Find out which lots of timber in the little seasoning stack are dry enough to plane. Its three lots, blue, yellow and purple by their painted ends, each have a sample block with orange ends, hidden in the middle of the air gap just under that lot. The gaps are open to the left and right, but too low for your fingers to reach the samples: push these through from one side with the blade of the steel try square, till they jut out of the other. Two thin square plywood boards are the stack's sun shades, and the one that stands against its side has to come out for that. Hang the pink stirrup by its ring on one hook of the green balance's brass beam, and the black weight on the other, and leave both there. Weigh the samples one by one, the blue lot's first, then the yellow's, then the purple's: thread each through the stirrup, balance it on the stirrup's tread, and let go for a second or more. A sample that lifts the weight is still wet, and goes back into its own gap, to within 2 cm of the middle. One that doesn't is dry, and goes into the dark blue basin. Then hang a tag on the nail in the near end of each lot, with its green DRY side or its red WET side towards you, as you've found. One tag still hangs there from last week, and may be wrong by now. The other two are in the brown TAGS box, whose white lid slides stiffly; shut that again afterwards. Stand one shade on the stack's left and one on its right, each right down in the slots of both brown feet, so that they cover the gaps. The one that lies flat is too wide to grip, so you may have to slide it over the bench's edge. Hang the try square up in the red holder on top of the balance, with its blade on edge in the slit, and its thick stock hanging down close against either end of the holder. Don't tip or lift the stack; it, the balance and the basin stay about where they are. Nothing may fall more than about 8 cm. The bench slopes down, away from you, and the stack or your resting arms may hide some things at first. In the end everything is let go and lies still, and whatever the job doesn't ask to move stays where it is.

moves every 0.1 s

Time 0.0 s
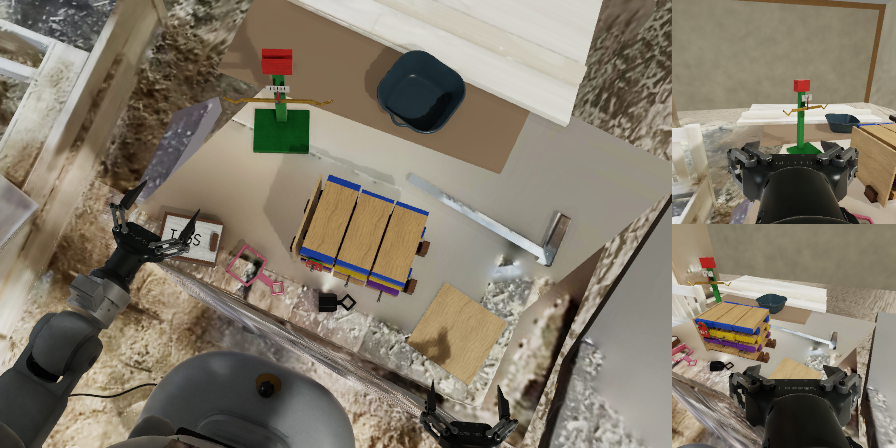C581 R550804233507559581600500491103e494762099 L431803311546529584588499453102e350776169

L512495502499501494494
L523490505498502488494
L537484508496503482483
L546482509494504478486e511521526
L546484507490506476485e506519531
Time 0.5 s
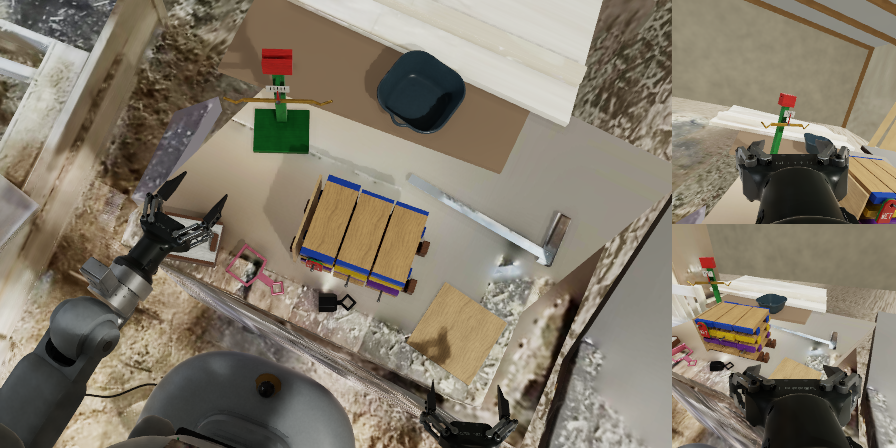C581 R550804233507559581600500491103e494762099 L445797314555520581583474450086e355783175

L541489505486508478491
L536493501483510481482
L532495499481511484486
L525501497479512490478e491508542
L521504494478514495485e484505551
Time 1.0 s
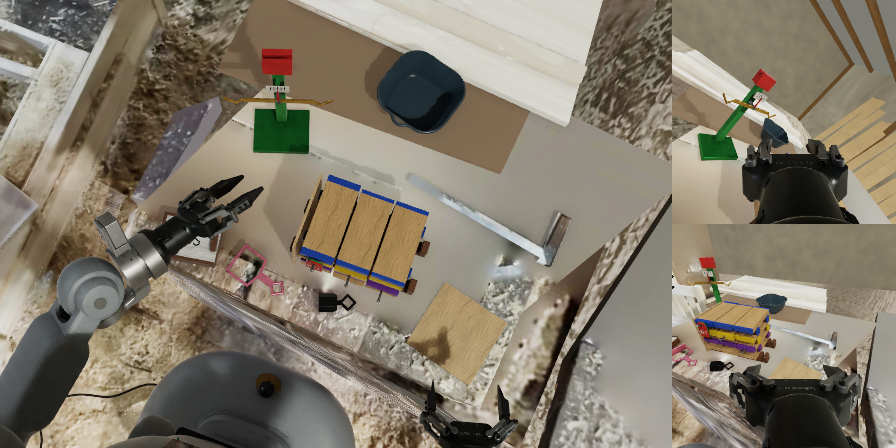C581 R550804233507559581600500491103e494762099 L465794313578525557556430455059e357789194

L514508492482514502484
L509507493485512504491
L508510490487512510483e448468575
L508514486488514515486e451457586
L508515482492514520485
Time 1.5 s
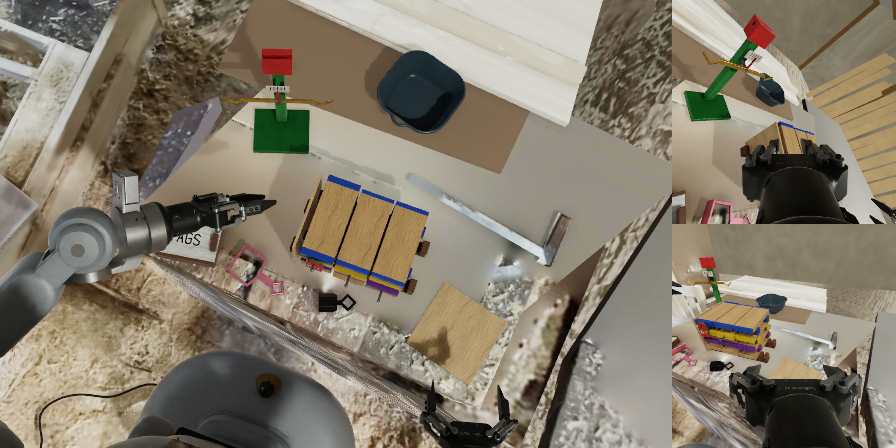C581 R550804233507559581600500491103e494762099 L471800306582551527558427463035e341779228

L506517481495513525491
L508513478501509527482e509472568
L507512479507505528485e526487555
L512510472510501525491
L514507473513498523500
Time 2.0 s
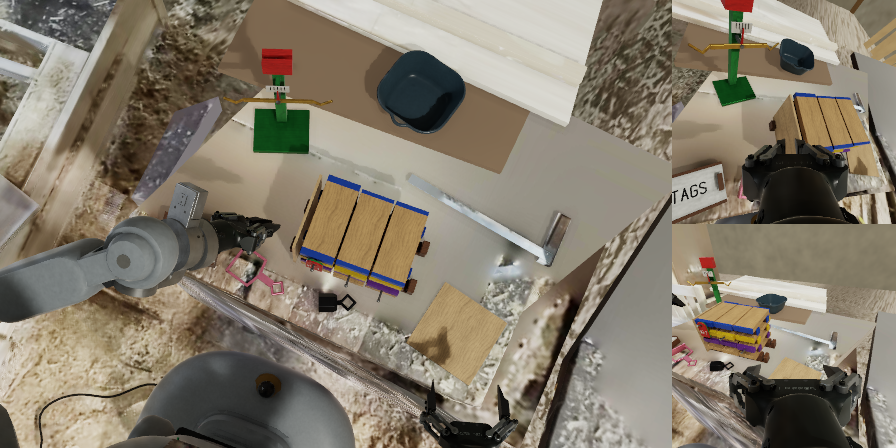C581 R550804233507559581600500491103e494762099 L473808296549583528583466456016e352769260

L516505470515494520500e557498545
L515503474517490517500e564403609
L510504479515492514500
L498506492517489516500e617321594
L487508505515490514500e593360558
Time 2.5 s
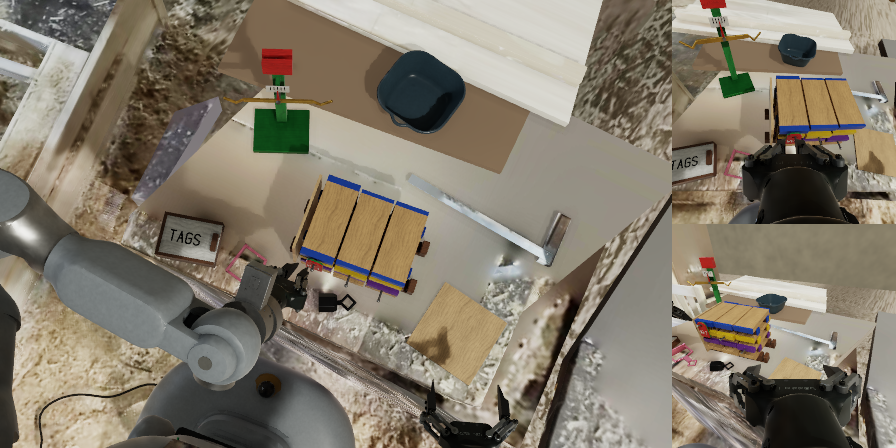C581 R550804233507559581600500491103e494762099 L483809280527585545592490462016e382743291

L478504522514492511500e557406527
L486499522508497505500e516463506
L497501504
hold
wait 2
L502505506
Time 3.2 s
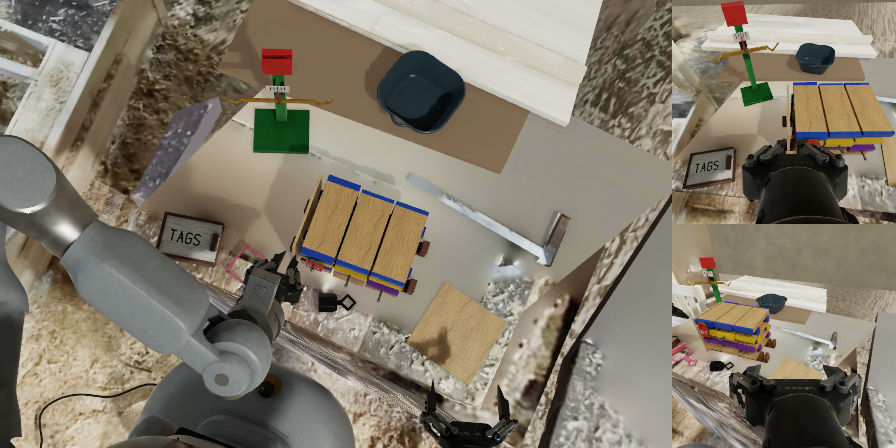C581 R550804233507559581600500491103e494762099 L478810285519582554594500466016e395721297

L503511510
L501513511e506488501
L500512509e509483501
L501505508
L500506505
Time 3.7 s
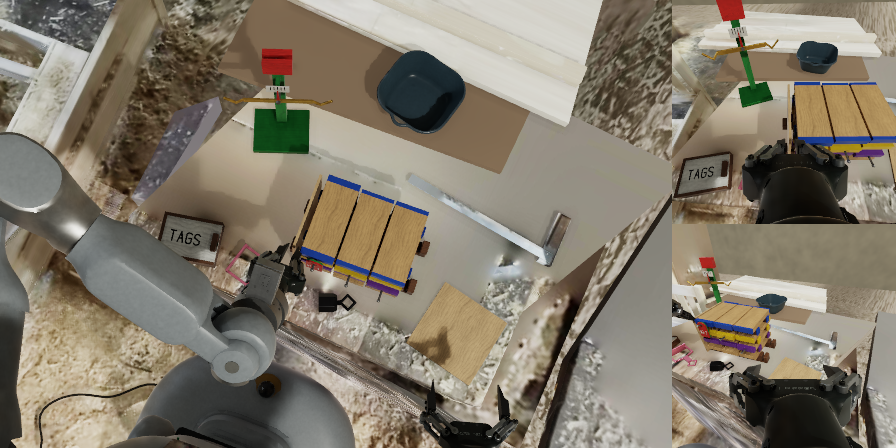C581 R550804233507559581600500491103e494762099 L480815290519582554594500466016e397717298

L502506504e509489500
L502507504e511486500
L501502505
L501503504501500499493
L502505503501500499493
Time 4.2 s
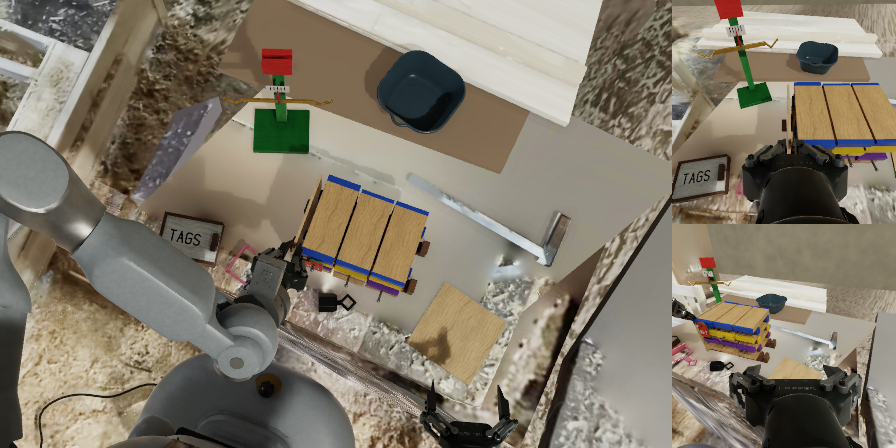C581 R550804233507559581600500491103e494762099 L481817291520581555594500466012e400714298

L501507504e507495500
L501505502e508492500
L501501502500500500492
L502500501500500500492
hold
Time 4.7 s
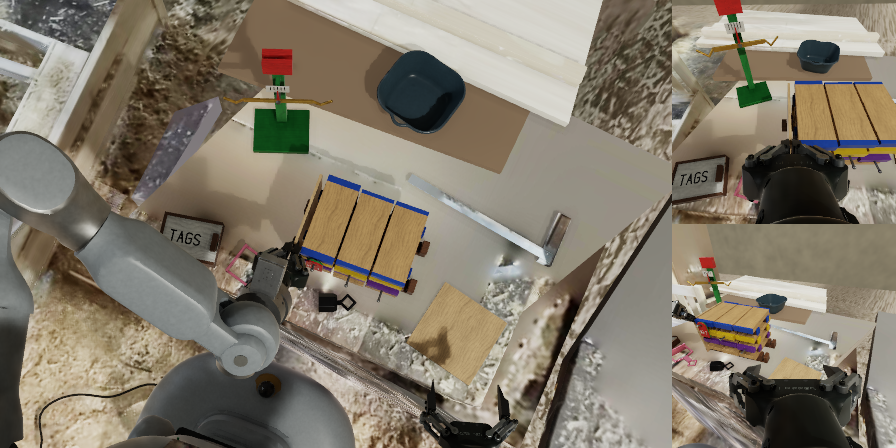C581 R550804233507559581600500491103e494762099 L481819292520582555594500466005e401712297

hold
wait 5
L500489501
L499479502
L495471505
L490469505
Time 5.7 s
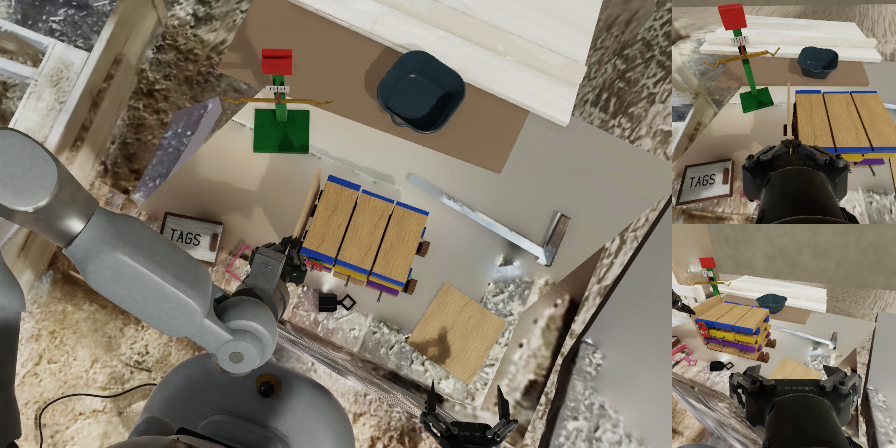C581 R550804233507559581600500491103e494762099 L480812293519582554594500466005e399708297

L488461513498500497496e466468497
L489455520497500495496e451467494
L495449527497499490496
L502450524496499487496
L507450524496498482496
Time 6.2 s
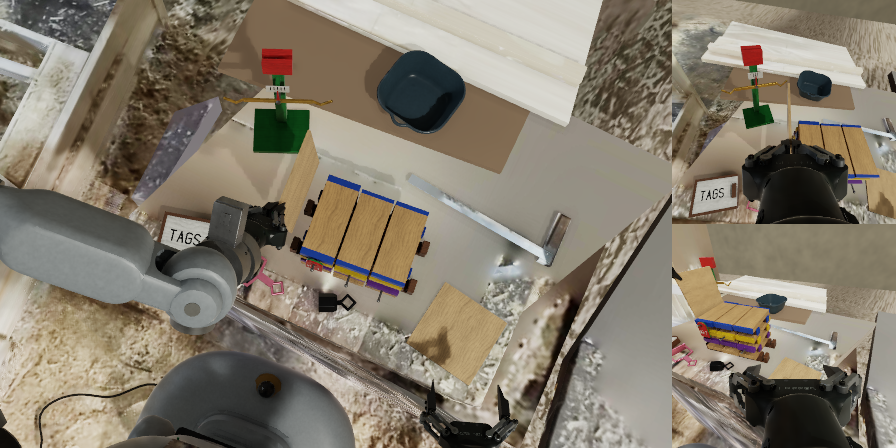C581 R550804233507559581600500491103e494762099 L477787305532581549593483468005e372697293

L513449521495498478496e442518483
L513462513496498479496e453528486
L515475505497498479496
L517486495496499478496
L517490494496499477496
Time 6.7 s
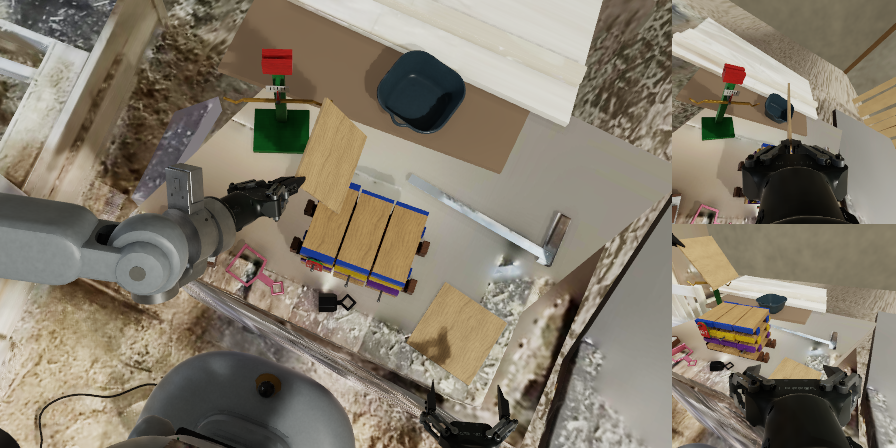C581 R550804233507559581600500491103e494762099 L486770309561564546579445473005e351708285

L517501486495499475496
L517508481495500473496e479541486
L511522472492501473496e480547483
L507529470490500473496
L499540469489500475496
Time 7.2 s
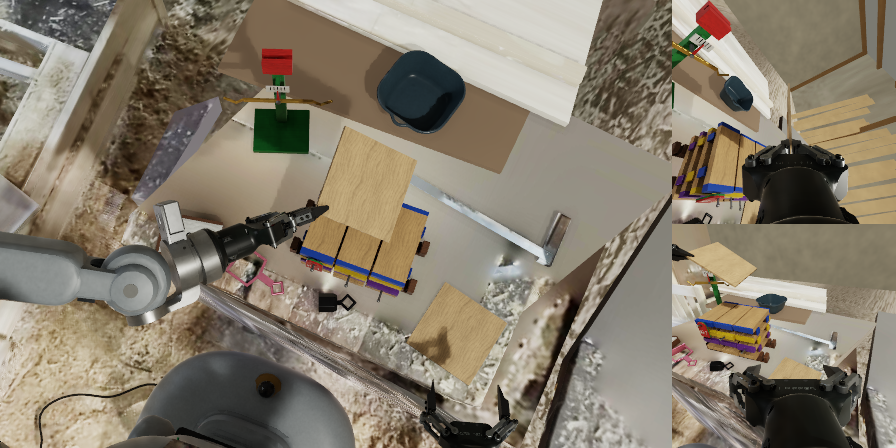C581 R550804233507559581600500491103e494762099 L495776297587530539540410481005e342728278

L494546469488501476496
L485553472487500481496
L481553475487500485496e493540477
L482549477488500488496e494536477
L482545482489499490496
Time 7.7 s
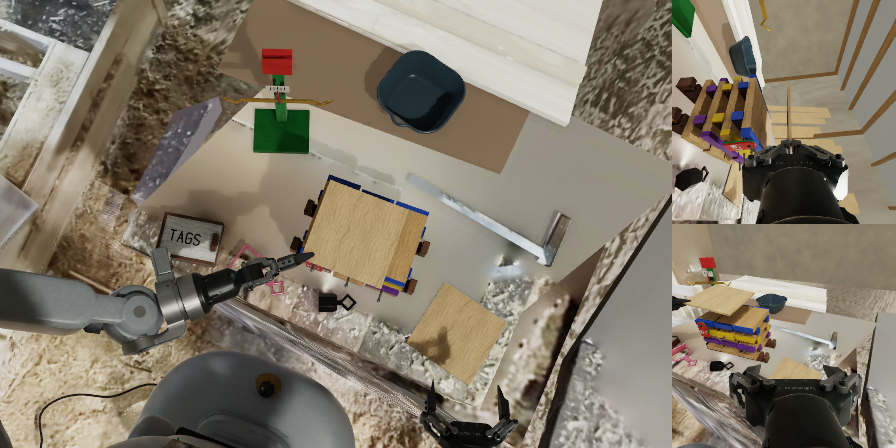C581 R550804233507559581600500491103e494762099 L488799283594508534508400502005e339747269

L488533488493500494496
L493527494496500497496
L497520497
L497521497
L498512498500500500518
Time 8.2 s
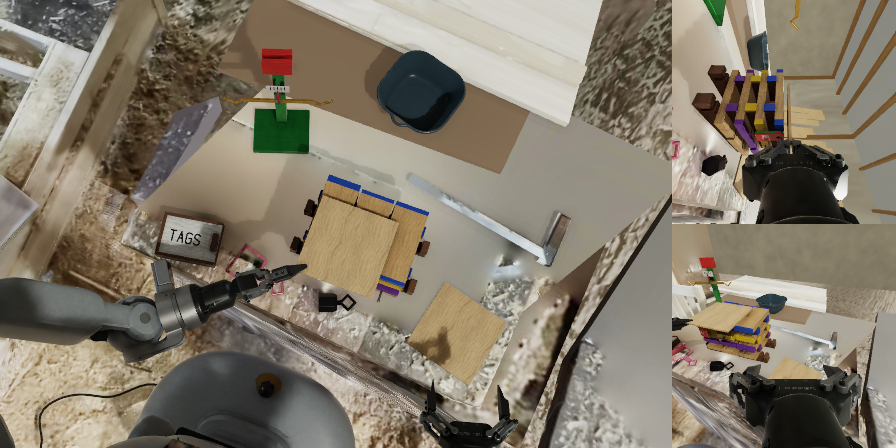C581 R550804233507559581600500491103e494762099 L486811280594505534503400507005e341754266

L499504498500500500518e498504495
L500500499500500500515e497502496
L499501499499500500505
hold
hold
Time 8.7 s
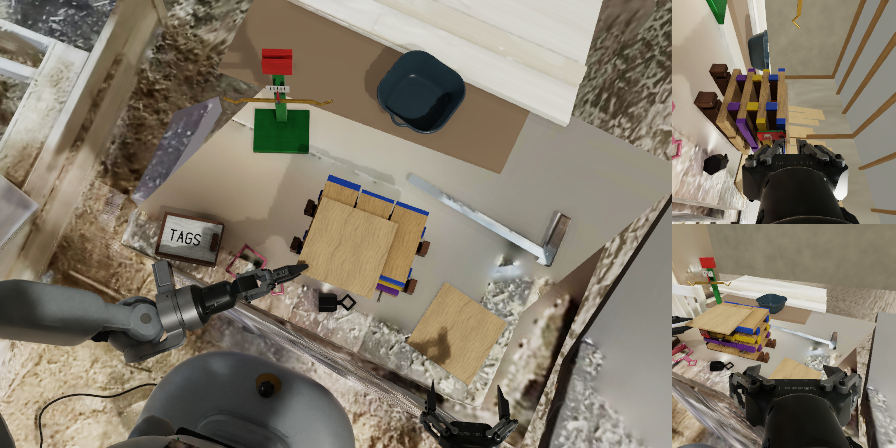C581 R550804233507559581600500491103e494762099 L486812280594505534502400508022e340754265

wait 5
L487499495
L475499491
L471503488505507504500
L473504488510513507500
L482507499514517510500
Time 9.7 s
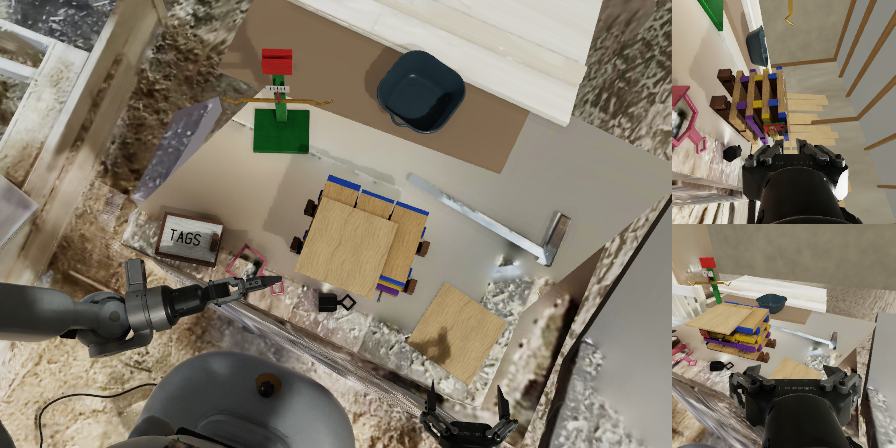C581 R550804233507559581600500491103e494762099 L474812274597508521509400497022e333745264

L493510502516520512500
L497509507518521512500
L496510506517521512500e499487505
L496510507517521512500e501491506
L496509508518521511500
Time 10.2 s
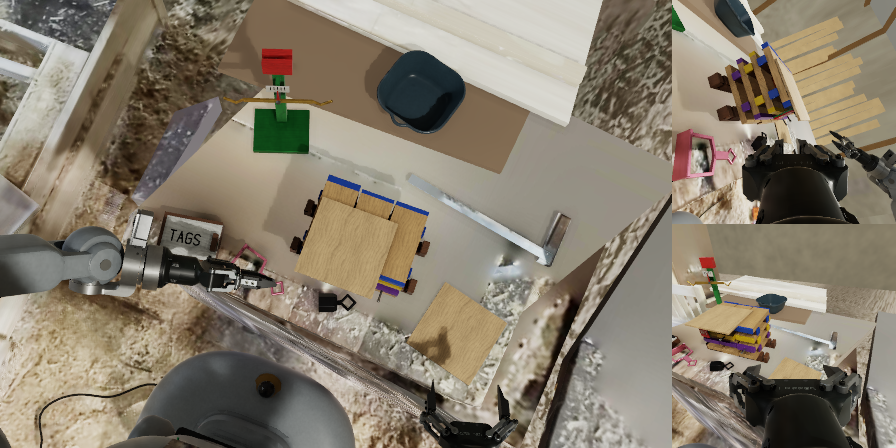C581 R550804233507559581600500491103e494762099 L472817273596526489521409465022e332737267

L497508509518520511500
L498509506517521511500
L499508505517521511500
L499508506517521511500
L498508505517521511509
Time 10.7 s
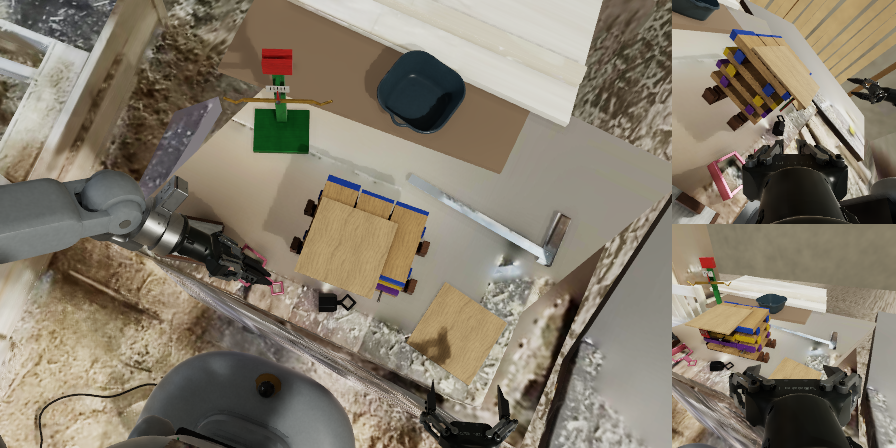C581 R550804233507559581600500491103e494762099 L470822275575555465516432428023e340732276

L498508505517521511509
L498508504516522511506
L499507503516522511500
L498507505517521511500
L498507503517522510500e538473524
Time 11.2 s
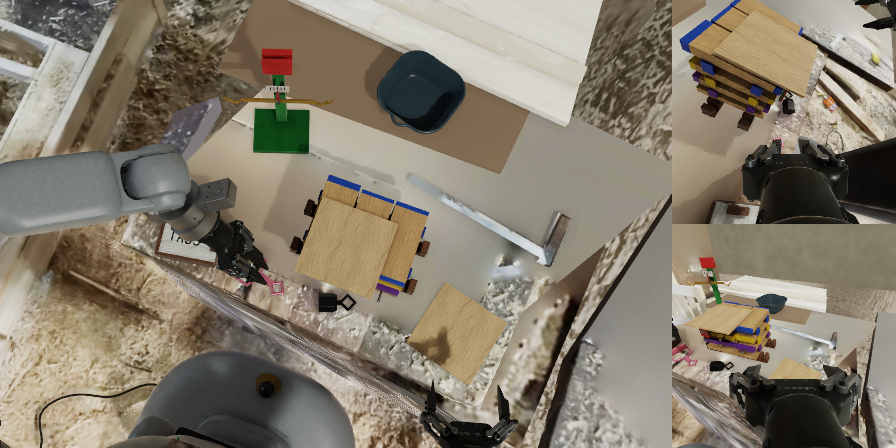C581 R550804233507559581600500491103e494762099 L468827277545580461494459409030e355726287

L498507502516522511500e544468524
L496508503517523512500
L497508502517523511500
L498508501516522511500
L496508503517522511500e565453509
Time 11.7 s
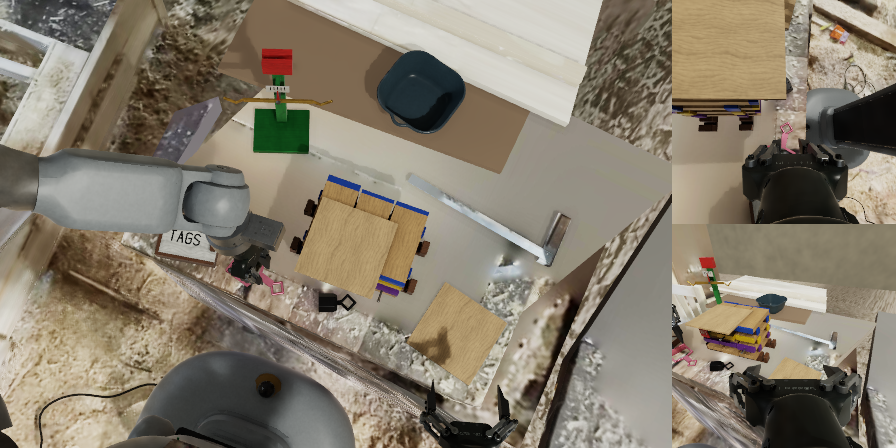C581 R550804233507559581600500491103e494762099 L467832277513596476462482409030e381710296

L495508505517522511500
L495507504514519510500
L497506503511515508500e553471493
L498502504507508504500e531481494
L499500503503502501500
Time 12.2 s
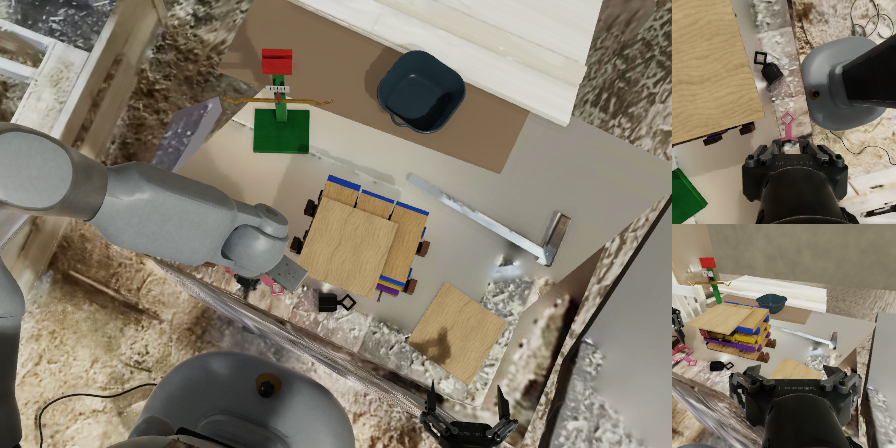C581 R550804233507559581600500491103e494762099 L465834278496600493442492419030e405696295

L499500503
hold
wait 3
L500512501
L500521500
L498519497e517503498
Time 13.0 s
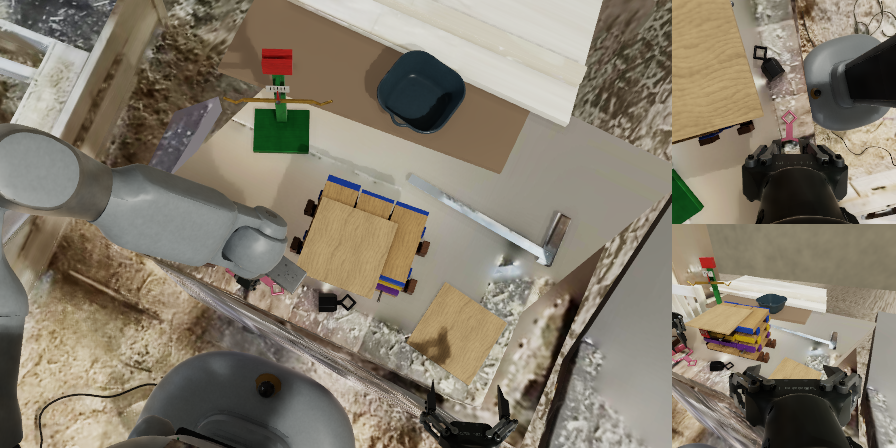C581 R550804233507559581600500491103e494762099 L465840278496600493442492419030e406698296

L500515499e520496496
L500513502
L500513501
L500510498
L500508499e513497497
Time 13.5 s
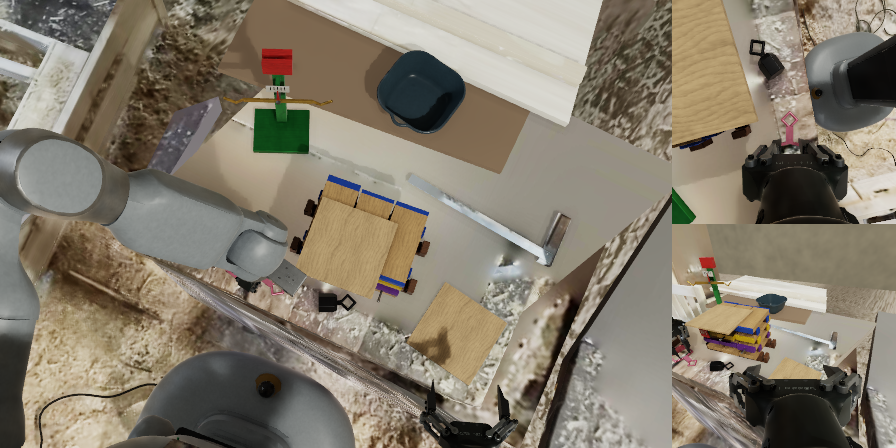C581 R550804233507559581600500491103e494762099 L465845277496600493442492419030e411699295

L501507500e514496496
L500506502
L500507501
L500509498
L501506499
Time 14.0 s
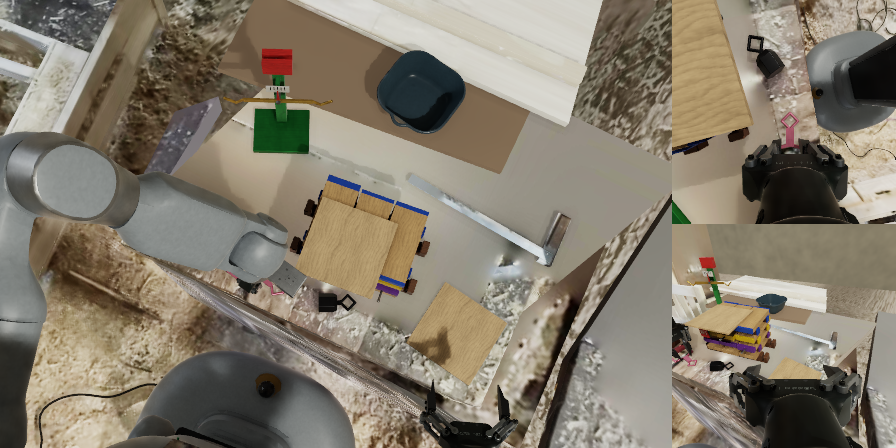C581 R550804233507559581600500491103e494762099 L464848278496600493442492419030e415700294

L501503500500501500488e507498498
L501501500500501500487e506497498
L501500501500501500491
hold
hold
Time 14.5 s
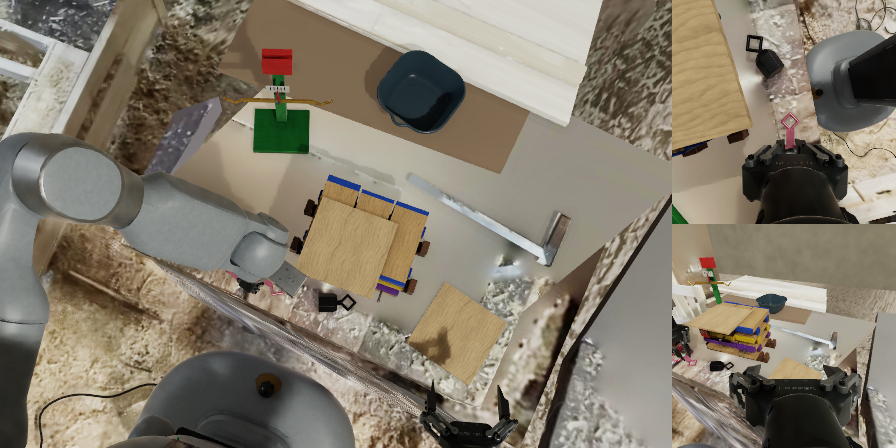C581 R550804233507559581600500491103e494762099 L465849277496600493442492419018e416700294

hold
hold
L500500500500500500482
L500500500500500500482
L500500500500500500488
L500500500500500500488
L500500500500500500488
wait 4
R494504500503504505493 L500488500
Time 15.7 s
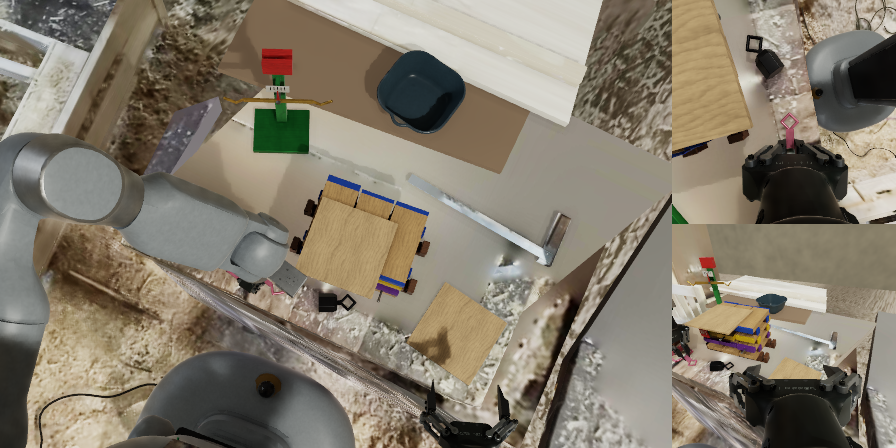C581 R550804233507558581600501490102e493762099 L465849277496600493441492419014e415698294

R488508500505507511493 L500477500
R482513499507511518488e475493499 L500471503500498497490
R480516500508515522492e472490498 L498470505499497494490
R476521499504515524489 L495473514499495488490
R476519502503515525492 L494476520499493483490
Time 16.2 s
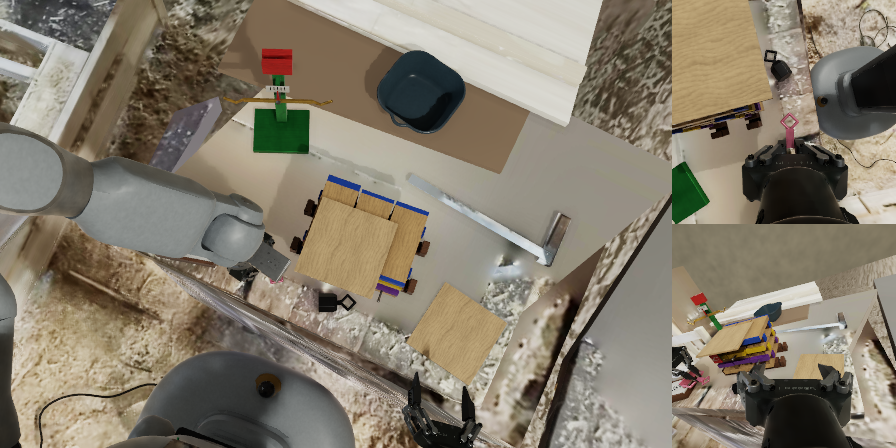C581 R540811234507552585588537470087e480761100 L464835283510599493445499416014e399689293

R479515506501516525488e475504510 L488475528497490480490e428485496
R480514507498515525492e485504508 L488471533496489477490e420491489
R477513509495512525489 L486472542497487476490
R479512512494511525492 L486474541496487476490
R475513512491507524482e553502489 L486477544496487476490
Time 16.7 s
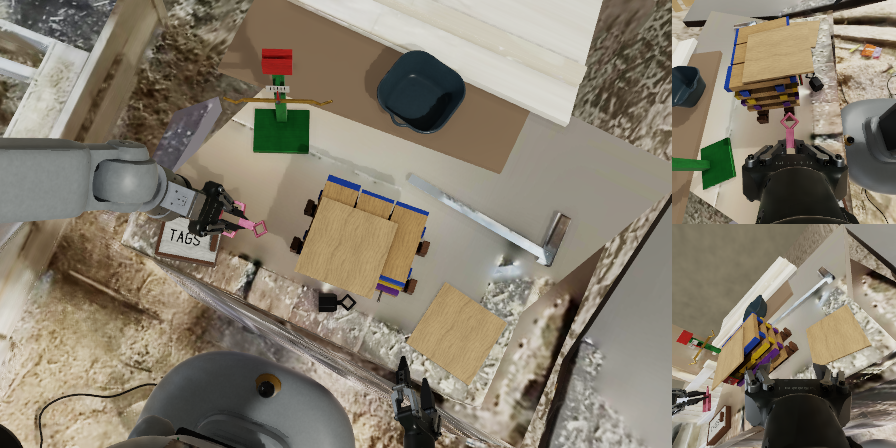C581 R530819237502561579551568446070e482763102 L459820302553584493467513407014e361689287

R476514513489506524485 L486478549496486476490
R476512517488504523484 L484484551496486477490e453534481
R477512519487503523491e545533526 L483487552496485477490e464536484
R477512519486501522495e558529528 L485490551496485478490
R478514518486499520500 L485494550496486480490
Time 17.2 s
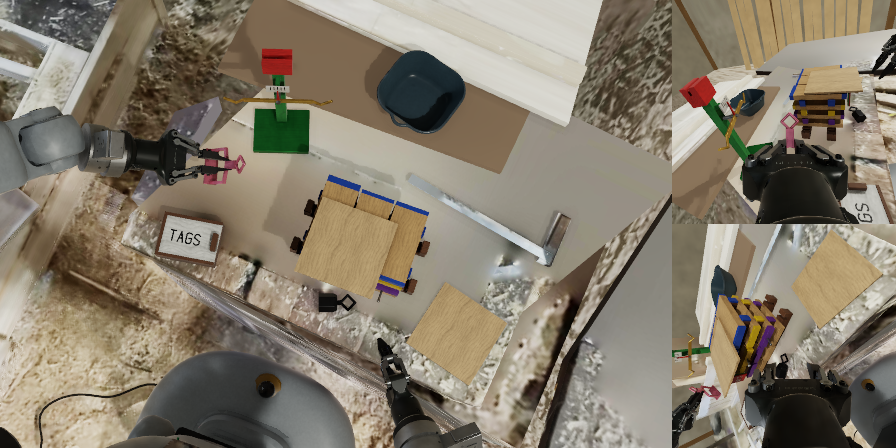C581 R516826245477575562515566426052e506776112 L453811326584554504497512401014e342705280

R481514518488498516493 L487498543497488483490
R483513517489498514493e552511530 L487501537498490486490
R475517520487497517495e557510538 L489503539497488484490e501537501
R469524521485494520500 L489506546496486481490e504547501
R472521521487494517500 L488508540497487484490
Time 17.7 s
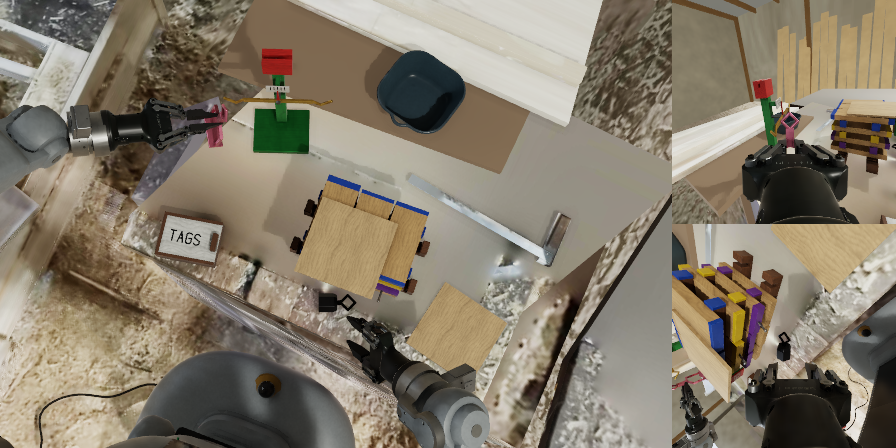C581 R502834254448575541501549413046e528784131 L448810346595525521521503402014e343721281

R479518519490496513500e525510541 L490508534498489488490
R488509512495498507500e518502521 L496504518499495494490
R499506502 L497504505e498510496
L499499502e495505495
hold
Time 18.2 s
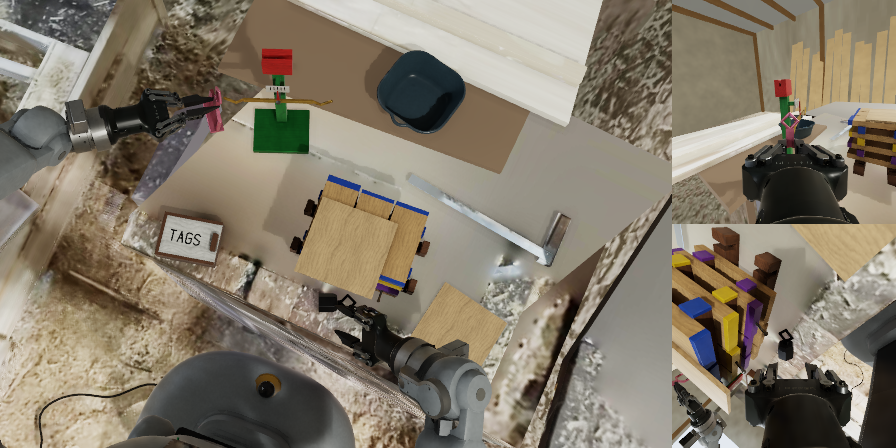C581 R498837258441573535499543410046e533787140 L446812353595518527527500404014e345729281

hold
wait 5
L502505500
L504509500500500501490
L507510500
L509509500e502515497
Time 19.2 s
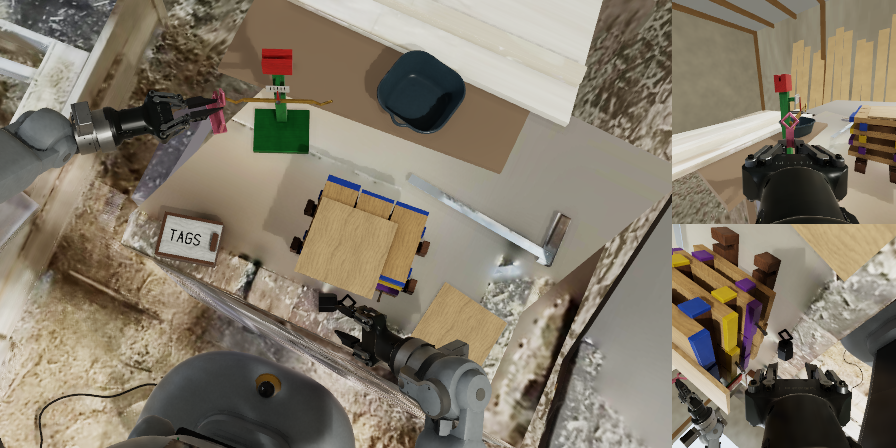C581 R498837258441573535499543410046e533787140 L448815352594519527528500404014e347732281

L510510499501501497490e503524495
L509508501502500493490
L508509502503500490490
L508509502504500488490
L503508503503499492490e507542483
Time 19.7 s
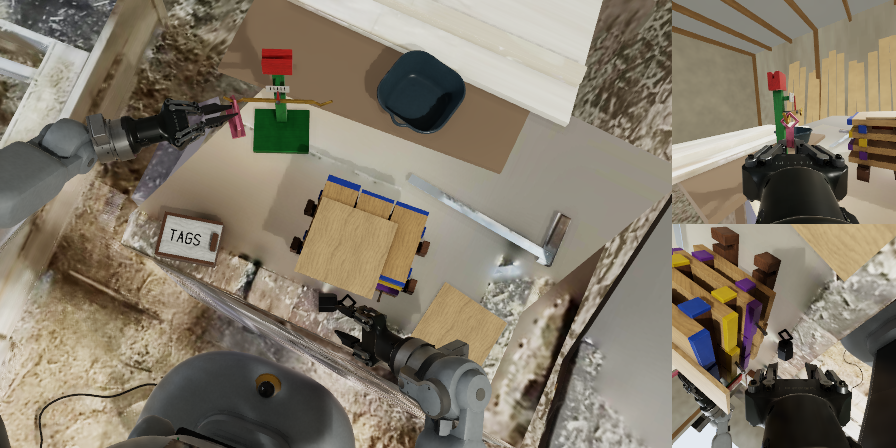C581 R498837258441573535499543410046e533787140 L453818351597504526526500403014e352748278

L500506505502498493490
L502503505502500493490
L504507502502500493490
L500504504501499496490
L497505504500500499490
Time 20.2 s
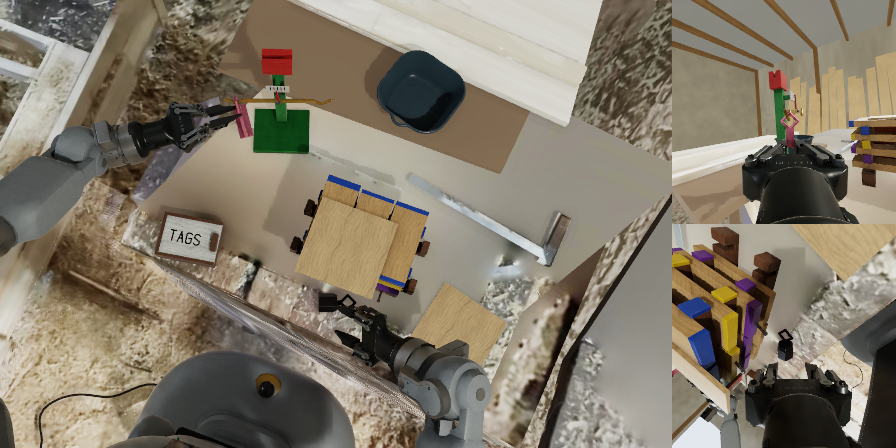C581 R498837258441573535499543410046e533787140 L455821352596493526526499404014e358764271

L500505502501502500490
L502507501501503500490
L501504502e512513495
L499502503500500500520e504508495
L499500502499499499520
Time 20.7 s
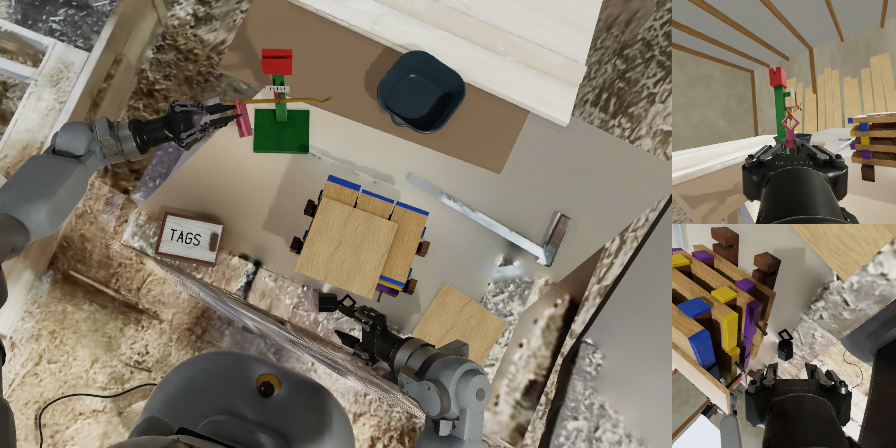C581 R498837258441573535499543410046e533787140 L454823353597492523524500403016e363768271

L501500499500500500516
L502499499500500500505
hold
hold
hold
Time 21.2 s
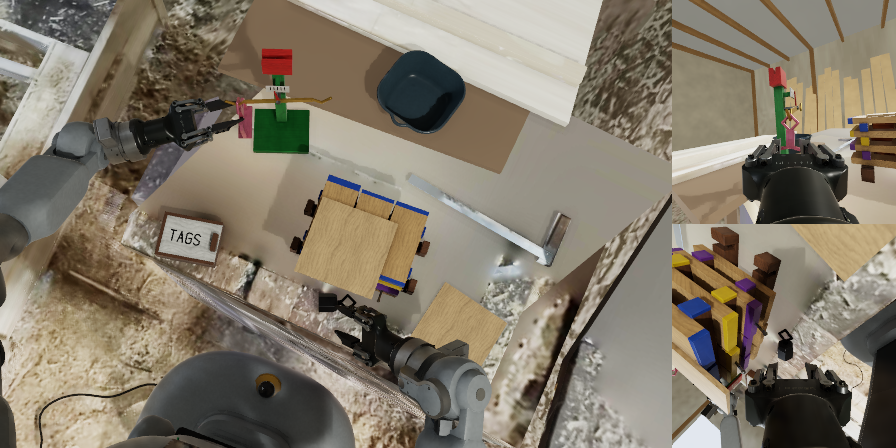C581 R498837258441573535499543410046e533787141 L455823353597492524524500403032e363768271

hold
hold
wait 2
R496507508 L489501498
R492515516 L478502495
R489516517500499501500 L470502491500501502507
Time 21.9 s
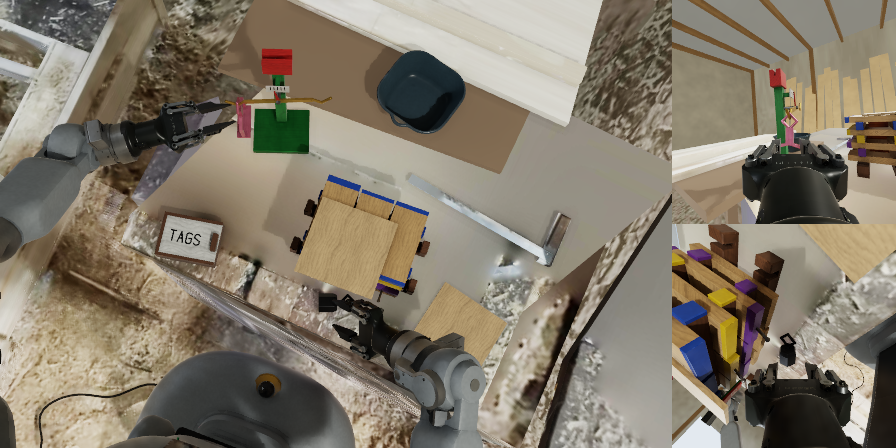C581 R496841261441573534500542409046e532788144 L449824351597493523523500403033e359766269

R489514514e503503514 L470501488499502504507
R490512513e504502510 L474495480498506510512e458479488
R490513509 L478492471496510515509e450468487
R493508505500500501488 L485480469496512517518
R496503500501500501488 L494479465496514520514
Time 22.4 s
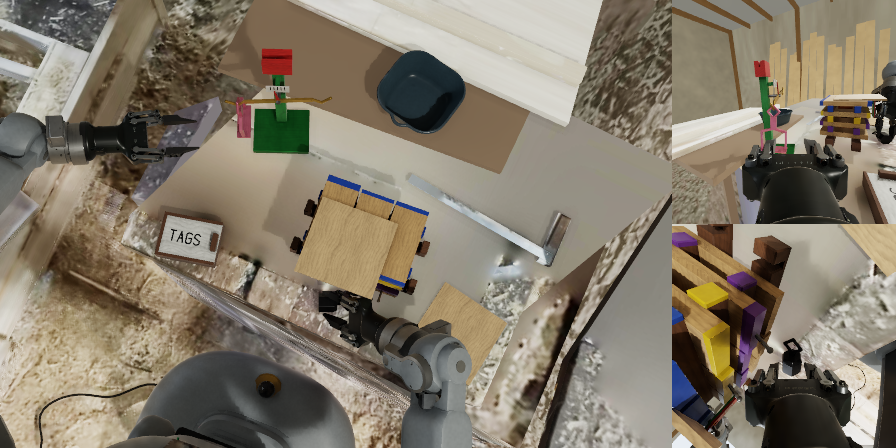C581 R492846265440573534500542409040e532790149 L435822340597521509510498400052e339751265

R499500500501500500460 L498477464496514521516
R499500499500500500464 L497478464495514521509
R500499500500500500469 L498481470496511516505
R500499500500500500469 L499485477497509512500
R500499500500500500469 L500494485498505506500
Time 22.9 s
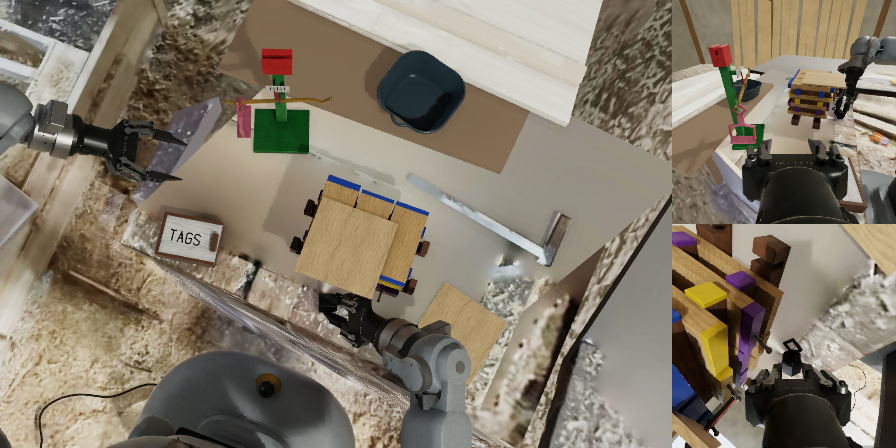C581 R492847265440573534500542409032e532790148 L432815326586550489492491401063e329735264

L503495496
hold
hold
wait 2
R497491493
R494482485
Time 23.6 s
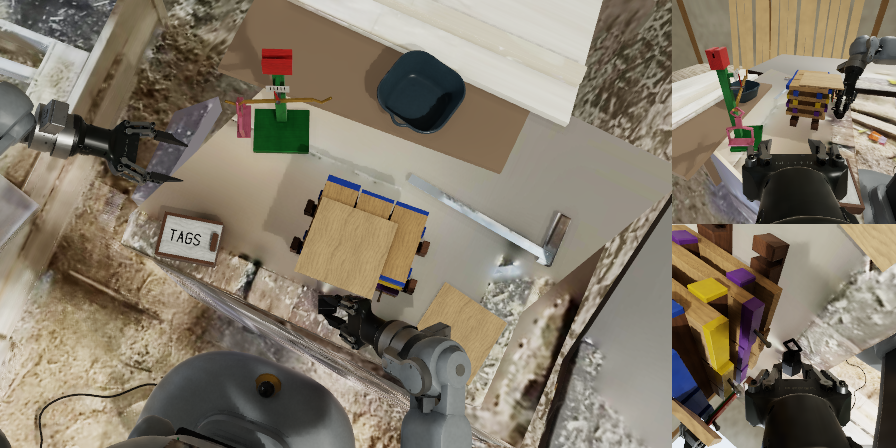C581 R492845264440573534500542409032e532790147 L433814325586550488492491401063e329734264

R492476480
R491475478
R489469483502500498490
R488464489502500496490
R485454499503499492490e517492502
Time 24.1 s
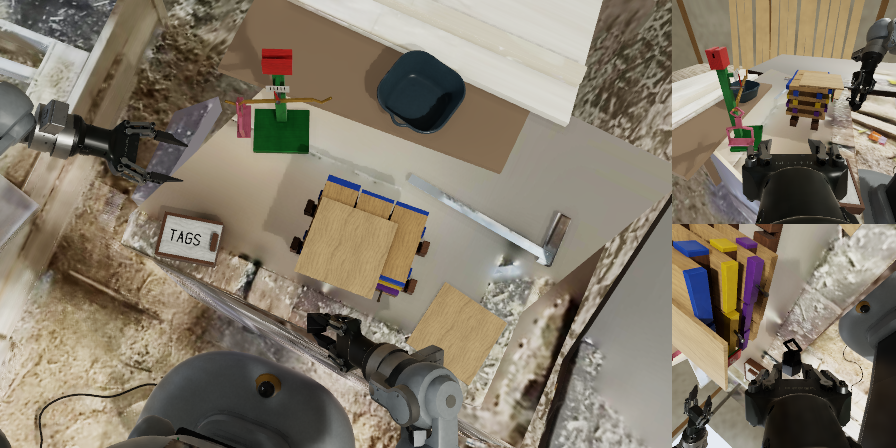C581 R487829255444575535501543410032e534786140 L433814325586550488492491401063e329734264

R483448505504499489490e525494516
R483443509506497487490
R485443511506496486490
R490443516506495484490e535495566
R493442519506494483490e570460587
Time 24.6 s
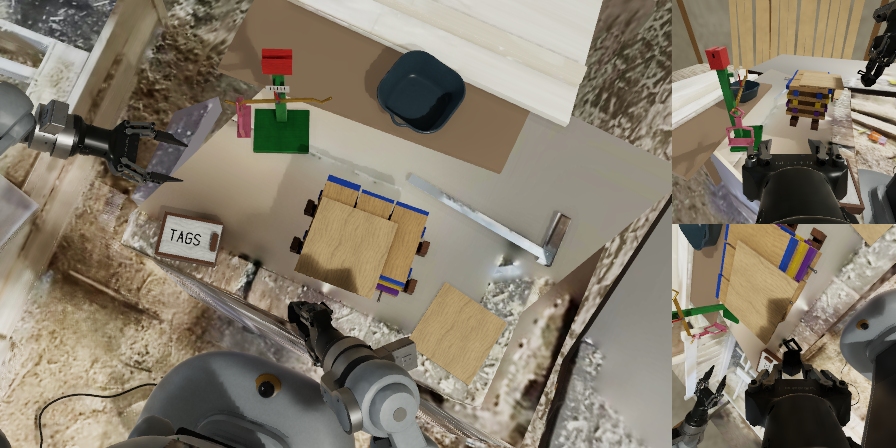C581 R481802260462584538515546412032e548781162 L433814325586550488492491401063e329734264

R505449525507492478490
R514455529508491474490
R517467529507492477490e544408578
R520477529506493479490e525421557
R523485537507493478490
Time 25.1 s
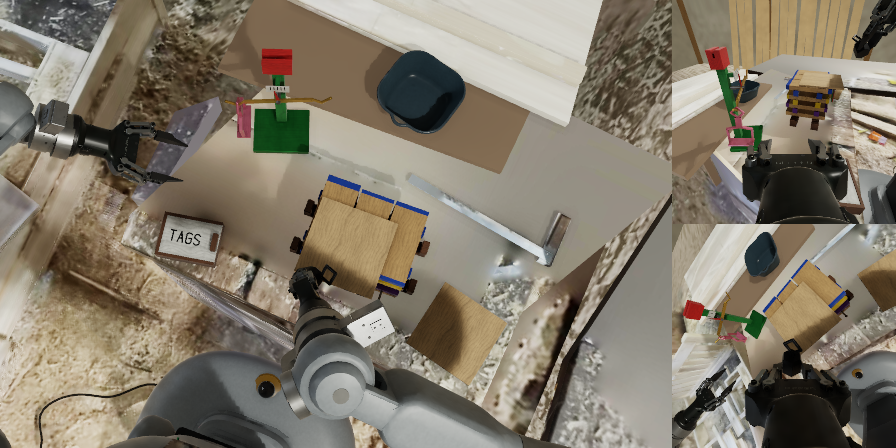C581 R487785273490589544544544422032e573744201 L433814325586550488492491401063e329734264

R522489542508491476490
R522497548508490474490e493450542
R523504551509490473490e488461538
R521511552509490474490
R519516550508491476490
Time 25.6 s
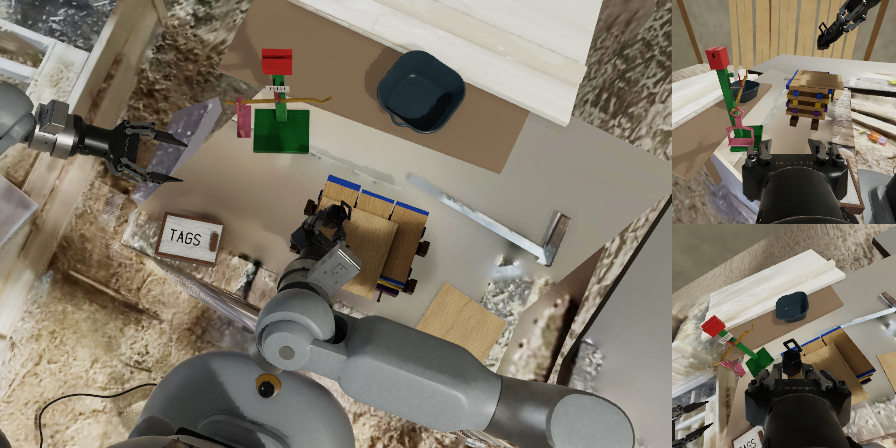C581 R497785296517579558571531437032e570725220 L433814325586550488492491401063e329734264

R516521550508492478490
R515524549509492479490e479487529
R513527548508493479490e476489530
R514525549509493479490
R510528549509493480490
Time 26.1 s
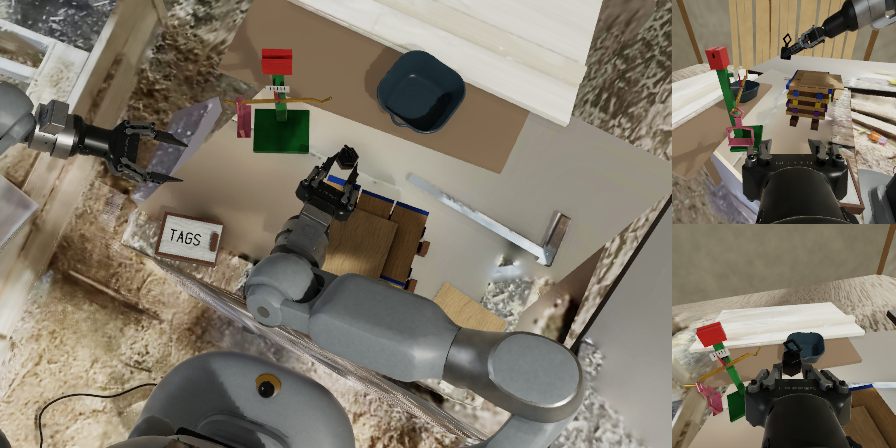C581 R504797324535555576588508454032e557723235 L433814325586550488492491401063e329734264

R510532546508494480490
R507532547508495481490
R507531547508495482490
R506529544507495484490
R506527540507496485490e474539505
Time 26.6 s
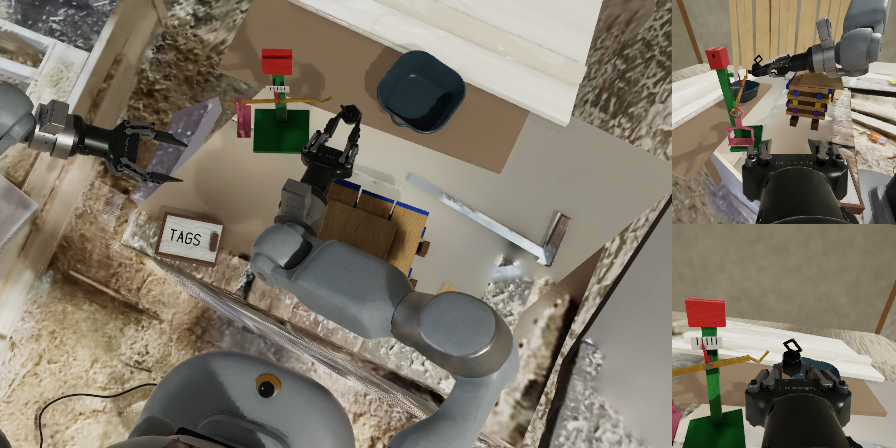C581 R506811348539530587592486463032e541733245 L433814325586550488492491401063e329734264

R502521531505498491490e480539499
R500521520501501497490
R498507512
R499501505
hold
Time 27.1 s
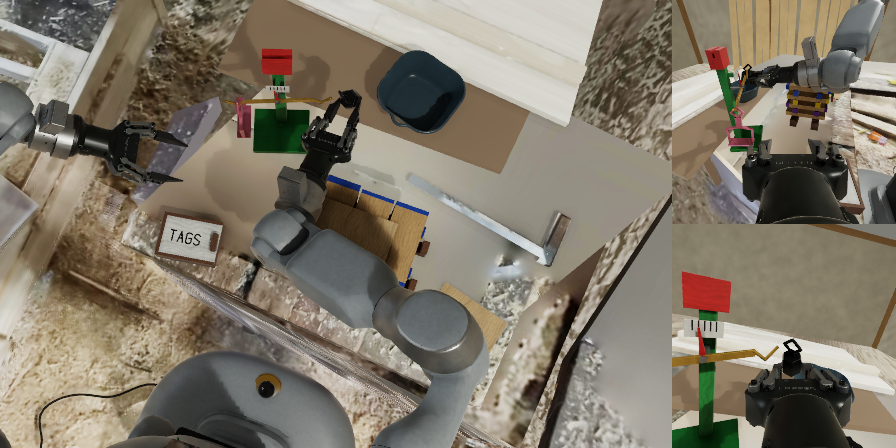C581 R506816355541526587591482463032e535743245 L433814325586550488492491401063e329734264

hold
R498500501
R498500501
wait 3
R495500501
R491500500501499500490
R488500499
R489501499e498515494
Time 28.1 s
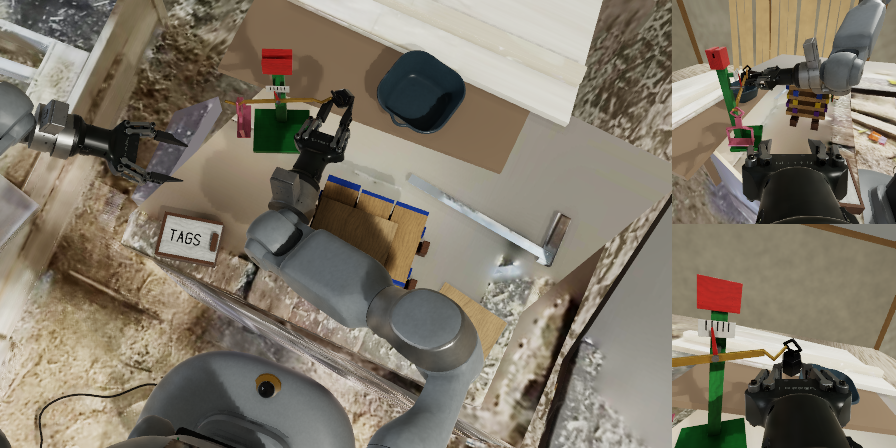C581 R502816355540525588591482464032e533744246 L433814325586550488492491401063e329734264

R489504499e497519492
R493509497
R494509497497501503490
R491508498494500507490
R491508497492500510490e511509490
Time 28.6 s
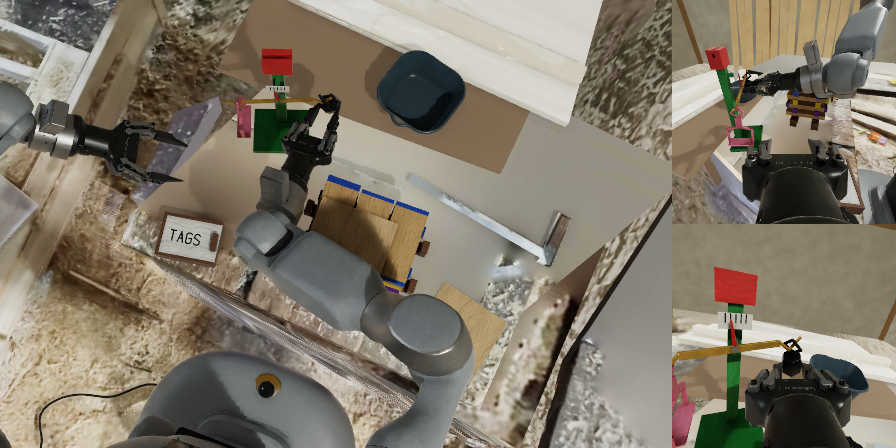C581 R496820354538533586593485465032e532750243 L433814325586550488492491401063e329734264

R493506497491500512490e513510487
R494509495491502512490
R494507496492503510490
R496504498496502505490
R497504499498504503490e495510497
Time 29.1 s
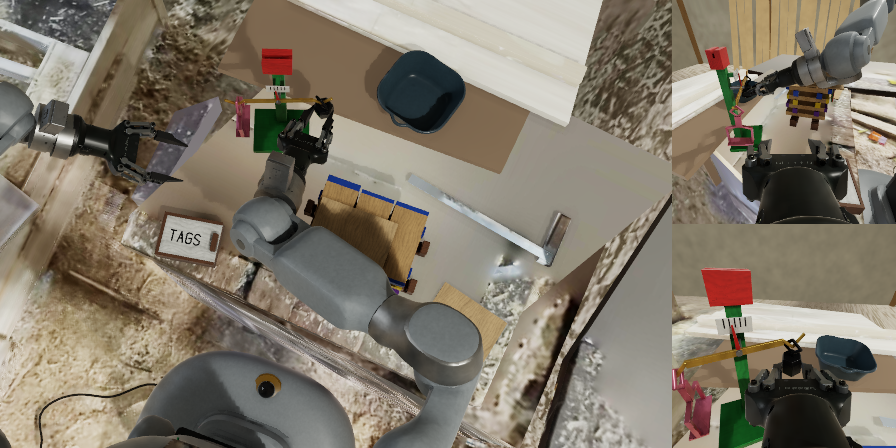C581 R493824353534549581593495464032e535752241 L433814325586550488492491401063e329734264

R497507498498505504490e491513497
R497507498497505504490
R499505498498503502490
R498504499499503502490
R498506498498504503490
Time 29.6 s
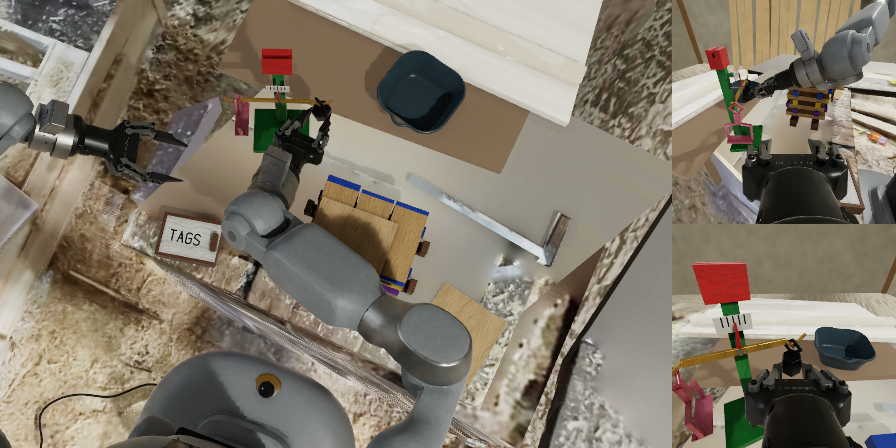C581 R492826352537553576590498457032e531756240 L433814325586550488492491401063e329734264

R498506497497505503490
R498505498498504503490e492509498
R498503499499502502520e495508497
R500503498499501501520
R500501499500500500517
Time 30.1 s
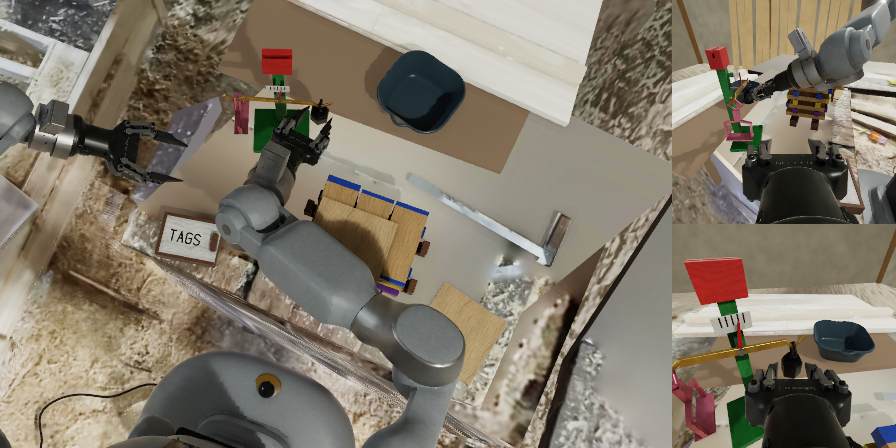C581 R491828352539556573588500453047e529758240 L433814325586550488492491401063e329734264

R500501499500500500506
hold
hold
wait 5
R496494490 L511500496500502500500
R491487482 L522500492500505500500
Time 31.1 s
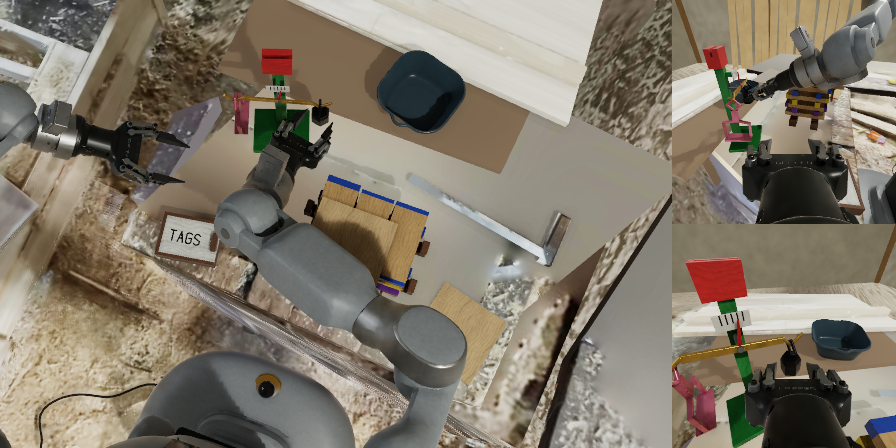C581 R491827350539556573588500452050e530758240 L433814325585551488491491401063e329734264

R489480477500498498500 L538499486500507500500
R492476476501497497500 L545499484500508500500
R510473476503491491500e531495485 L550498482500509499500
R525471477504485485500e546491476 L550498482501509499500
R541477476503482482500 L548499483501509500500
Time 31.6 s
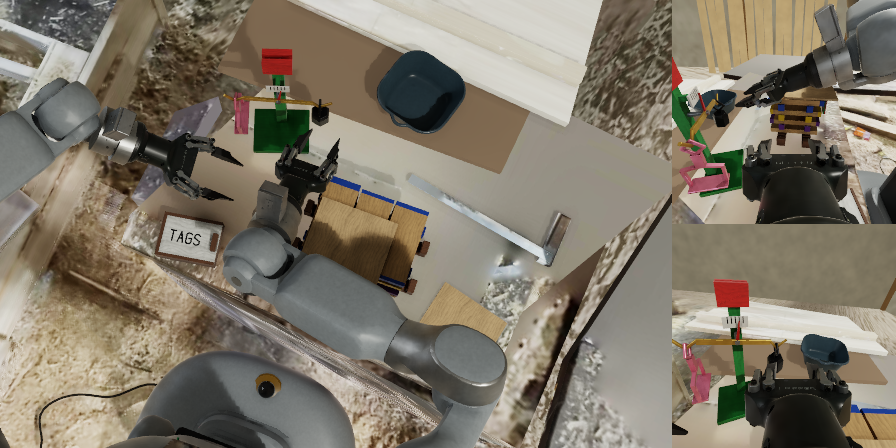C581 R496814337536547581593487467050e545754232 L459815315583550474475491403063e340741273

R542477478503479481500 L548498483500509500500e530519515
R545480477501478480500 L539498487500507500500e526517511
R543482477500477480500e554465451 L529499491500505500500
R544485477499478481500e548465446 L513501496
R544491475497479482500 L504499500
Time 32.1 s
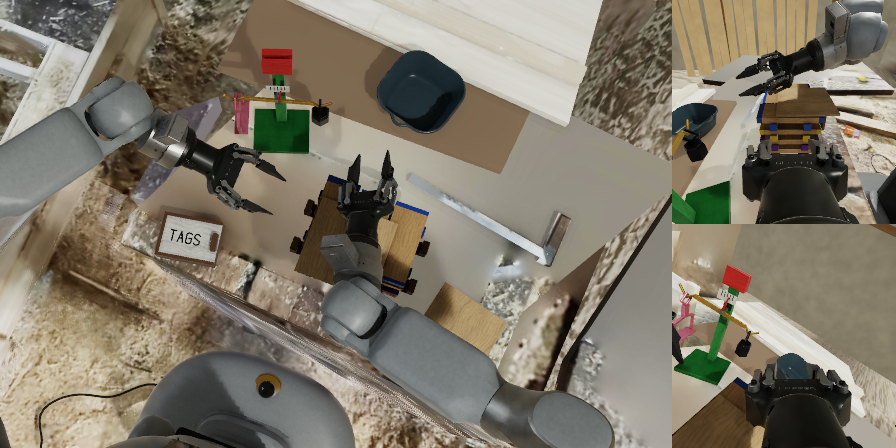C581 R517806326513537592589454506050e572736210 L474814310580550466466491406063e350747278

R543492477496478482500 L499501502
R543494477495479481500
R542496479494482482493e518469452
R537499481494483484493e512477458
R534500485495485486495
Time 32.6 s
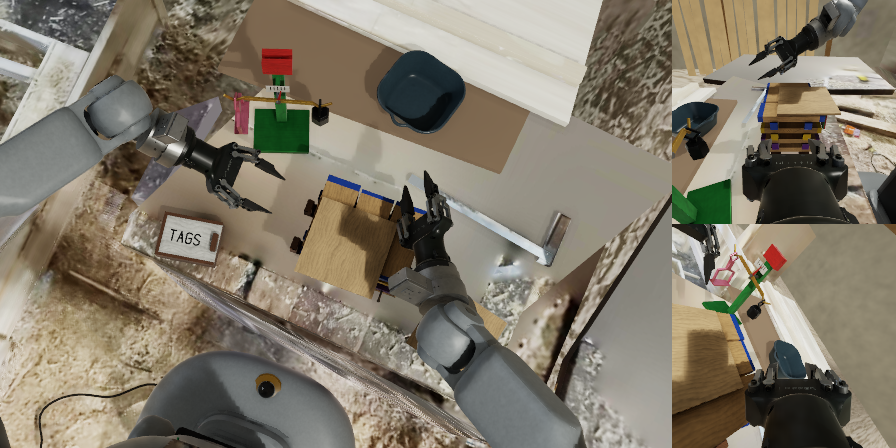C581 R533805315490546588561433542045e583719187 L474814310580551467466491406063e350747278

R534501487495487486500
R536504484493485483500
R540507481492482480500
R543509482492482479500e501490481
R542512482492484479500e501495486
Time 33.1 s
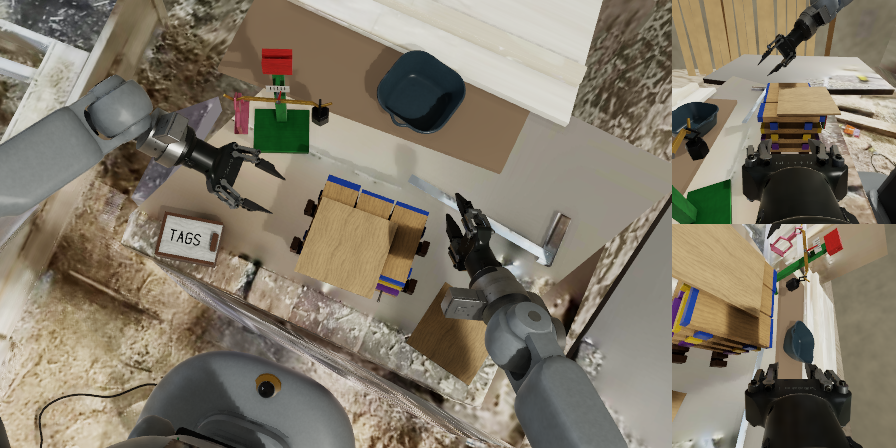C581 R550810305481563575519427566044e584710178 L474814310579551467466491406063e350747278

R541513484492485479500
R539515484492484478500
R538518484493484476500
R536519485493485476500
R534521485493486476500e500501505
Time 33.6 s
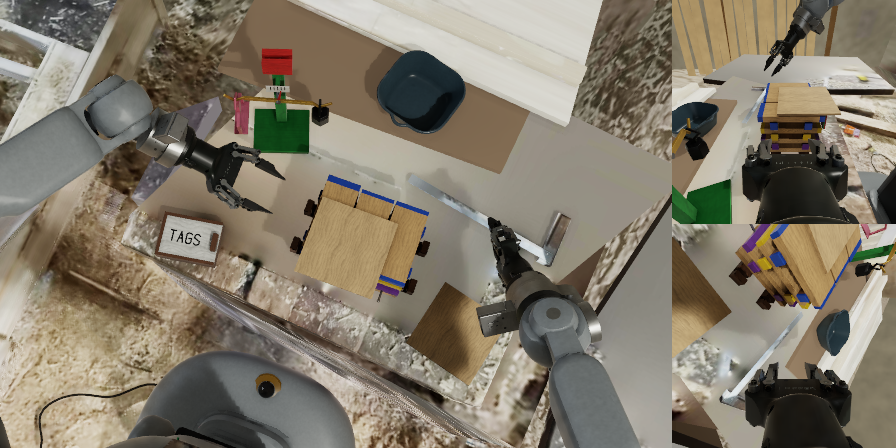C581 R568820295491579560468440574044e584707178 L474814310579551467466491406063e351747278

R534522486494486475500e500504505
R532525486496486476500
R533526486497487475500
R532527486497487474500
R530528487498487474500
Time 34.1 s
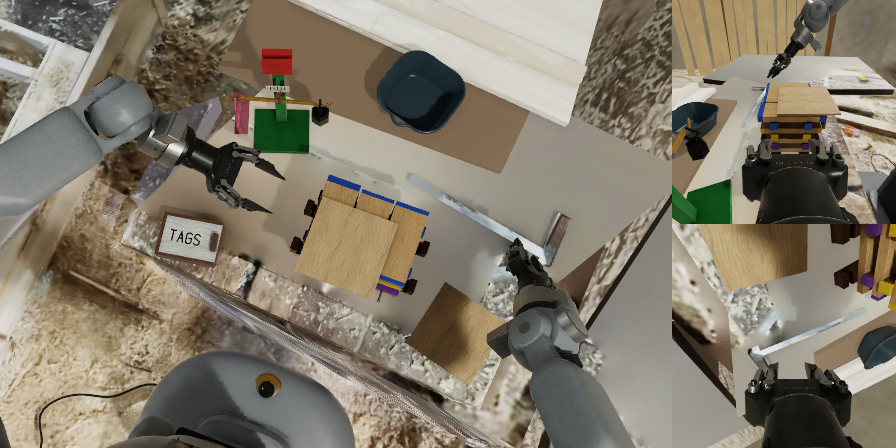C581 R585832289515581557428470562044e584709183 L474814310579551467466491406063e351747278

R530528488500487474500
R530529486500487475500e498516514
R525525488500490479500e498517512
R521521491500493483500
R510511496500496491500
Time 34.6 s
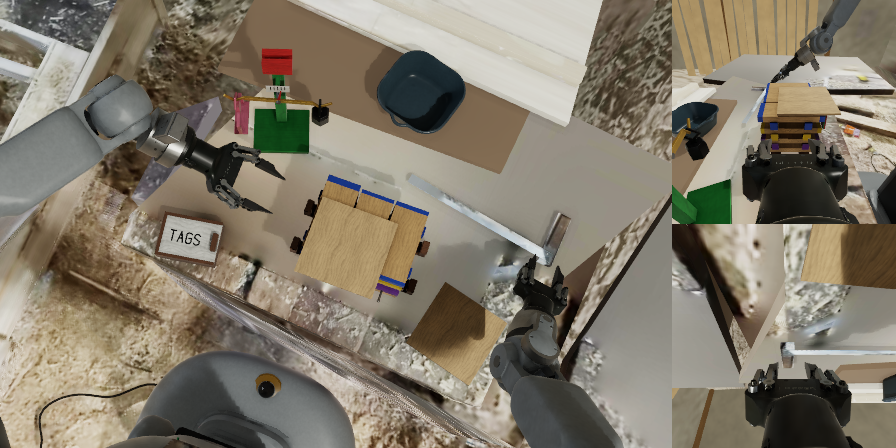C581 R597843284533571562412500547044e583714190 L474814310579551467466491406063e351747278

R504504498
R502499502
R502498502
R502498502
R501498502
R501498502
R502498502
R502498502
R501498502
R501498502
R501498502
R502498502
R506503510497499502500
R510508518493498504500
R515506525494498504500
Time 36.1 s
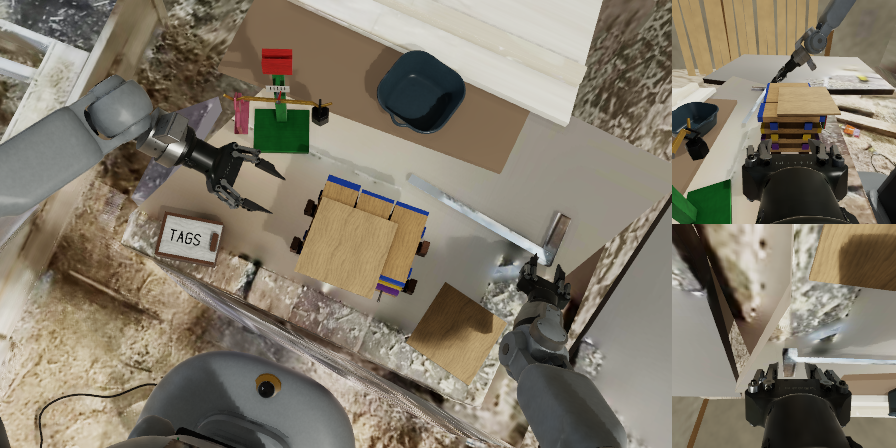C581 R599847286530576558411500545044e582715193 L474814310579551467466491406063e351747278

R515504523495499503500
R512504516496500502500
R508506513
R506507510
R504508506
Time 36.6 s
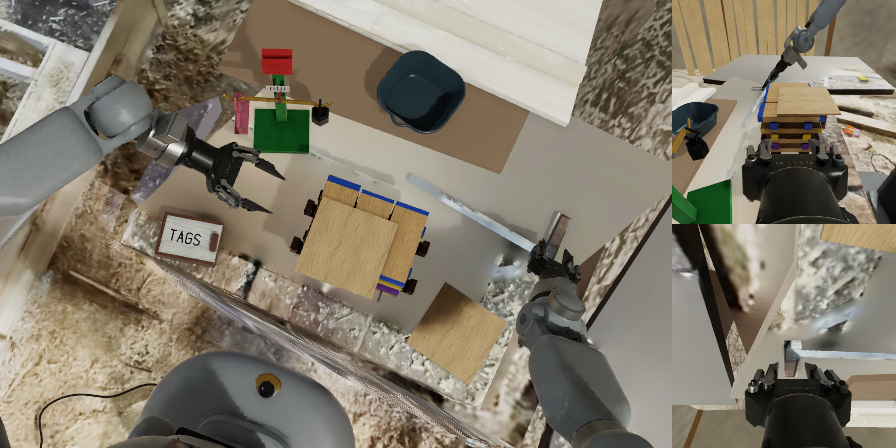C581 R603851293526580554410499544044e580717200 L474814310579551467466491406063e351747278

R502504505
R501503504
R501503505
R501504505
R502504505
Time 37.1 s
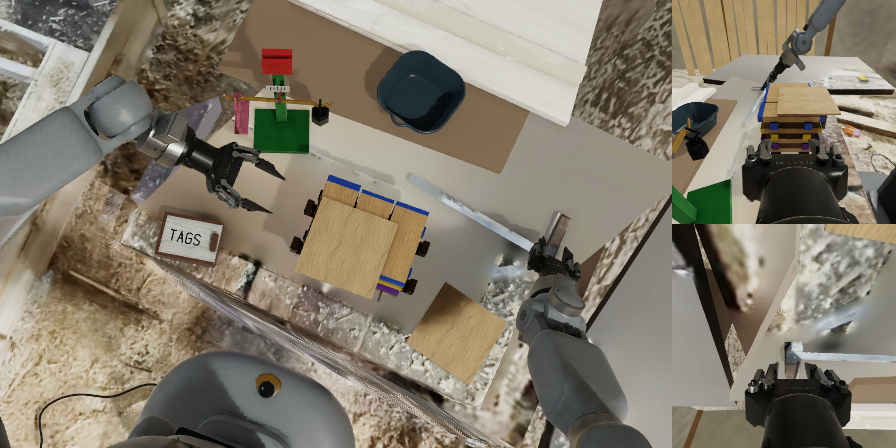C581 R604853295526580554410500544044e579719202 L474814310579551467466491406063e351747278

R502505505
R501504505
R500501504500500500460
R500499503500500500460
R500499502500500500468
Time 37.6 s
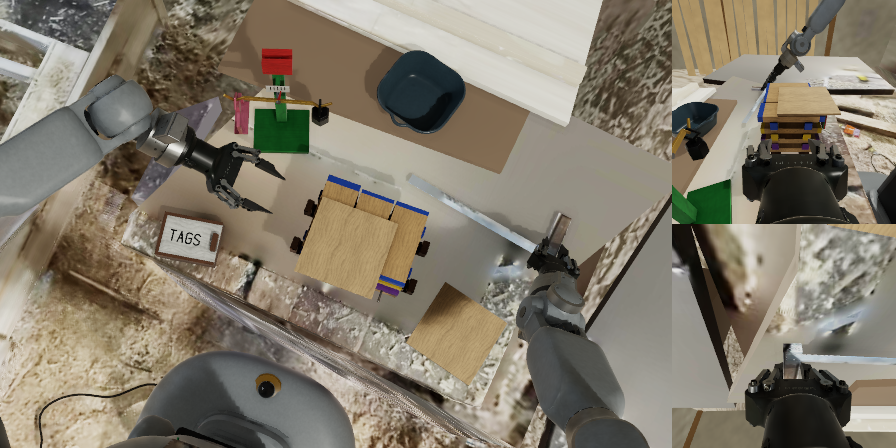C581 R604855295526580554410500544028e578721204 L474814310579551467466491406063e351747278

R501499502500500500473
R501499502500500500473
R500499502500500500473
Re501502496
Re501502496
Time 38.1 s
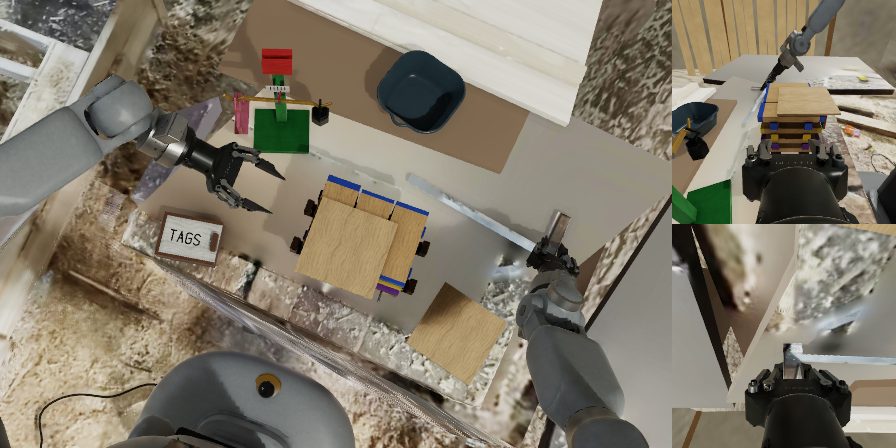C581 R604855296526581553410500544028e578721204 L474814310579551467466491406063e351747278

hold
R502499500
R502499500
R502499500
hold
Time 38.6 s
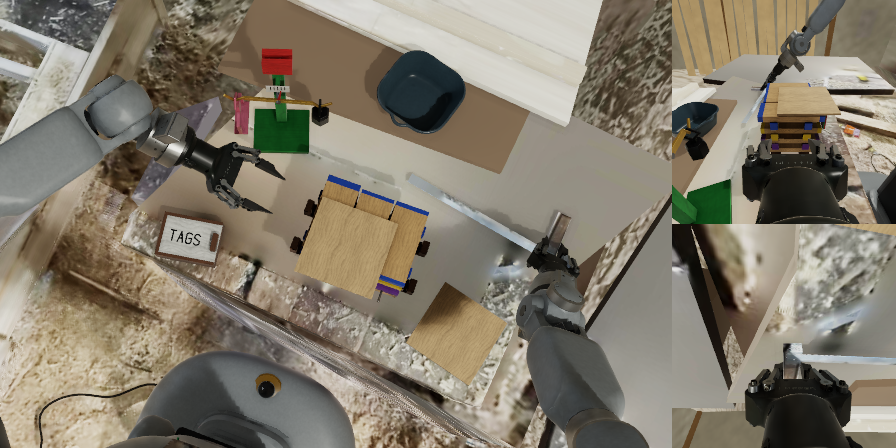C581 R604855296526581553410500544028e579721203 L474814310579551467466491406063e351747278

hold
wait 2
R505489499
R510478497
R515470491501501500490
R515469485501503500490
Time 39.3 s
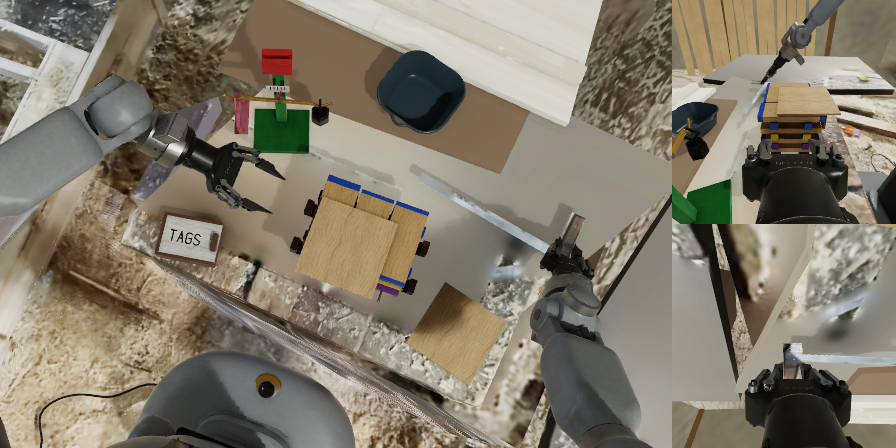C581 R609846293527580553411500545028e581716196 L474814310579551467466491406063e351747278

R517471471500505500490
R517472462499506500490
R515477463499502501490
R511481471500498501490e504494455
R510482474500494501490e502498455
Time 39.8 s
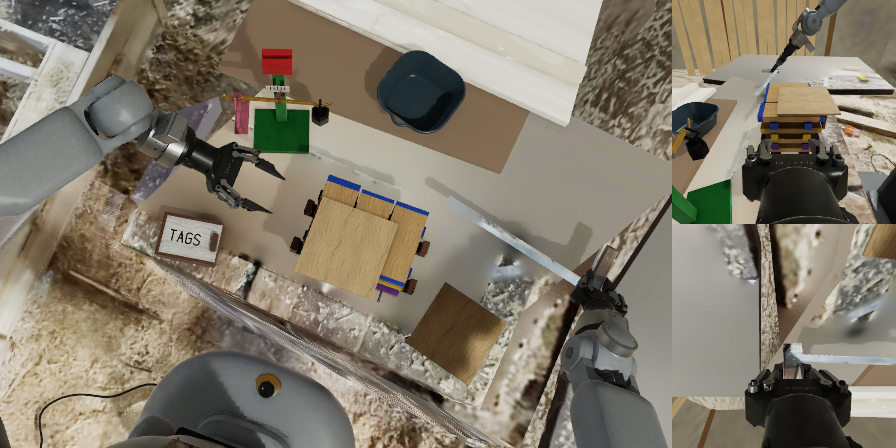C581 R618835278529581551413501548028e584709178 L474814310579551467466491406063e351747278

R508484477501492501490
R508485482502493501490
R506490484501495501490
R504494491
R502495494500496501490
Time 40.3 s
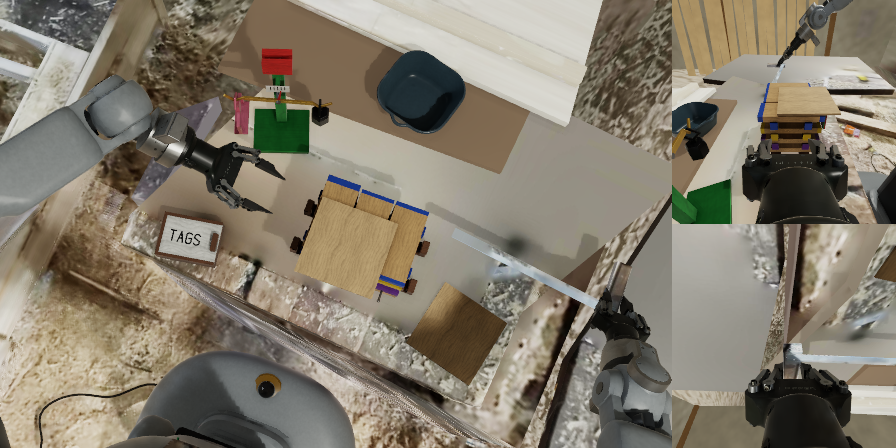C581 R622829269522580555407499538028e584708162 L474814310579551467466491406063e351747278

R500494493500495501490
R505494492500497500490
R503496494500497500490
R502496495501497501490
R502497495501497501490
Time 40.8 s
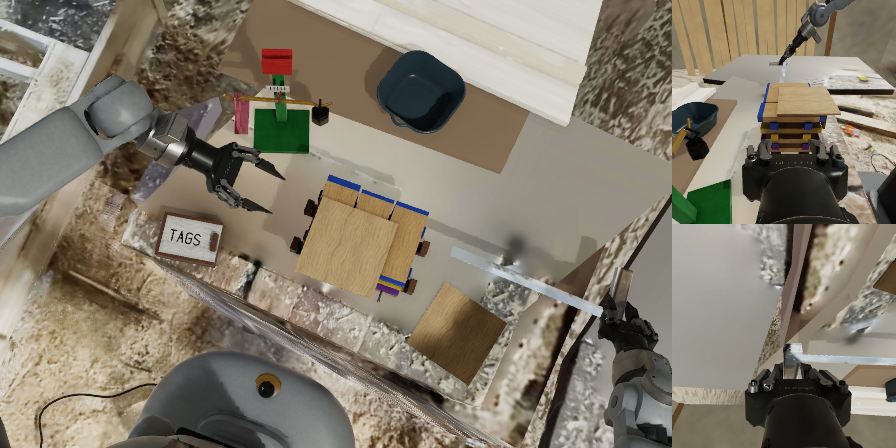C581 R623826265517580557405499531028e583708158 L474814310579551467466491406063e351747278

R503498495
R502497496500498500490
R501497497
R501498498
hold
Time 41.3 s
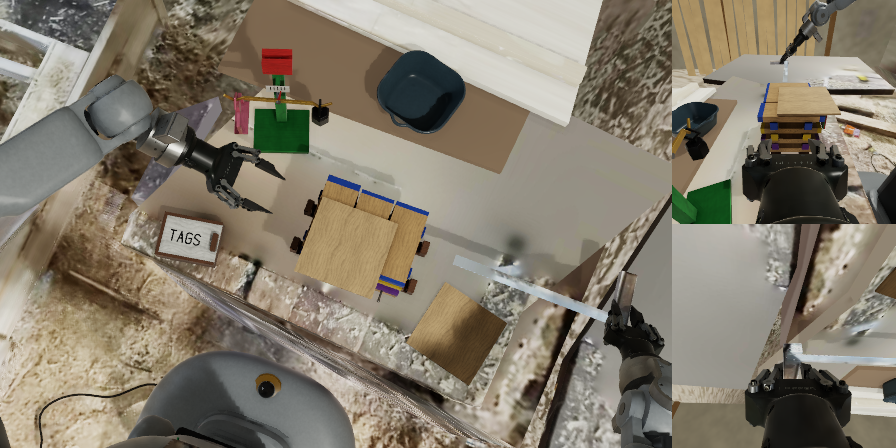C581 R624825264517580558404499529028e583708155 L474814310579551467466491406063e351747278

hold
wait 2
R487501504500499500490
R476501507501498501490
R470500510
R474500509
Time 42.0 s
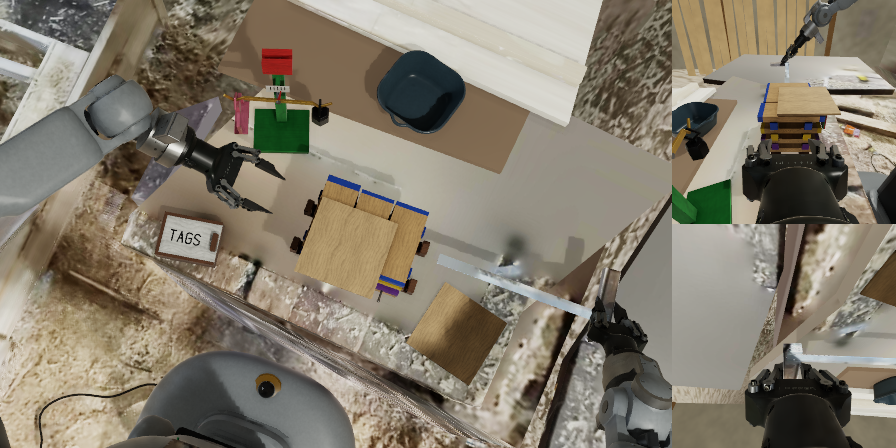C581 R616826266515580558404498528028e583709155 L474814310579551467466491406063e351747278

R482499507
R485498507
R487498507
R485498508
R491499506
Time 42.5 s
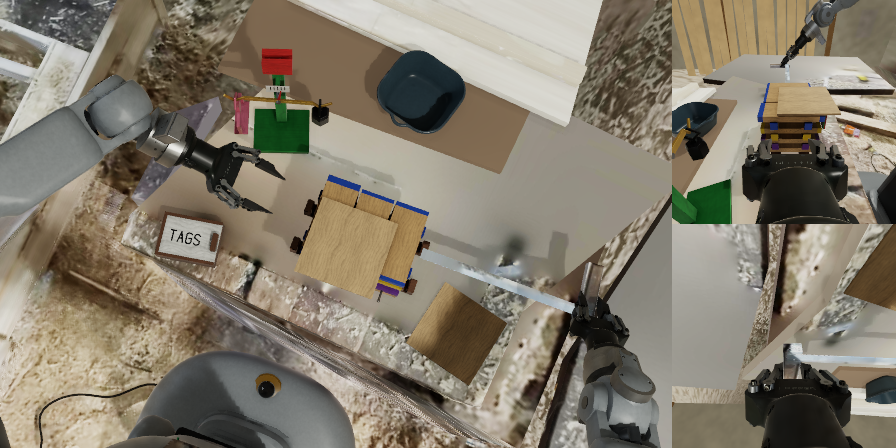C581 R610826268515580558404498528028e583708155 L474814310579551467466491406063e351747278

R492499505
R493499504e500504499
R491499505e500504499
R493500503
R493501502
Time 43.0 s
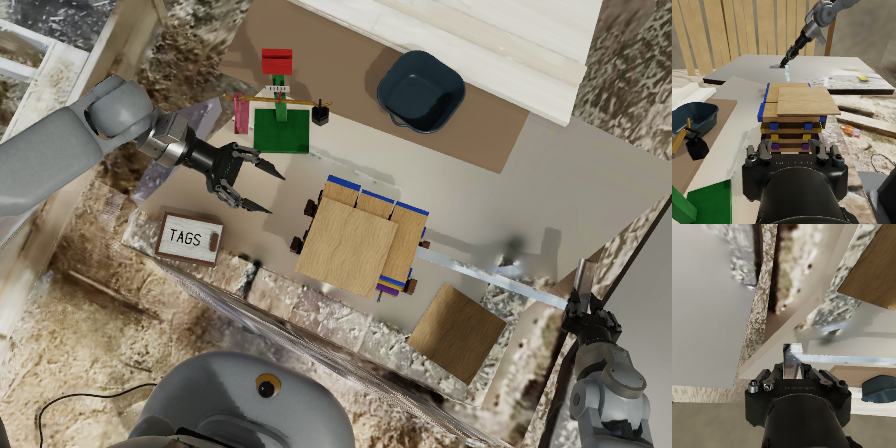C581 R606825269515580559404498527028e583709155 L474814310579551467466491406064e351747278

R493500503
R494500504
R496499503
R498499502
R498499502
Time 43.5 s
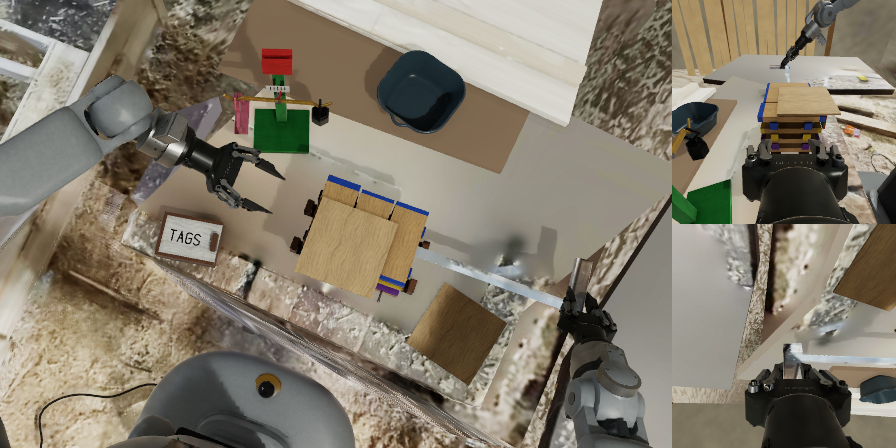C581 R605826270515580558404498527028e583709156 L474814310579551467466491406064e351747278

R499499501
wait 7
R489501504
R478501508
R469501512
R469501512
R471501511
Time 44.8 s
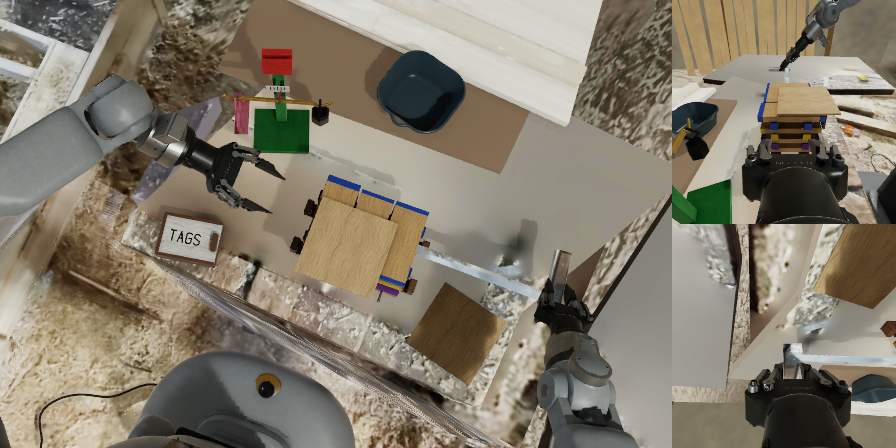C581 R594826274515580559404498528028e584709160 L474814310579551467466491406064e351747278

R473501510
R474500510e501504508
R473500509e501505508
R482501505
R484501505
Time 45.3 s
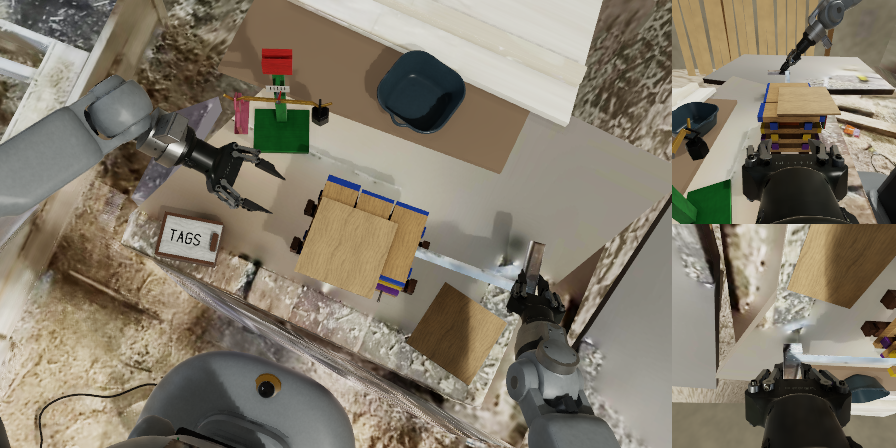C581 R584826278515580559404498528028e584710164 L474814310579551467466491406064e351747278

R486501506
R482500507
R488500504
R491500503
R492501503
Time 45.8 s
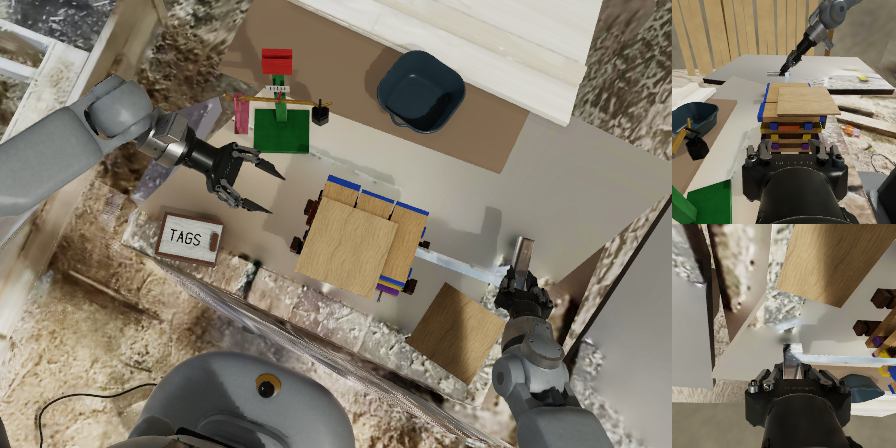C581 R579825279515580559404498528028e584710167 L474814310579551467466491406064e351747278

R491501504
R492501503
R492500503
R492500503
R492500503
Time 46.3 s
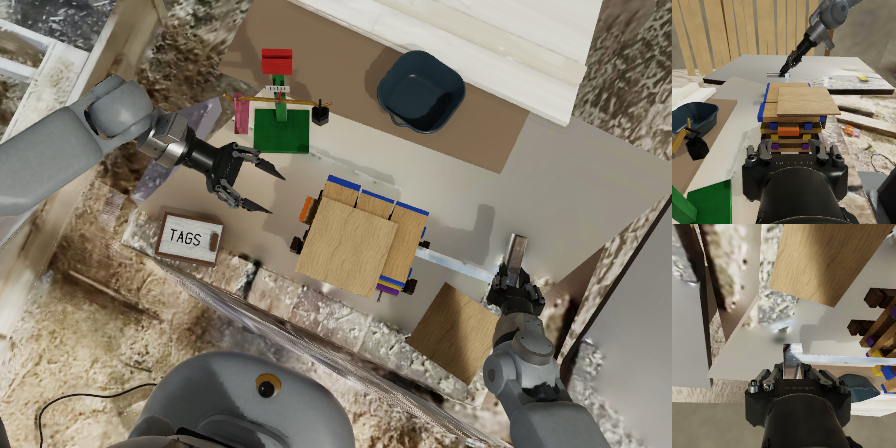C581 R576825281515580559404498528028e585710169 L474814310579551467466491406064e351747278

R495501502
R497501501
R498500500
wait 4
L510505496
L519510493500501500500
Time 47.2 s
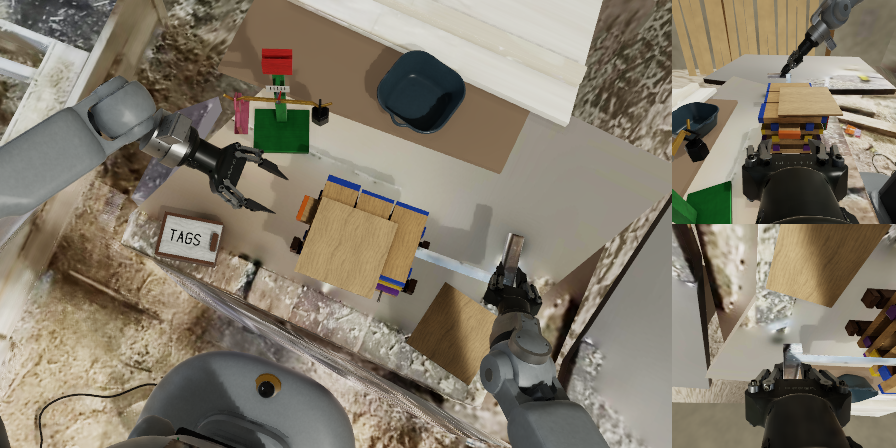C581 R575826281515580559404498527028e585710170 L475815310580551467466491406064e351747278

L515509493
L510509496
L511509497500500500500
L513509493
L508506497
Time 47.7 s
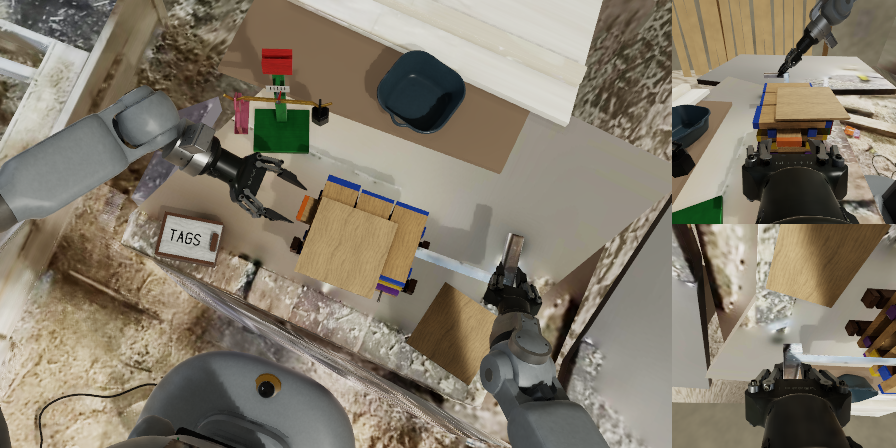C581 R575826281515580559404498527028e585710170 L483819307579550465464491407064e357750280

L505505498
L505505498
L505506497
L505506497
L505506497
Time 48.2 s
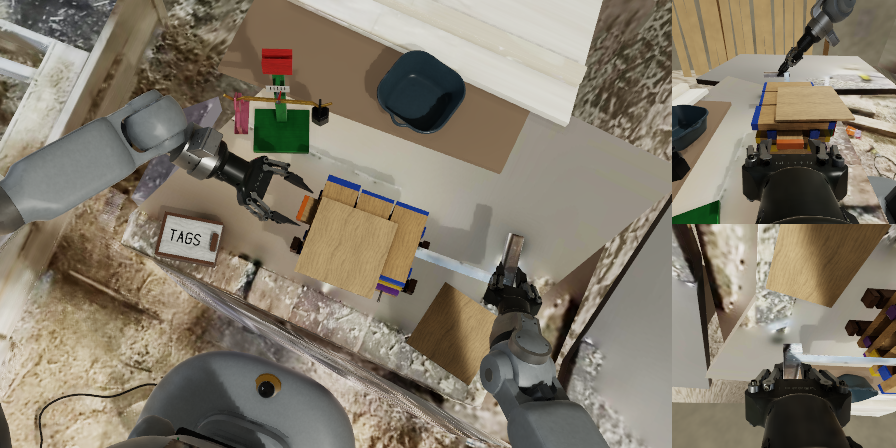C581 R575826281515580559404498527028e585710170 L486821306579550465465491407064e359752280

L505505497
L503504499
L501502500500500500460
L500502500500500500460
L499502499500500500460
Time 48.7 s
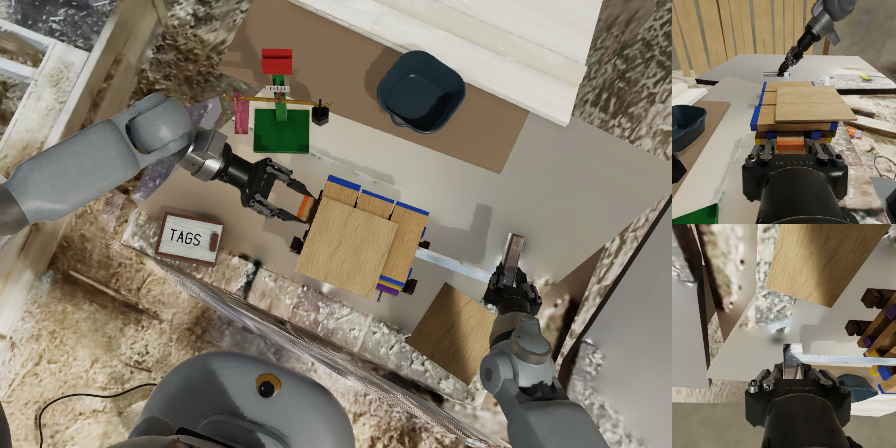C581 R575826281515580559404498527028e585710170 L487822305579550465465491407046e360752280

L500501499500500500460
L500501499500500500460
L499501499500500500460
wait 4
R513500496 L489501503
R525500491 L479500506
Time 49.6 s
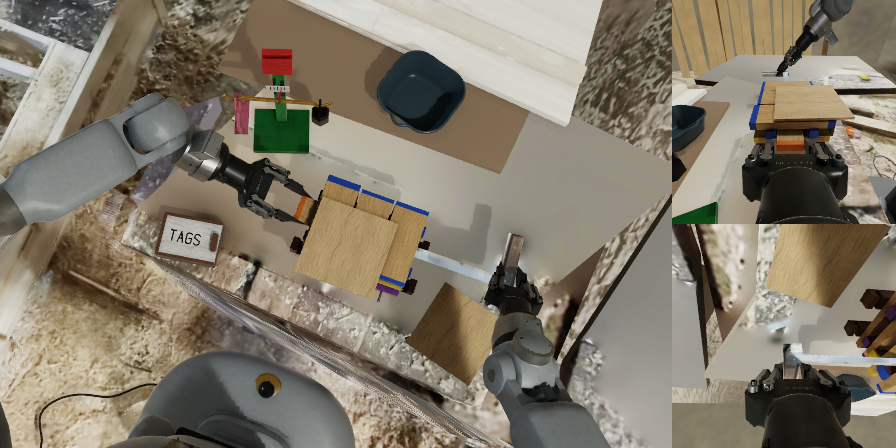C581 R576825280513580559404497526028e584710168 L485821305579550465464491407046e358752280

R538500486 L473500510
R540500485 L474500510500498501490
R535500488 L479499508
R535500488 L480498507
R536500487e497506480 L478497507
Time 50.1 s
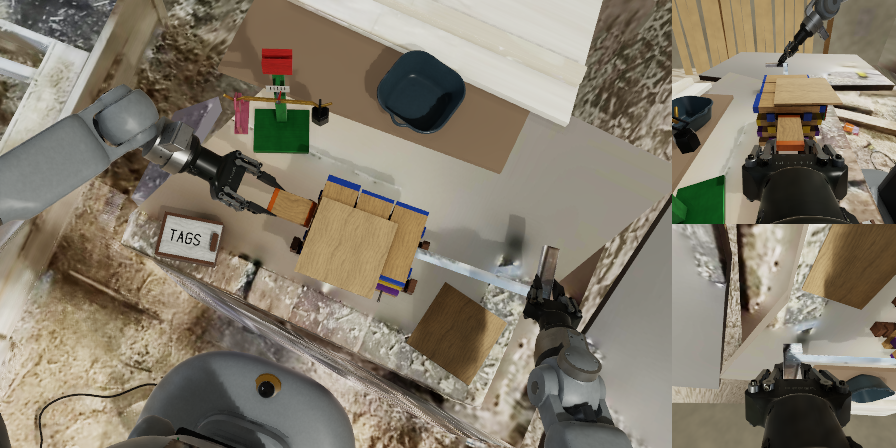C581 R591825275513580559403497526028e584710160 L474821308579551466465491407046e352749278

R536500487e497507482 L479497509
R535501486 L476495512499499498490
R535500486 L471493514498500497490
R535500487 L470495516499499498490
R530504489 L471497518499498499490e492500494
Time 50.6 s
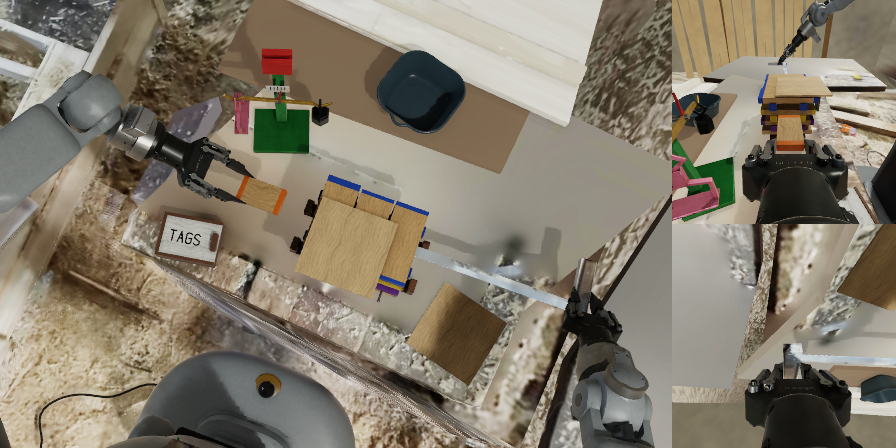C581 R608825269514579559404497527028e583712154 L460819314581547464465490407046e348747276

R524509490 L470499518499498499490
R521513489 L469501521500497499490
R510516493 L469503523500496500490
R501518497 L470505524501495500490
R495519498 L471505524501495500490
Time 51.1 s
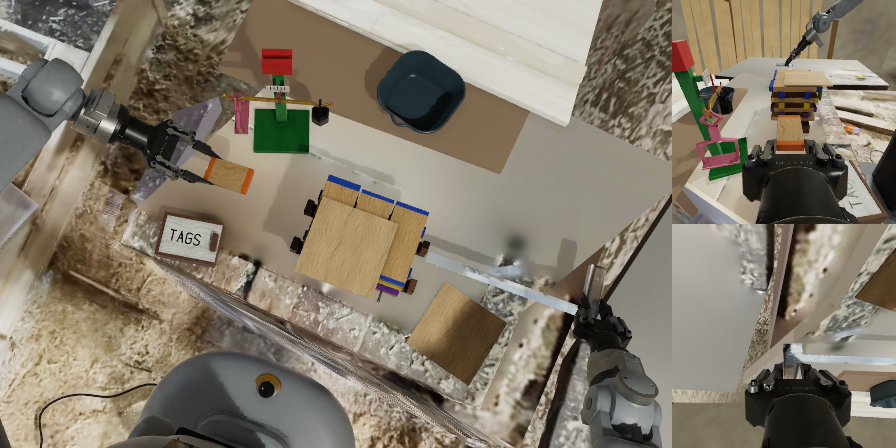C581 R613831267514579559404497527028e583712156 L446820323582547468469491406046e346747274

R493512499 L472506524501495501490
R489505501 L474508527502494501490
R487501504 L477507525502494501490
R483501506e500504499 L480508525502494500490
R481501506e500505499 L483509526502494500490
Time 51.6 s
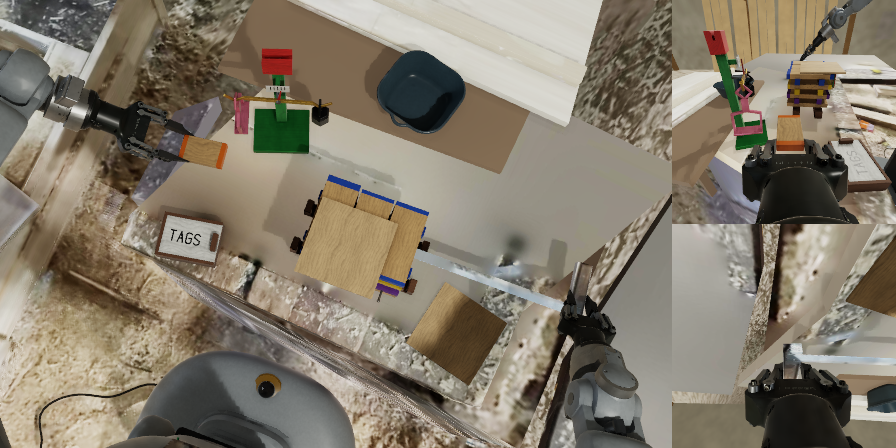C581 R606834269515580559404498527028e584713159 L432825335584549478478494403046e346748274

R487501503 L488510529502492501490
R496501500 L493508528502491501490
L496505524503492500490
L497504519502494500490
L498503511501497500490
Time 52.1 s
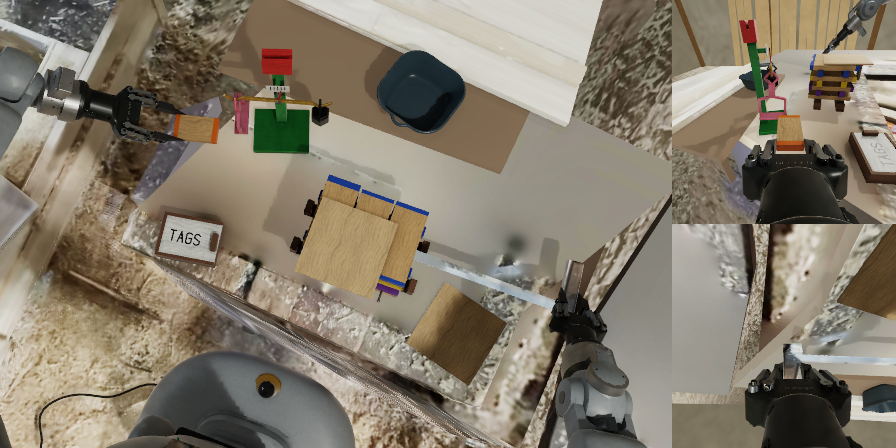C581 R604834270514580559404497527028e584714159 L429829346586550490490496401046e348749275

L501502510501497499490
L502501512502496499490
L502501511502496500490e501496503
L502500508e501495504
L501499507501499500490
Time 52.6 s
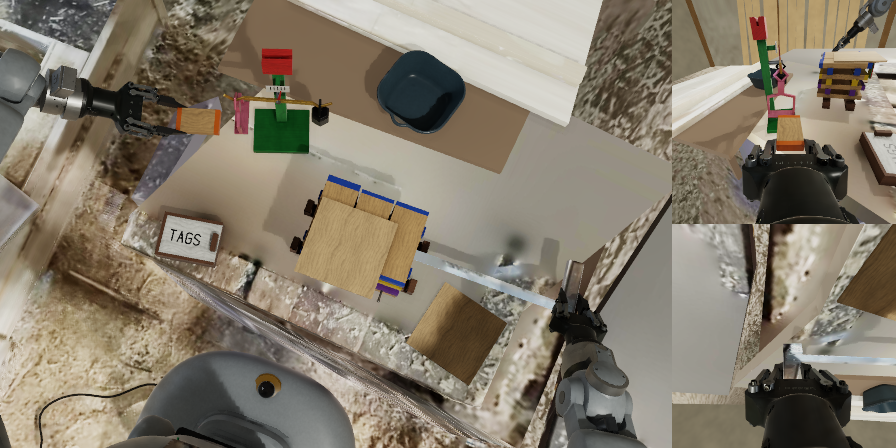C581 R604834270515580559404498527028e584714159 L429831350586551495495498400046e349749276

L502499508501498499490
L502500508501497499490
L502501507
L502500504
L502498503
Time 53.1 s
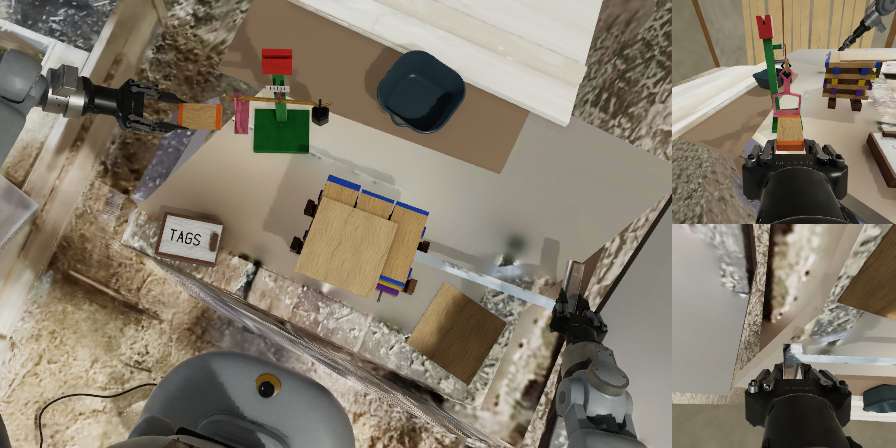C581 R604834270515580559404498527028e584714159 L430831352586550498498499400046e350750276

L501497503
L501497502
L501497502
L501497502
L501497502
L501497502
L501497502
L501498502
L501499501
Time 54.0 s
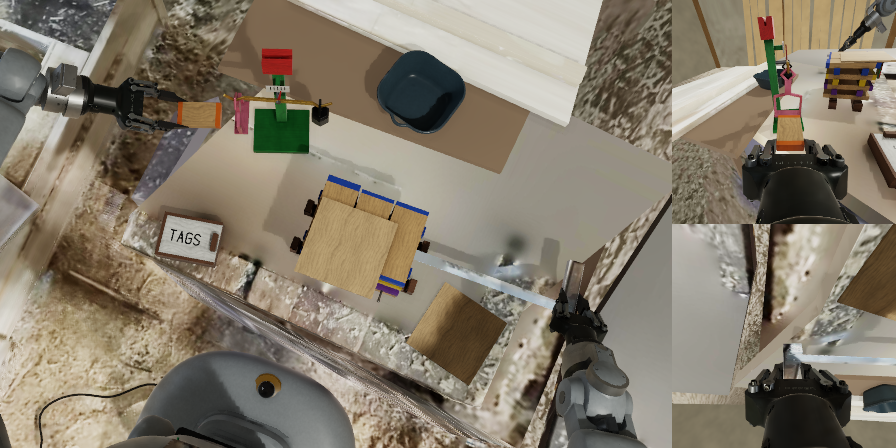C581 R604834270515580559404498527028e584714159 L430831353587550498498499400046e350750276

hold
hold
L510498501500500503490
L518496502501501505490
L525494500501502503490
L524499499
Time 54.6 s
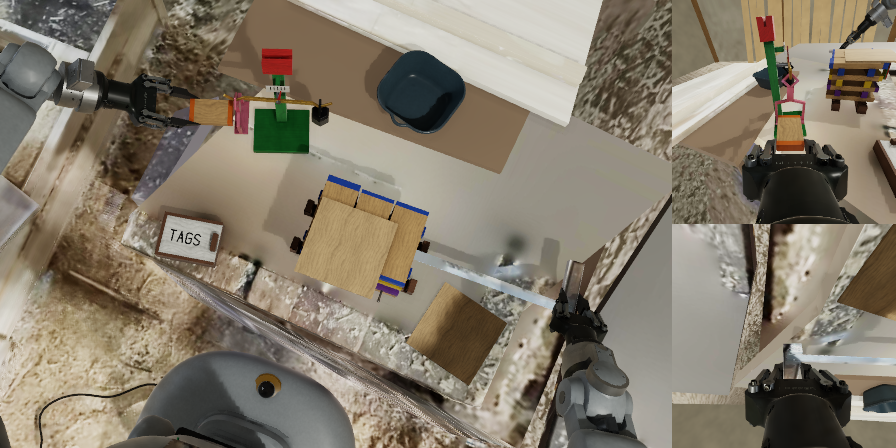C581 R604834270515580559404498527028e584714159 L437830354584554498497500400046e351748278

L523502497
L520501498
L514500499
L512500499
L510501500
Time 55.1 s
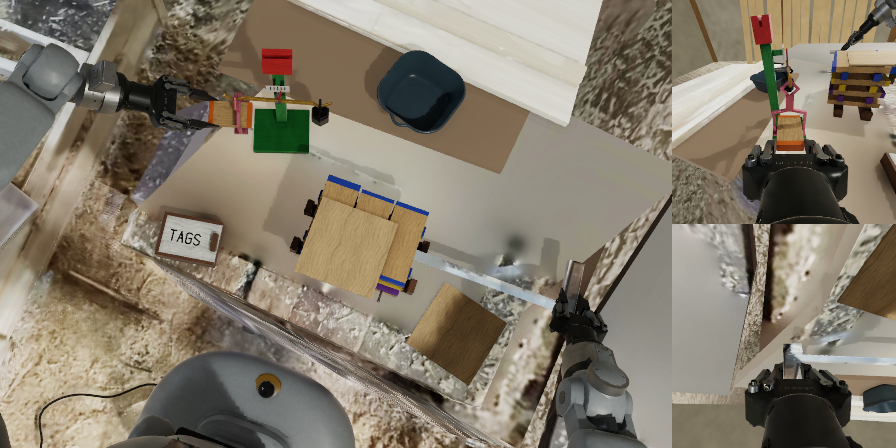C581 R604834270515580559404498527028e584714159 L445830353584554497497500400046e354749279

L510501500
L508501500
L507501500
L505503500
L504506499
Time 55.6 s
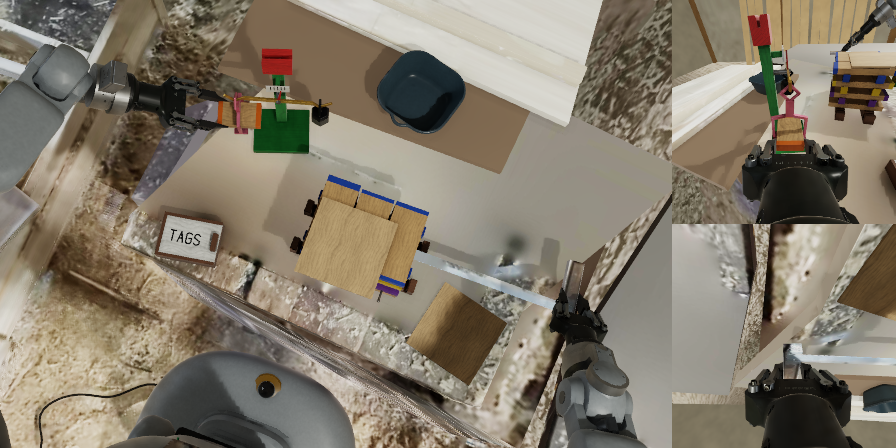C581 R604834270515580559404498527028e584714159 L448830353584554497497500400046e355749279

L501506500
L500505500
L499503500
L499502499
L499502499
L499502500
L499503500
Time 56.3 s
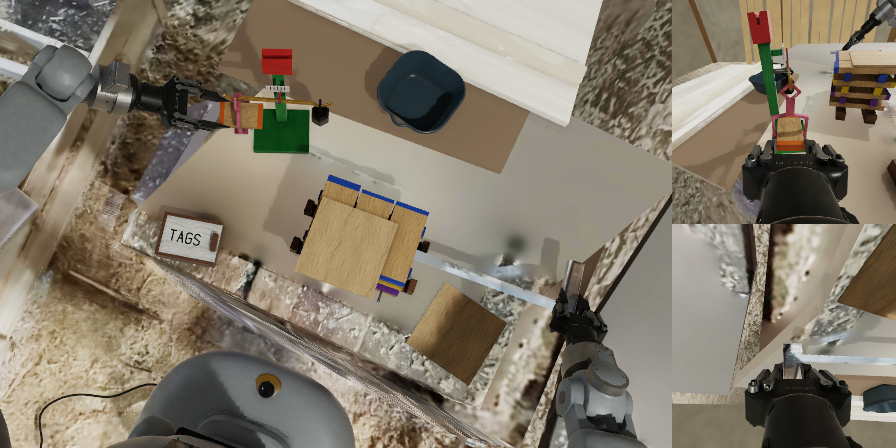C581 R604834270515580559404498527028e584714159 L449831353584554497497500400046e356750280

L499502500
L499502499
L499502499
L499502499
L499502499
L499502499
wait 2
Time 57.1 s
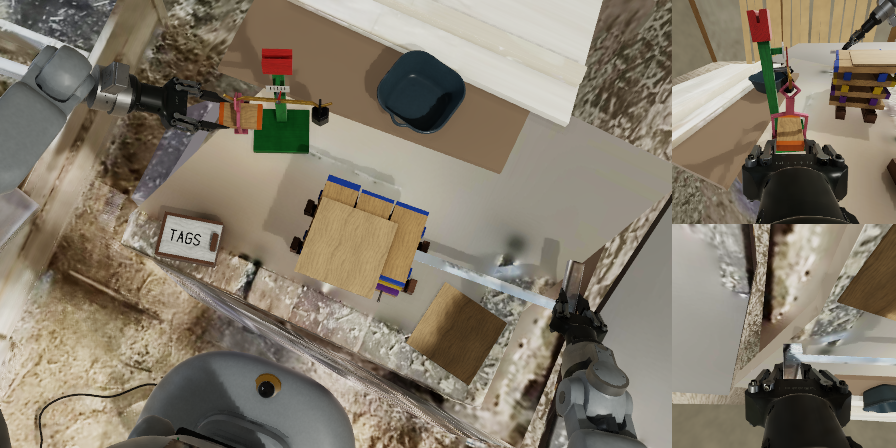C581 R604834270515580559404498527028e584714159 L449832353584554497497500400046e356750280

hold
hold
L500500500500500500527
L500500500500500500527
L500500500500500500524
L500500500500500500508
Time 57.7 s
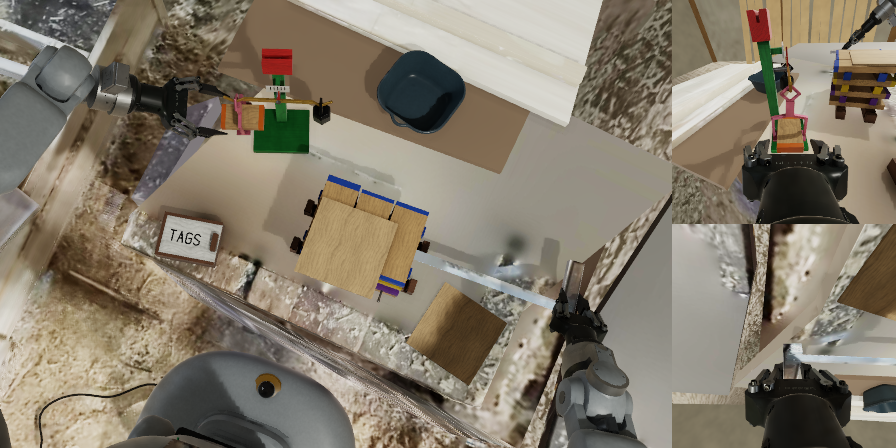C581 R604834270515580559404498527028e584714159 L449832353584554497497500400071e356750279

hold
hold
hold
hold
hold
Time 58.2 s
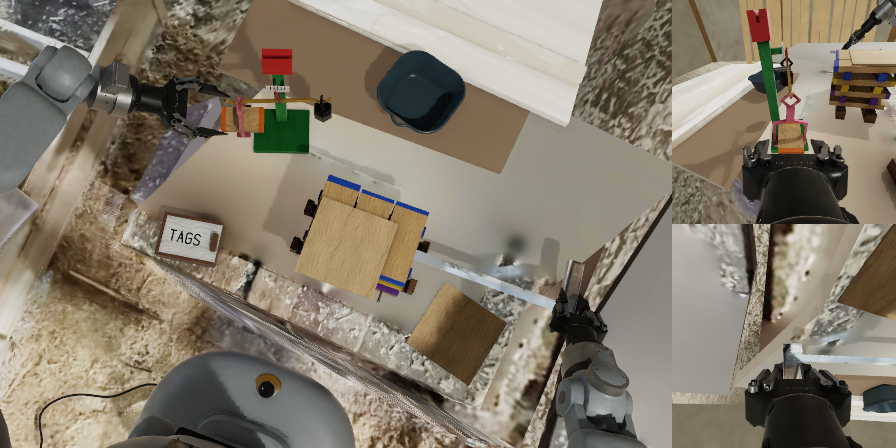C581 R604834270515580559404498527028e584714159 L449832353584554497497500400071e356750279

hold
hold
hold
hold
hold
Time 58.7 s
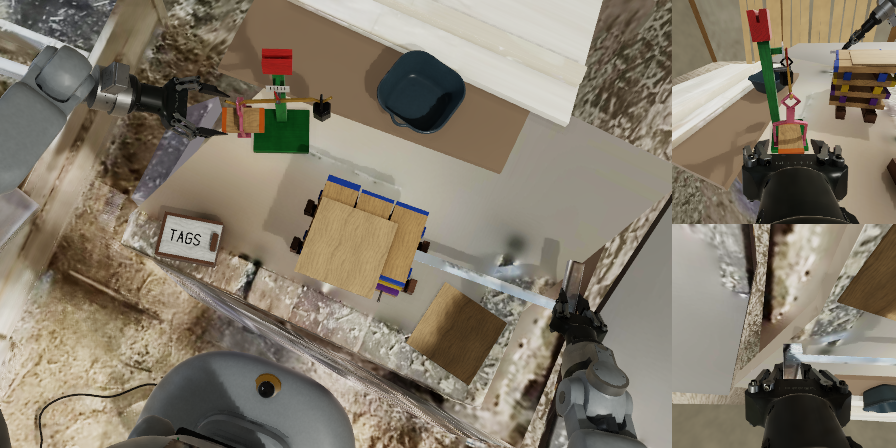C581 R604834270515580559404498527028e584714159 L449832353584554497497500400071e356750279

hold
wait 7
L500505500500499498494
L500509499500499496494
L500511499500499496495
L500506500
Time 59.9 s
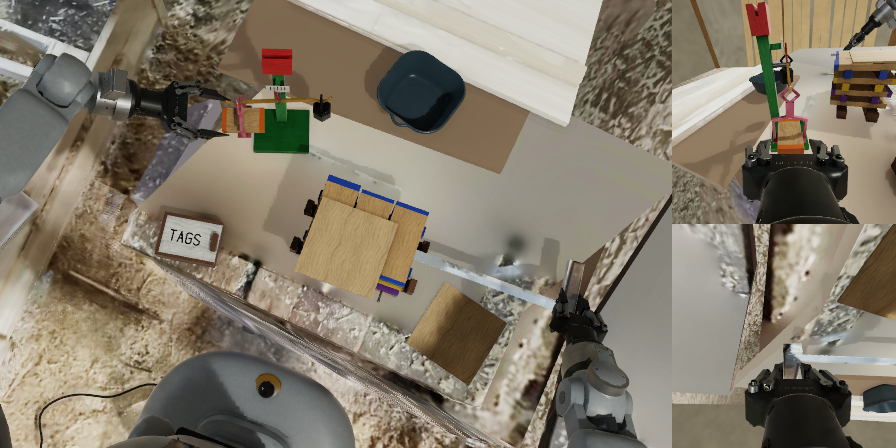C581 R604834270515580559404498527028e584714159 L449835353586550498498501400066e358753279

L500504500499499498492
L501505499499499497493
L501508498500499497495
L501508499
L501505500500500498500
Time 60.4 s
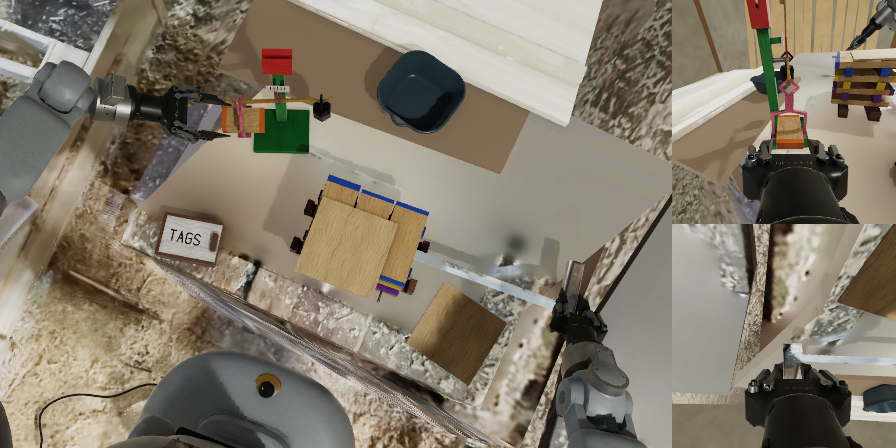C581 R604834270515580559404498527028e584714159 L449838352588547499499501400060e359755278

L501501500500500499460
L499501500499499500460
L500500500499500500460
L501500500500500500460
L500500500500500500460
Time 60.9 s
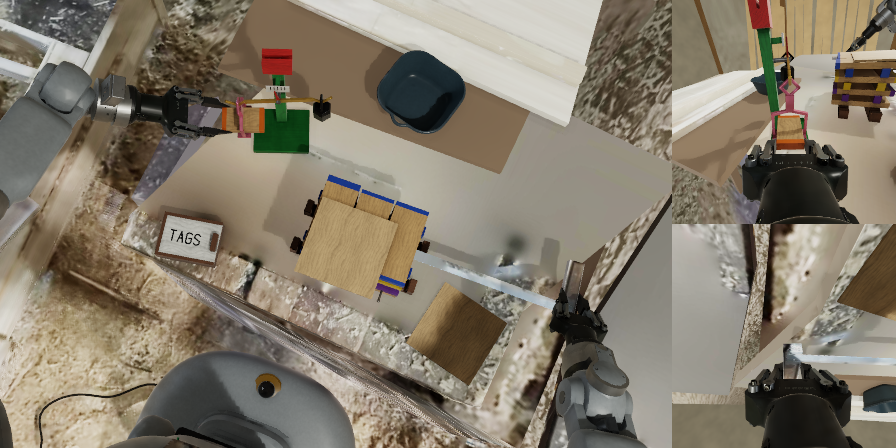C581 R604834270515580559404498527028e584714159 L449838352589546500499500400046e360756278

L500500500500500500460
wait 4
R489500504 L500492500500501501490
R478500508 L499484501500502503490
R468500512 L499479503500502503490
R467500513 L501478502500502502490
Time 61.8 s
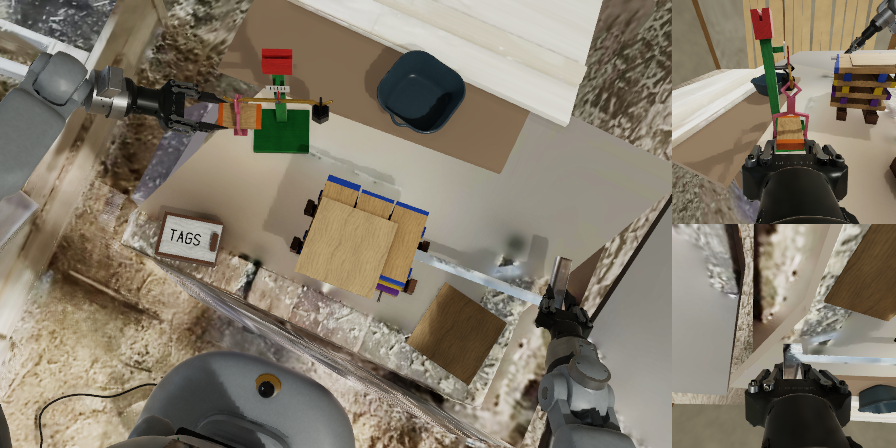C581 R597834272516580558404498528028e584714161 L448833353587550498498499400046e357752279

R469500512 L488488499
R470499512 L476494500
R471499511 L469499502
R472499511e501506507 L469500503
R472500511e500507508 L471497498
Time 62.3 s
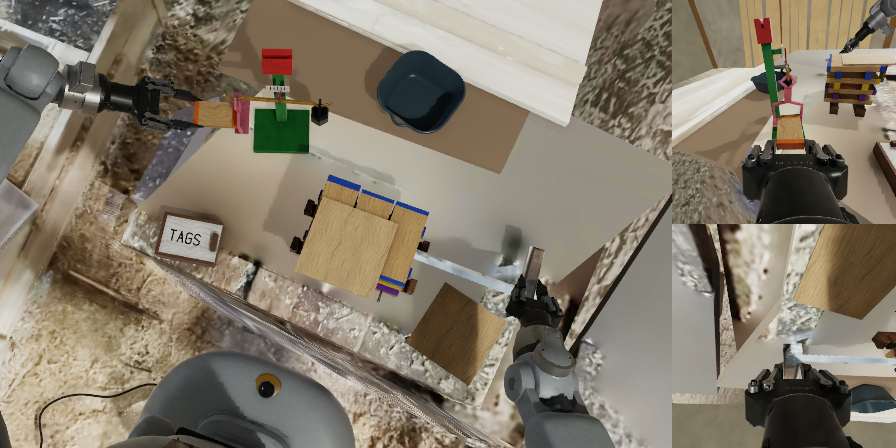C581 R585834276516580558404498528028e584716165 L435830353586550497496500400046e352749277

R471500511 L472495494
R474500510 L486490480499502500490
R478499508 L501486469498504499490
R481499507 L509483465498505499490
R487499505 L510486463499505499490
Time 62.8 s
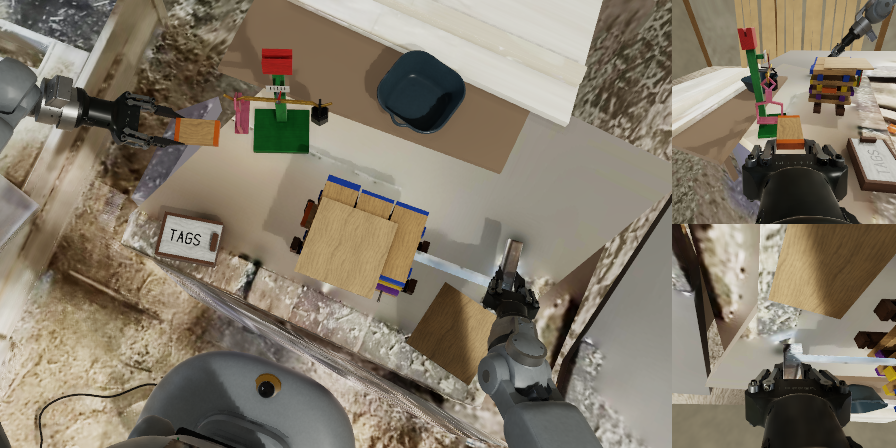C581 R576834280515580558404498528028e585717169 L430825342586550493493498400046e340744271

R492499503 L511487463500505500490
R497499502 L511490462499505500490
R497499502 L517492465499506500490
R497500502 L520496467500506501490
R497500501 L528497472500506501490e500506497
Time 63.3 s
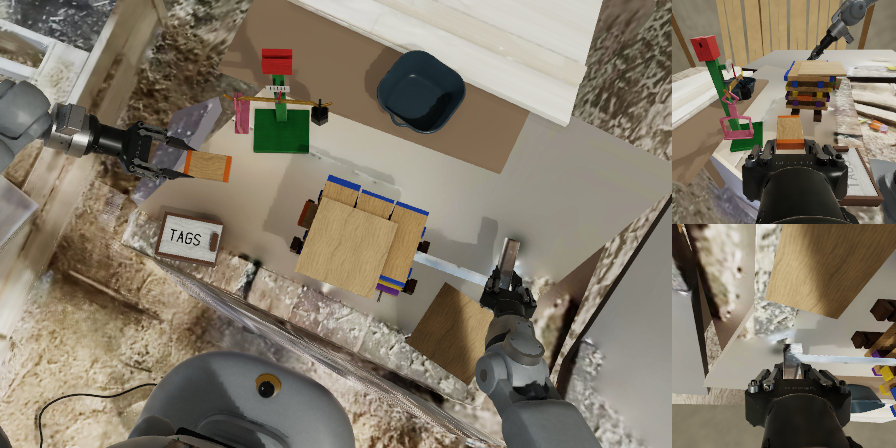C581 R575834280515580558404498528028e585717170 L436822327585552486486497401046e333740267

R497499501 L531499476499506501490e506511501
R498499502 L535498478499507499490
R498499502 L521498487500504499490
R498499501 L522497491499504500490
R498499501 L529498490498505500490
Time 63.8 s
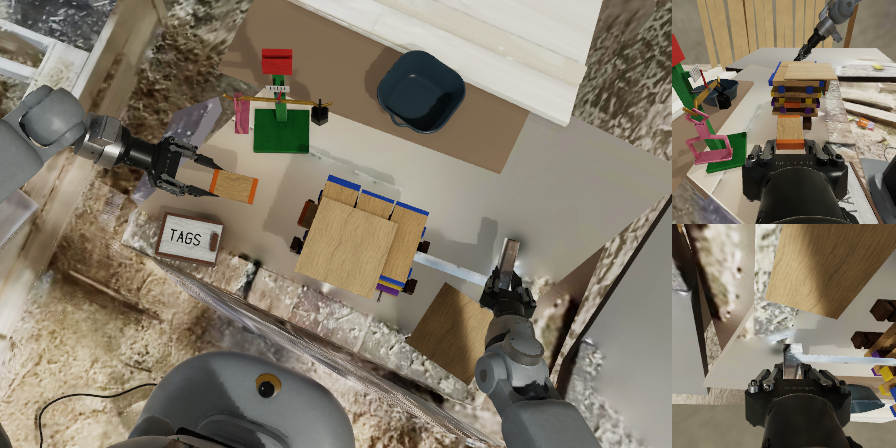C581 R575834280515580558404498528028e585717170 L450822317582552477476495403046e338744269

R498499502 L537495486498506499490
R498499502 L522498491499504500490
R498499501 L519497493499504499490
R498499501 L520498493499504500490
R498499502 L521497493499504500490
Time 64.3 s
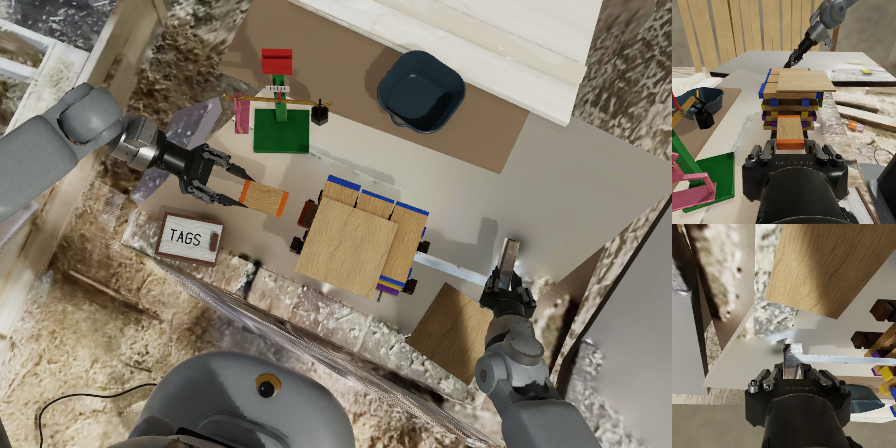C581 R575834280515580558404498528028e585717170 L461822313580551470470492405046e345748273

R498499501 L516497495
R498499501 L512499497499502499490
R498499502 L510499497
R498499502 L509498498
R498499501 L508498498
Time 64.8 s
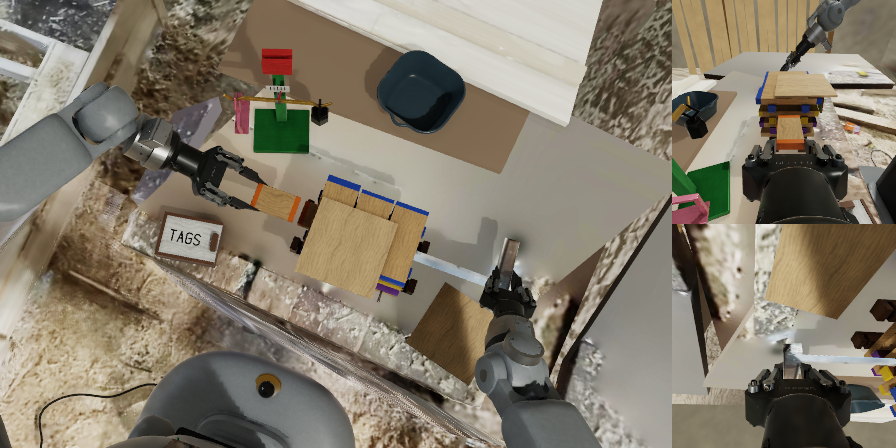C581 R575834280515580558404498528028e585717170 L467821311580551467467491406046e348750275

R498499501 L509498497
R498499502 L508498497
R498499501 L508498498
R498499501 L508498498
R498499502 L505498498
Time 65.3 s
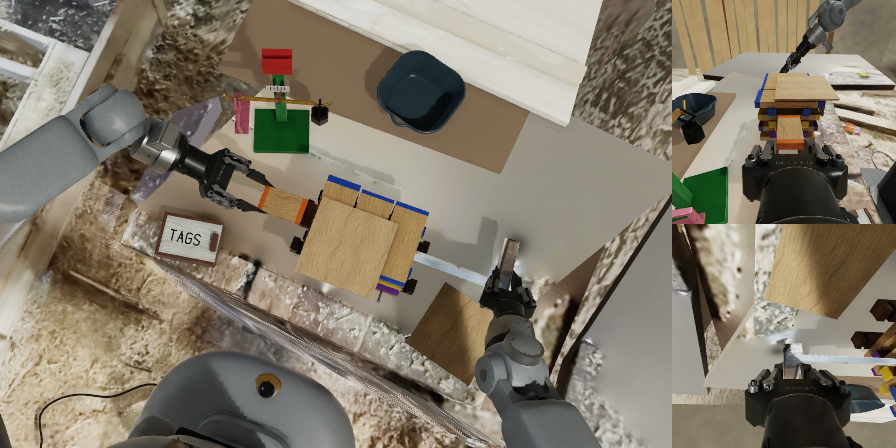C581 R575834280515580558404498528028e585717170 L470821310580550467467491406046e349750275

R498499502 L503498499
R498499501 L502498500e502504499
R498499501 L502499500
R498499501 L502498498
R498499502 L501499498
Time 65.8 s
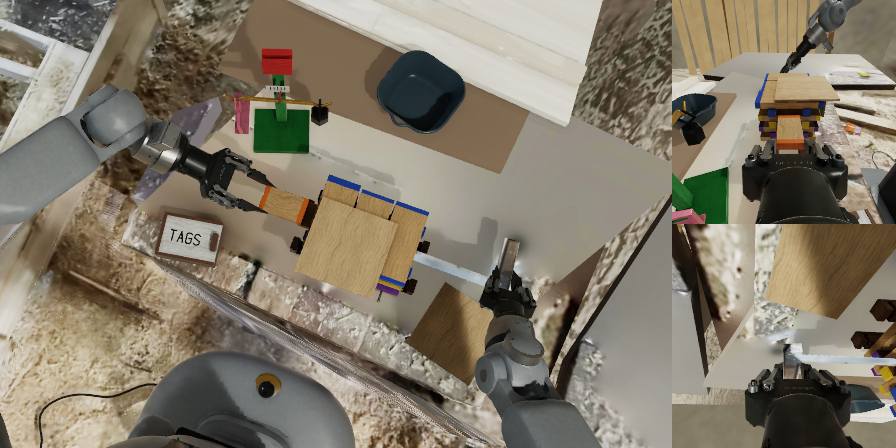C581 R575834280515580558404498528028e585717170 L470821310580551467467492406046e350751275

R498499502 L501499499
R498499501
R498499501
R498499501
R498499501
R498499501
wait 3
L505499499
L509499497500501499490
L511499497
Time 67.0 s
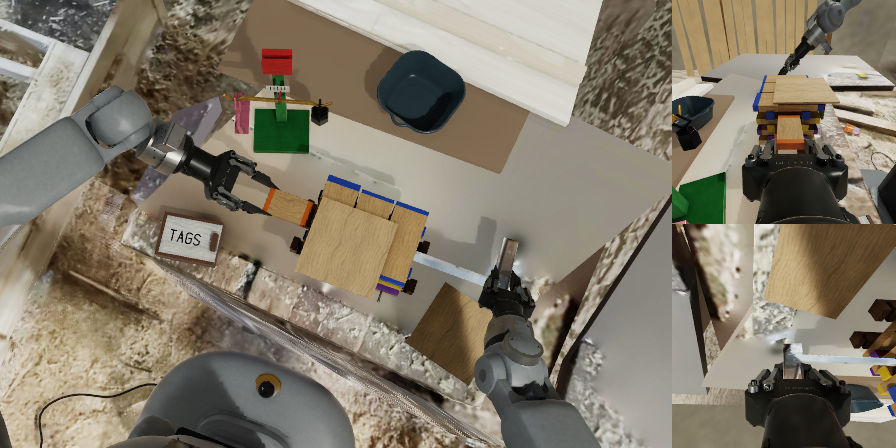C581 R574834280515580559404498527028e585717170 L473821308580550466465492407046e351752275

L509500498
L507500499
L507499498
L507499498
L508499498
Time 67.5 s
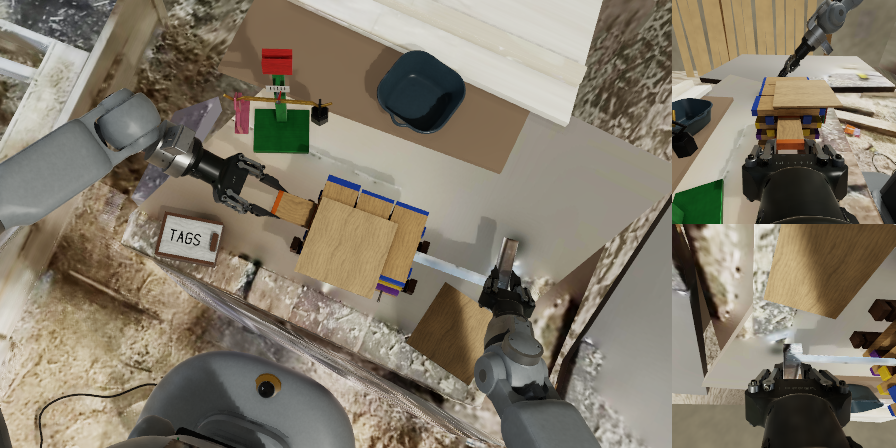C581 R574834280515580559404498527028e585717170 L476821307580550466466492406046e352753276

L505500499
L502499500
hold
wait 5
L508500497
L514501495
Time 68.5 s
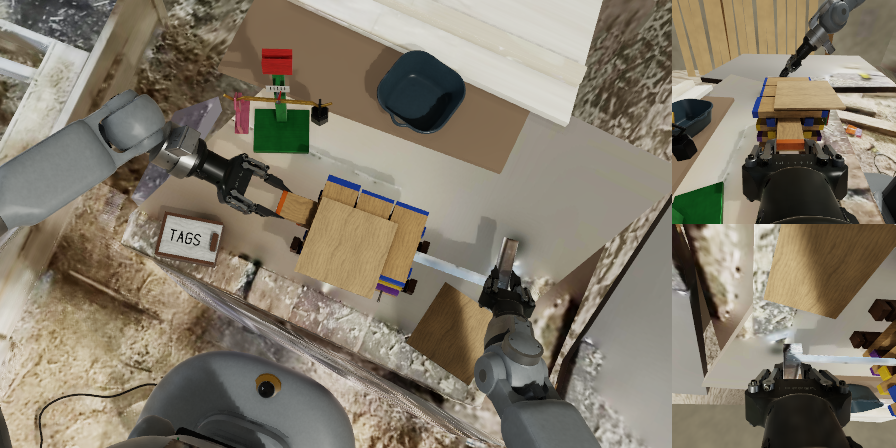C581 R574834280515580559404498527028e585717170 L479821307580550467466492406046e353753276

L517500492
L509500495
L507499497
L508500498
L510500496
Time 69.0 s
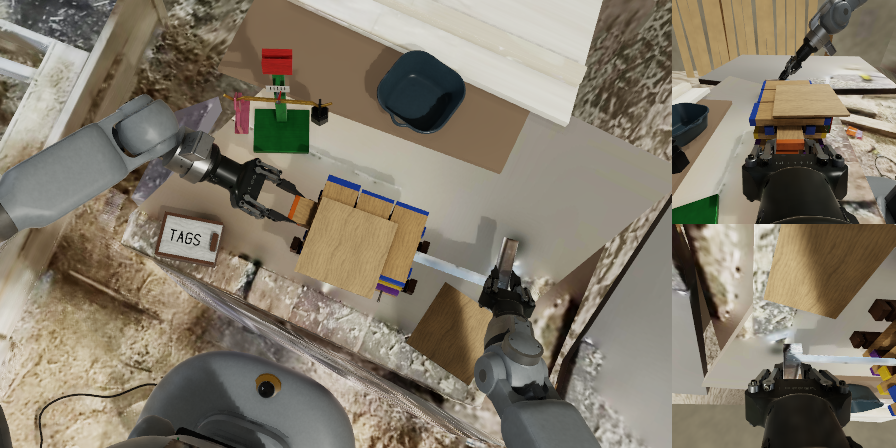C581 R574834280515580559404498527028e585717170 L484821305580550466466492406046e356754277

L508500496
L507500496
L508500496
L507500497
L504500498500501500517
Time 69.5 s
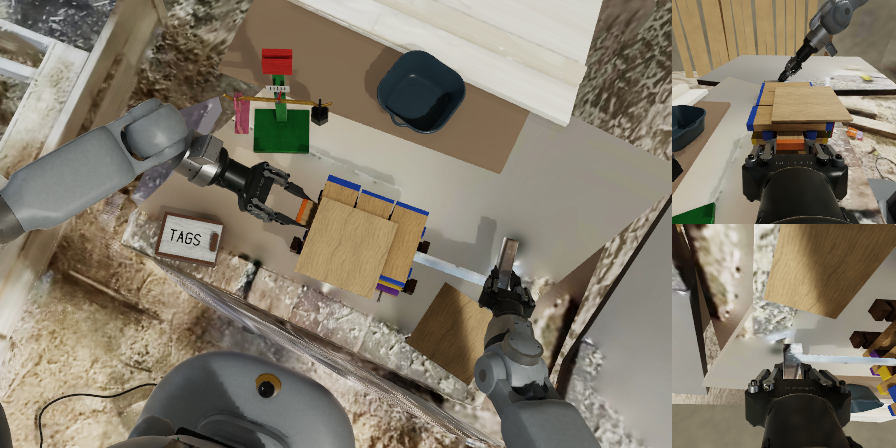C581 R574834280515580559404498527028e585717170 L487821304580550466466492406046e357755277

L501500499500500500517
L501500500500500500515
L500500499500500500505
hold
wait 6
L492495504
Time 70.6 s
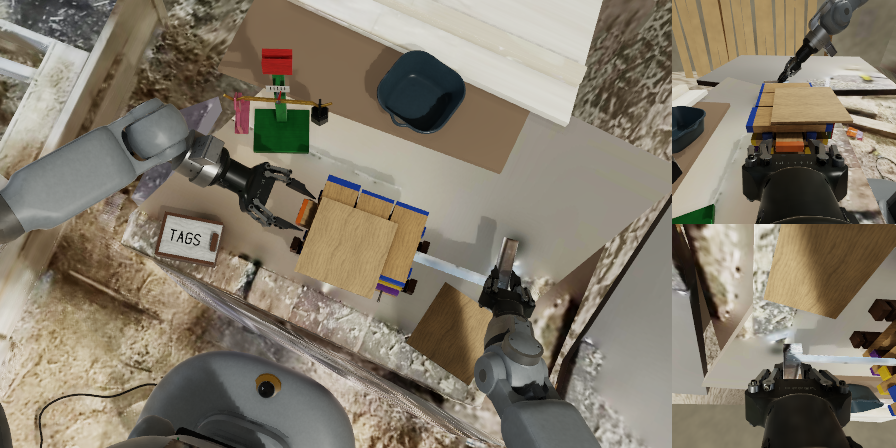C581 R574834280515580559404498527028e585717170 L486821304580550466465492406061e357755277

L483490507
L479492510
L483496509
L485500507
L489499506
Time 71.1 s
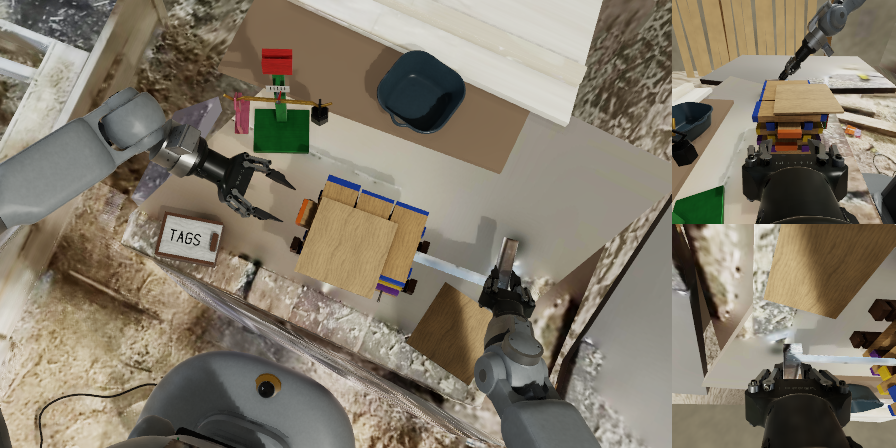C581 R574834280515580559404498527028e585717170 L478819307580550466466492406061e353752276

L492502504
L494504503
L494506503
L494506502
L494506501499500501500
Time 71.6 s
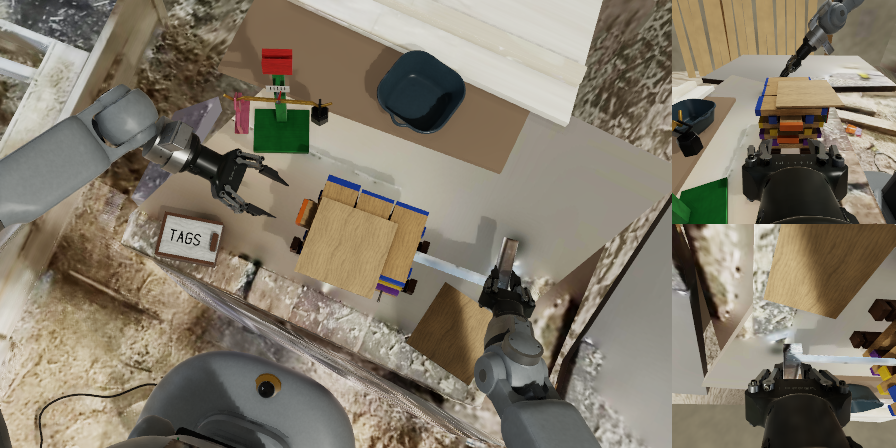C581 R574834280515580559404498527028e585717170 L475820309580550467466492406061e352752276

L494506501
L495505502
L498503500
L500502499
L500501498
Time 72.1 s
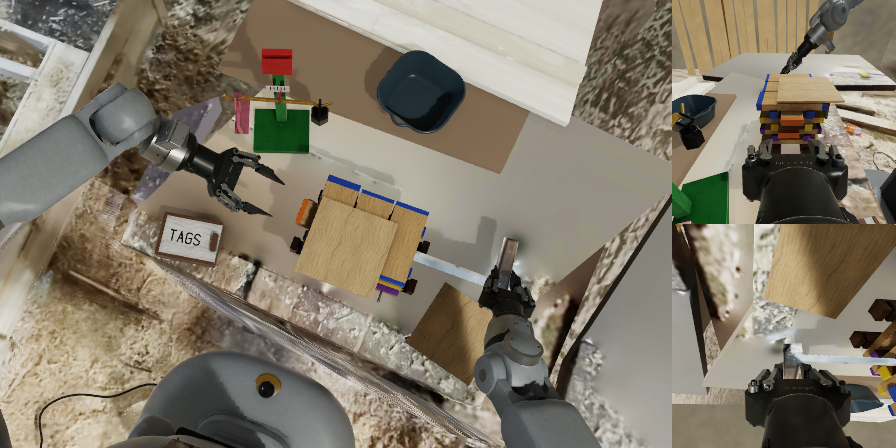C581 R574834280515580559404498527028e585717170 L473822310580550467466491406061e352752276

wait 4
L511506495
L520511492500502500500
L516509493
L511508497
L511508499
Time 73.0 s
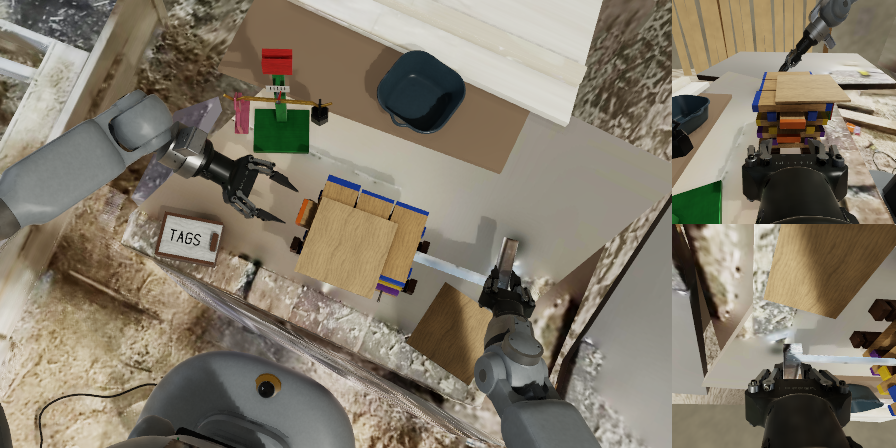C581 R574834280515580559404498527028e585717170 L480826307579550465464491407061e357755277

L514508495500501500500
L509506497
L506504499
L506504500
L507504498
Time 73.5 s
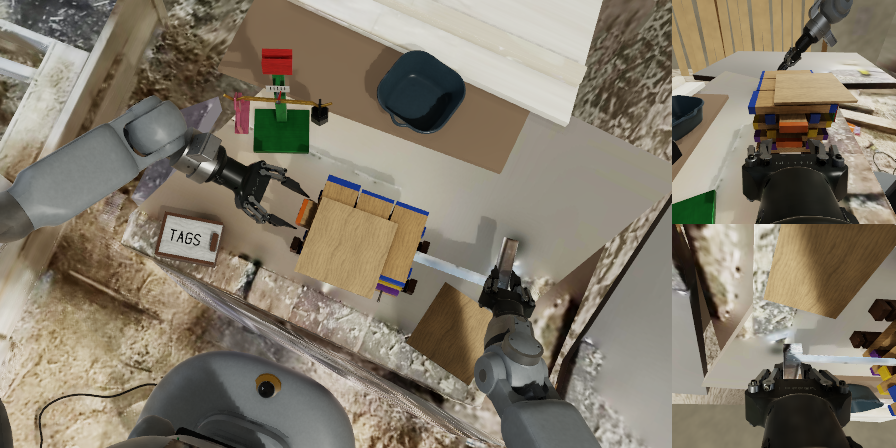C581 R574834280515580559404498527028e585717170 L484828305579550464464491407061e360757278

L506505498
L506505498
L506504498
L504502499
L502502500500500500460
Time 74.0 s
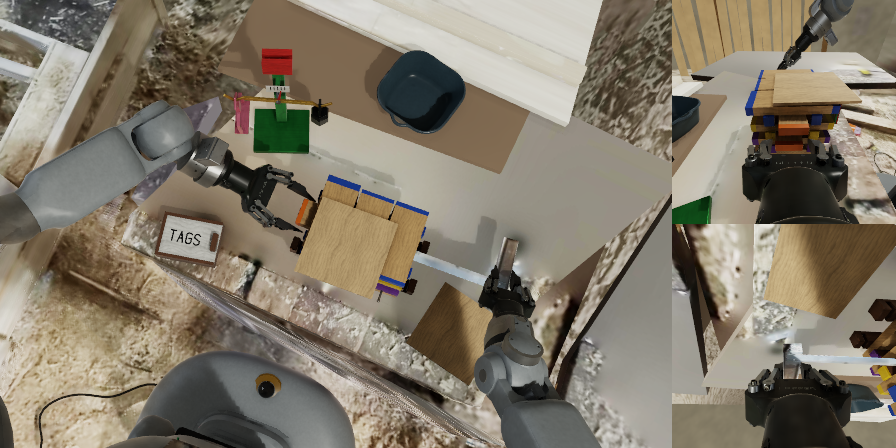C581 R574834280515580559404498527028e585717170 L487830304579550464463491407056e362758278

L500501501500500500460
L500501500500500500460
L500500500500500500460
L500500500500500500460
L500500500500500500460
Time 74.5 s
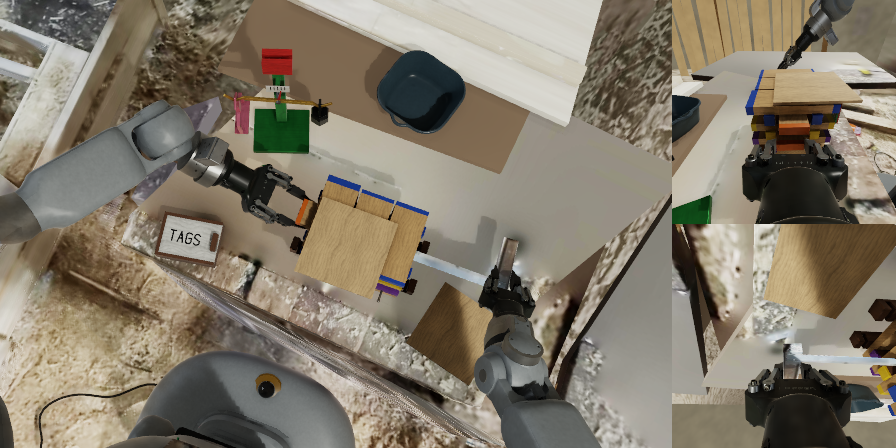C581 R574834280515580559404498527028e585717169 L487830304579550464463491407046e362758278

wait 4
R513500496 L489500504
R525500491 L478500507500499500490
R538501486 L473500511
R540502484 L475499509500498501490
R535501486 L480499507
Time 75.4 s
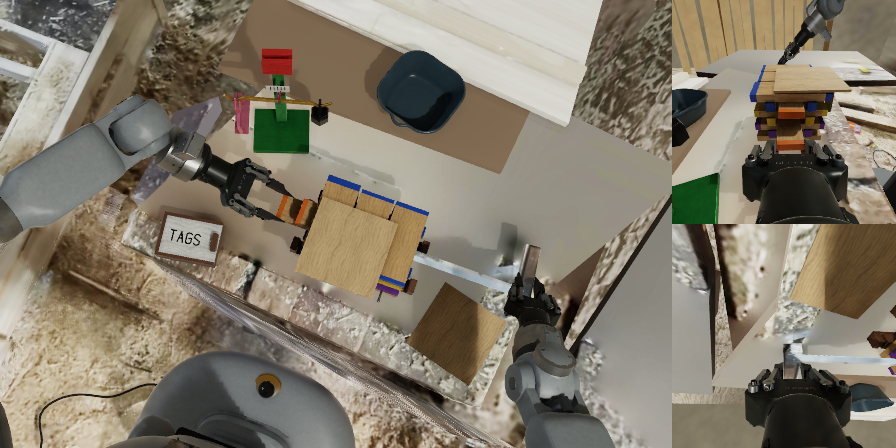C581 R586834276514579559404497526028e584716164 L476830308579551466465491407046e357756276

R535501486 L479497507
R536501485 L477496508
R535501486e498503484 L479496510500499499490
R534501486e498503486 L478491513499498498490
R534501486 L474485514
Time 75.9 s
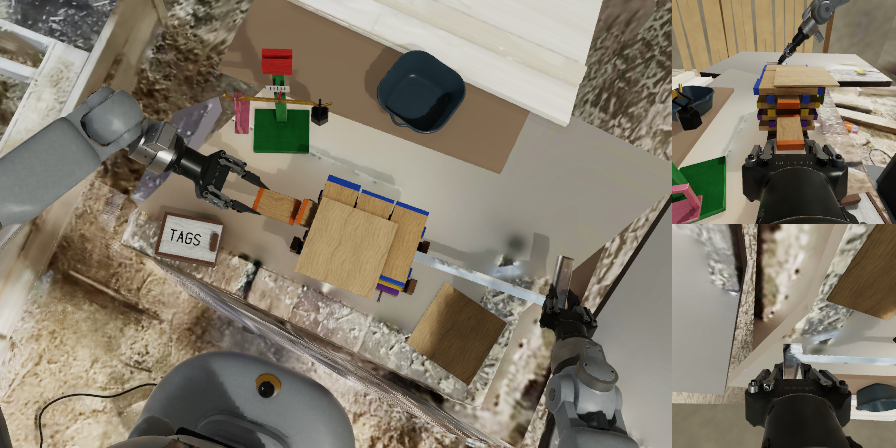C581 R601834271513579559403497526028e583716158 L465828311580549465465490407046e351753275

R536501485 L472484518499499498490
R530505487 L473484519
R524510489 L472486520500498499490
R521514489 L471485522501497500490
R510517492 L471488522501496500490
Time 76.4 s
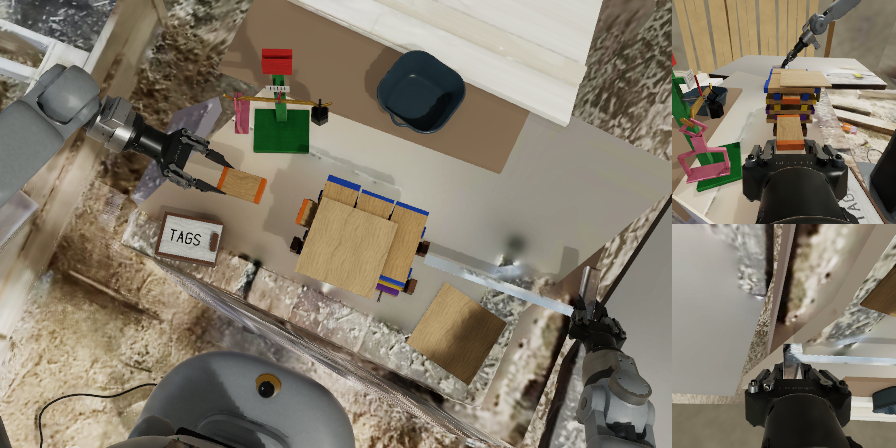C581 R613836267514579559404497527028e583717157 L451821318581548466467490406046e347749274

R501518495 L472490523501495500490
R494519497 L471493523501495500490
R492513499 L473495526502495500490
R488506501 L474499529503494501490
R486502503 L478500526502494501490
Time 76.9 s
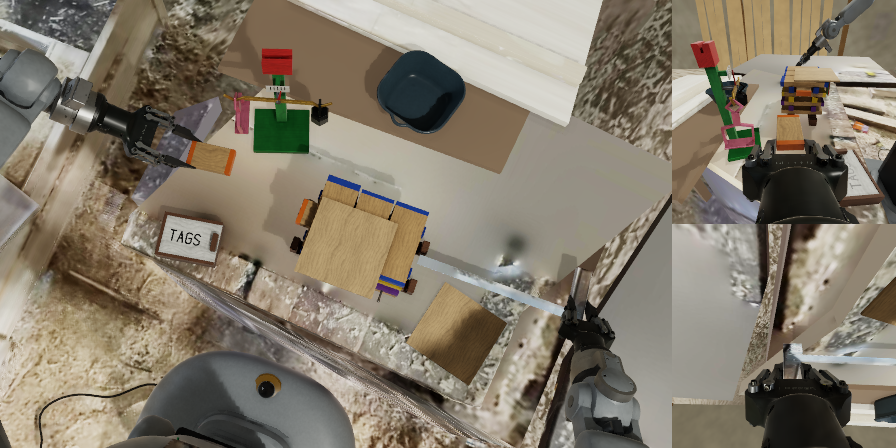C581 R610842267515580559404498527028e584718161 L436819331583549475476492403046e344747273

R483502505 L481504526502493501490
R481502505e500505499 L484507528503492501490
R486501503e499505497 L490511530503492500490
R494501500 L495514527503493499490
R502501497 L497513523502494500490
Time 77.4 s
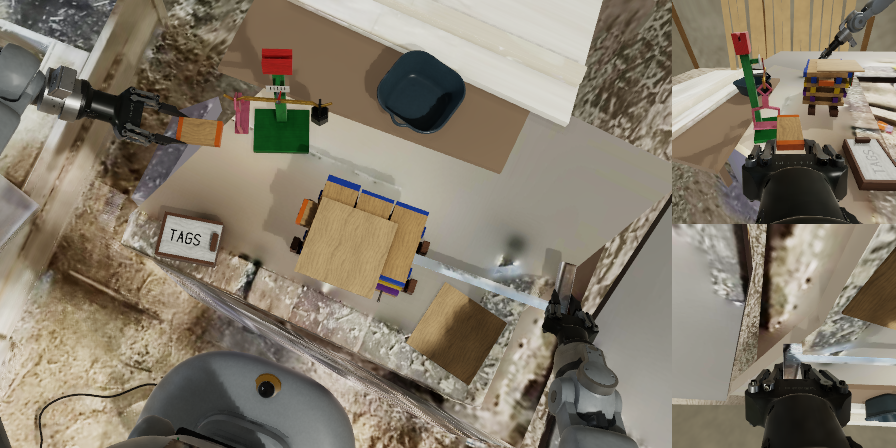C581 R603842270514579559404497527028e584720161 L431825344585551487487497401046e346748274

R503501497 L496510519501495500490
R502501497 L498505514501496500490
R502501497 L500503512502497499490
R502501497 L500503511502497499490
R502501497 L501504510
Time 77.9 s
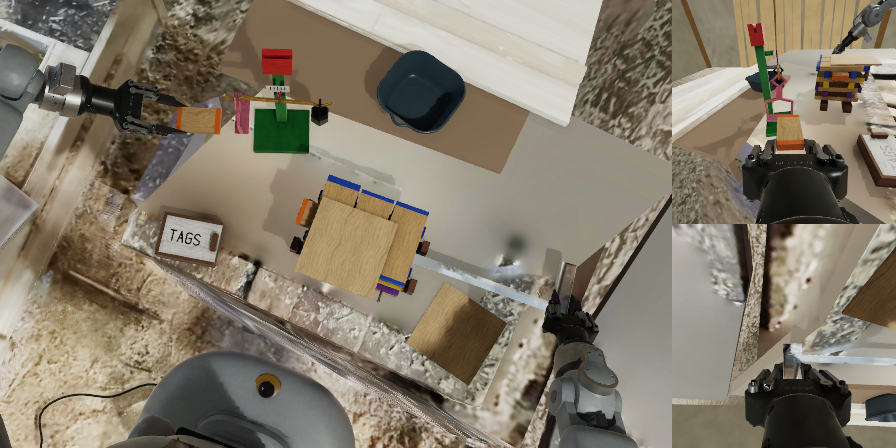C581 R603842270514579559404497527028e584720161 L430828349586551493493499400046e349750275

R502501497 L501503508500498500490
R502501498 L501502507
R501501499 L500502507501498500490
L500502507
L500502506501498499490
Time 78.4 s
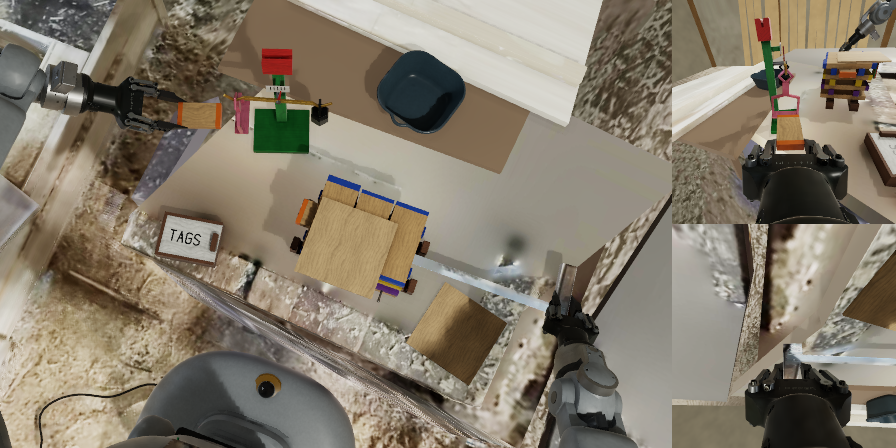C581 R604843269514580559404497527028e584720161 L430830352586551496496499400046e351751276

L501501505e502496504
L501500503e501495504
L499500502
L499497503
L499497503
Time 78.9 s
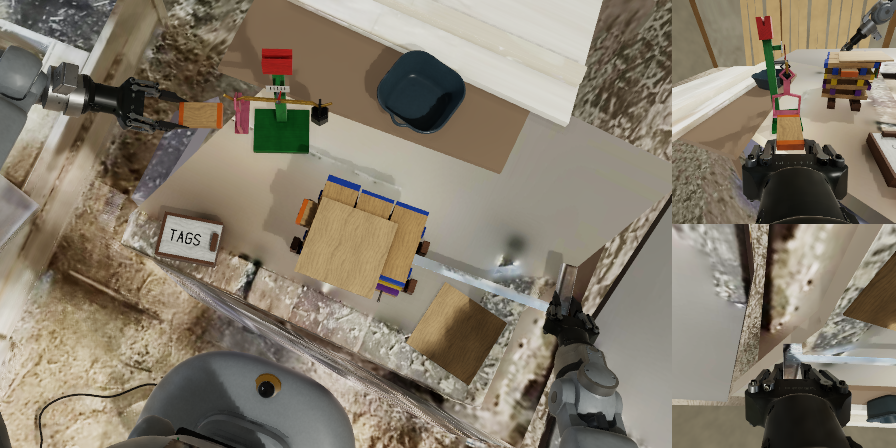C581 R604843269515580559404498527028e584720161 L430831353586550496496499400046e352750277

L500497503
L500497503
L500497503
L500498502
L501498502
L501498502
L501498502
L501498502
L500498502
L500498502
L500498501
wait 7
L509500501500501503490
L518500501501501506490
L526497499501501503490
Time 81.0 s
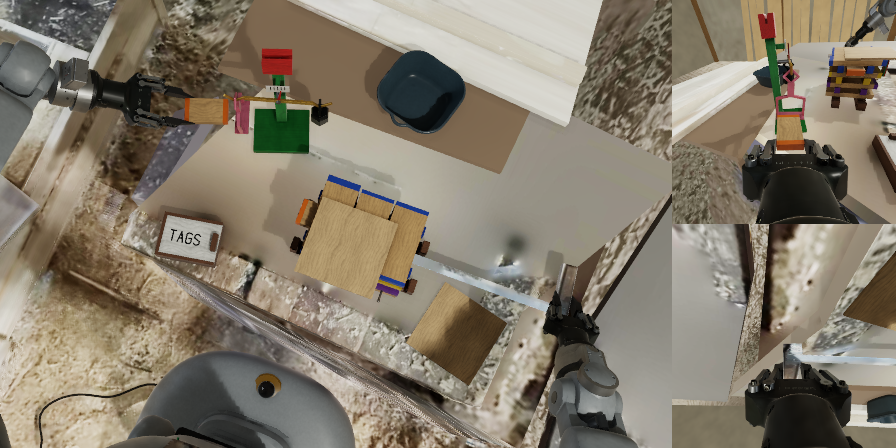C581 R604843269515580559404498527028e584720161 L434830354584554498497500400046e352749277

L526499495
L523502496
L522501497
L516500498
L512501498
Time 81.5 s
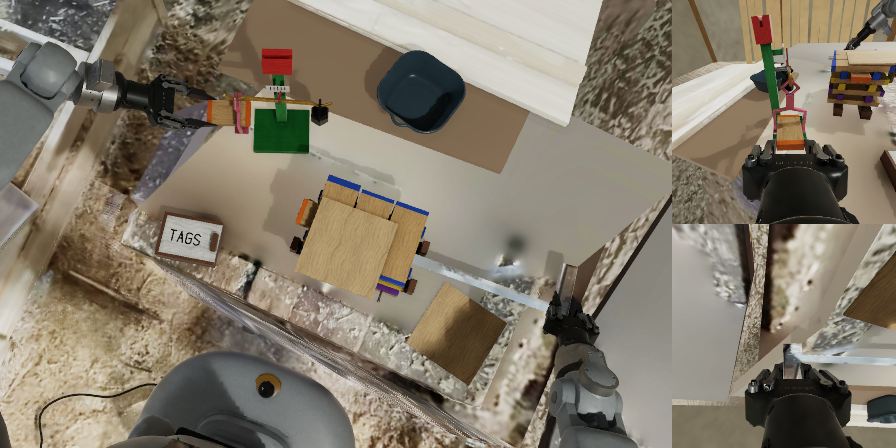C581 R604843269515580559404498527028e584720161 L444830353584554497497500400046e354750278

L511501498
L511501498
L510501498
L508501499
L506504499
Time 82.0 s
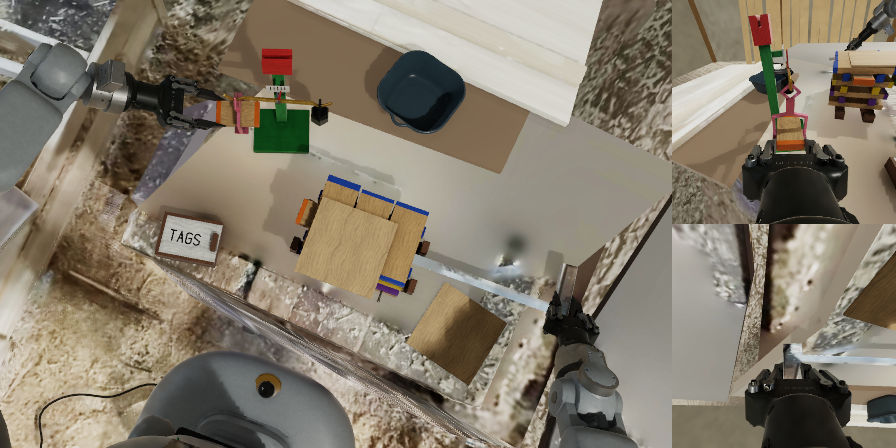C581 R604843269515580559404498527028e584720161 L447830353584554497496500400046e355750279

L505506499
L502506499
L500505499
L500504498
L501503498
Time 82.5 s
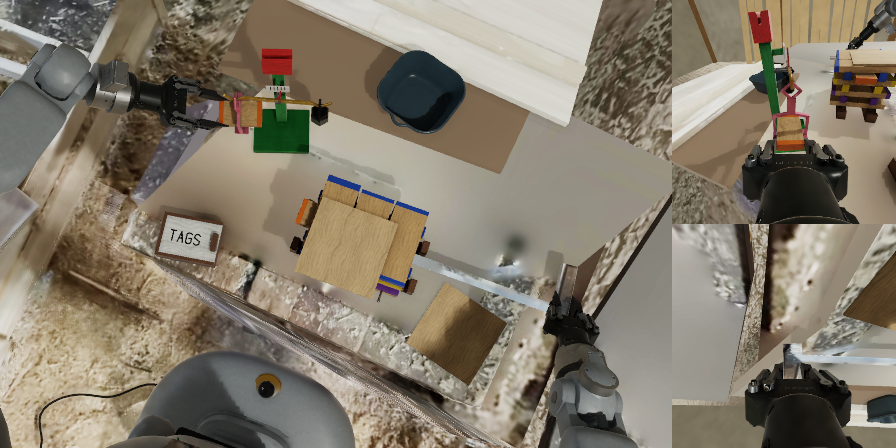C581 R604843269515580559404498527028e584720161 L449832353584554497496500400046e357751279

L501502498
L501502498
L501502498
L501502498
L500502498
L501502498
L500502498
L500501499
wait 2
L500501499500501500527
L500501499500501500527
L500500500500500500524
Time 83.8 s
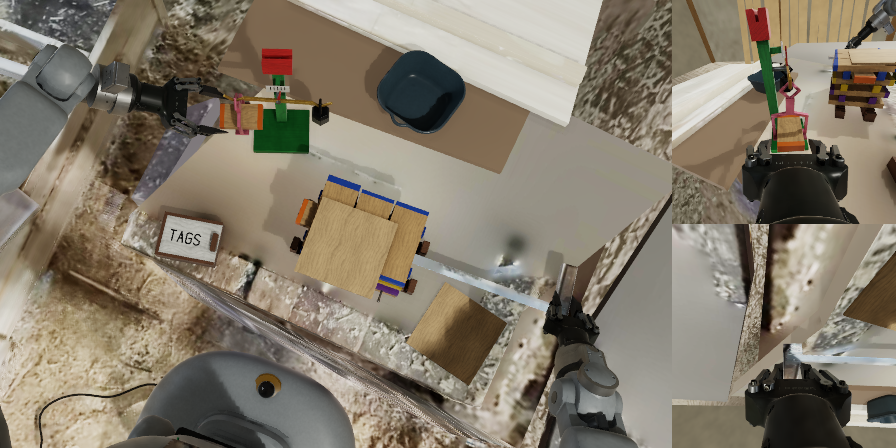C581 R604843269515580559404498527028e584720161 L449832353584554496496500400067e357751279

L500500500500500501508
hold
hold
L498500501
L498500501
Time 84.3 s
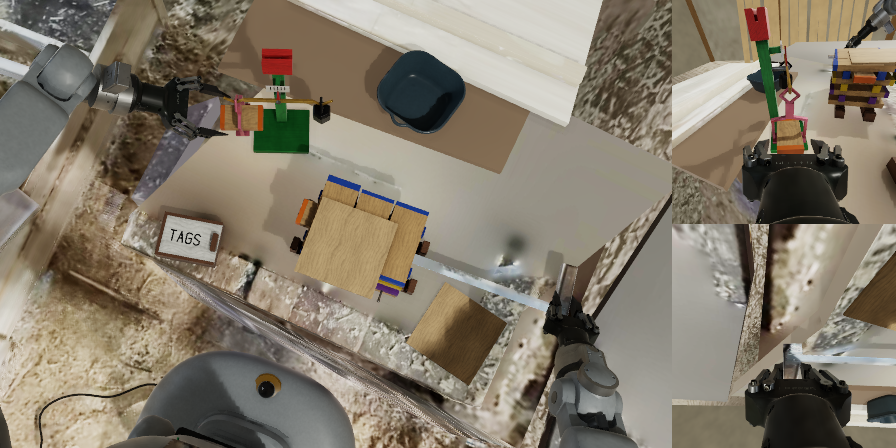C581 R604843269515580559404498527028e584720161 L449832353584555496495500400071e357751280

hold
hold
hold
hold
hold
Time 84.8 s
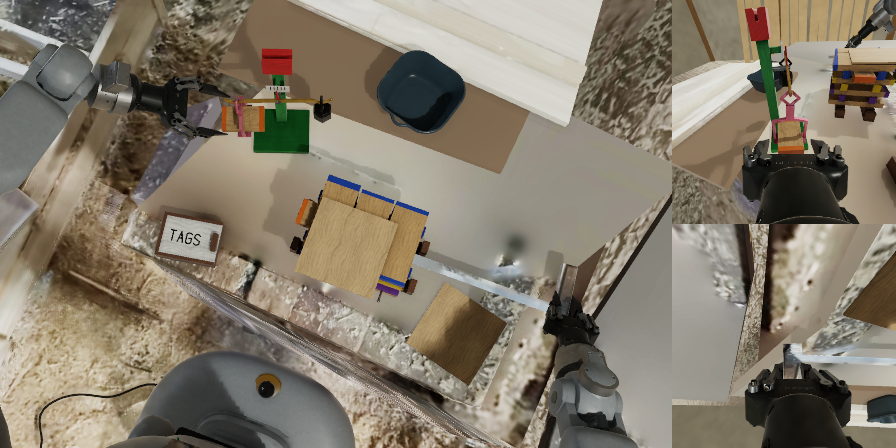C581 R604843269515580559404498527028e584720161 L449832353584555496496500400071e357751280

hold
hold
hold
hold
hold
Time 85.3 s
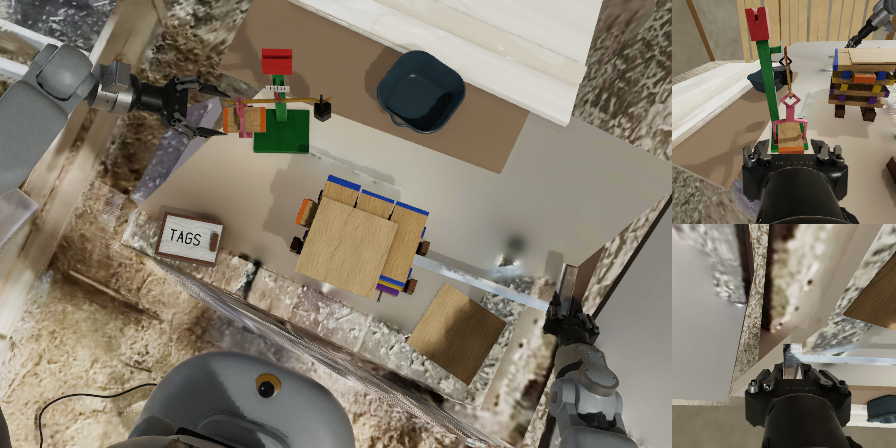C581 R604843269515580559404498527028e584720161 L449832353584555496496500400071e357751280

hold
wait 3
L501505500500499497494
L501508499500498496494
L500512497499498496500
L501506499499499497500
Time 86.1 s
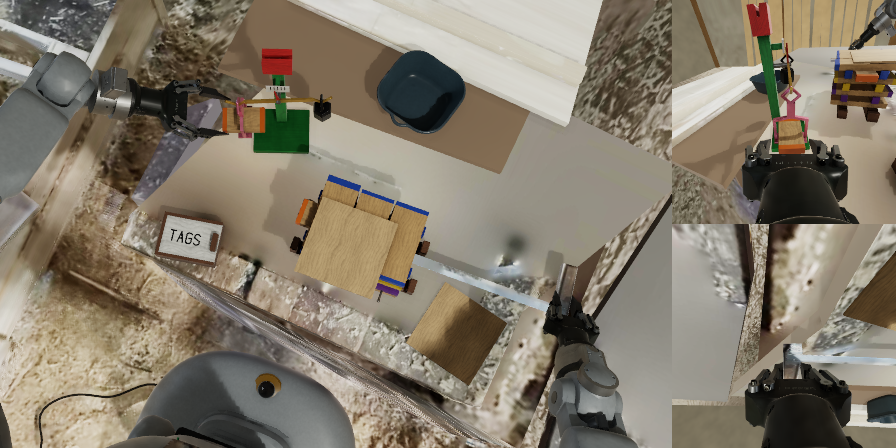C581 R604843269515580559404498527028e584720161 L449835353586551498498500400066e358753279

L501506498499499498492
L502506498499499497492
L502509497499499497495
L502508498499498497500
L501505499
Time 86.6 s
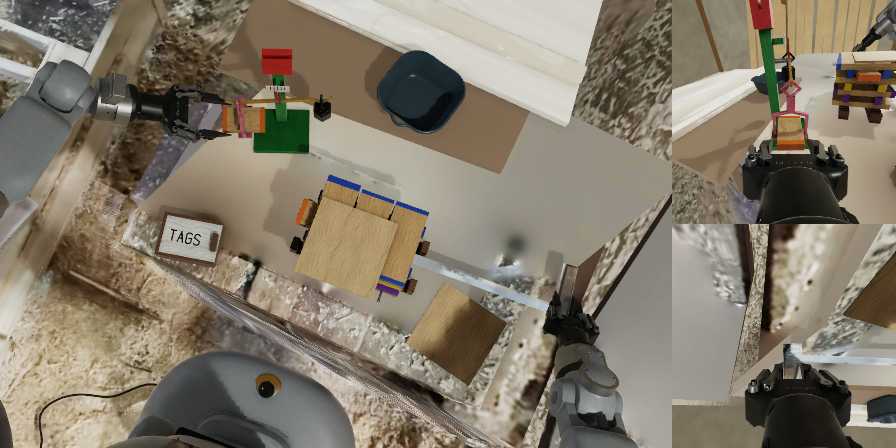C581 R604843269515580559404498527028e584720161 L449837352588547500500499400060e360756278

L501503499500500499460
L502500499500500499460
L501500499500500499460
L501500499500500499460
L501501499500500500460
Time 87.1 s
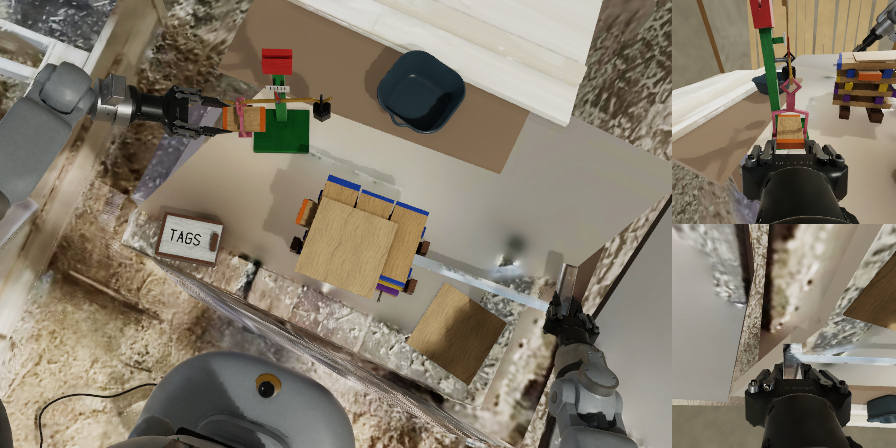C581 R604843269515580559404498527028e584720161 L449838353589546500500500400046e360757278

L501501498500500500460
L501501498
hold
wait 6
R489500504 L500492500500501501490
R478501508 L499484501500502502490
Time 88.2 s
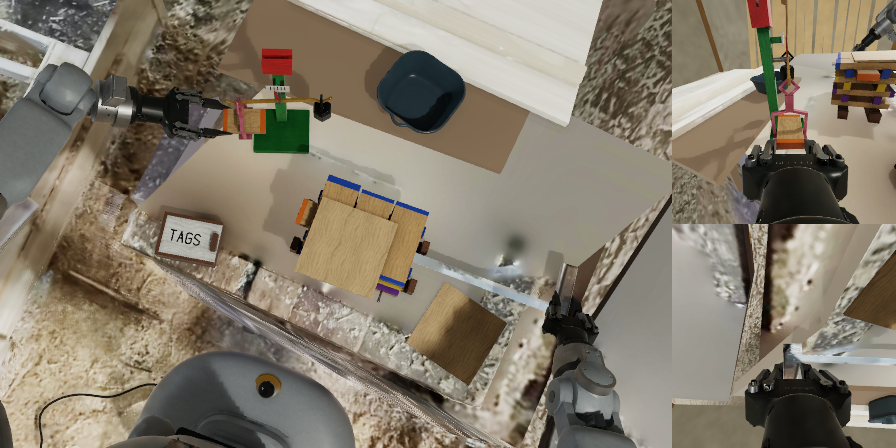C581 R602843269516580558404498528028e584720161 L449837352588547499500499400046e359756278

R468501511 L499478503500503503490
R468500511 L500478503500503503490
R470500510 L488486502
R472499510 L476494501
R472499510 L468499503
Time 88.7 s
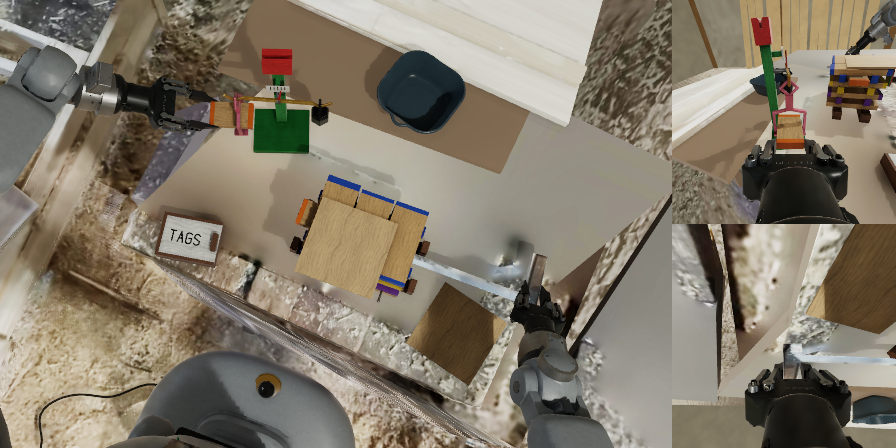C581 R589843274516580558404498528028e584721165 L443830353586550496496499400046e354751278

R473499510 L468499503
R472500510e500508505 L469498500500501500490
R473500510e499509505 L470497496
R475500508 L483493484499503501490
R479500506 L496490470498506501490
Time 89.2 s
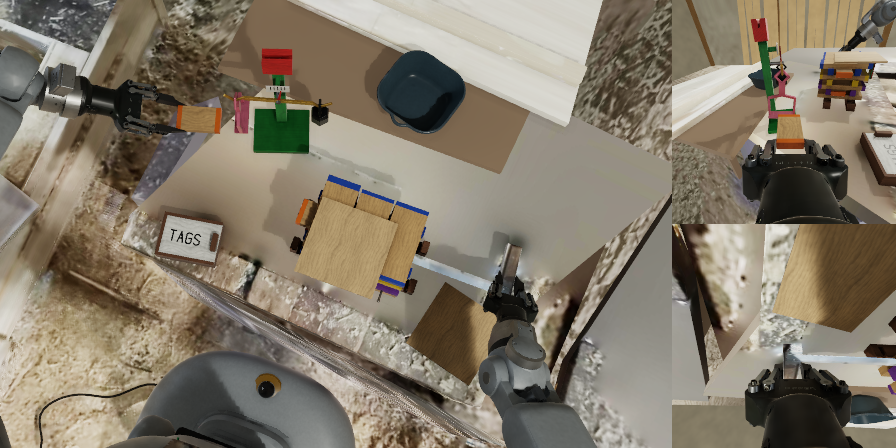C581 R578843279515580558404498528028e584724169 L429829349586551494494498400046e348749275

R482499506 L507488464498508500490
R489499504 L509492463498506501490
R494499502 L509495464498505501490
L511495462498505501490
L516499465498503501490
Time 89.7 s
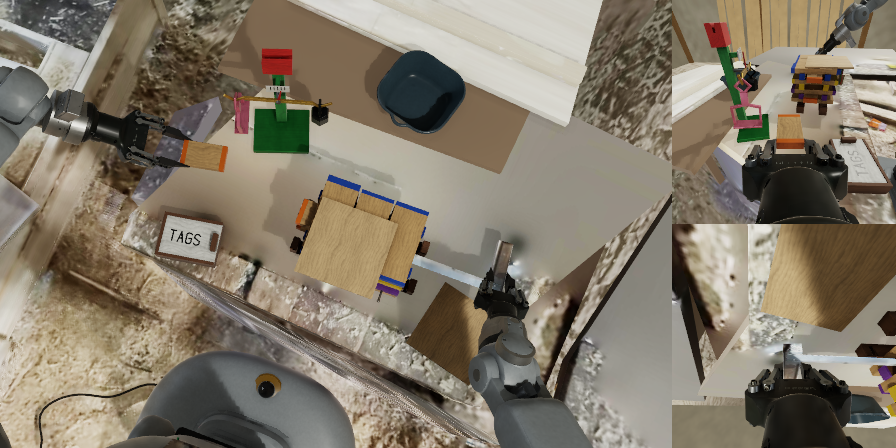C581 R574843280515580559404498527028e584725170 L433826331584553485485494401046e339744270

L519502468498502501490
L526505471498503501490
L530505476498504500490
L532505478498504499490e508513501
L532504480499505499490e511515502
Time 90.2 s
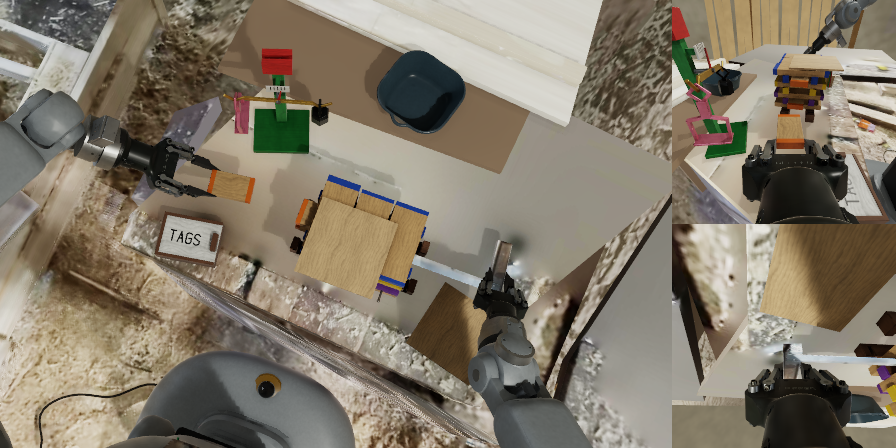C581 R574843280515580559404498527028e584725170 L446830318582553478480491402046e339746269

L533501484500506499490
L535498487500506498490
L524498492500504499490
L518499494500504499490
L518499494500505499490
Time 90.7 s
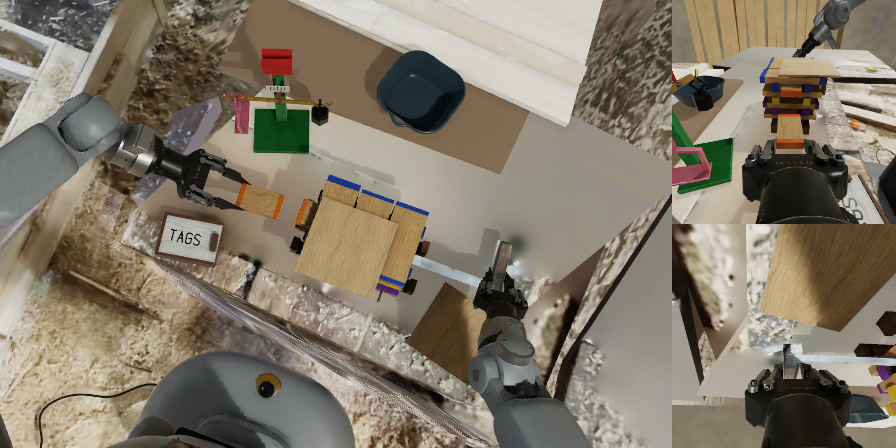C581 R574843280515580559404498527028e584725170 L460830312581551471471491405046e346751272

L521498493500505499490
L516498496500503499490
L511499498500502500490
L509500497
L508498498
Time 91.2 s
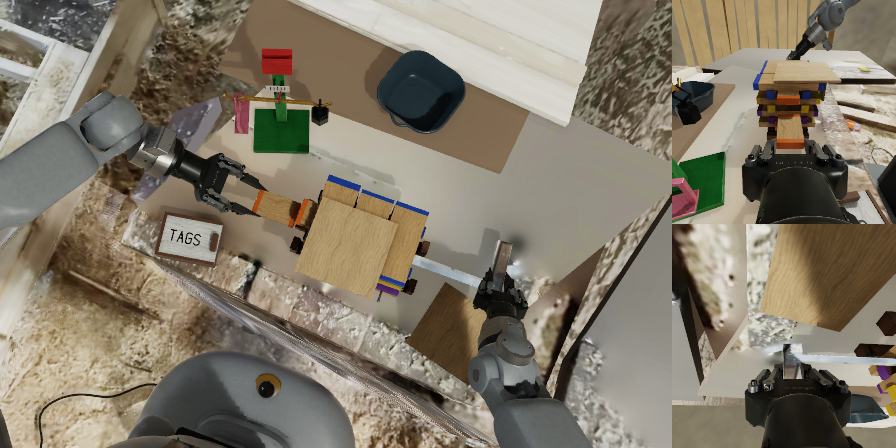C581 R574843280515580559404498527028e584725170 L466830310580551467467491406046e351753274

L507498498
L507498499501501499490
L507498499
L507499499
L507499499
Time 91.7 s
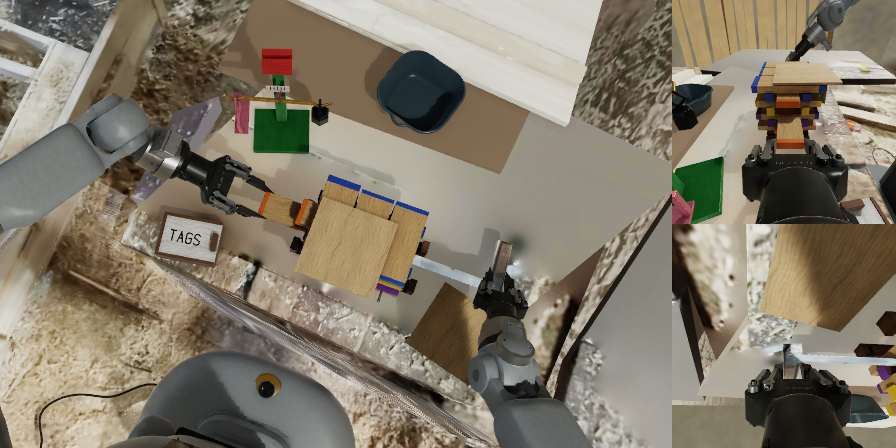C581 R574843280515580559404498527028e584725170 L469830309580551467466491406046e352754275

L505498499
L503498500
L501498501
L501498501
L501498501
L501499502
L501499502
hold
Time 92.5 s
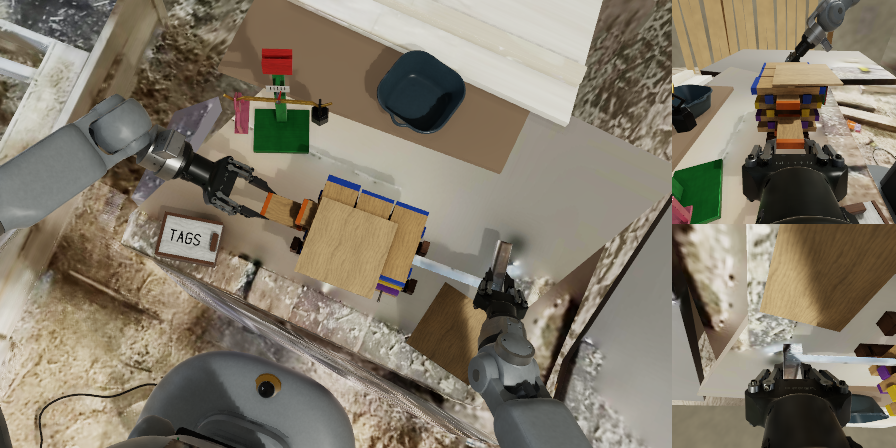C581 R574843280515580559404498527028e584725170 L470830308580551467466492406046e352754275

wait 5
L505500498499500499490
L509500497
L510500496
L508501497
L507500497
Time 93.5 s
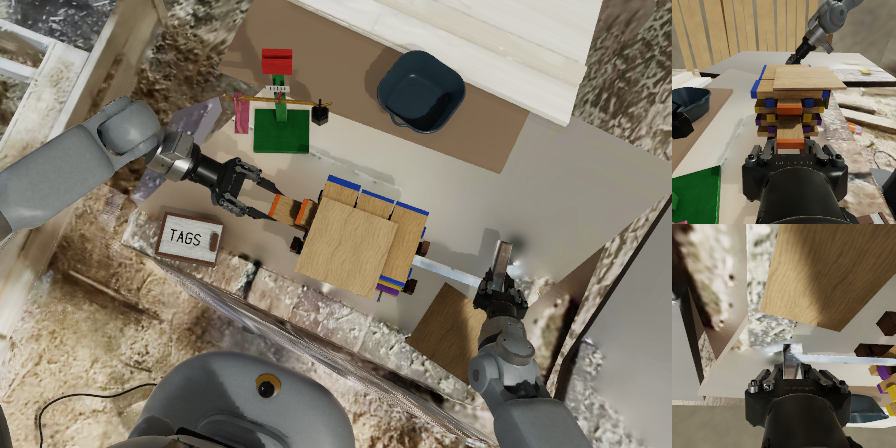C581 R574843280515580559404498527028e584725170 L473830308580550467466491406046e354755275

L507500497
L507500497
L507500497
L505500498
L502500499
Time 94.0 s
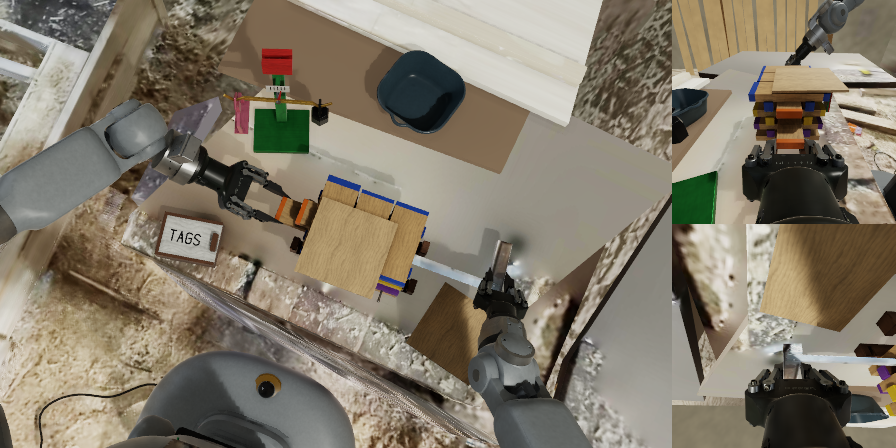C581 R574843280515580559404498527028e584725170 L477830306580550466466491406046e355756276

hold
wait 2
L508500497
L514500495
L516499493
L509499496
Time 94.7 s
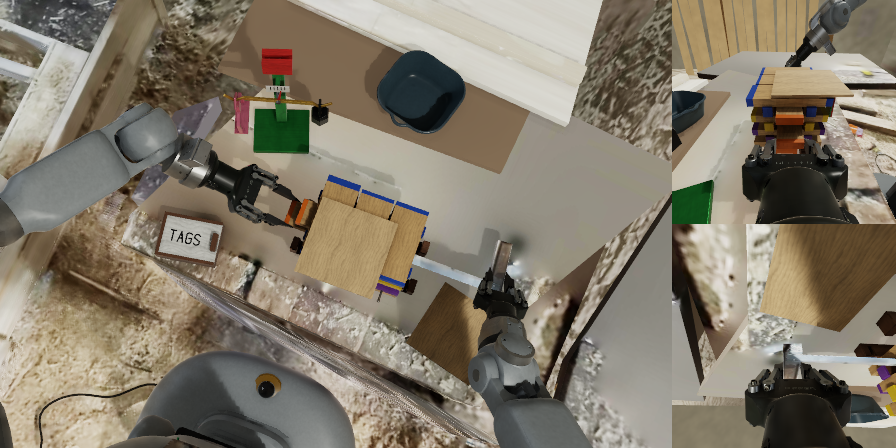C581 R574843280515580559404498527028e584725170 L481830305580550466466491406046e357757276

L507500498
L508500498
L508500497
L507500497
L507500497
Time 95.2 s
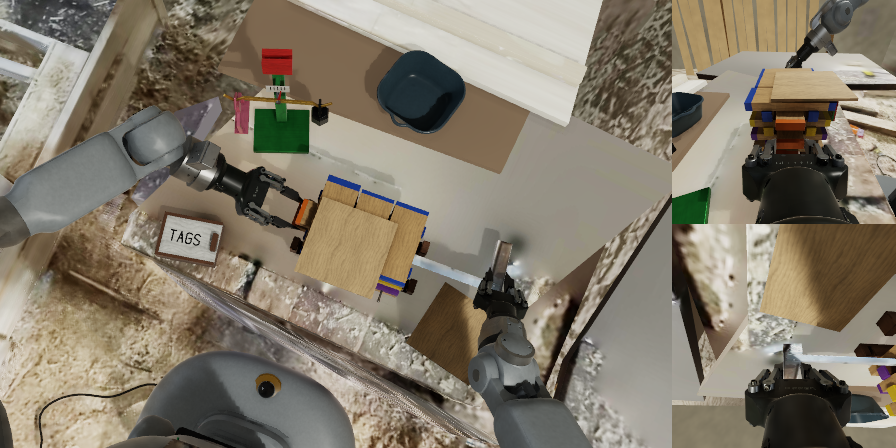C581 R574843280515580559404498527028e584725170 L485830304580550467466491406046e359757277

L508499497
L506499498
L504499499500500499517
L501500499500500499517
L500501499500500500515
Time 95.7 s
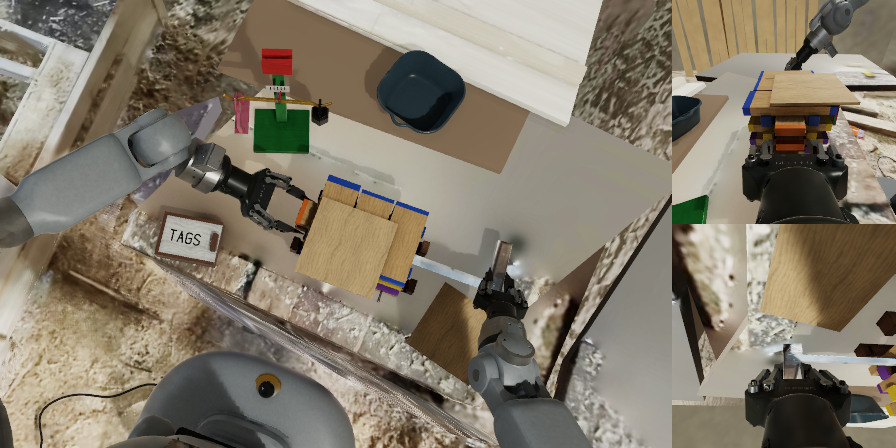C581 R574843280515580559404498527028e584725170 L487830303580549466466492406059e360758277

L500501500499500500506
hold
hold
hold
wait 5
L492495503
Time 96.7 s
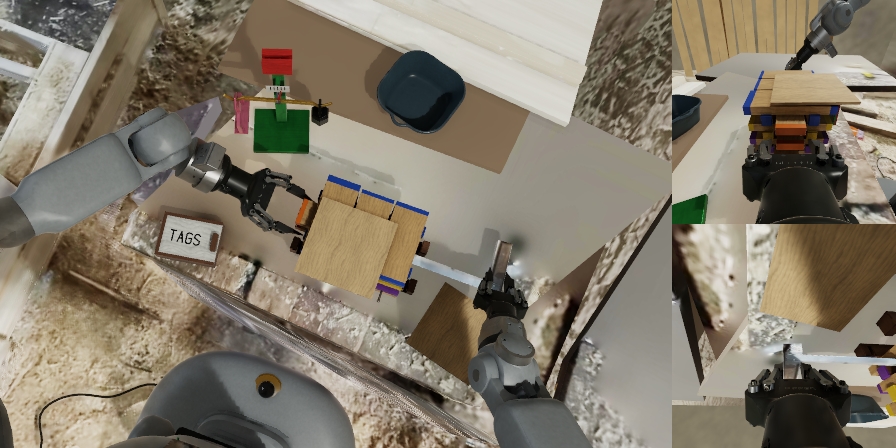C581 R574843280515580559404498527028e584725170 L486830303580549466466491406062e360758277

L483490506
L478493511
L481497510
L484500508
L487500507501500501500
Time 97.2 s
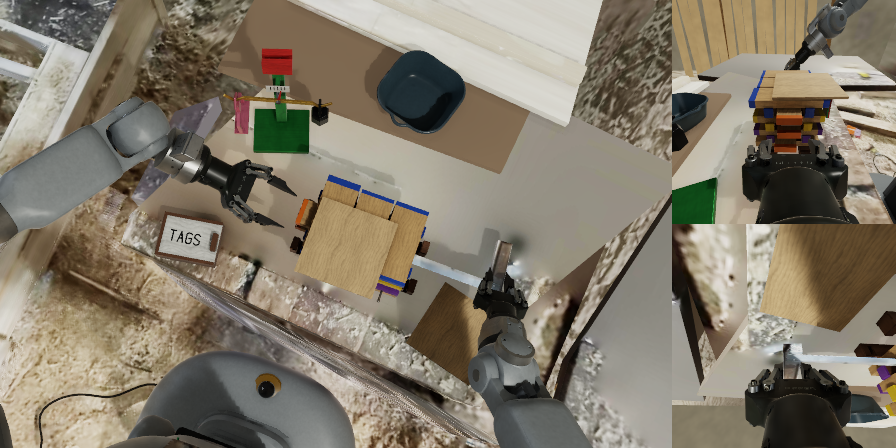C581 R574843280515580559404498527028e584725170 L478828306580549466466491407062e356755276

L491503505
L493505505
L493507504
L493507503500500502500
L494507501
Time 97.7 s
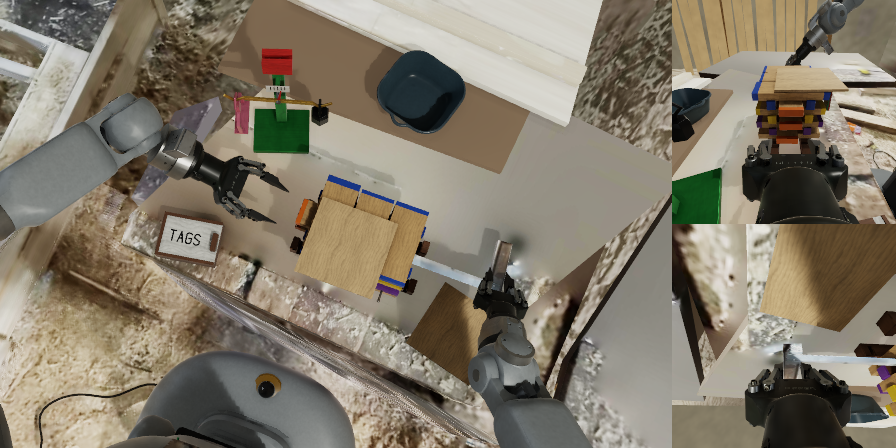C581 R574843280515580559404498527028e584725170 L475829308580550466466491407062e355755276

L495506502
L496505502
L497503501
L498502499
L499502499
L499502499
L499502499
L499502499
L499502499
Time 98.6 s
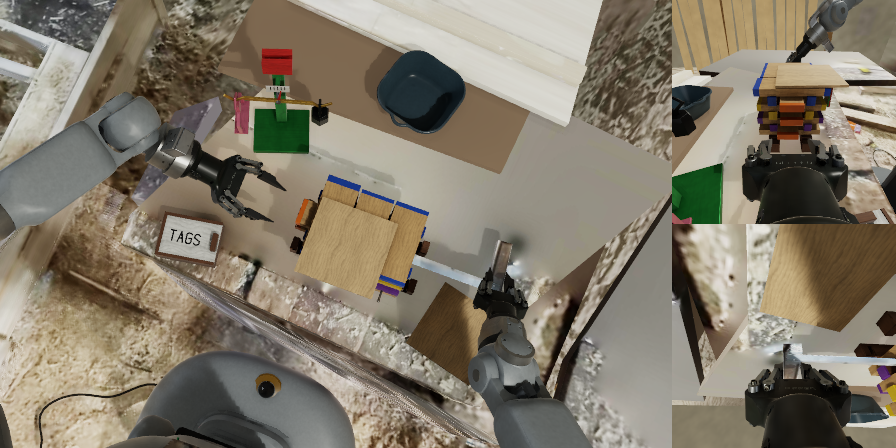C581 R574843280515580559404498527028e584725170 L473831309579550466466491407062e356755276

hold
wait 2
L510506497
L518511494501501500500
L515509494
L511507497
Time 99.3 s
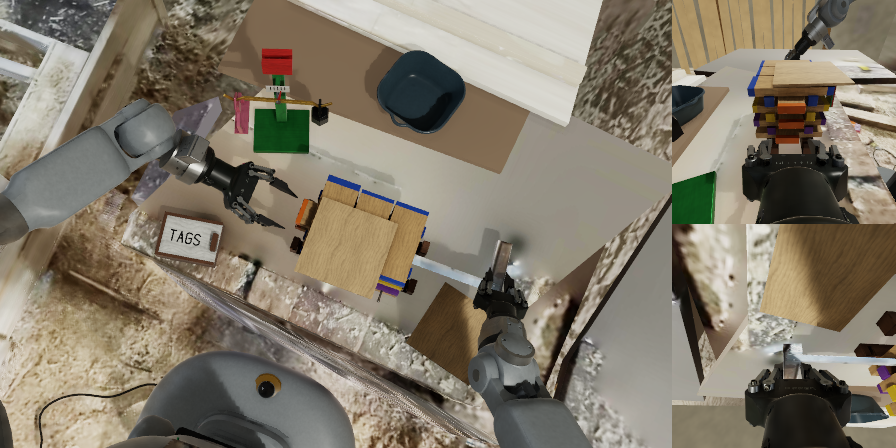C581 R574843280515580559404498527028e584725170 L479834307579551465464492407062e359757277

L511508498500500500500
L512508495
L507506498
L505504499
L506504498
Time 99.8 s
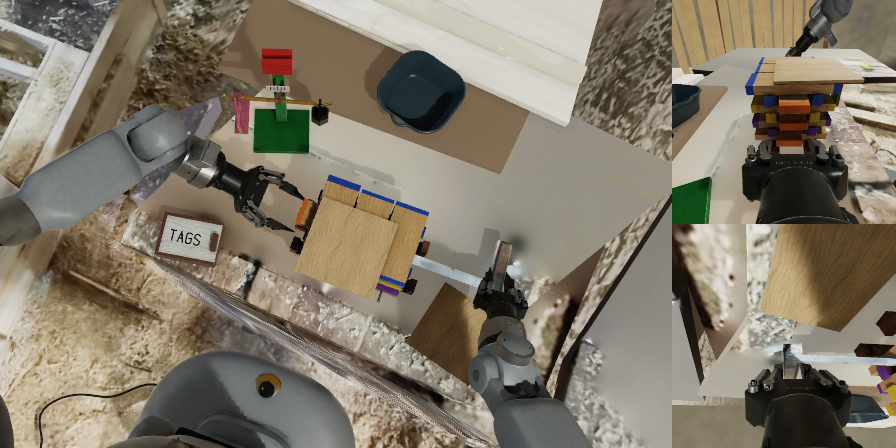C581 R574843280515580559404498527028e584725170 L483837305579550465464492407062e363759277

L507504497
L506504498
L506504499
L506504498
L503503499500500500460
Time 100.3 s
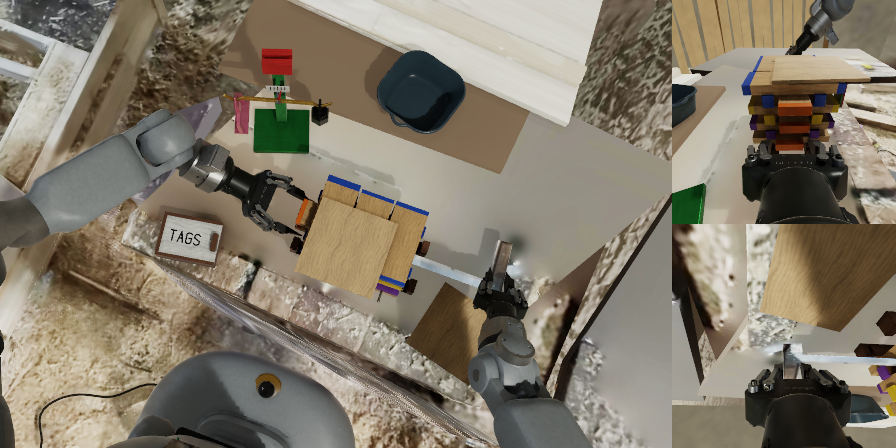C581 R574843280515580559404498527028e584725170 L486839304579550465464492407062e365761277

L500501500500500500460
L500500501500500500460
L500500500500500500460
L500500500500500500460
L500500500500500500460
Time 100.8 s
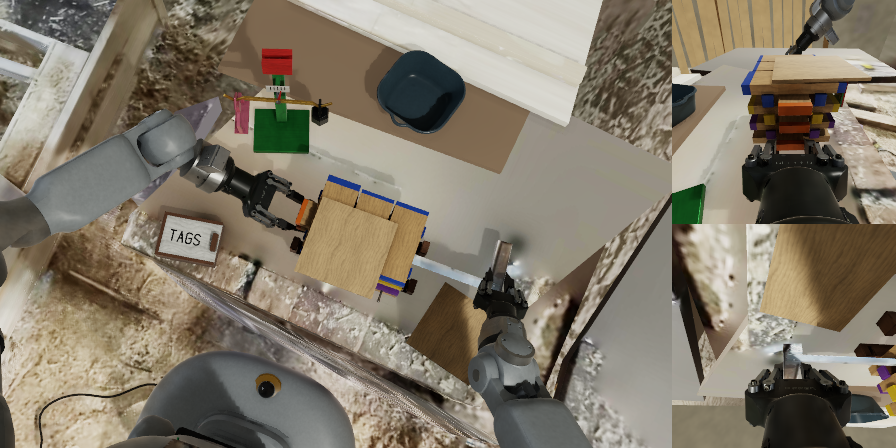C581 R574843280515580559404498527028e584725170 L486839304579550465464492407046e365761277

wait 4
R513500495 L489499504
R525500491 L478499507
R537500487 L472499511500498501490
R537500487 L474499510
R532500489 L480499506
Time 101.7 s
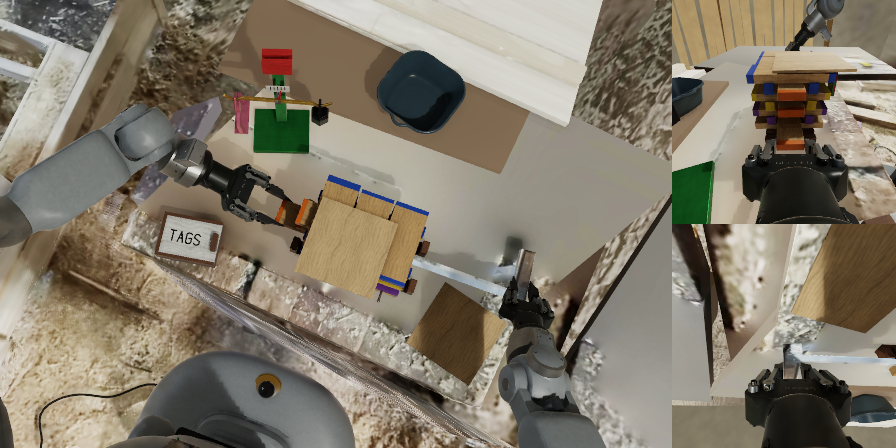C581 R585843276514580559404497527028e584723165 L476839307579551465465491407046e360759276

R532500489 L480497507
R534499488 L477494510500499499490
R533499488 L478494511
R532500489 L478489512499499499490
R531500489e498502490 L476482514
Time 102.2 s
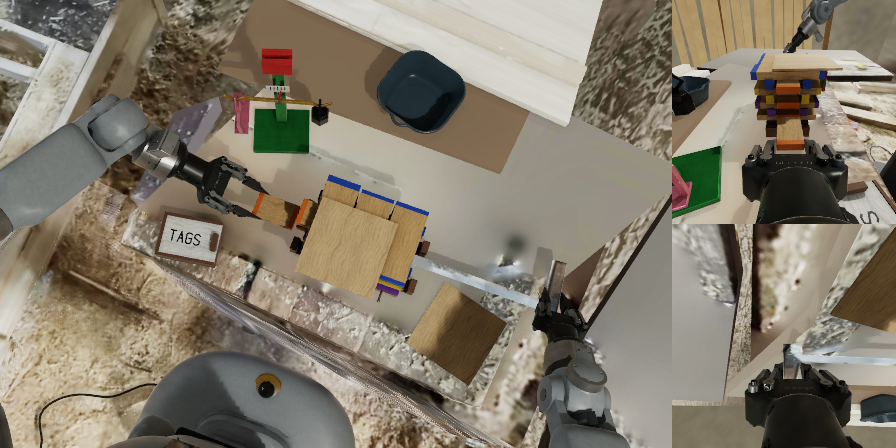C581 R601843270514580559404497526028e584721160 L464836310579549465465490407046e354756275

R534500488e498502490 L474481519499499499490
R529500489 L475481519500498498490e490494497
R524500491 L473483519
R523500492 L471484519500498500490
R515500495 L473485521500497500490
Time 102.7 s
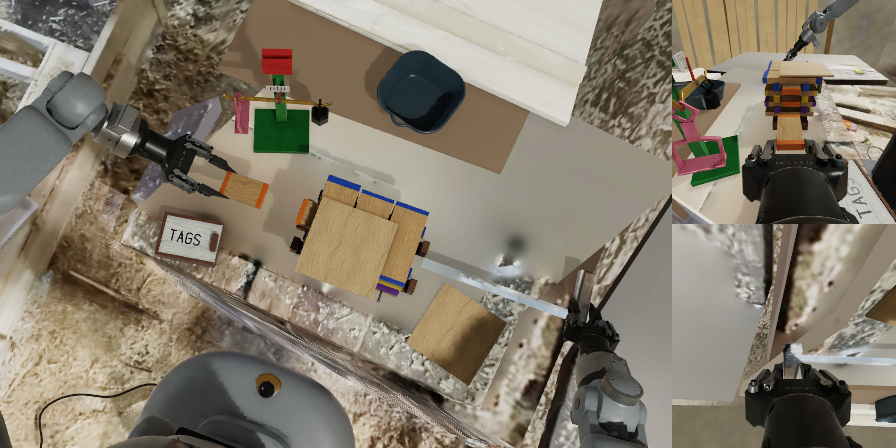C581 R613843266514580559404497527028e583721157 L451828319581548466467490406046e349752274

R506500498 L473486524501496500490
L472488523502496500490
L473490526502495501490
L475493528502494501490
L478494526502494501490
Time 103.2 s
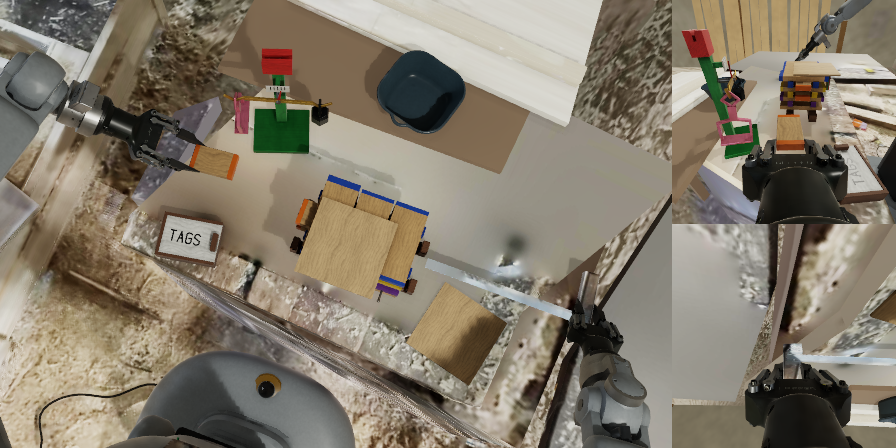C581 R614843265515580559404498527028e583721157 L439824329582550473473492404046e346749273

L480498526503493501490
L483500529503492500490
L488505531503492500490
L493508529503492499490
L498507524502493499490
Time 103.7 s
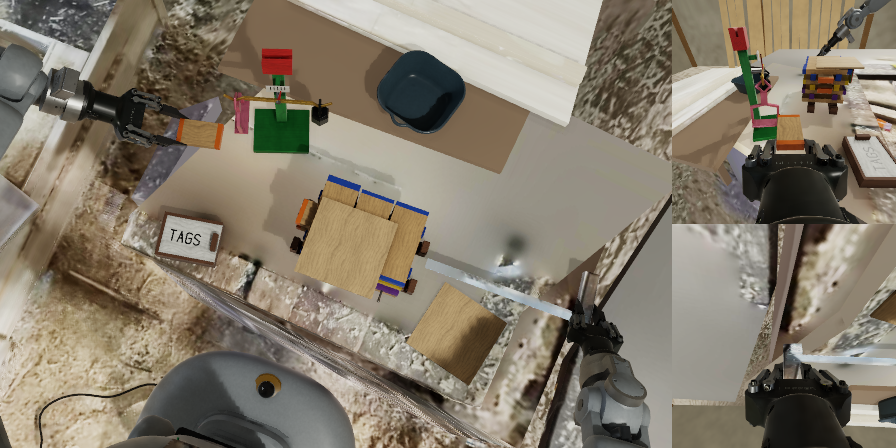C581 R614843265515580559404498527028e583721157 L431826344585551487487497401046e347749274

L496506520501494499490
L498503514501496499490
L499503512501497500490e504497505
L500503511501497500490e504497505
L500503510
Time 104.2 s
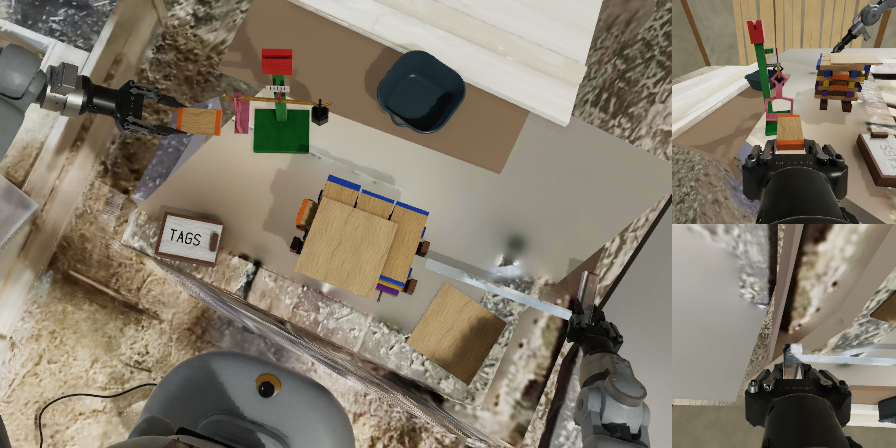C581 R614843265515580559404498527028e583721157 L430829349586551492493498400046e349749276

L501501508501498499490
L501500508
L500501507501498499490
L501501507
L501500507501498499490
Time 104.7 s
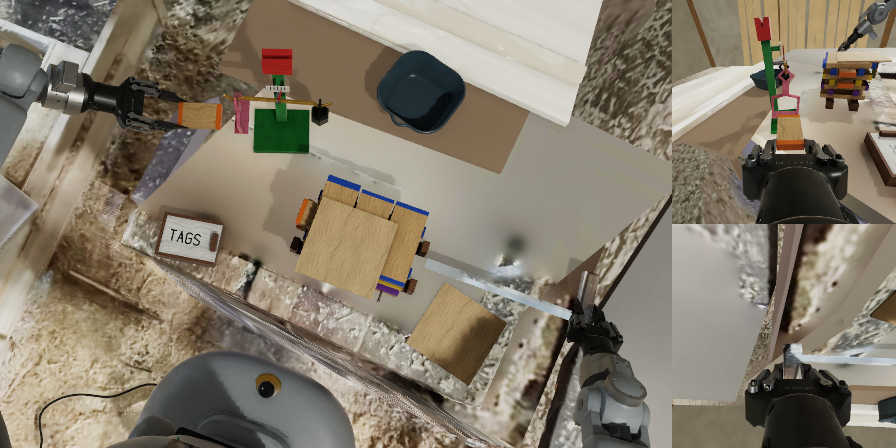C581 R614843265515580559404498527028e583721157 L430831352586551495495499400046e352751277

L501499505
L500498504
L500499502
L501498501
L501498501
L501498501
L501498501
L501498501
L501498501
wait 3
L509499500500500503490
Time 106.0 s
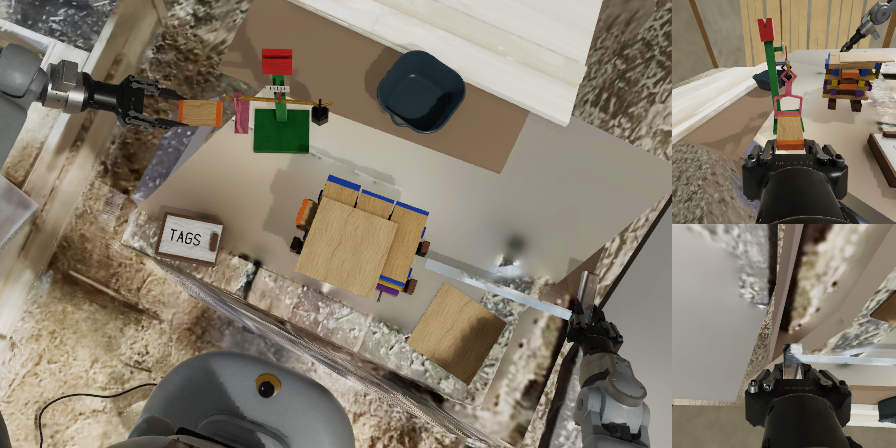C581 R614843265515580559404498527028e583721157 L430830353586550497496500400046e352751277

L518500500501500506490
L525497499501501504490
L525498497
L522500498
L520500498
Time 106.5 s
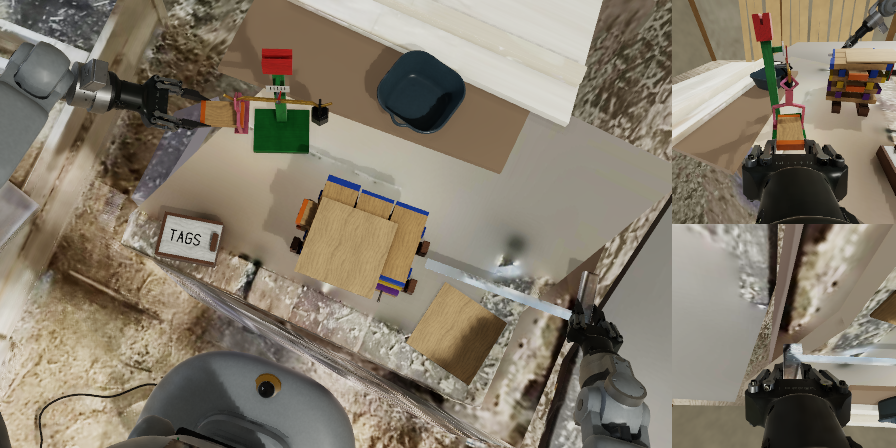C581 R614843265515580559404498527028e583721157 L440831353584555497496499400046e353750278

L514500500
L512500500
L510501500
L510500500
L508500500
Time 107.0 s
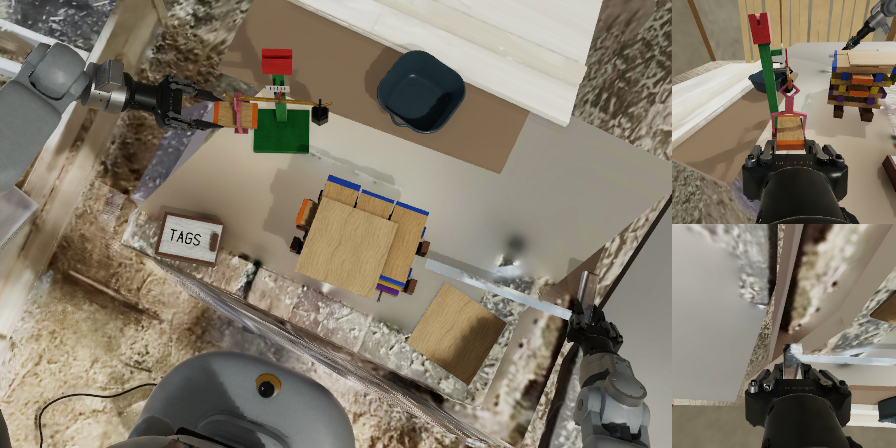C581 R614843265515580559404498527028e583721157 L447831353584555496496499400046e355751279

L507500500
L505503500
L504506500
L501506501
L499504501
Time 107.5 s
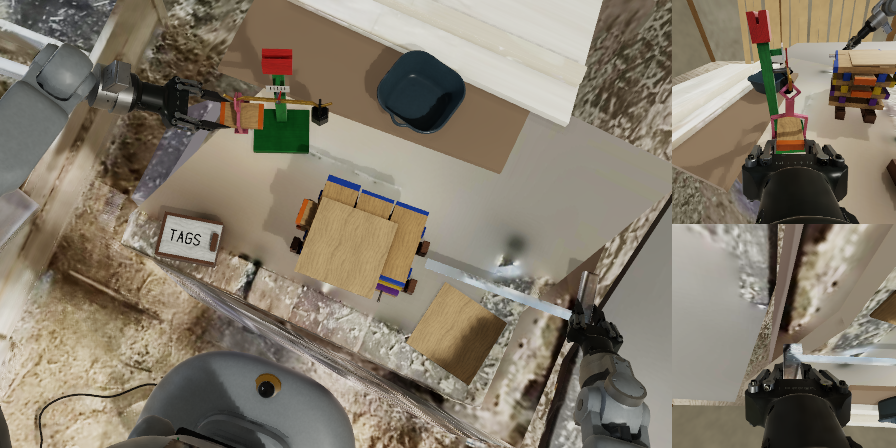C581 R614843265515580559404498527028e583721157 L449832353584554496496500400046e357751279

L498503500
L499502500
L499502500
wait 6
L500500500500500500528
L500500500500500500528
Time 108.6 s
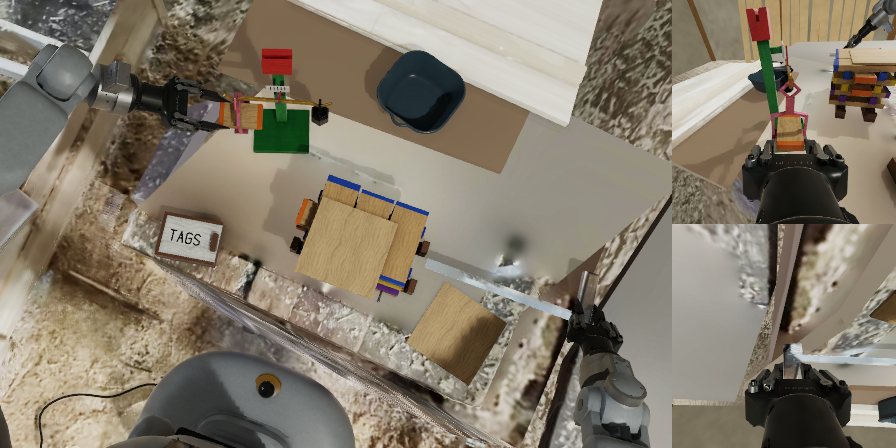C581 R614843265515580559404498527028e583721157 L449832353584555497496500400056e357751279

L500500500500500500524
L500500500500500500508
hold
hold
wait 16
L500501500500500495487
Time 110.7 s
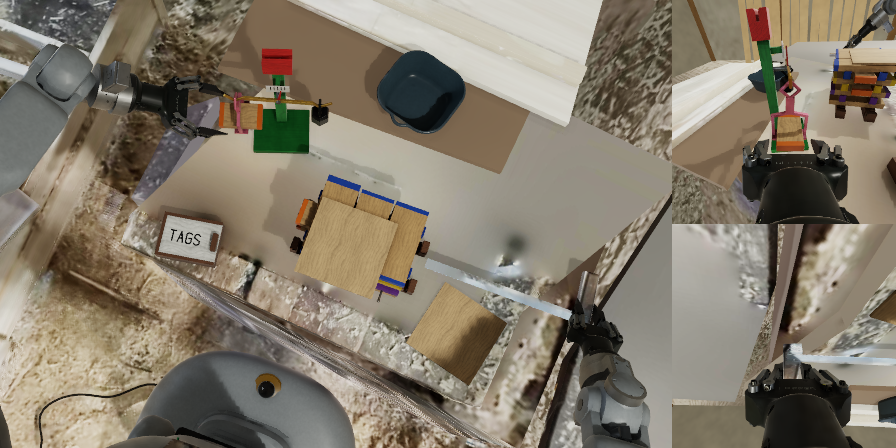C581 R614843265515580559404498527028e583721157 L449832353584555497496500400072e357751279

L500503499500500490487
L497506499499500494460
L496504502499499499460
L500497503500499500460
L501497501500500500460
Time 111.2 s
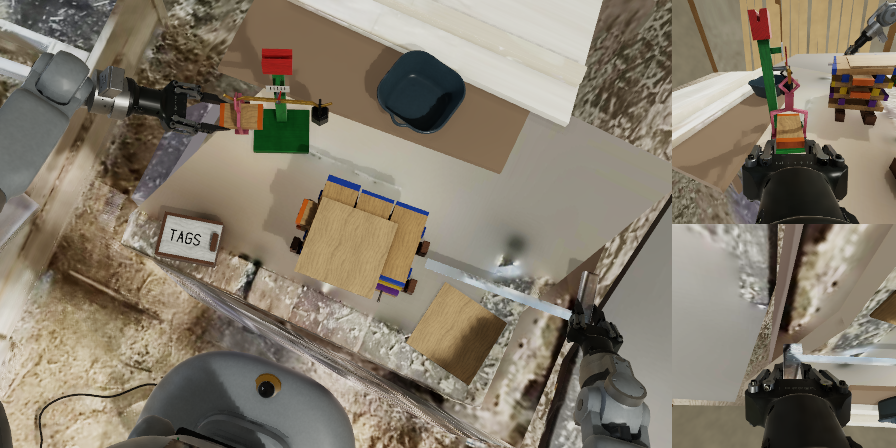C581 R614843265515580559404498527028e583721157 L449833352588548496496499400046e360755279

L500498501501500499460
L499498501501500500460
hold
hold
hold
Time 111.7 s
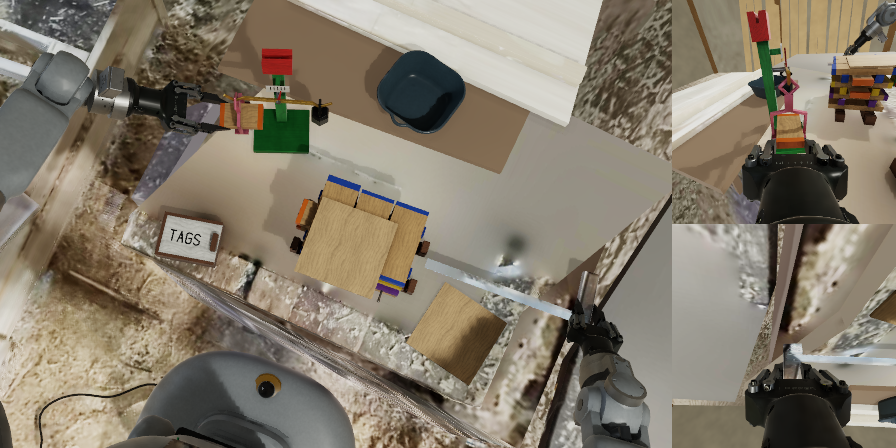C581 R614843265515580559404498527028e583721157 L449833352588548497496500400046e359754278

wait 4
L496494501499500502490
L492490501499500504490
L482490502
L475497500
L470501500
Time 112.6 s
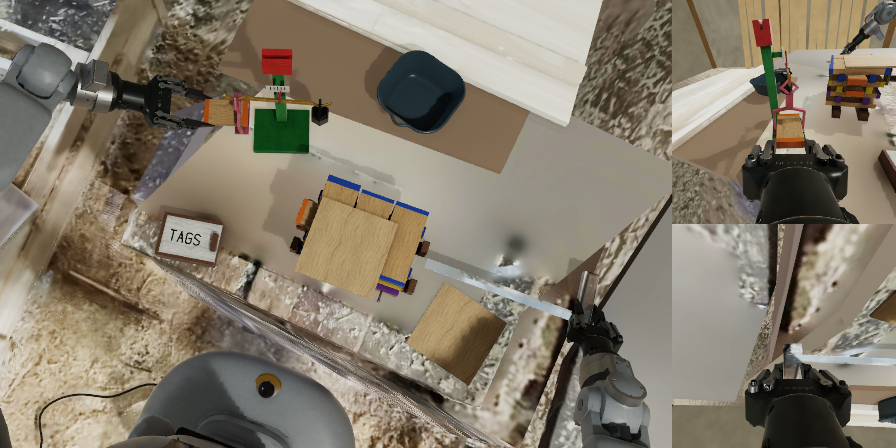C581 R614843265515580559404498527028e583721157 L441830353586551496496500400046e354751278

L469502501
L473495496
L476490492
L487475479500499499490
L497463467
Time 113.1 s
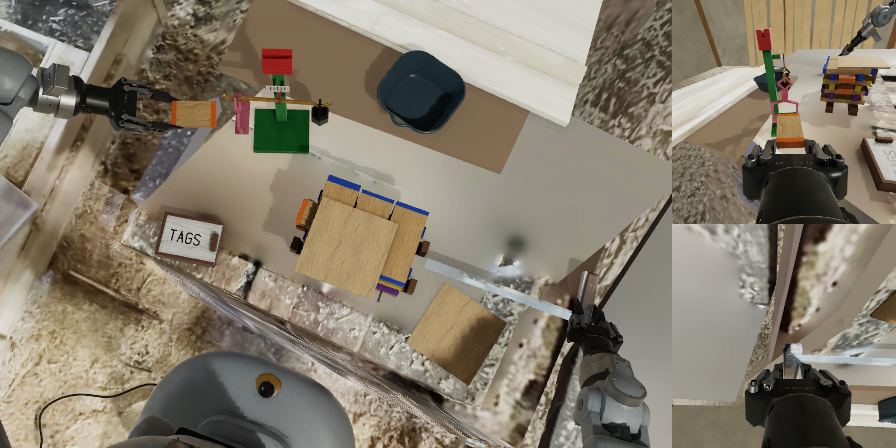C581 R614843265515580559404498527028e583721157 L428823349586551499499500400046e342745271

L503456459500501500490
L506455458499501499490
L511454459499500499490
L515457462499499500490
L528466473499498500490
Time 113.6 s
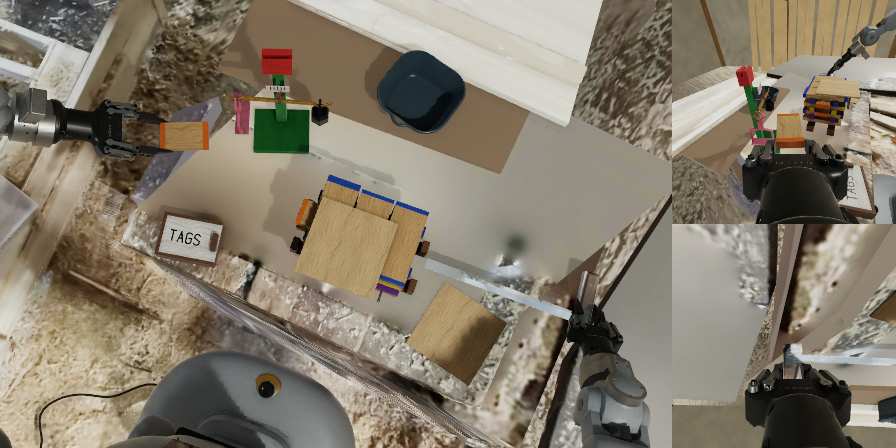C581 R614843265515580559404498527028e583721157 L430802333585552502504498400046e324730259

L535478485499497500490
L537482491499497500490
L536487498500497500490
L538491501500497500490e510517508
L538493503499496501490e513519510
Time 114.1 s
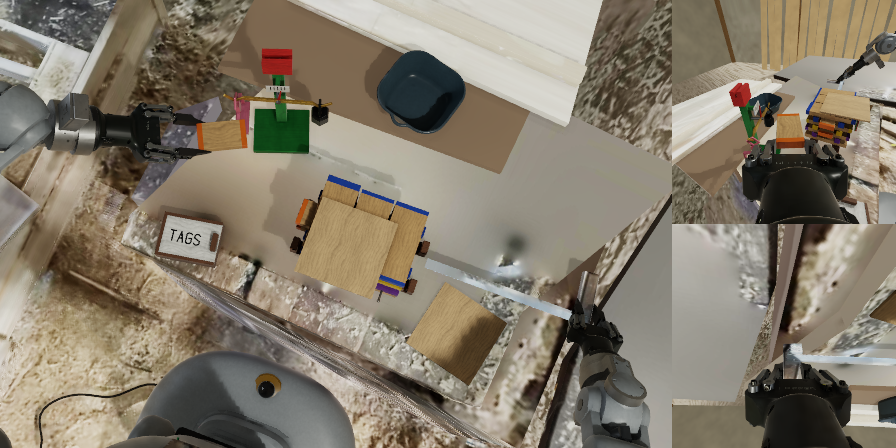C581 R614843265515580559404498527028e583721157 L448796332584554508512497401046e325732260

L524495502
L524495502499498500490
L530495506499496500490
L540492504500496499490
L524495502
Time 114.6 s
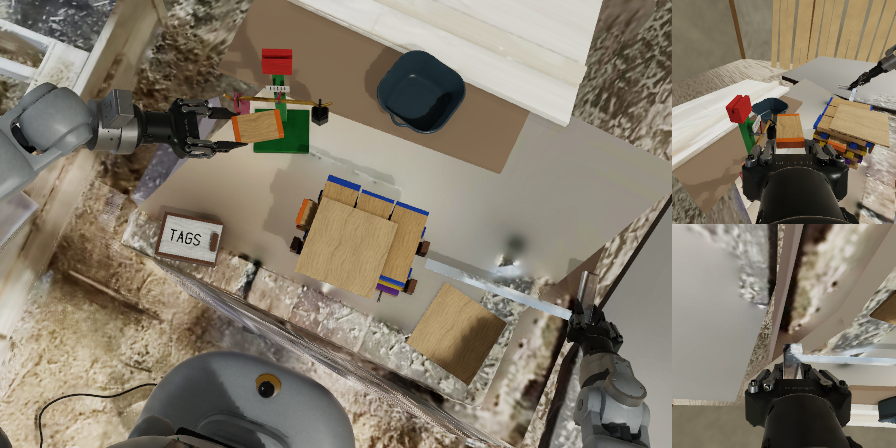C581 R614843265515580559404498527028e583721157 L461794335582555513518496402046e331738265

L524494502499498500490
L530495507499496501490
L539492505499497500490
L523495502
L522495504500497500490
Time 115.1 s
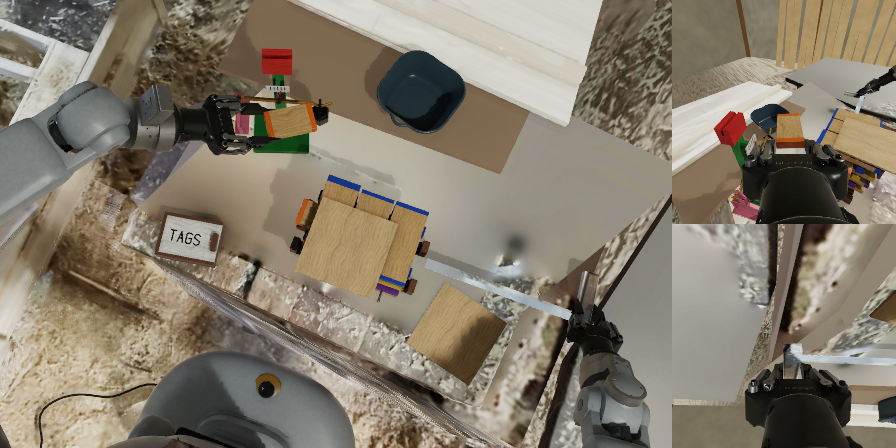C581 R614843265515580559404498527028e583721157 L475792337580557517524495403046e340743272

L529496507499495501490
L539492504499496500490e526504519
L524494504e515495514
L521498504499498501490
L529499507499496501490
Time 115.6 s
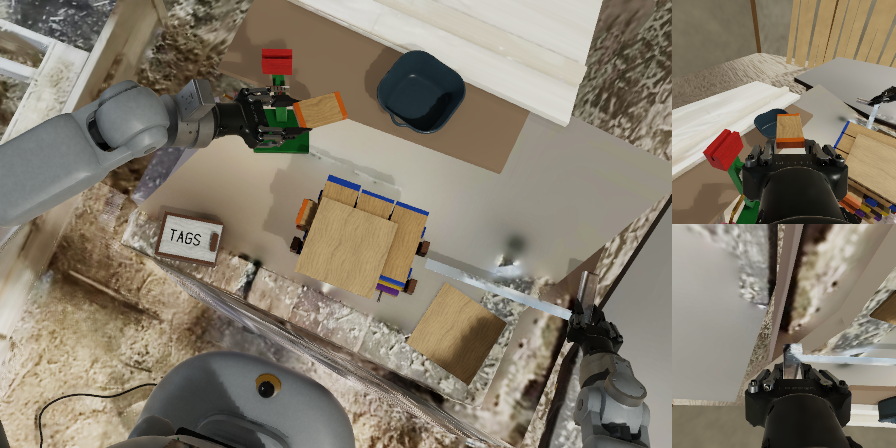C581 R614843265515580559404498527028e583721157 L489791340578559522531495405046e350744278

L538494505499496500490
L522496504e516492513
L522499507499496500490e517488514
L526505512500494502490
L536505506499495502490
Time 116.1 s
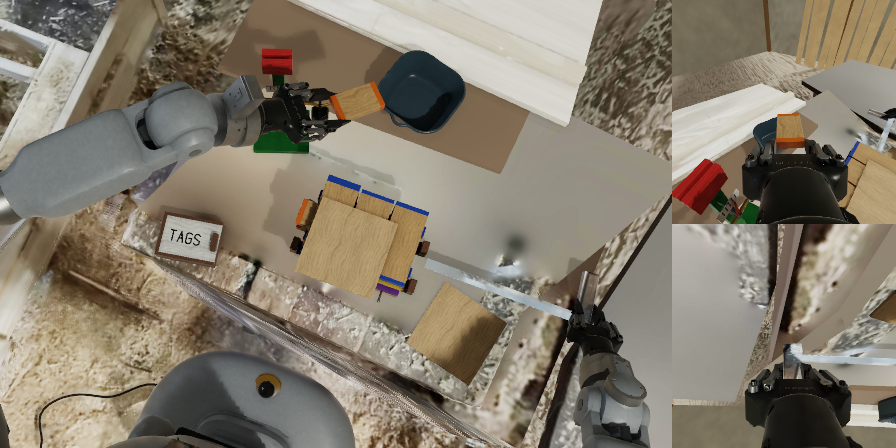C581 R614843265515580559404498527028e583721157 L504790343575560528539494408046e363745285

L521503505499497501490
L519506508499496500490e519492510
L524514514498493501490e527492512
L531517512498493502490
L517511508499495501490
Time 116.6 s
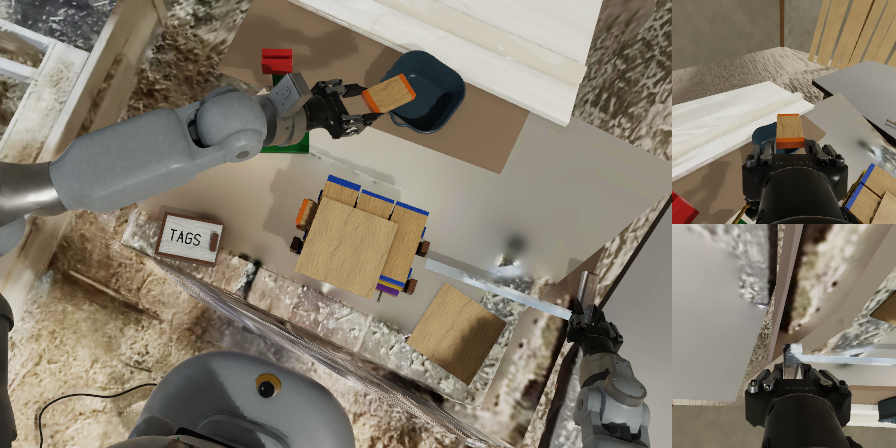C581 R614843265515580559404498527028e583721157 L516795348571562533547493412046e378745290

L513516510499495501490
L516524514498493502490e526494506
L522529511498493502490e532493507
L510516512500495502490
L509519511499495501490
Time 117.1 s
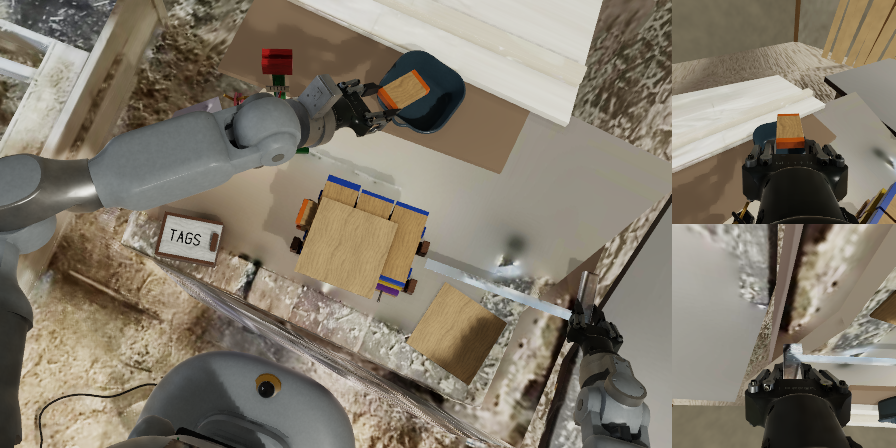C581 R614843265515580559404498527028e583721157 L523804352566565538555493417046e388744292

L513525514499493501490
L518531512498493502490e534502499
L509521509498495501490e522494502
L508518514500495502490
L513524516499493502490
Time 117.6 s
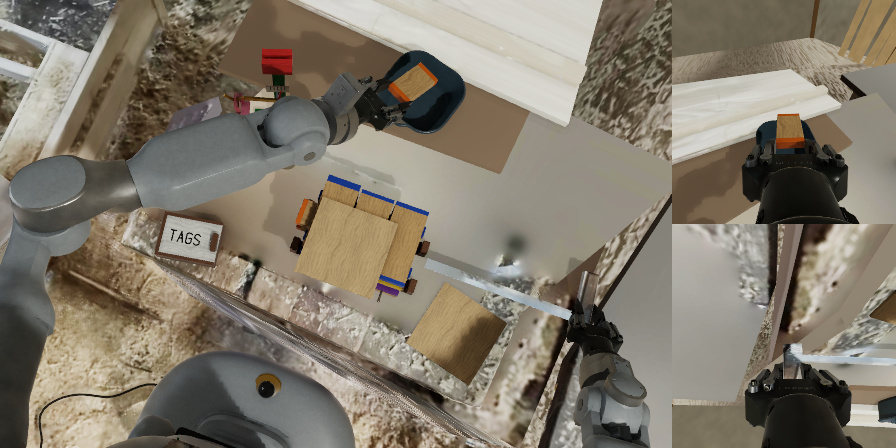C581 R614843265515580559404498527028e583721157 L530816359560567544565493424046e402745291

L518530512498492502490
L511534513498493502490
L507535513499494501490
L501523509500496501490
L499521504
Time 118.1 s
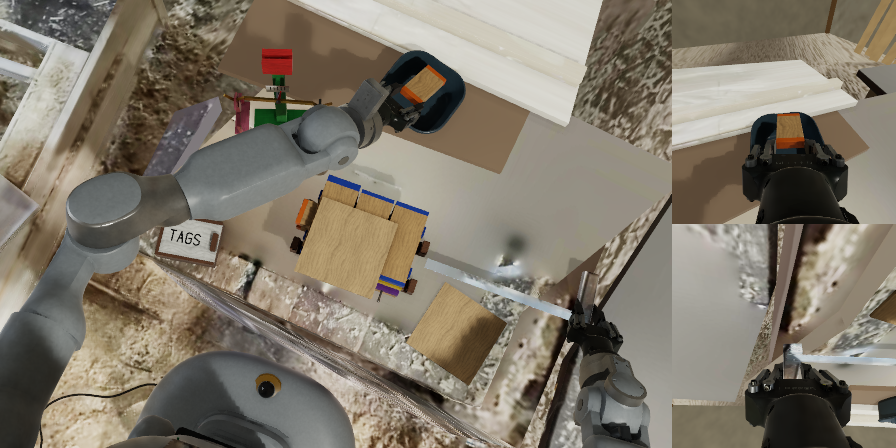C581 R614843265515580559404498527028e583721157 L535829363554569548571493430046e417750286

L501521503
L501524499
L499520500
L500514501
L500513500
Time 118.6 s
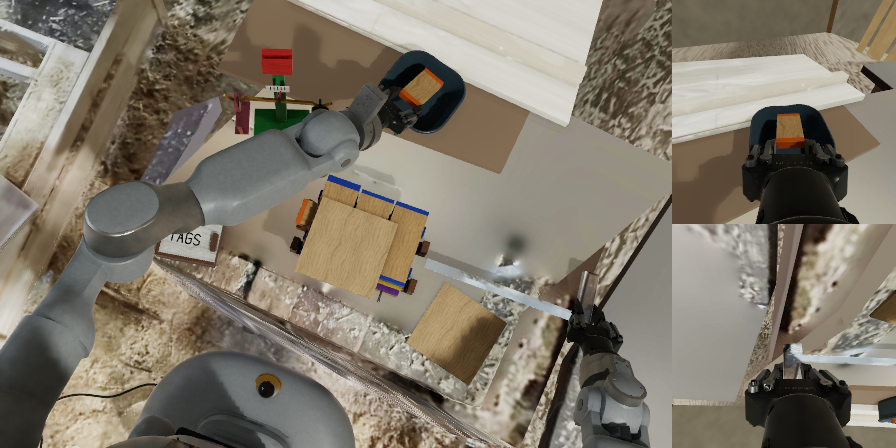C581 R614843265515580559404498527028e583721157 L536838364554569549571493430046e422753283

L501510499
L500508499
L501508498
L502509498
L501510498
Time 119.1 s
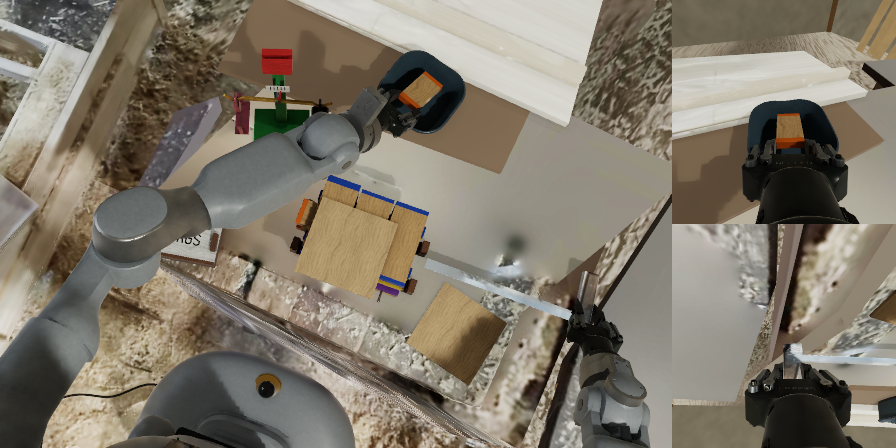C581 R614843265515580559404498527028e583721157 L536842364554569548571493430046e424754282

L500507499
L500505499
L502502498
L502501497
L502501497
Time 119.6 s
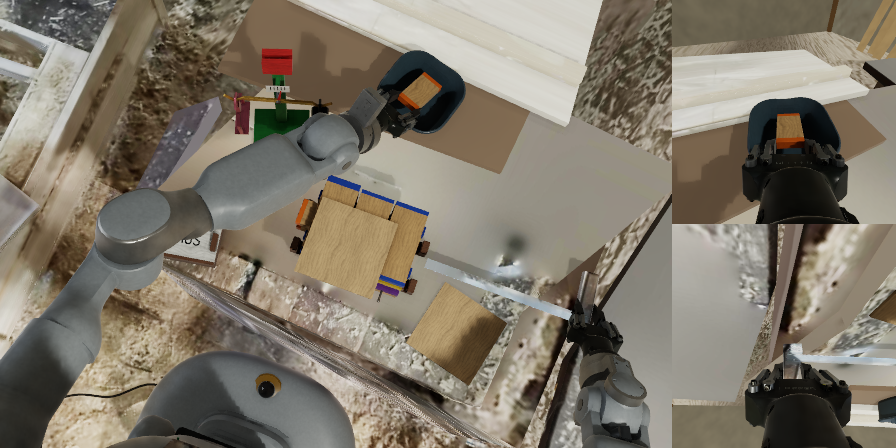C581 R614843265515580559404498527028e583721157 L535843364554569549572493430046e425754281

L502501498
L500502499
L501502499
L501501498
L501501498
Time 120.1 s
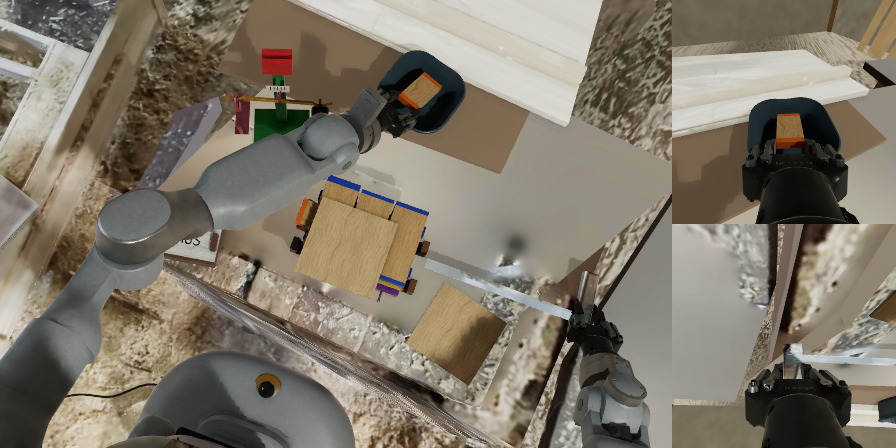C581 R614843265515580559404498527028e583721157 L535843364554569549572493430046e425754281

L501501498
hold
L500502499
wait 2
L501501499
L501501499
L501501498
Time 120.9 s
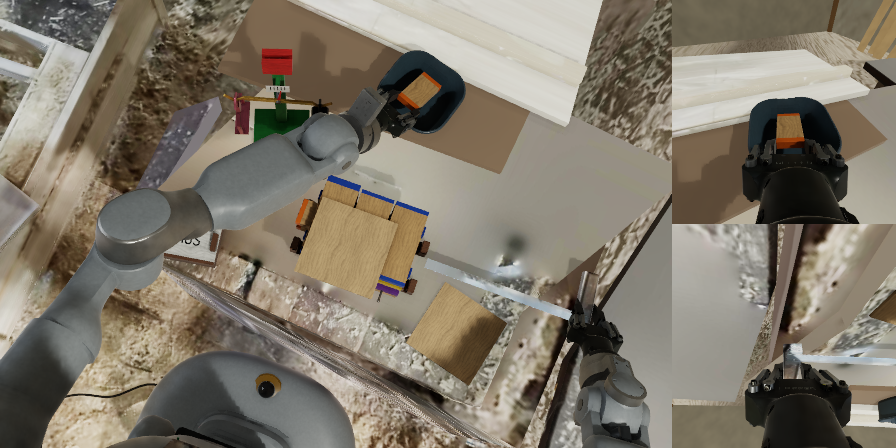C581 R614843265515580559404498527028e583721157 L535843365554569549572493431046e425754281

L502501498
L502501498
L501500498
L502500498
L501501498
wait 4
R497493502503500506490 L500500500500500500514
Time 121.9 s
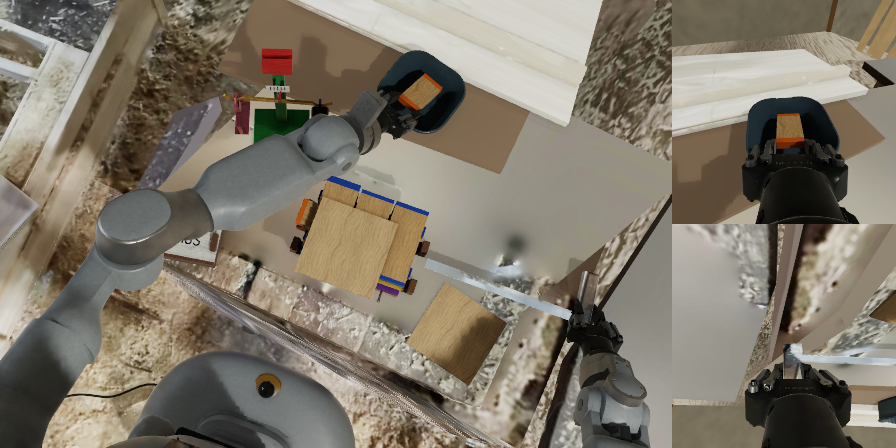C581 R613843266513579559404495527028e583721157 L536844364554569548571493430046e425754281

R494486505506501513490 L500500500500500500512
R497476507508504519490 L500500500500500500510
R495470508510505524490
R492467510510505526490 L500488500
R491469509509504526490 L500476499
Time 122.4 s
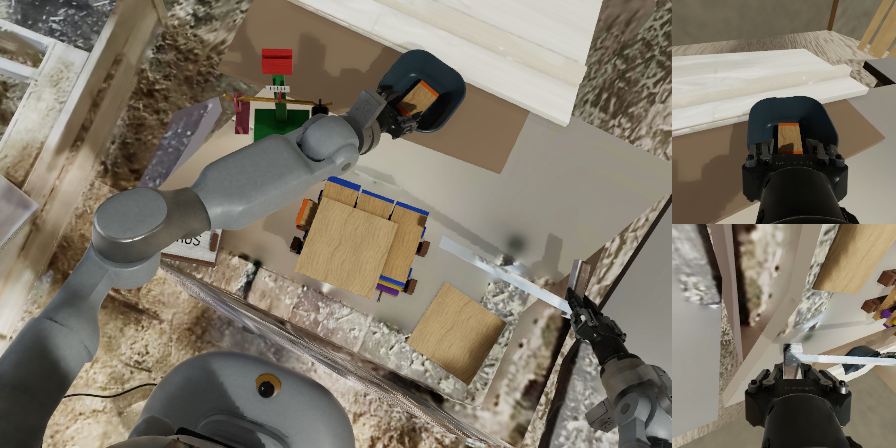C581 R605830270484568571417452527028e583720155 L535841364553569549572494431057e423754282

R485469512508504526490 L502462499
R480471512506504527490 L504458496
R476475512505502524490 L499461492504502500500
R478479511504502521490 L493466488508503502500
R472479512503502522490 L485472479513506504495
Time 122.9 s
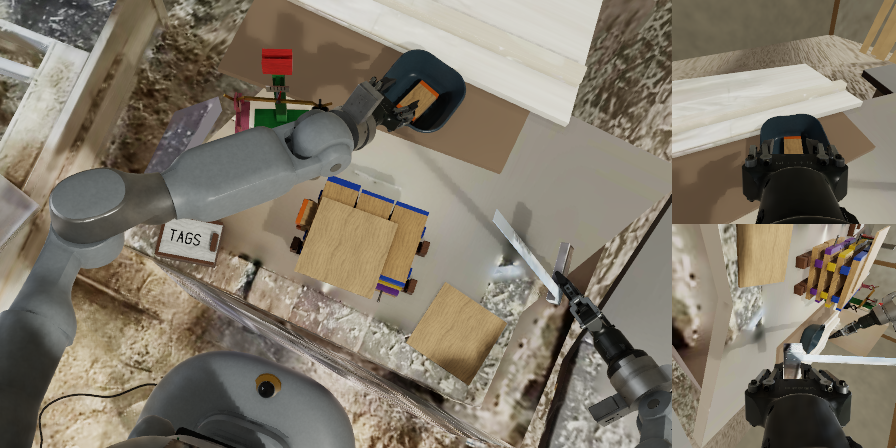C581 R594817276463550578445420525028e583722157 L531825363552567553572499430057e412749288

R468478513502502522490 L482472474518507505495
R460476516501502523490e499508501 L476473467521509505500
R452475517500501525490e499508500 L474472461522511505500
R448477517499502525490 L471474459522511503492
R448480517498502523490 L472475458522512501492
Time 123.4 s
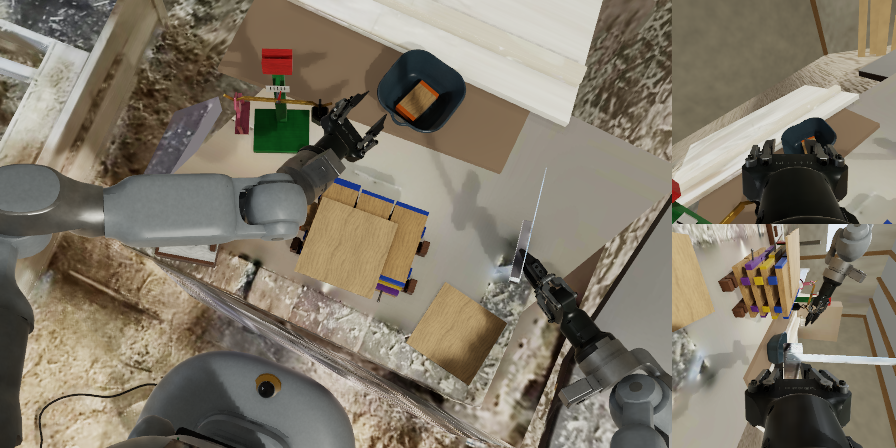C581 R572804285449529581490404527028e583725159 L515808350556544570559538429048e386746290

R444482516497502522490 L469480457520513500488
R444483517497502521490 L468482458519513499492
R443485516496503520490 L467484459518513497495
R443488515495504519490 L467487457516514495500e451500483
R441488514495504519490 L470492464512512494493e457503482
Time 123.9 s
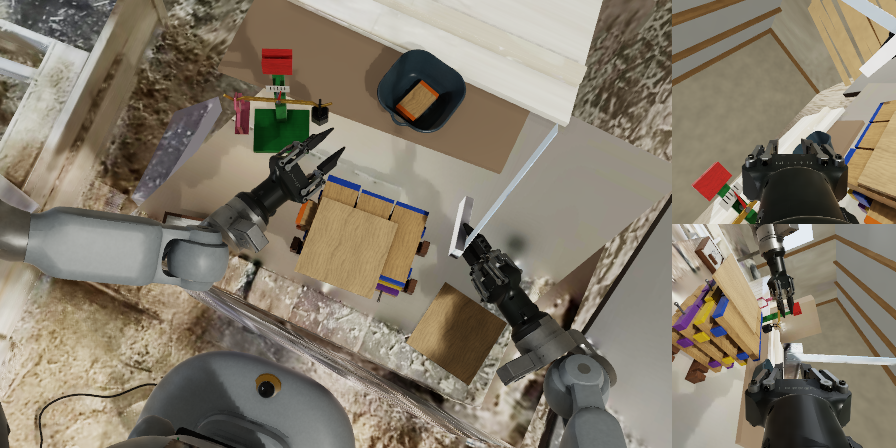C581 R549797293448516584524408532028e583726160 L499797332572517567547559434039e363743286

R441489515495504519490 L474497470508509495493
R441490516496505519490e498518509 L476495470508509493495
R440491515496506519490e497522510 L473496468508510491500
R442491515496507520490 L475501472506508492500
R443490516496507520490 L478501479505506493500
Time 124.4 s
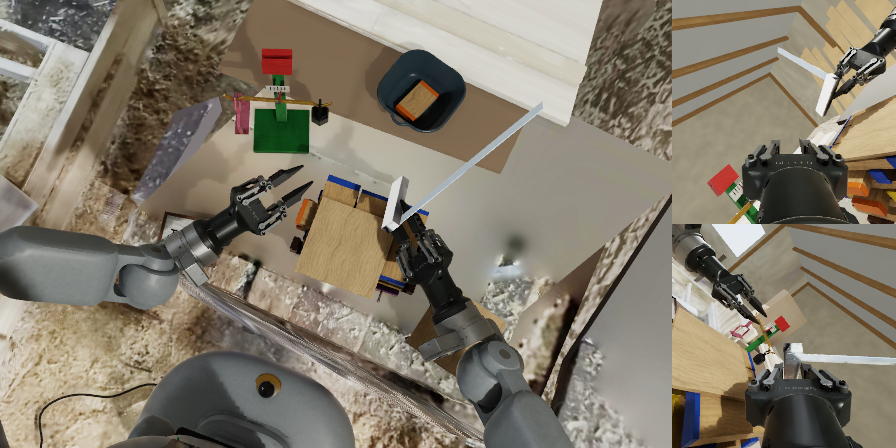C581 R522793302456507589557425534028e582734166 L486794316584496554544563436033e349743279

R451492514497506517490 L489501489503503496500e490505491
R459493512498506514490 L495504499e495504494
R459494515498508516490e488534518
R451493517498509520490e481545523
R454493514499508519490
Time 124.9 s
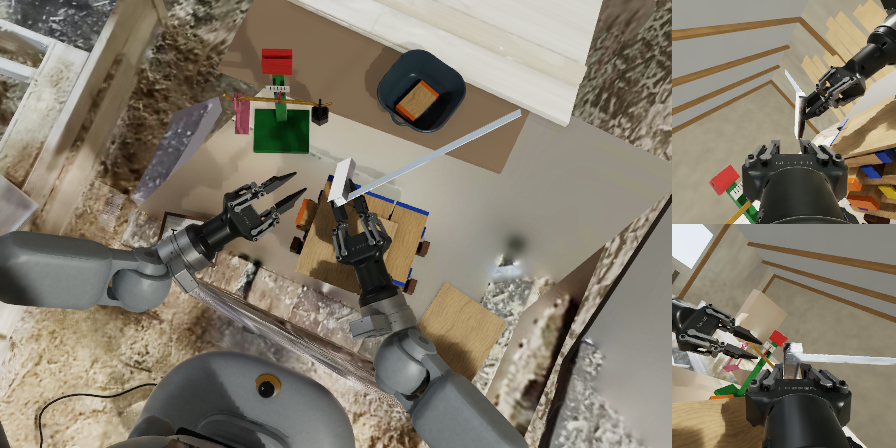C581 R498790312471500596583451525028e576750178 L484794313585491552545563436033e347744277

R463494511500507515490
R481497506500504508490
R492498501
hold
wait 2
L506500505
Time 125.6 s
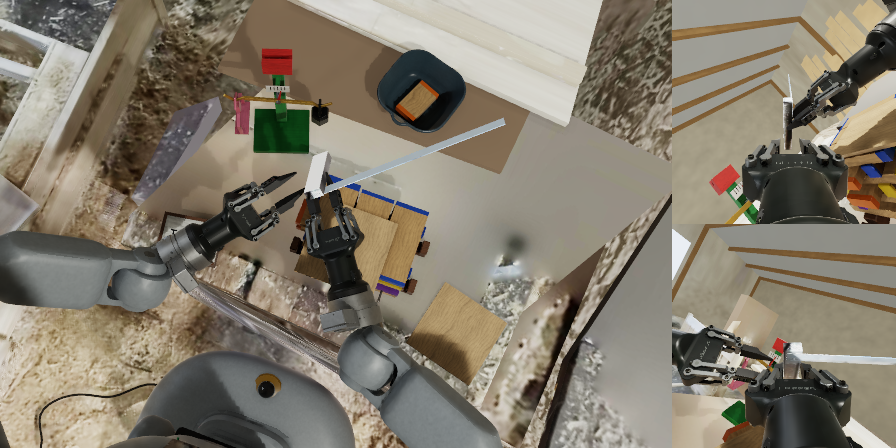C581 R491789314475497597589460521028e572758183 L484794313585491552545563436033e348744277

L513500509
L516498510500501500500
L514497509
L510497507
L507498503
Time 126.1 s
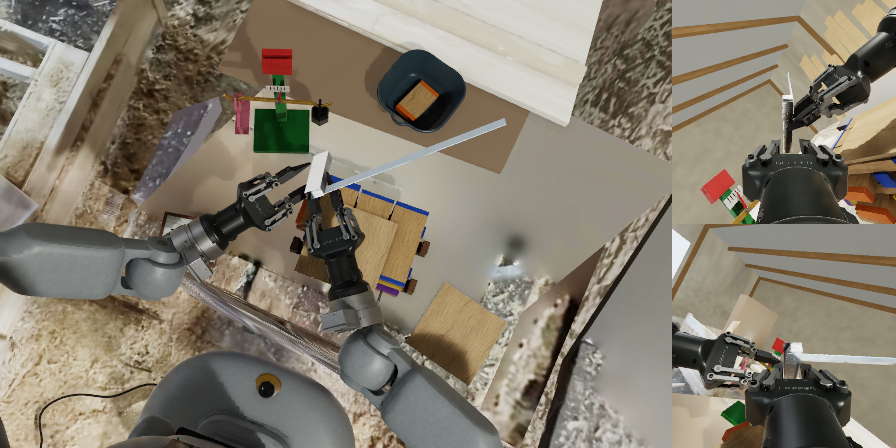C581 R491789314475497597589460521028e572758183 L489794317586492551544563436033e351746279

L506499504
L507498504500501500500
L508497504
L507497505
L508498504
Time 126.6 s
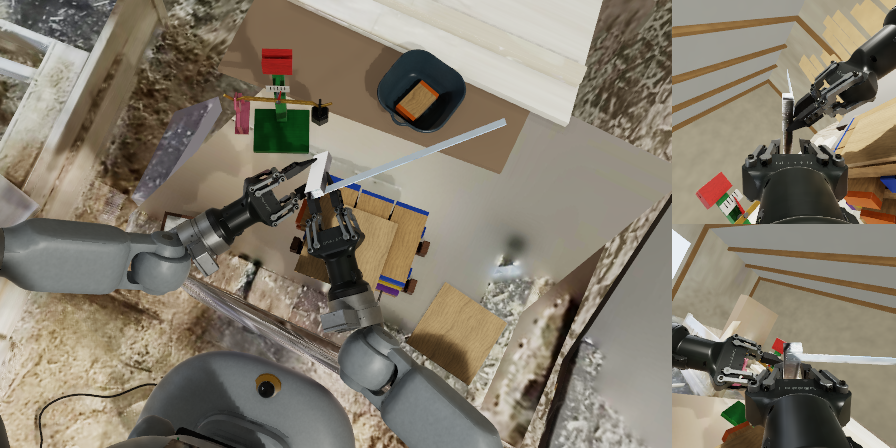C581 R491789314475497597589460521028e572758183 L492794319586492550543563436033e353746280

L506498503
L503498501500501499468
L501498500500501499468
L501499500501500500479
L502500499500500500485
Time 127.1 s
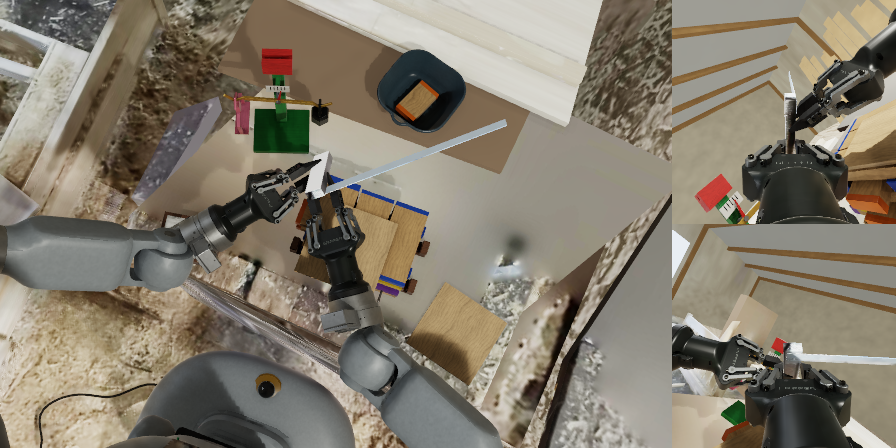C581 R491789314476497597589460521028e572758183 L493794320586491550544563436016e354746280

L502500498500500500485
L501500498500500500485
L501500498
L501500498
L501500498
L501500498
L502500499
L502500499
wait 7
R499500500500500500514
R499500500500500500514
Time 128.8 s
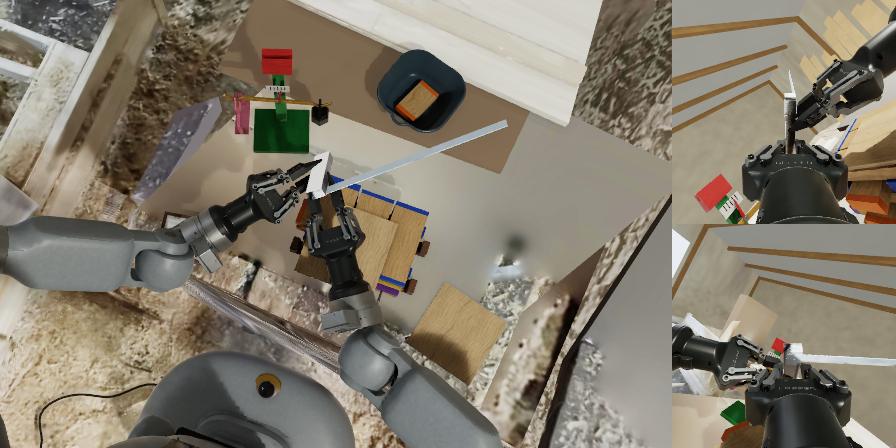C581 R491789314476497597589460521033e572758183 L494794320586491550544563436016e354746281

R499500500500500500512
L498500501
L498500502
L498500501
L498500501
R503500490 L498500501
R506501479 L498501502
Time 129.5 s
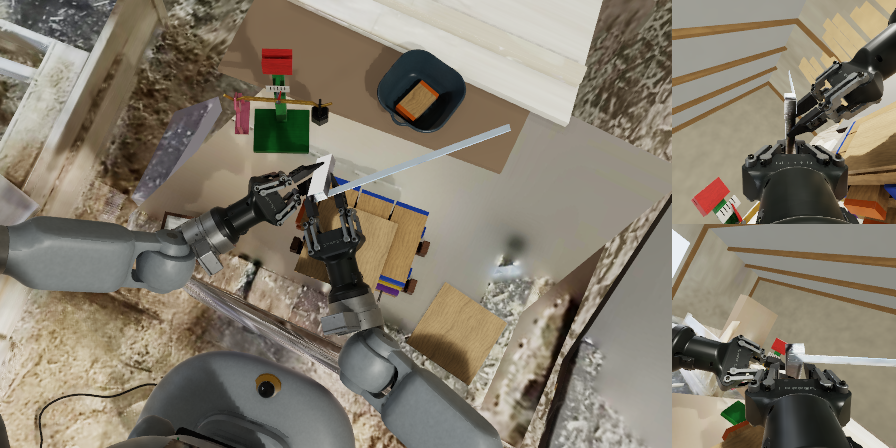C581 R491789313476497597589460521040e572757182 L494793319586491549543563436016e355746281

R510502470 L488503498
R512504467 L479503494
R517506465 L475504495501500500490
R519508465 L478502498502501500490
R519508468e505485467 L479503502503500500490
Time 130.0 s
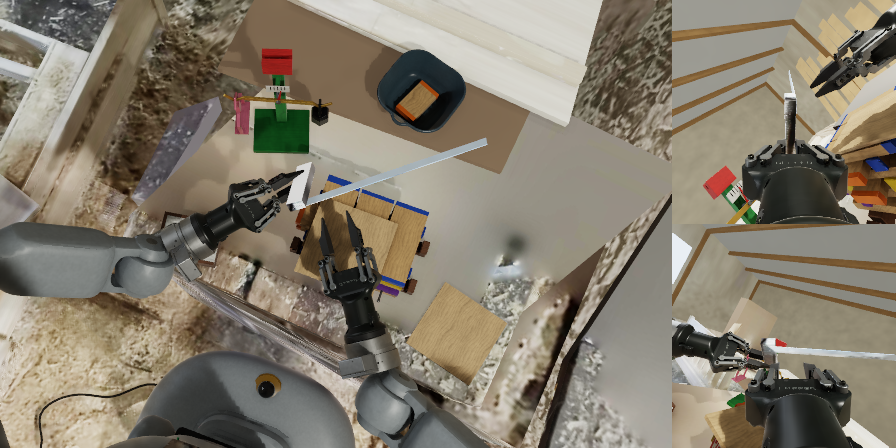C581 R498788296475495597589460521041e577749168 L485796316587492548541565436016e348744278

R519508469e504485467 L476505505504501501490
R521507468 L471507508505501502490
R520507470 L470508511506500503490
R516507476 L469507511506501502490e484497489
R512507480 L466507511507502502490e483496487
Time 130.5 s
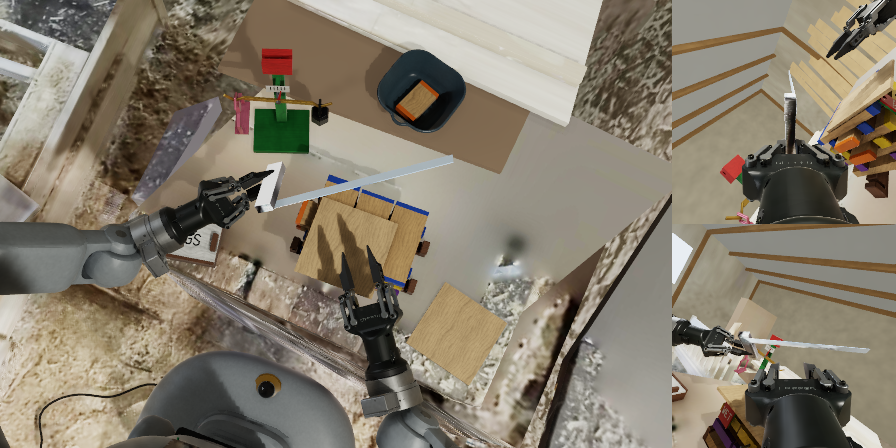C581 R506788283475495597589460521041e579741156 L471801317590491543536572441016e341741274

R512506482 L463509514507501503490
R509506488 L476503511504500502490
R505507494 L476503510505499502490
R502505497 L471503508507501502490
R502506497 L462507512507501504490
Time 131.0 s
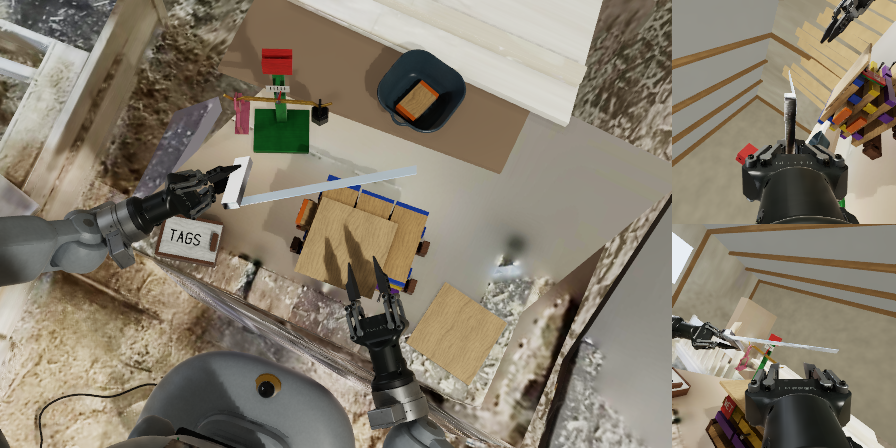C581 R508788279475496597589460521041e579738154 L459804320591491540531579447016e336739270

R503506498 L474504510504500503490
R503506498 L476501510505500502490
R503506498 L470500509507501502490
R503506498 L460504514507500504490
R503506498 L474503510504500502490
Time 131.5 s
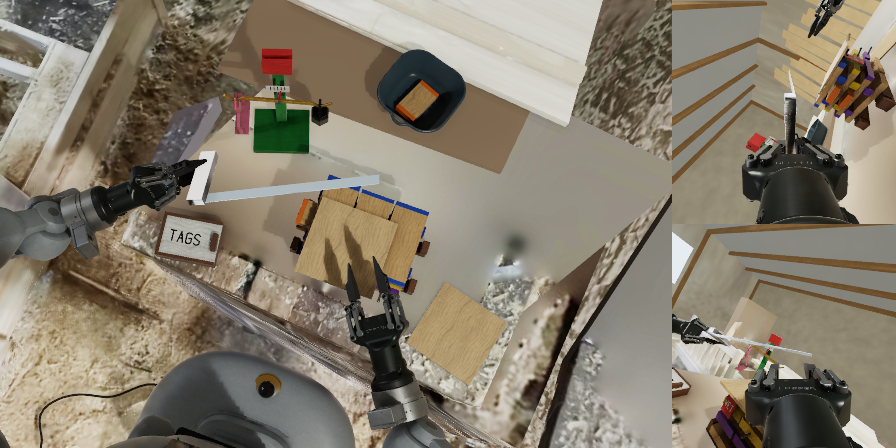C581 R508789279475496597589460521041e579738154 L442808324593494537523586455016e332735267

R503505498 L476501509505500502490e493499492
R502503499 L470501508507501503490e491498491
L460502514508500504490
L474500512505499503490
L476500511505499503490
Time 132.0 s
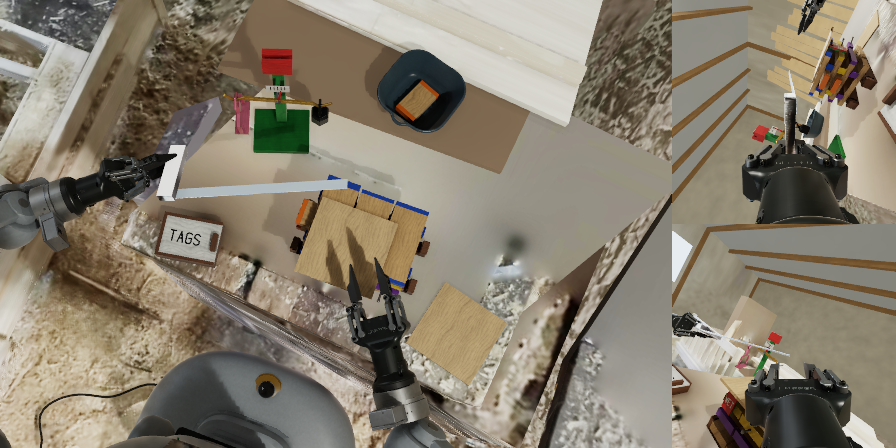C581 R508789279476497597589460521041e579738153 L429810326594497534516592463016e329734264

L470501509507501503490
L461503513509501505490
L473502510506500504490
L474502510506500503490
L470504509508501504490
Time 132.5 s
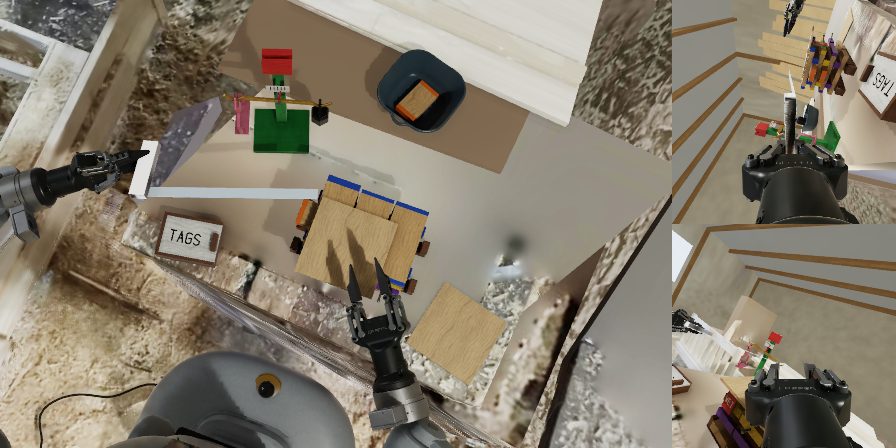C581 R508789279476497597589460521041e579738153 L416812329595500530508596475016e328733263

L465507513509501506490
L476503510506500504490
L481503509506500503490
L483504506506501502490
L482505508506501503490
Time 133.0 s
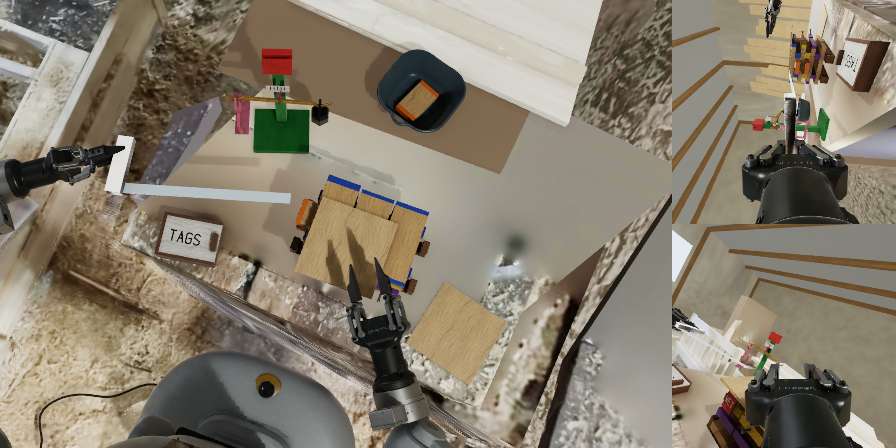C581 R508789279476497597589460521041e579738153 L405816331596504528500599486016e329735263

L486503506505501503490
L490500506503500501490
L498499503502499500490
L504499500
L506498499501500499490
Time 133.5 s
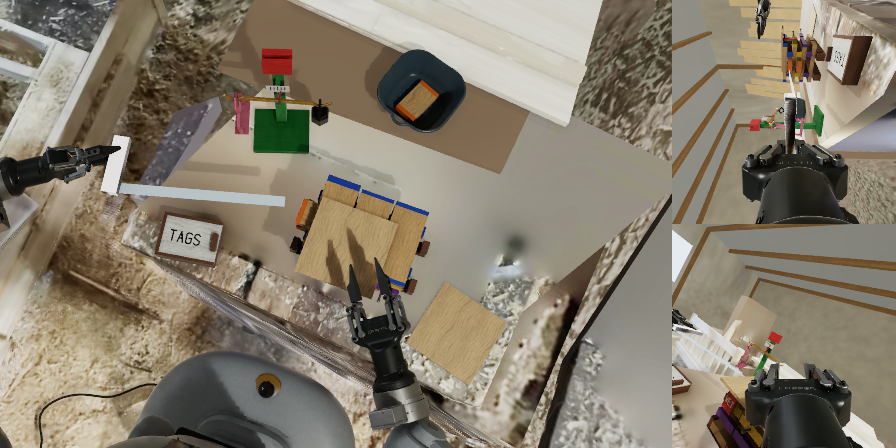C581 R508789279476497597589460521041e579738153 L403818332596506527497599490016e329736264

L504497500502500500490
L505497500
L506496500
L504495502
L501495503
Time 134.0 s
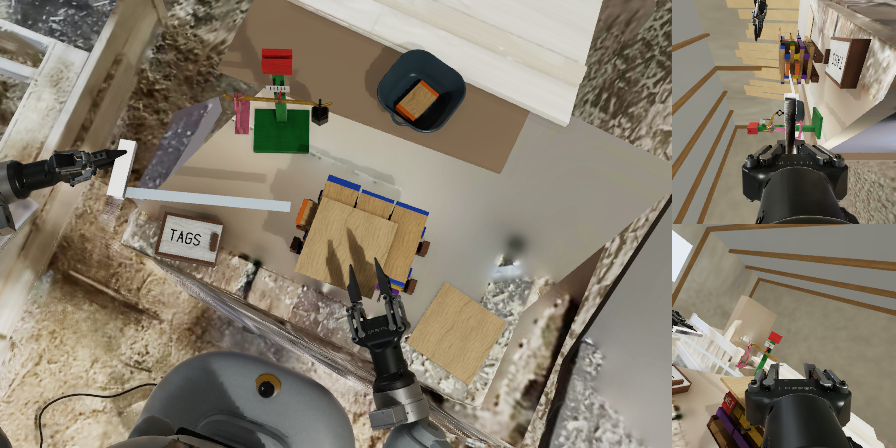C581 R508789279476497597589460521041e579738153 L405819330596507527496599490016e329736264

L500495504
L499495504
L499495504
L499495504
L499495504
L500495504
L500496503
L500497501
L500497501
L500497501
L499498502
L499498502
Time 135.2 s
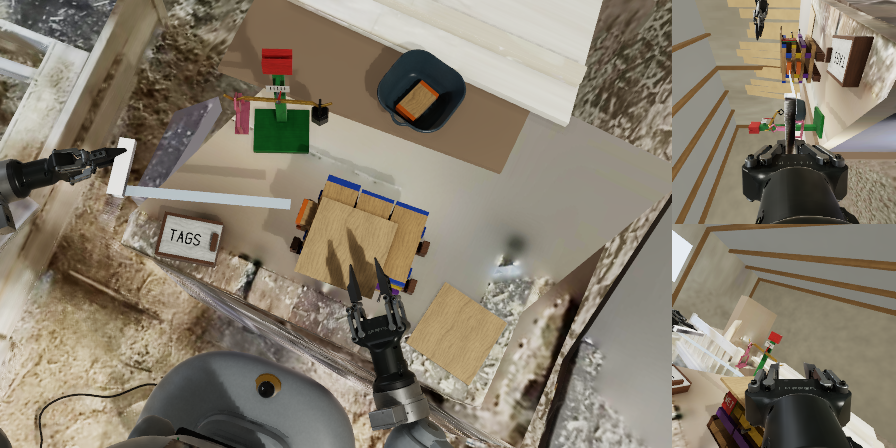C581 R508790279476497597589460521041e579738153 L405819331596506527496600491016e329736264

L500498501
hold
hold
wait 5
L506500498501501500490
L513501497
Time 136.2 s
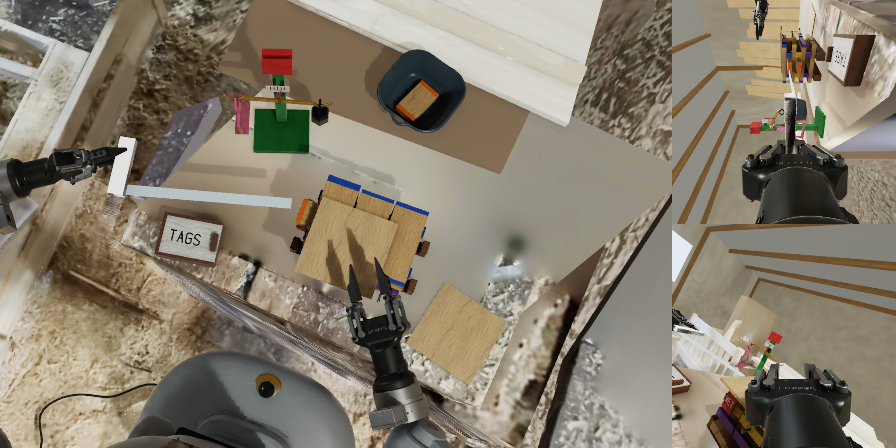C581 R508790279476497597589460521041e579738153 L406818331596506527496600492016e329735264

L518501494
L520500493
L512499495
L509500496
L510501496
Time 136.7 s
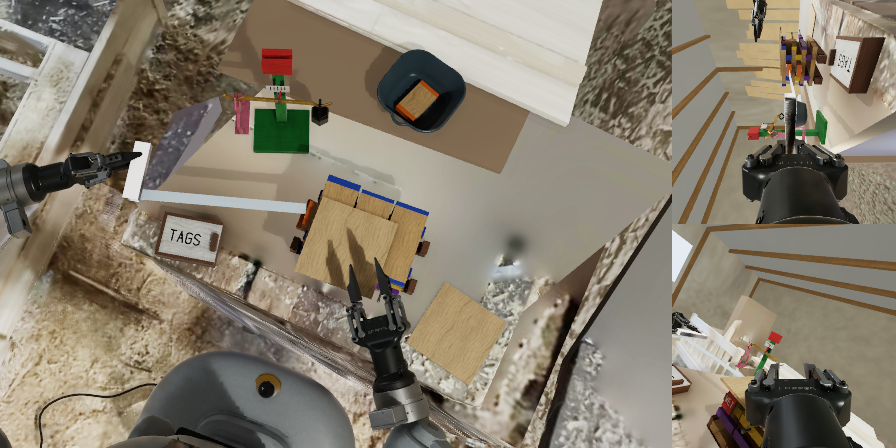C581 R508790279476497597589460521041e579738153 L413818329596506527496600492016e329735264

L511500495
L507499496
L505500497
L506500498
L508500497
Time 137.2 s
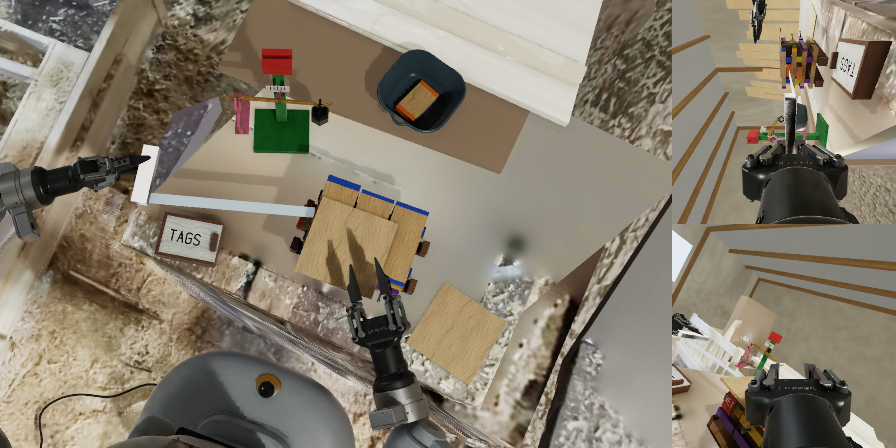C581 R508790279476497597589460521041e579738153 L417818327596506527496600492016e329735264

L508500497
L507500497
L505500498
L503500499e499504497
Le499504497
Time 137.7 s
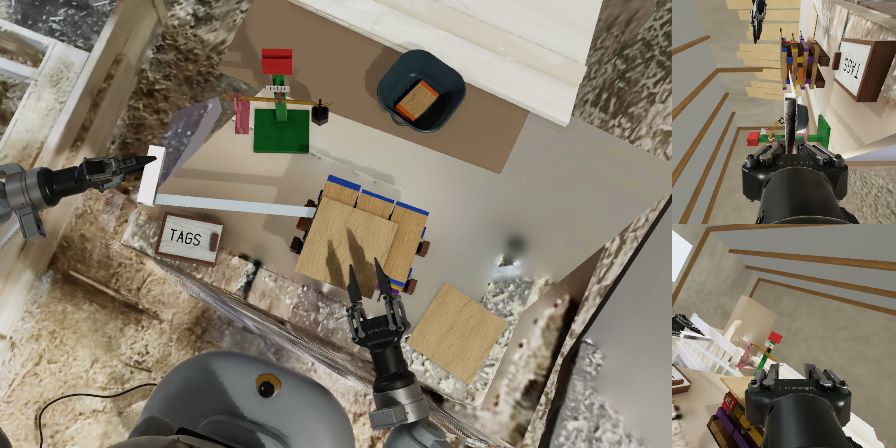C581 R508790279476497597589460521041e579738153 L419818327596505527497600493016e329736264

L500501498
L499502497
L500502498
L500502498
L500502498
L500502498
L500502498
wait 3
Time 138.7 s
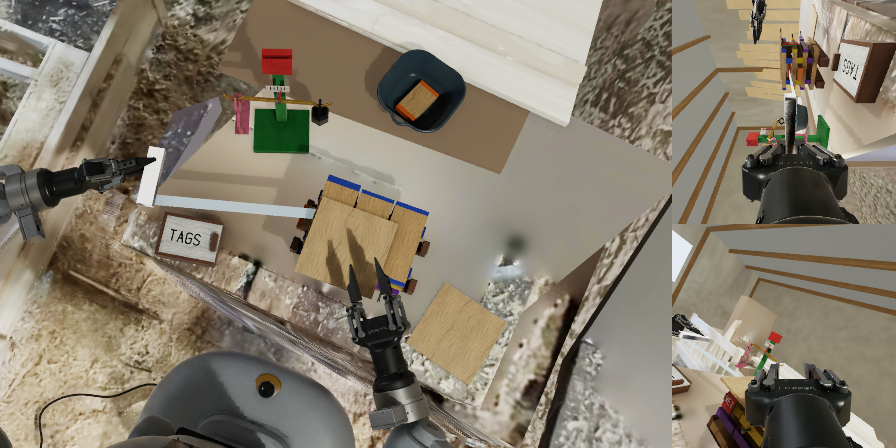C581 R508790279476497597589460521041e579738153 L419818327596505527496600492016e329736263

L510500496
L520501492
L527500489
L527499489
L505498498
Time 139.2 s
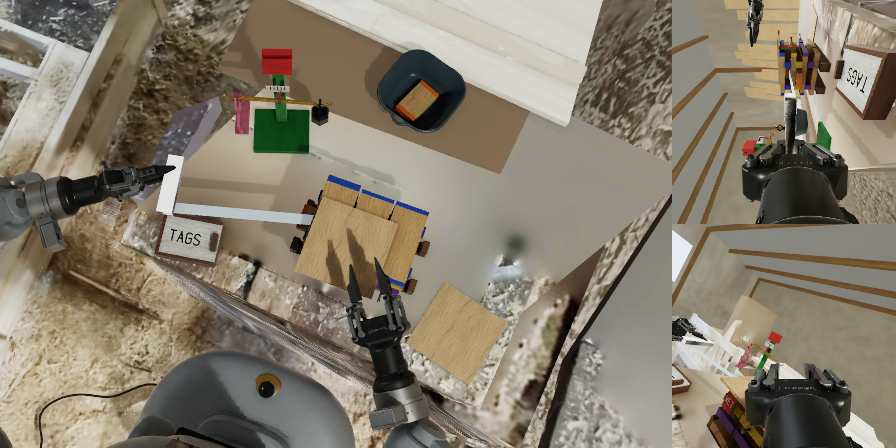C581 R508790279476497597589460521041e579738153 L427819323596506527496600492016e329736264

L482497507
L467499514
L463500515
L469501512
L469504512
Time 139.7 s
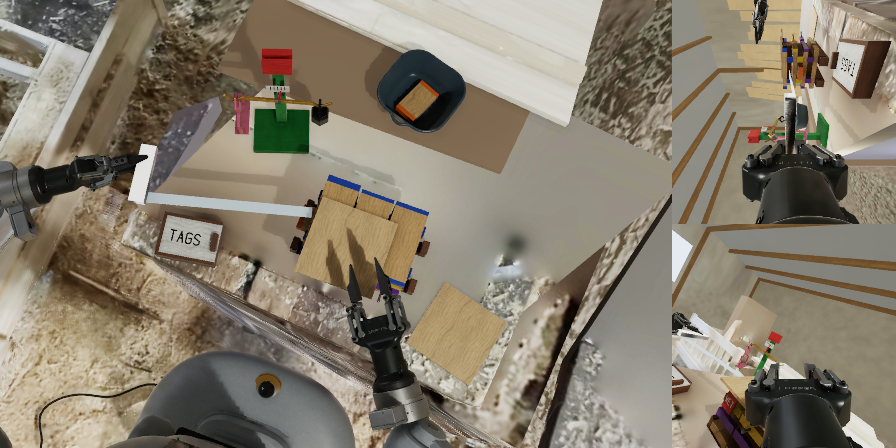C581 R508790279476497597589460521041e579738153 L414818328596505526497600492016e329737263

L467506512
L477506509e501509497
L490516504e505517498
L498525500
L499519499
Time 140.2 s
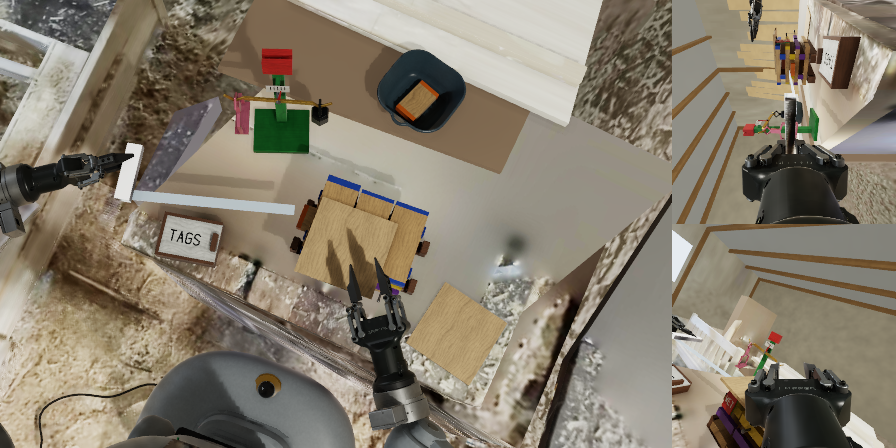C581 R508790279476497597589460521041e579738153 L407824330596505526497600492016e332743263

L505508498
L512503496
L518502493
L516500494
L513499495
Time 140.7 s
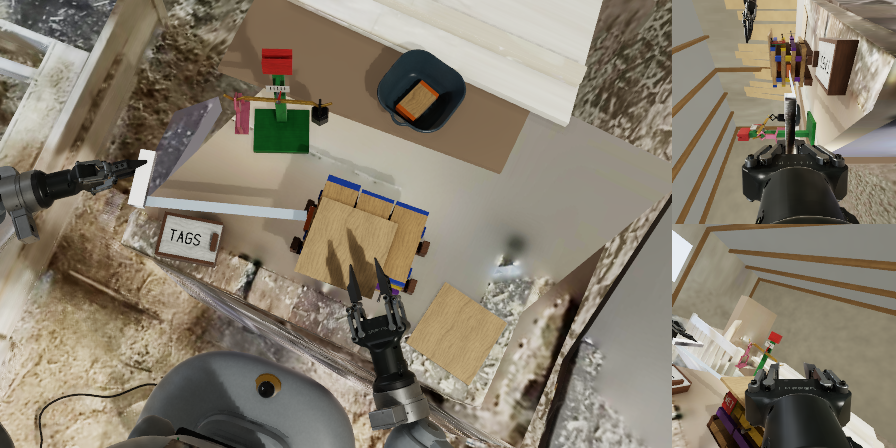C581 R508790279476497597589460521041e579738153 L412827328596506526496600492016e332744263

L507498498
L505498499
L506499500
L507498499e498503496
L507498499e498503496
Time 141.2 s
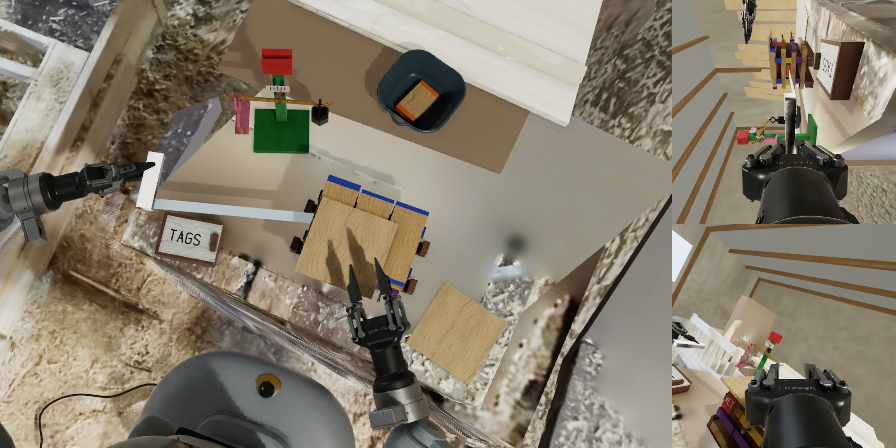C581 R508790279476497597589460521041e579738153 L416827327596506526496600492016e332744263

L507499497
L505500498
L502499499
hold
hold
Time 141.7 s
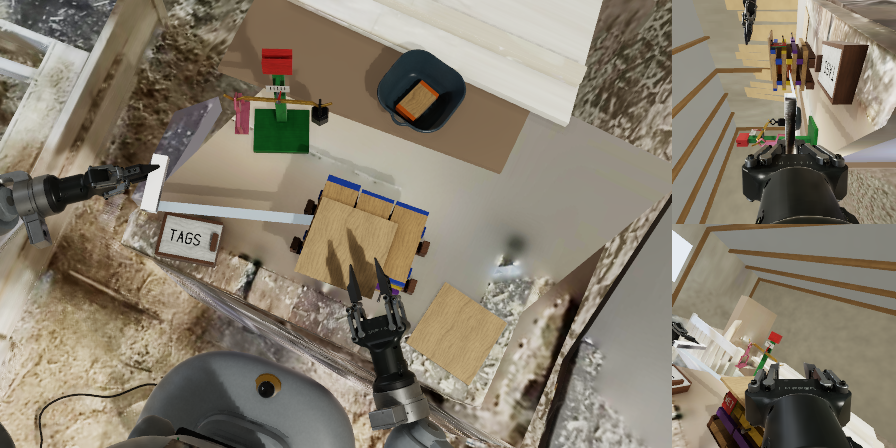C581 R508790279476497597589460521041e579738153 L418827326596505526497600492016e331744262

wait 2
L506500498501500499490
L513501496
L519501493
L521500492
L520500492
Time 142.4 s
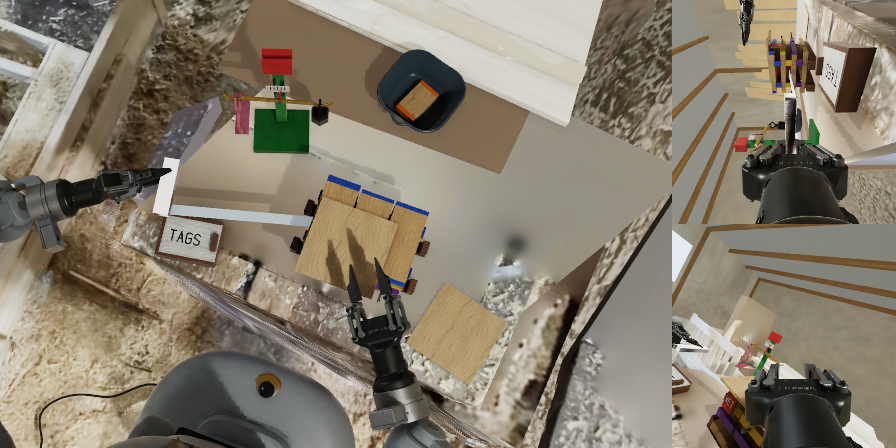C581 R508790279476497597589460521041e579738153 L424828324596505527497600493016e332745262

L519500492
L504499498
L488499504
L474499510
L469500512
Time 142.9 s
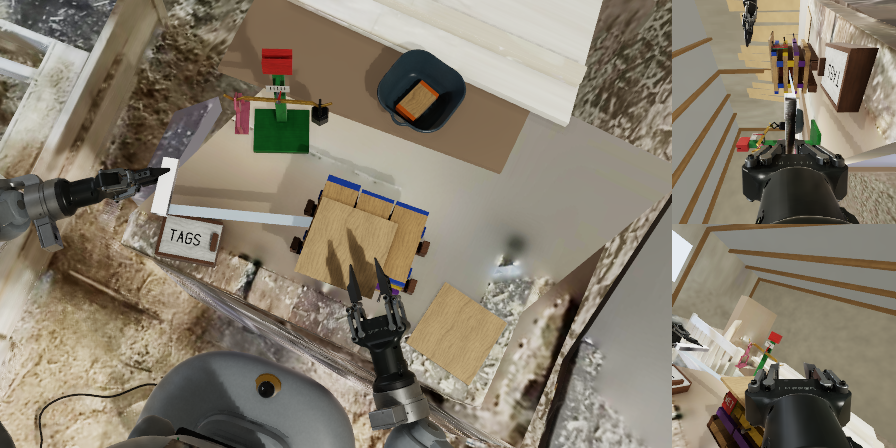C581 R508790279476497597589460521041e579738153 L423827324596504526498600493016e332745262

L477501509
L482502507
L483501505
L483501506e498503496
L486501505e498503496
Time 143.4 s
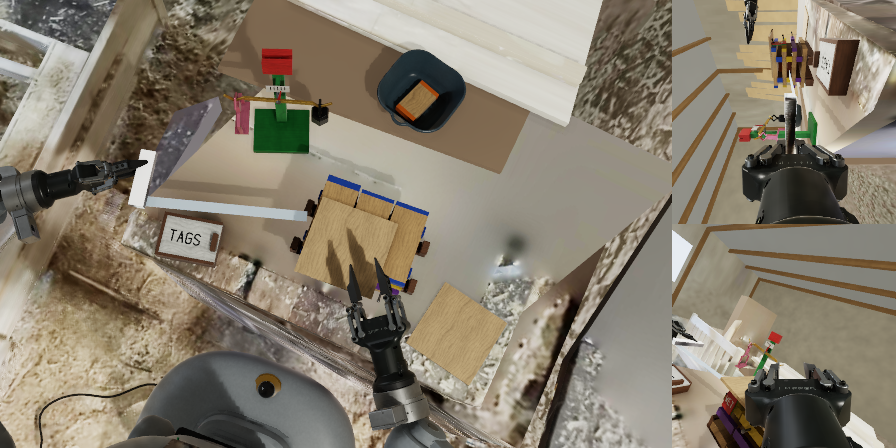C581 R508790279476497597589460521041e579738153 L413827328596505526497600493016e332745262

L491500504
L493500503
L494500502
L493500503
L494501502
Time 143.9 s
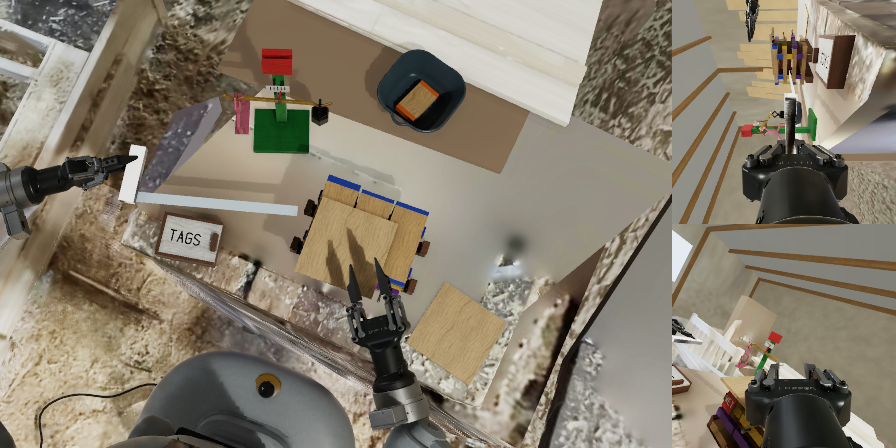C581 R508790279476497597589460521041e579738153 L408827330596504527497600493016e332746261

L494501502
L494501502
L497501501
hold
hold
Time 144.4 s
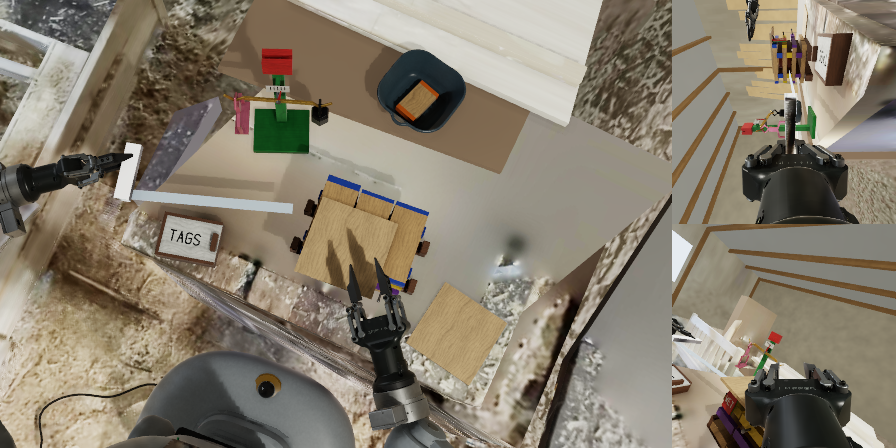C581 R508790279476497597589460521041e579738153 L406827331596504527497600493016e332746261

hold
hold
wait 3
R510502504494505501500 L503492503496495497490
R521505507489509503500 L506485507492490494490
R529503510486513505500 L512476508488485489490
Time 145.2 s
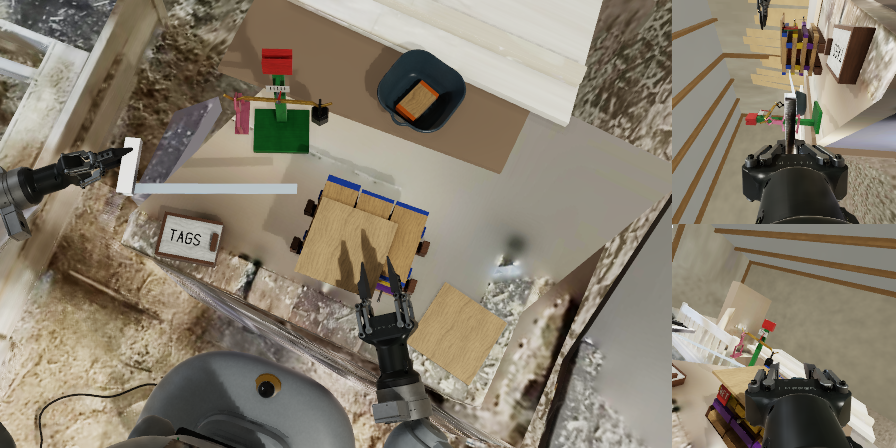C581 R516793281486509599592465516041e580736152 L407823334593501538505599485016e329744260

R536507511482517507500 L517471510485483486490
R535507509481517509500 L523469508484487487490
R535508507482517509500 L524469509484490488490
R535512503483518509509 L525468512483494489490
R532515501483517510509 L527469512482497489490
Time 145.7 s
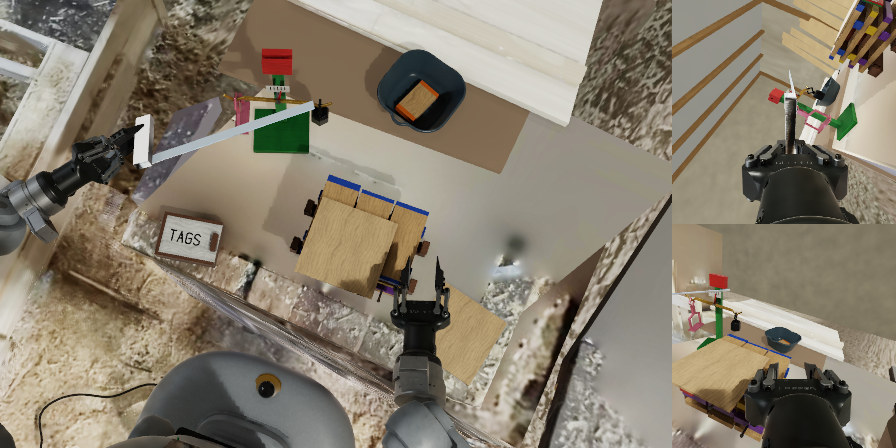C581 R536804282514546588598483493045e580732152 L416810341582499557530586459016e324735257

R524514499485513510507 L531465517479500490490
R520510500489511508500e499506502 L536463519476503490490
R523518495487512509500e499508503 L538461521476507491490
R525527491483514512500 L539466520475510493490
R528529489481515512500 L536470521476511496490
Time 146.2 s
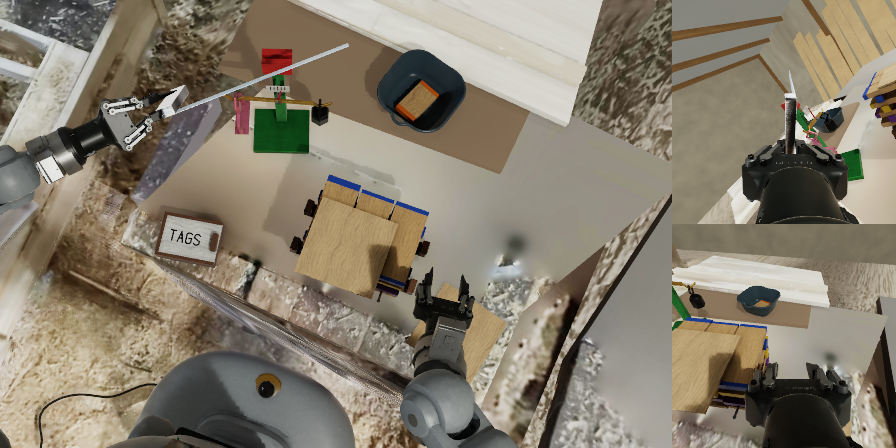C581 R547817276520574564596498472050e580734155 L434795351588513547534552422016e325729260

R528528489480514512500 L536474522477513498490e514510516
R527530487479513512500 L535480522477514501490e523516523
R528531487479513511500 L532482524478513502490
R526532485477513510500 L531489524478513504490
R525532485476512509500 L531495525477512506490
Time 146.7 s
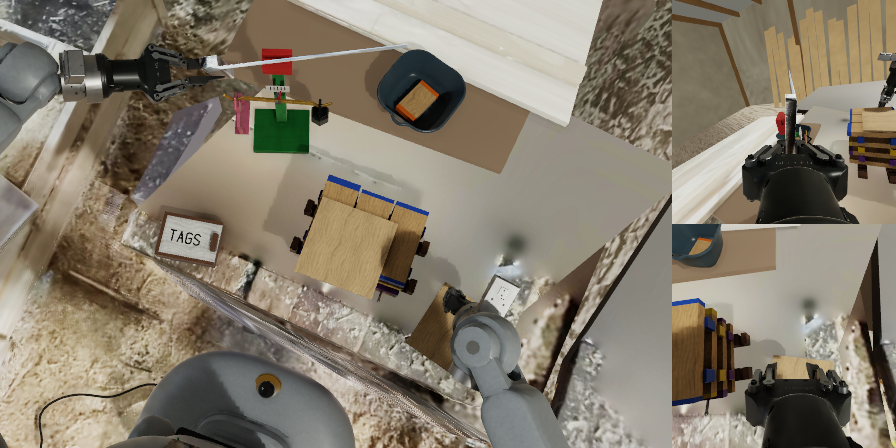C581 R559834265511597522587501450050e580739165 L454790359594531511508511401016e340735275

R520525490481509508500 L526505523481509506490
R518521492485508506500 L522511520486506506490
R511512496492504502500 L511519513491502505490
R504504501e503490510 L507517508497500502490
Re504488506 L500511503
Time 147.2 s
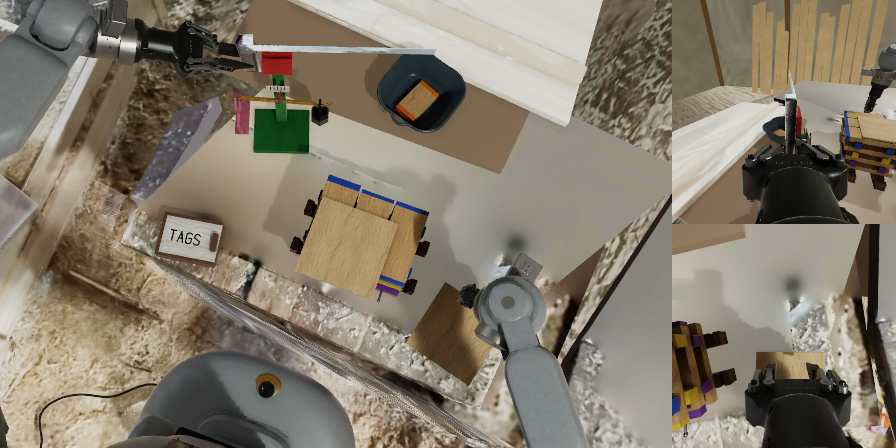C581 R564842262506600504582498443050e580742174 L463796365592538497500493400016e362739287

R502499500 L500503499
L499498500
L500498500
L500498499
L501497498
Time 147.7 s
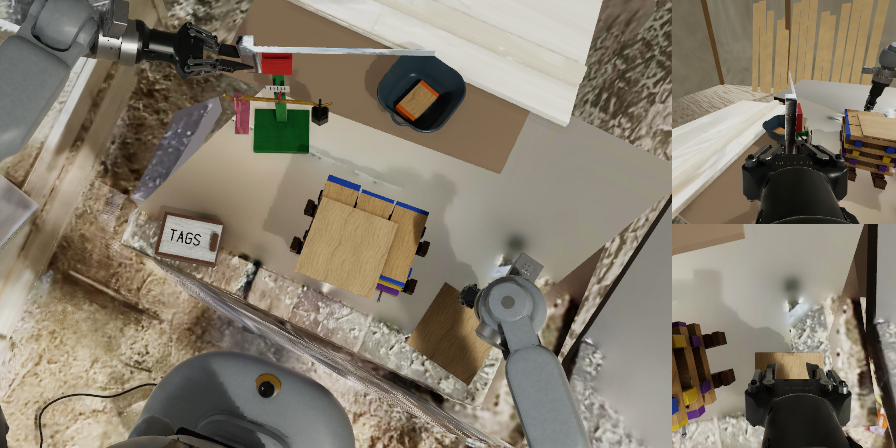C581 R564841262506600504582497443050e580740175 L463797365592539498500493400016e362739287

L501497499
L500498500
L500498500
L500498499
L501498499
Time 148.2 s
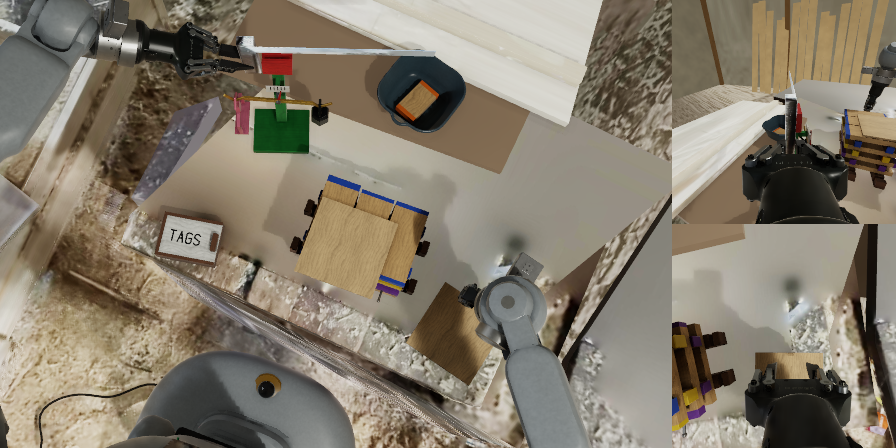C581 R564841262506600504582498443050e580740175 L463797365592539497500493400016e362739287

L501498499
L500498500
L500498500
L502502499499500499490
L504505499498500499490
L504507498
L502506499498500500490
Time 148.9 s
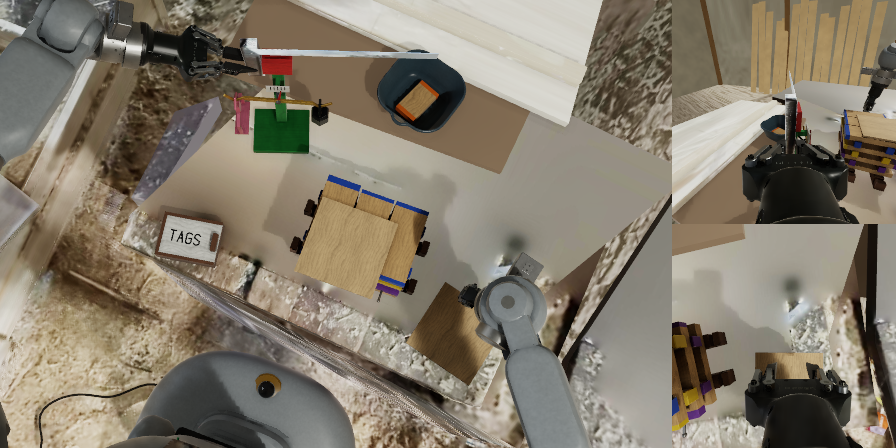C581 R564841262506600504582498443050e580740175 L465799364592538496500491400016e364740288

L501506500
L501507499
L501507498
L502506497498500500490
L502505497496499500490
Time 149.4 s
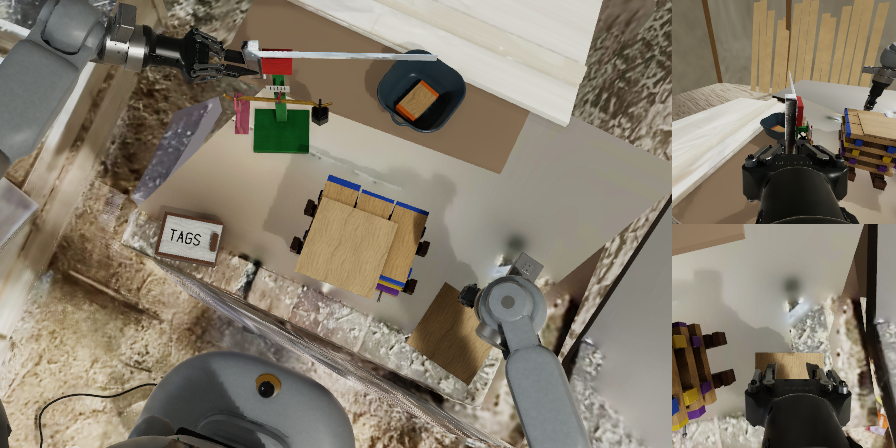C581 R564841262506600504582498443050e580740175 L465802364592538496500489401016e366742288

L503506496495500500490
L503505497497500500490
L502502498
hold
hold
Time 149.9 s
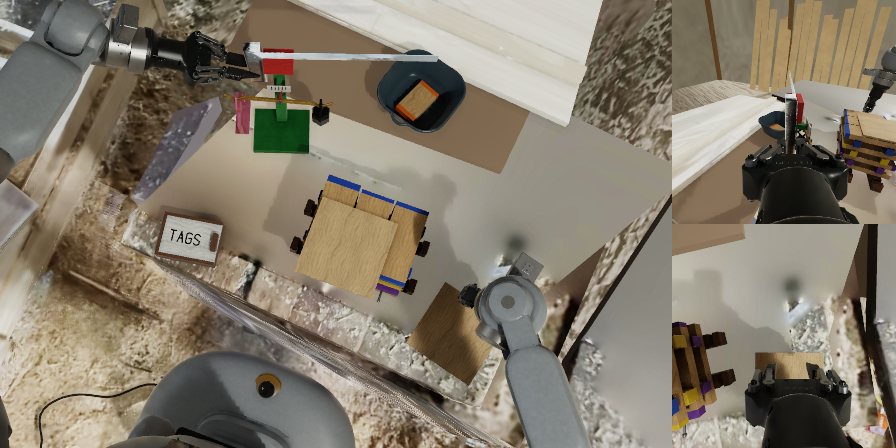C581 R564841262506600504582498443050e580740175 L465803364592538495501485401016e367742288

hold
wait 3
R502506505 L500501499498501500490
R505513510 L499502498497501501490
R507519513 L500502500498501501514
R507521513e498502519 L500501499500501501512
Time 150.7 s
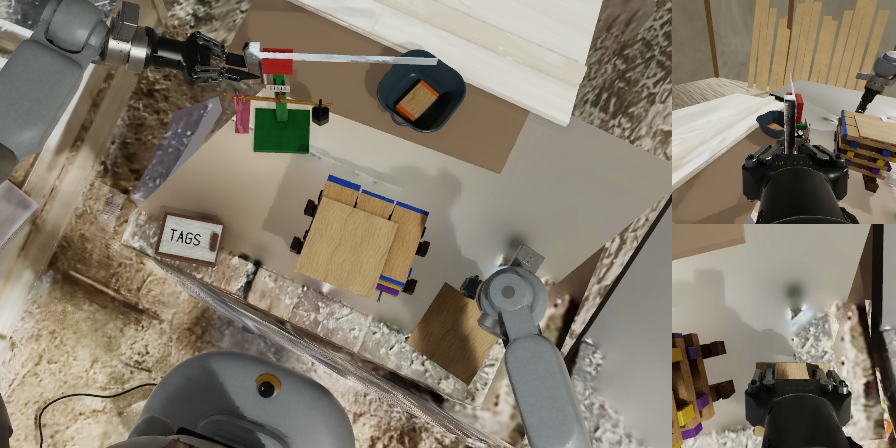C581 R565846267505600505582498443050e579743178 L466803363592538493500482402021e369742288

R505519507e499498516 L500501500500500501509
R506513503 L497502502
R503512500 L496503502
R500512500 L496503502
R496508491e503492501 L485498503
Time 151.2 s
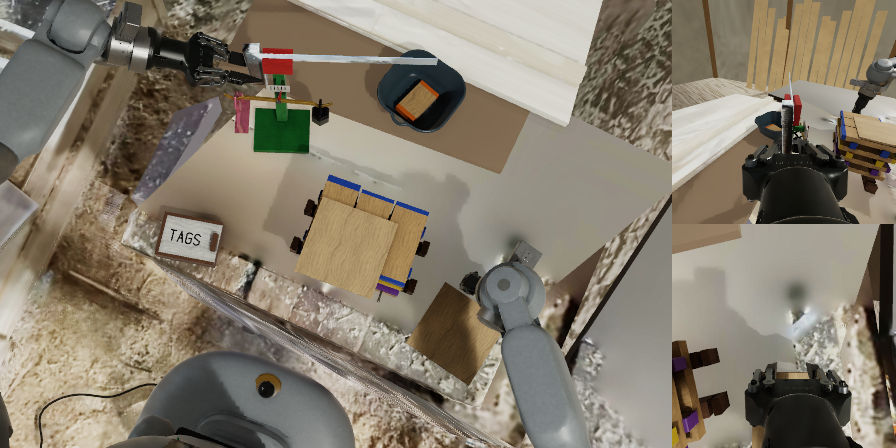C581 R567853268506600505582498443050e579743182 L466803362592538492499482402026e368742288

R493503484e505487495 L473493504
R492500479 L467490506
R491500478 L470490505
R490501479 L482495503
R490501479 L492499502
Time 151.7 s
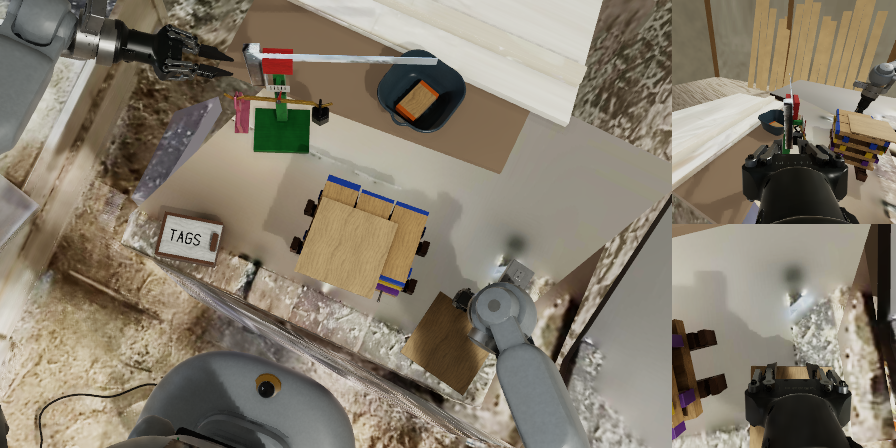C581 R563852261506600505582498443050e581738177 L454799364592538493500482402026e362739287

R491500478e503490490 L498501501
R491500478e504489490 L498501502
R491501478 L497502502
R490501478 L498501501
R490500478 L498501501
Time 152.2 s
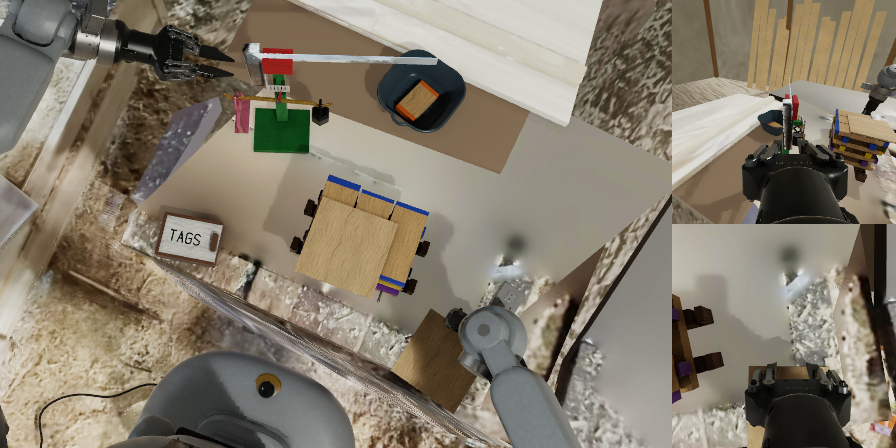C581 R559851253506600505582498443050e582735172 L455798363592538493500482402026e362739287

R490501479 L497502502
R494501486 L496502503
R498497492 L497502502
R500493496 L498501501
R501491499 L498501501
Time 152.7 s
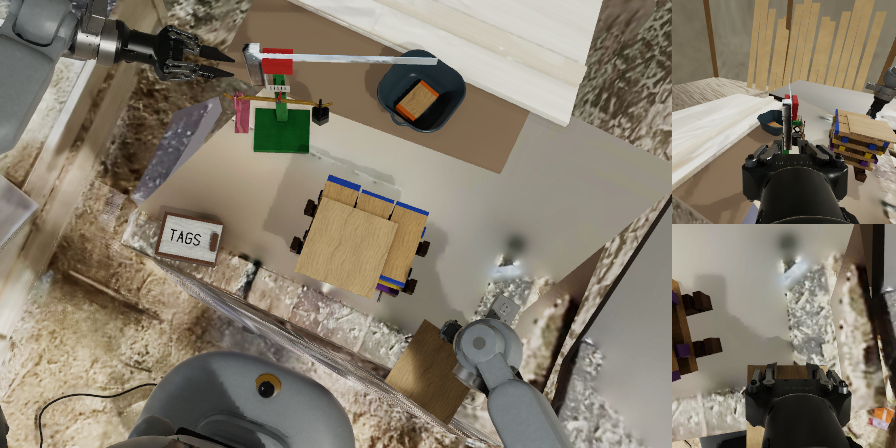C581 R557850247506600504582498443050e582733169 L455798363592538493499482402026e362739287

R501494502e502492503 L497502502
R502495502e502492503 L497502503
R501494500 L496502503
R501494501 L497502502
R501494500 L498502502e500494502
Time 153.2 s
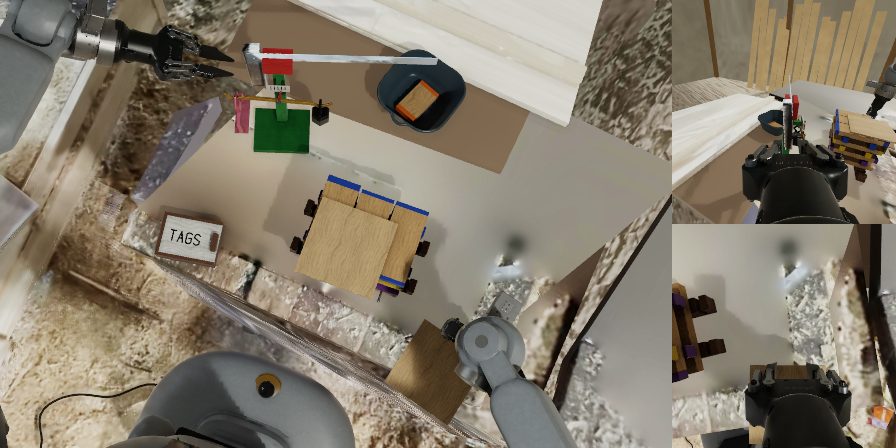C581 R557847248506600504582498443050e583731169 L455798363592538493500482402026e362739287

R502493500 L498502502e500494502
R501495501 L496503502
R501497501 L497502502
L497502502
L496502502
L496502502
L496502503
L497502503
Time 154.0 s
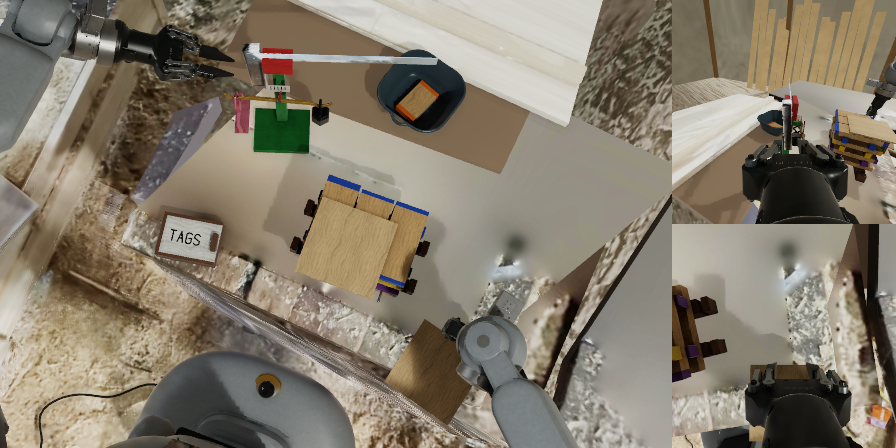C581 R557845248506600504582498443050e583730169 L455798363592538493500482402026e362738288

L497502502
L498502501
L498502502
L497502502
L497502502
L497502502
L497502502
L497502502
R491494501504501505500 L497502502
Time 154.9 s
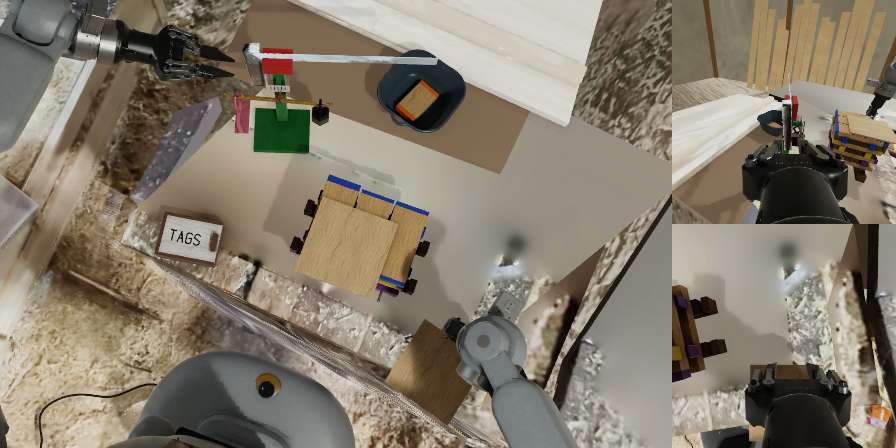C581 R557845248506600504582498443050e583730169 L455798363592538493499482402026e362738288

R482487502508502511500 L497502502
R472479501512504516493 L497502502
R464474500515505520493 L497502502
R462472498515506522495 L497502502
R464473497514507522500 L497502502
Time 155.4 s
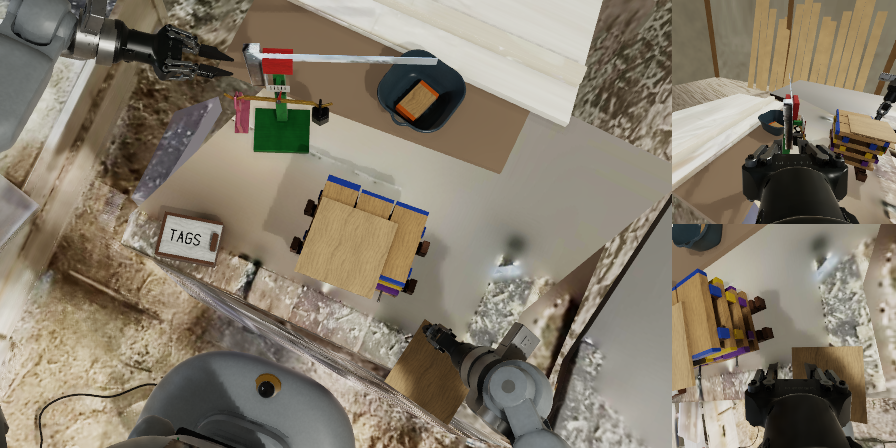C581 R539832250473591531571541442044e582721151 L454798364592538493500482402026e362738288

R470478496512508519493 L498502501
R475483495510509516493
R477486493510510516495
R478486493510510516500
R480488490510513516500
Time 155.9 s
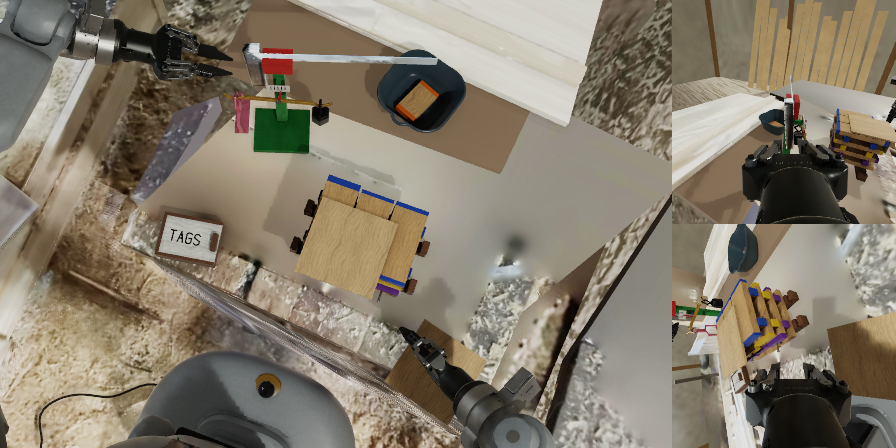C581 R527821250455570556542572445038e578714139 L454799364592539493500482402026e362738288

R480488490512516518500
R485494484512518517493
R489500481511519515493
R493505481508517511495
R495509482507515509500
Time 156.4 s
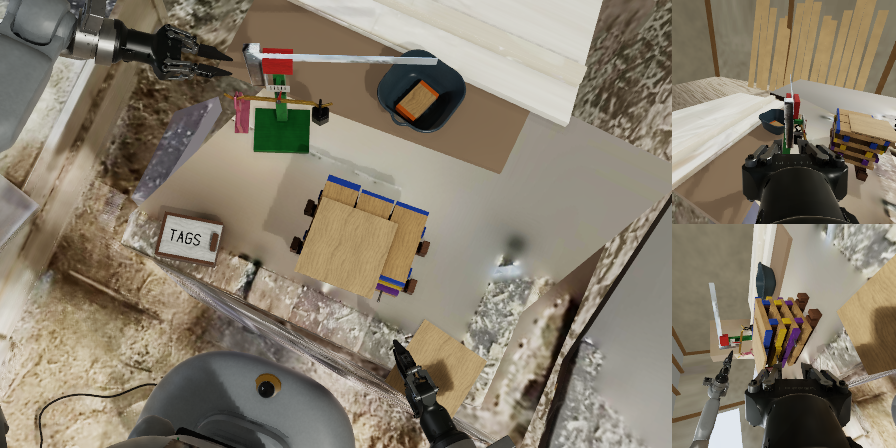C581 R523817246464542583505590456032e578714138 L454799364592539493500482402026e362738288

R499512481508517507492
R502519476508519506493
R505528468508521503495
R508536462508523500500
R507542457508522497500e483572503
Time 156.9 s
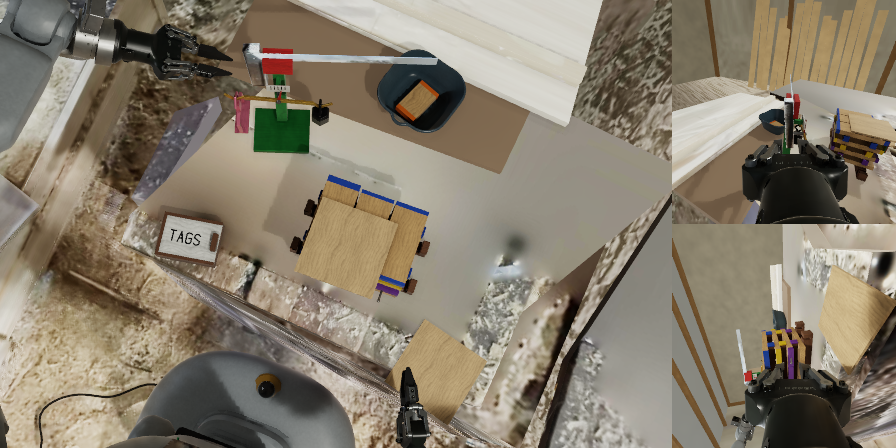C581 R528826234499523597487596477025e577735147 L454799364592539493500482402026e362738288

R505544457507520495500e465570470
R510545457505520493500
R513544457504519491500
R511537464503514491500
R509529472502511493500
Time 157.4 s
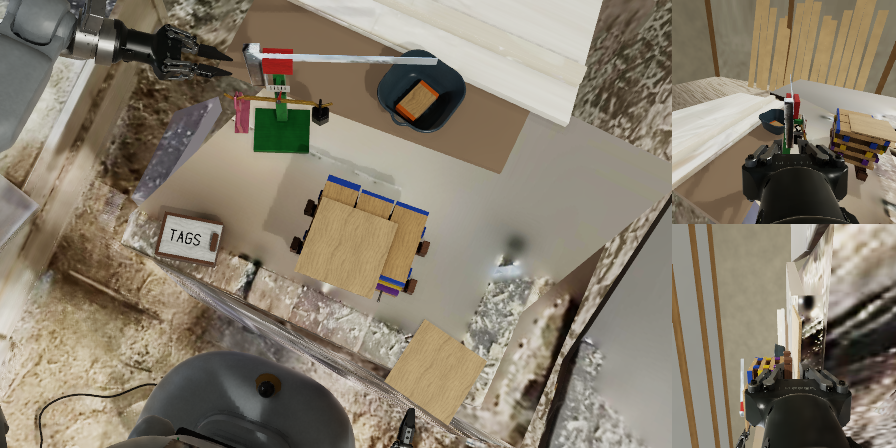C581 R533844216530510595494599491025e559761132 L454799364592539493500482402026e362738288

R505516485501506496500
R500506494
hold
hold
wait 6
R503500506
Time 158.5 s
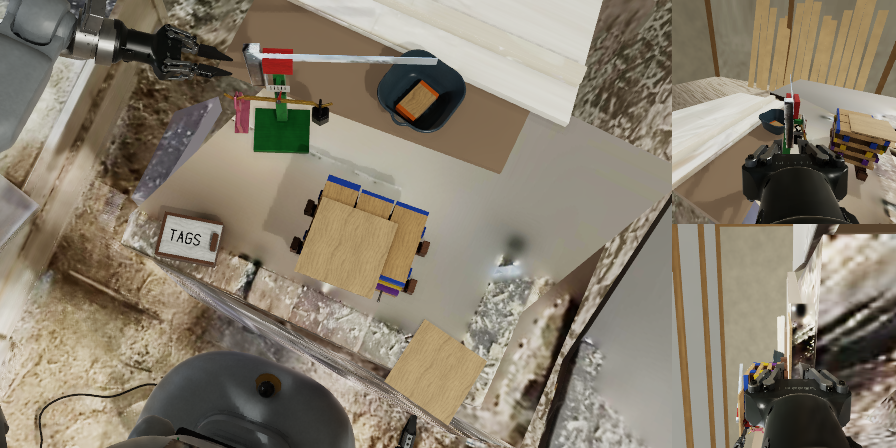C581 R534847214534510594496600491025e554765129 L454799364592539493500482402026e362738288

R505500513
R507500517
R506499516e493499490
R505500512e490499485
R505501504
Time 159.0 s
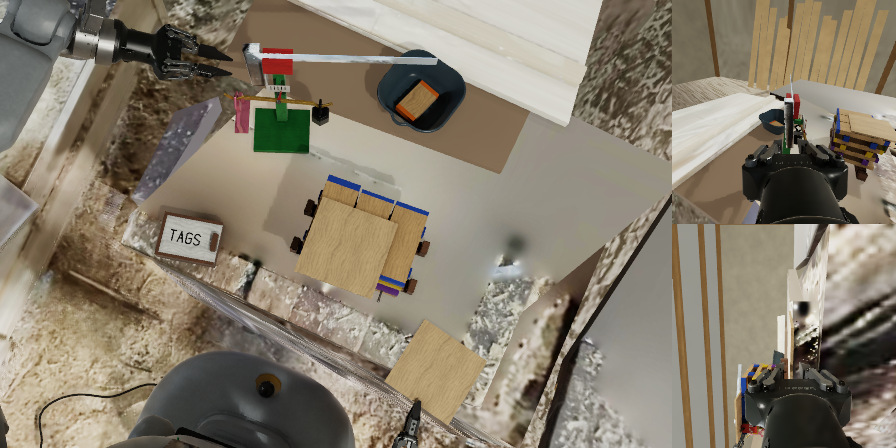C581 R536847220534509594496600492025e552765127 L454799364592539493500482402026e362738288

R503500505
R502500506
R502500507e490500488
R503500507e487500485
R505501504
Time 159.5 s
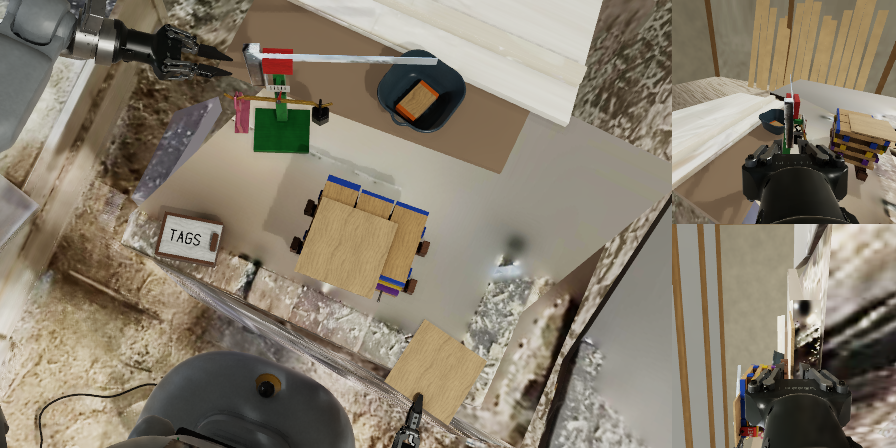C581 R537848223533509594496600492025e549765124 L454799364592539493500482402026e362738288

R503501505
R501500504500500500475
R500499503500500500475e494500494
R500500502500500500486e494500493
hold
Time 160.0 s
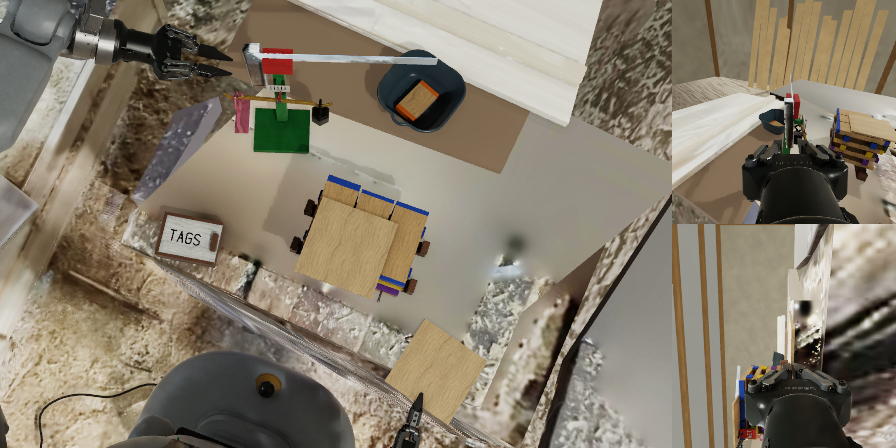C581 R538848224534509594497600491005e548765122 L454799364592539493500482402026e361738287

hold
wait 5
R500489500 L502497488496497496500
R500477501 L504495476491494493500
R504474509497498495496e508480489 L505497457484493490500
R507476518494497490496e509481492 L511494446480491487500
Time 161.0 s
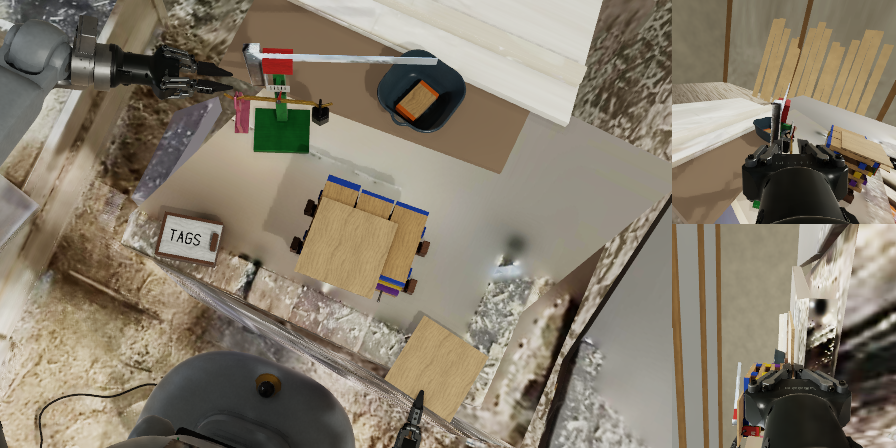C581 R537842226532511594499599489005e550760120 L454797357596529498507470405026e351739281

R513477526492497485496 L513499439478491487500
R512478534490494481496 L514500436478492487500
R511478538490493479496 L514502437478493488500
R509478538490493478496e490491482 L513504439478493490500
R511482528491496482496 L513507441477493491500e481509474
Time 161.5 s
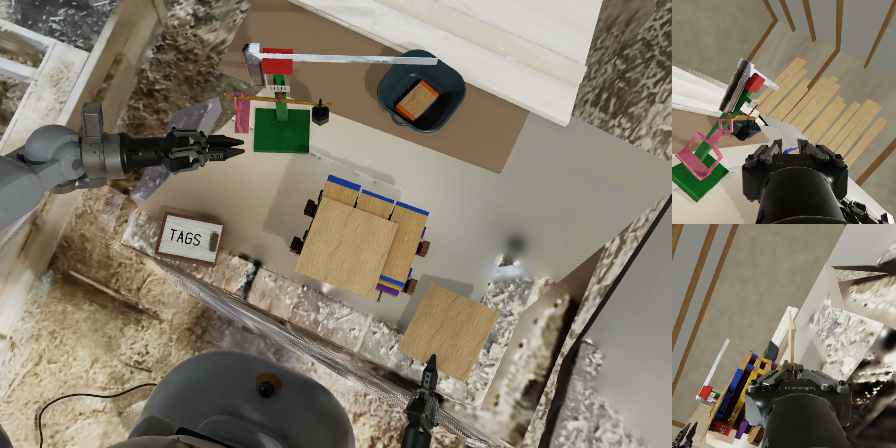C581 R543833243527520594539587470005e555753119 L460798326599507510512430430026e333742265

R509484523493497485496 L514509441477494491500e485511476
R504485525492495482496e505497503 L514511442476494492500
R503483529491494479496e507499507 L514511444476495493500
R500481532491494478496 L515514444475496494500
R498481532491494477496 L517516446474495495500
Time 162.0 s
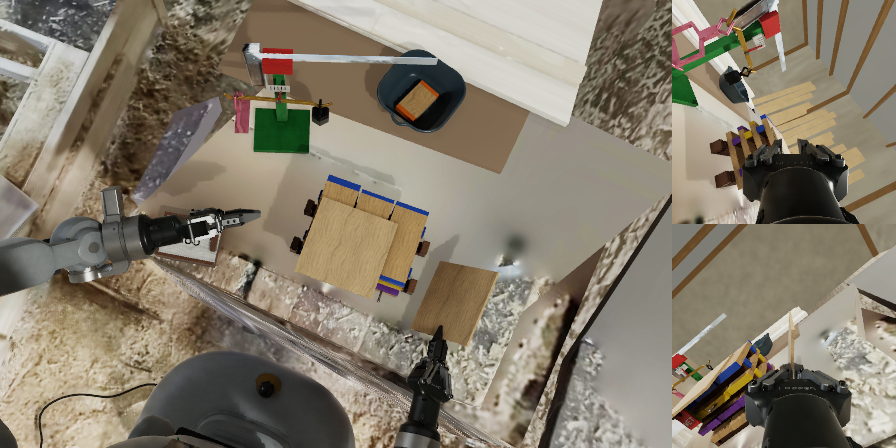C581 R545828254527527592568563462005e558751121 L466805302598500519508407464026e328746257

R492483530490493476496e496512505 L519517447473496496500
R490484528490493476496e490518502 L519517447473497497500e500519484
R489483526491496477496 L516513457478497498500e500517485
R486483526491496477496 L513509466482498498500
R480490524493495481496 L507504484491499499500
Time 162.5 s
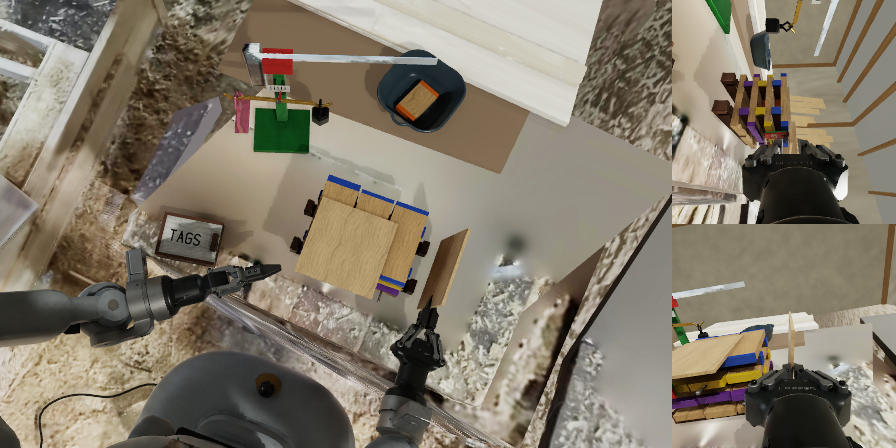C581 R540822268532533589592513463005e555761126 L475813279597505525503400507026e329754251

R479496521494496485496 L502502493
R480507514496498492496
R480511510499499497496
R489511503
R496504501e494505499
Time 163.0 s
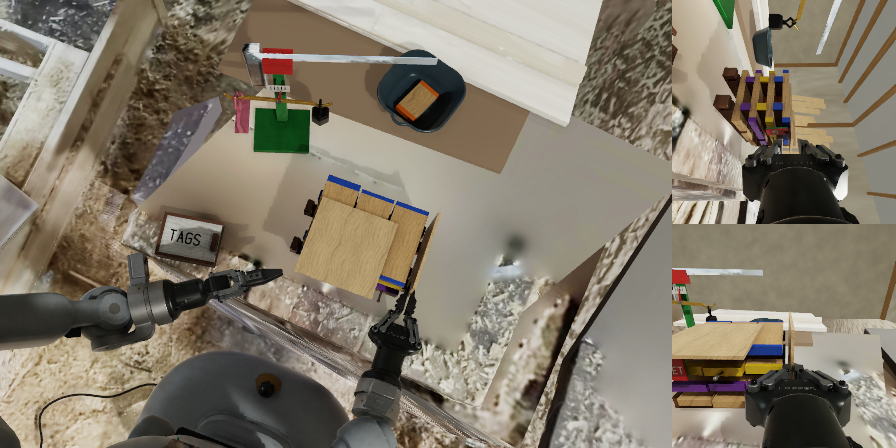C581 R532825273533534588594500465005e549770131 L475813278597505525503400508026e329755250

hold
hold
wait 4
R499501501
R498502501501500501496
R498504501
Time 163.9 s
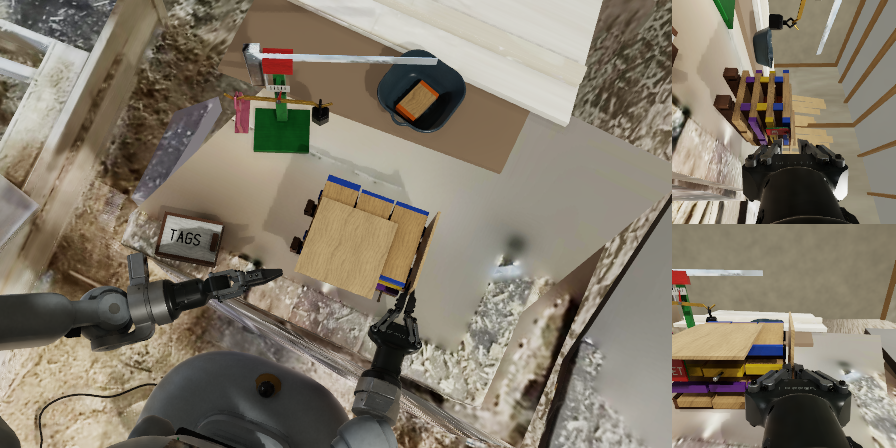C581 R532826273533533588594501465005e548771130 L475813278597505525504400508026e329755250

R499505500
R499506500
R499506500
R498506500
R499506500
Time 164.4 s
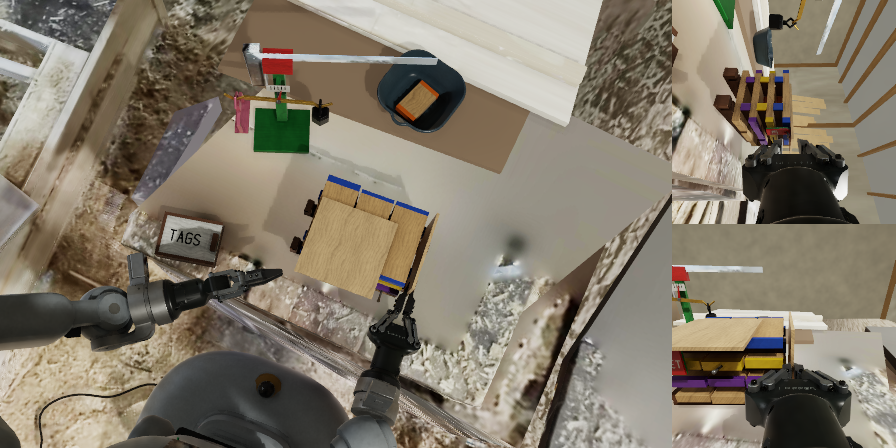C581 R532828273533533588594501465005e547772130 L475813278597505525504400508026e329755250

R499503500
hold
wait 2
R499502501
R500504500
R500505500
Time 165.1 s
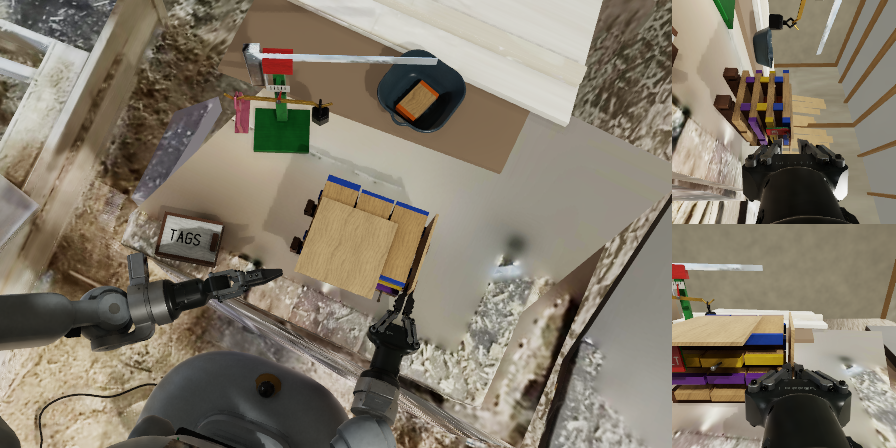C581 R532830273533533588594501465005e547773131 L475813278597505525504400508026e329755250

R499505500
R499506500
R499505500
R500503500500499500514
R499501501500499500506
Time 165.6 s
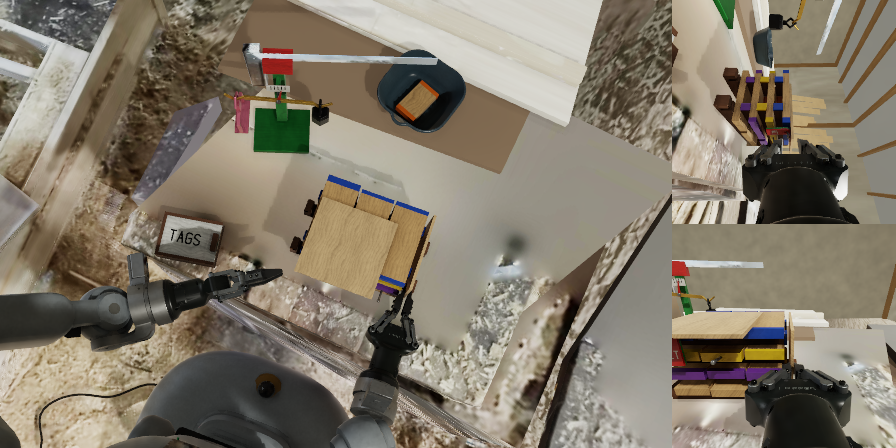C581 R532832273532533589594501465006e546773131 L475813278597505525504400508026e329755250

R501500500
hold
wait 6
R497498494 L507498503
R495495488 L515497505
R494495484 L518495505
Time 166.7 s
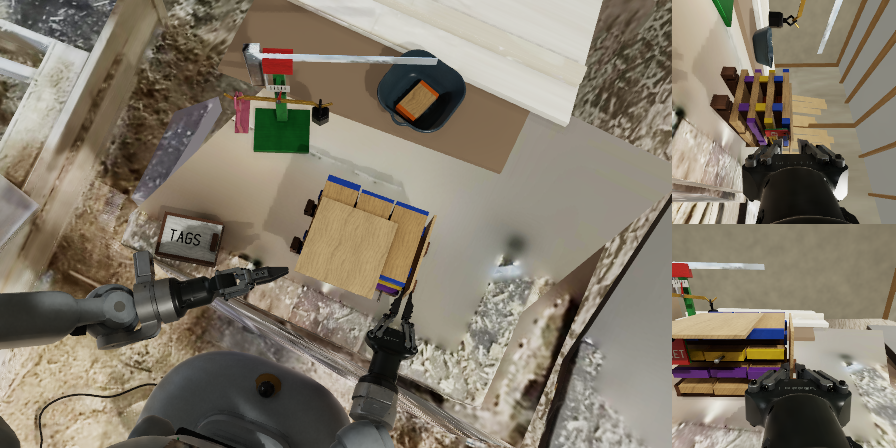C581 R531831271532533589594501466011e547772130 L477813279597506525504400508026e330756251

R495496485 L515497505
R496497487 L512500504
R498499492 L507500503
R499500493 L506500503
R500499493 L507500503
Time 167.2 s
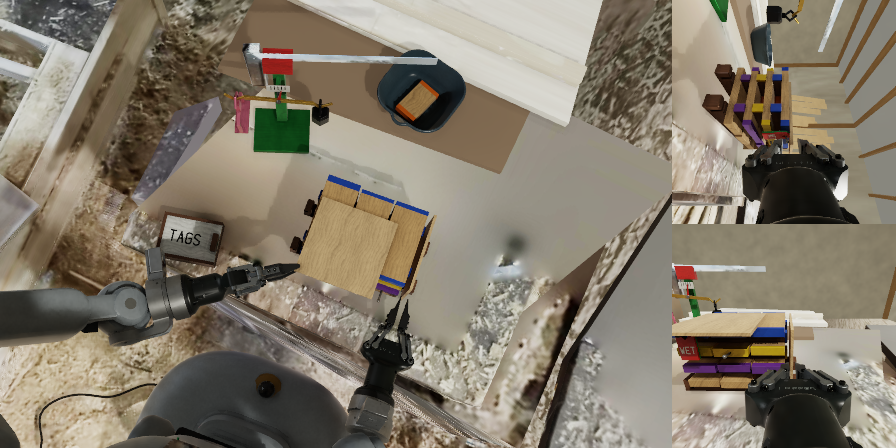C581 R529829267532533589594501466011e548769127 L482813280597506525504400508026e333759252

R499499493 L508499502
R499499493 L506500502
R499499493 L506499503
R499499493e496498494 L507499503
R499499495e496500495 L505499502
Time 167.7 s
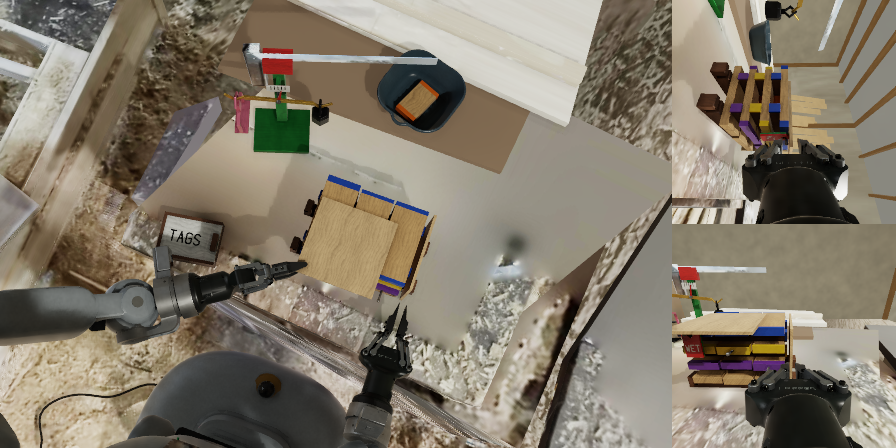C581 R528828264532533589594501466011e548767125 L485813281597506525504400508026e335761253

R500500498 L502500501500500500474
L501500501500500500474
L501499501500500500485
hold
hold
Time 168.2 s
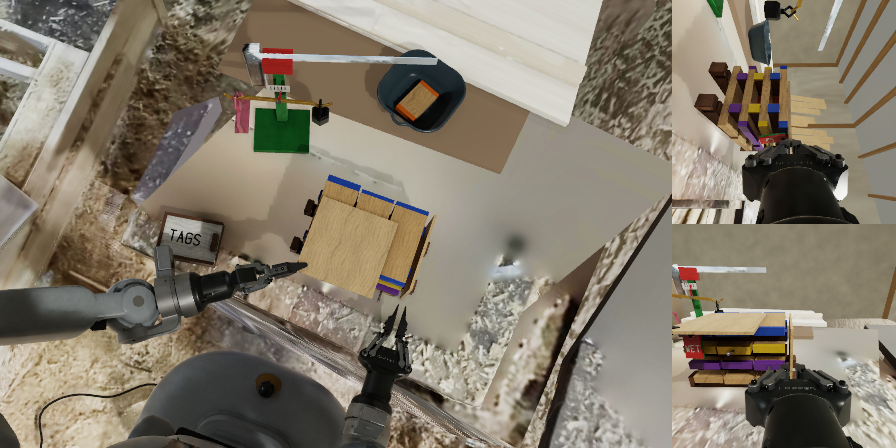C581 R528828263532533589594501466011e547767124 L486812281597506525504400508005e335761253

hold
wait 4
L500489500
L501477501
L503463511501501506496
L506455520502502512496
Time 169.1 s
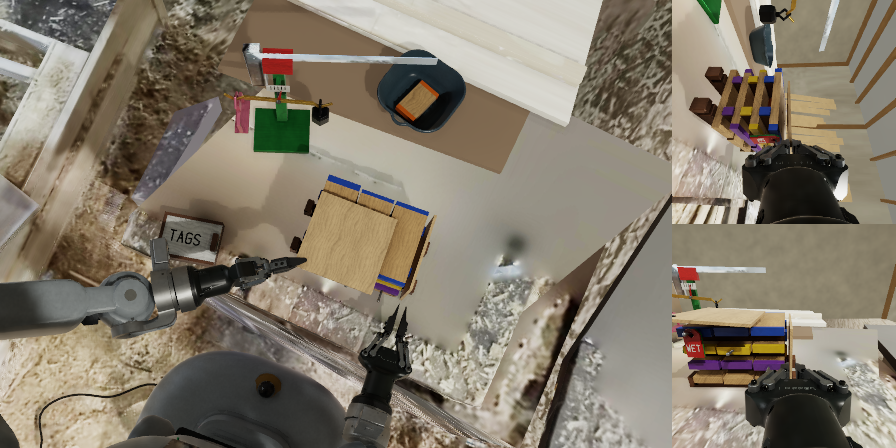C581 R528828263532533589594501466011e547767124 L486806284596515525514401509005e332755255

L505445529505502516496
L503446530506502520496
L499446533507501523496e500477516
L497448532508500524496e510487520
L492454531509499524496
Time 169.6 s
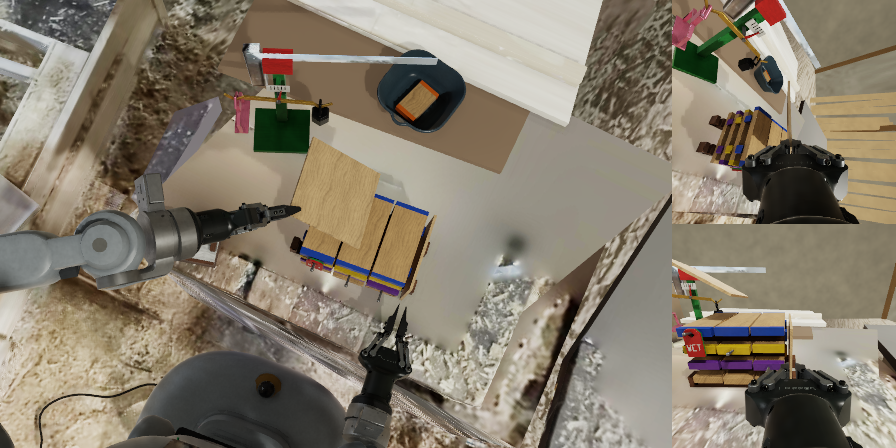C581 R528828263532533589594501466011e547767124 L483785302579554528556417501005e333742265

L490461528509499525496
L486475522509499525496
L485483519509499525496
L486500509508500525496e541497531
L490508502508502524496e541495527
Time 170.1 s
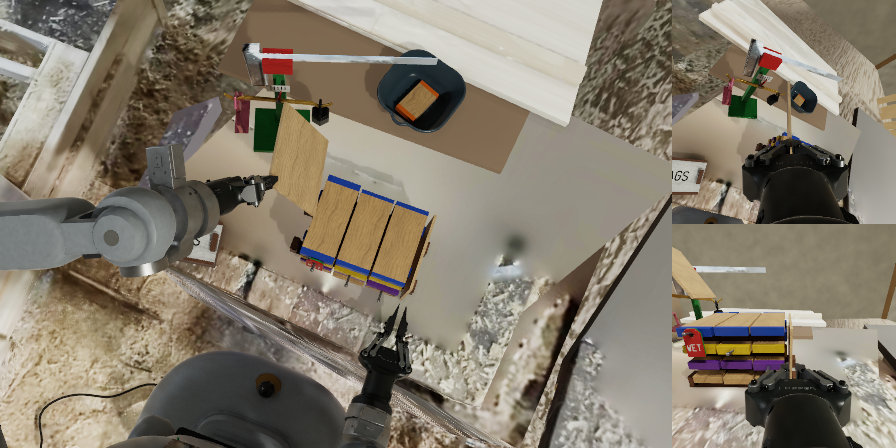C581 R528828263532533589594501466011e547767124 L474779310545581539589454493005e351738281

L492519493507504521496
L496520491507505517496
L501533481506508517496
L506541474507512517496e536481519
L508544471506512516496e538477519
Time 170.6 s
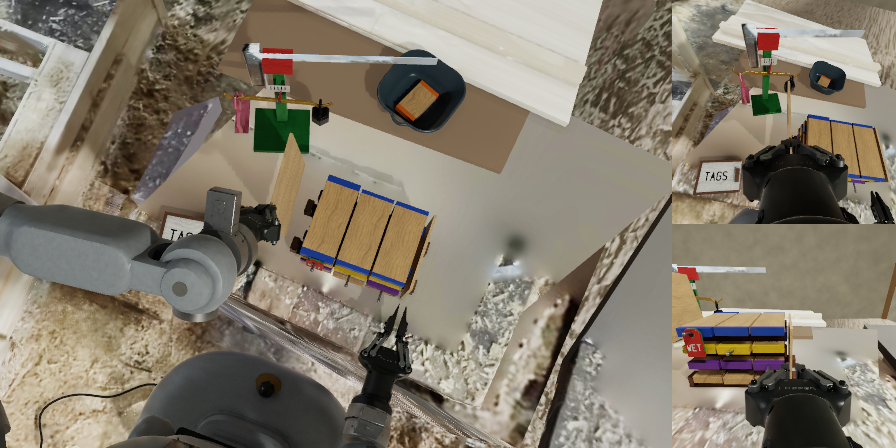C581 R528828263532533589594501466011e547767124 L473795302522587545596488476005e368734291

L510540475506511513496
L511533481503507508496
L511527487502504505496e530492507
L514522492501502502496e528489507
L516519493
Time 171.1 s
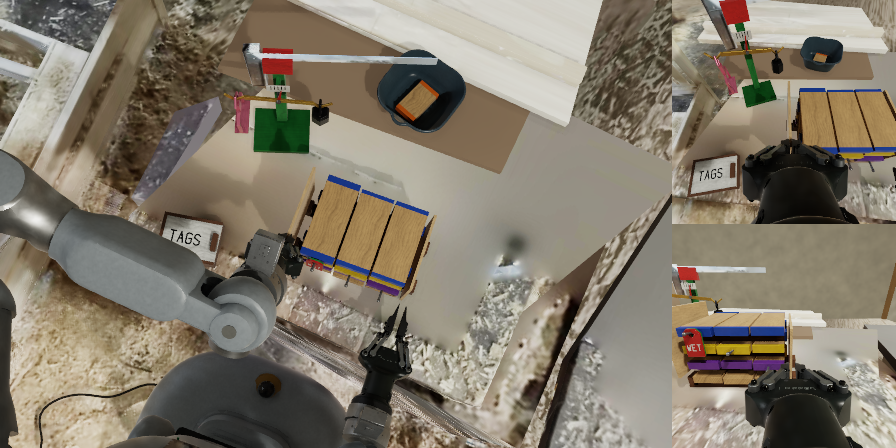C581 R528828263532533589594501466011e547767124 L479811293516587547594500467005e384730295

L509510497
L504503498e507497501
L503500500e504495501
L503499500
L502499499
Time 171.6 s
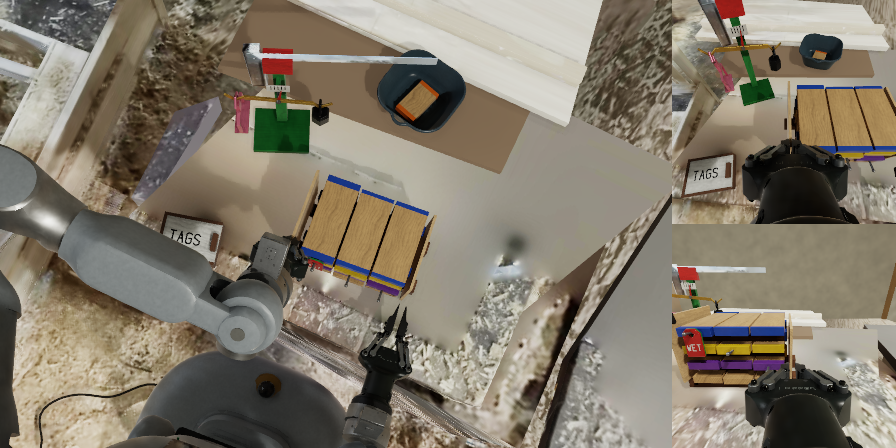C581 R528828263532533589594501466011e547767124 L480813293516587547594500467005e388729296

L503499499
L503499499
L503499499
L502499499
L502499499
L502499500
L502499500
L502499500
L502499500
L503498500
L503497500501500500496
L503497500e510480504
L502497500501500499496e510474505
L501497503
hold
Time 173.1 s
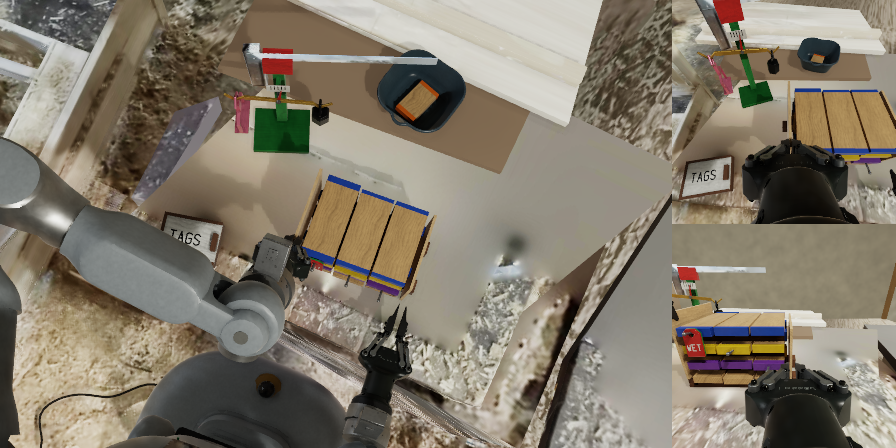C581 R528828263532533589594501466011e547767124 L481811293517586548594500467005e390722297

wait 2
L501501498
L501502499
L500504499e509483502
L499506500e511478502
L499503503
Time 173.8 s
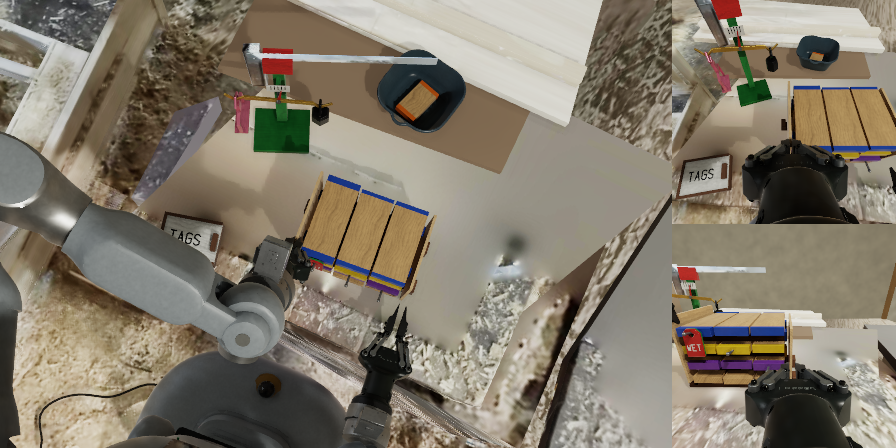C581 R528828263532533589594501466011e547767124 L481813292517586548594500466005e393717298

L499505501
L500505500e509488500
L500506500e511484500
L501502502
hold
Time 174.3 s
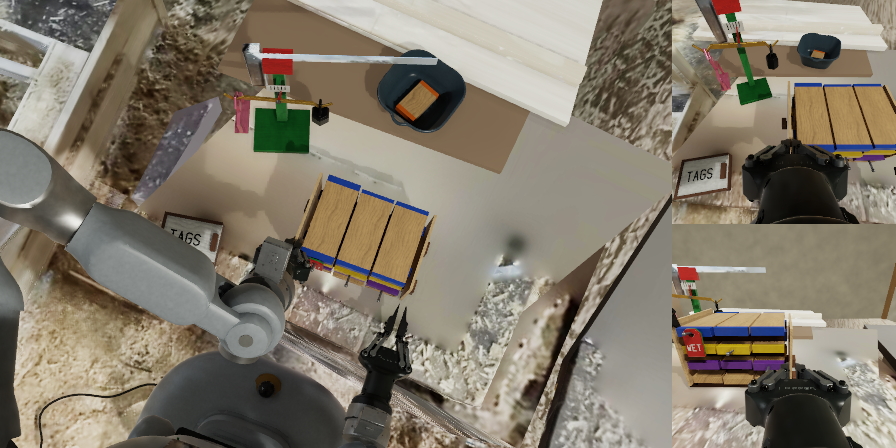C581 R528828263532533589594501466011e547767124 L481815292517586548594500466005e396714298

hold
hold
L500503500
L500506500
L499505500
L499506499e509489500
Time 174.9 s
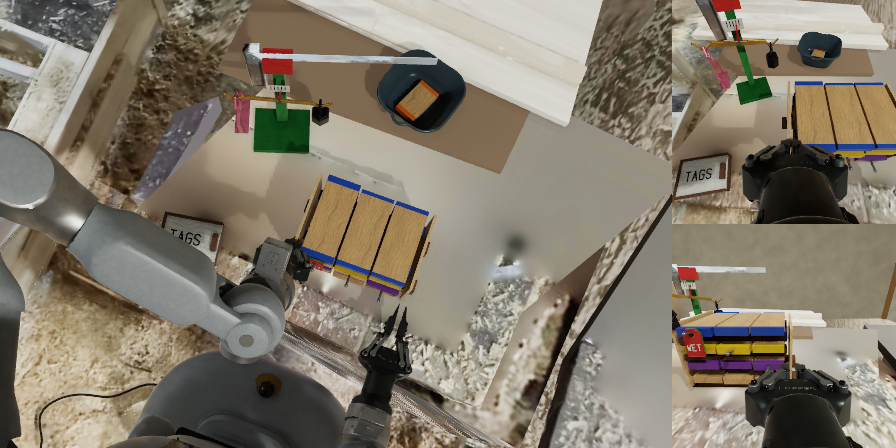C581 R528828263532533589594501466011e547767124 L481817292517586548594500467005e396714298

L499507499e511488500
L500504501
L500502501501499500514
L500500500500499500507
hold
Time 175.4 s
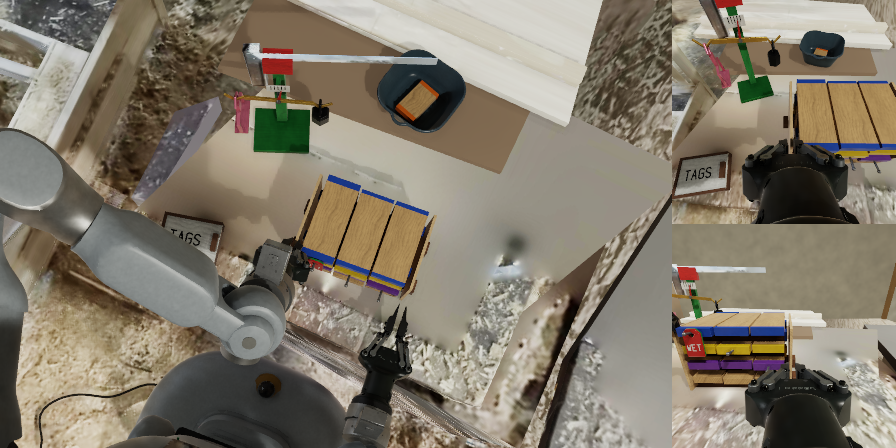C581 R528828263532533589594501466011e547767124 L480818292516586549595500468011e399711298

hold
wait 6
R491494499497500506500 L499492495
R481488499494499512500 L497483490
R474481501492495513508 L494477488501501500500
R471482500489493512508 L490478488
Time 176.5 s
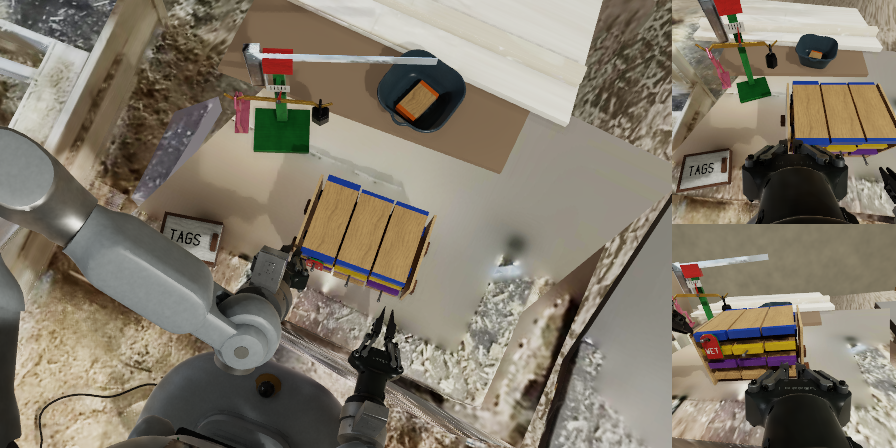C581 R520827262523549584594511468014e550766125 L480812288518586548594499466010e395707297

R467484501486490509506 L476492493501510500513e474479498
R463486502484487507500 L462506498501518499513e447481496
R458490506482485503500e496525527 L446517500501522500527
R452493509481484500500e485544543 L445519499501526500521
R446494515484486500509 L443521502500526501531
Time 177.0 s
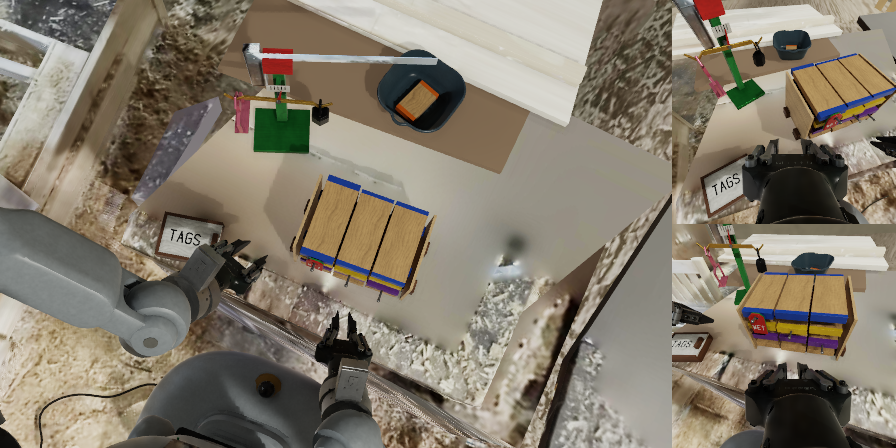C581 R499826261500578563599510487019e550774140 L462816288540583538573497432042e367700291

R445497519487488499509 L445520505500526501522e415493461
R447502522490490498506e508519597 L448519510500524501532e425497457
R449504524492492497500e492517587 L451520513499522502522
R448505524495495499500 L459516516500518501520
R449505526498498500500 L464514517501514501510e475501478
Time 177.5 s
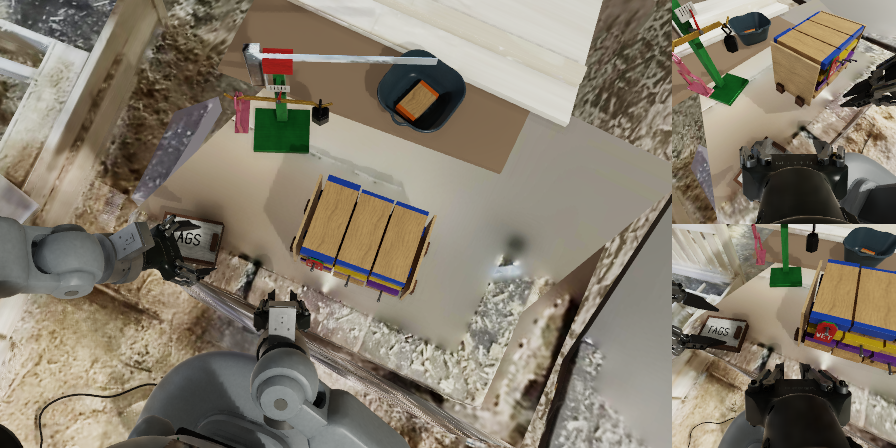C581 R472828271495587549600507498026e544787179 L441824290553584516536495407080e337697274

R449508524499501501500 L462517517500518501517
R449508525500503502500e465509547 L457520519499523501514
R451508525501505502500e469503545 L451522526500524501515
R455506527503506502500 L451524527500524501509e509504510
R461506521503506502500 L458522523500519502505e511507512
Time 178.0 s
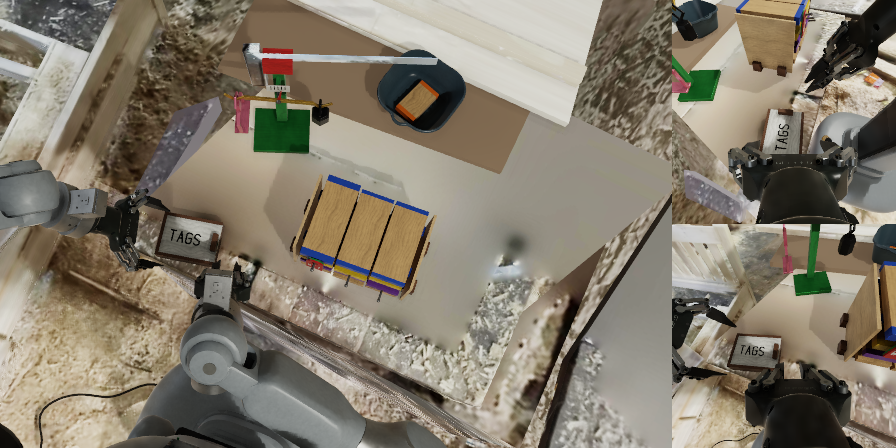C581 R448831284496586552599511489026e525792198 L421834295554583488491492401101e336697273

R469506516502505502500e480497527 L467518521500514502500
R483504507e494494520 L483508513500507501500
R496500504 L493504509
L499501503
hold
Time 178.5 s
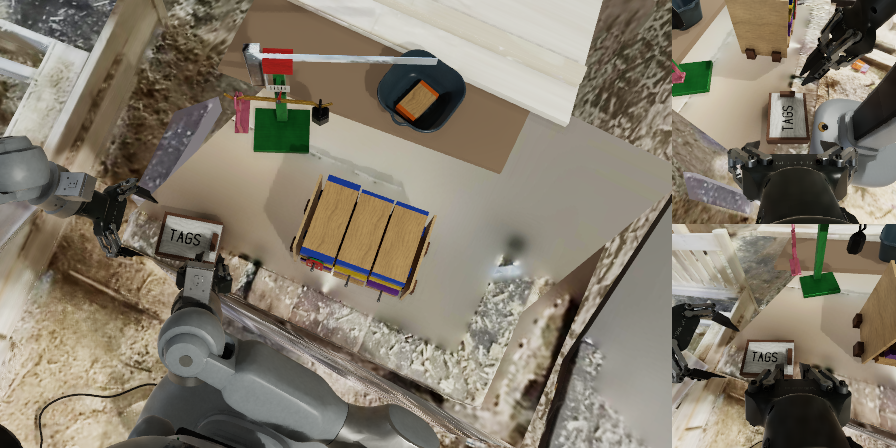C581 R442832287497585553598512486026e521791204 L415837299551584482482491402101e339699276

L500500502
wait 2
R499509505 L505508500
R499516509 L509515499
R501513507e508492513 L507512498
R500511506e510490516 L505509500
R502510508 L506510501
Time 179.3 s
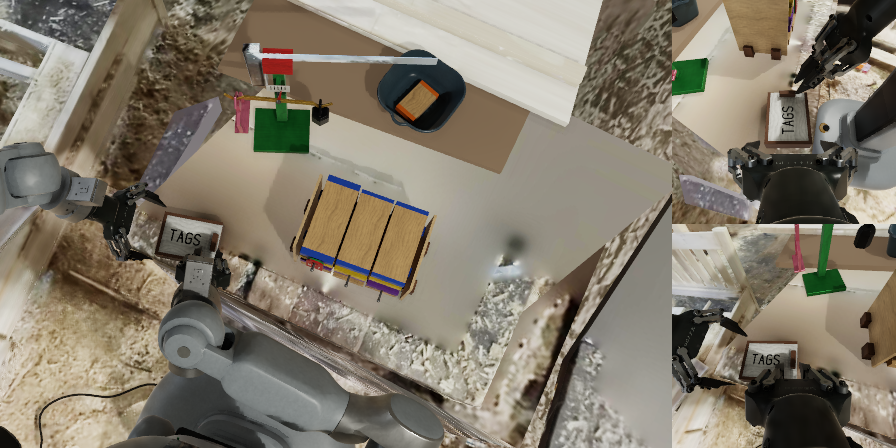C581 R441837290496585553598513487026e523789208 L418842297551584482482491402101e343701280

R503512506 L506510500
R502508504 L503506501
R502506503e505494508 L503505502
R500504503e506493510 L503505502
R502505504 L503505501e500505501
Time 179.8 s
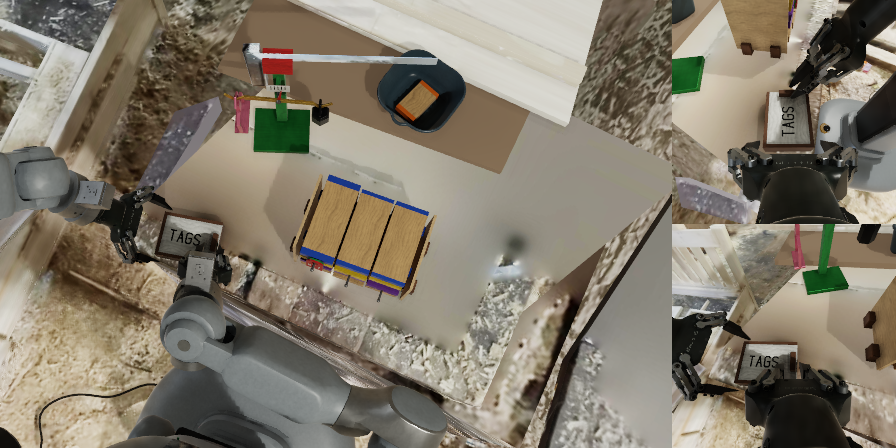C581 R441841292497585553598512486026e524787211 L420845297551584482481491402101e345703282

R502506503 L503505501
R502505503 L503506502
R501504503 L502506502
R501503502 L502503502
R500501501500499500474e504495506 L501501502501500499460
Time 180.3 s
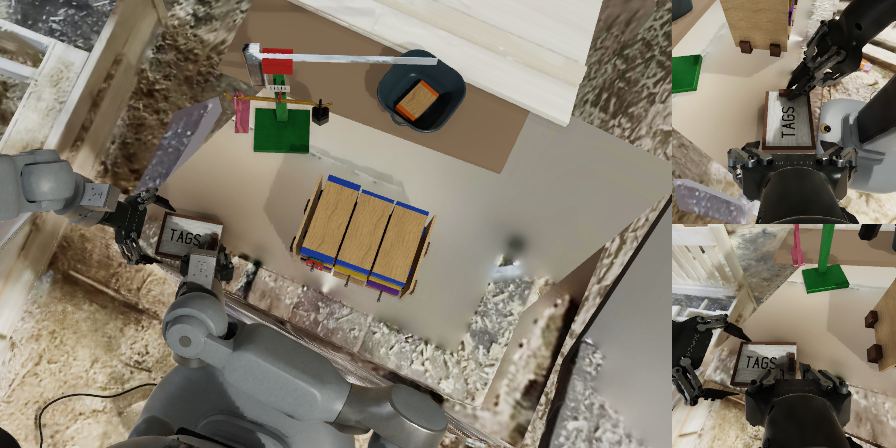C581 R441843293497585552598512487021e524787211 L421847296552584482481491402097e346705283

R500500501500499500474e504495506 L501501502501500499460
R502500502500500499484 L500501502501499500460
R501500500500500500490 L499501502501499500460
R501500500500500500490 L499501502501499500460
R501500500500500500490 L499501502501500500460
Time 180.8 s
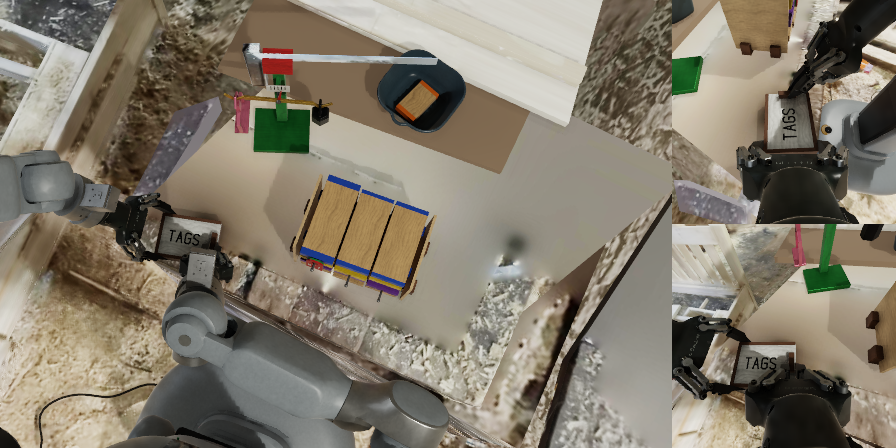C581 R441843293497585552598512487011e525786212 L422848297552584483481491402085e346705282

L499500502
L499500502
L499501502
L499501502
L499500502
L499500502
L499501502
L499501502
L499500502
L499500502
L499501502
L499501502
L499501502
R508500499 L499500502
R516500497 L499500502
R520500496 L499501502
R519500496 L499501502
R519500496 L499500502
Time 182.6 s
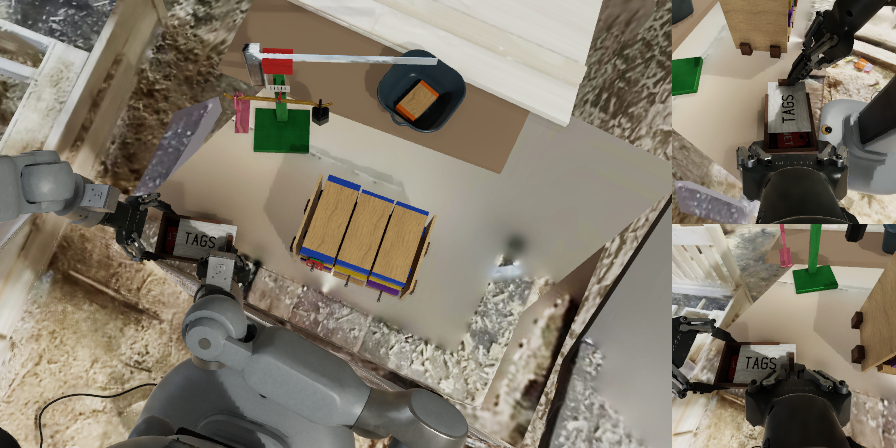C581 R449843292497585552598512487011e532785209 L422847297552584483481492402085e346705282

R519500496 L499500502
R519500496 L499501502
R519500496 L499501502
R511500497 L499500502
R509500497 L499500502
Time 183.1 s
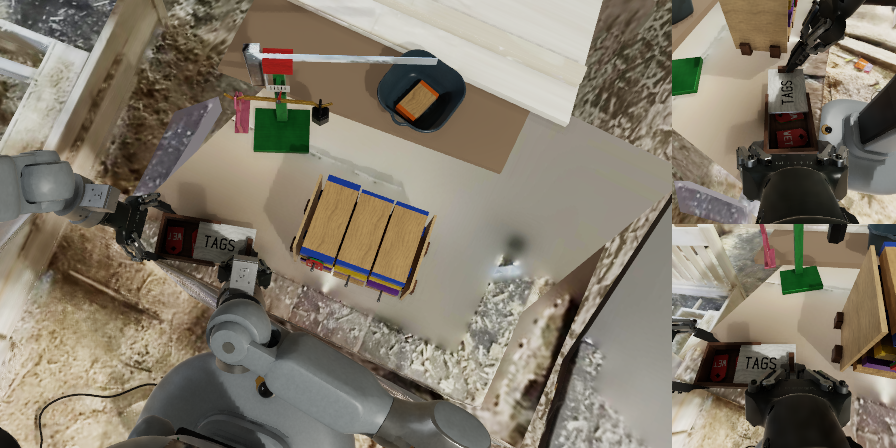C581 R458843290497585552598512487011e539783205 L422847297552584483481492402085e346705282

R510500497 L499501502
R511500497 L499501502
R506500498 L499500502
R504500498 L499500502
R505500498e507495501 L499501502
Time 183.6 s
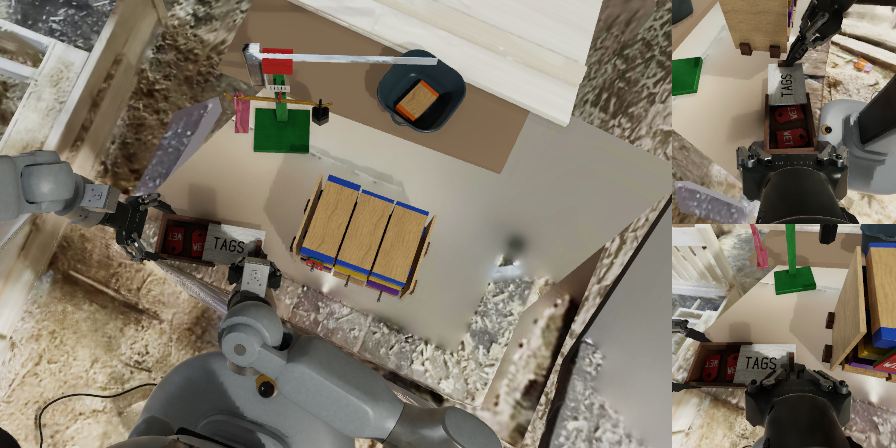C581 R462843289497585552598512487011e543781203 L422847296552584483481492402085e346705282

R505500498e508494501 L499501502
R505499498 L499500502
R505499498 L499500502
R504500498 L499501503
R503500499 L499501503
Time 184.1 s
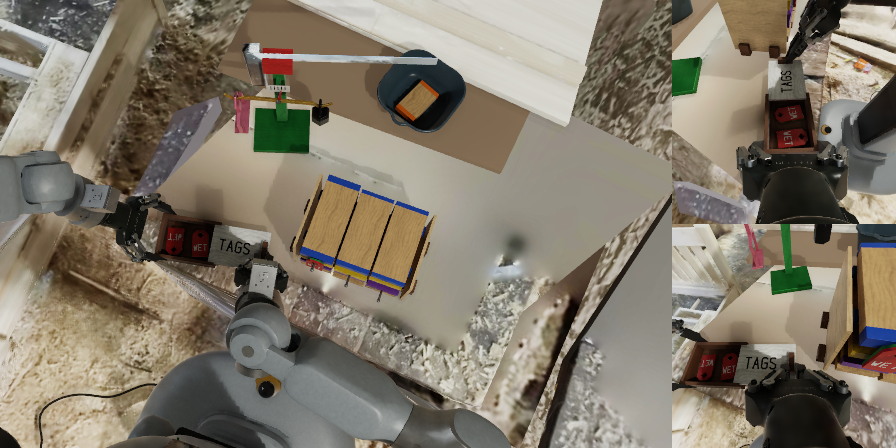C581 R465843289496585552598512487011e546780203 L422847296552583482481491402085e346705282

R502500499 L498501503
L498501503
L498501504
L498501504
L498501503
L498501503
L498501504
L497501504
L497501504
L497501504
L497501504
L497501504
L497501503
R501500500500500500514 L498501503501499501518
R501500500500500500513 L498501503500499501518
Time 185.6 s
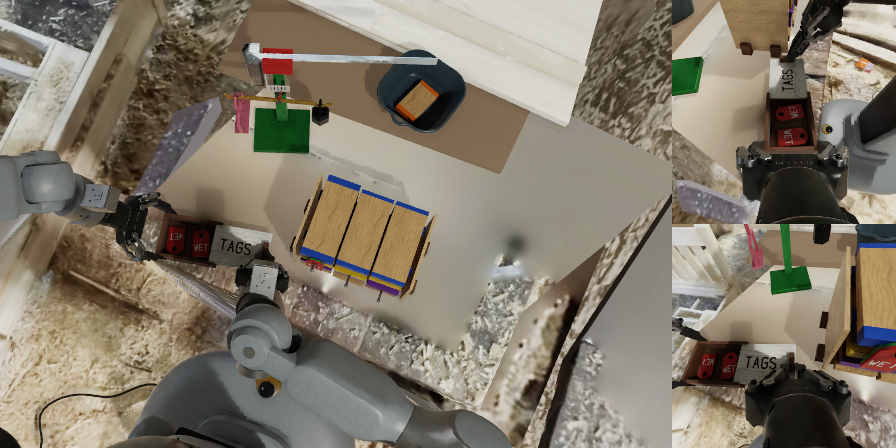C581 R465843288497585552598512487016e546779202 L421848297552584484482492402091e346705282

R500500501500500500510 L499500501500499500516
R497499501 L502499498500500499506
R496499501 L503499496
R496499501 L504499496
R496499501 L503499496
R497489495 L497489498
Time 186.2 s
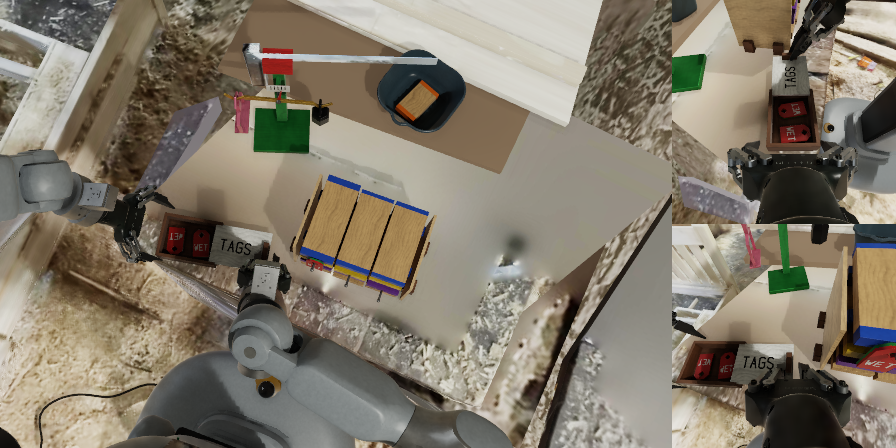C581 R466843288498585552599511487022e548778200 L420847298552584484482492402101e345704282

R497480490 L491480501
R500471487506496510500 L494476502500505500495
R503467486510493518500 L498476501500510500495
R512469483511493520507 L507483501501516500489
R508468484513491522507 L512491501502520500491e518497512
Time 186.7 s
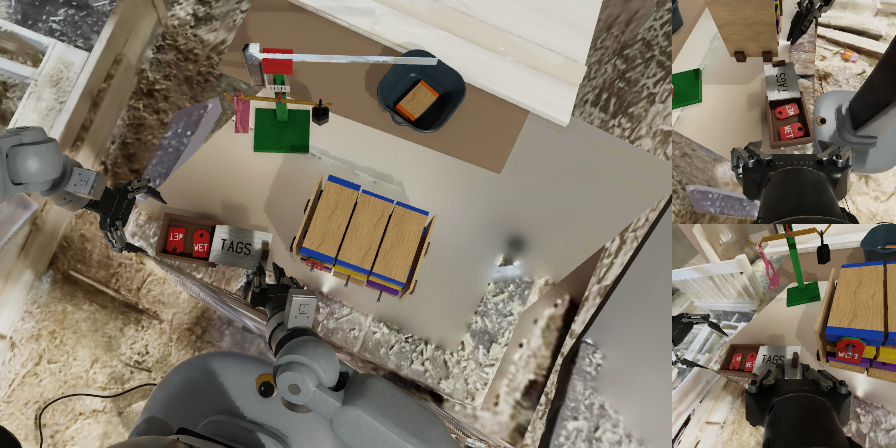C581 R467830282475575561595532498024e562771187 L417839299548585478470493405095e344699280

R509474485512491519505e531468441 L518493500503524501482e525499516
R509479488511492517500e520473452 L518494500503526501486
R507483491509493516507 L520494500502525500478
R509487492508493514507 L515497500502523501484
R509484493510491516505 L513498499502522501484
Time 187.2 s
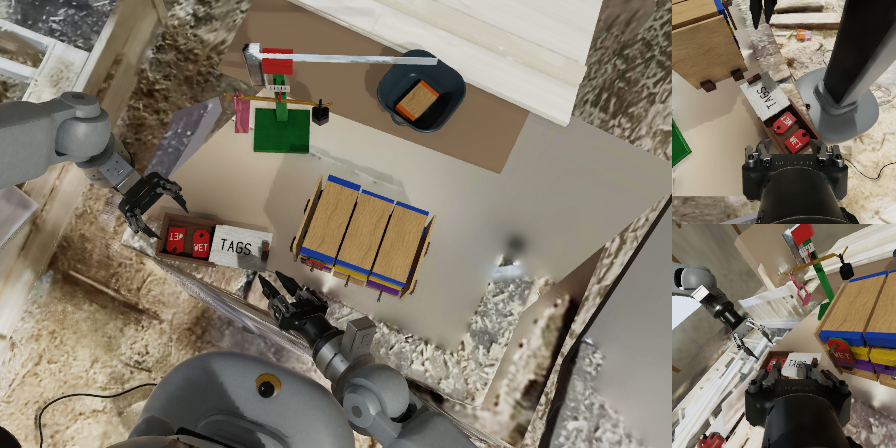C581 R468816276440545566575562526034e573756165 L425836300532588464429497430065e360698289

R511483492511489519500 L513498499502521501491
R515484492511489519507 L512500498502521501482
R517484492510489519507 L513501498501522501485e523507509
R518483491510488520505 L512501498501521501490e521510507
R520482492510488521500e490519505 L512502498502520501500
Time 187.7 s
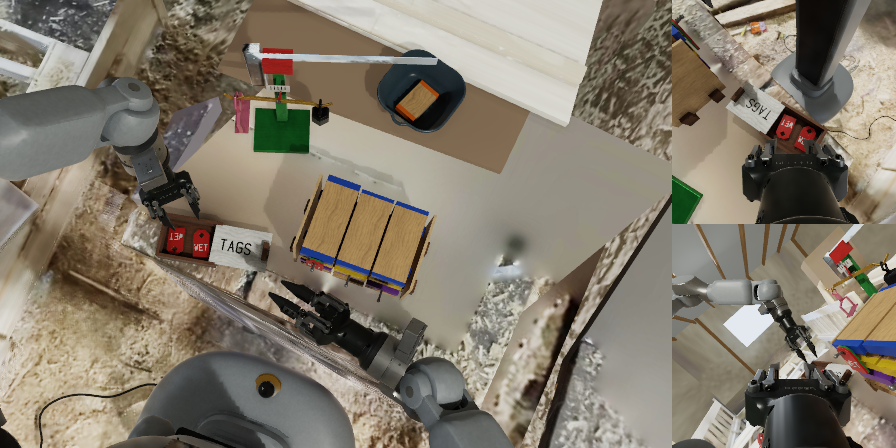C581 R473806270417509555542575551041e574754162 L430836301516590459409497458046e372699294

R522481492509489521500e488523508 L511503497502523501492
R523480491508490521500 L511504496502526501493
R519483492507492517500 L509505497501522501495e518512505
R516487495505493513500 L508504497501518501500e510514503
R509492499503496507500 L505503497500509500500
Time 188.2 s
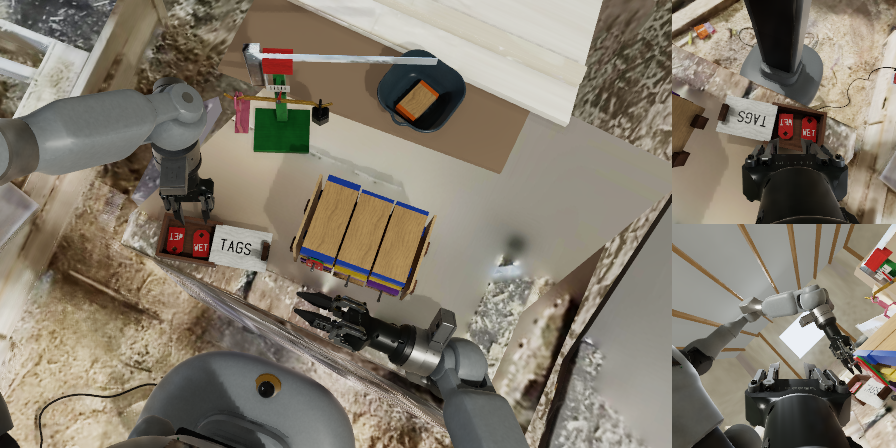C581 R482796264411472537504575566041e569764168 L433838301497592460400495497039e383703296

R504498503 L505499495499503499500
R500497501 L501500496
R500497501 L501500496
R500497501 L501500495
R500497501 L501500495
R500497501 L501500495
R500497501 L501500496
R500497501 L501500496
L501500496
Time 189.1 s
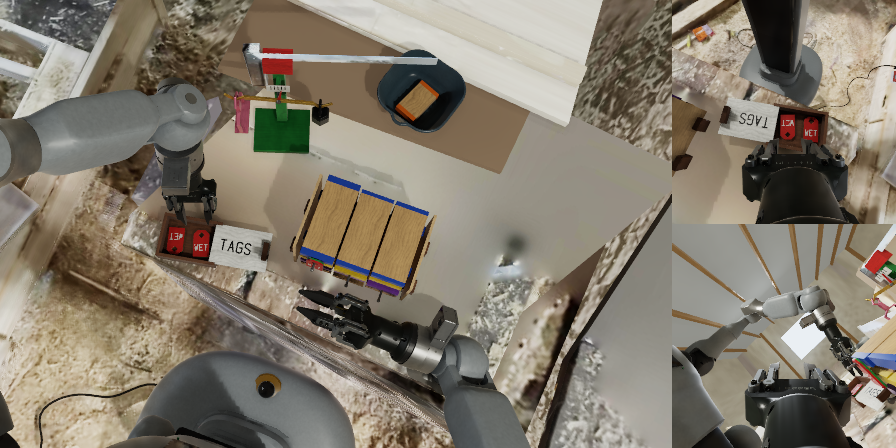C581 R482795264411471536503574567041e568764168 L434838301497592460400496499039e384703296

L501500497
L501500497
L501500497
L501500497
L501500497
L501500498
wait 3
L500505496
L500510494
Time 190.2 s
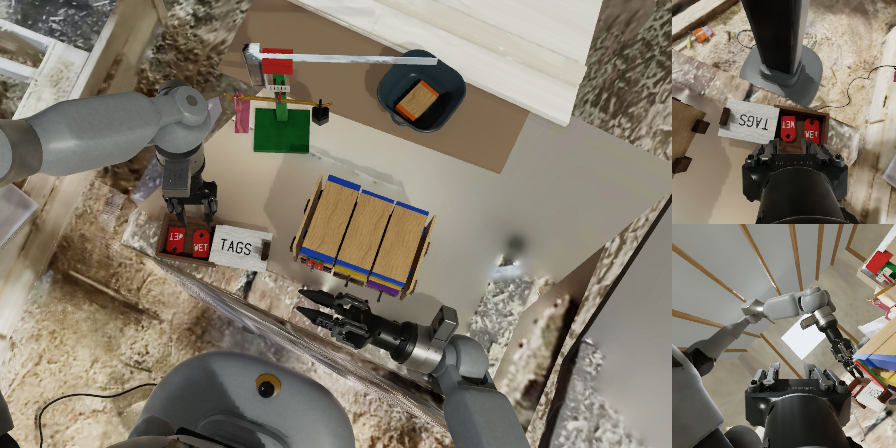C581 R482795264411471536503574567041e568764168 L434839300497591460400496499039e384704297

L500512493
L500511494e495512500
L500510495e493513500
L499508496
L499505498
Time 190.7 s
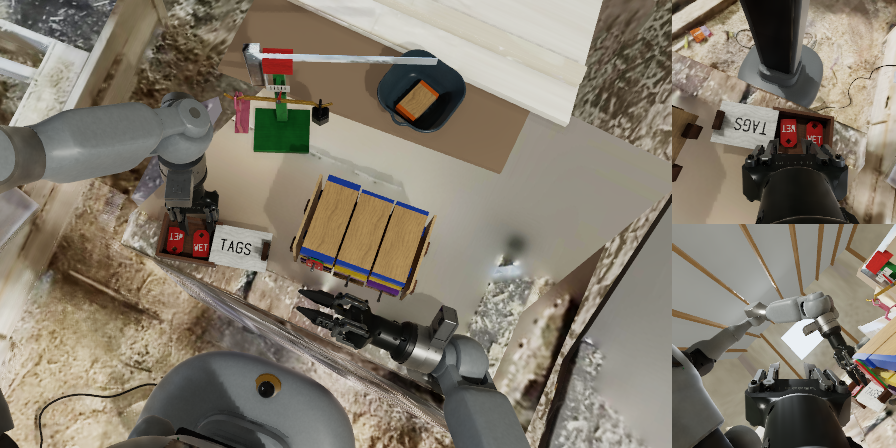C581 R482795264411471536503574567041e568764168 L434844297496591459400496500039e382709297

L500504499
L500504499
L500504499
L500504499e494508499
L501505499e494509499
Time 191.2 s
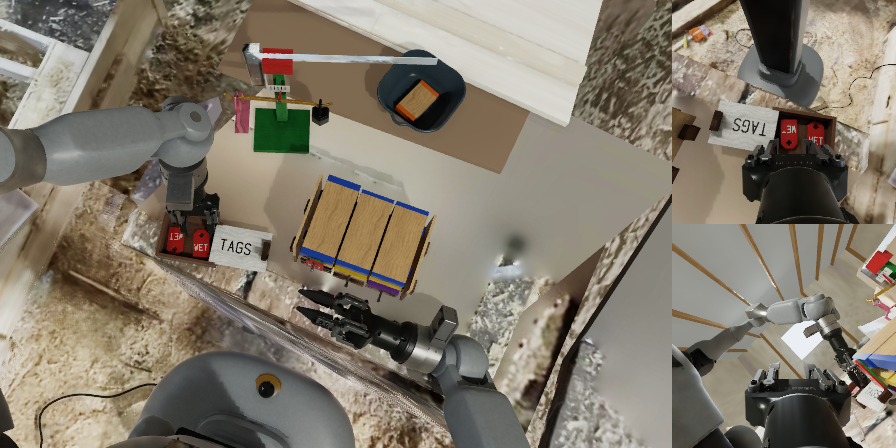C581 R482795264411471536503574567041e568764168 L434846296497591460400496500039e382711297

L501505499
L500502500
hold
L500500501500500500462
L500500501500500499462
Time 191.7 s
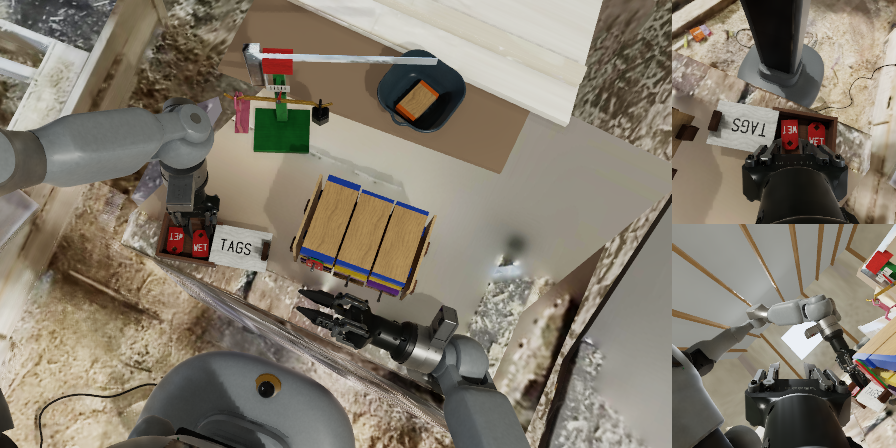C581 R482795264411471536503574567041e568764168 L434847296497591459400496499029e381712297

L500500501500500500472
L500500500500500500472
L500500500500500500472
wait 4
L500493501
L500486501
L500479503
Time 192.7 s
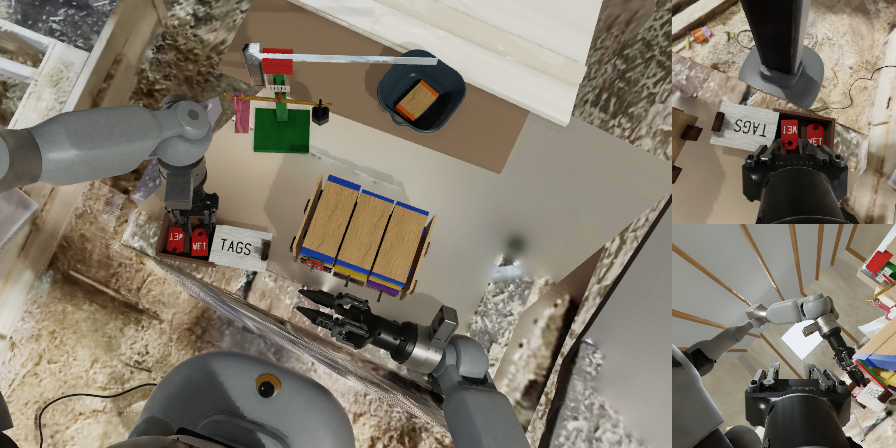C581 R482795264411471536503574567041e568764168 L434844296497591459400496499029e379710296

L500478503
L503475503502503496490e479491495
L505472503503505492490e469491492
L511474497505509484490
L517478494507514479490
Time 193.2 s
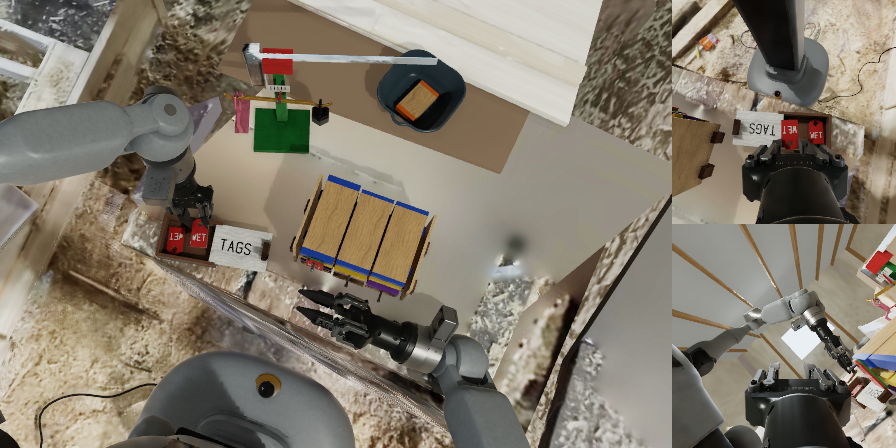C581 R482795264411471536503574567041e568764168 L437832298508594466401512510029e366706293

L520478485506516478490
L524477482505516478490
L524478482504515480490
L522480482503515483490
L521481481501514485490
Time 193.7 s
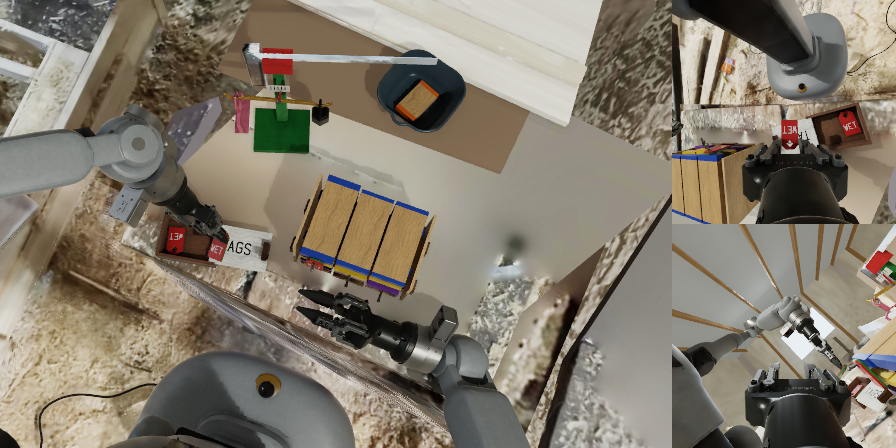C581 R482795264411471536503574567041e568764168 L448821290533589468419544538029e352705286

L520481484501513486490
L521478482501516484490
L525473478500519482490e510481502
L523471480500519483490e508488502
L520471484500517483490
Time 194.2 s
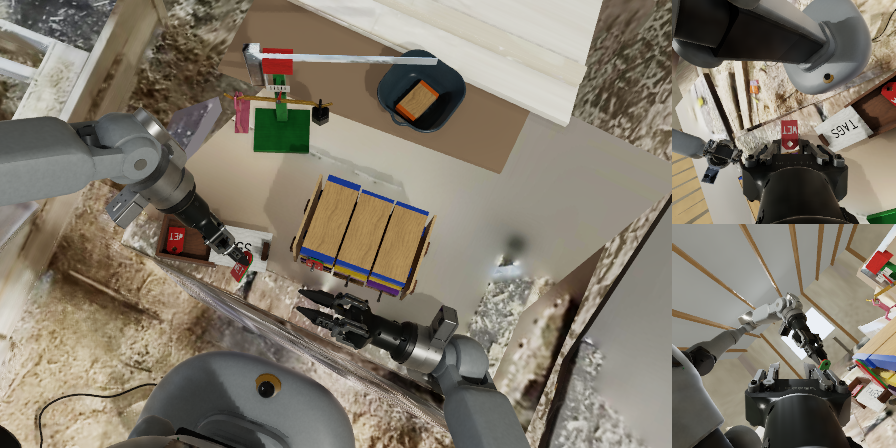C581 R482795264411471536503574567041e568764168 L459809281546578456449563558029e356696287

L515473489499514485490
L512474492499511487490e505492501
R493498502 L508468494500513484490e505487499
R486496505 L504460495500517481490
R478493508 L501465499500513484490
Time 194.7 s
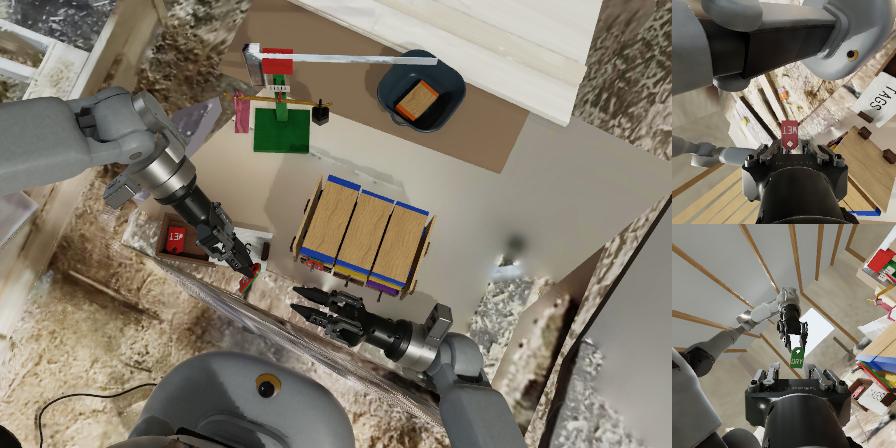C581 R479794266412471537503574567041e568765169 L464791274553560440491574566029e356694287

R474491510 L501471502501509487490
R476492508 L500485502501505493490e507486500
R480494506 L501495503e511483501
R489498502
R496500500
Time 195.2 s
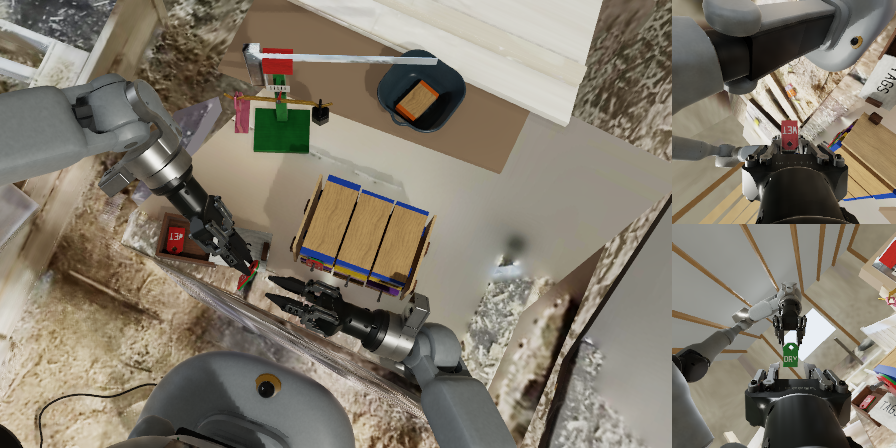C581 R471790269412470536503574567041e566767172 L464785275554556437502574567029e358690286

R499502499
R499502499
R499503499
R499503499
R499503499
R499503499
R499503499
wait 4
R494498503
R487496505
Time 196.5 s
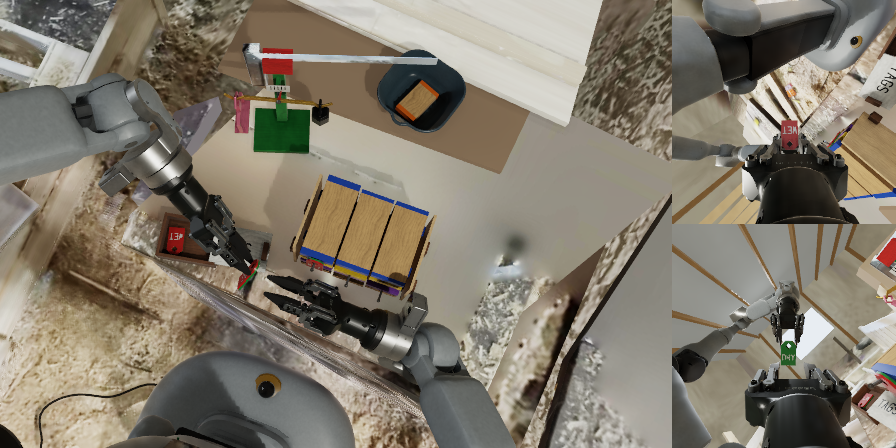C581 R470791270412471537504574567041e566767172 L464785275554556437502574567029e358690286

R484492505500500500500
R487492504
R490493503
R493495502
R494496501499500500500
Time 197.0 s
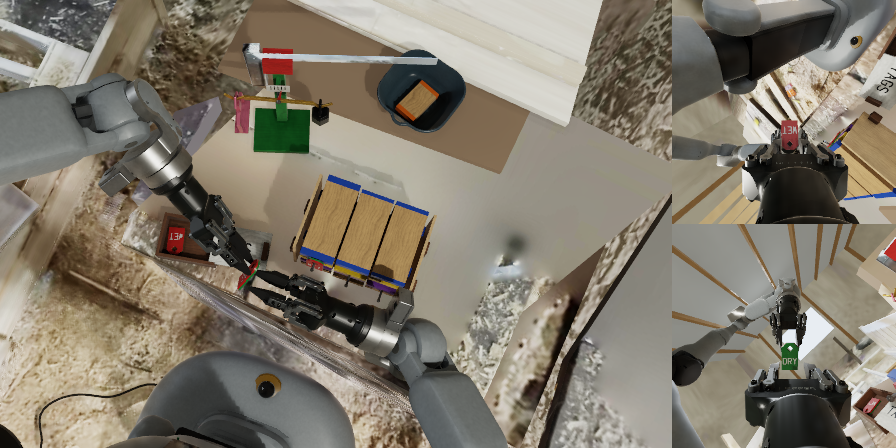C581 R464789272412472537504575566041e565769173 L464785275554556437502574567029e358690286

R494496501
R495495501
R495496502
R494496502
R494495502
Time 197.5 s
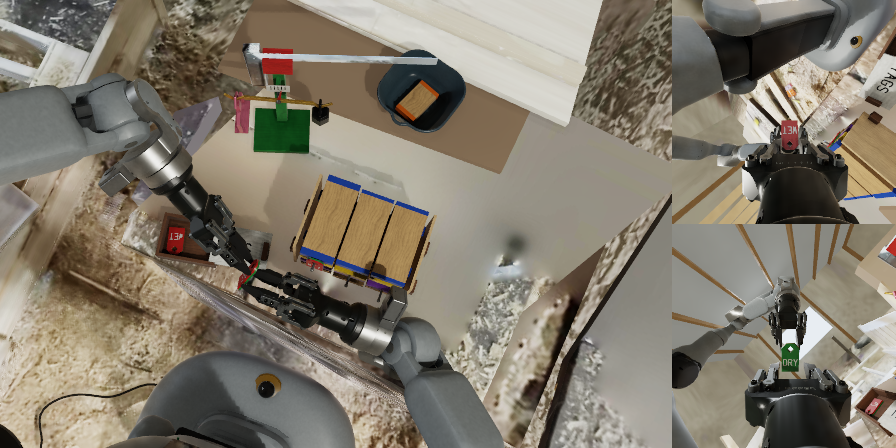C581 R461788273411473538505575566041e565769174 L464785275554556437502574567029e358690286

R497496501500500500460
R499497500500500500460
R500498500500500500471
R501498500500500500471
R501499500500500500471
R500499501e498503498
hold
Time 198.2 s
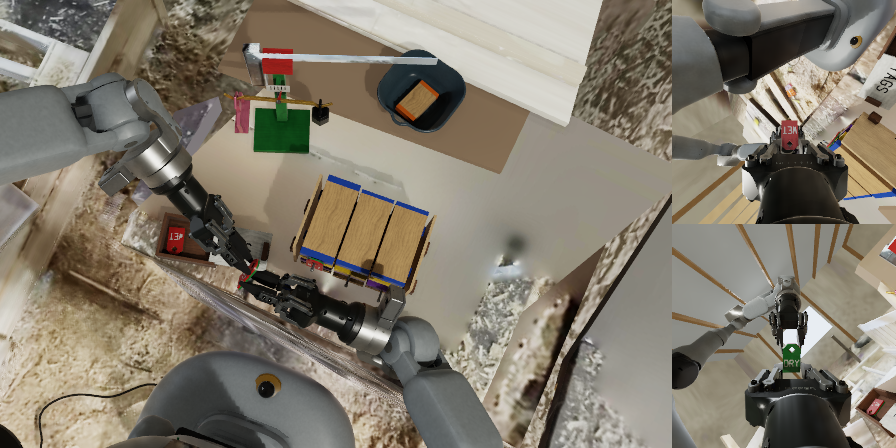C581 R461788273411473537505576565030e564769174 L464785275554556437502574567029e358690286

hold
hold
hold
L500500499500500500514
L500500499500500500514
L500500499500500500512
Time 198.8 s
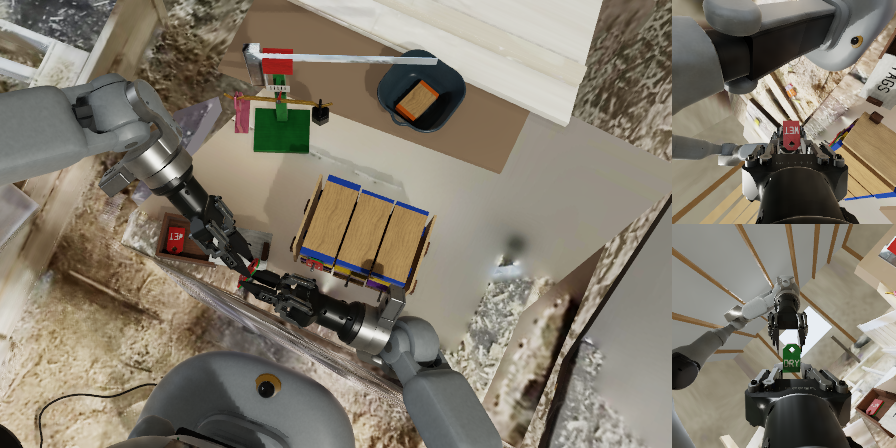C581 R461788273411473538505576565030e564770173 L464785275554556437503574567039e358690286

hold
L499501502
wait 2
L492495509500499501500
L485489517
R510503496 L479500521504490505500
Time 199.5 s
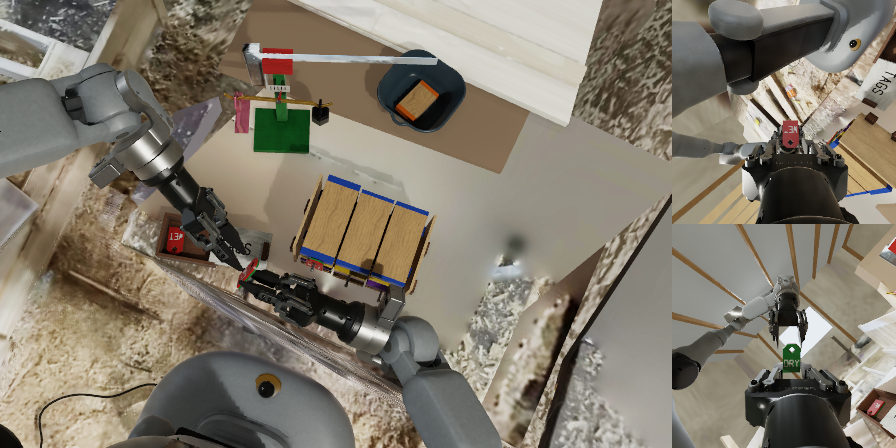C581 R461787272411472537504575566030e565769172 L461783279555558440498573568042e355689284

R519506492500501500490 L475514519508483509500e468484476
R528517492499507493490 L473525506508479511500e466485472
R530523491498511488490 L475533500510477513500
R530526489497515483490 L475537495509477513500
R528528489496519480490 L478534493509478512500
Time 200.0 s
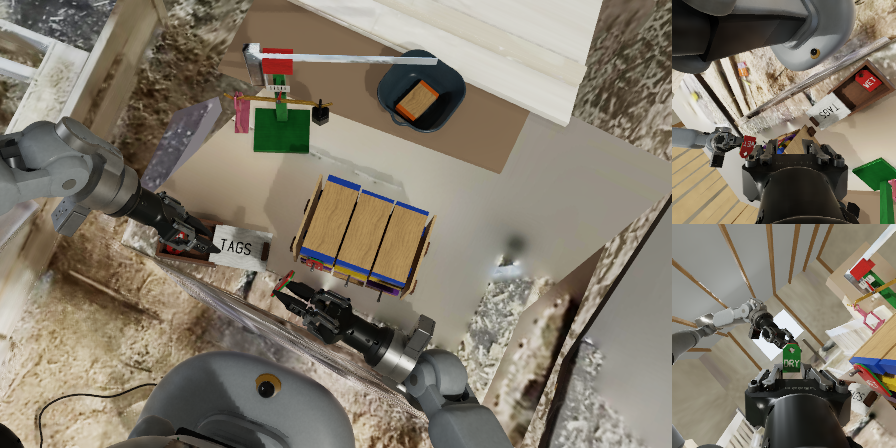C581 R475798270417491555532573560030e571759160 L447799287557579478453554570042e338686271

R528527487496519479490e512464457 L478535495509477513495e485500485
R527526486496519479490e508466463 L478535494509477513495e495499495
R527525488496520479490 L476536495509477513500
R525525486496519480490 L477536493509477512500
R525526486496519480490 L476538494509477513500
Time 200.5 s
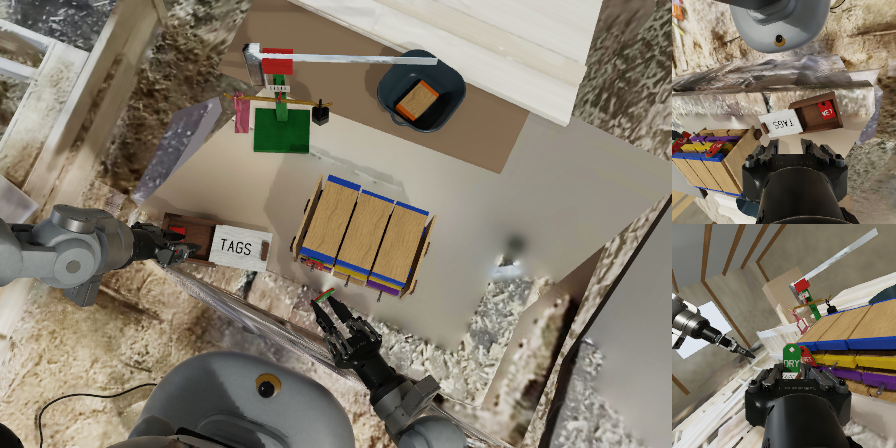C581 R491811266443521579573557538030e575743145 L436816289541590515418529550038e336688271

R526528486496519480490 L477537493508478513500
R525527486496519480490 L478537495508478513500
R525528486495519480490 L478538497509477513500
R523527487496519481490 L482532497507481511500
R523527488496519481490 L486526498506485509500e529546517
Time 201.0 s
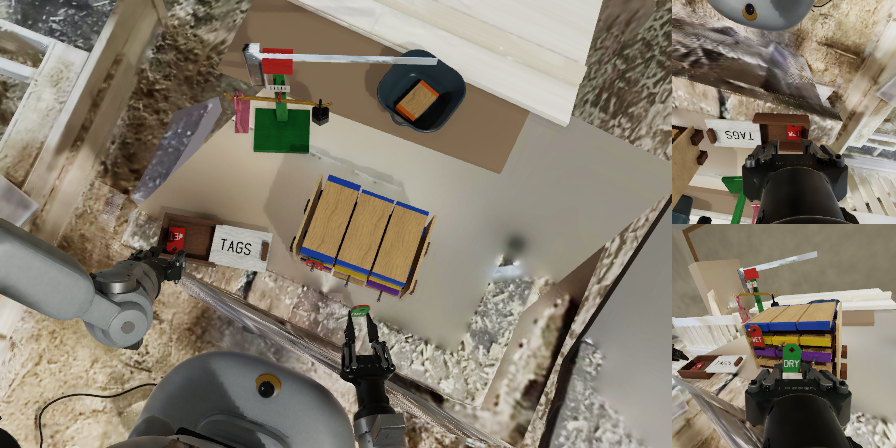C581 R509827260494542591598518498029e572746141 L424835289505590542401500511038e363703291

R519526492496516485490e480536493 L493514501504492505500e503535504
R515524497497513488490e478535494 L499506498
R515520505498508492490
R510517512499504496490 Le484511494
R508509510 Le484511494
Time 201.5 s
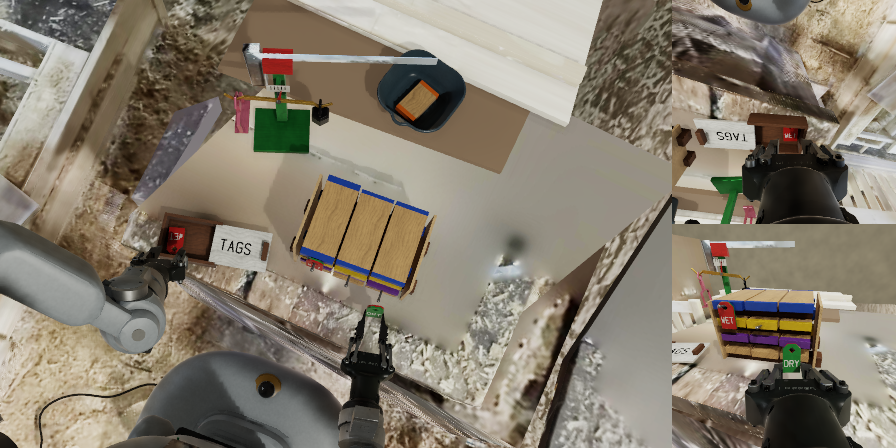C581 R516836261515545588598503482029e565759141 L423837290500590544400497507038e362713291

R503503504 L498502499
R502501500
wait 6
R501501501499501500490
R501502501497502500490
R500502503
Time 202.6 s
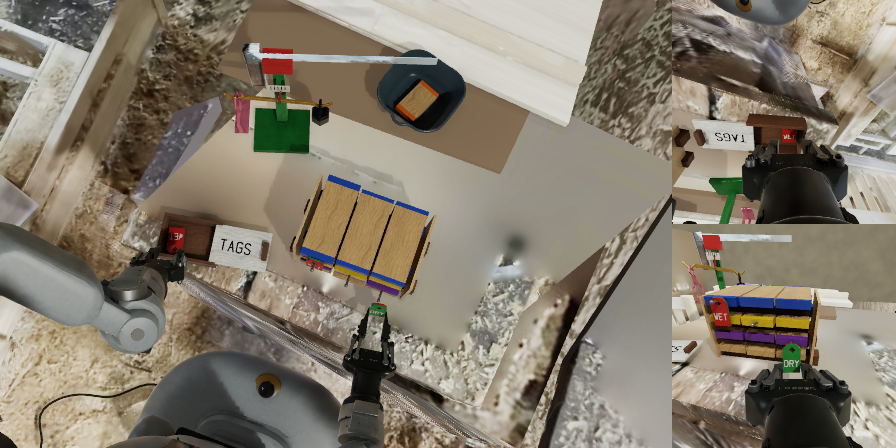C581 R517838262517547587598501480029e564761142 L422837289500590544400497506038e360714291

R499499506
R500501506
R500502505
R500502505
R501502506
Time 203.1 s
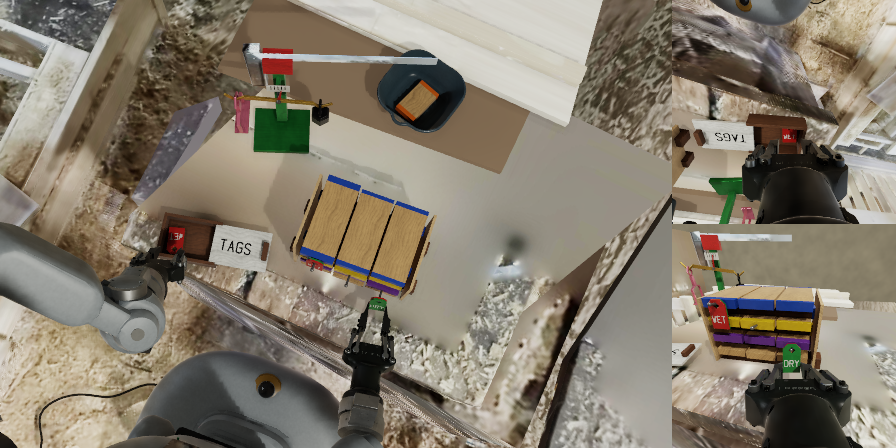C581 R517839265518547587598501480029e564762143 L422837289500590544400497506038e360714291

R500502504
R501502504
R501502504
R501501504
R500501502
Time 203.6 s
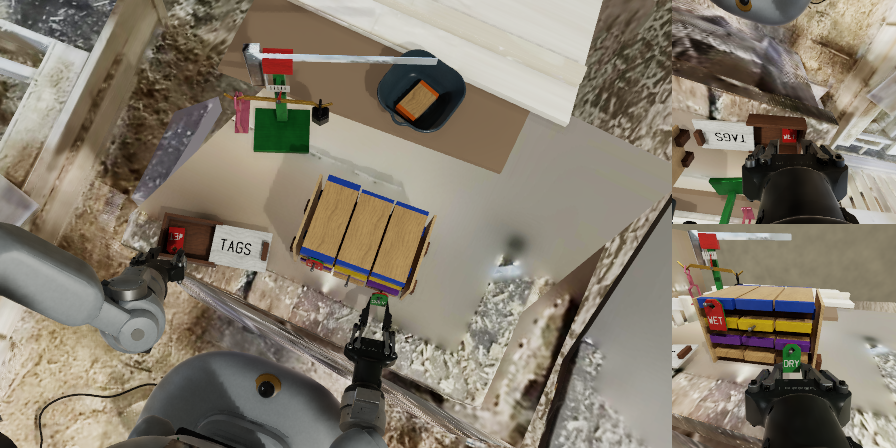C581 R518839266518547587598501480029e563763143 L422837289500590544400497506038e360715291

hold
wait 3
R499500500500500500514 L500507501
R500500500500500500513 L500513503500501500500
R498497490500500500511 L499514505e489518494
R495493480 L499512505e485520492
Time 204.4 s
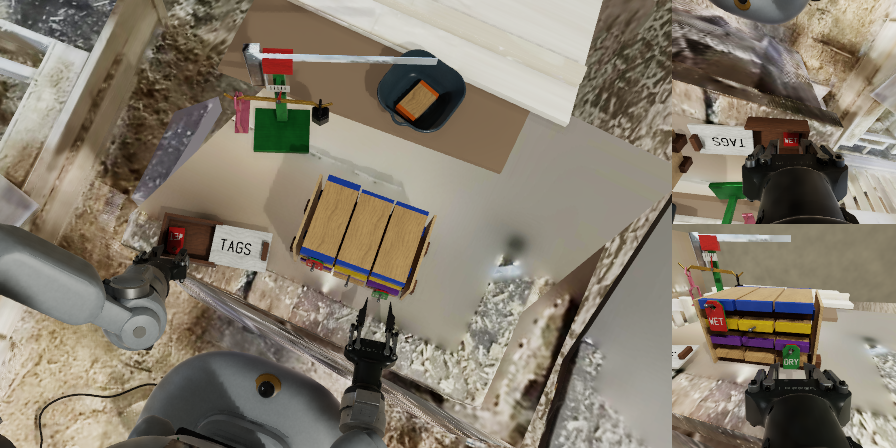C581 R518838265518546587598501479041e564762143 L423842291501590544400497508038e358719290

R495491473 L498511504
R496489471 L500509506
R508486474 L501506505e492512495
R518484477 L501504503e489513493
R517488484 L499503501
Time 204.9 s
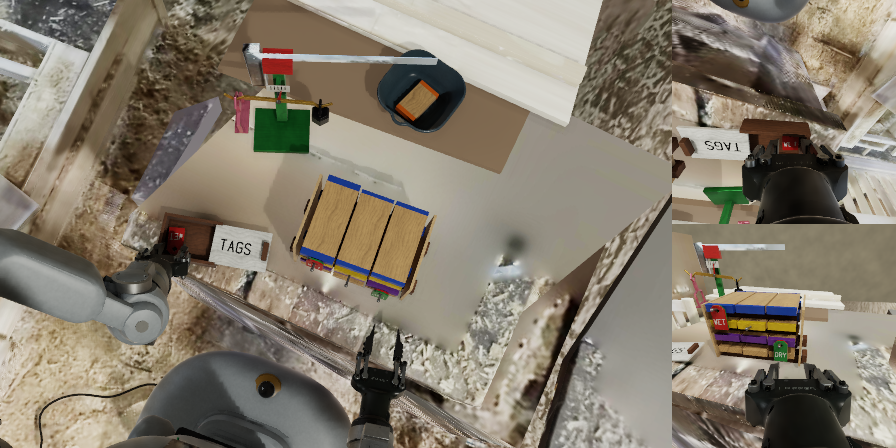C581 R522832253518547587598501479041e569750138 L422846292501590544400497507038e354725287

R516489487 L500502502
R516488487 L500502502
R517489488e508473494 L500502501e492509494
R511491490e505479495 L501502500e491510493
R510493491 L499502500
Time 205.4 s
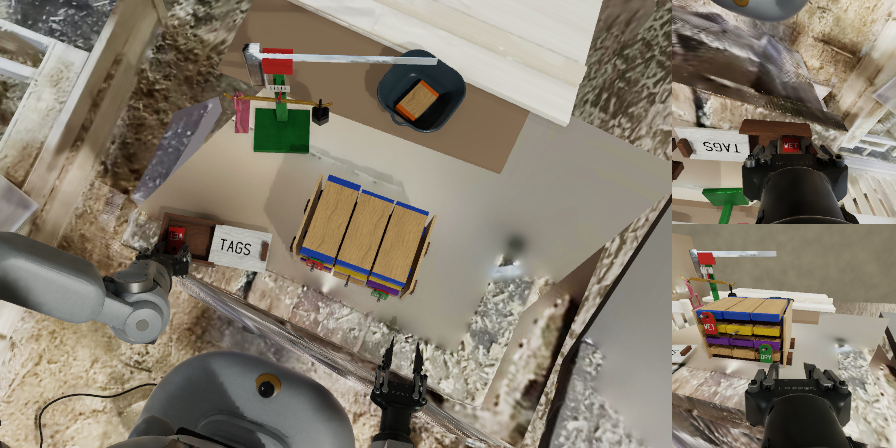C581 R529827248518547587598501480041e573738136 L423847293501590544400497507037e352728285

R508494493 L499501502
R506495494 L499501501
R504496495 L499501501
R504497496 Le492506494
R504497496 Le491507493
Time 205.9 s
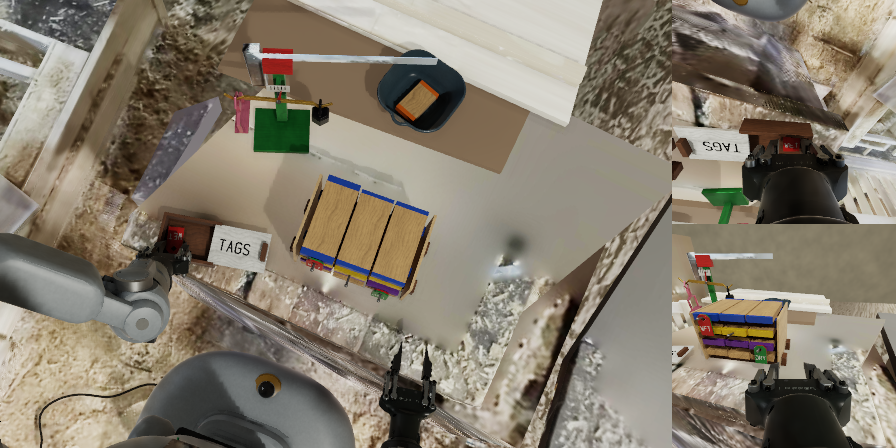C581 R533825246518547587598501480041e575732136 L423847293501590544400497508037e351729284

R504497496 L499501500
R503497496
R502497497 L498501500
R500498498
hold
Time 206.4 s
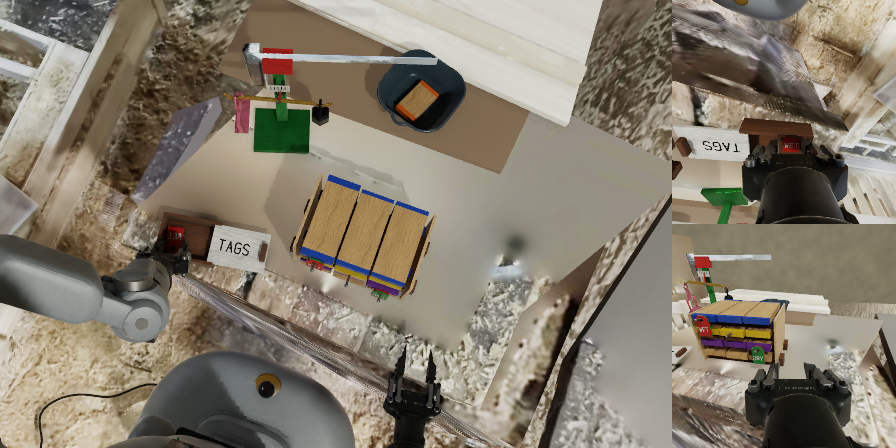C581 R534824245518547587598501480041e576729136 L422847294501590544400497507037e350730284

L499500500500500500463
L499500500500500500463
L500500500500500500472
L501500499500500500472
L501500499500500500472
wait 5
L501492501
L501485501
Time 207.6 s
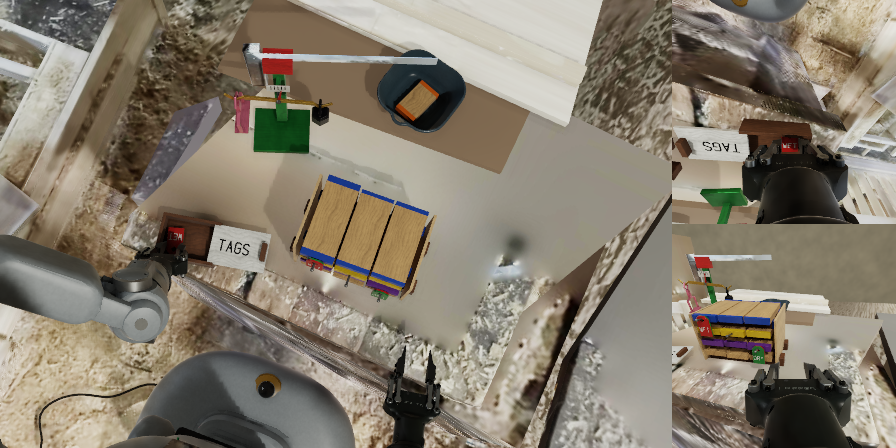C581 R534824245517547587598501480041e576729136 L422846293500590544400497507029e349729283

L502477502
L502475501
L508473497497496495490
L513472493493492492490e482492489
L521474493489486487490
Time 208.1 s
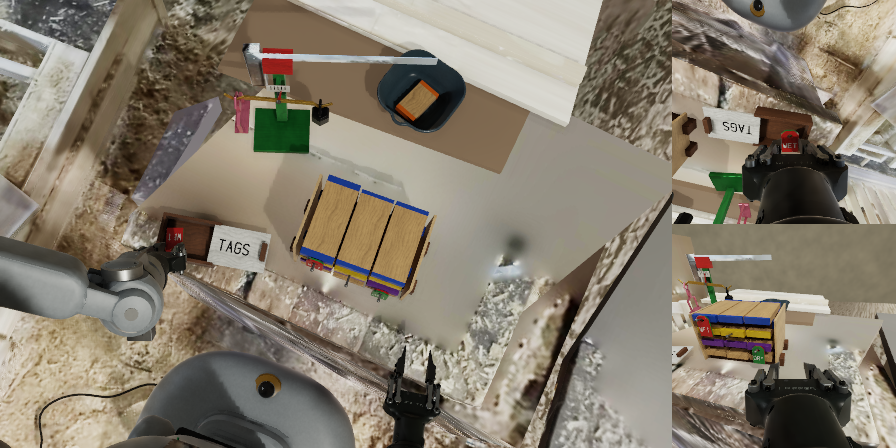C581 R534824245517547587598501480041e576729136 L426834290504593536400505498029e344725280

L525478492487482484490
L524481493487481485490
L524482491486480485490
L523484492487478486490
L522485492487477488490
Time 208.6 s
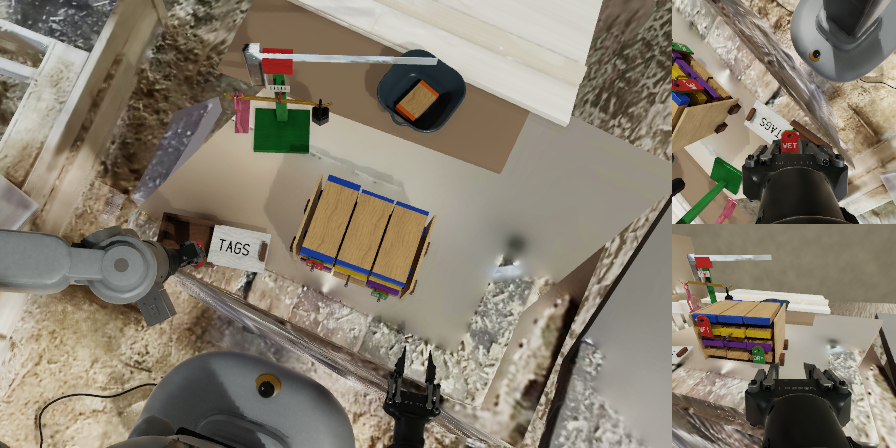C581 R534824245517547587598501480041e576729136 L437826284518597517411524462029e337724276

L522487491487477488490e494512492
L522488492489477489490e493514491
L522491490489476490490
L524491489489476490490
L519494491490479491490
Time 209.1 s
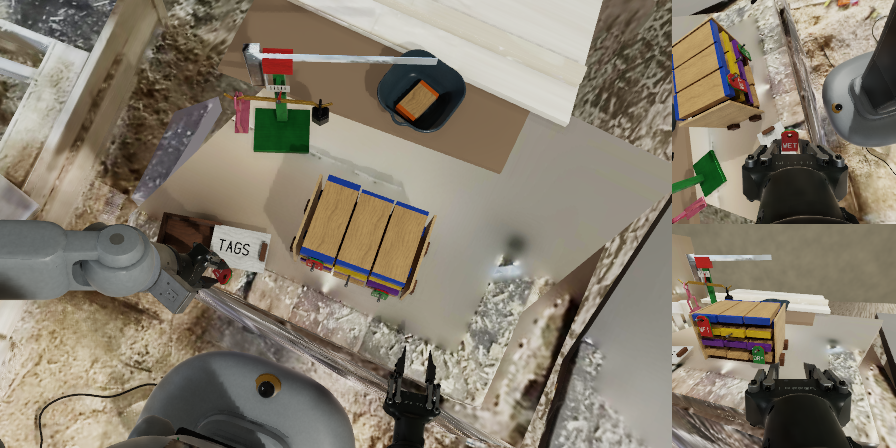C581 R534824245517547587598501480041e576729136 L450820277535594503441524423029e335729273

L507497500497488498490
L505497501498487499490e527441524
L510496497495482496490e520464514
L516497492493480495490
L521497490493477494490
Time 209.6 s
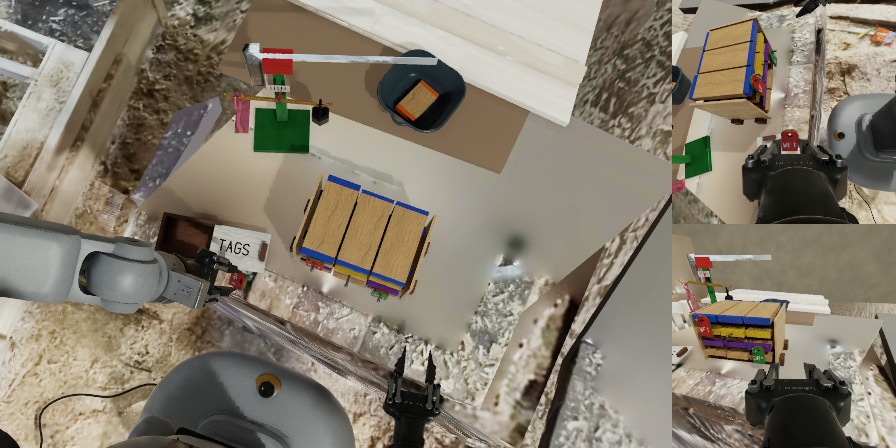C581 R534824245517547587598501480041e576729136 L458818274542591506476517405029e346709283

L524497488492475493490
L526498487492475492490
L528499489493474492490e519519511
L528500488493474493490e529516515
L528500490494474494490
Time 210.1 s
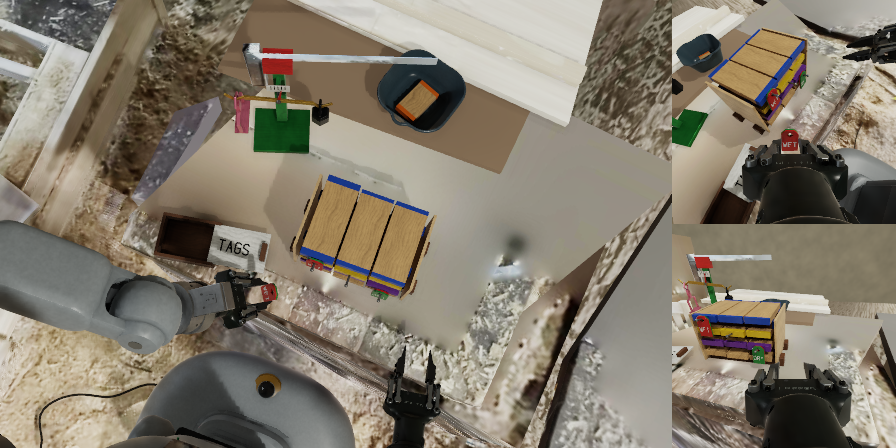C581 R534824245517547587598501480041e576729136 L470818269548586515521505402029e354719288

L529501491494473494490
L531501491495473493490
L532503493496473493490
L532504494496473494490
L534504497496473494490
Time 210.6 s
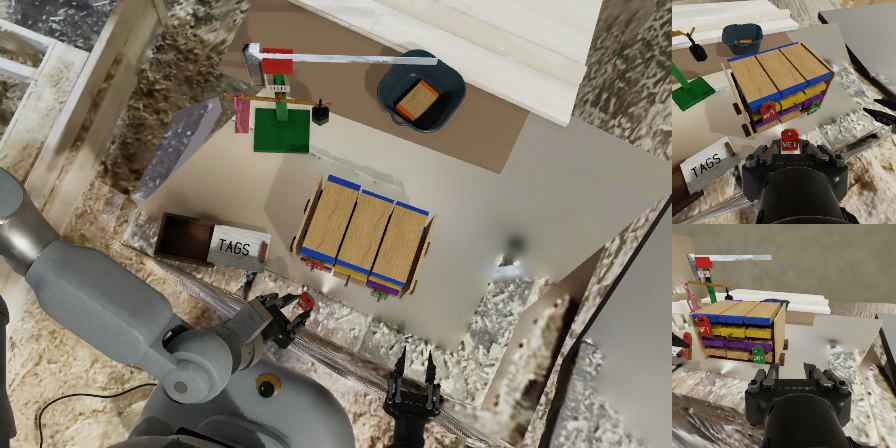C581 R534824245517547587598501480041e576729136 L485819265546583532567491426029e377738292

L535504498497472494490
L530506502498476496490
L526507505499481497490
L518508515500488498490
L512510518500494499490e511494502
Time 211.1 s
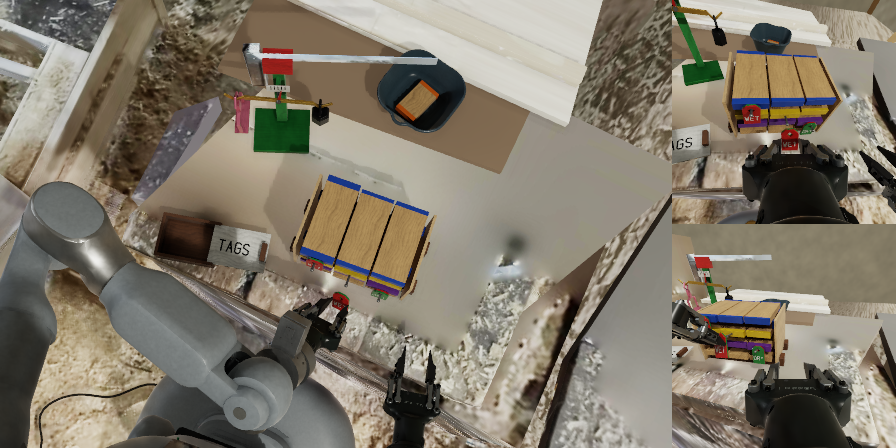C581 R534824245517547587598501480041e576729136 L500822266539581545588483455029e400753288

L505507514e505490505
L502500507
hold
L500499502
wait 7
L500500501499501501490
L500501501498501503490
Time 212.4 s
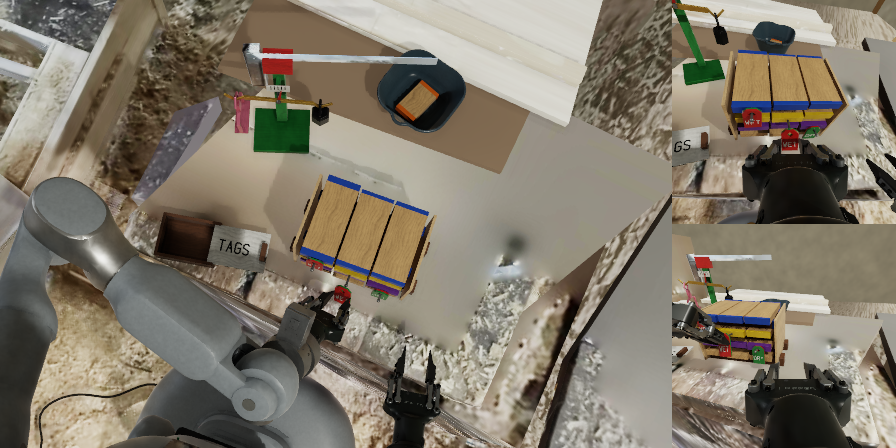C581 R534824245517547587598501480041e576729136 L501824269536582544589484457029e401750289

L502501504e507487505
L504501505e508485506
L504501505
L503502504
L503502504
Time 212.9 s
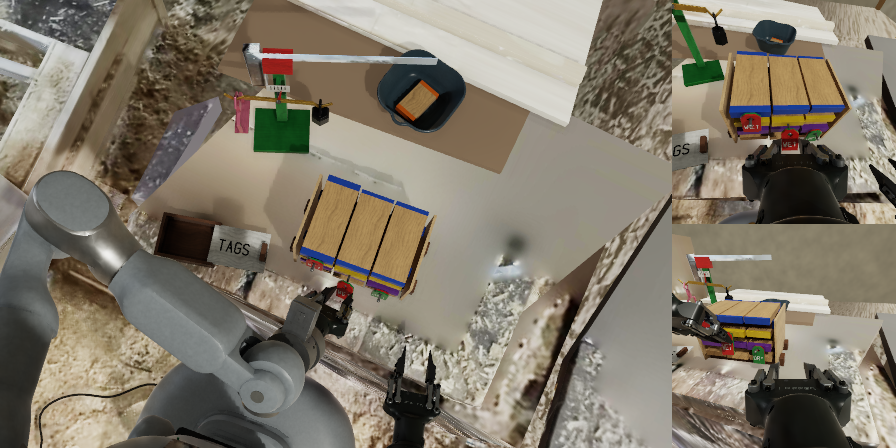C581 R534824245517547587598501480041e576729136 L502825271536582544589484457029e403746291

L503502505e506486505
L502502506e507484506
L502501507
L501501503
hold
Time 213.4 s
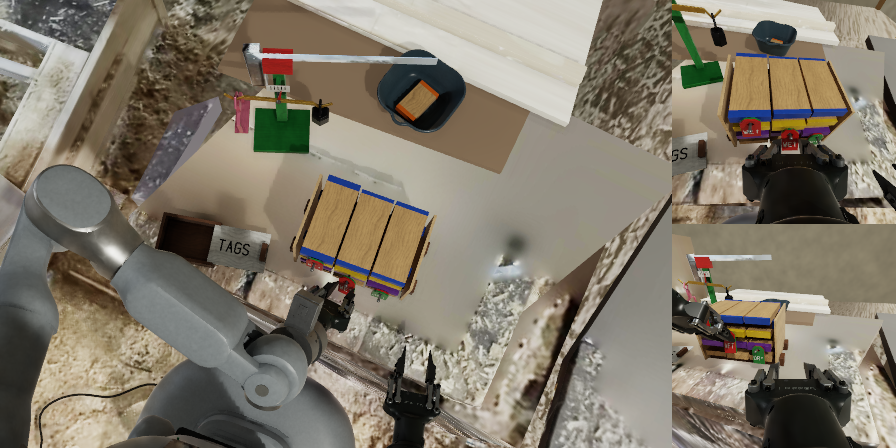C581 R534824245517547587598501480041e576729136 L503826273536582544589484457029e404742292

hold
hold
L500500500500500500514
L500500500500500500513
L500500500500500500511
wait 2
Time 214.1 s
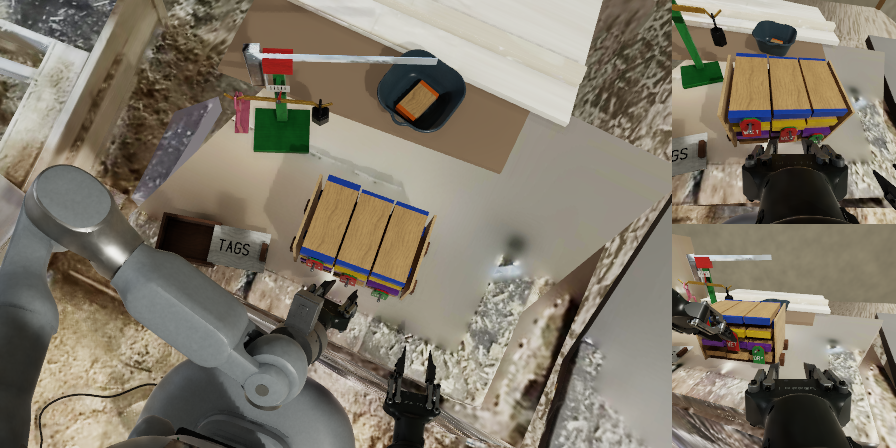C581 R534824245517547587598501480041e576729136 L503826273536582544589484457041e404742292

hold
hold
L496494493
L492487486
R497501502497506503500 L489484483501503499500
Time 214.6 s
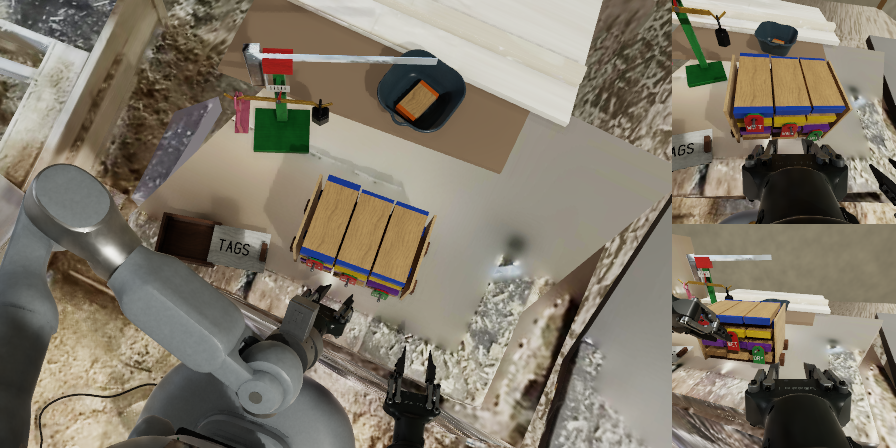C581 R534824245517547587598501480041e576729136 L501824271535582544589485458041e405742292

R493501504494511506500 L486485483501505499500e498481506
R483498510493515511500 L474496494501510499513e475476509
R479498513491519514500 L469503504502516498513
R472497517492518516493 L455511511502519500515
R468496520493517517493 L451512511503522500509
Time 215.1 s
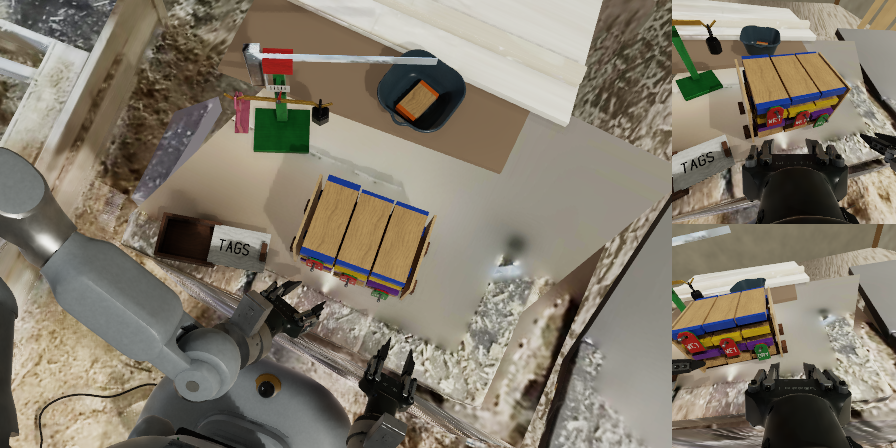C581 R525827247530568567584514448038e569749138 L486823271549579536574484434056e382729294

R470498519495512516495 L446513514503522501517
R470497521498508515500e477540508 L446513513503521501514e417474476
R466502520498503515500e477536507 L447511517503519501521e423478468
R458504523498500517500 L446513517502518503515
R457506525498495513492 L448511522503518503515
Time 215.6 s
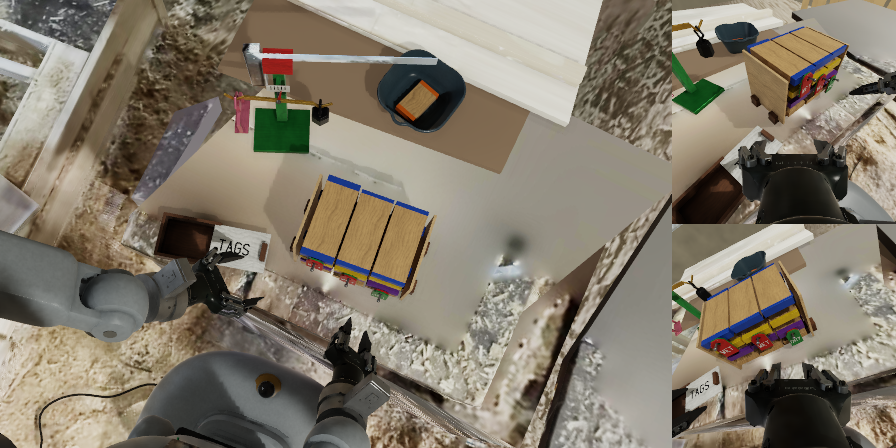C581 R508828255515579560573532440035e559768143 L462828277559578520545489412081e346716283

R457504529500490509492 L448512524503517503509
R455505529499486505494 L448512526503517503511e459492463
R456506529499484501500e478529529 L448512527502517503508e467498467
R456505531498482497500e473531538 L449511530502516504511
R457505531497482494500 L449510531502516504508
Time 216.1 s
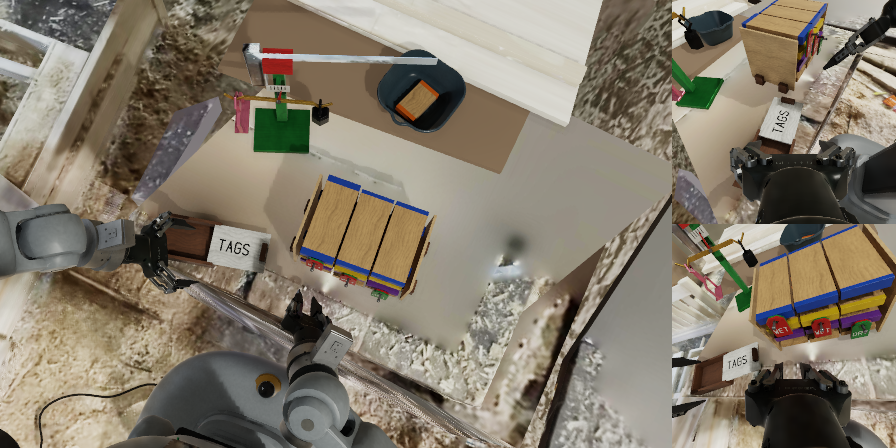C581 R482831270493582557587533462028e548783160 L435833288559581499508493401099e327711266

R458502534496481489500 L450510530501517504505
R458503533495480486500 L450511531500517504500
R465500530496484488500 L459508528500513504500e503502503
R474501524496488490500e490495561 L466507524500510504500e503504503
R487501514498494495500e501492538 L483504512500505501500
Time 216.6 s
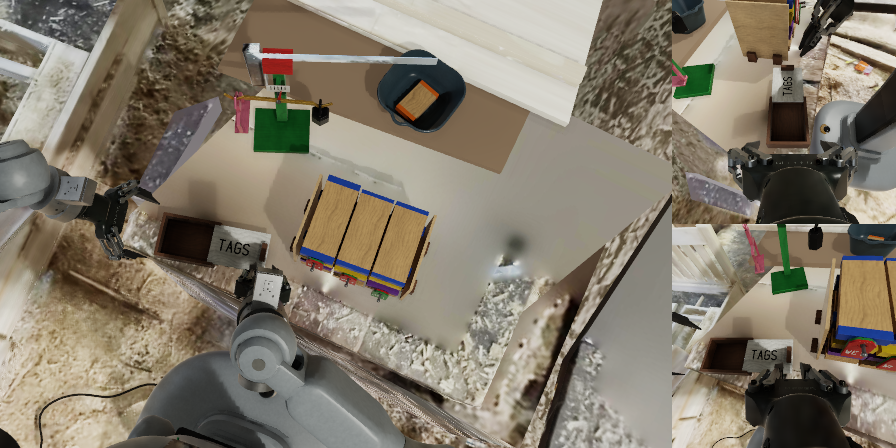C581 R465832283494587549598514487028e538789189 L415837299552584485483493402101e327710266

R499499508501498497500 L494503506
hold
hold
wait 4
R499509504 L505507498
R498517507499501500500 L508514496
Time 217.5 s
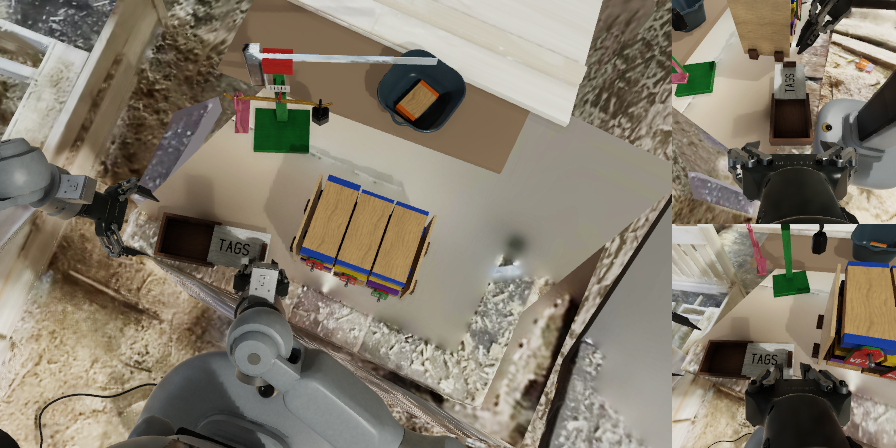C581 R465834285496587549598512487028e538788192 L416839299552584485482493402101e328711267

R498514504e509491514 L506511495
R498511504e514487518 L504509497
R502510506 L505510498
R502512504 L505510497
R501507502e508491511 L503506499
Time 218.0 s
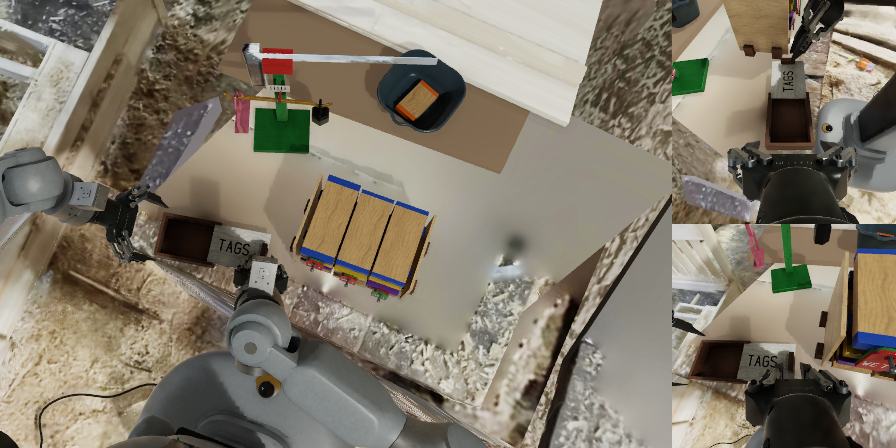C581 R464840287496587548598512487028e541785197 L419844297552584484482493402101e332712271

R500505502e510488515 L502504500
R501504503 L503505500
R501506502 L503505499
R500506502 L503505499
R500505503e505492510 L503505500
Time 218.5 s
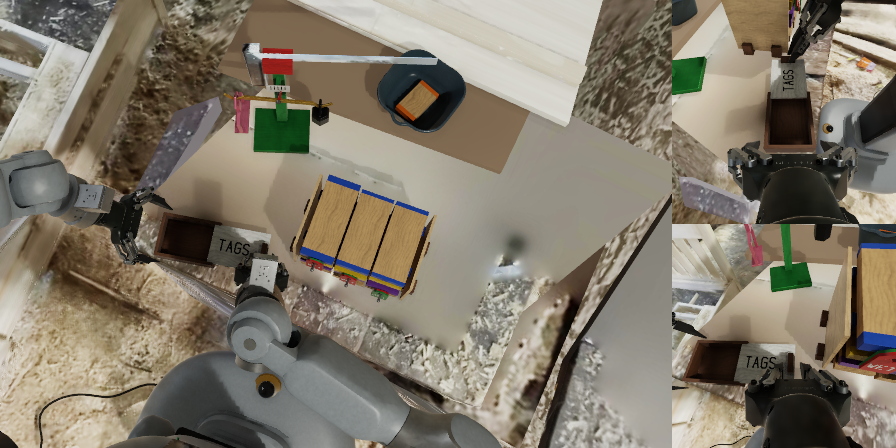C581 R464842288496588548598512487028e543782201 L420846297552584484482493402101e333713273

R499504503e506491512 L503505500
R501502502 L502503500
R501502499499500500472 L501501500500500500460
R500501499499500500472 L500500500500500500460
R501501500500500500483 L500500500500500500460
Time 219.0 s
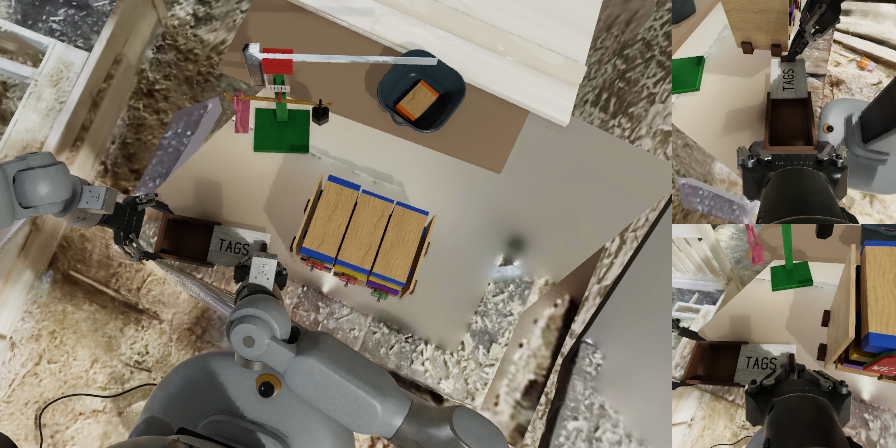C581 R464843289496588548598512487011e544780204 L421847297552584484482493402084e334714274

R501500500500500500490 L500500500500500500460
R501500500500500500490 L500500500500500500460
R501500500500500500490 L500500500500500500460
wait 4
R492500501
R484500503
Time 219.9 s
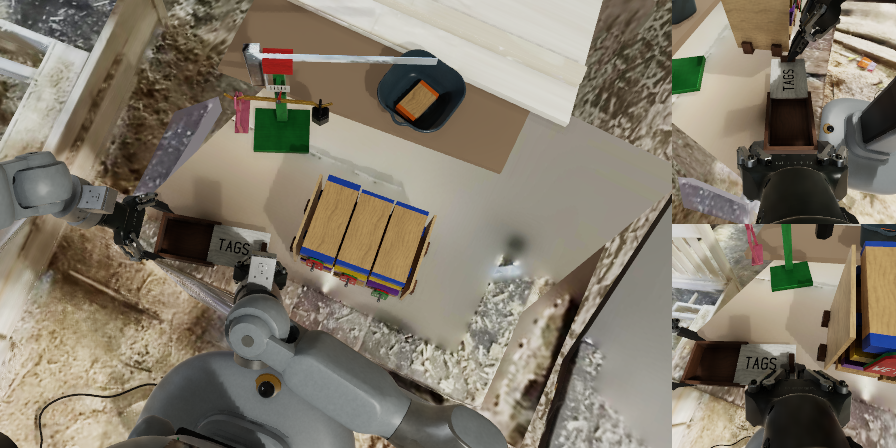C581 R464843289496588548598512486011e544780204 L421847297552584485482493402084e334714274

R477500504
R475499504
R476500504
R476500504e485500516
R476500503e485499517
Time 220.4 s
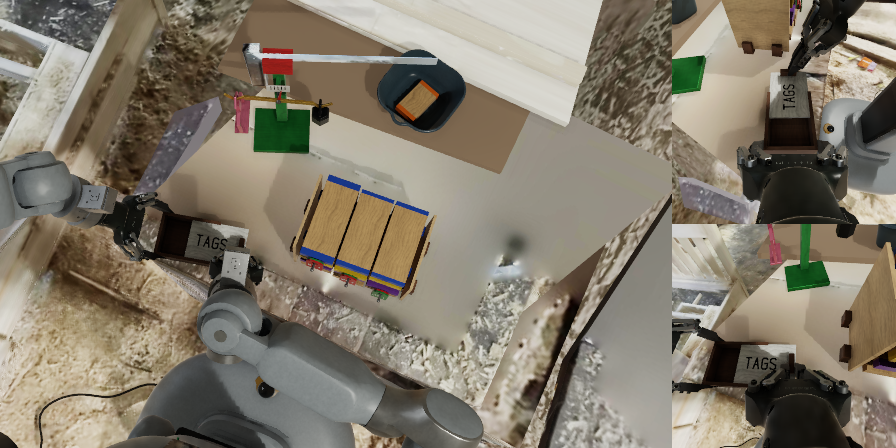C581 R453843291496588548598512486011e535782210 L421847297552584485482493402084e334714274

R477500503
R479500503
R482500502
R485500502
R490500501
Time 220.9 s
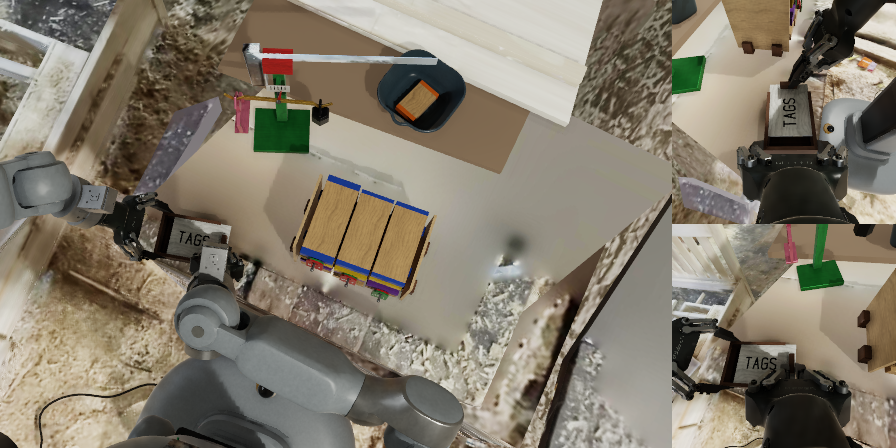C581 R445843292496588548598512487011e529783215 L421847297552584485482493402084e334714274

R491500501e497494511
R491500501e498493513
R490500501
R491500501
R491500501
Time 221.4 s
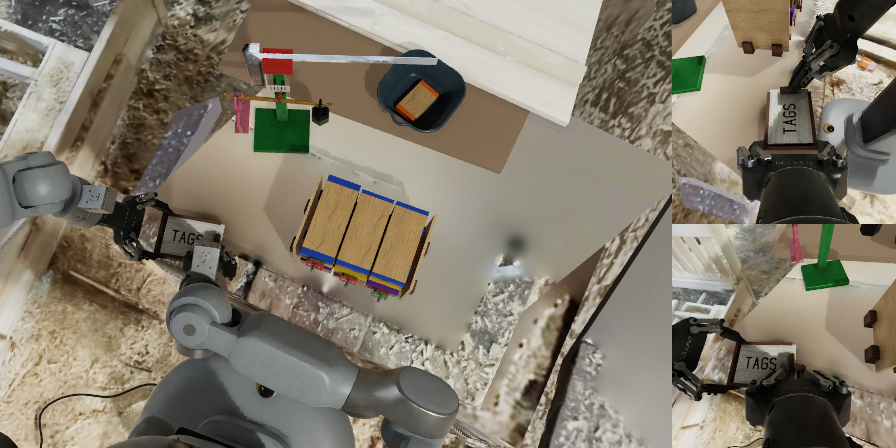C581 R442843293496588548598512487011e528781218 L421847297552584485482493402084e334714274

R491500501
R493501500e498494510
R495501500e501493509
R497500500
R497501500
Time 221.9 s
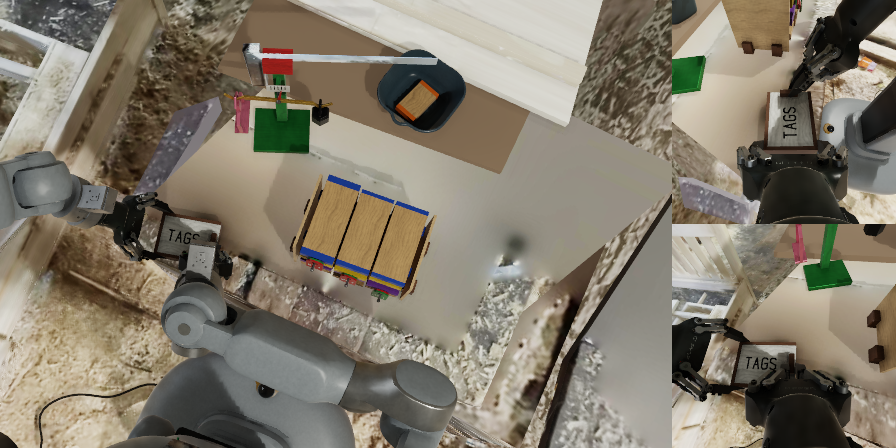C581 R441842293496588548598512486011e527779221 L421847297552584485482493402084e334714274

R497501500
R497501500
R497501500
R497501500
R497501500
R497501500
R497501500
R497501500
R497501500
R497501500
R497501500500500500514 L500500500500500500519
R497501500500500500513 L500500500500500500519
R497500499500500500510 L500500501500500500516
R497499499 L499501504500499500506
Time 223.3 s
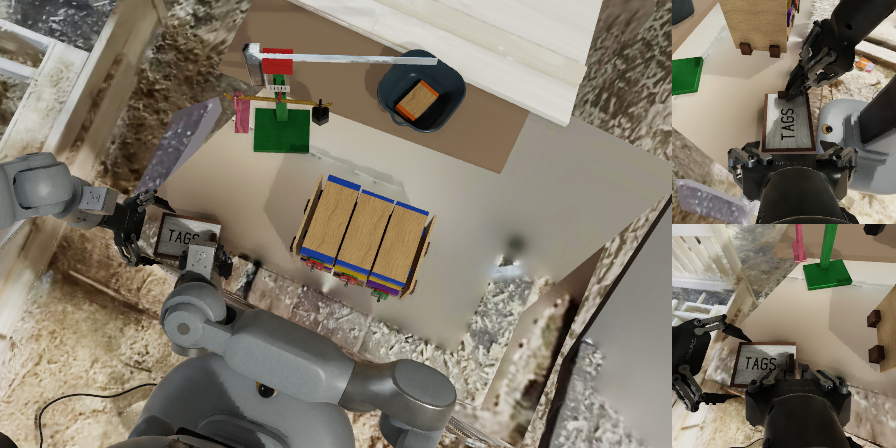C581 R441843293497588548598511486022e527779221 L421847296552584484482492402101e334713274

R497499499 L499501504
R497499499 L498501503
R497499499 L499500503
R498491495 L494492505
R500483491 L489484506
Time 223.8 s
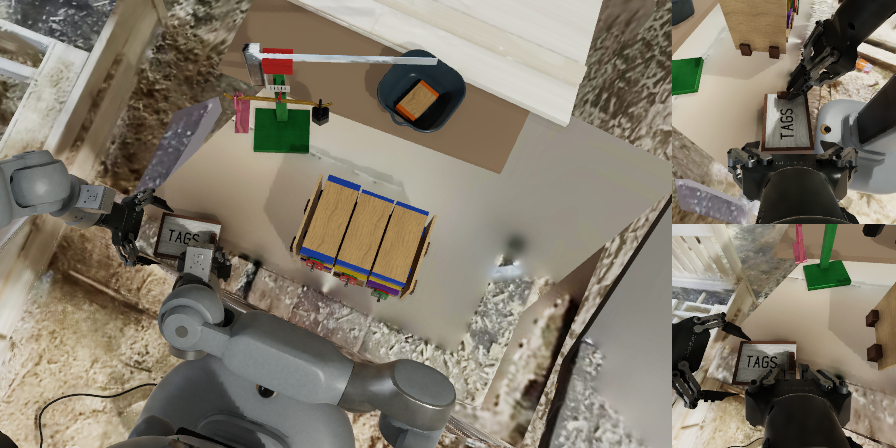C581 R440841292497588548598511486022e528779221 L420845296552584483482492402101e333713272

R505474492503499501500 L486478509
R514470496506500500500 L485475507
R519467499508500499509e522488500 L485469508
R519465500510500499509e523486501 L485466508
R521466500510500498515 L489469508
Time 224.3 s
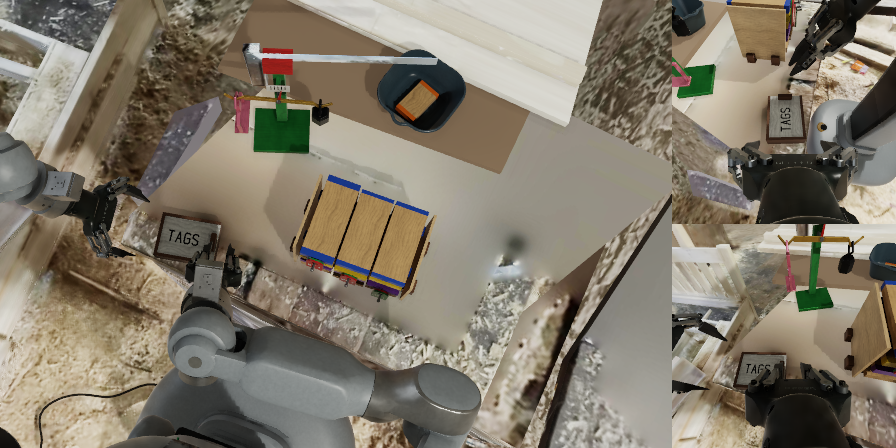C581 R447827291498582558599512487029e535775221 L412832298552584483482491402101e324710262

R520468498509500498511 L492474508
R514477499507500499507 L496486506
R507488499503500500500 L499496505
R505494499502500499500 L499500503
R505494500 L499500503
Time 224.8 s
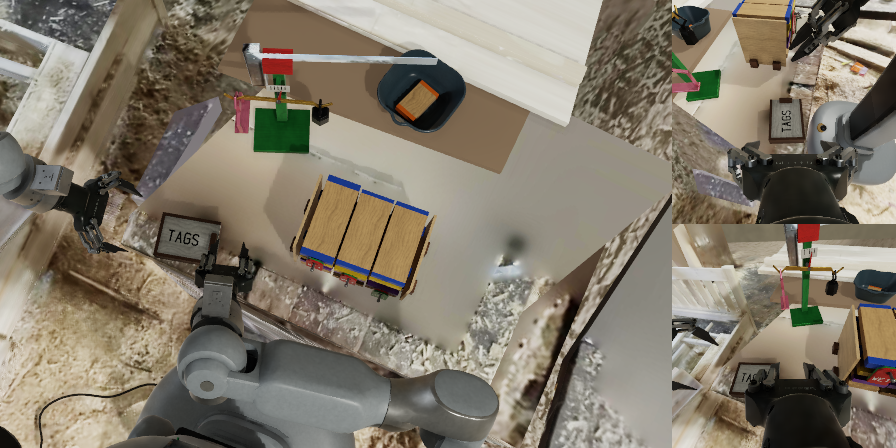C581 R453816290500575566599511489039e541772219 L411826299552584483482492402101e321710257

R504495499e507491505 L499500503
R504495500501500500500e507490505 L499500502
R505495501 L499500502
R503497500501500500500 L499500502
R502499500 L500500502
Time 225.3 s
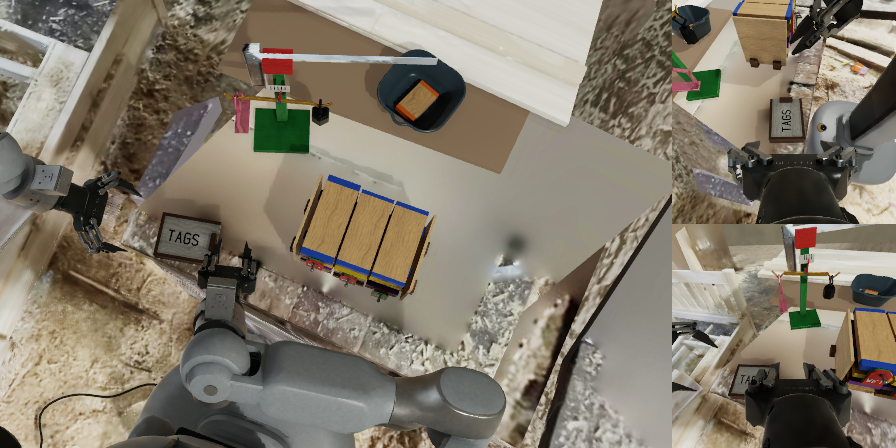C581 R454814290500574567599511489039e543770220 L410826299552584484482492402101e321710257

L500500502
L500500502
hold
hold
hold
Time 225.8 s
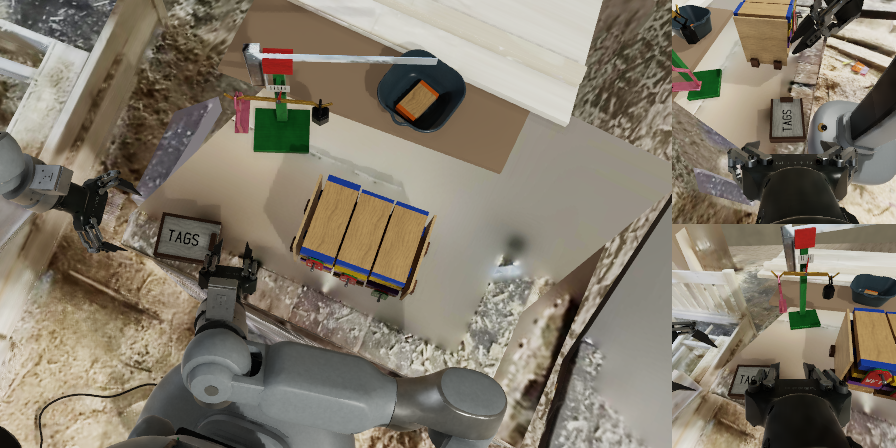C581 R455814290500574567599511489039e544770220 L410826300552584484482492402101e321710257

hold
hold
hold
hold
hold
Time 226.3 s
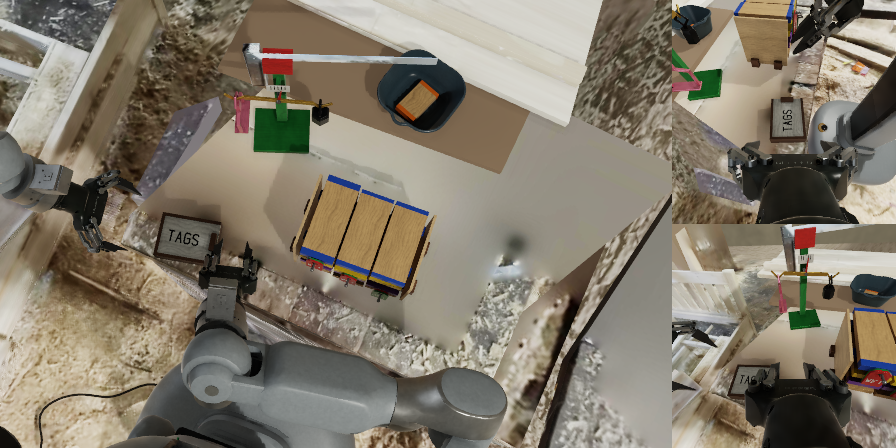C581 R455814290500574567599511489039e544770220 L410826300552584484482492402101e321710257

hold
hold
hold
hold
hold
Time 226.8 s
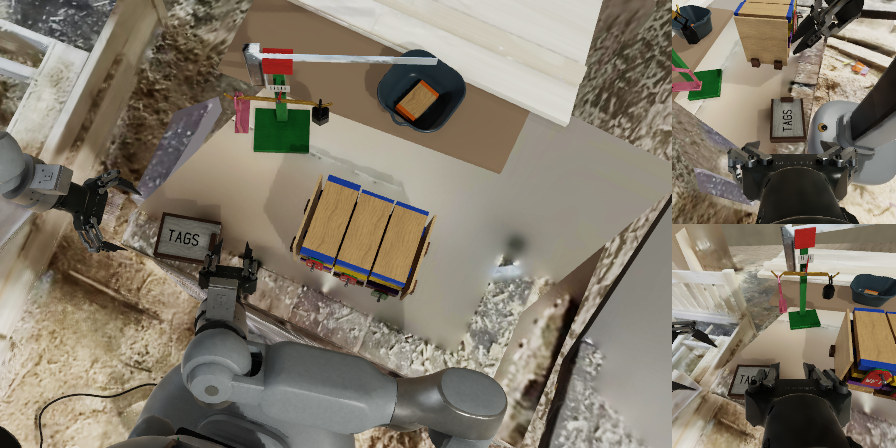C581 R455814290500574567599511489039e544770220 L410826300552584484482492402101e321710257

done
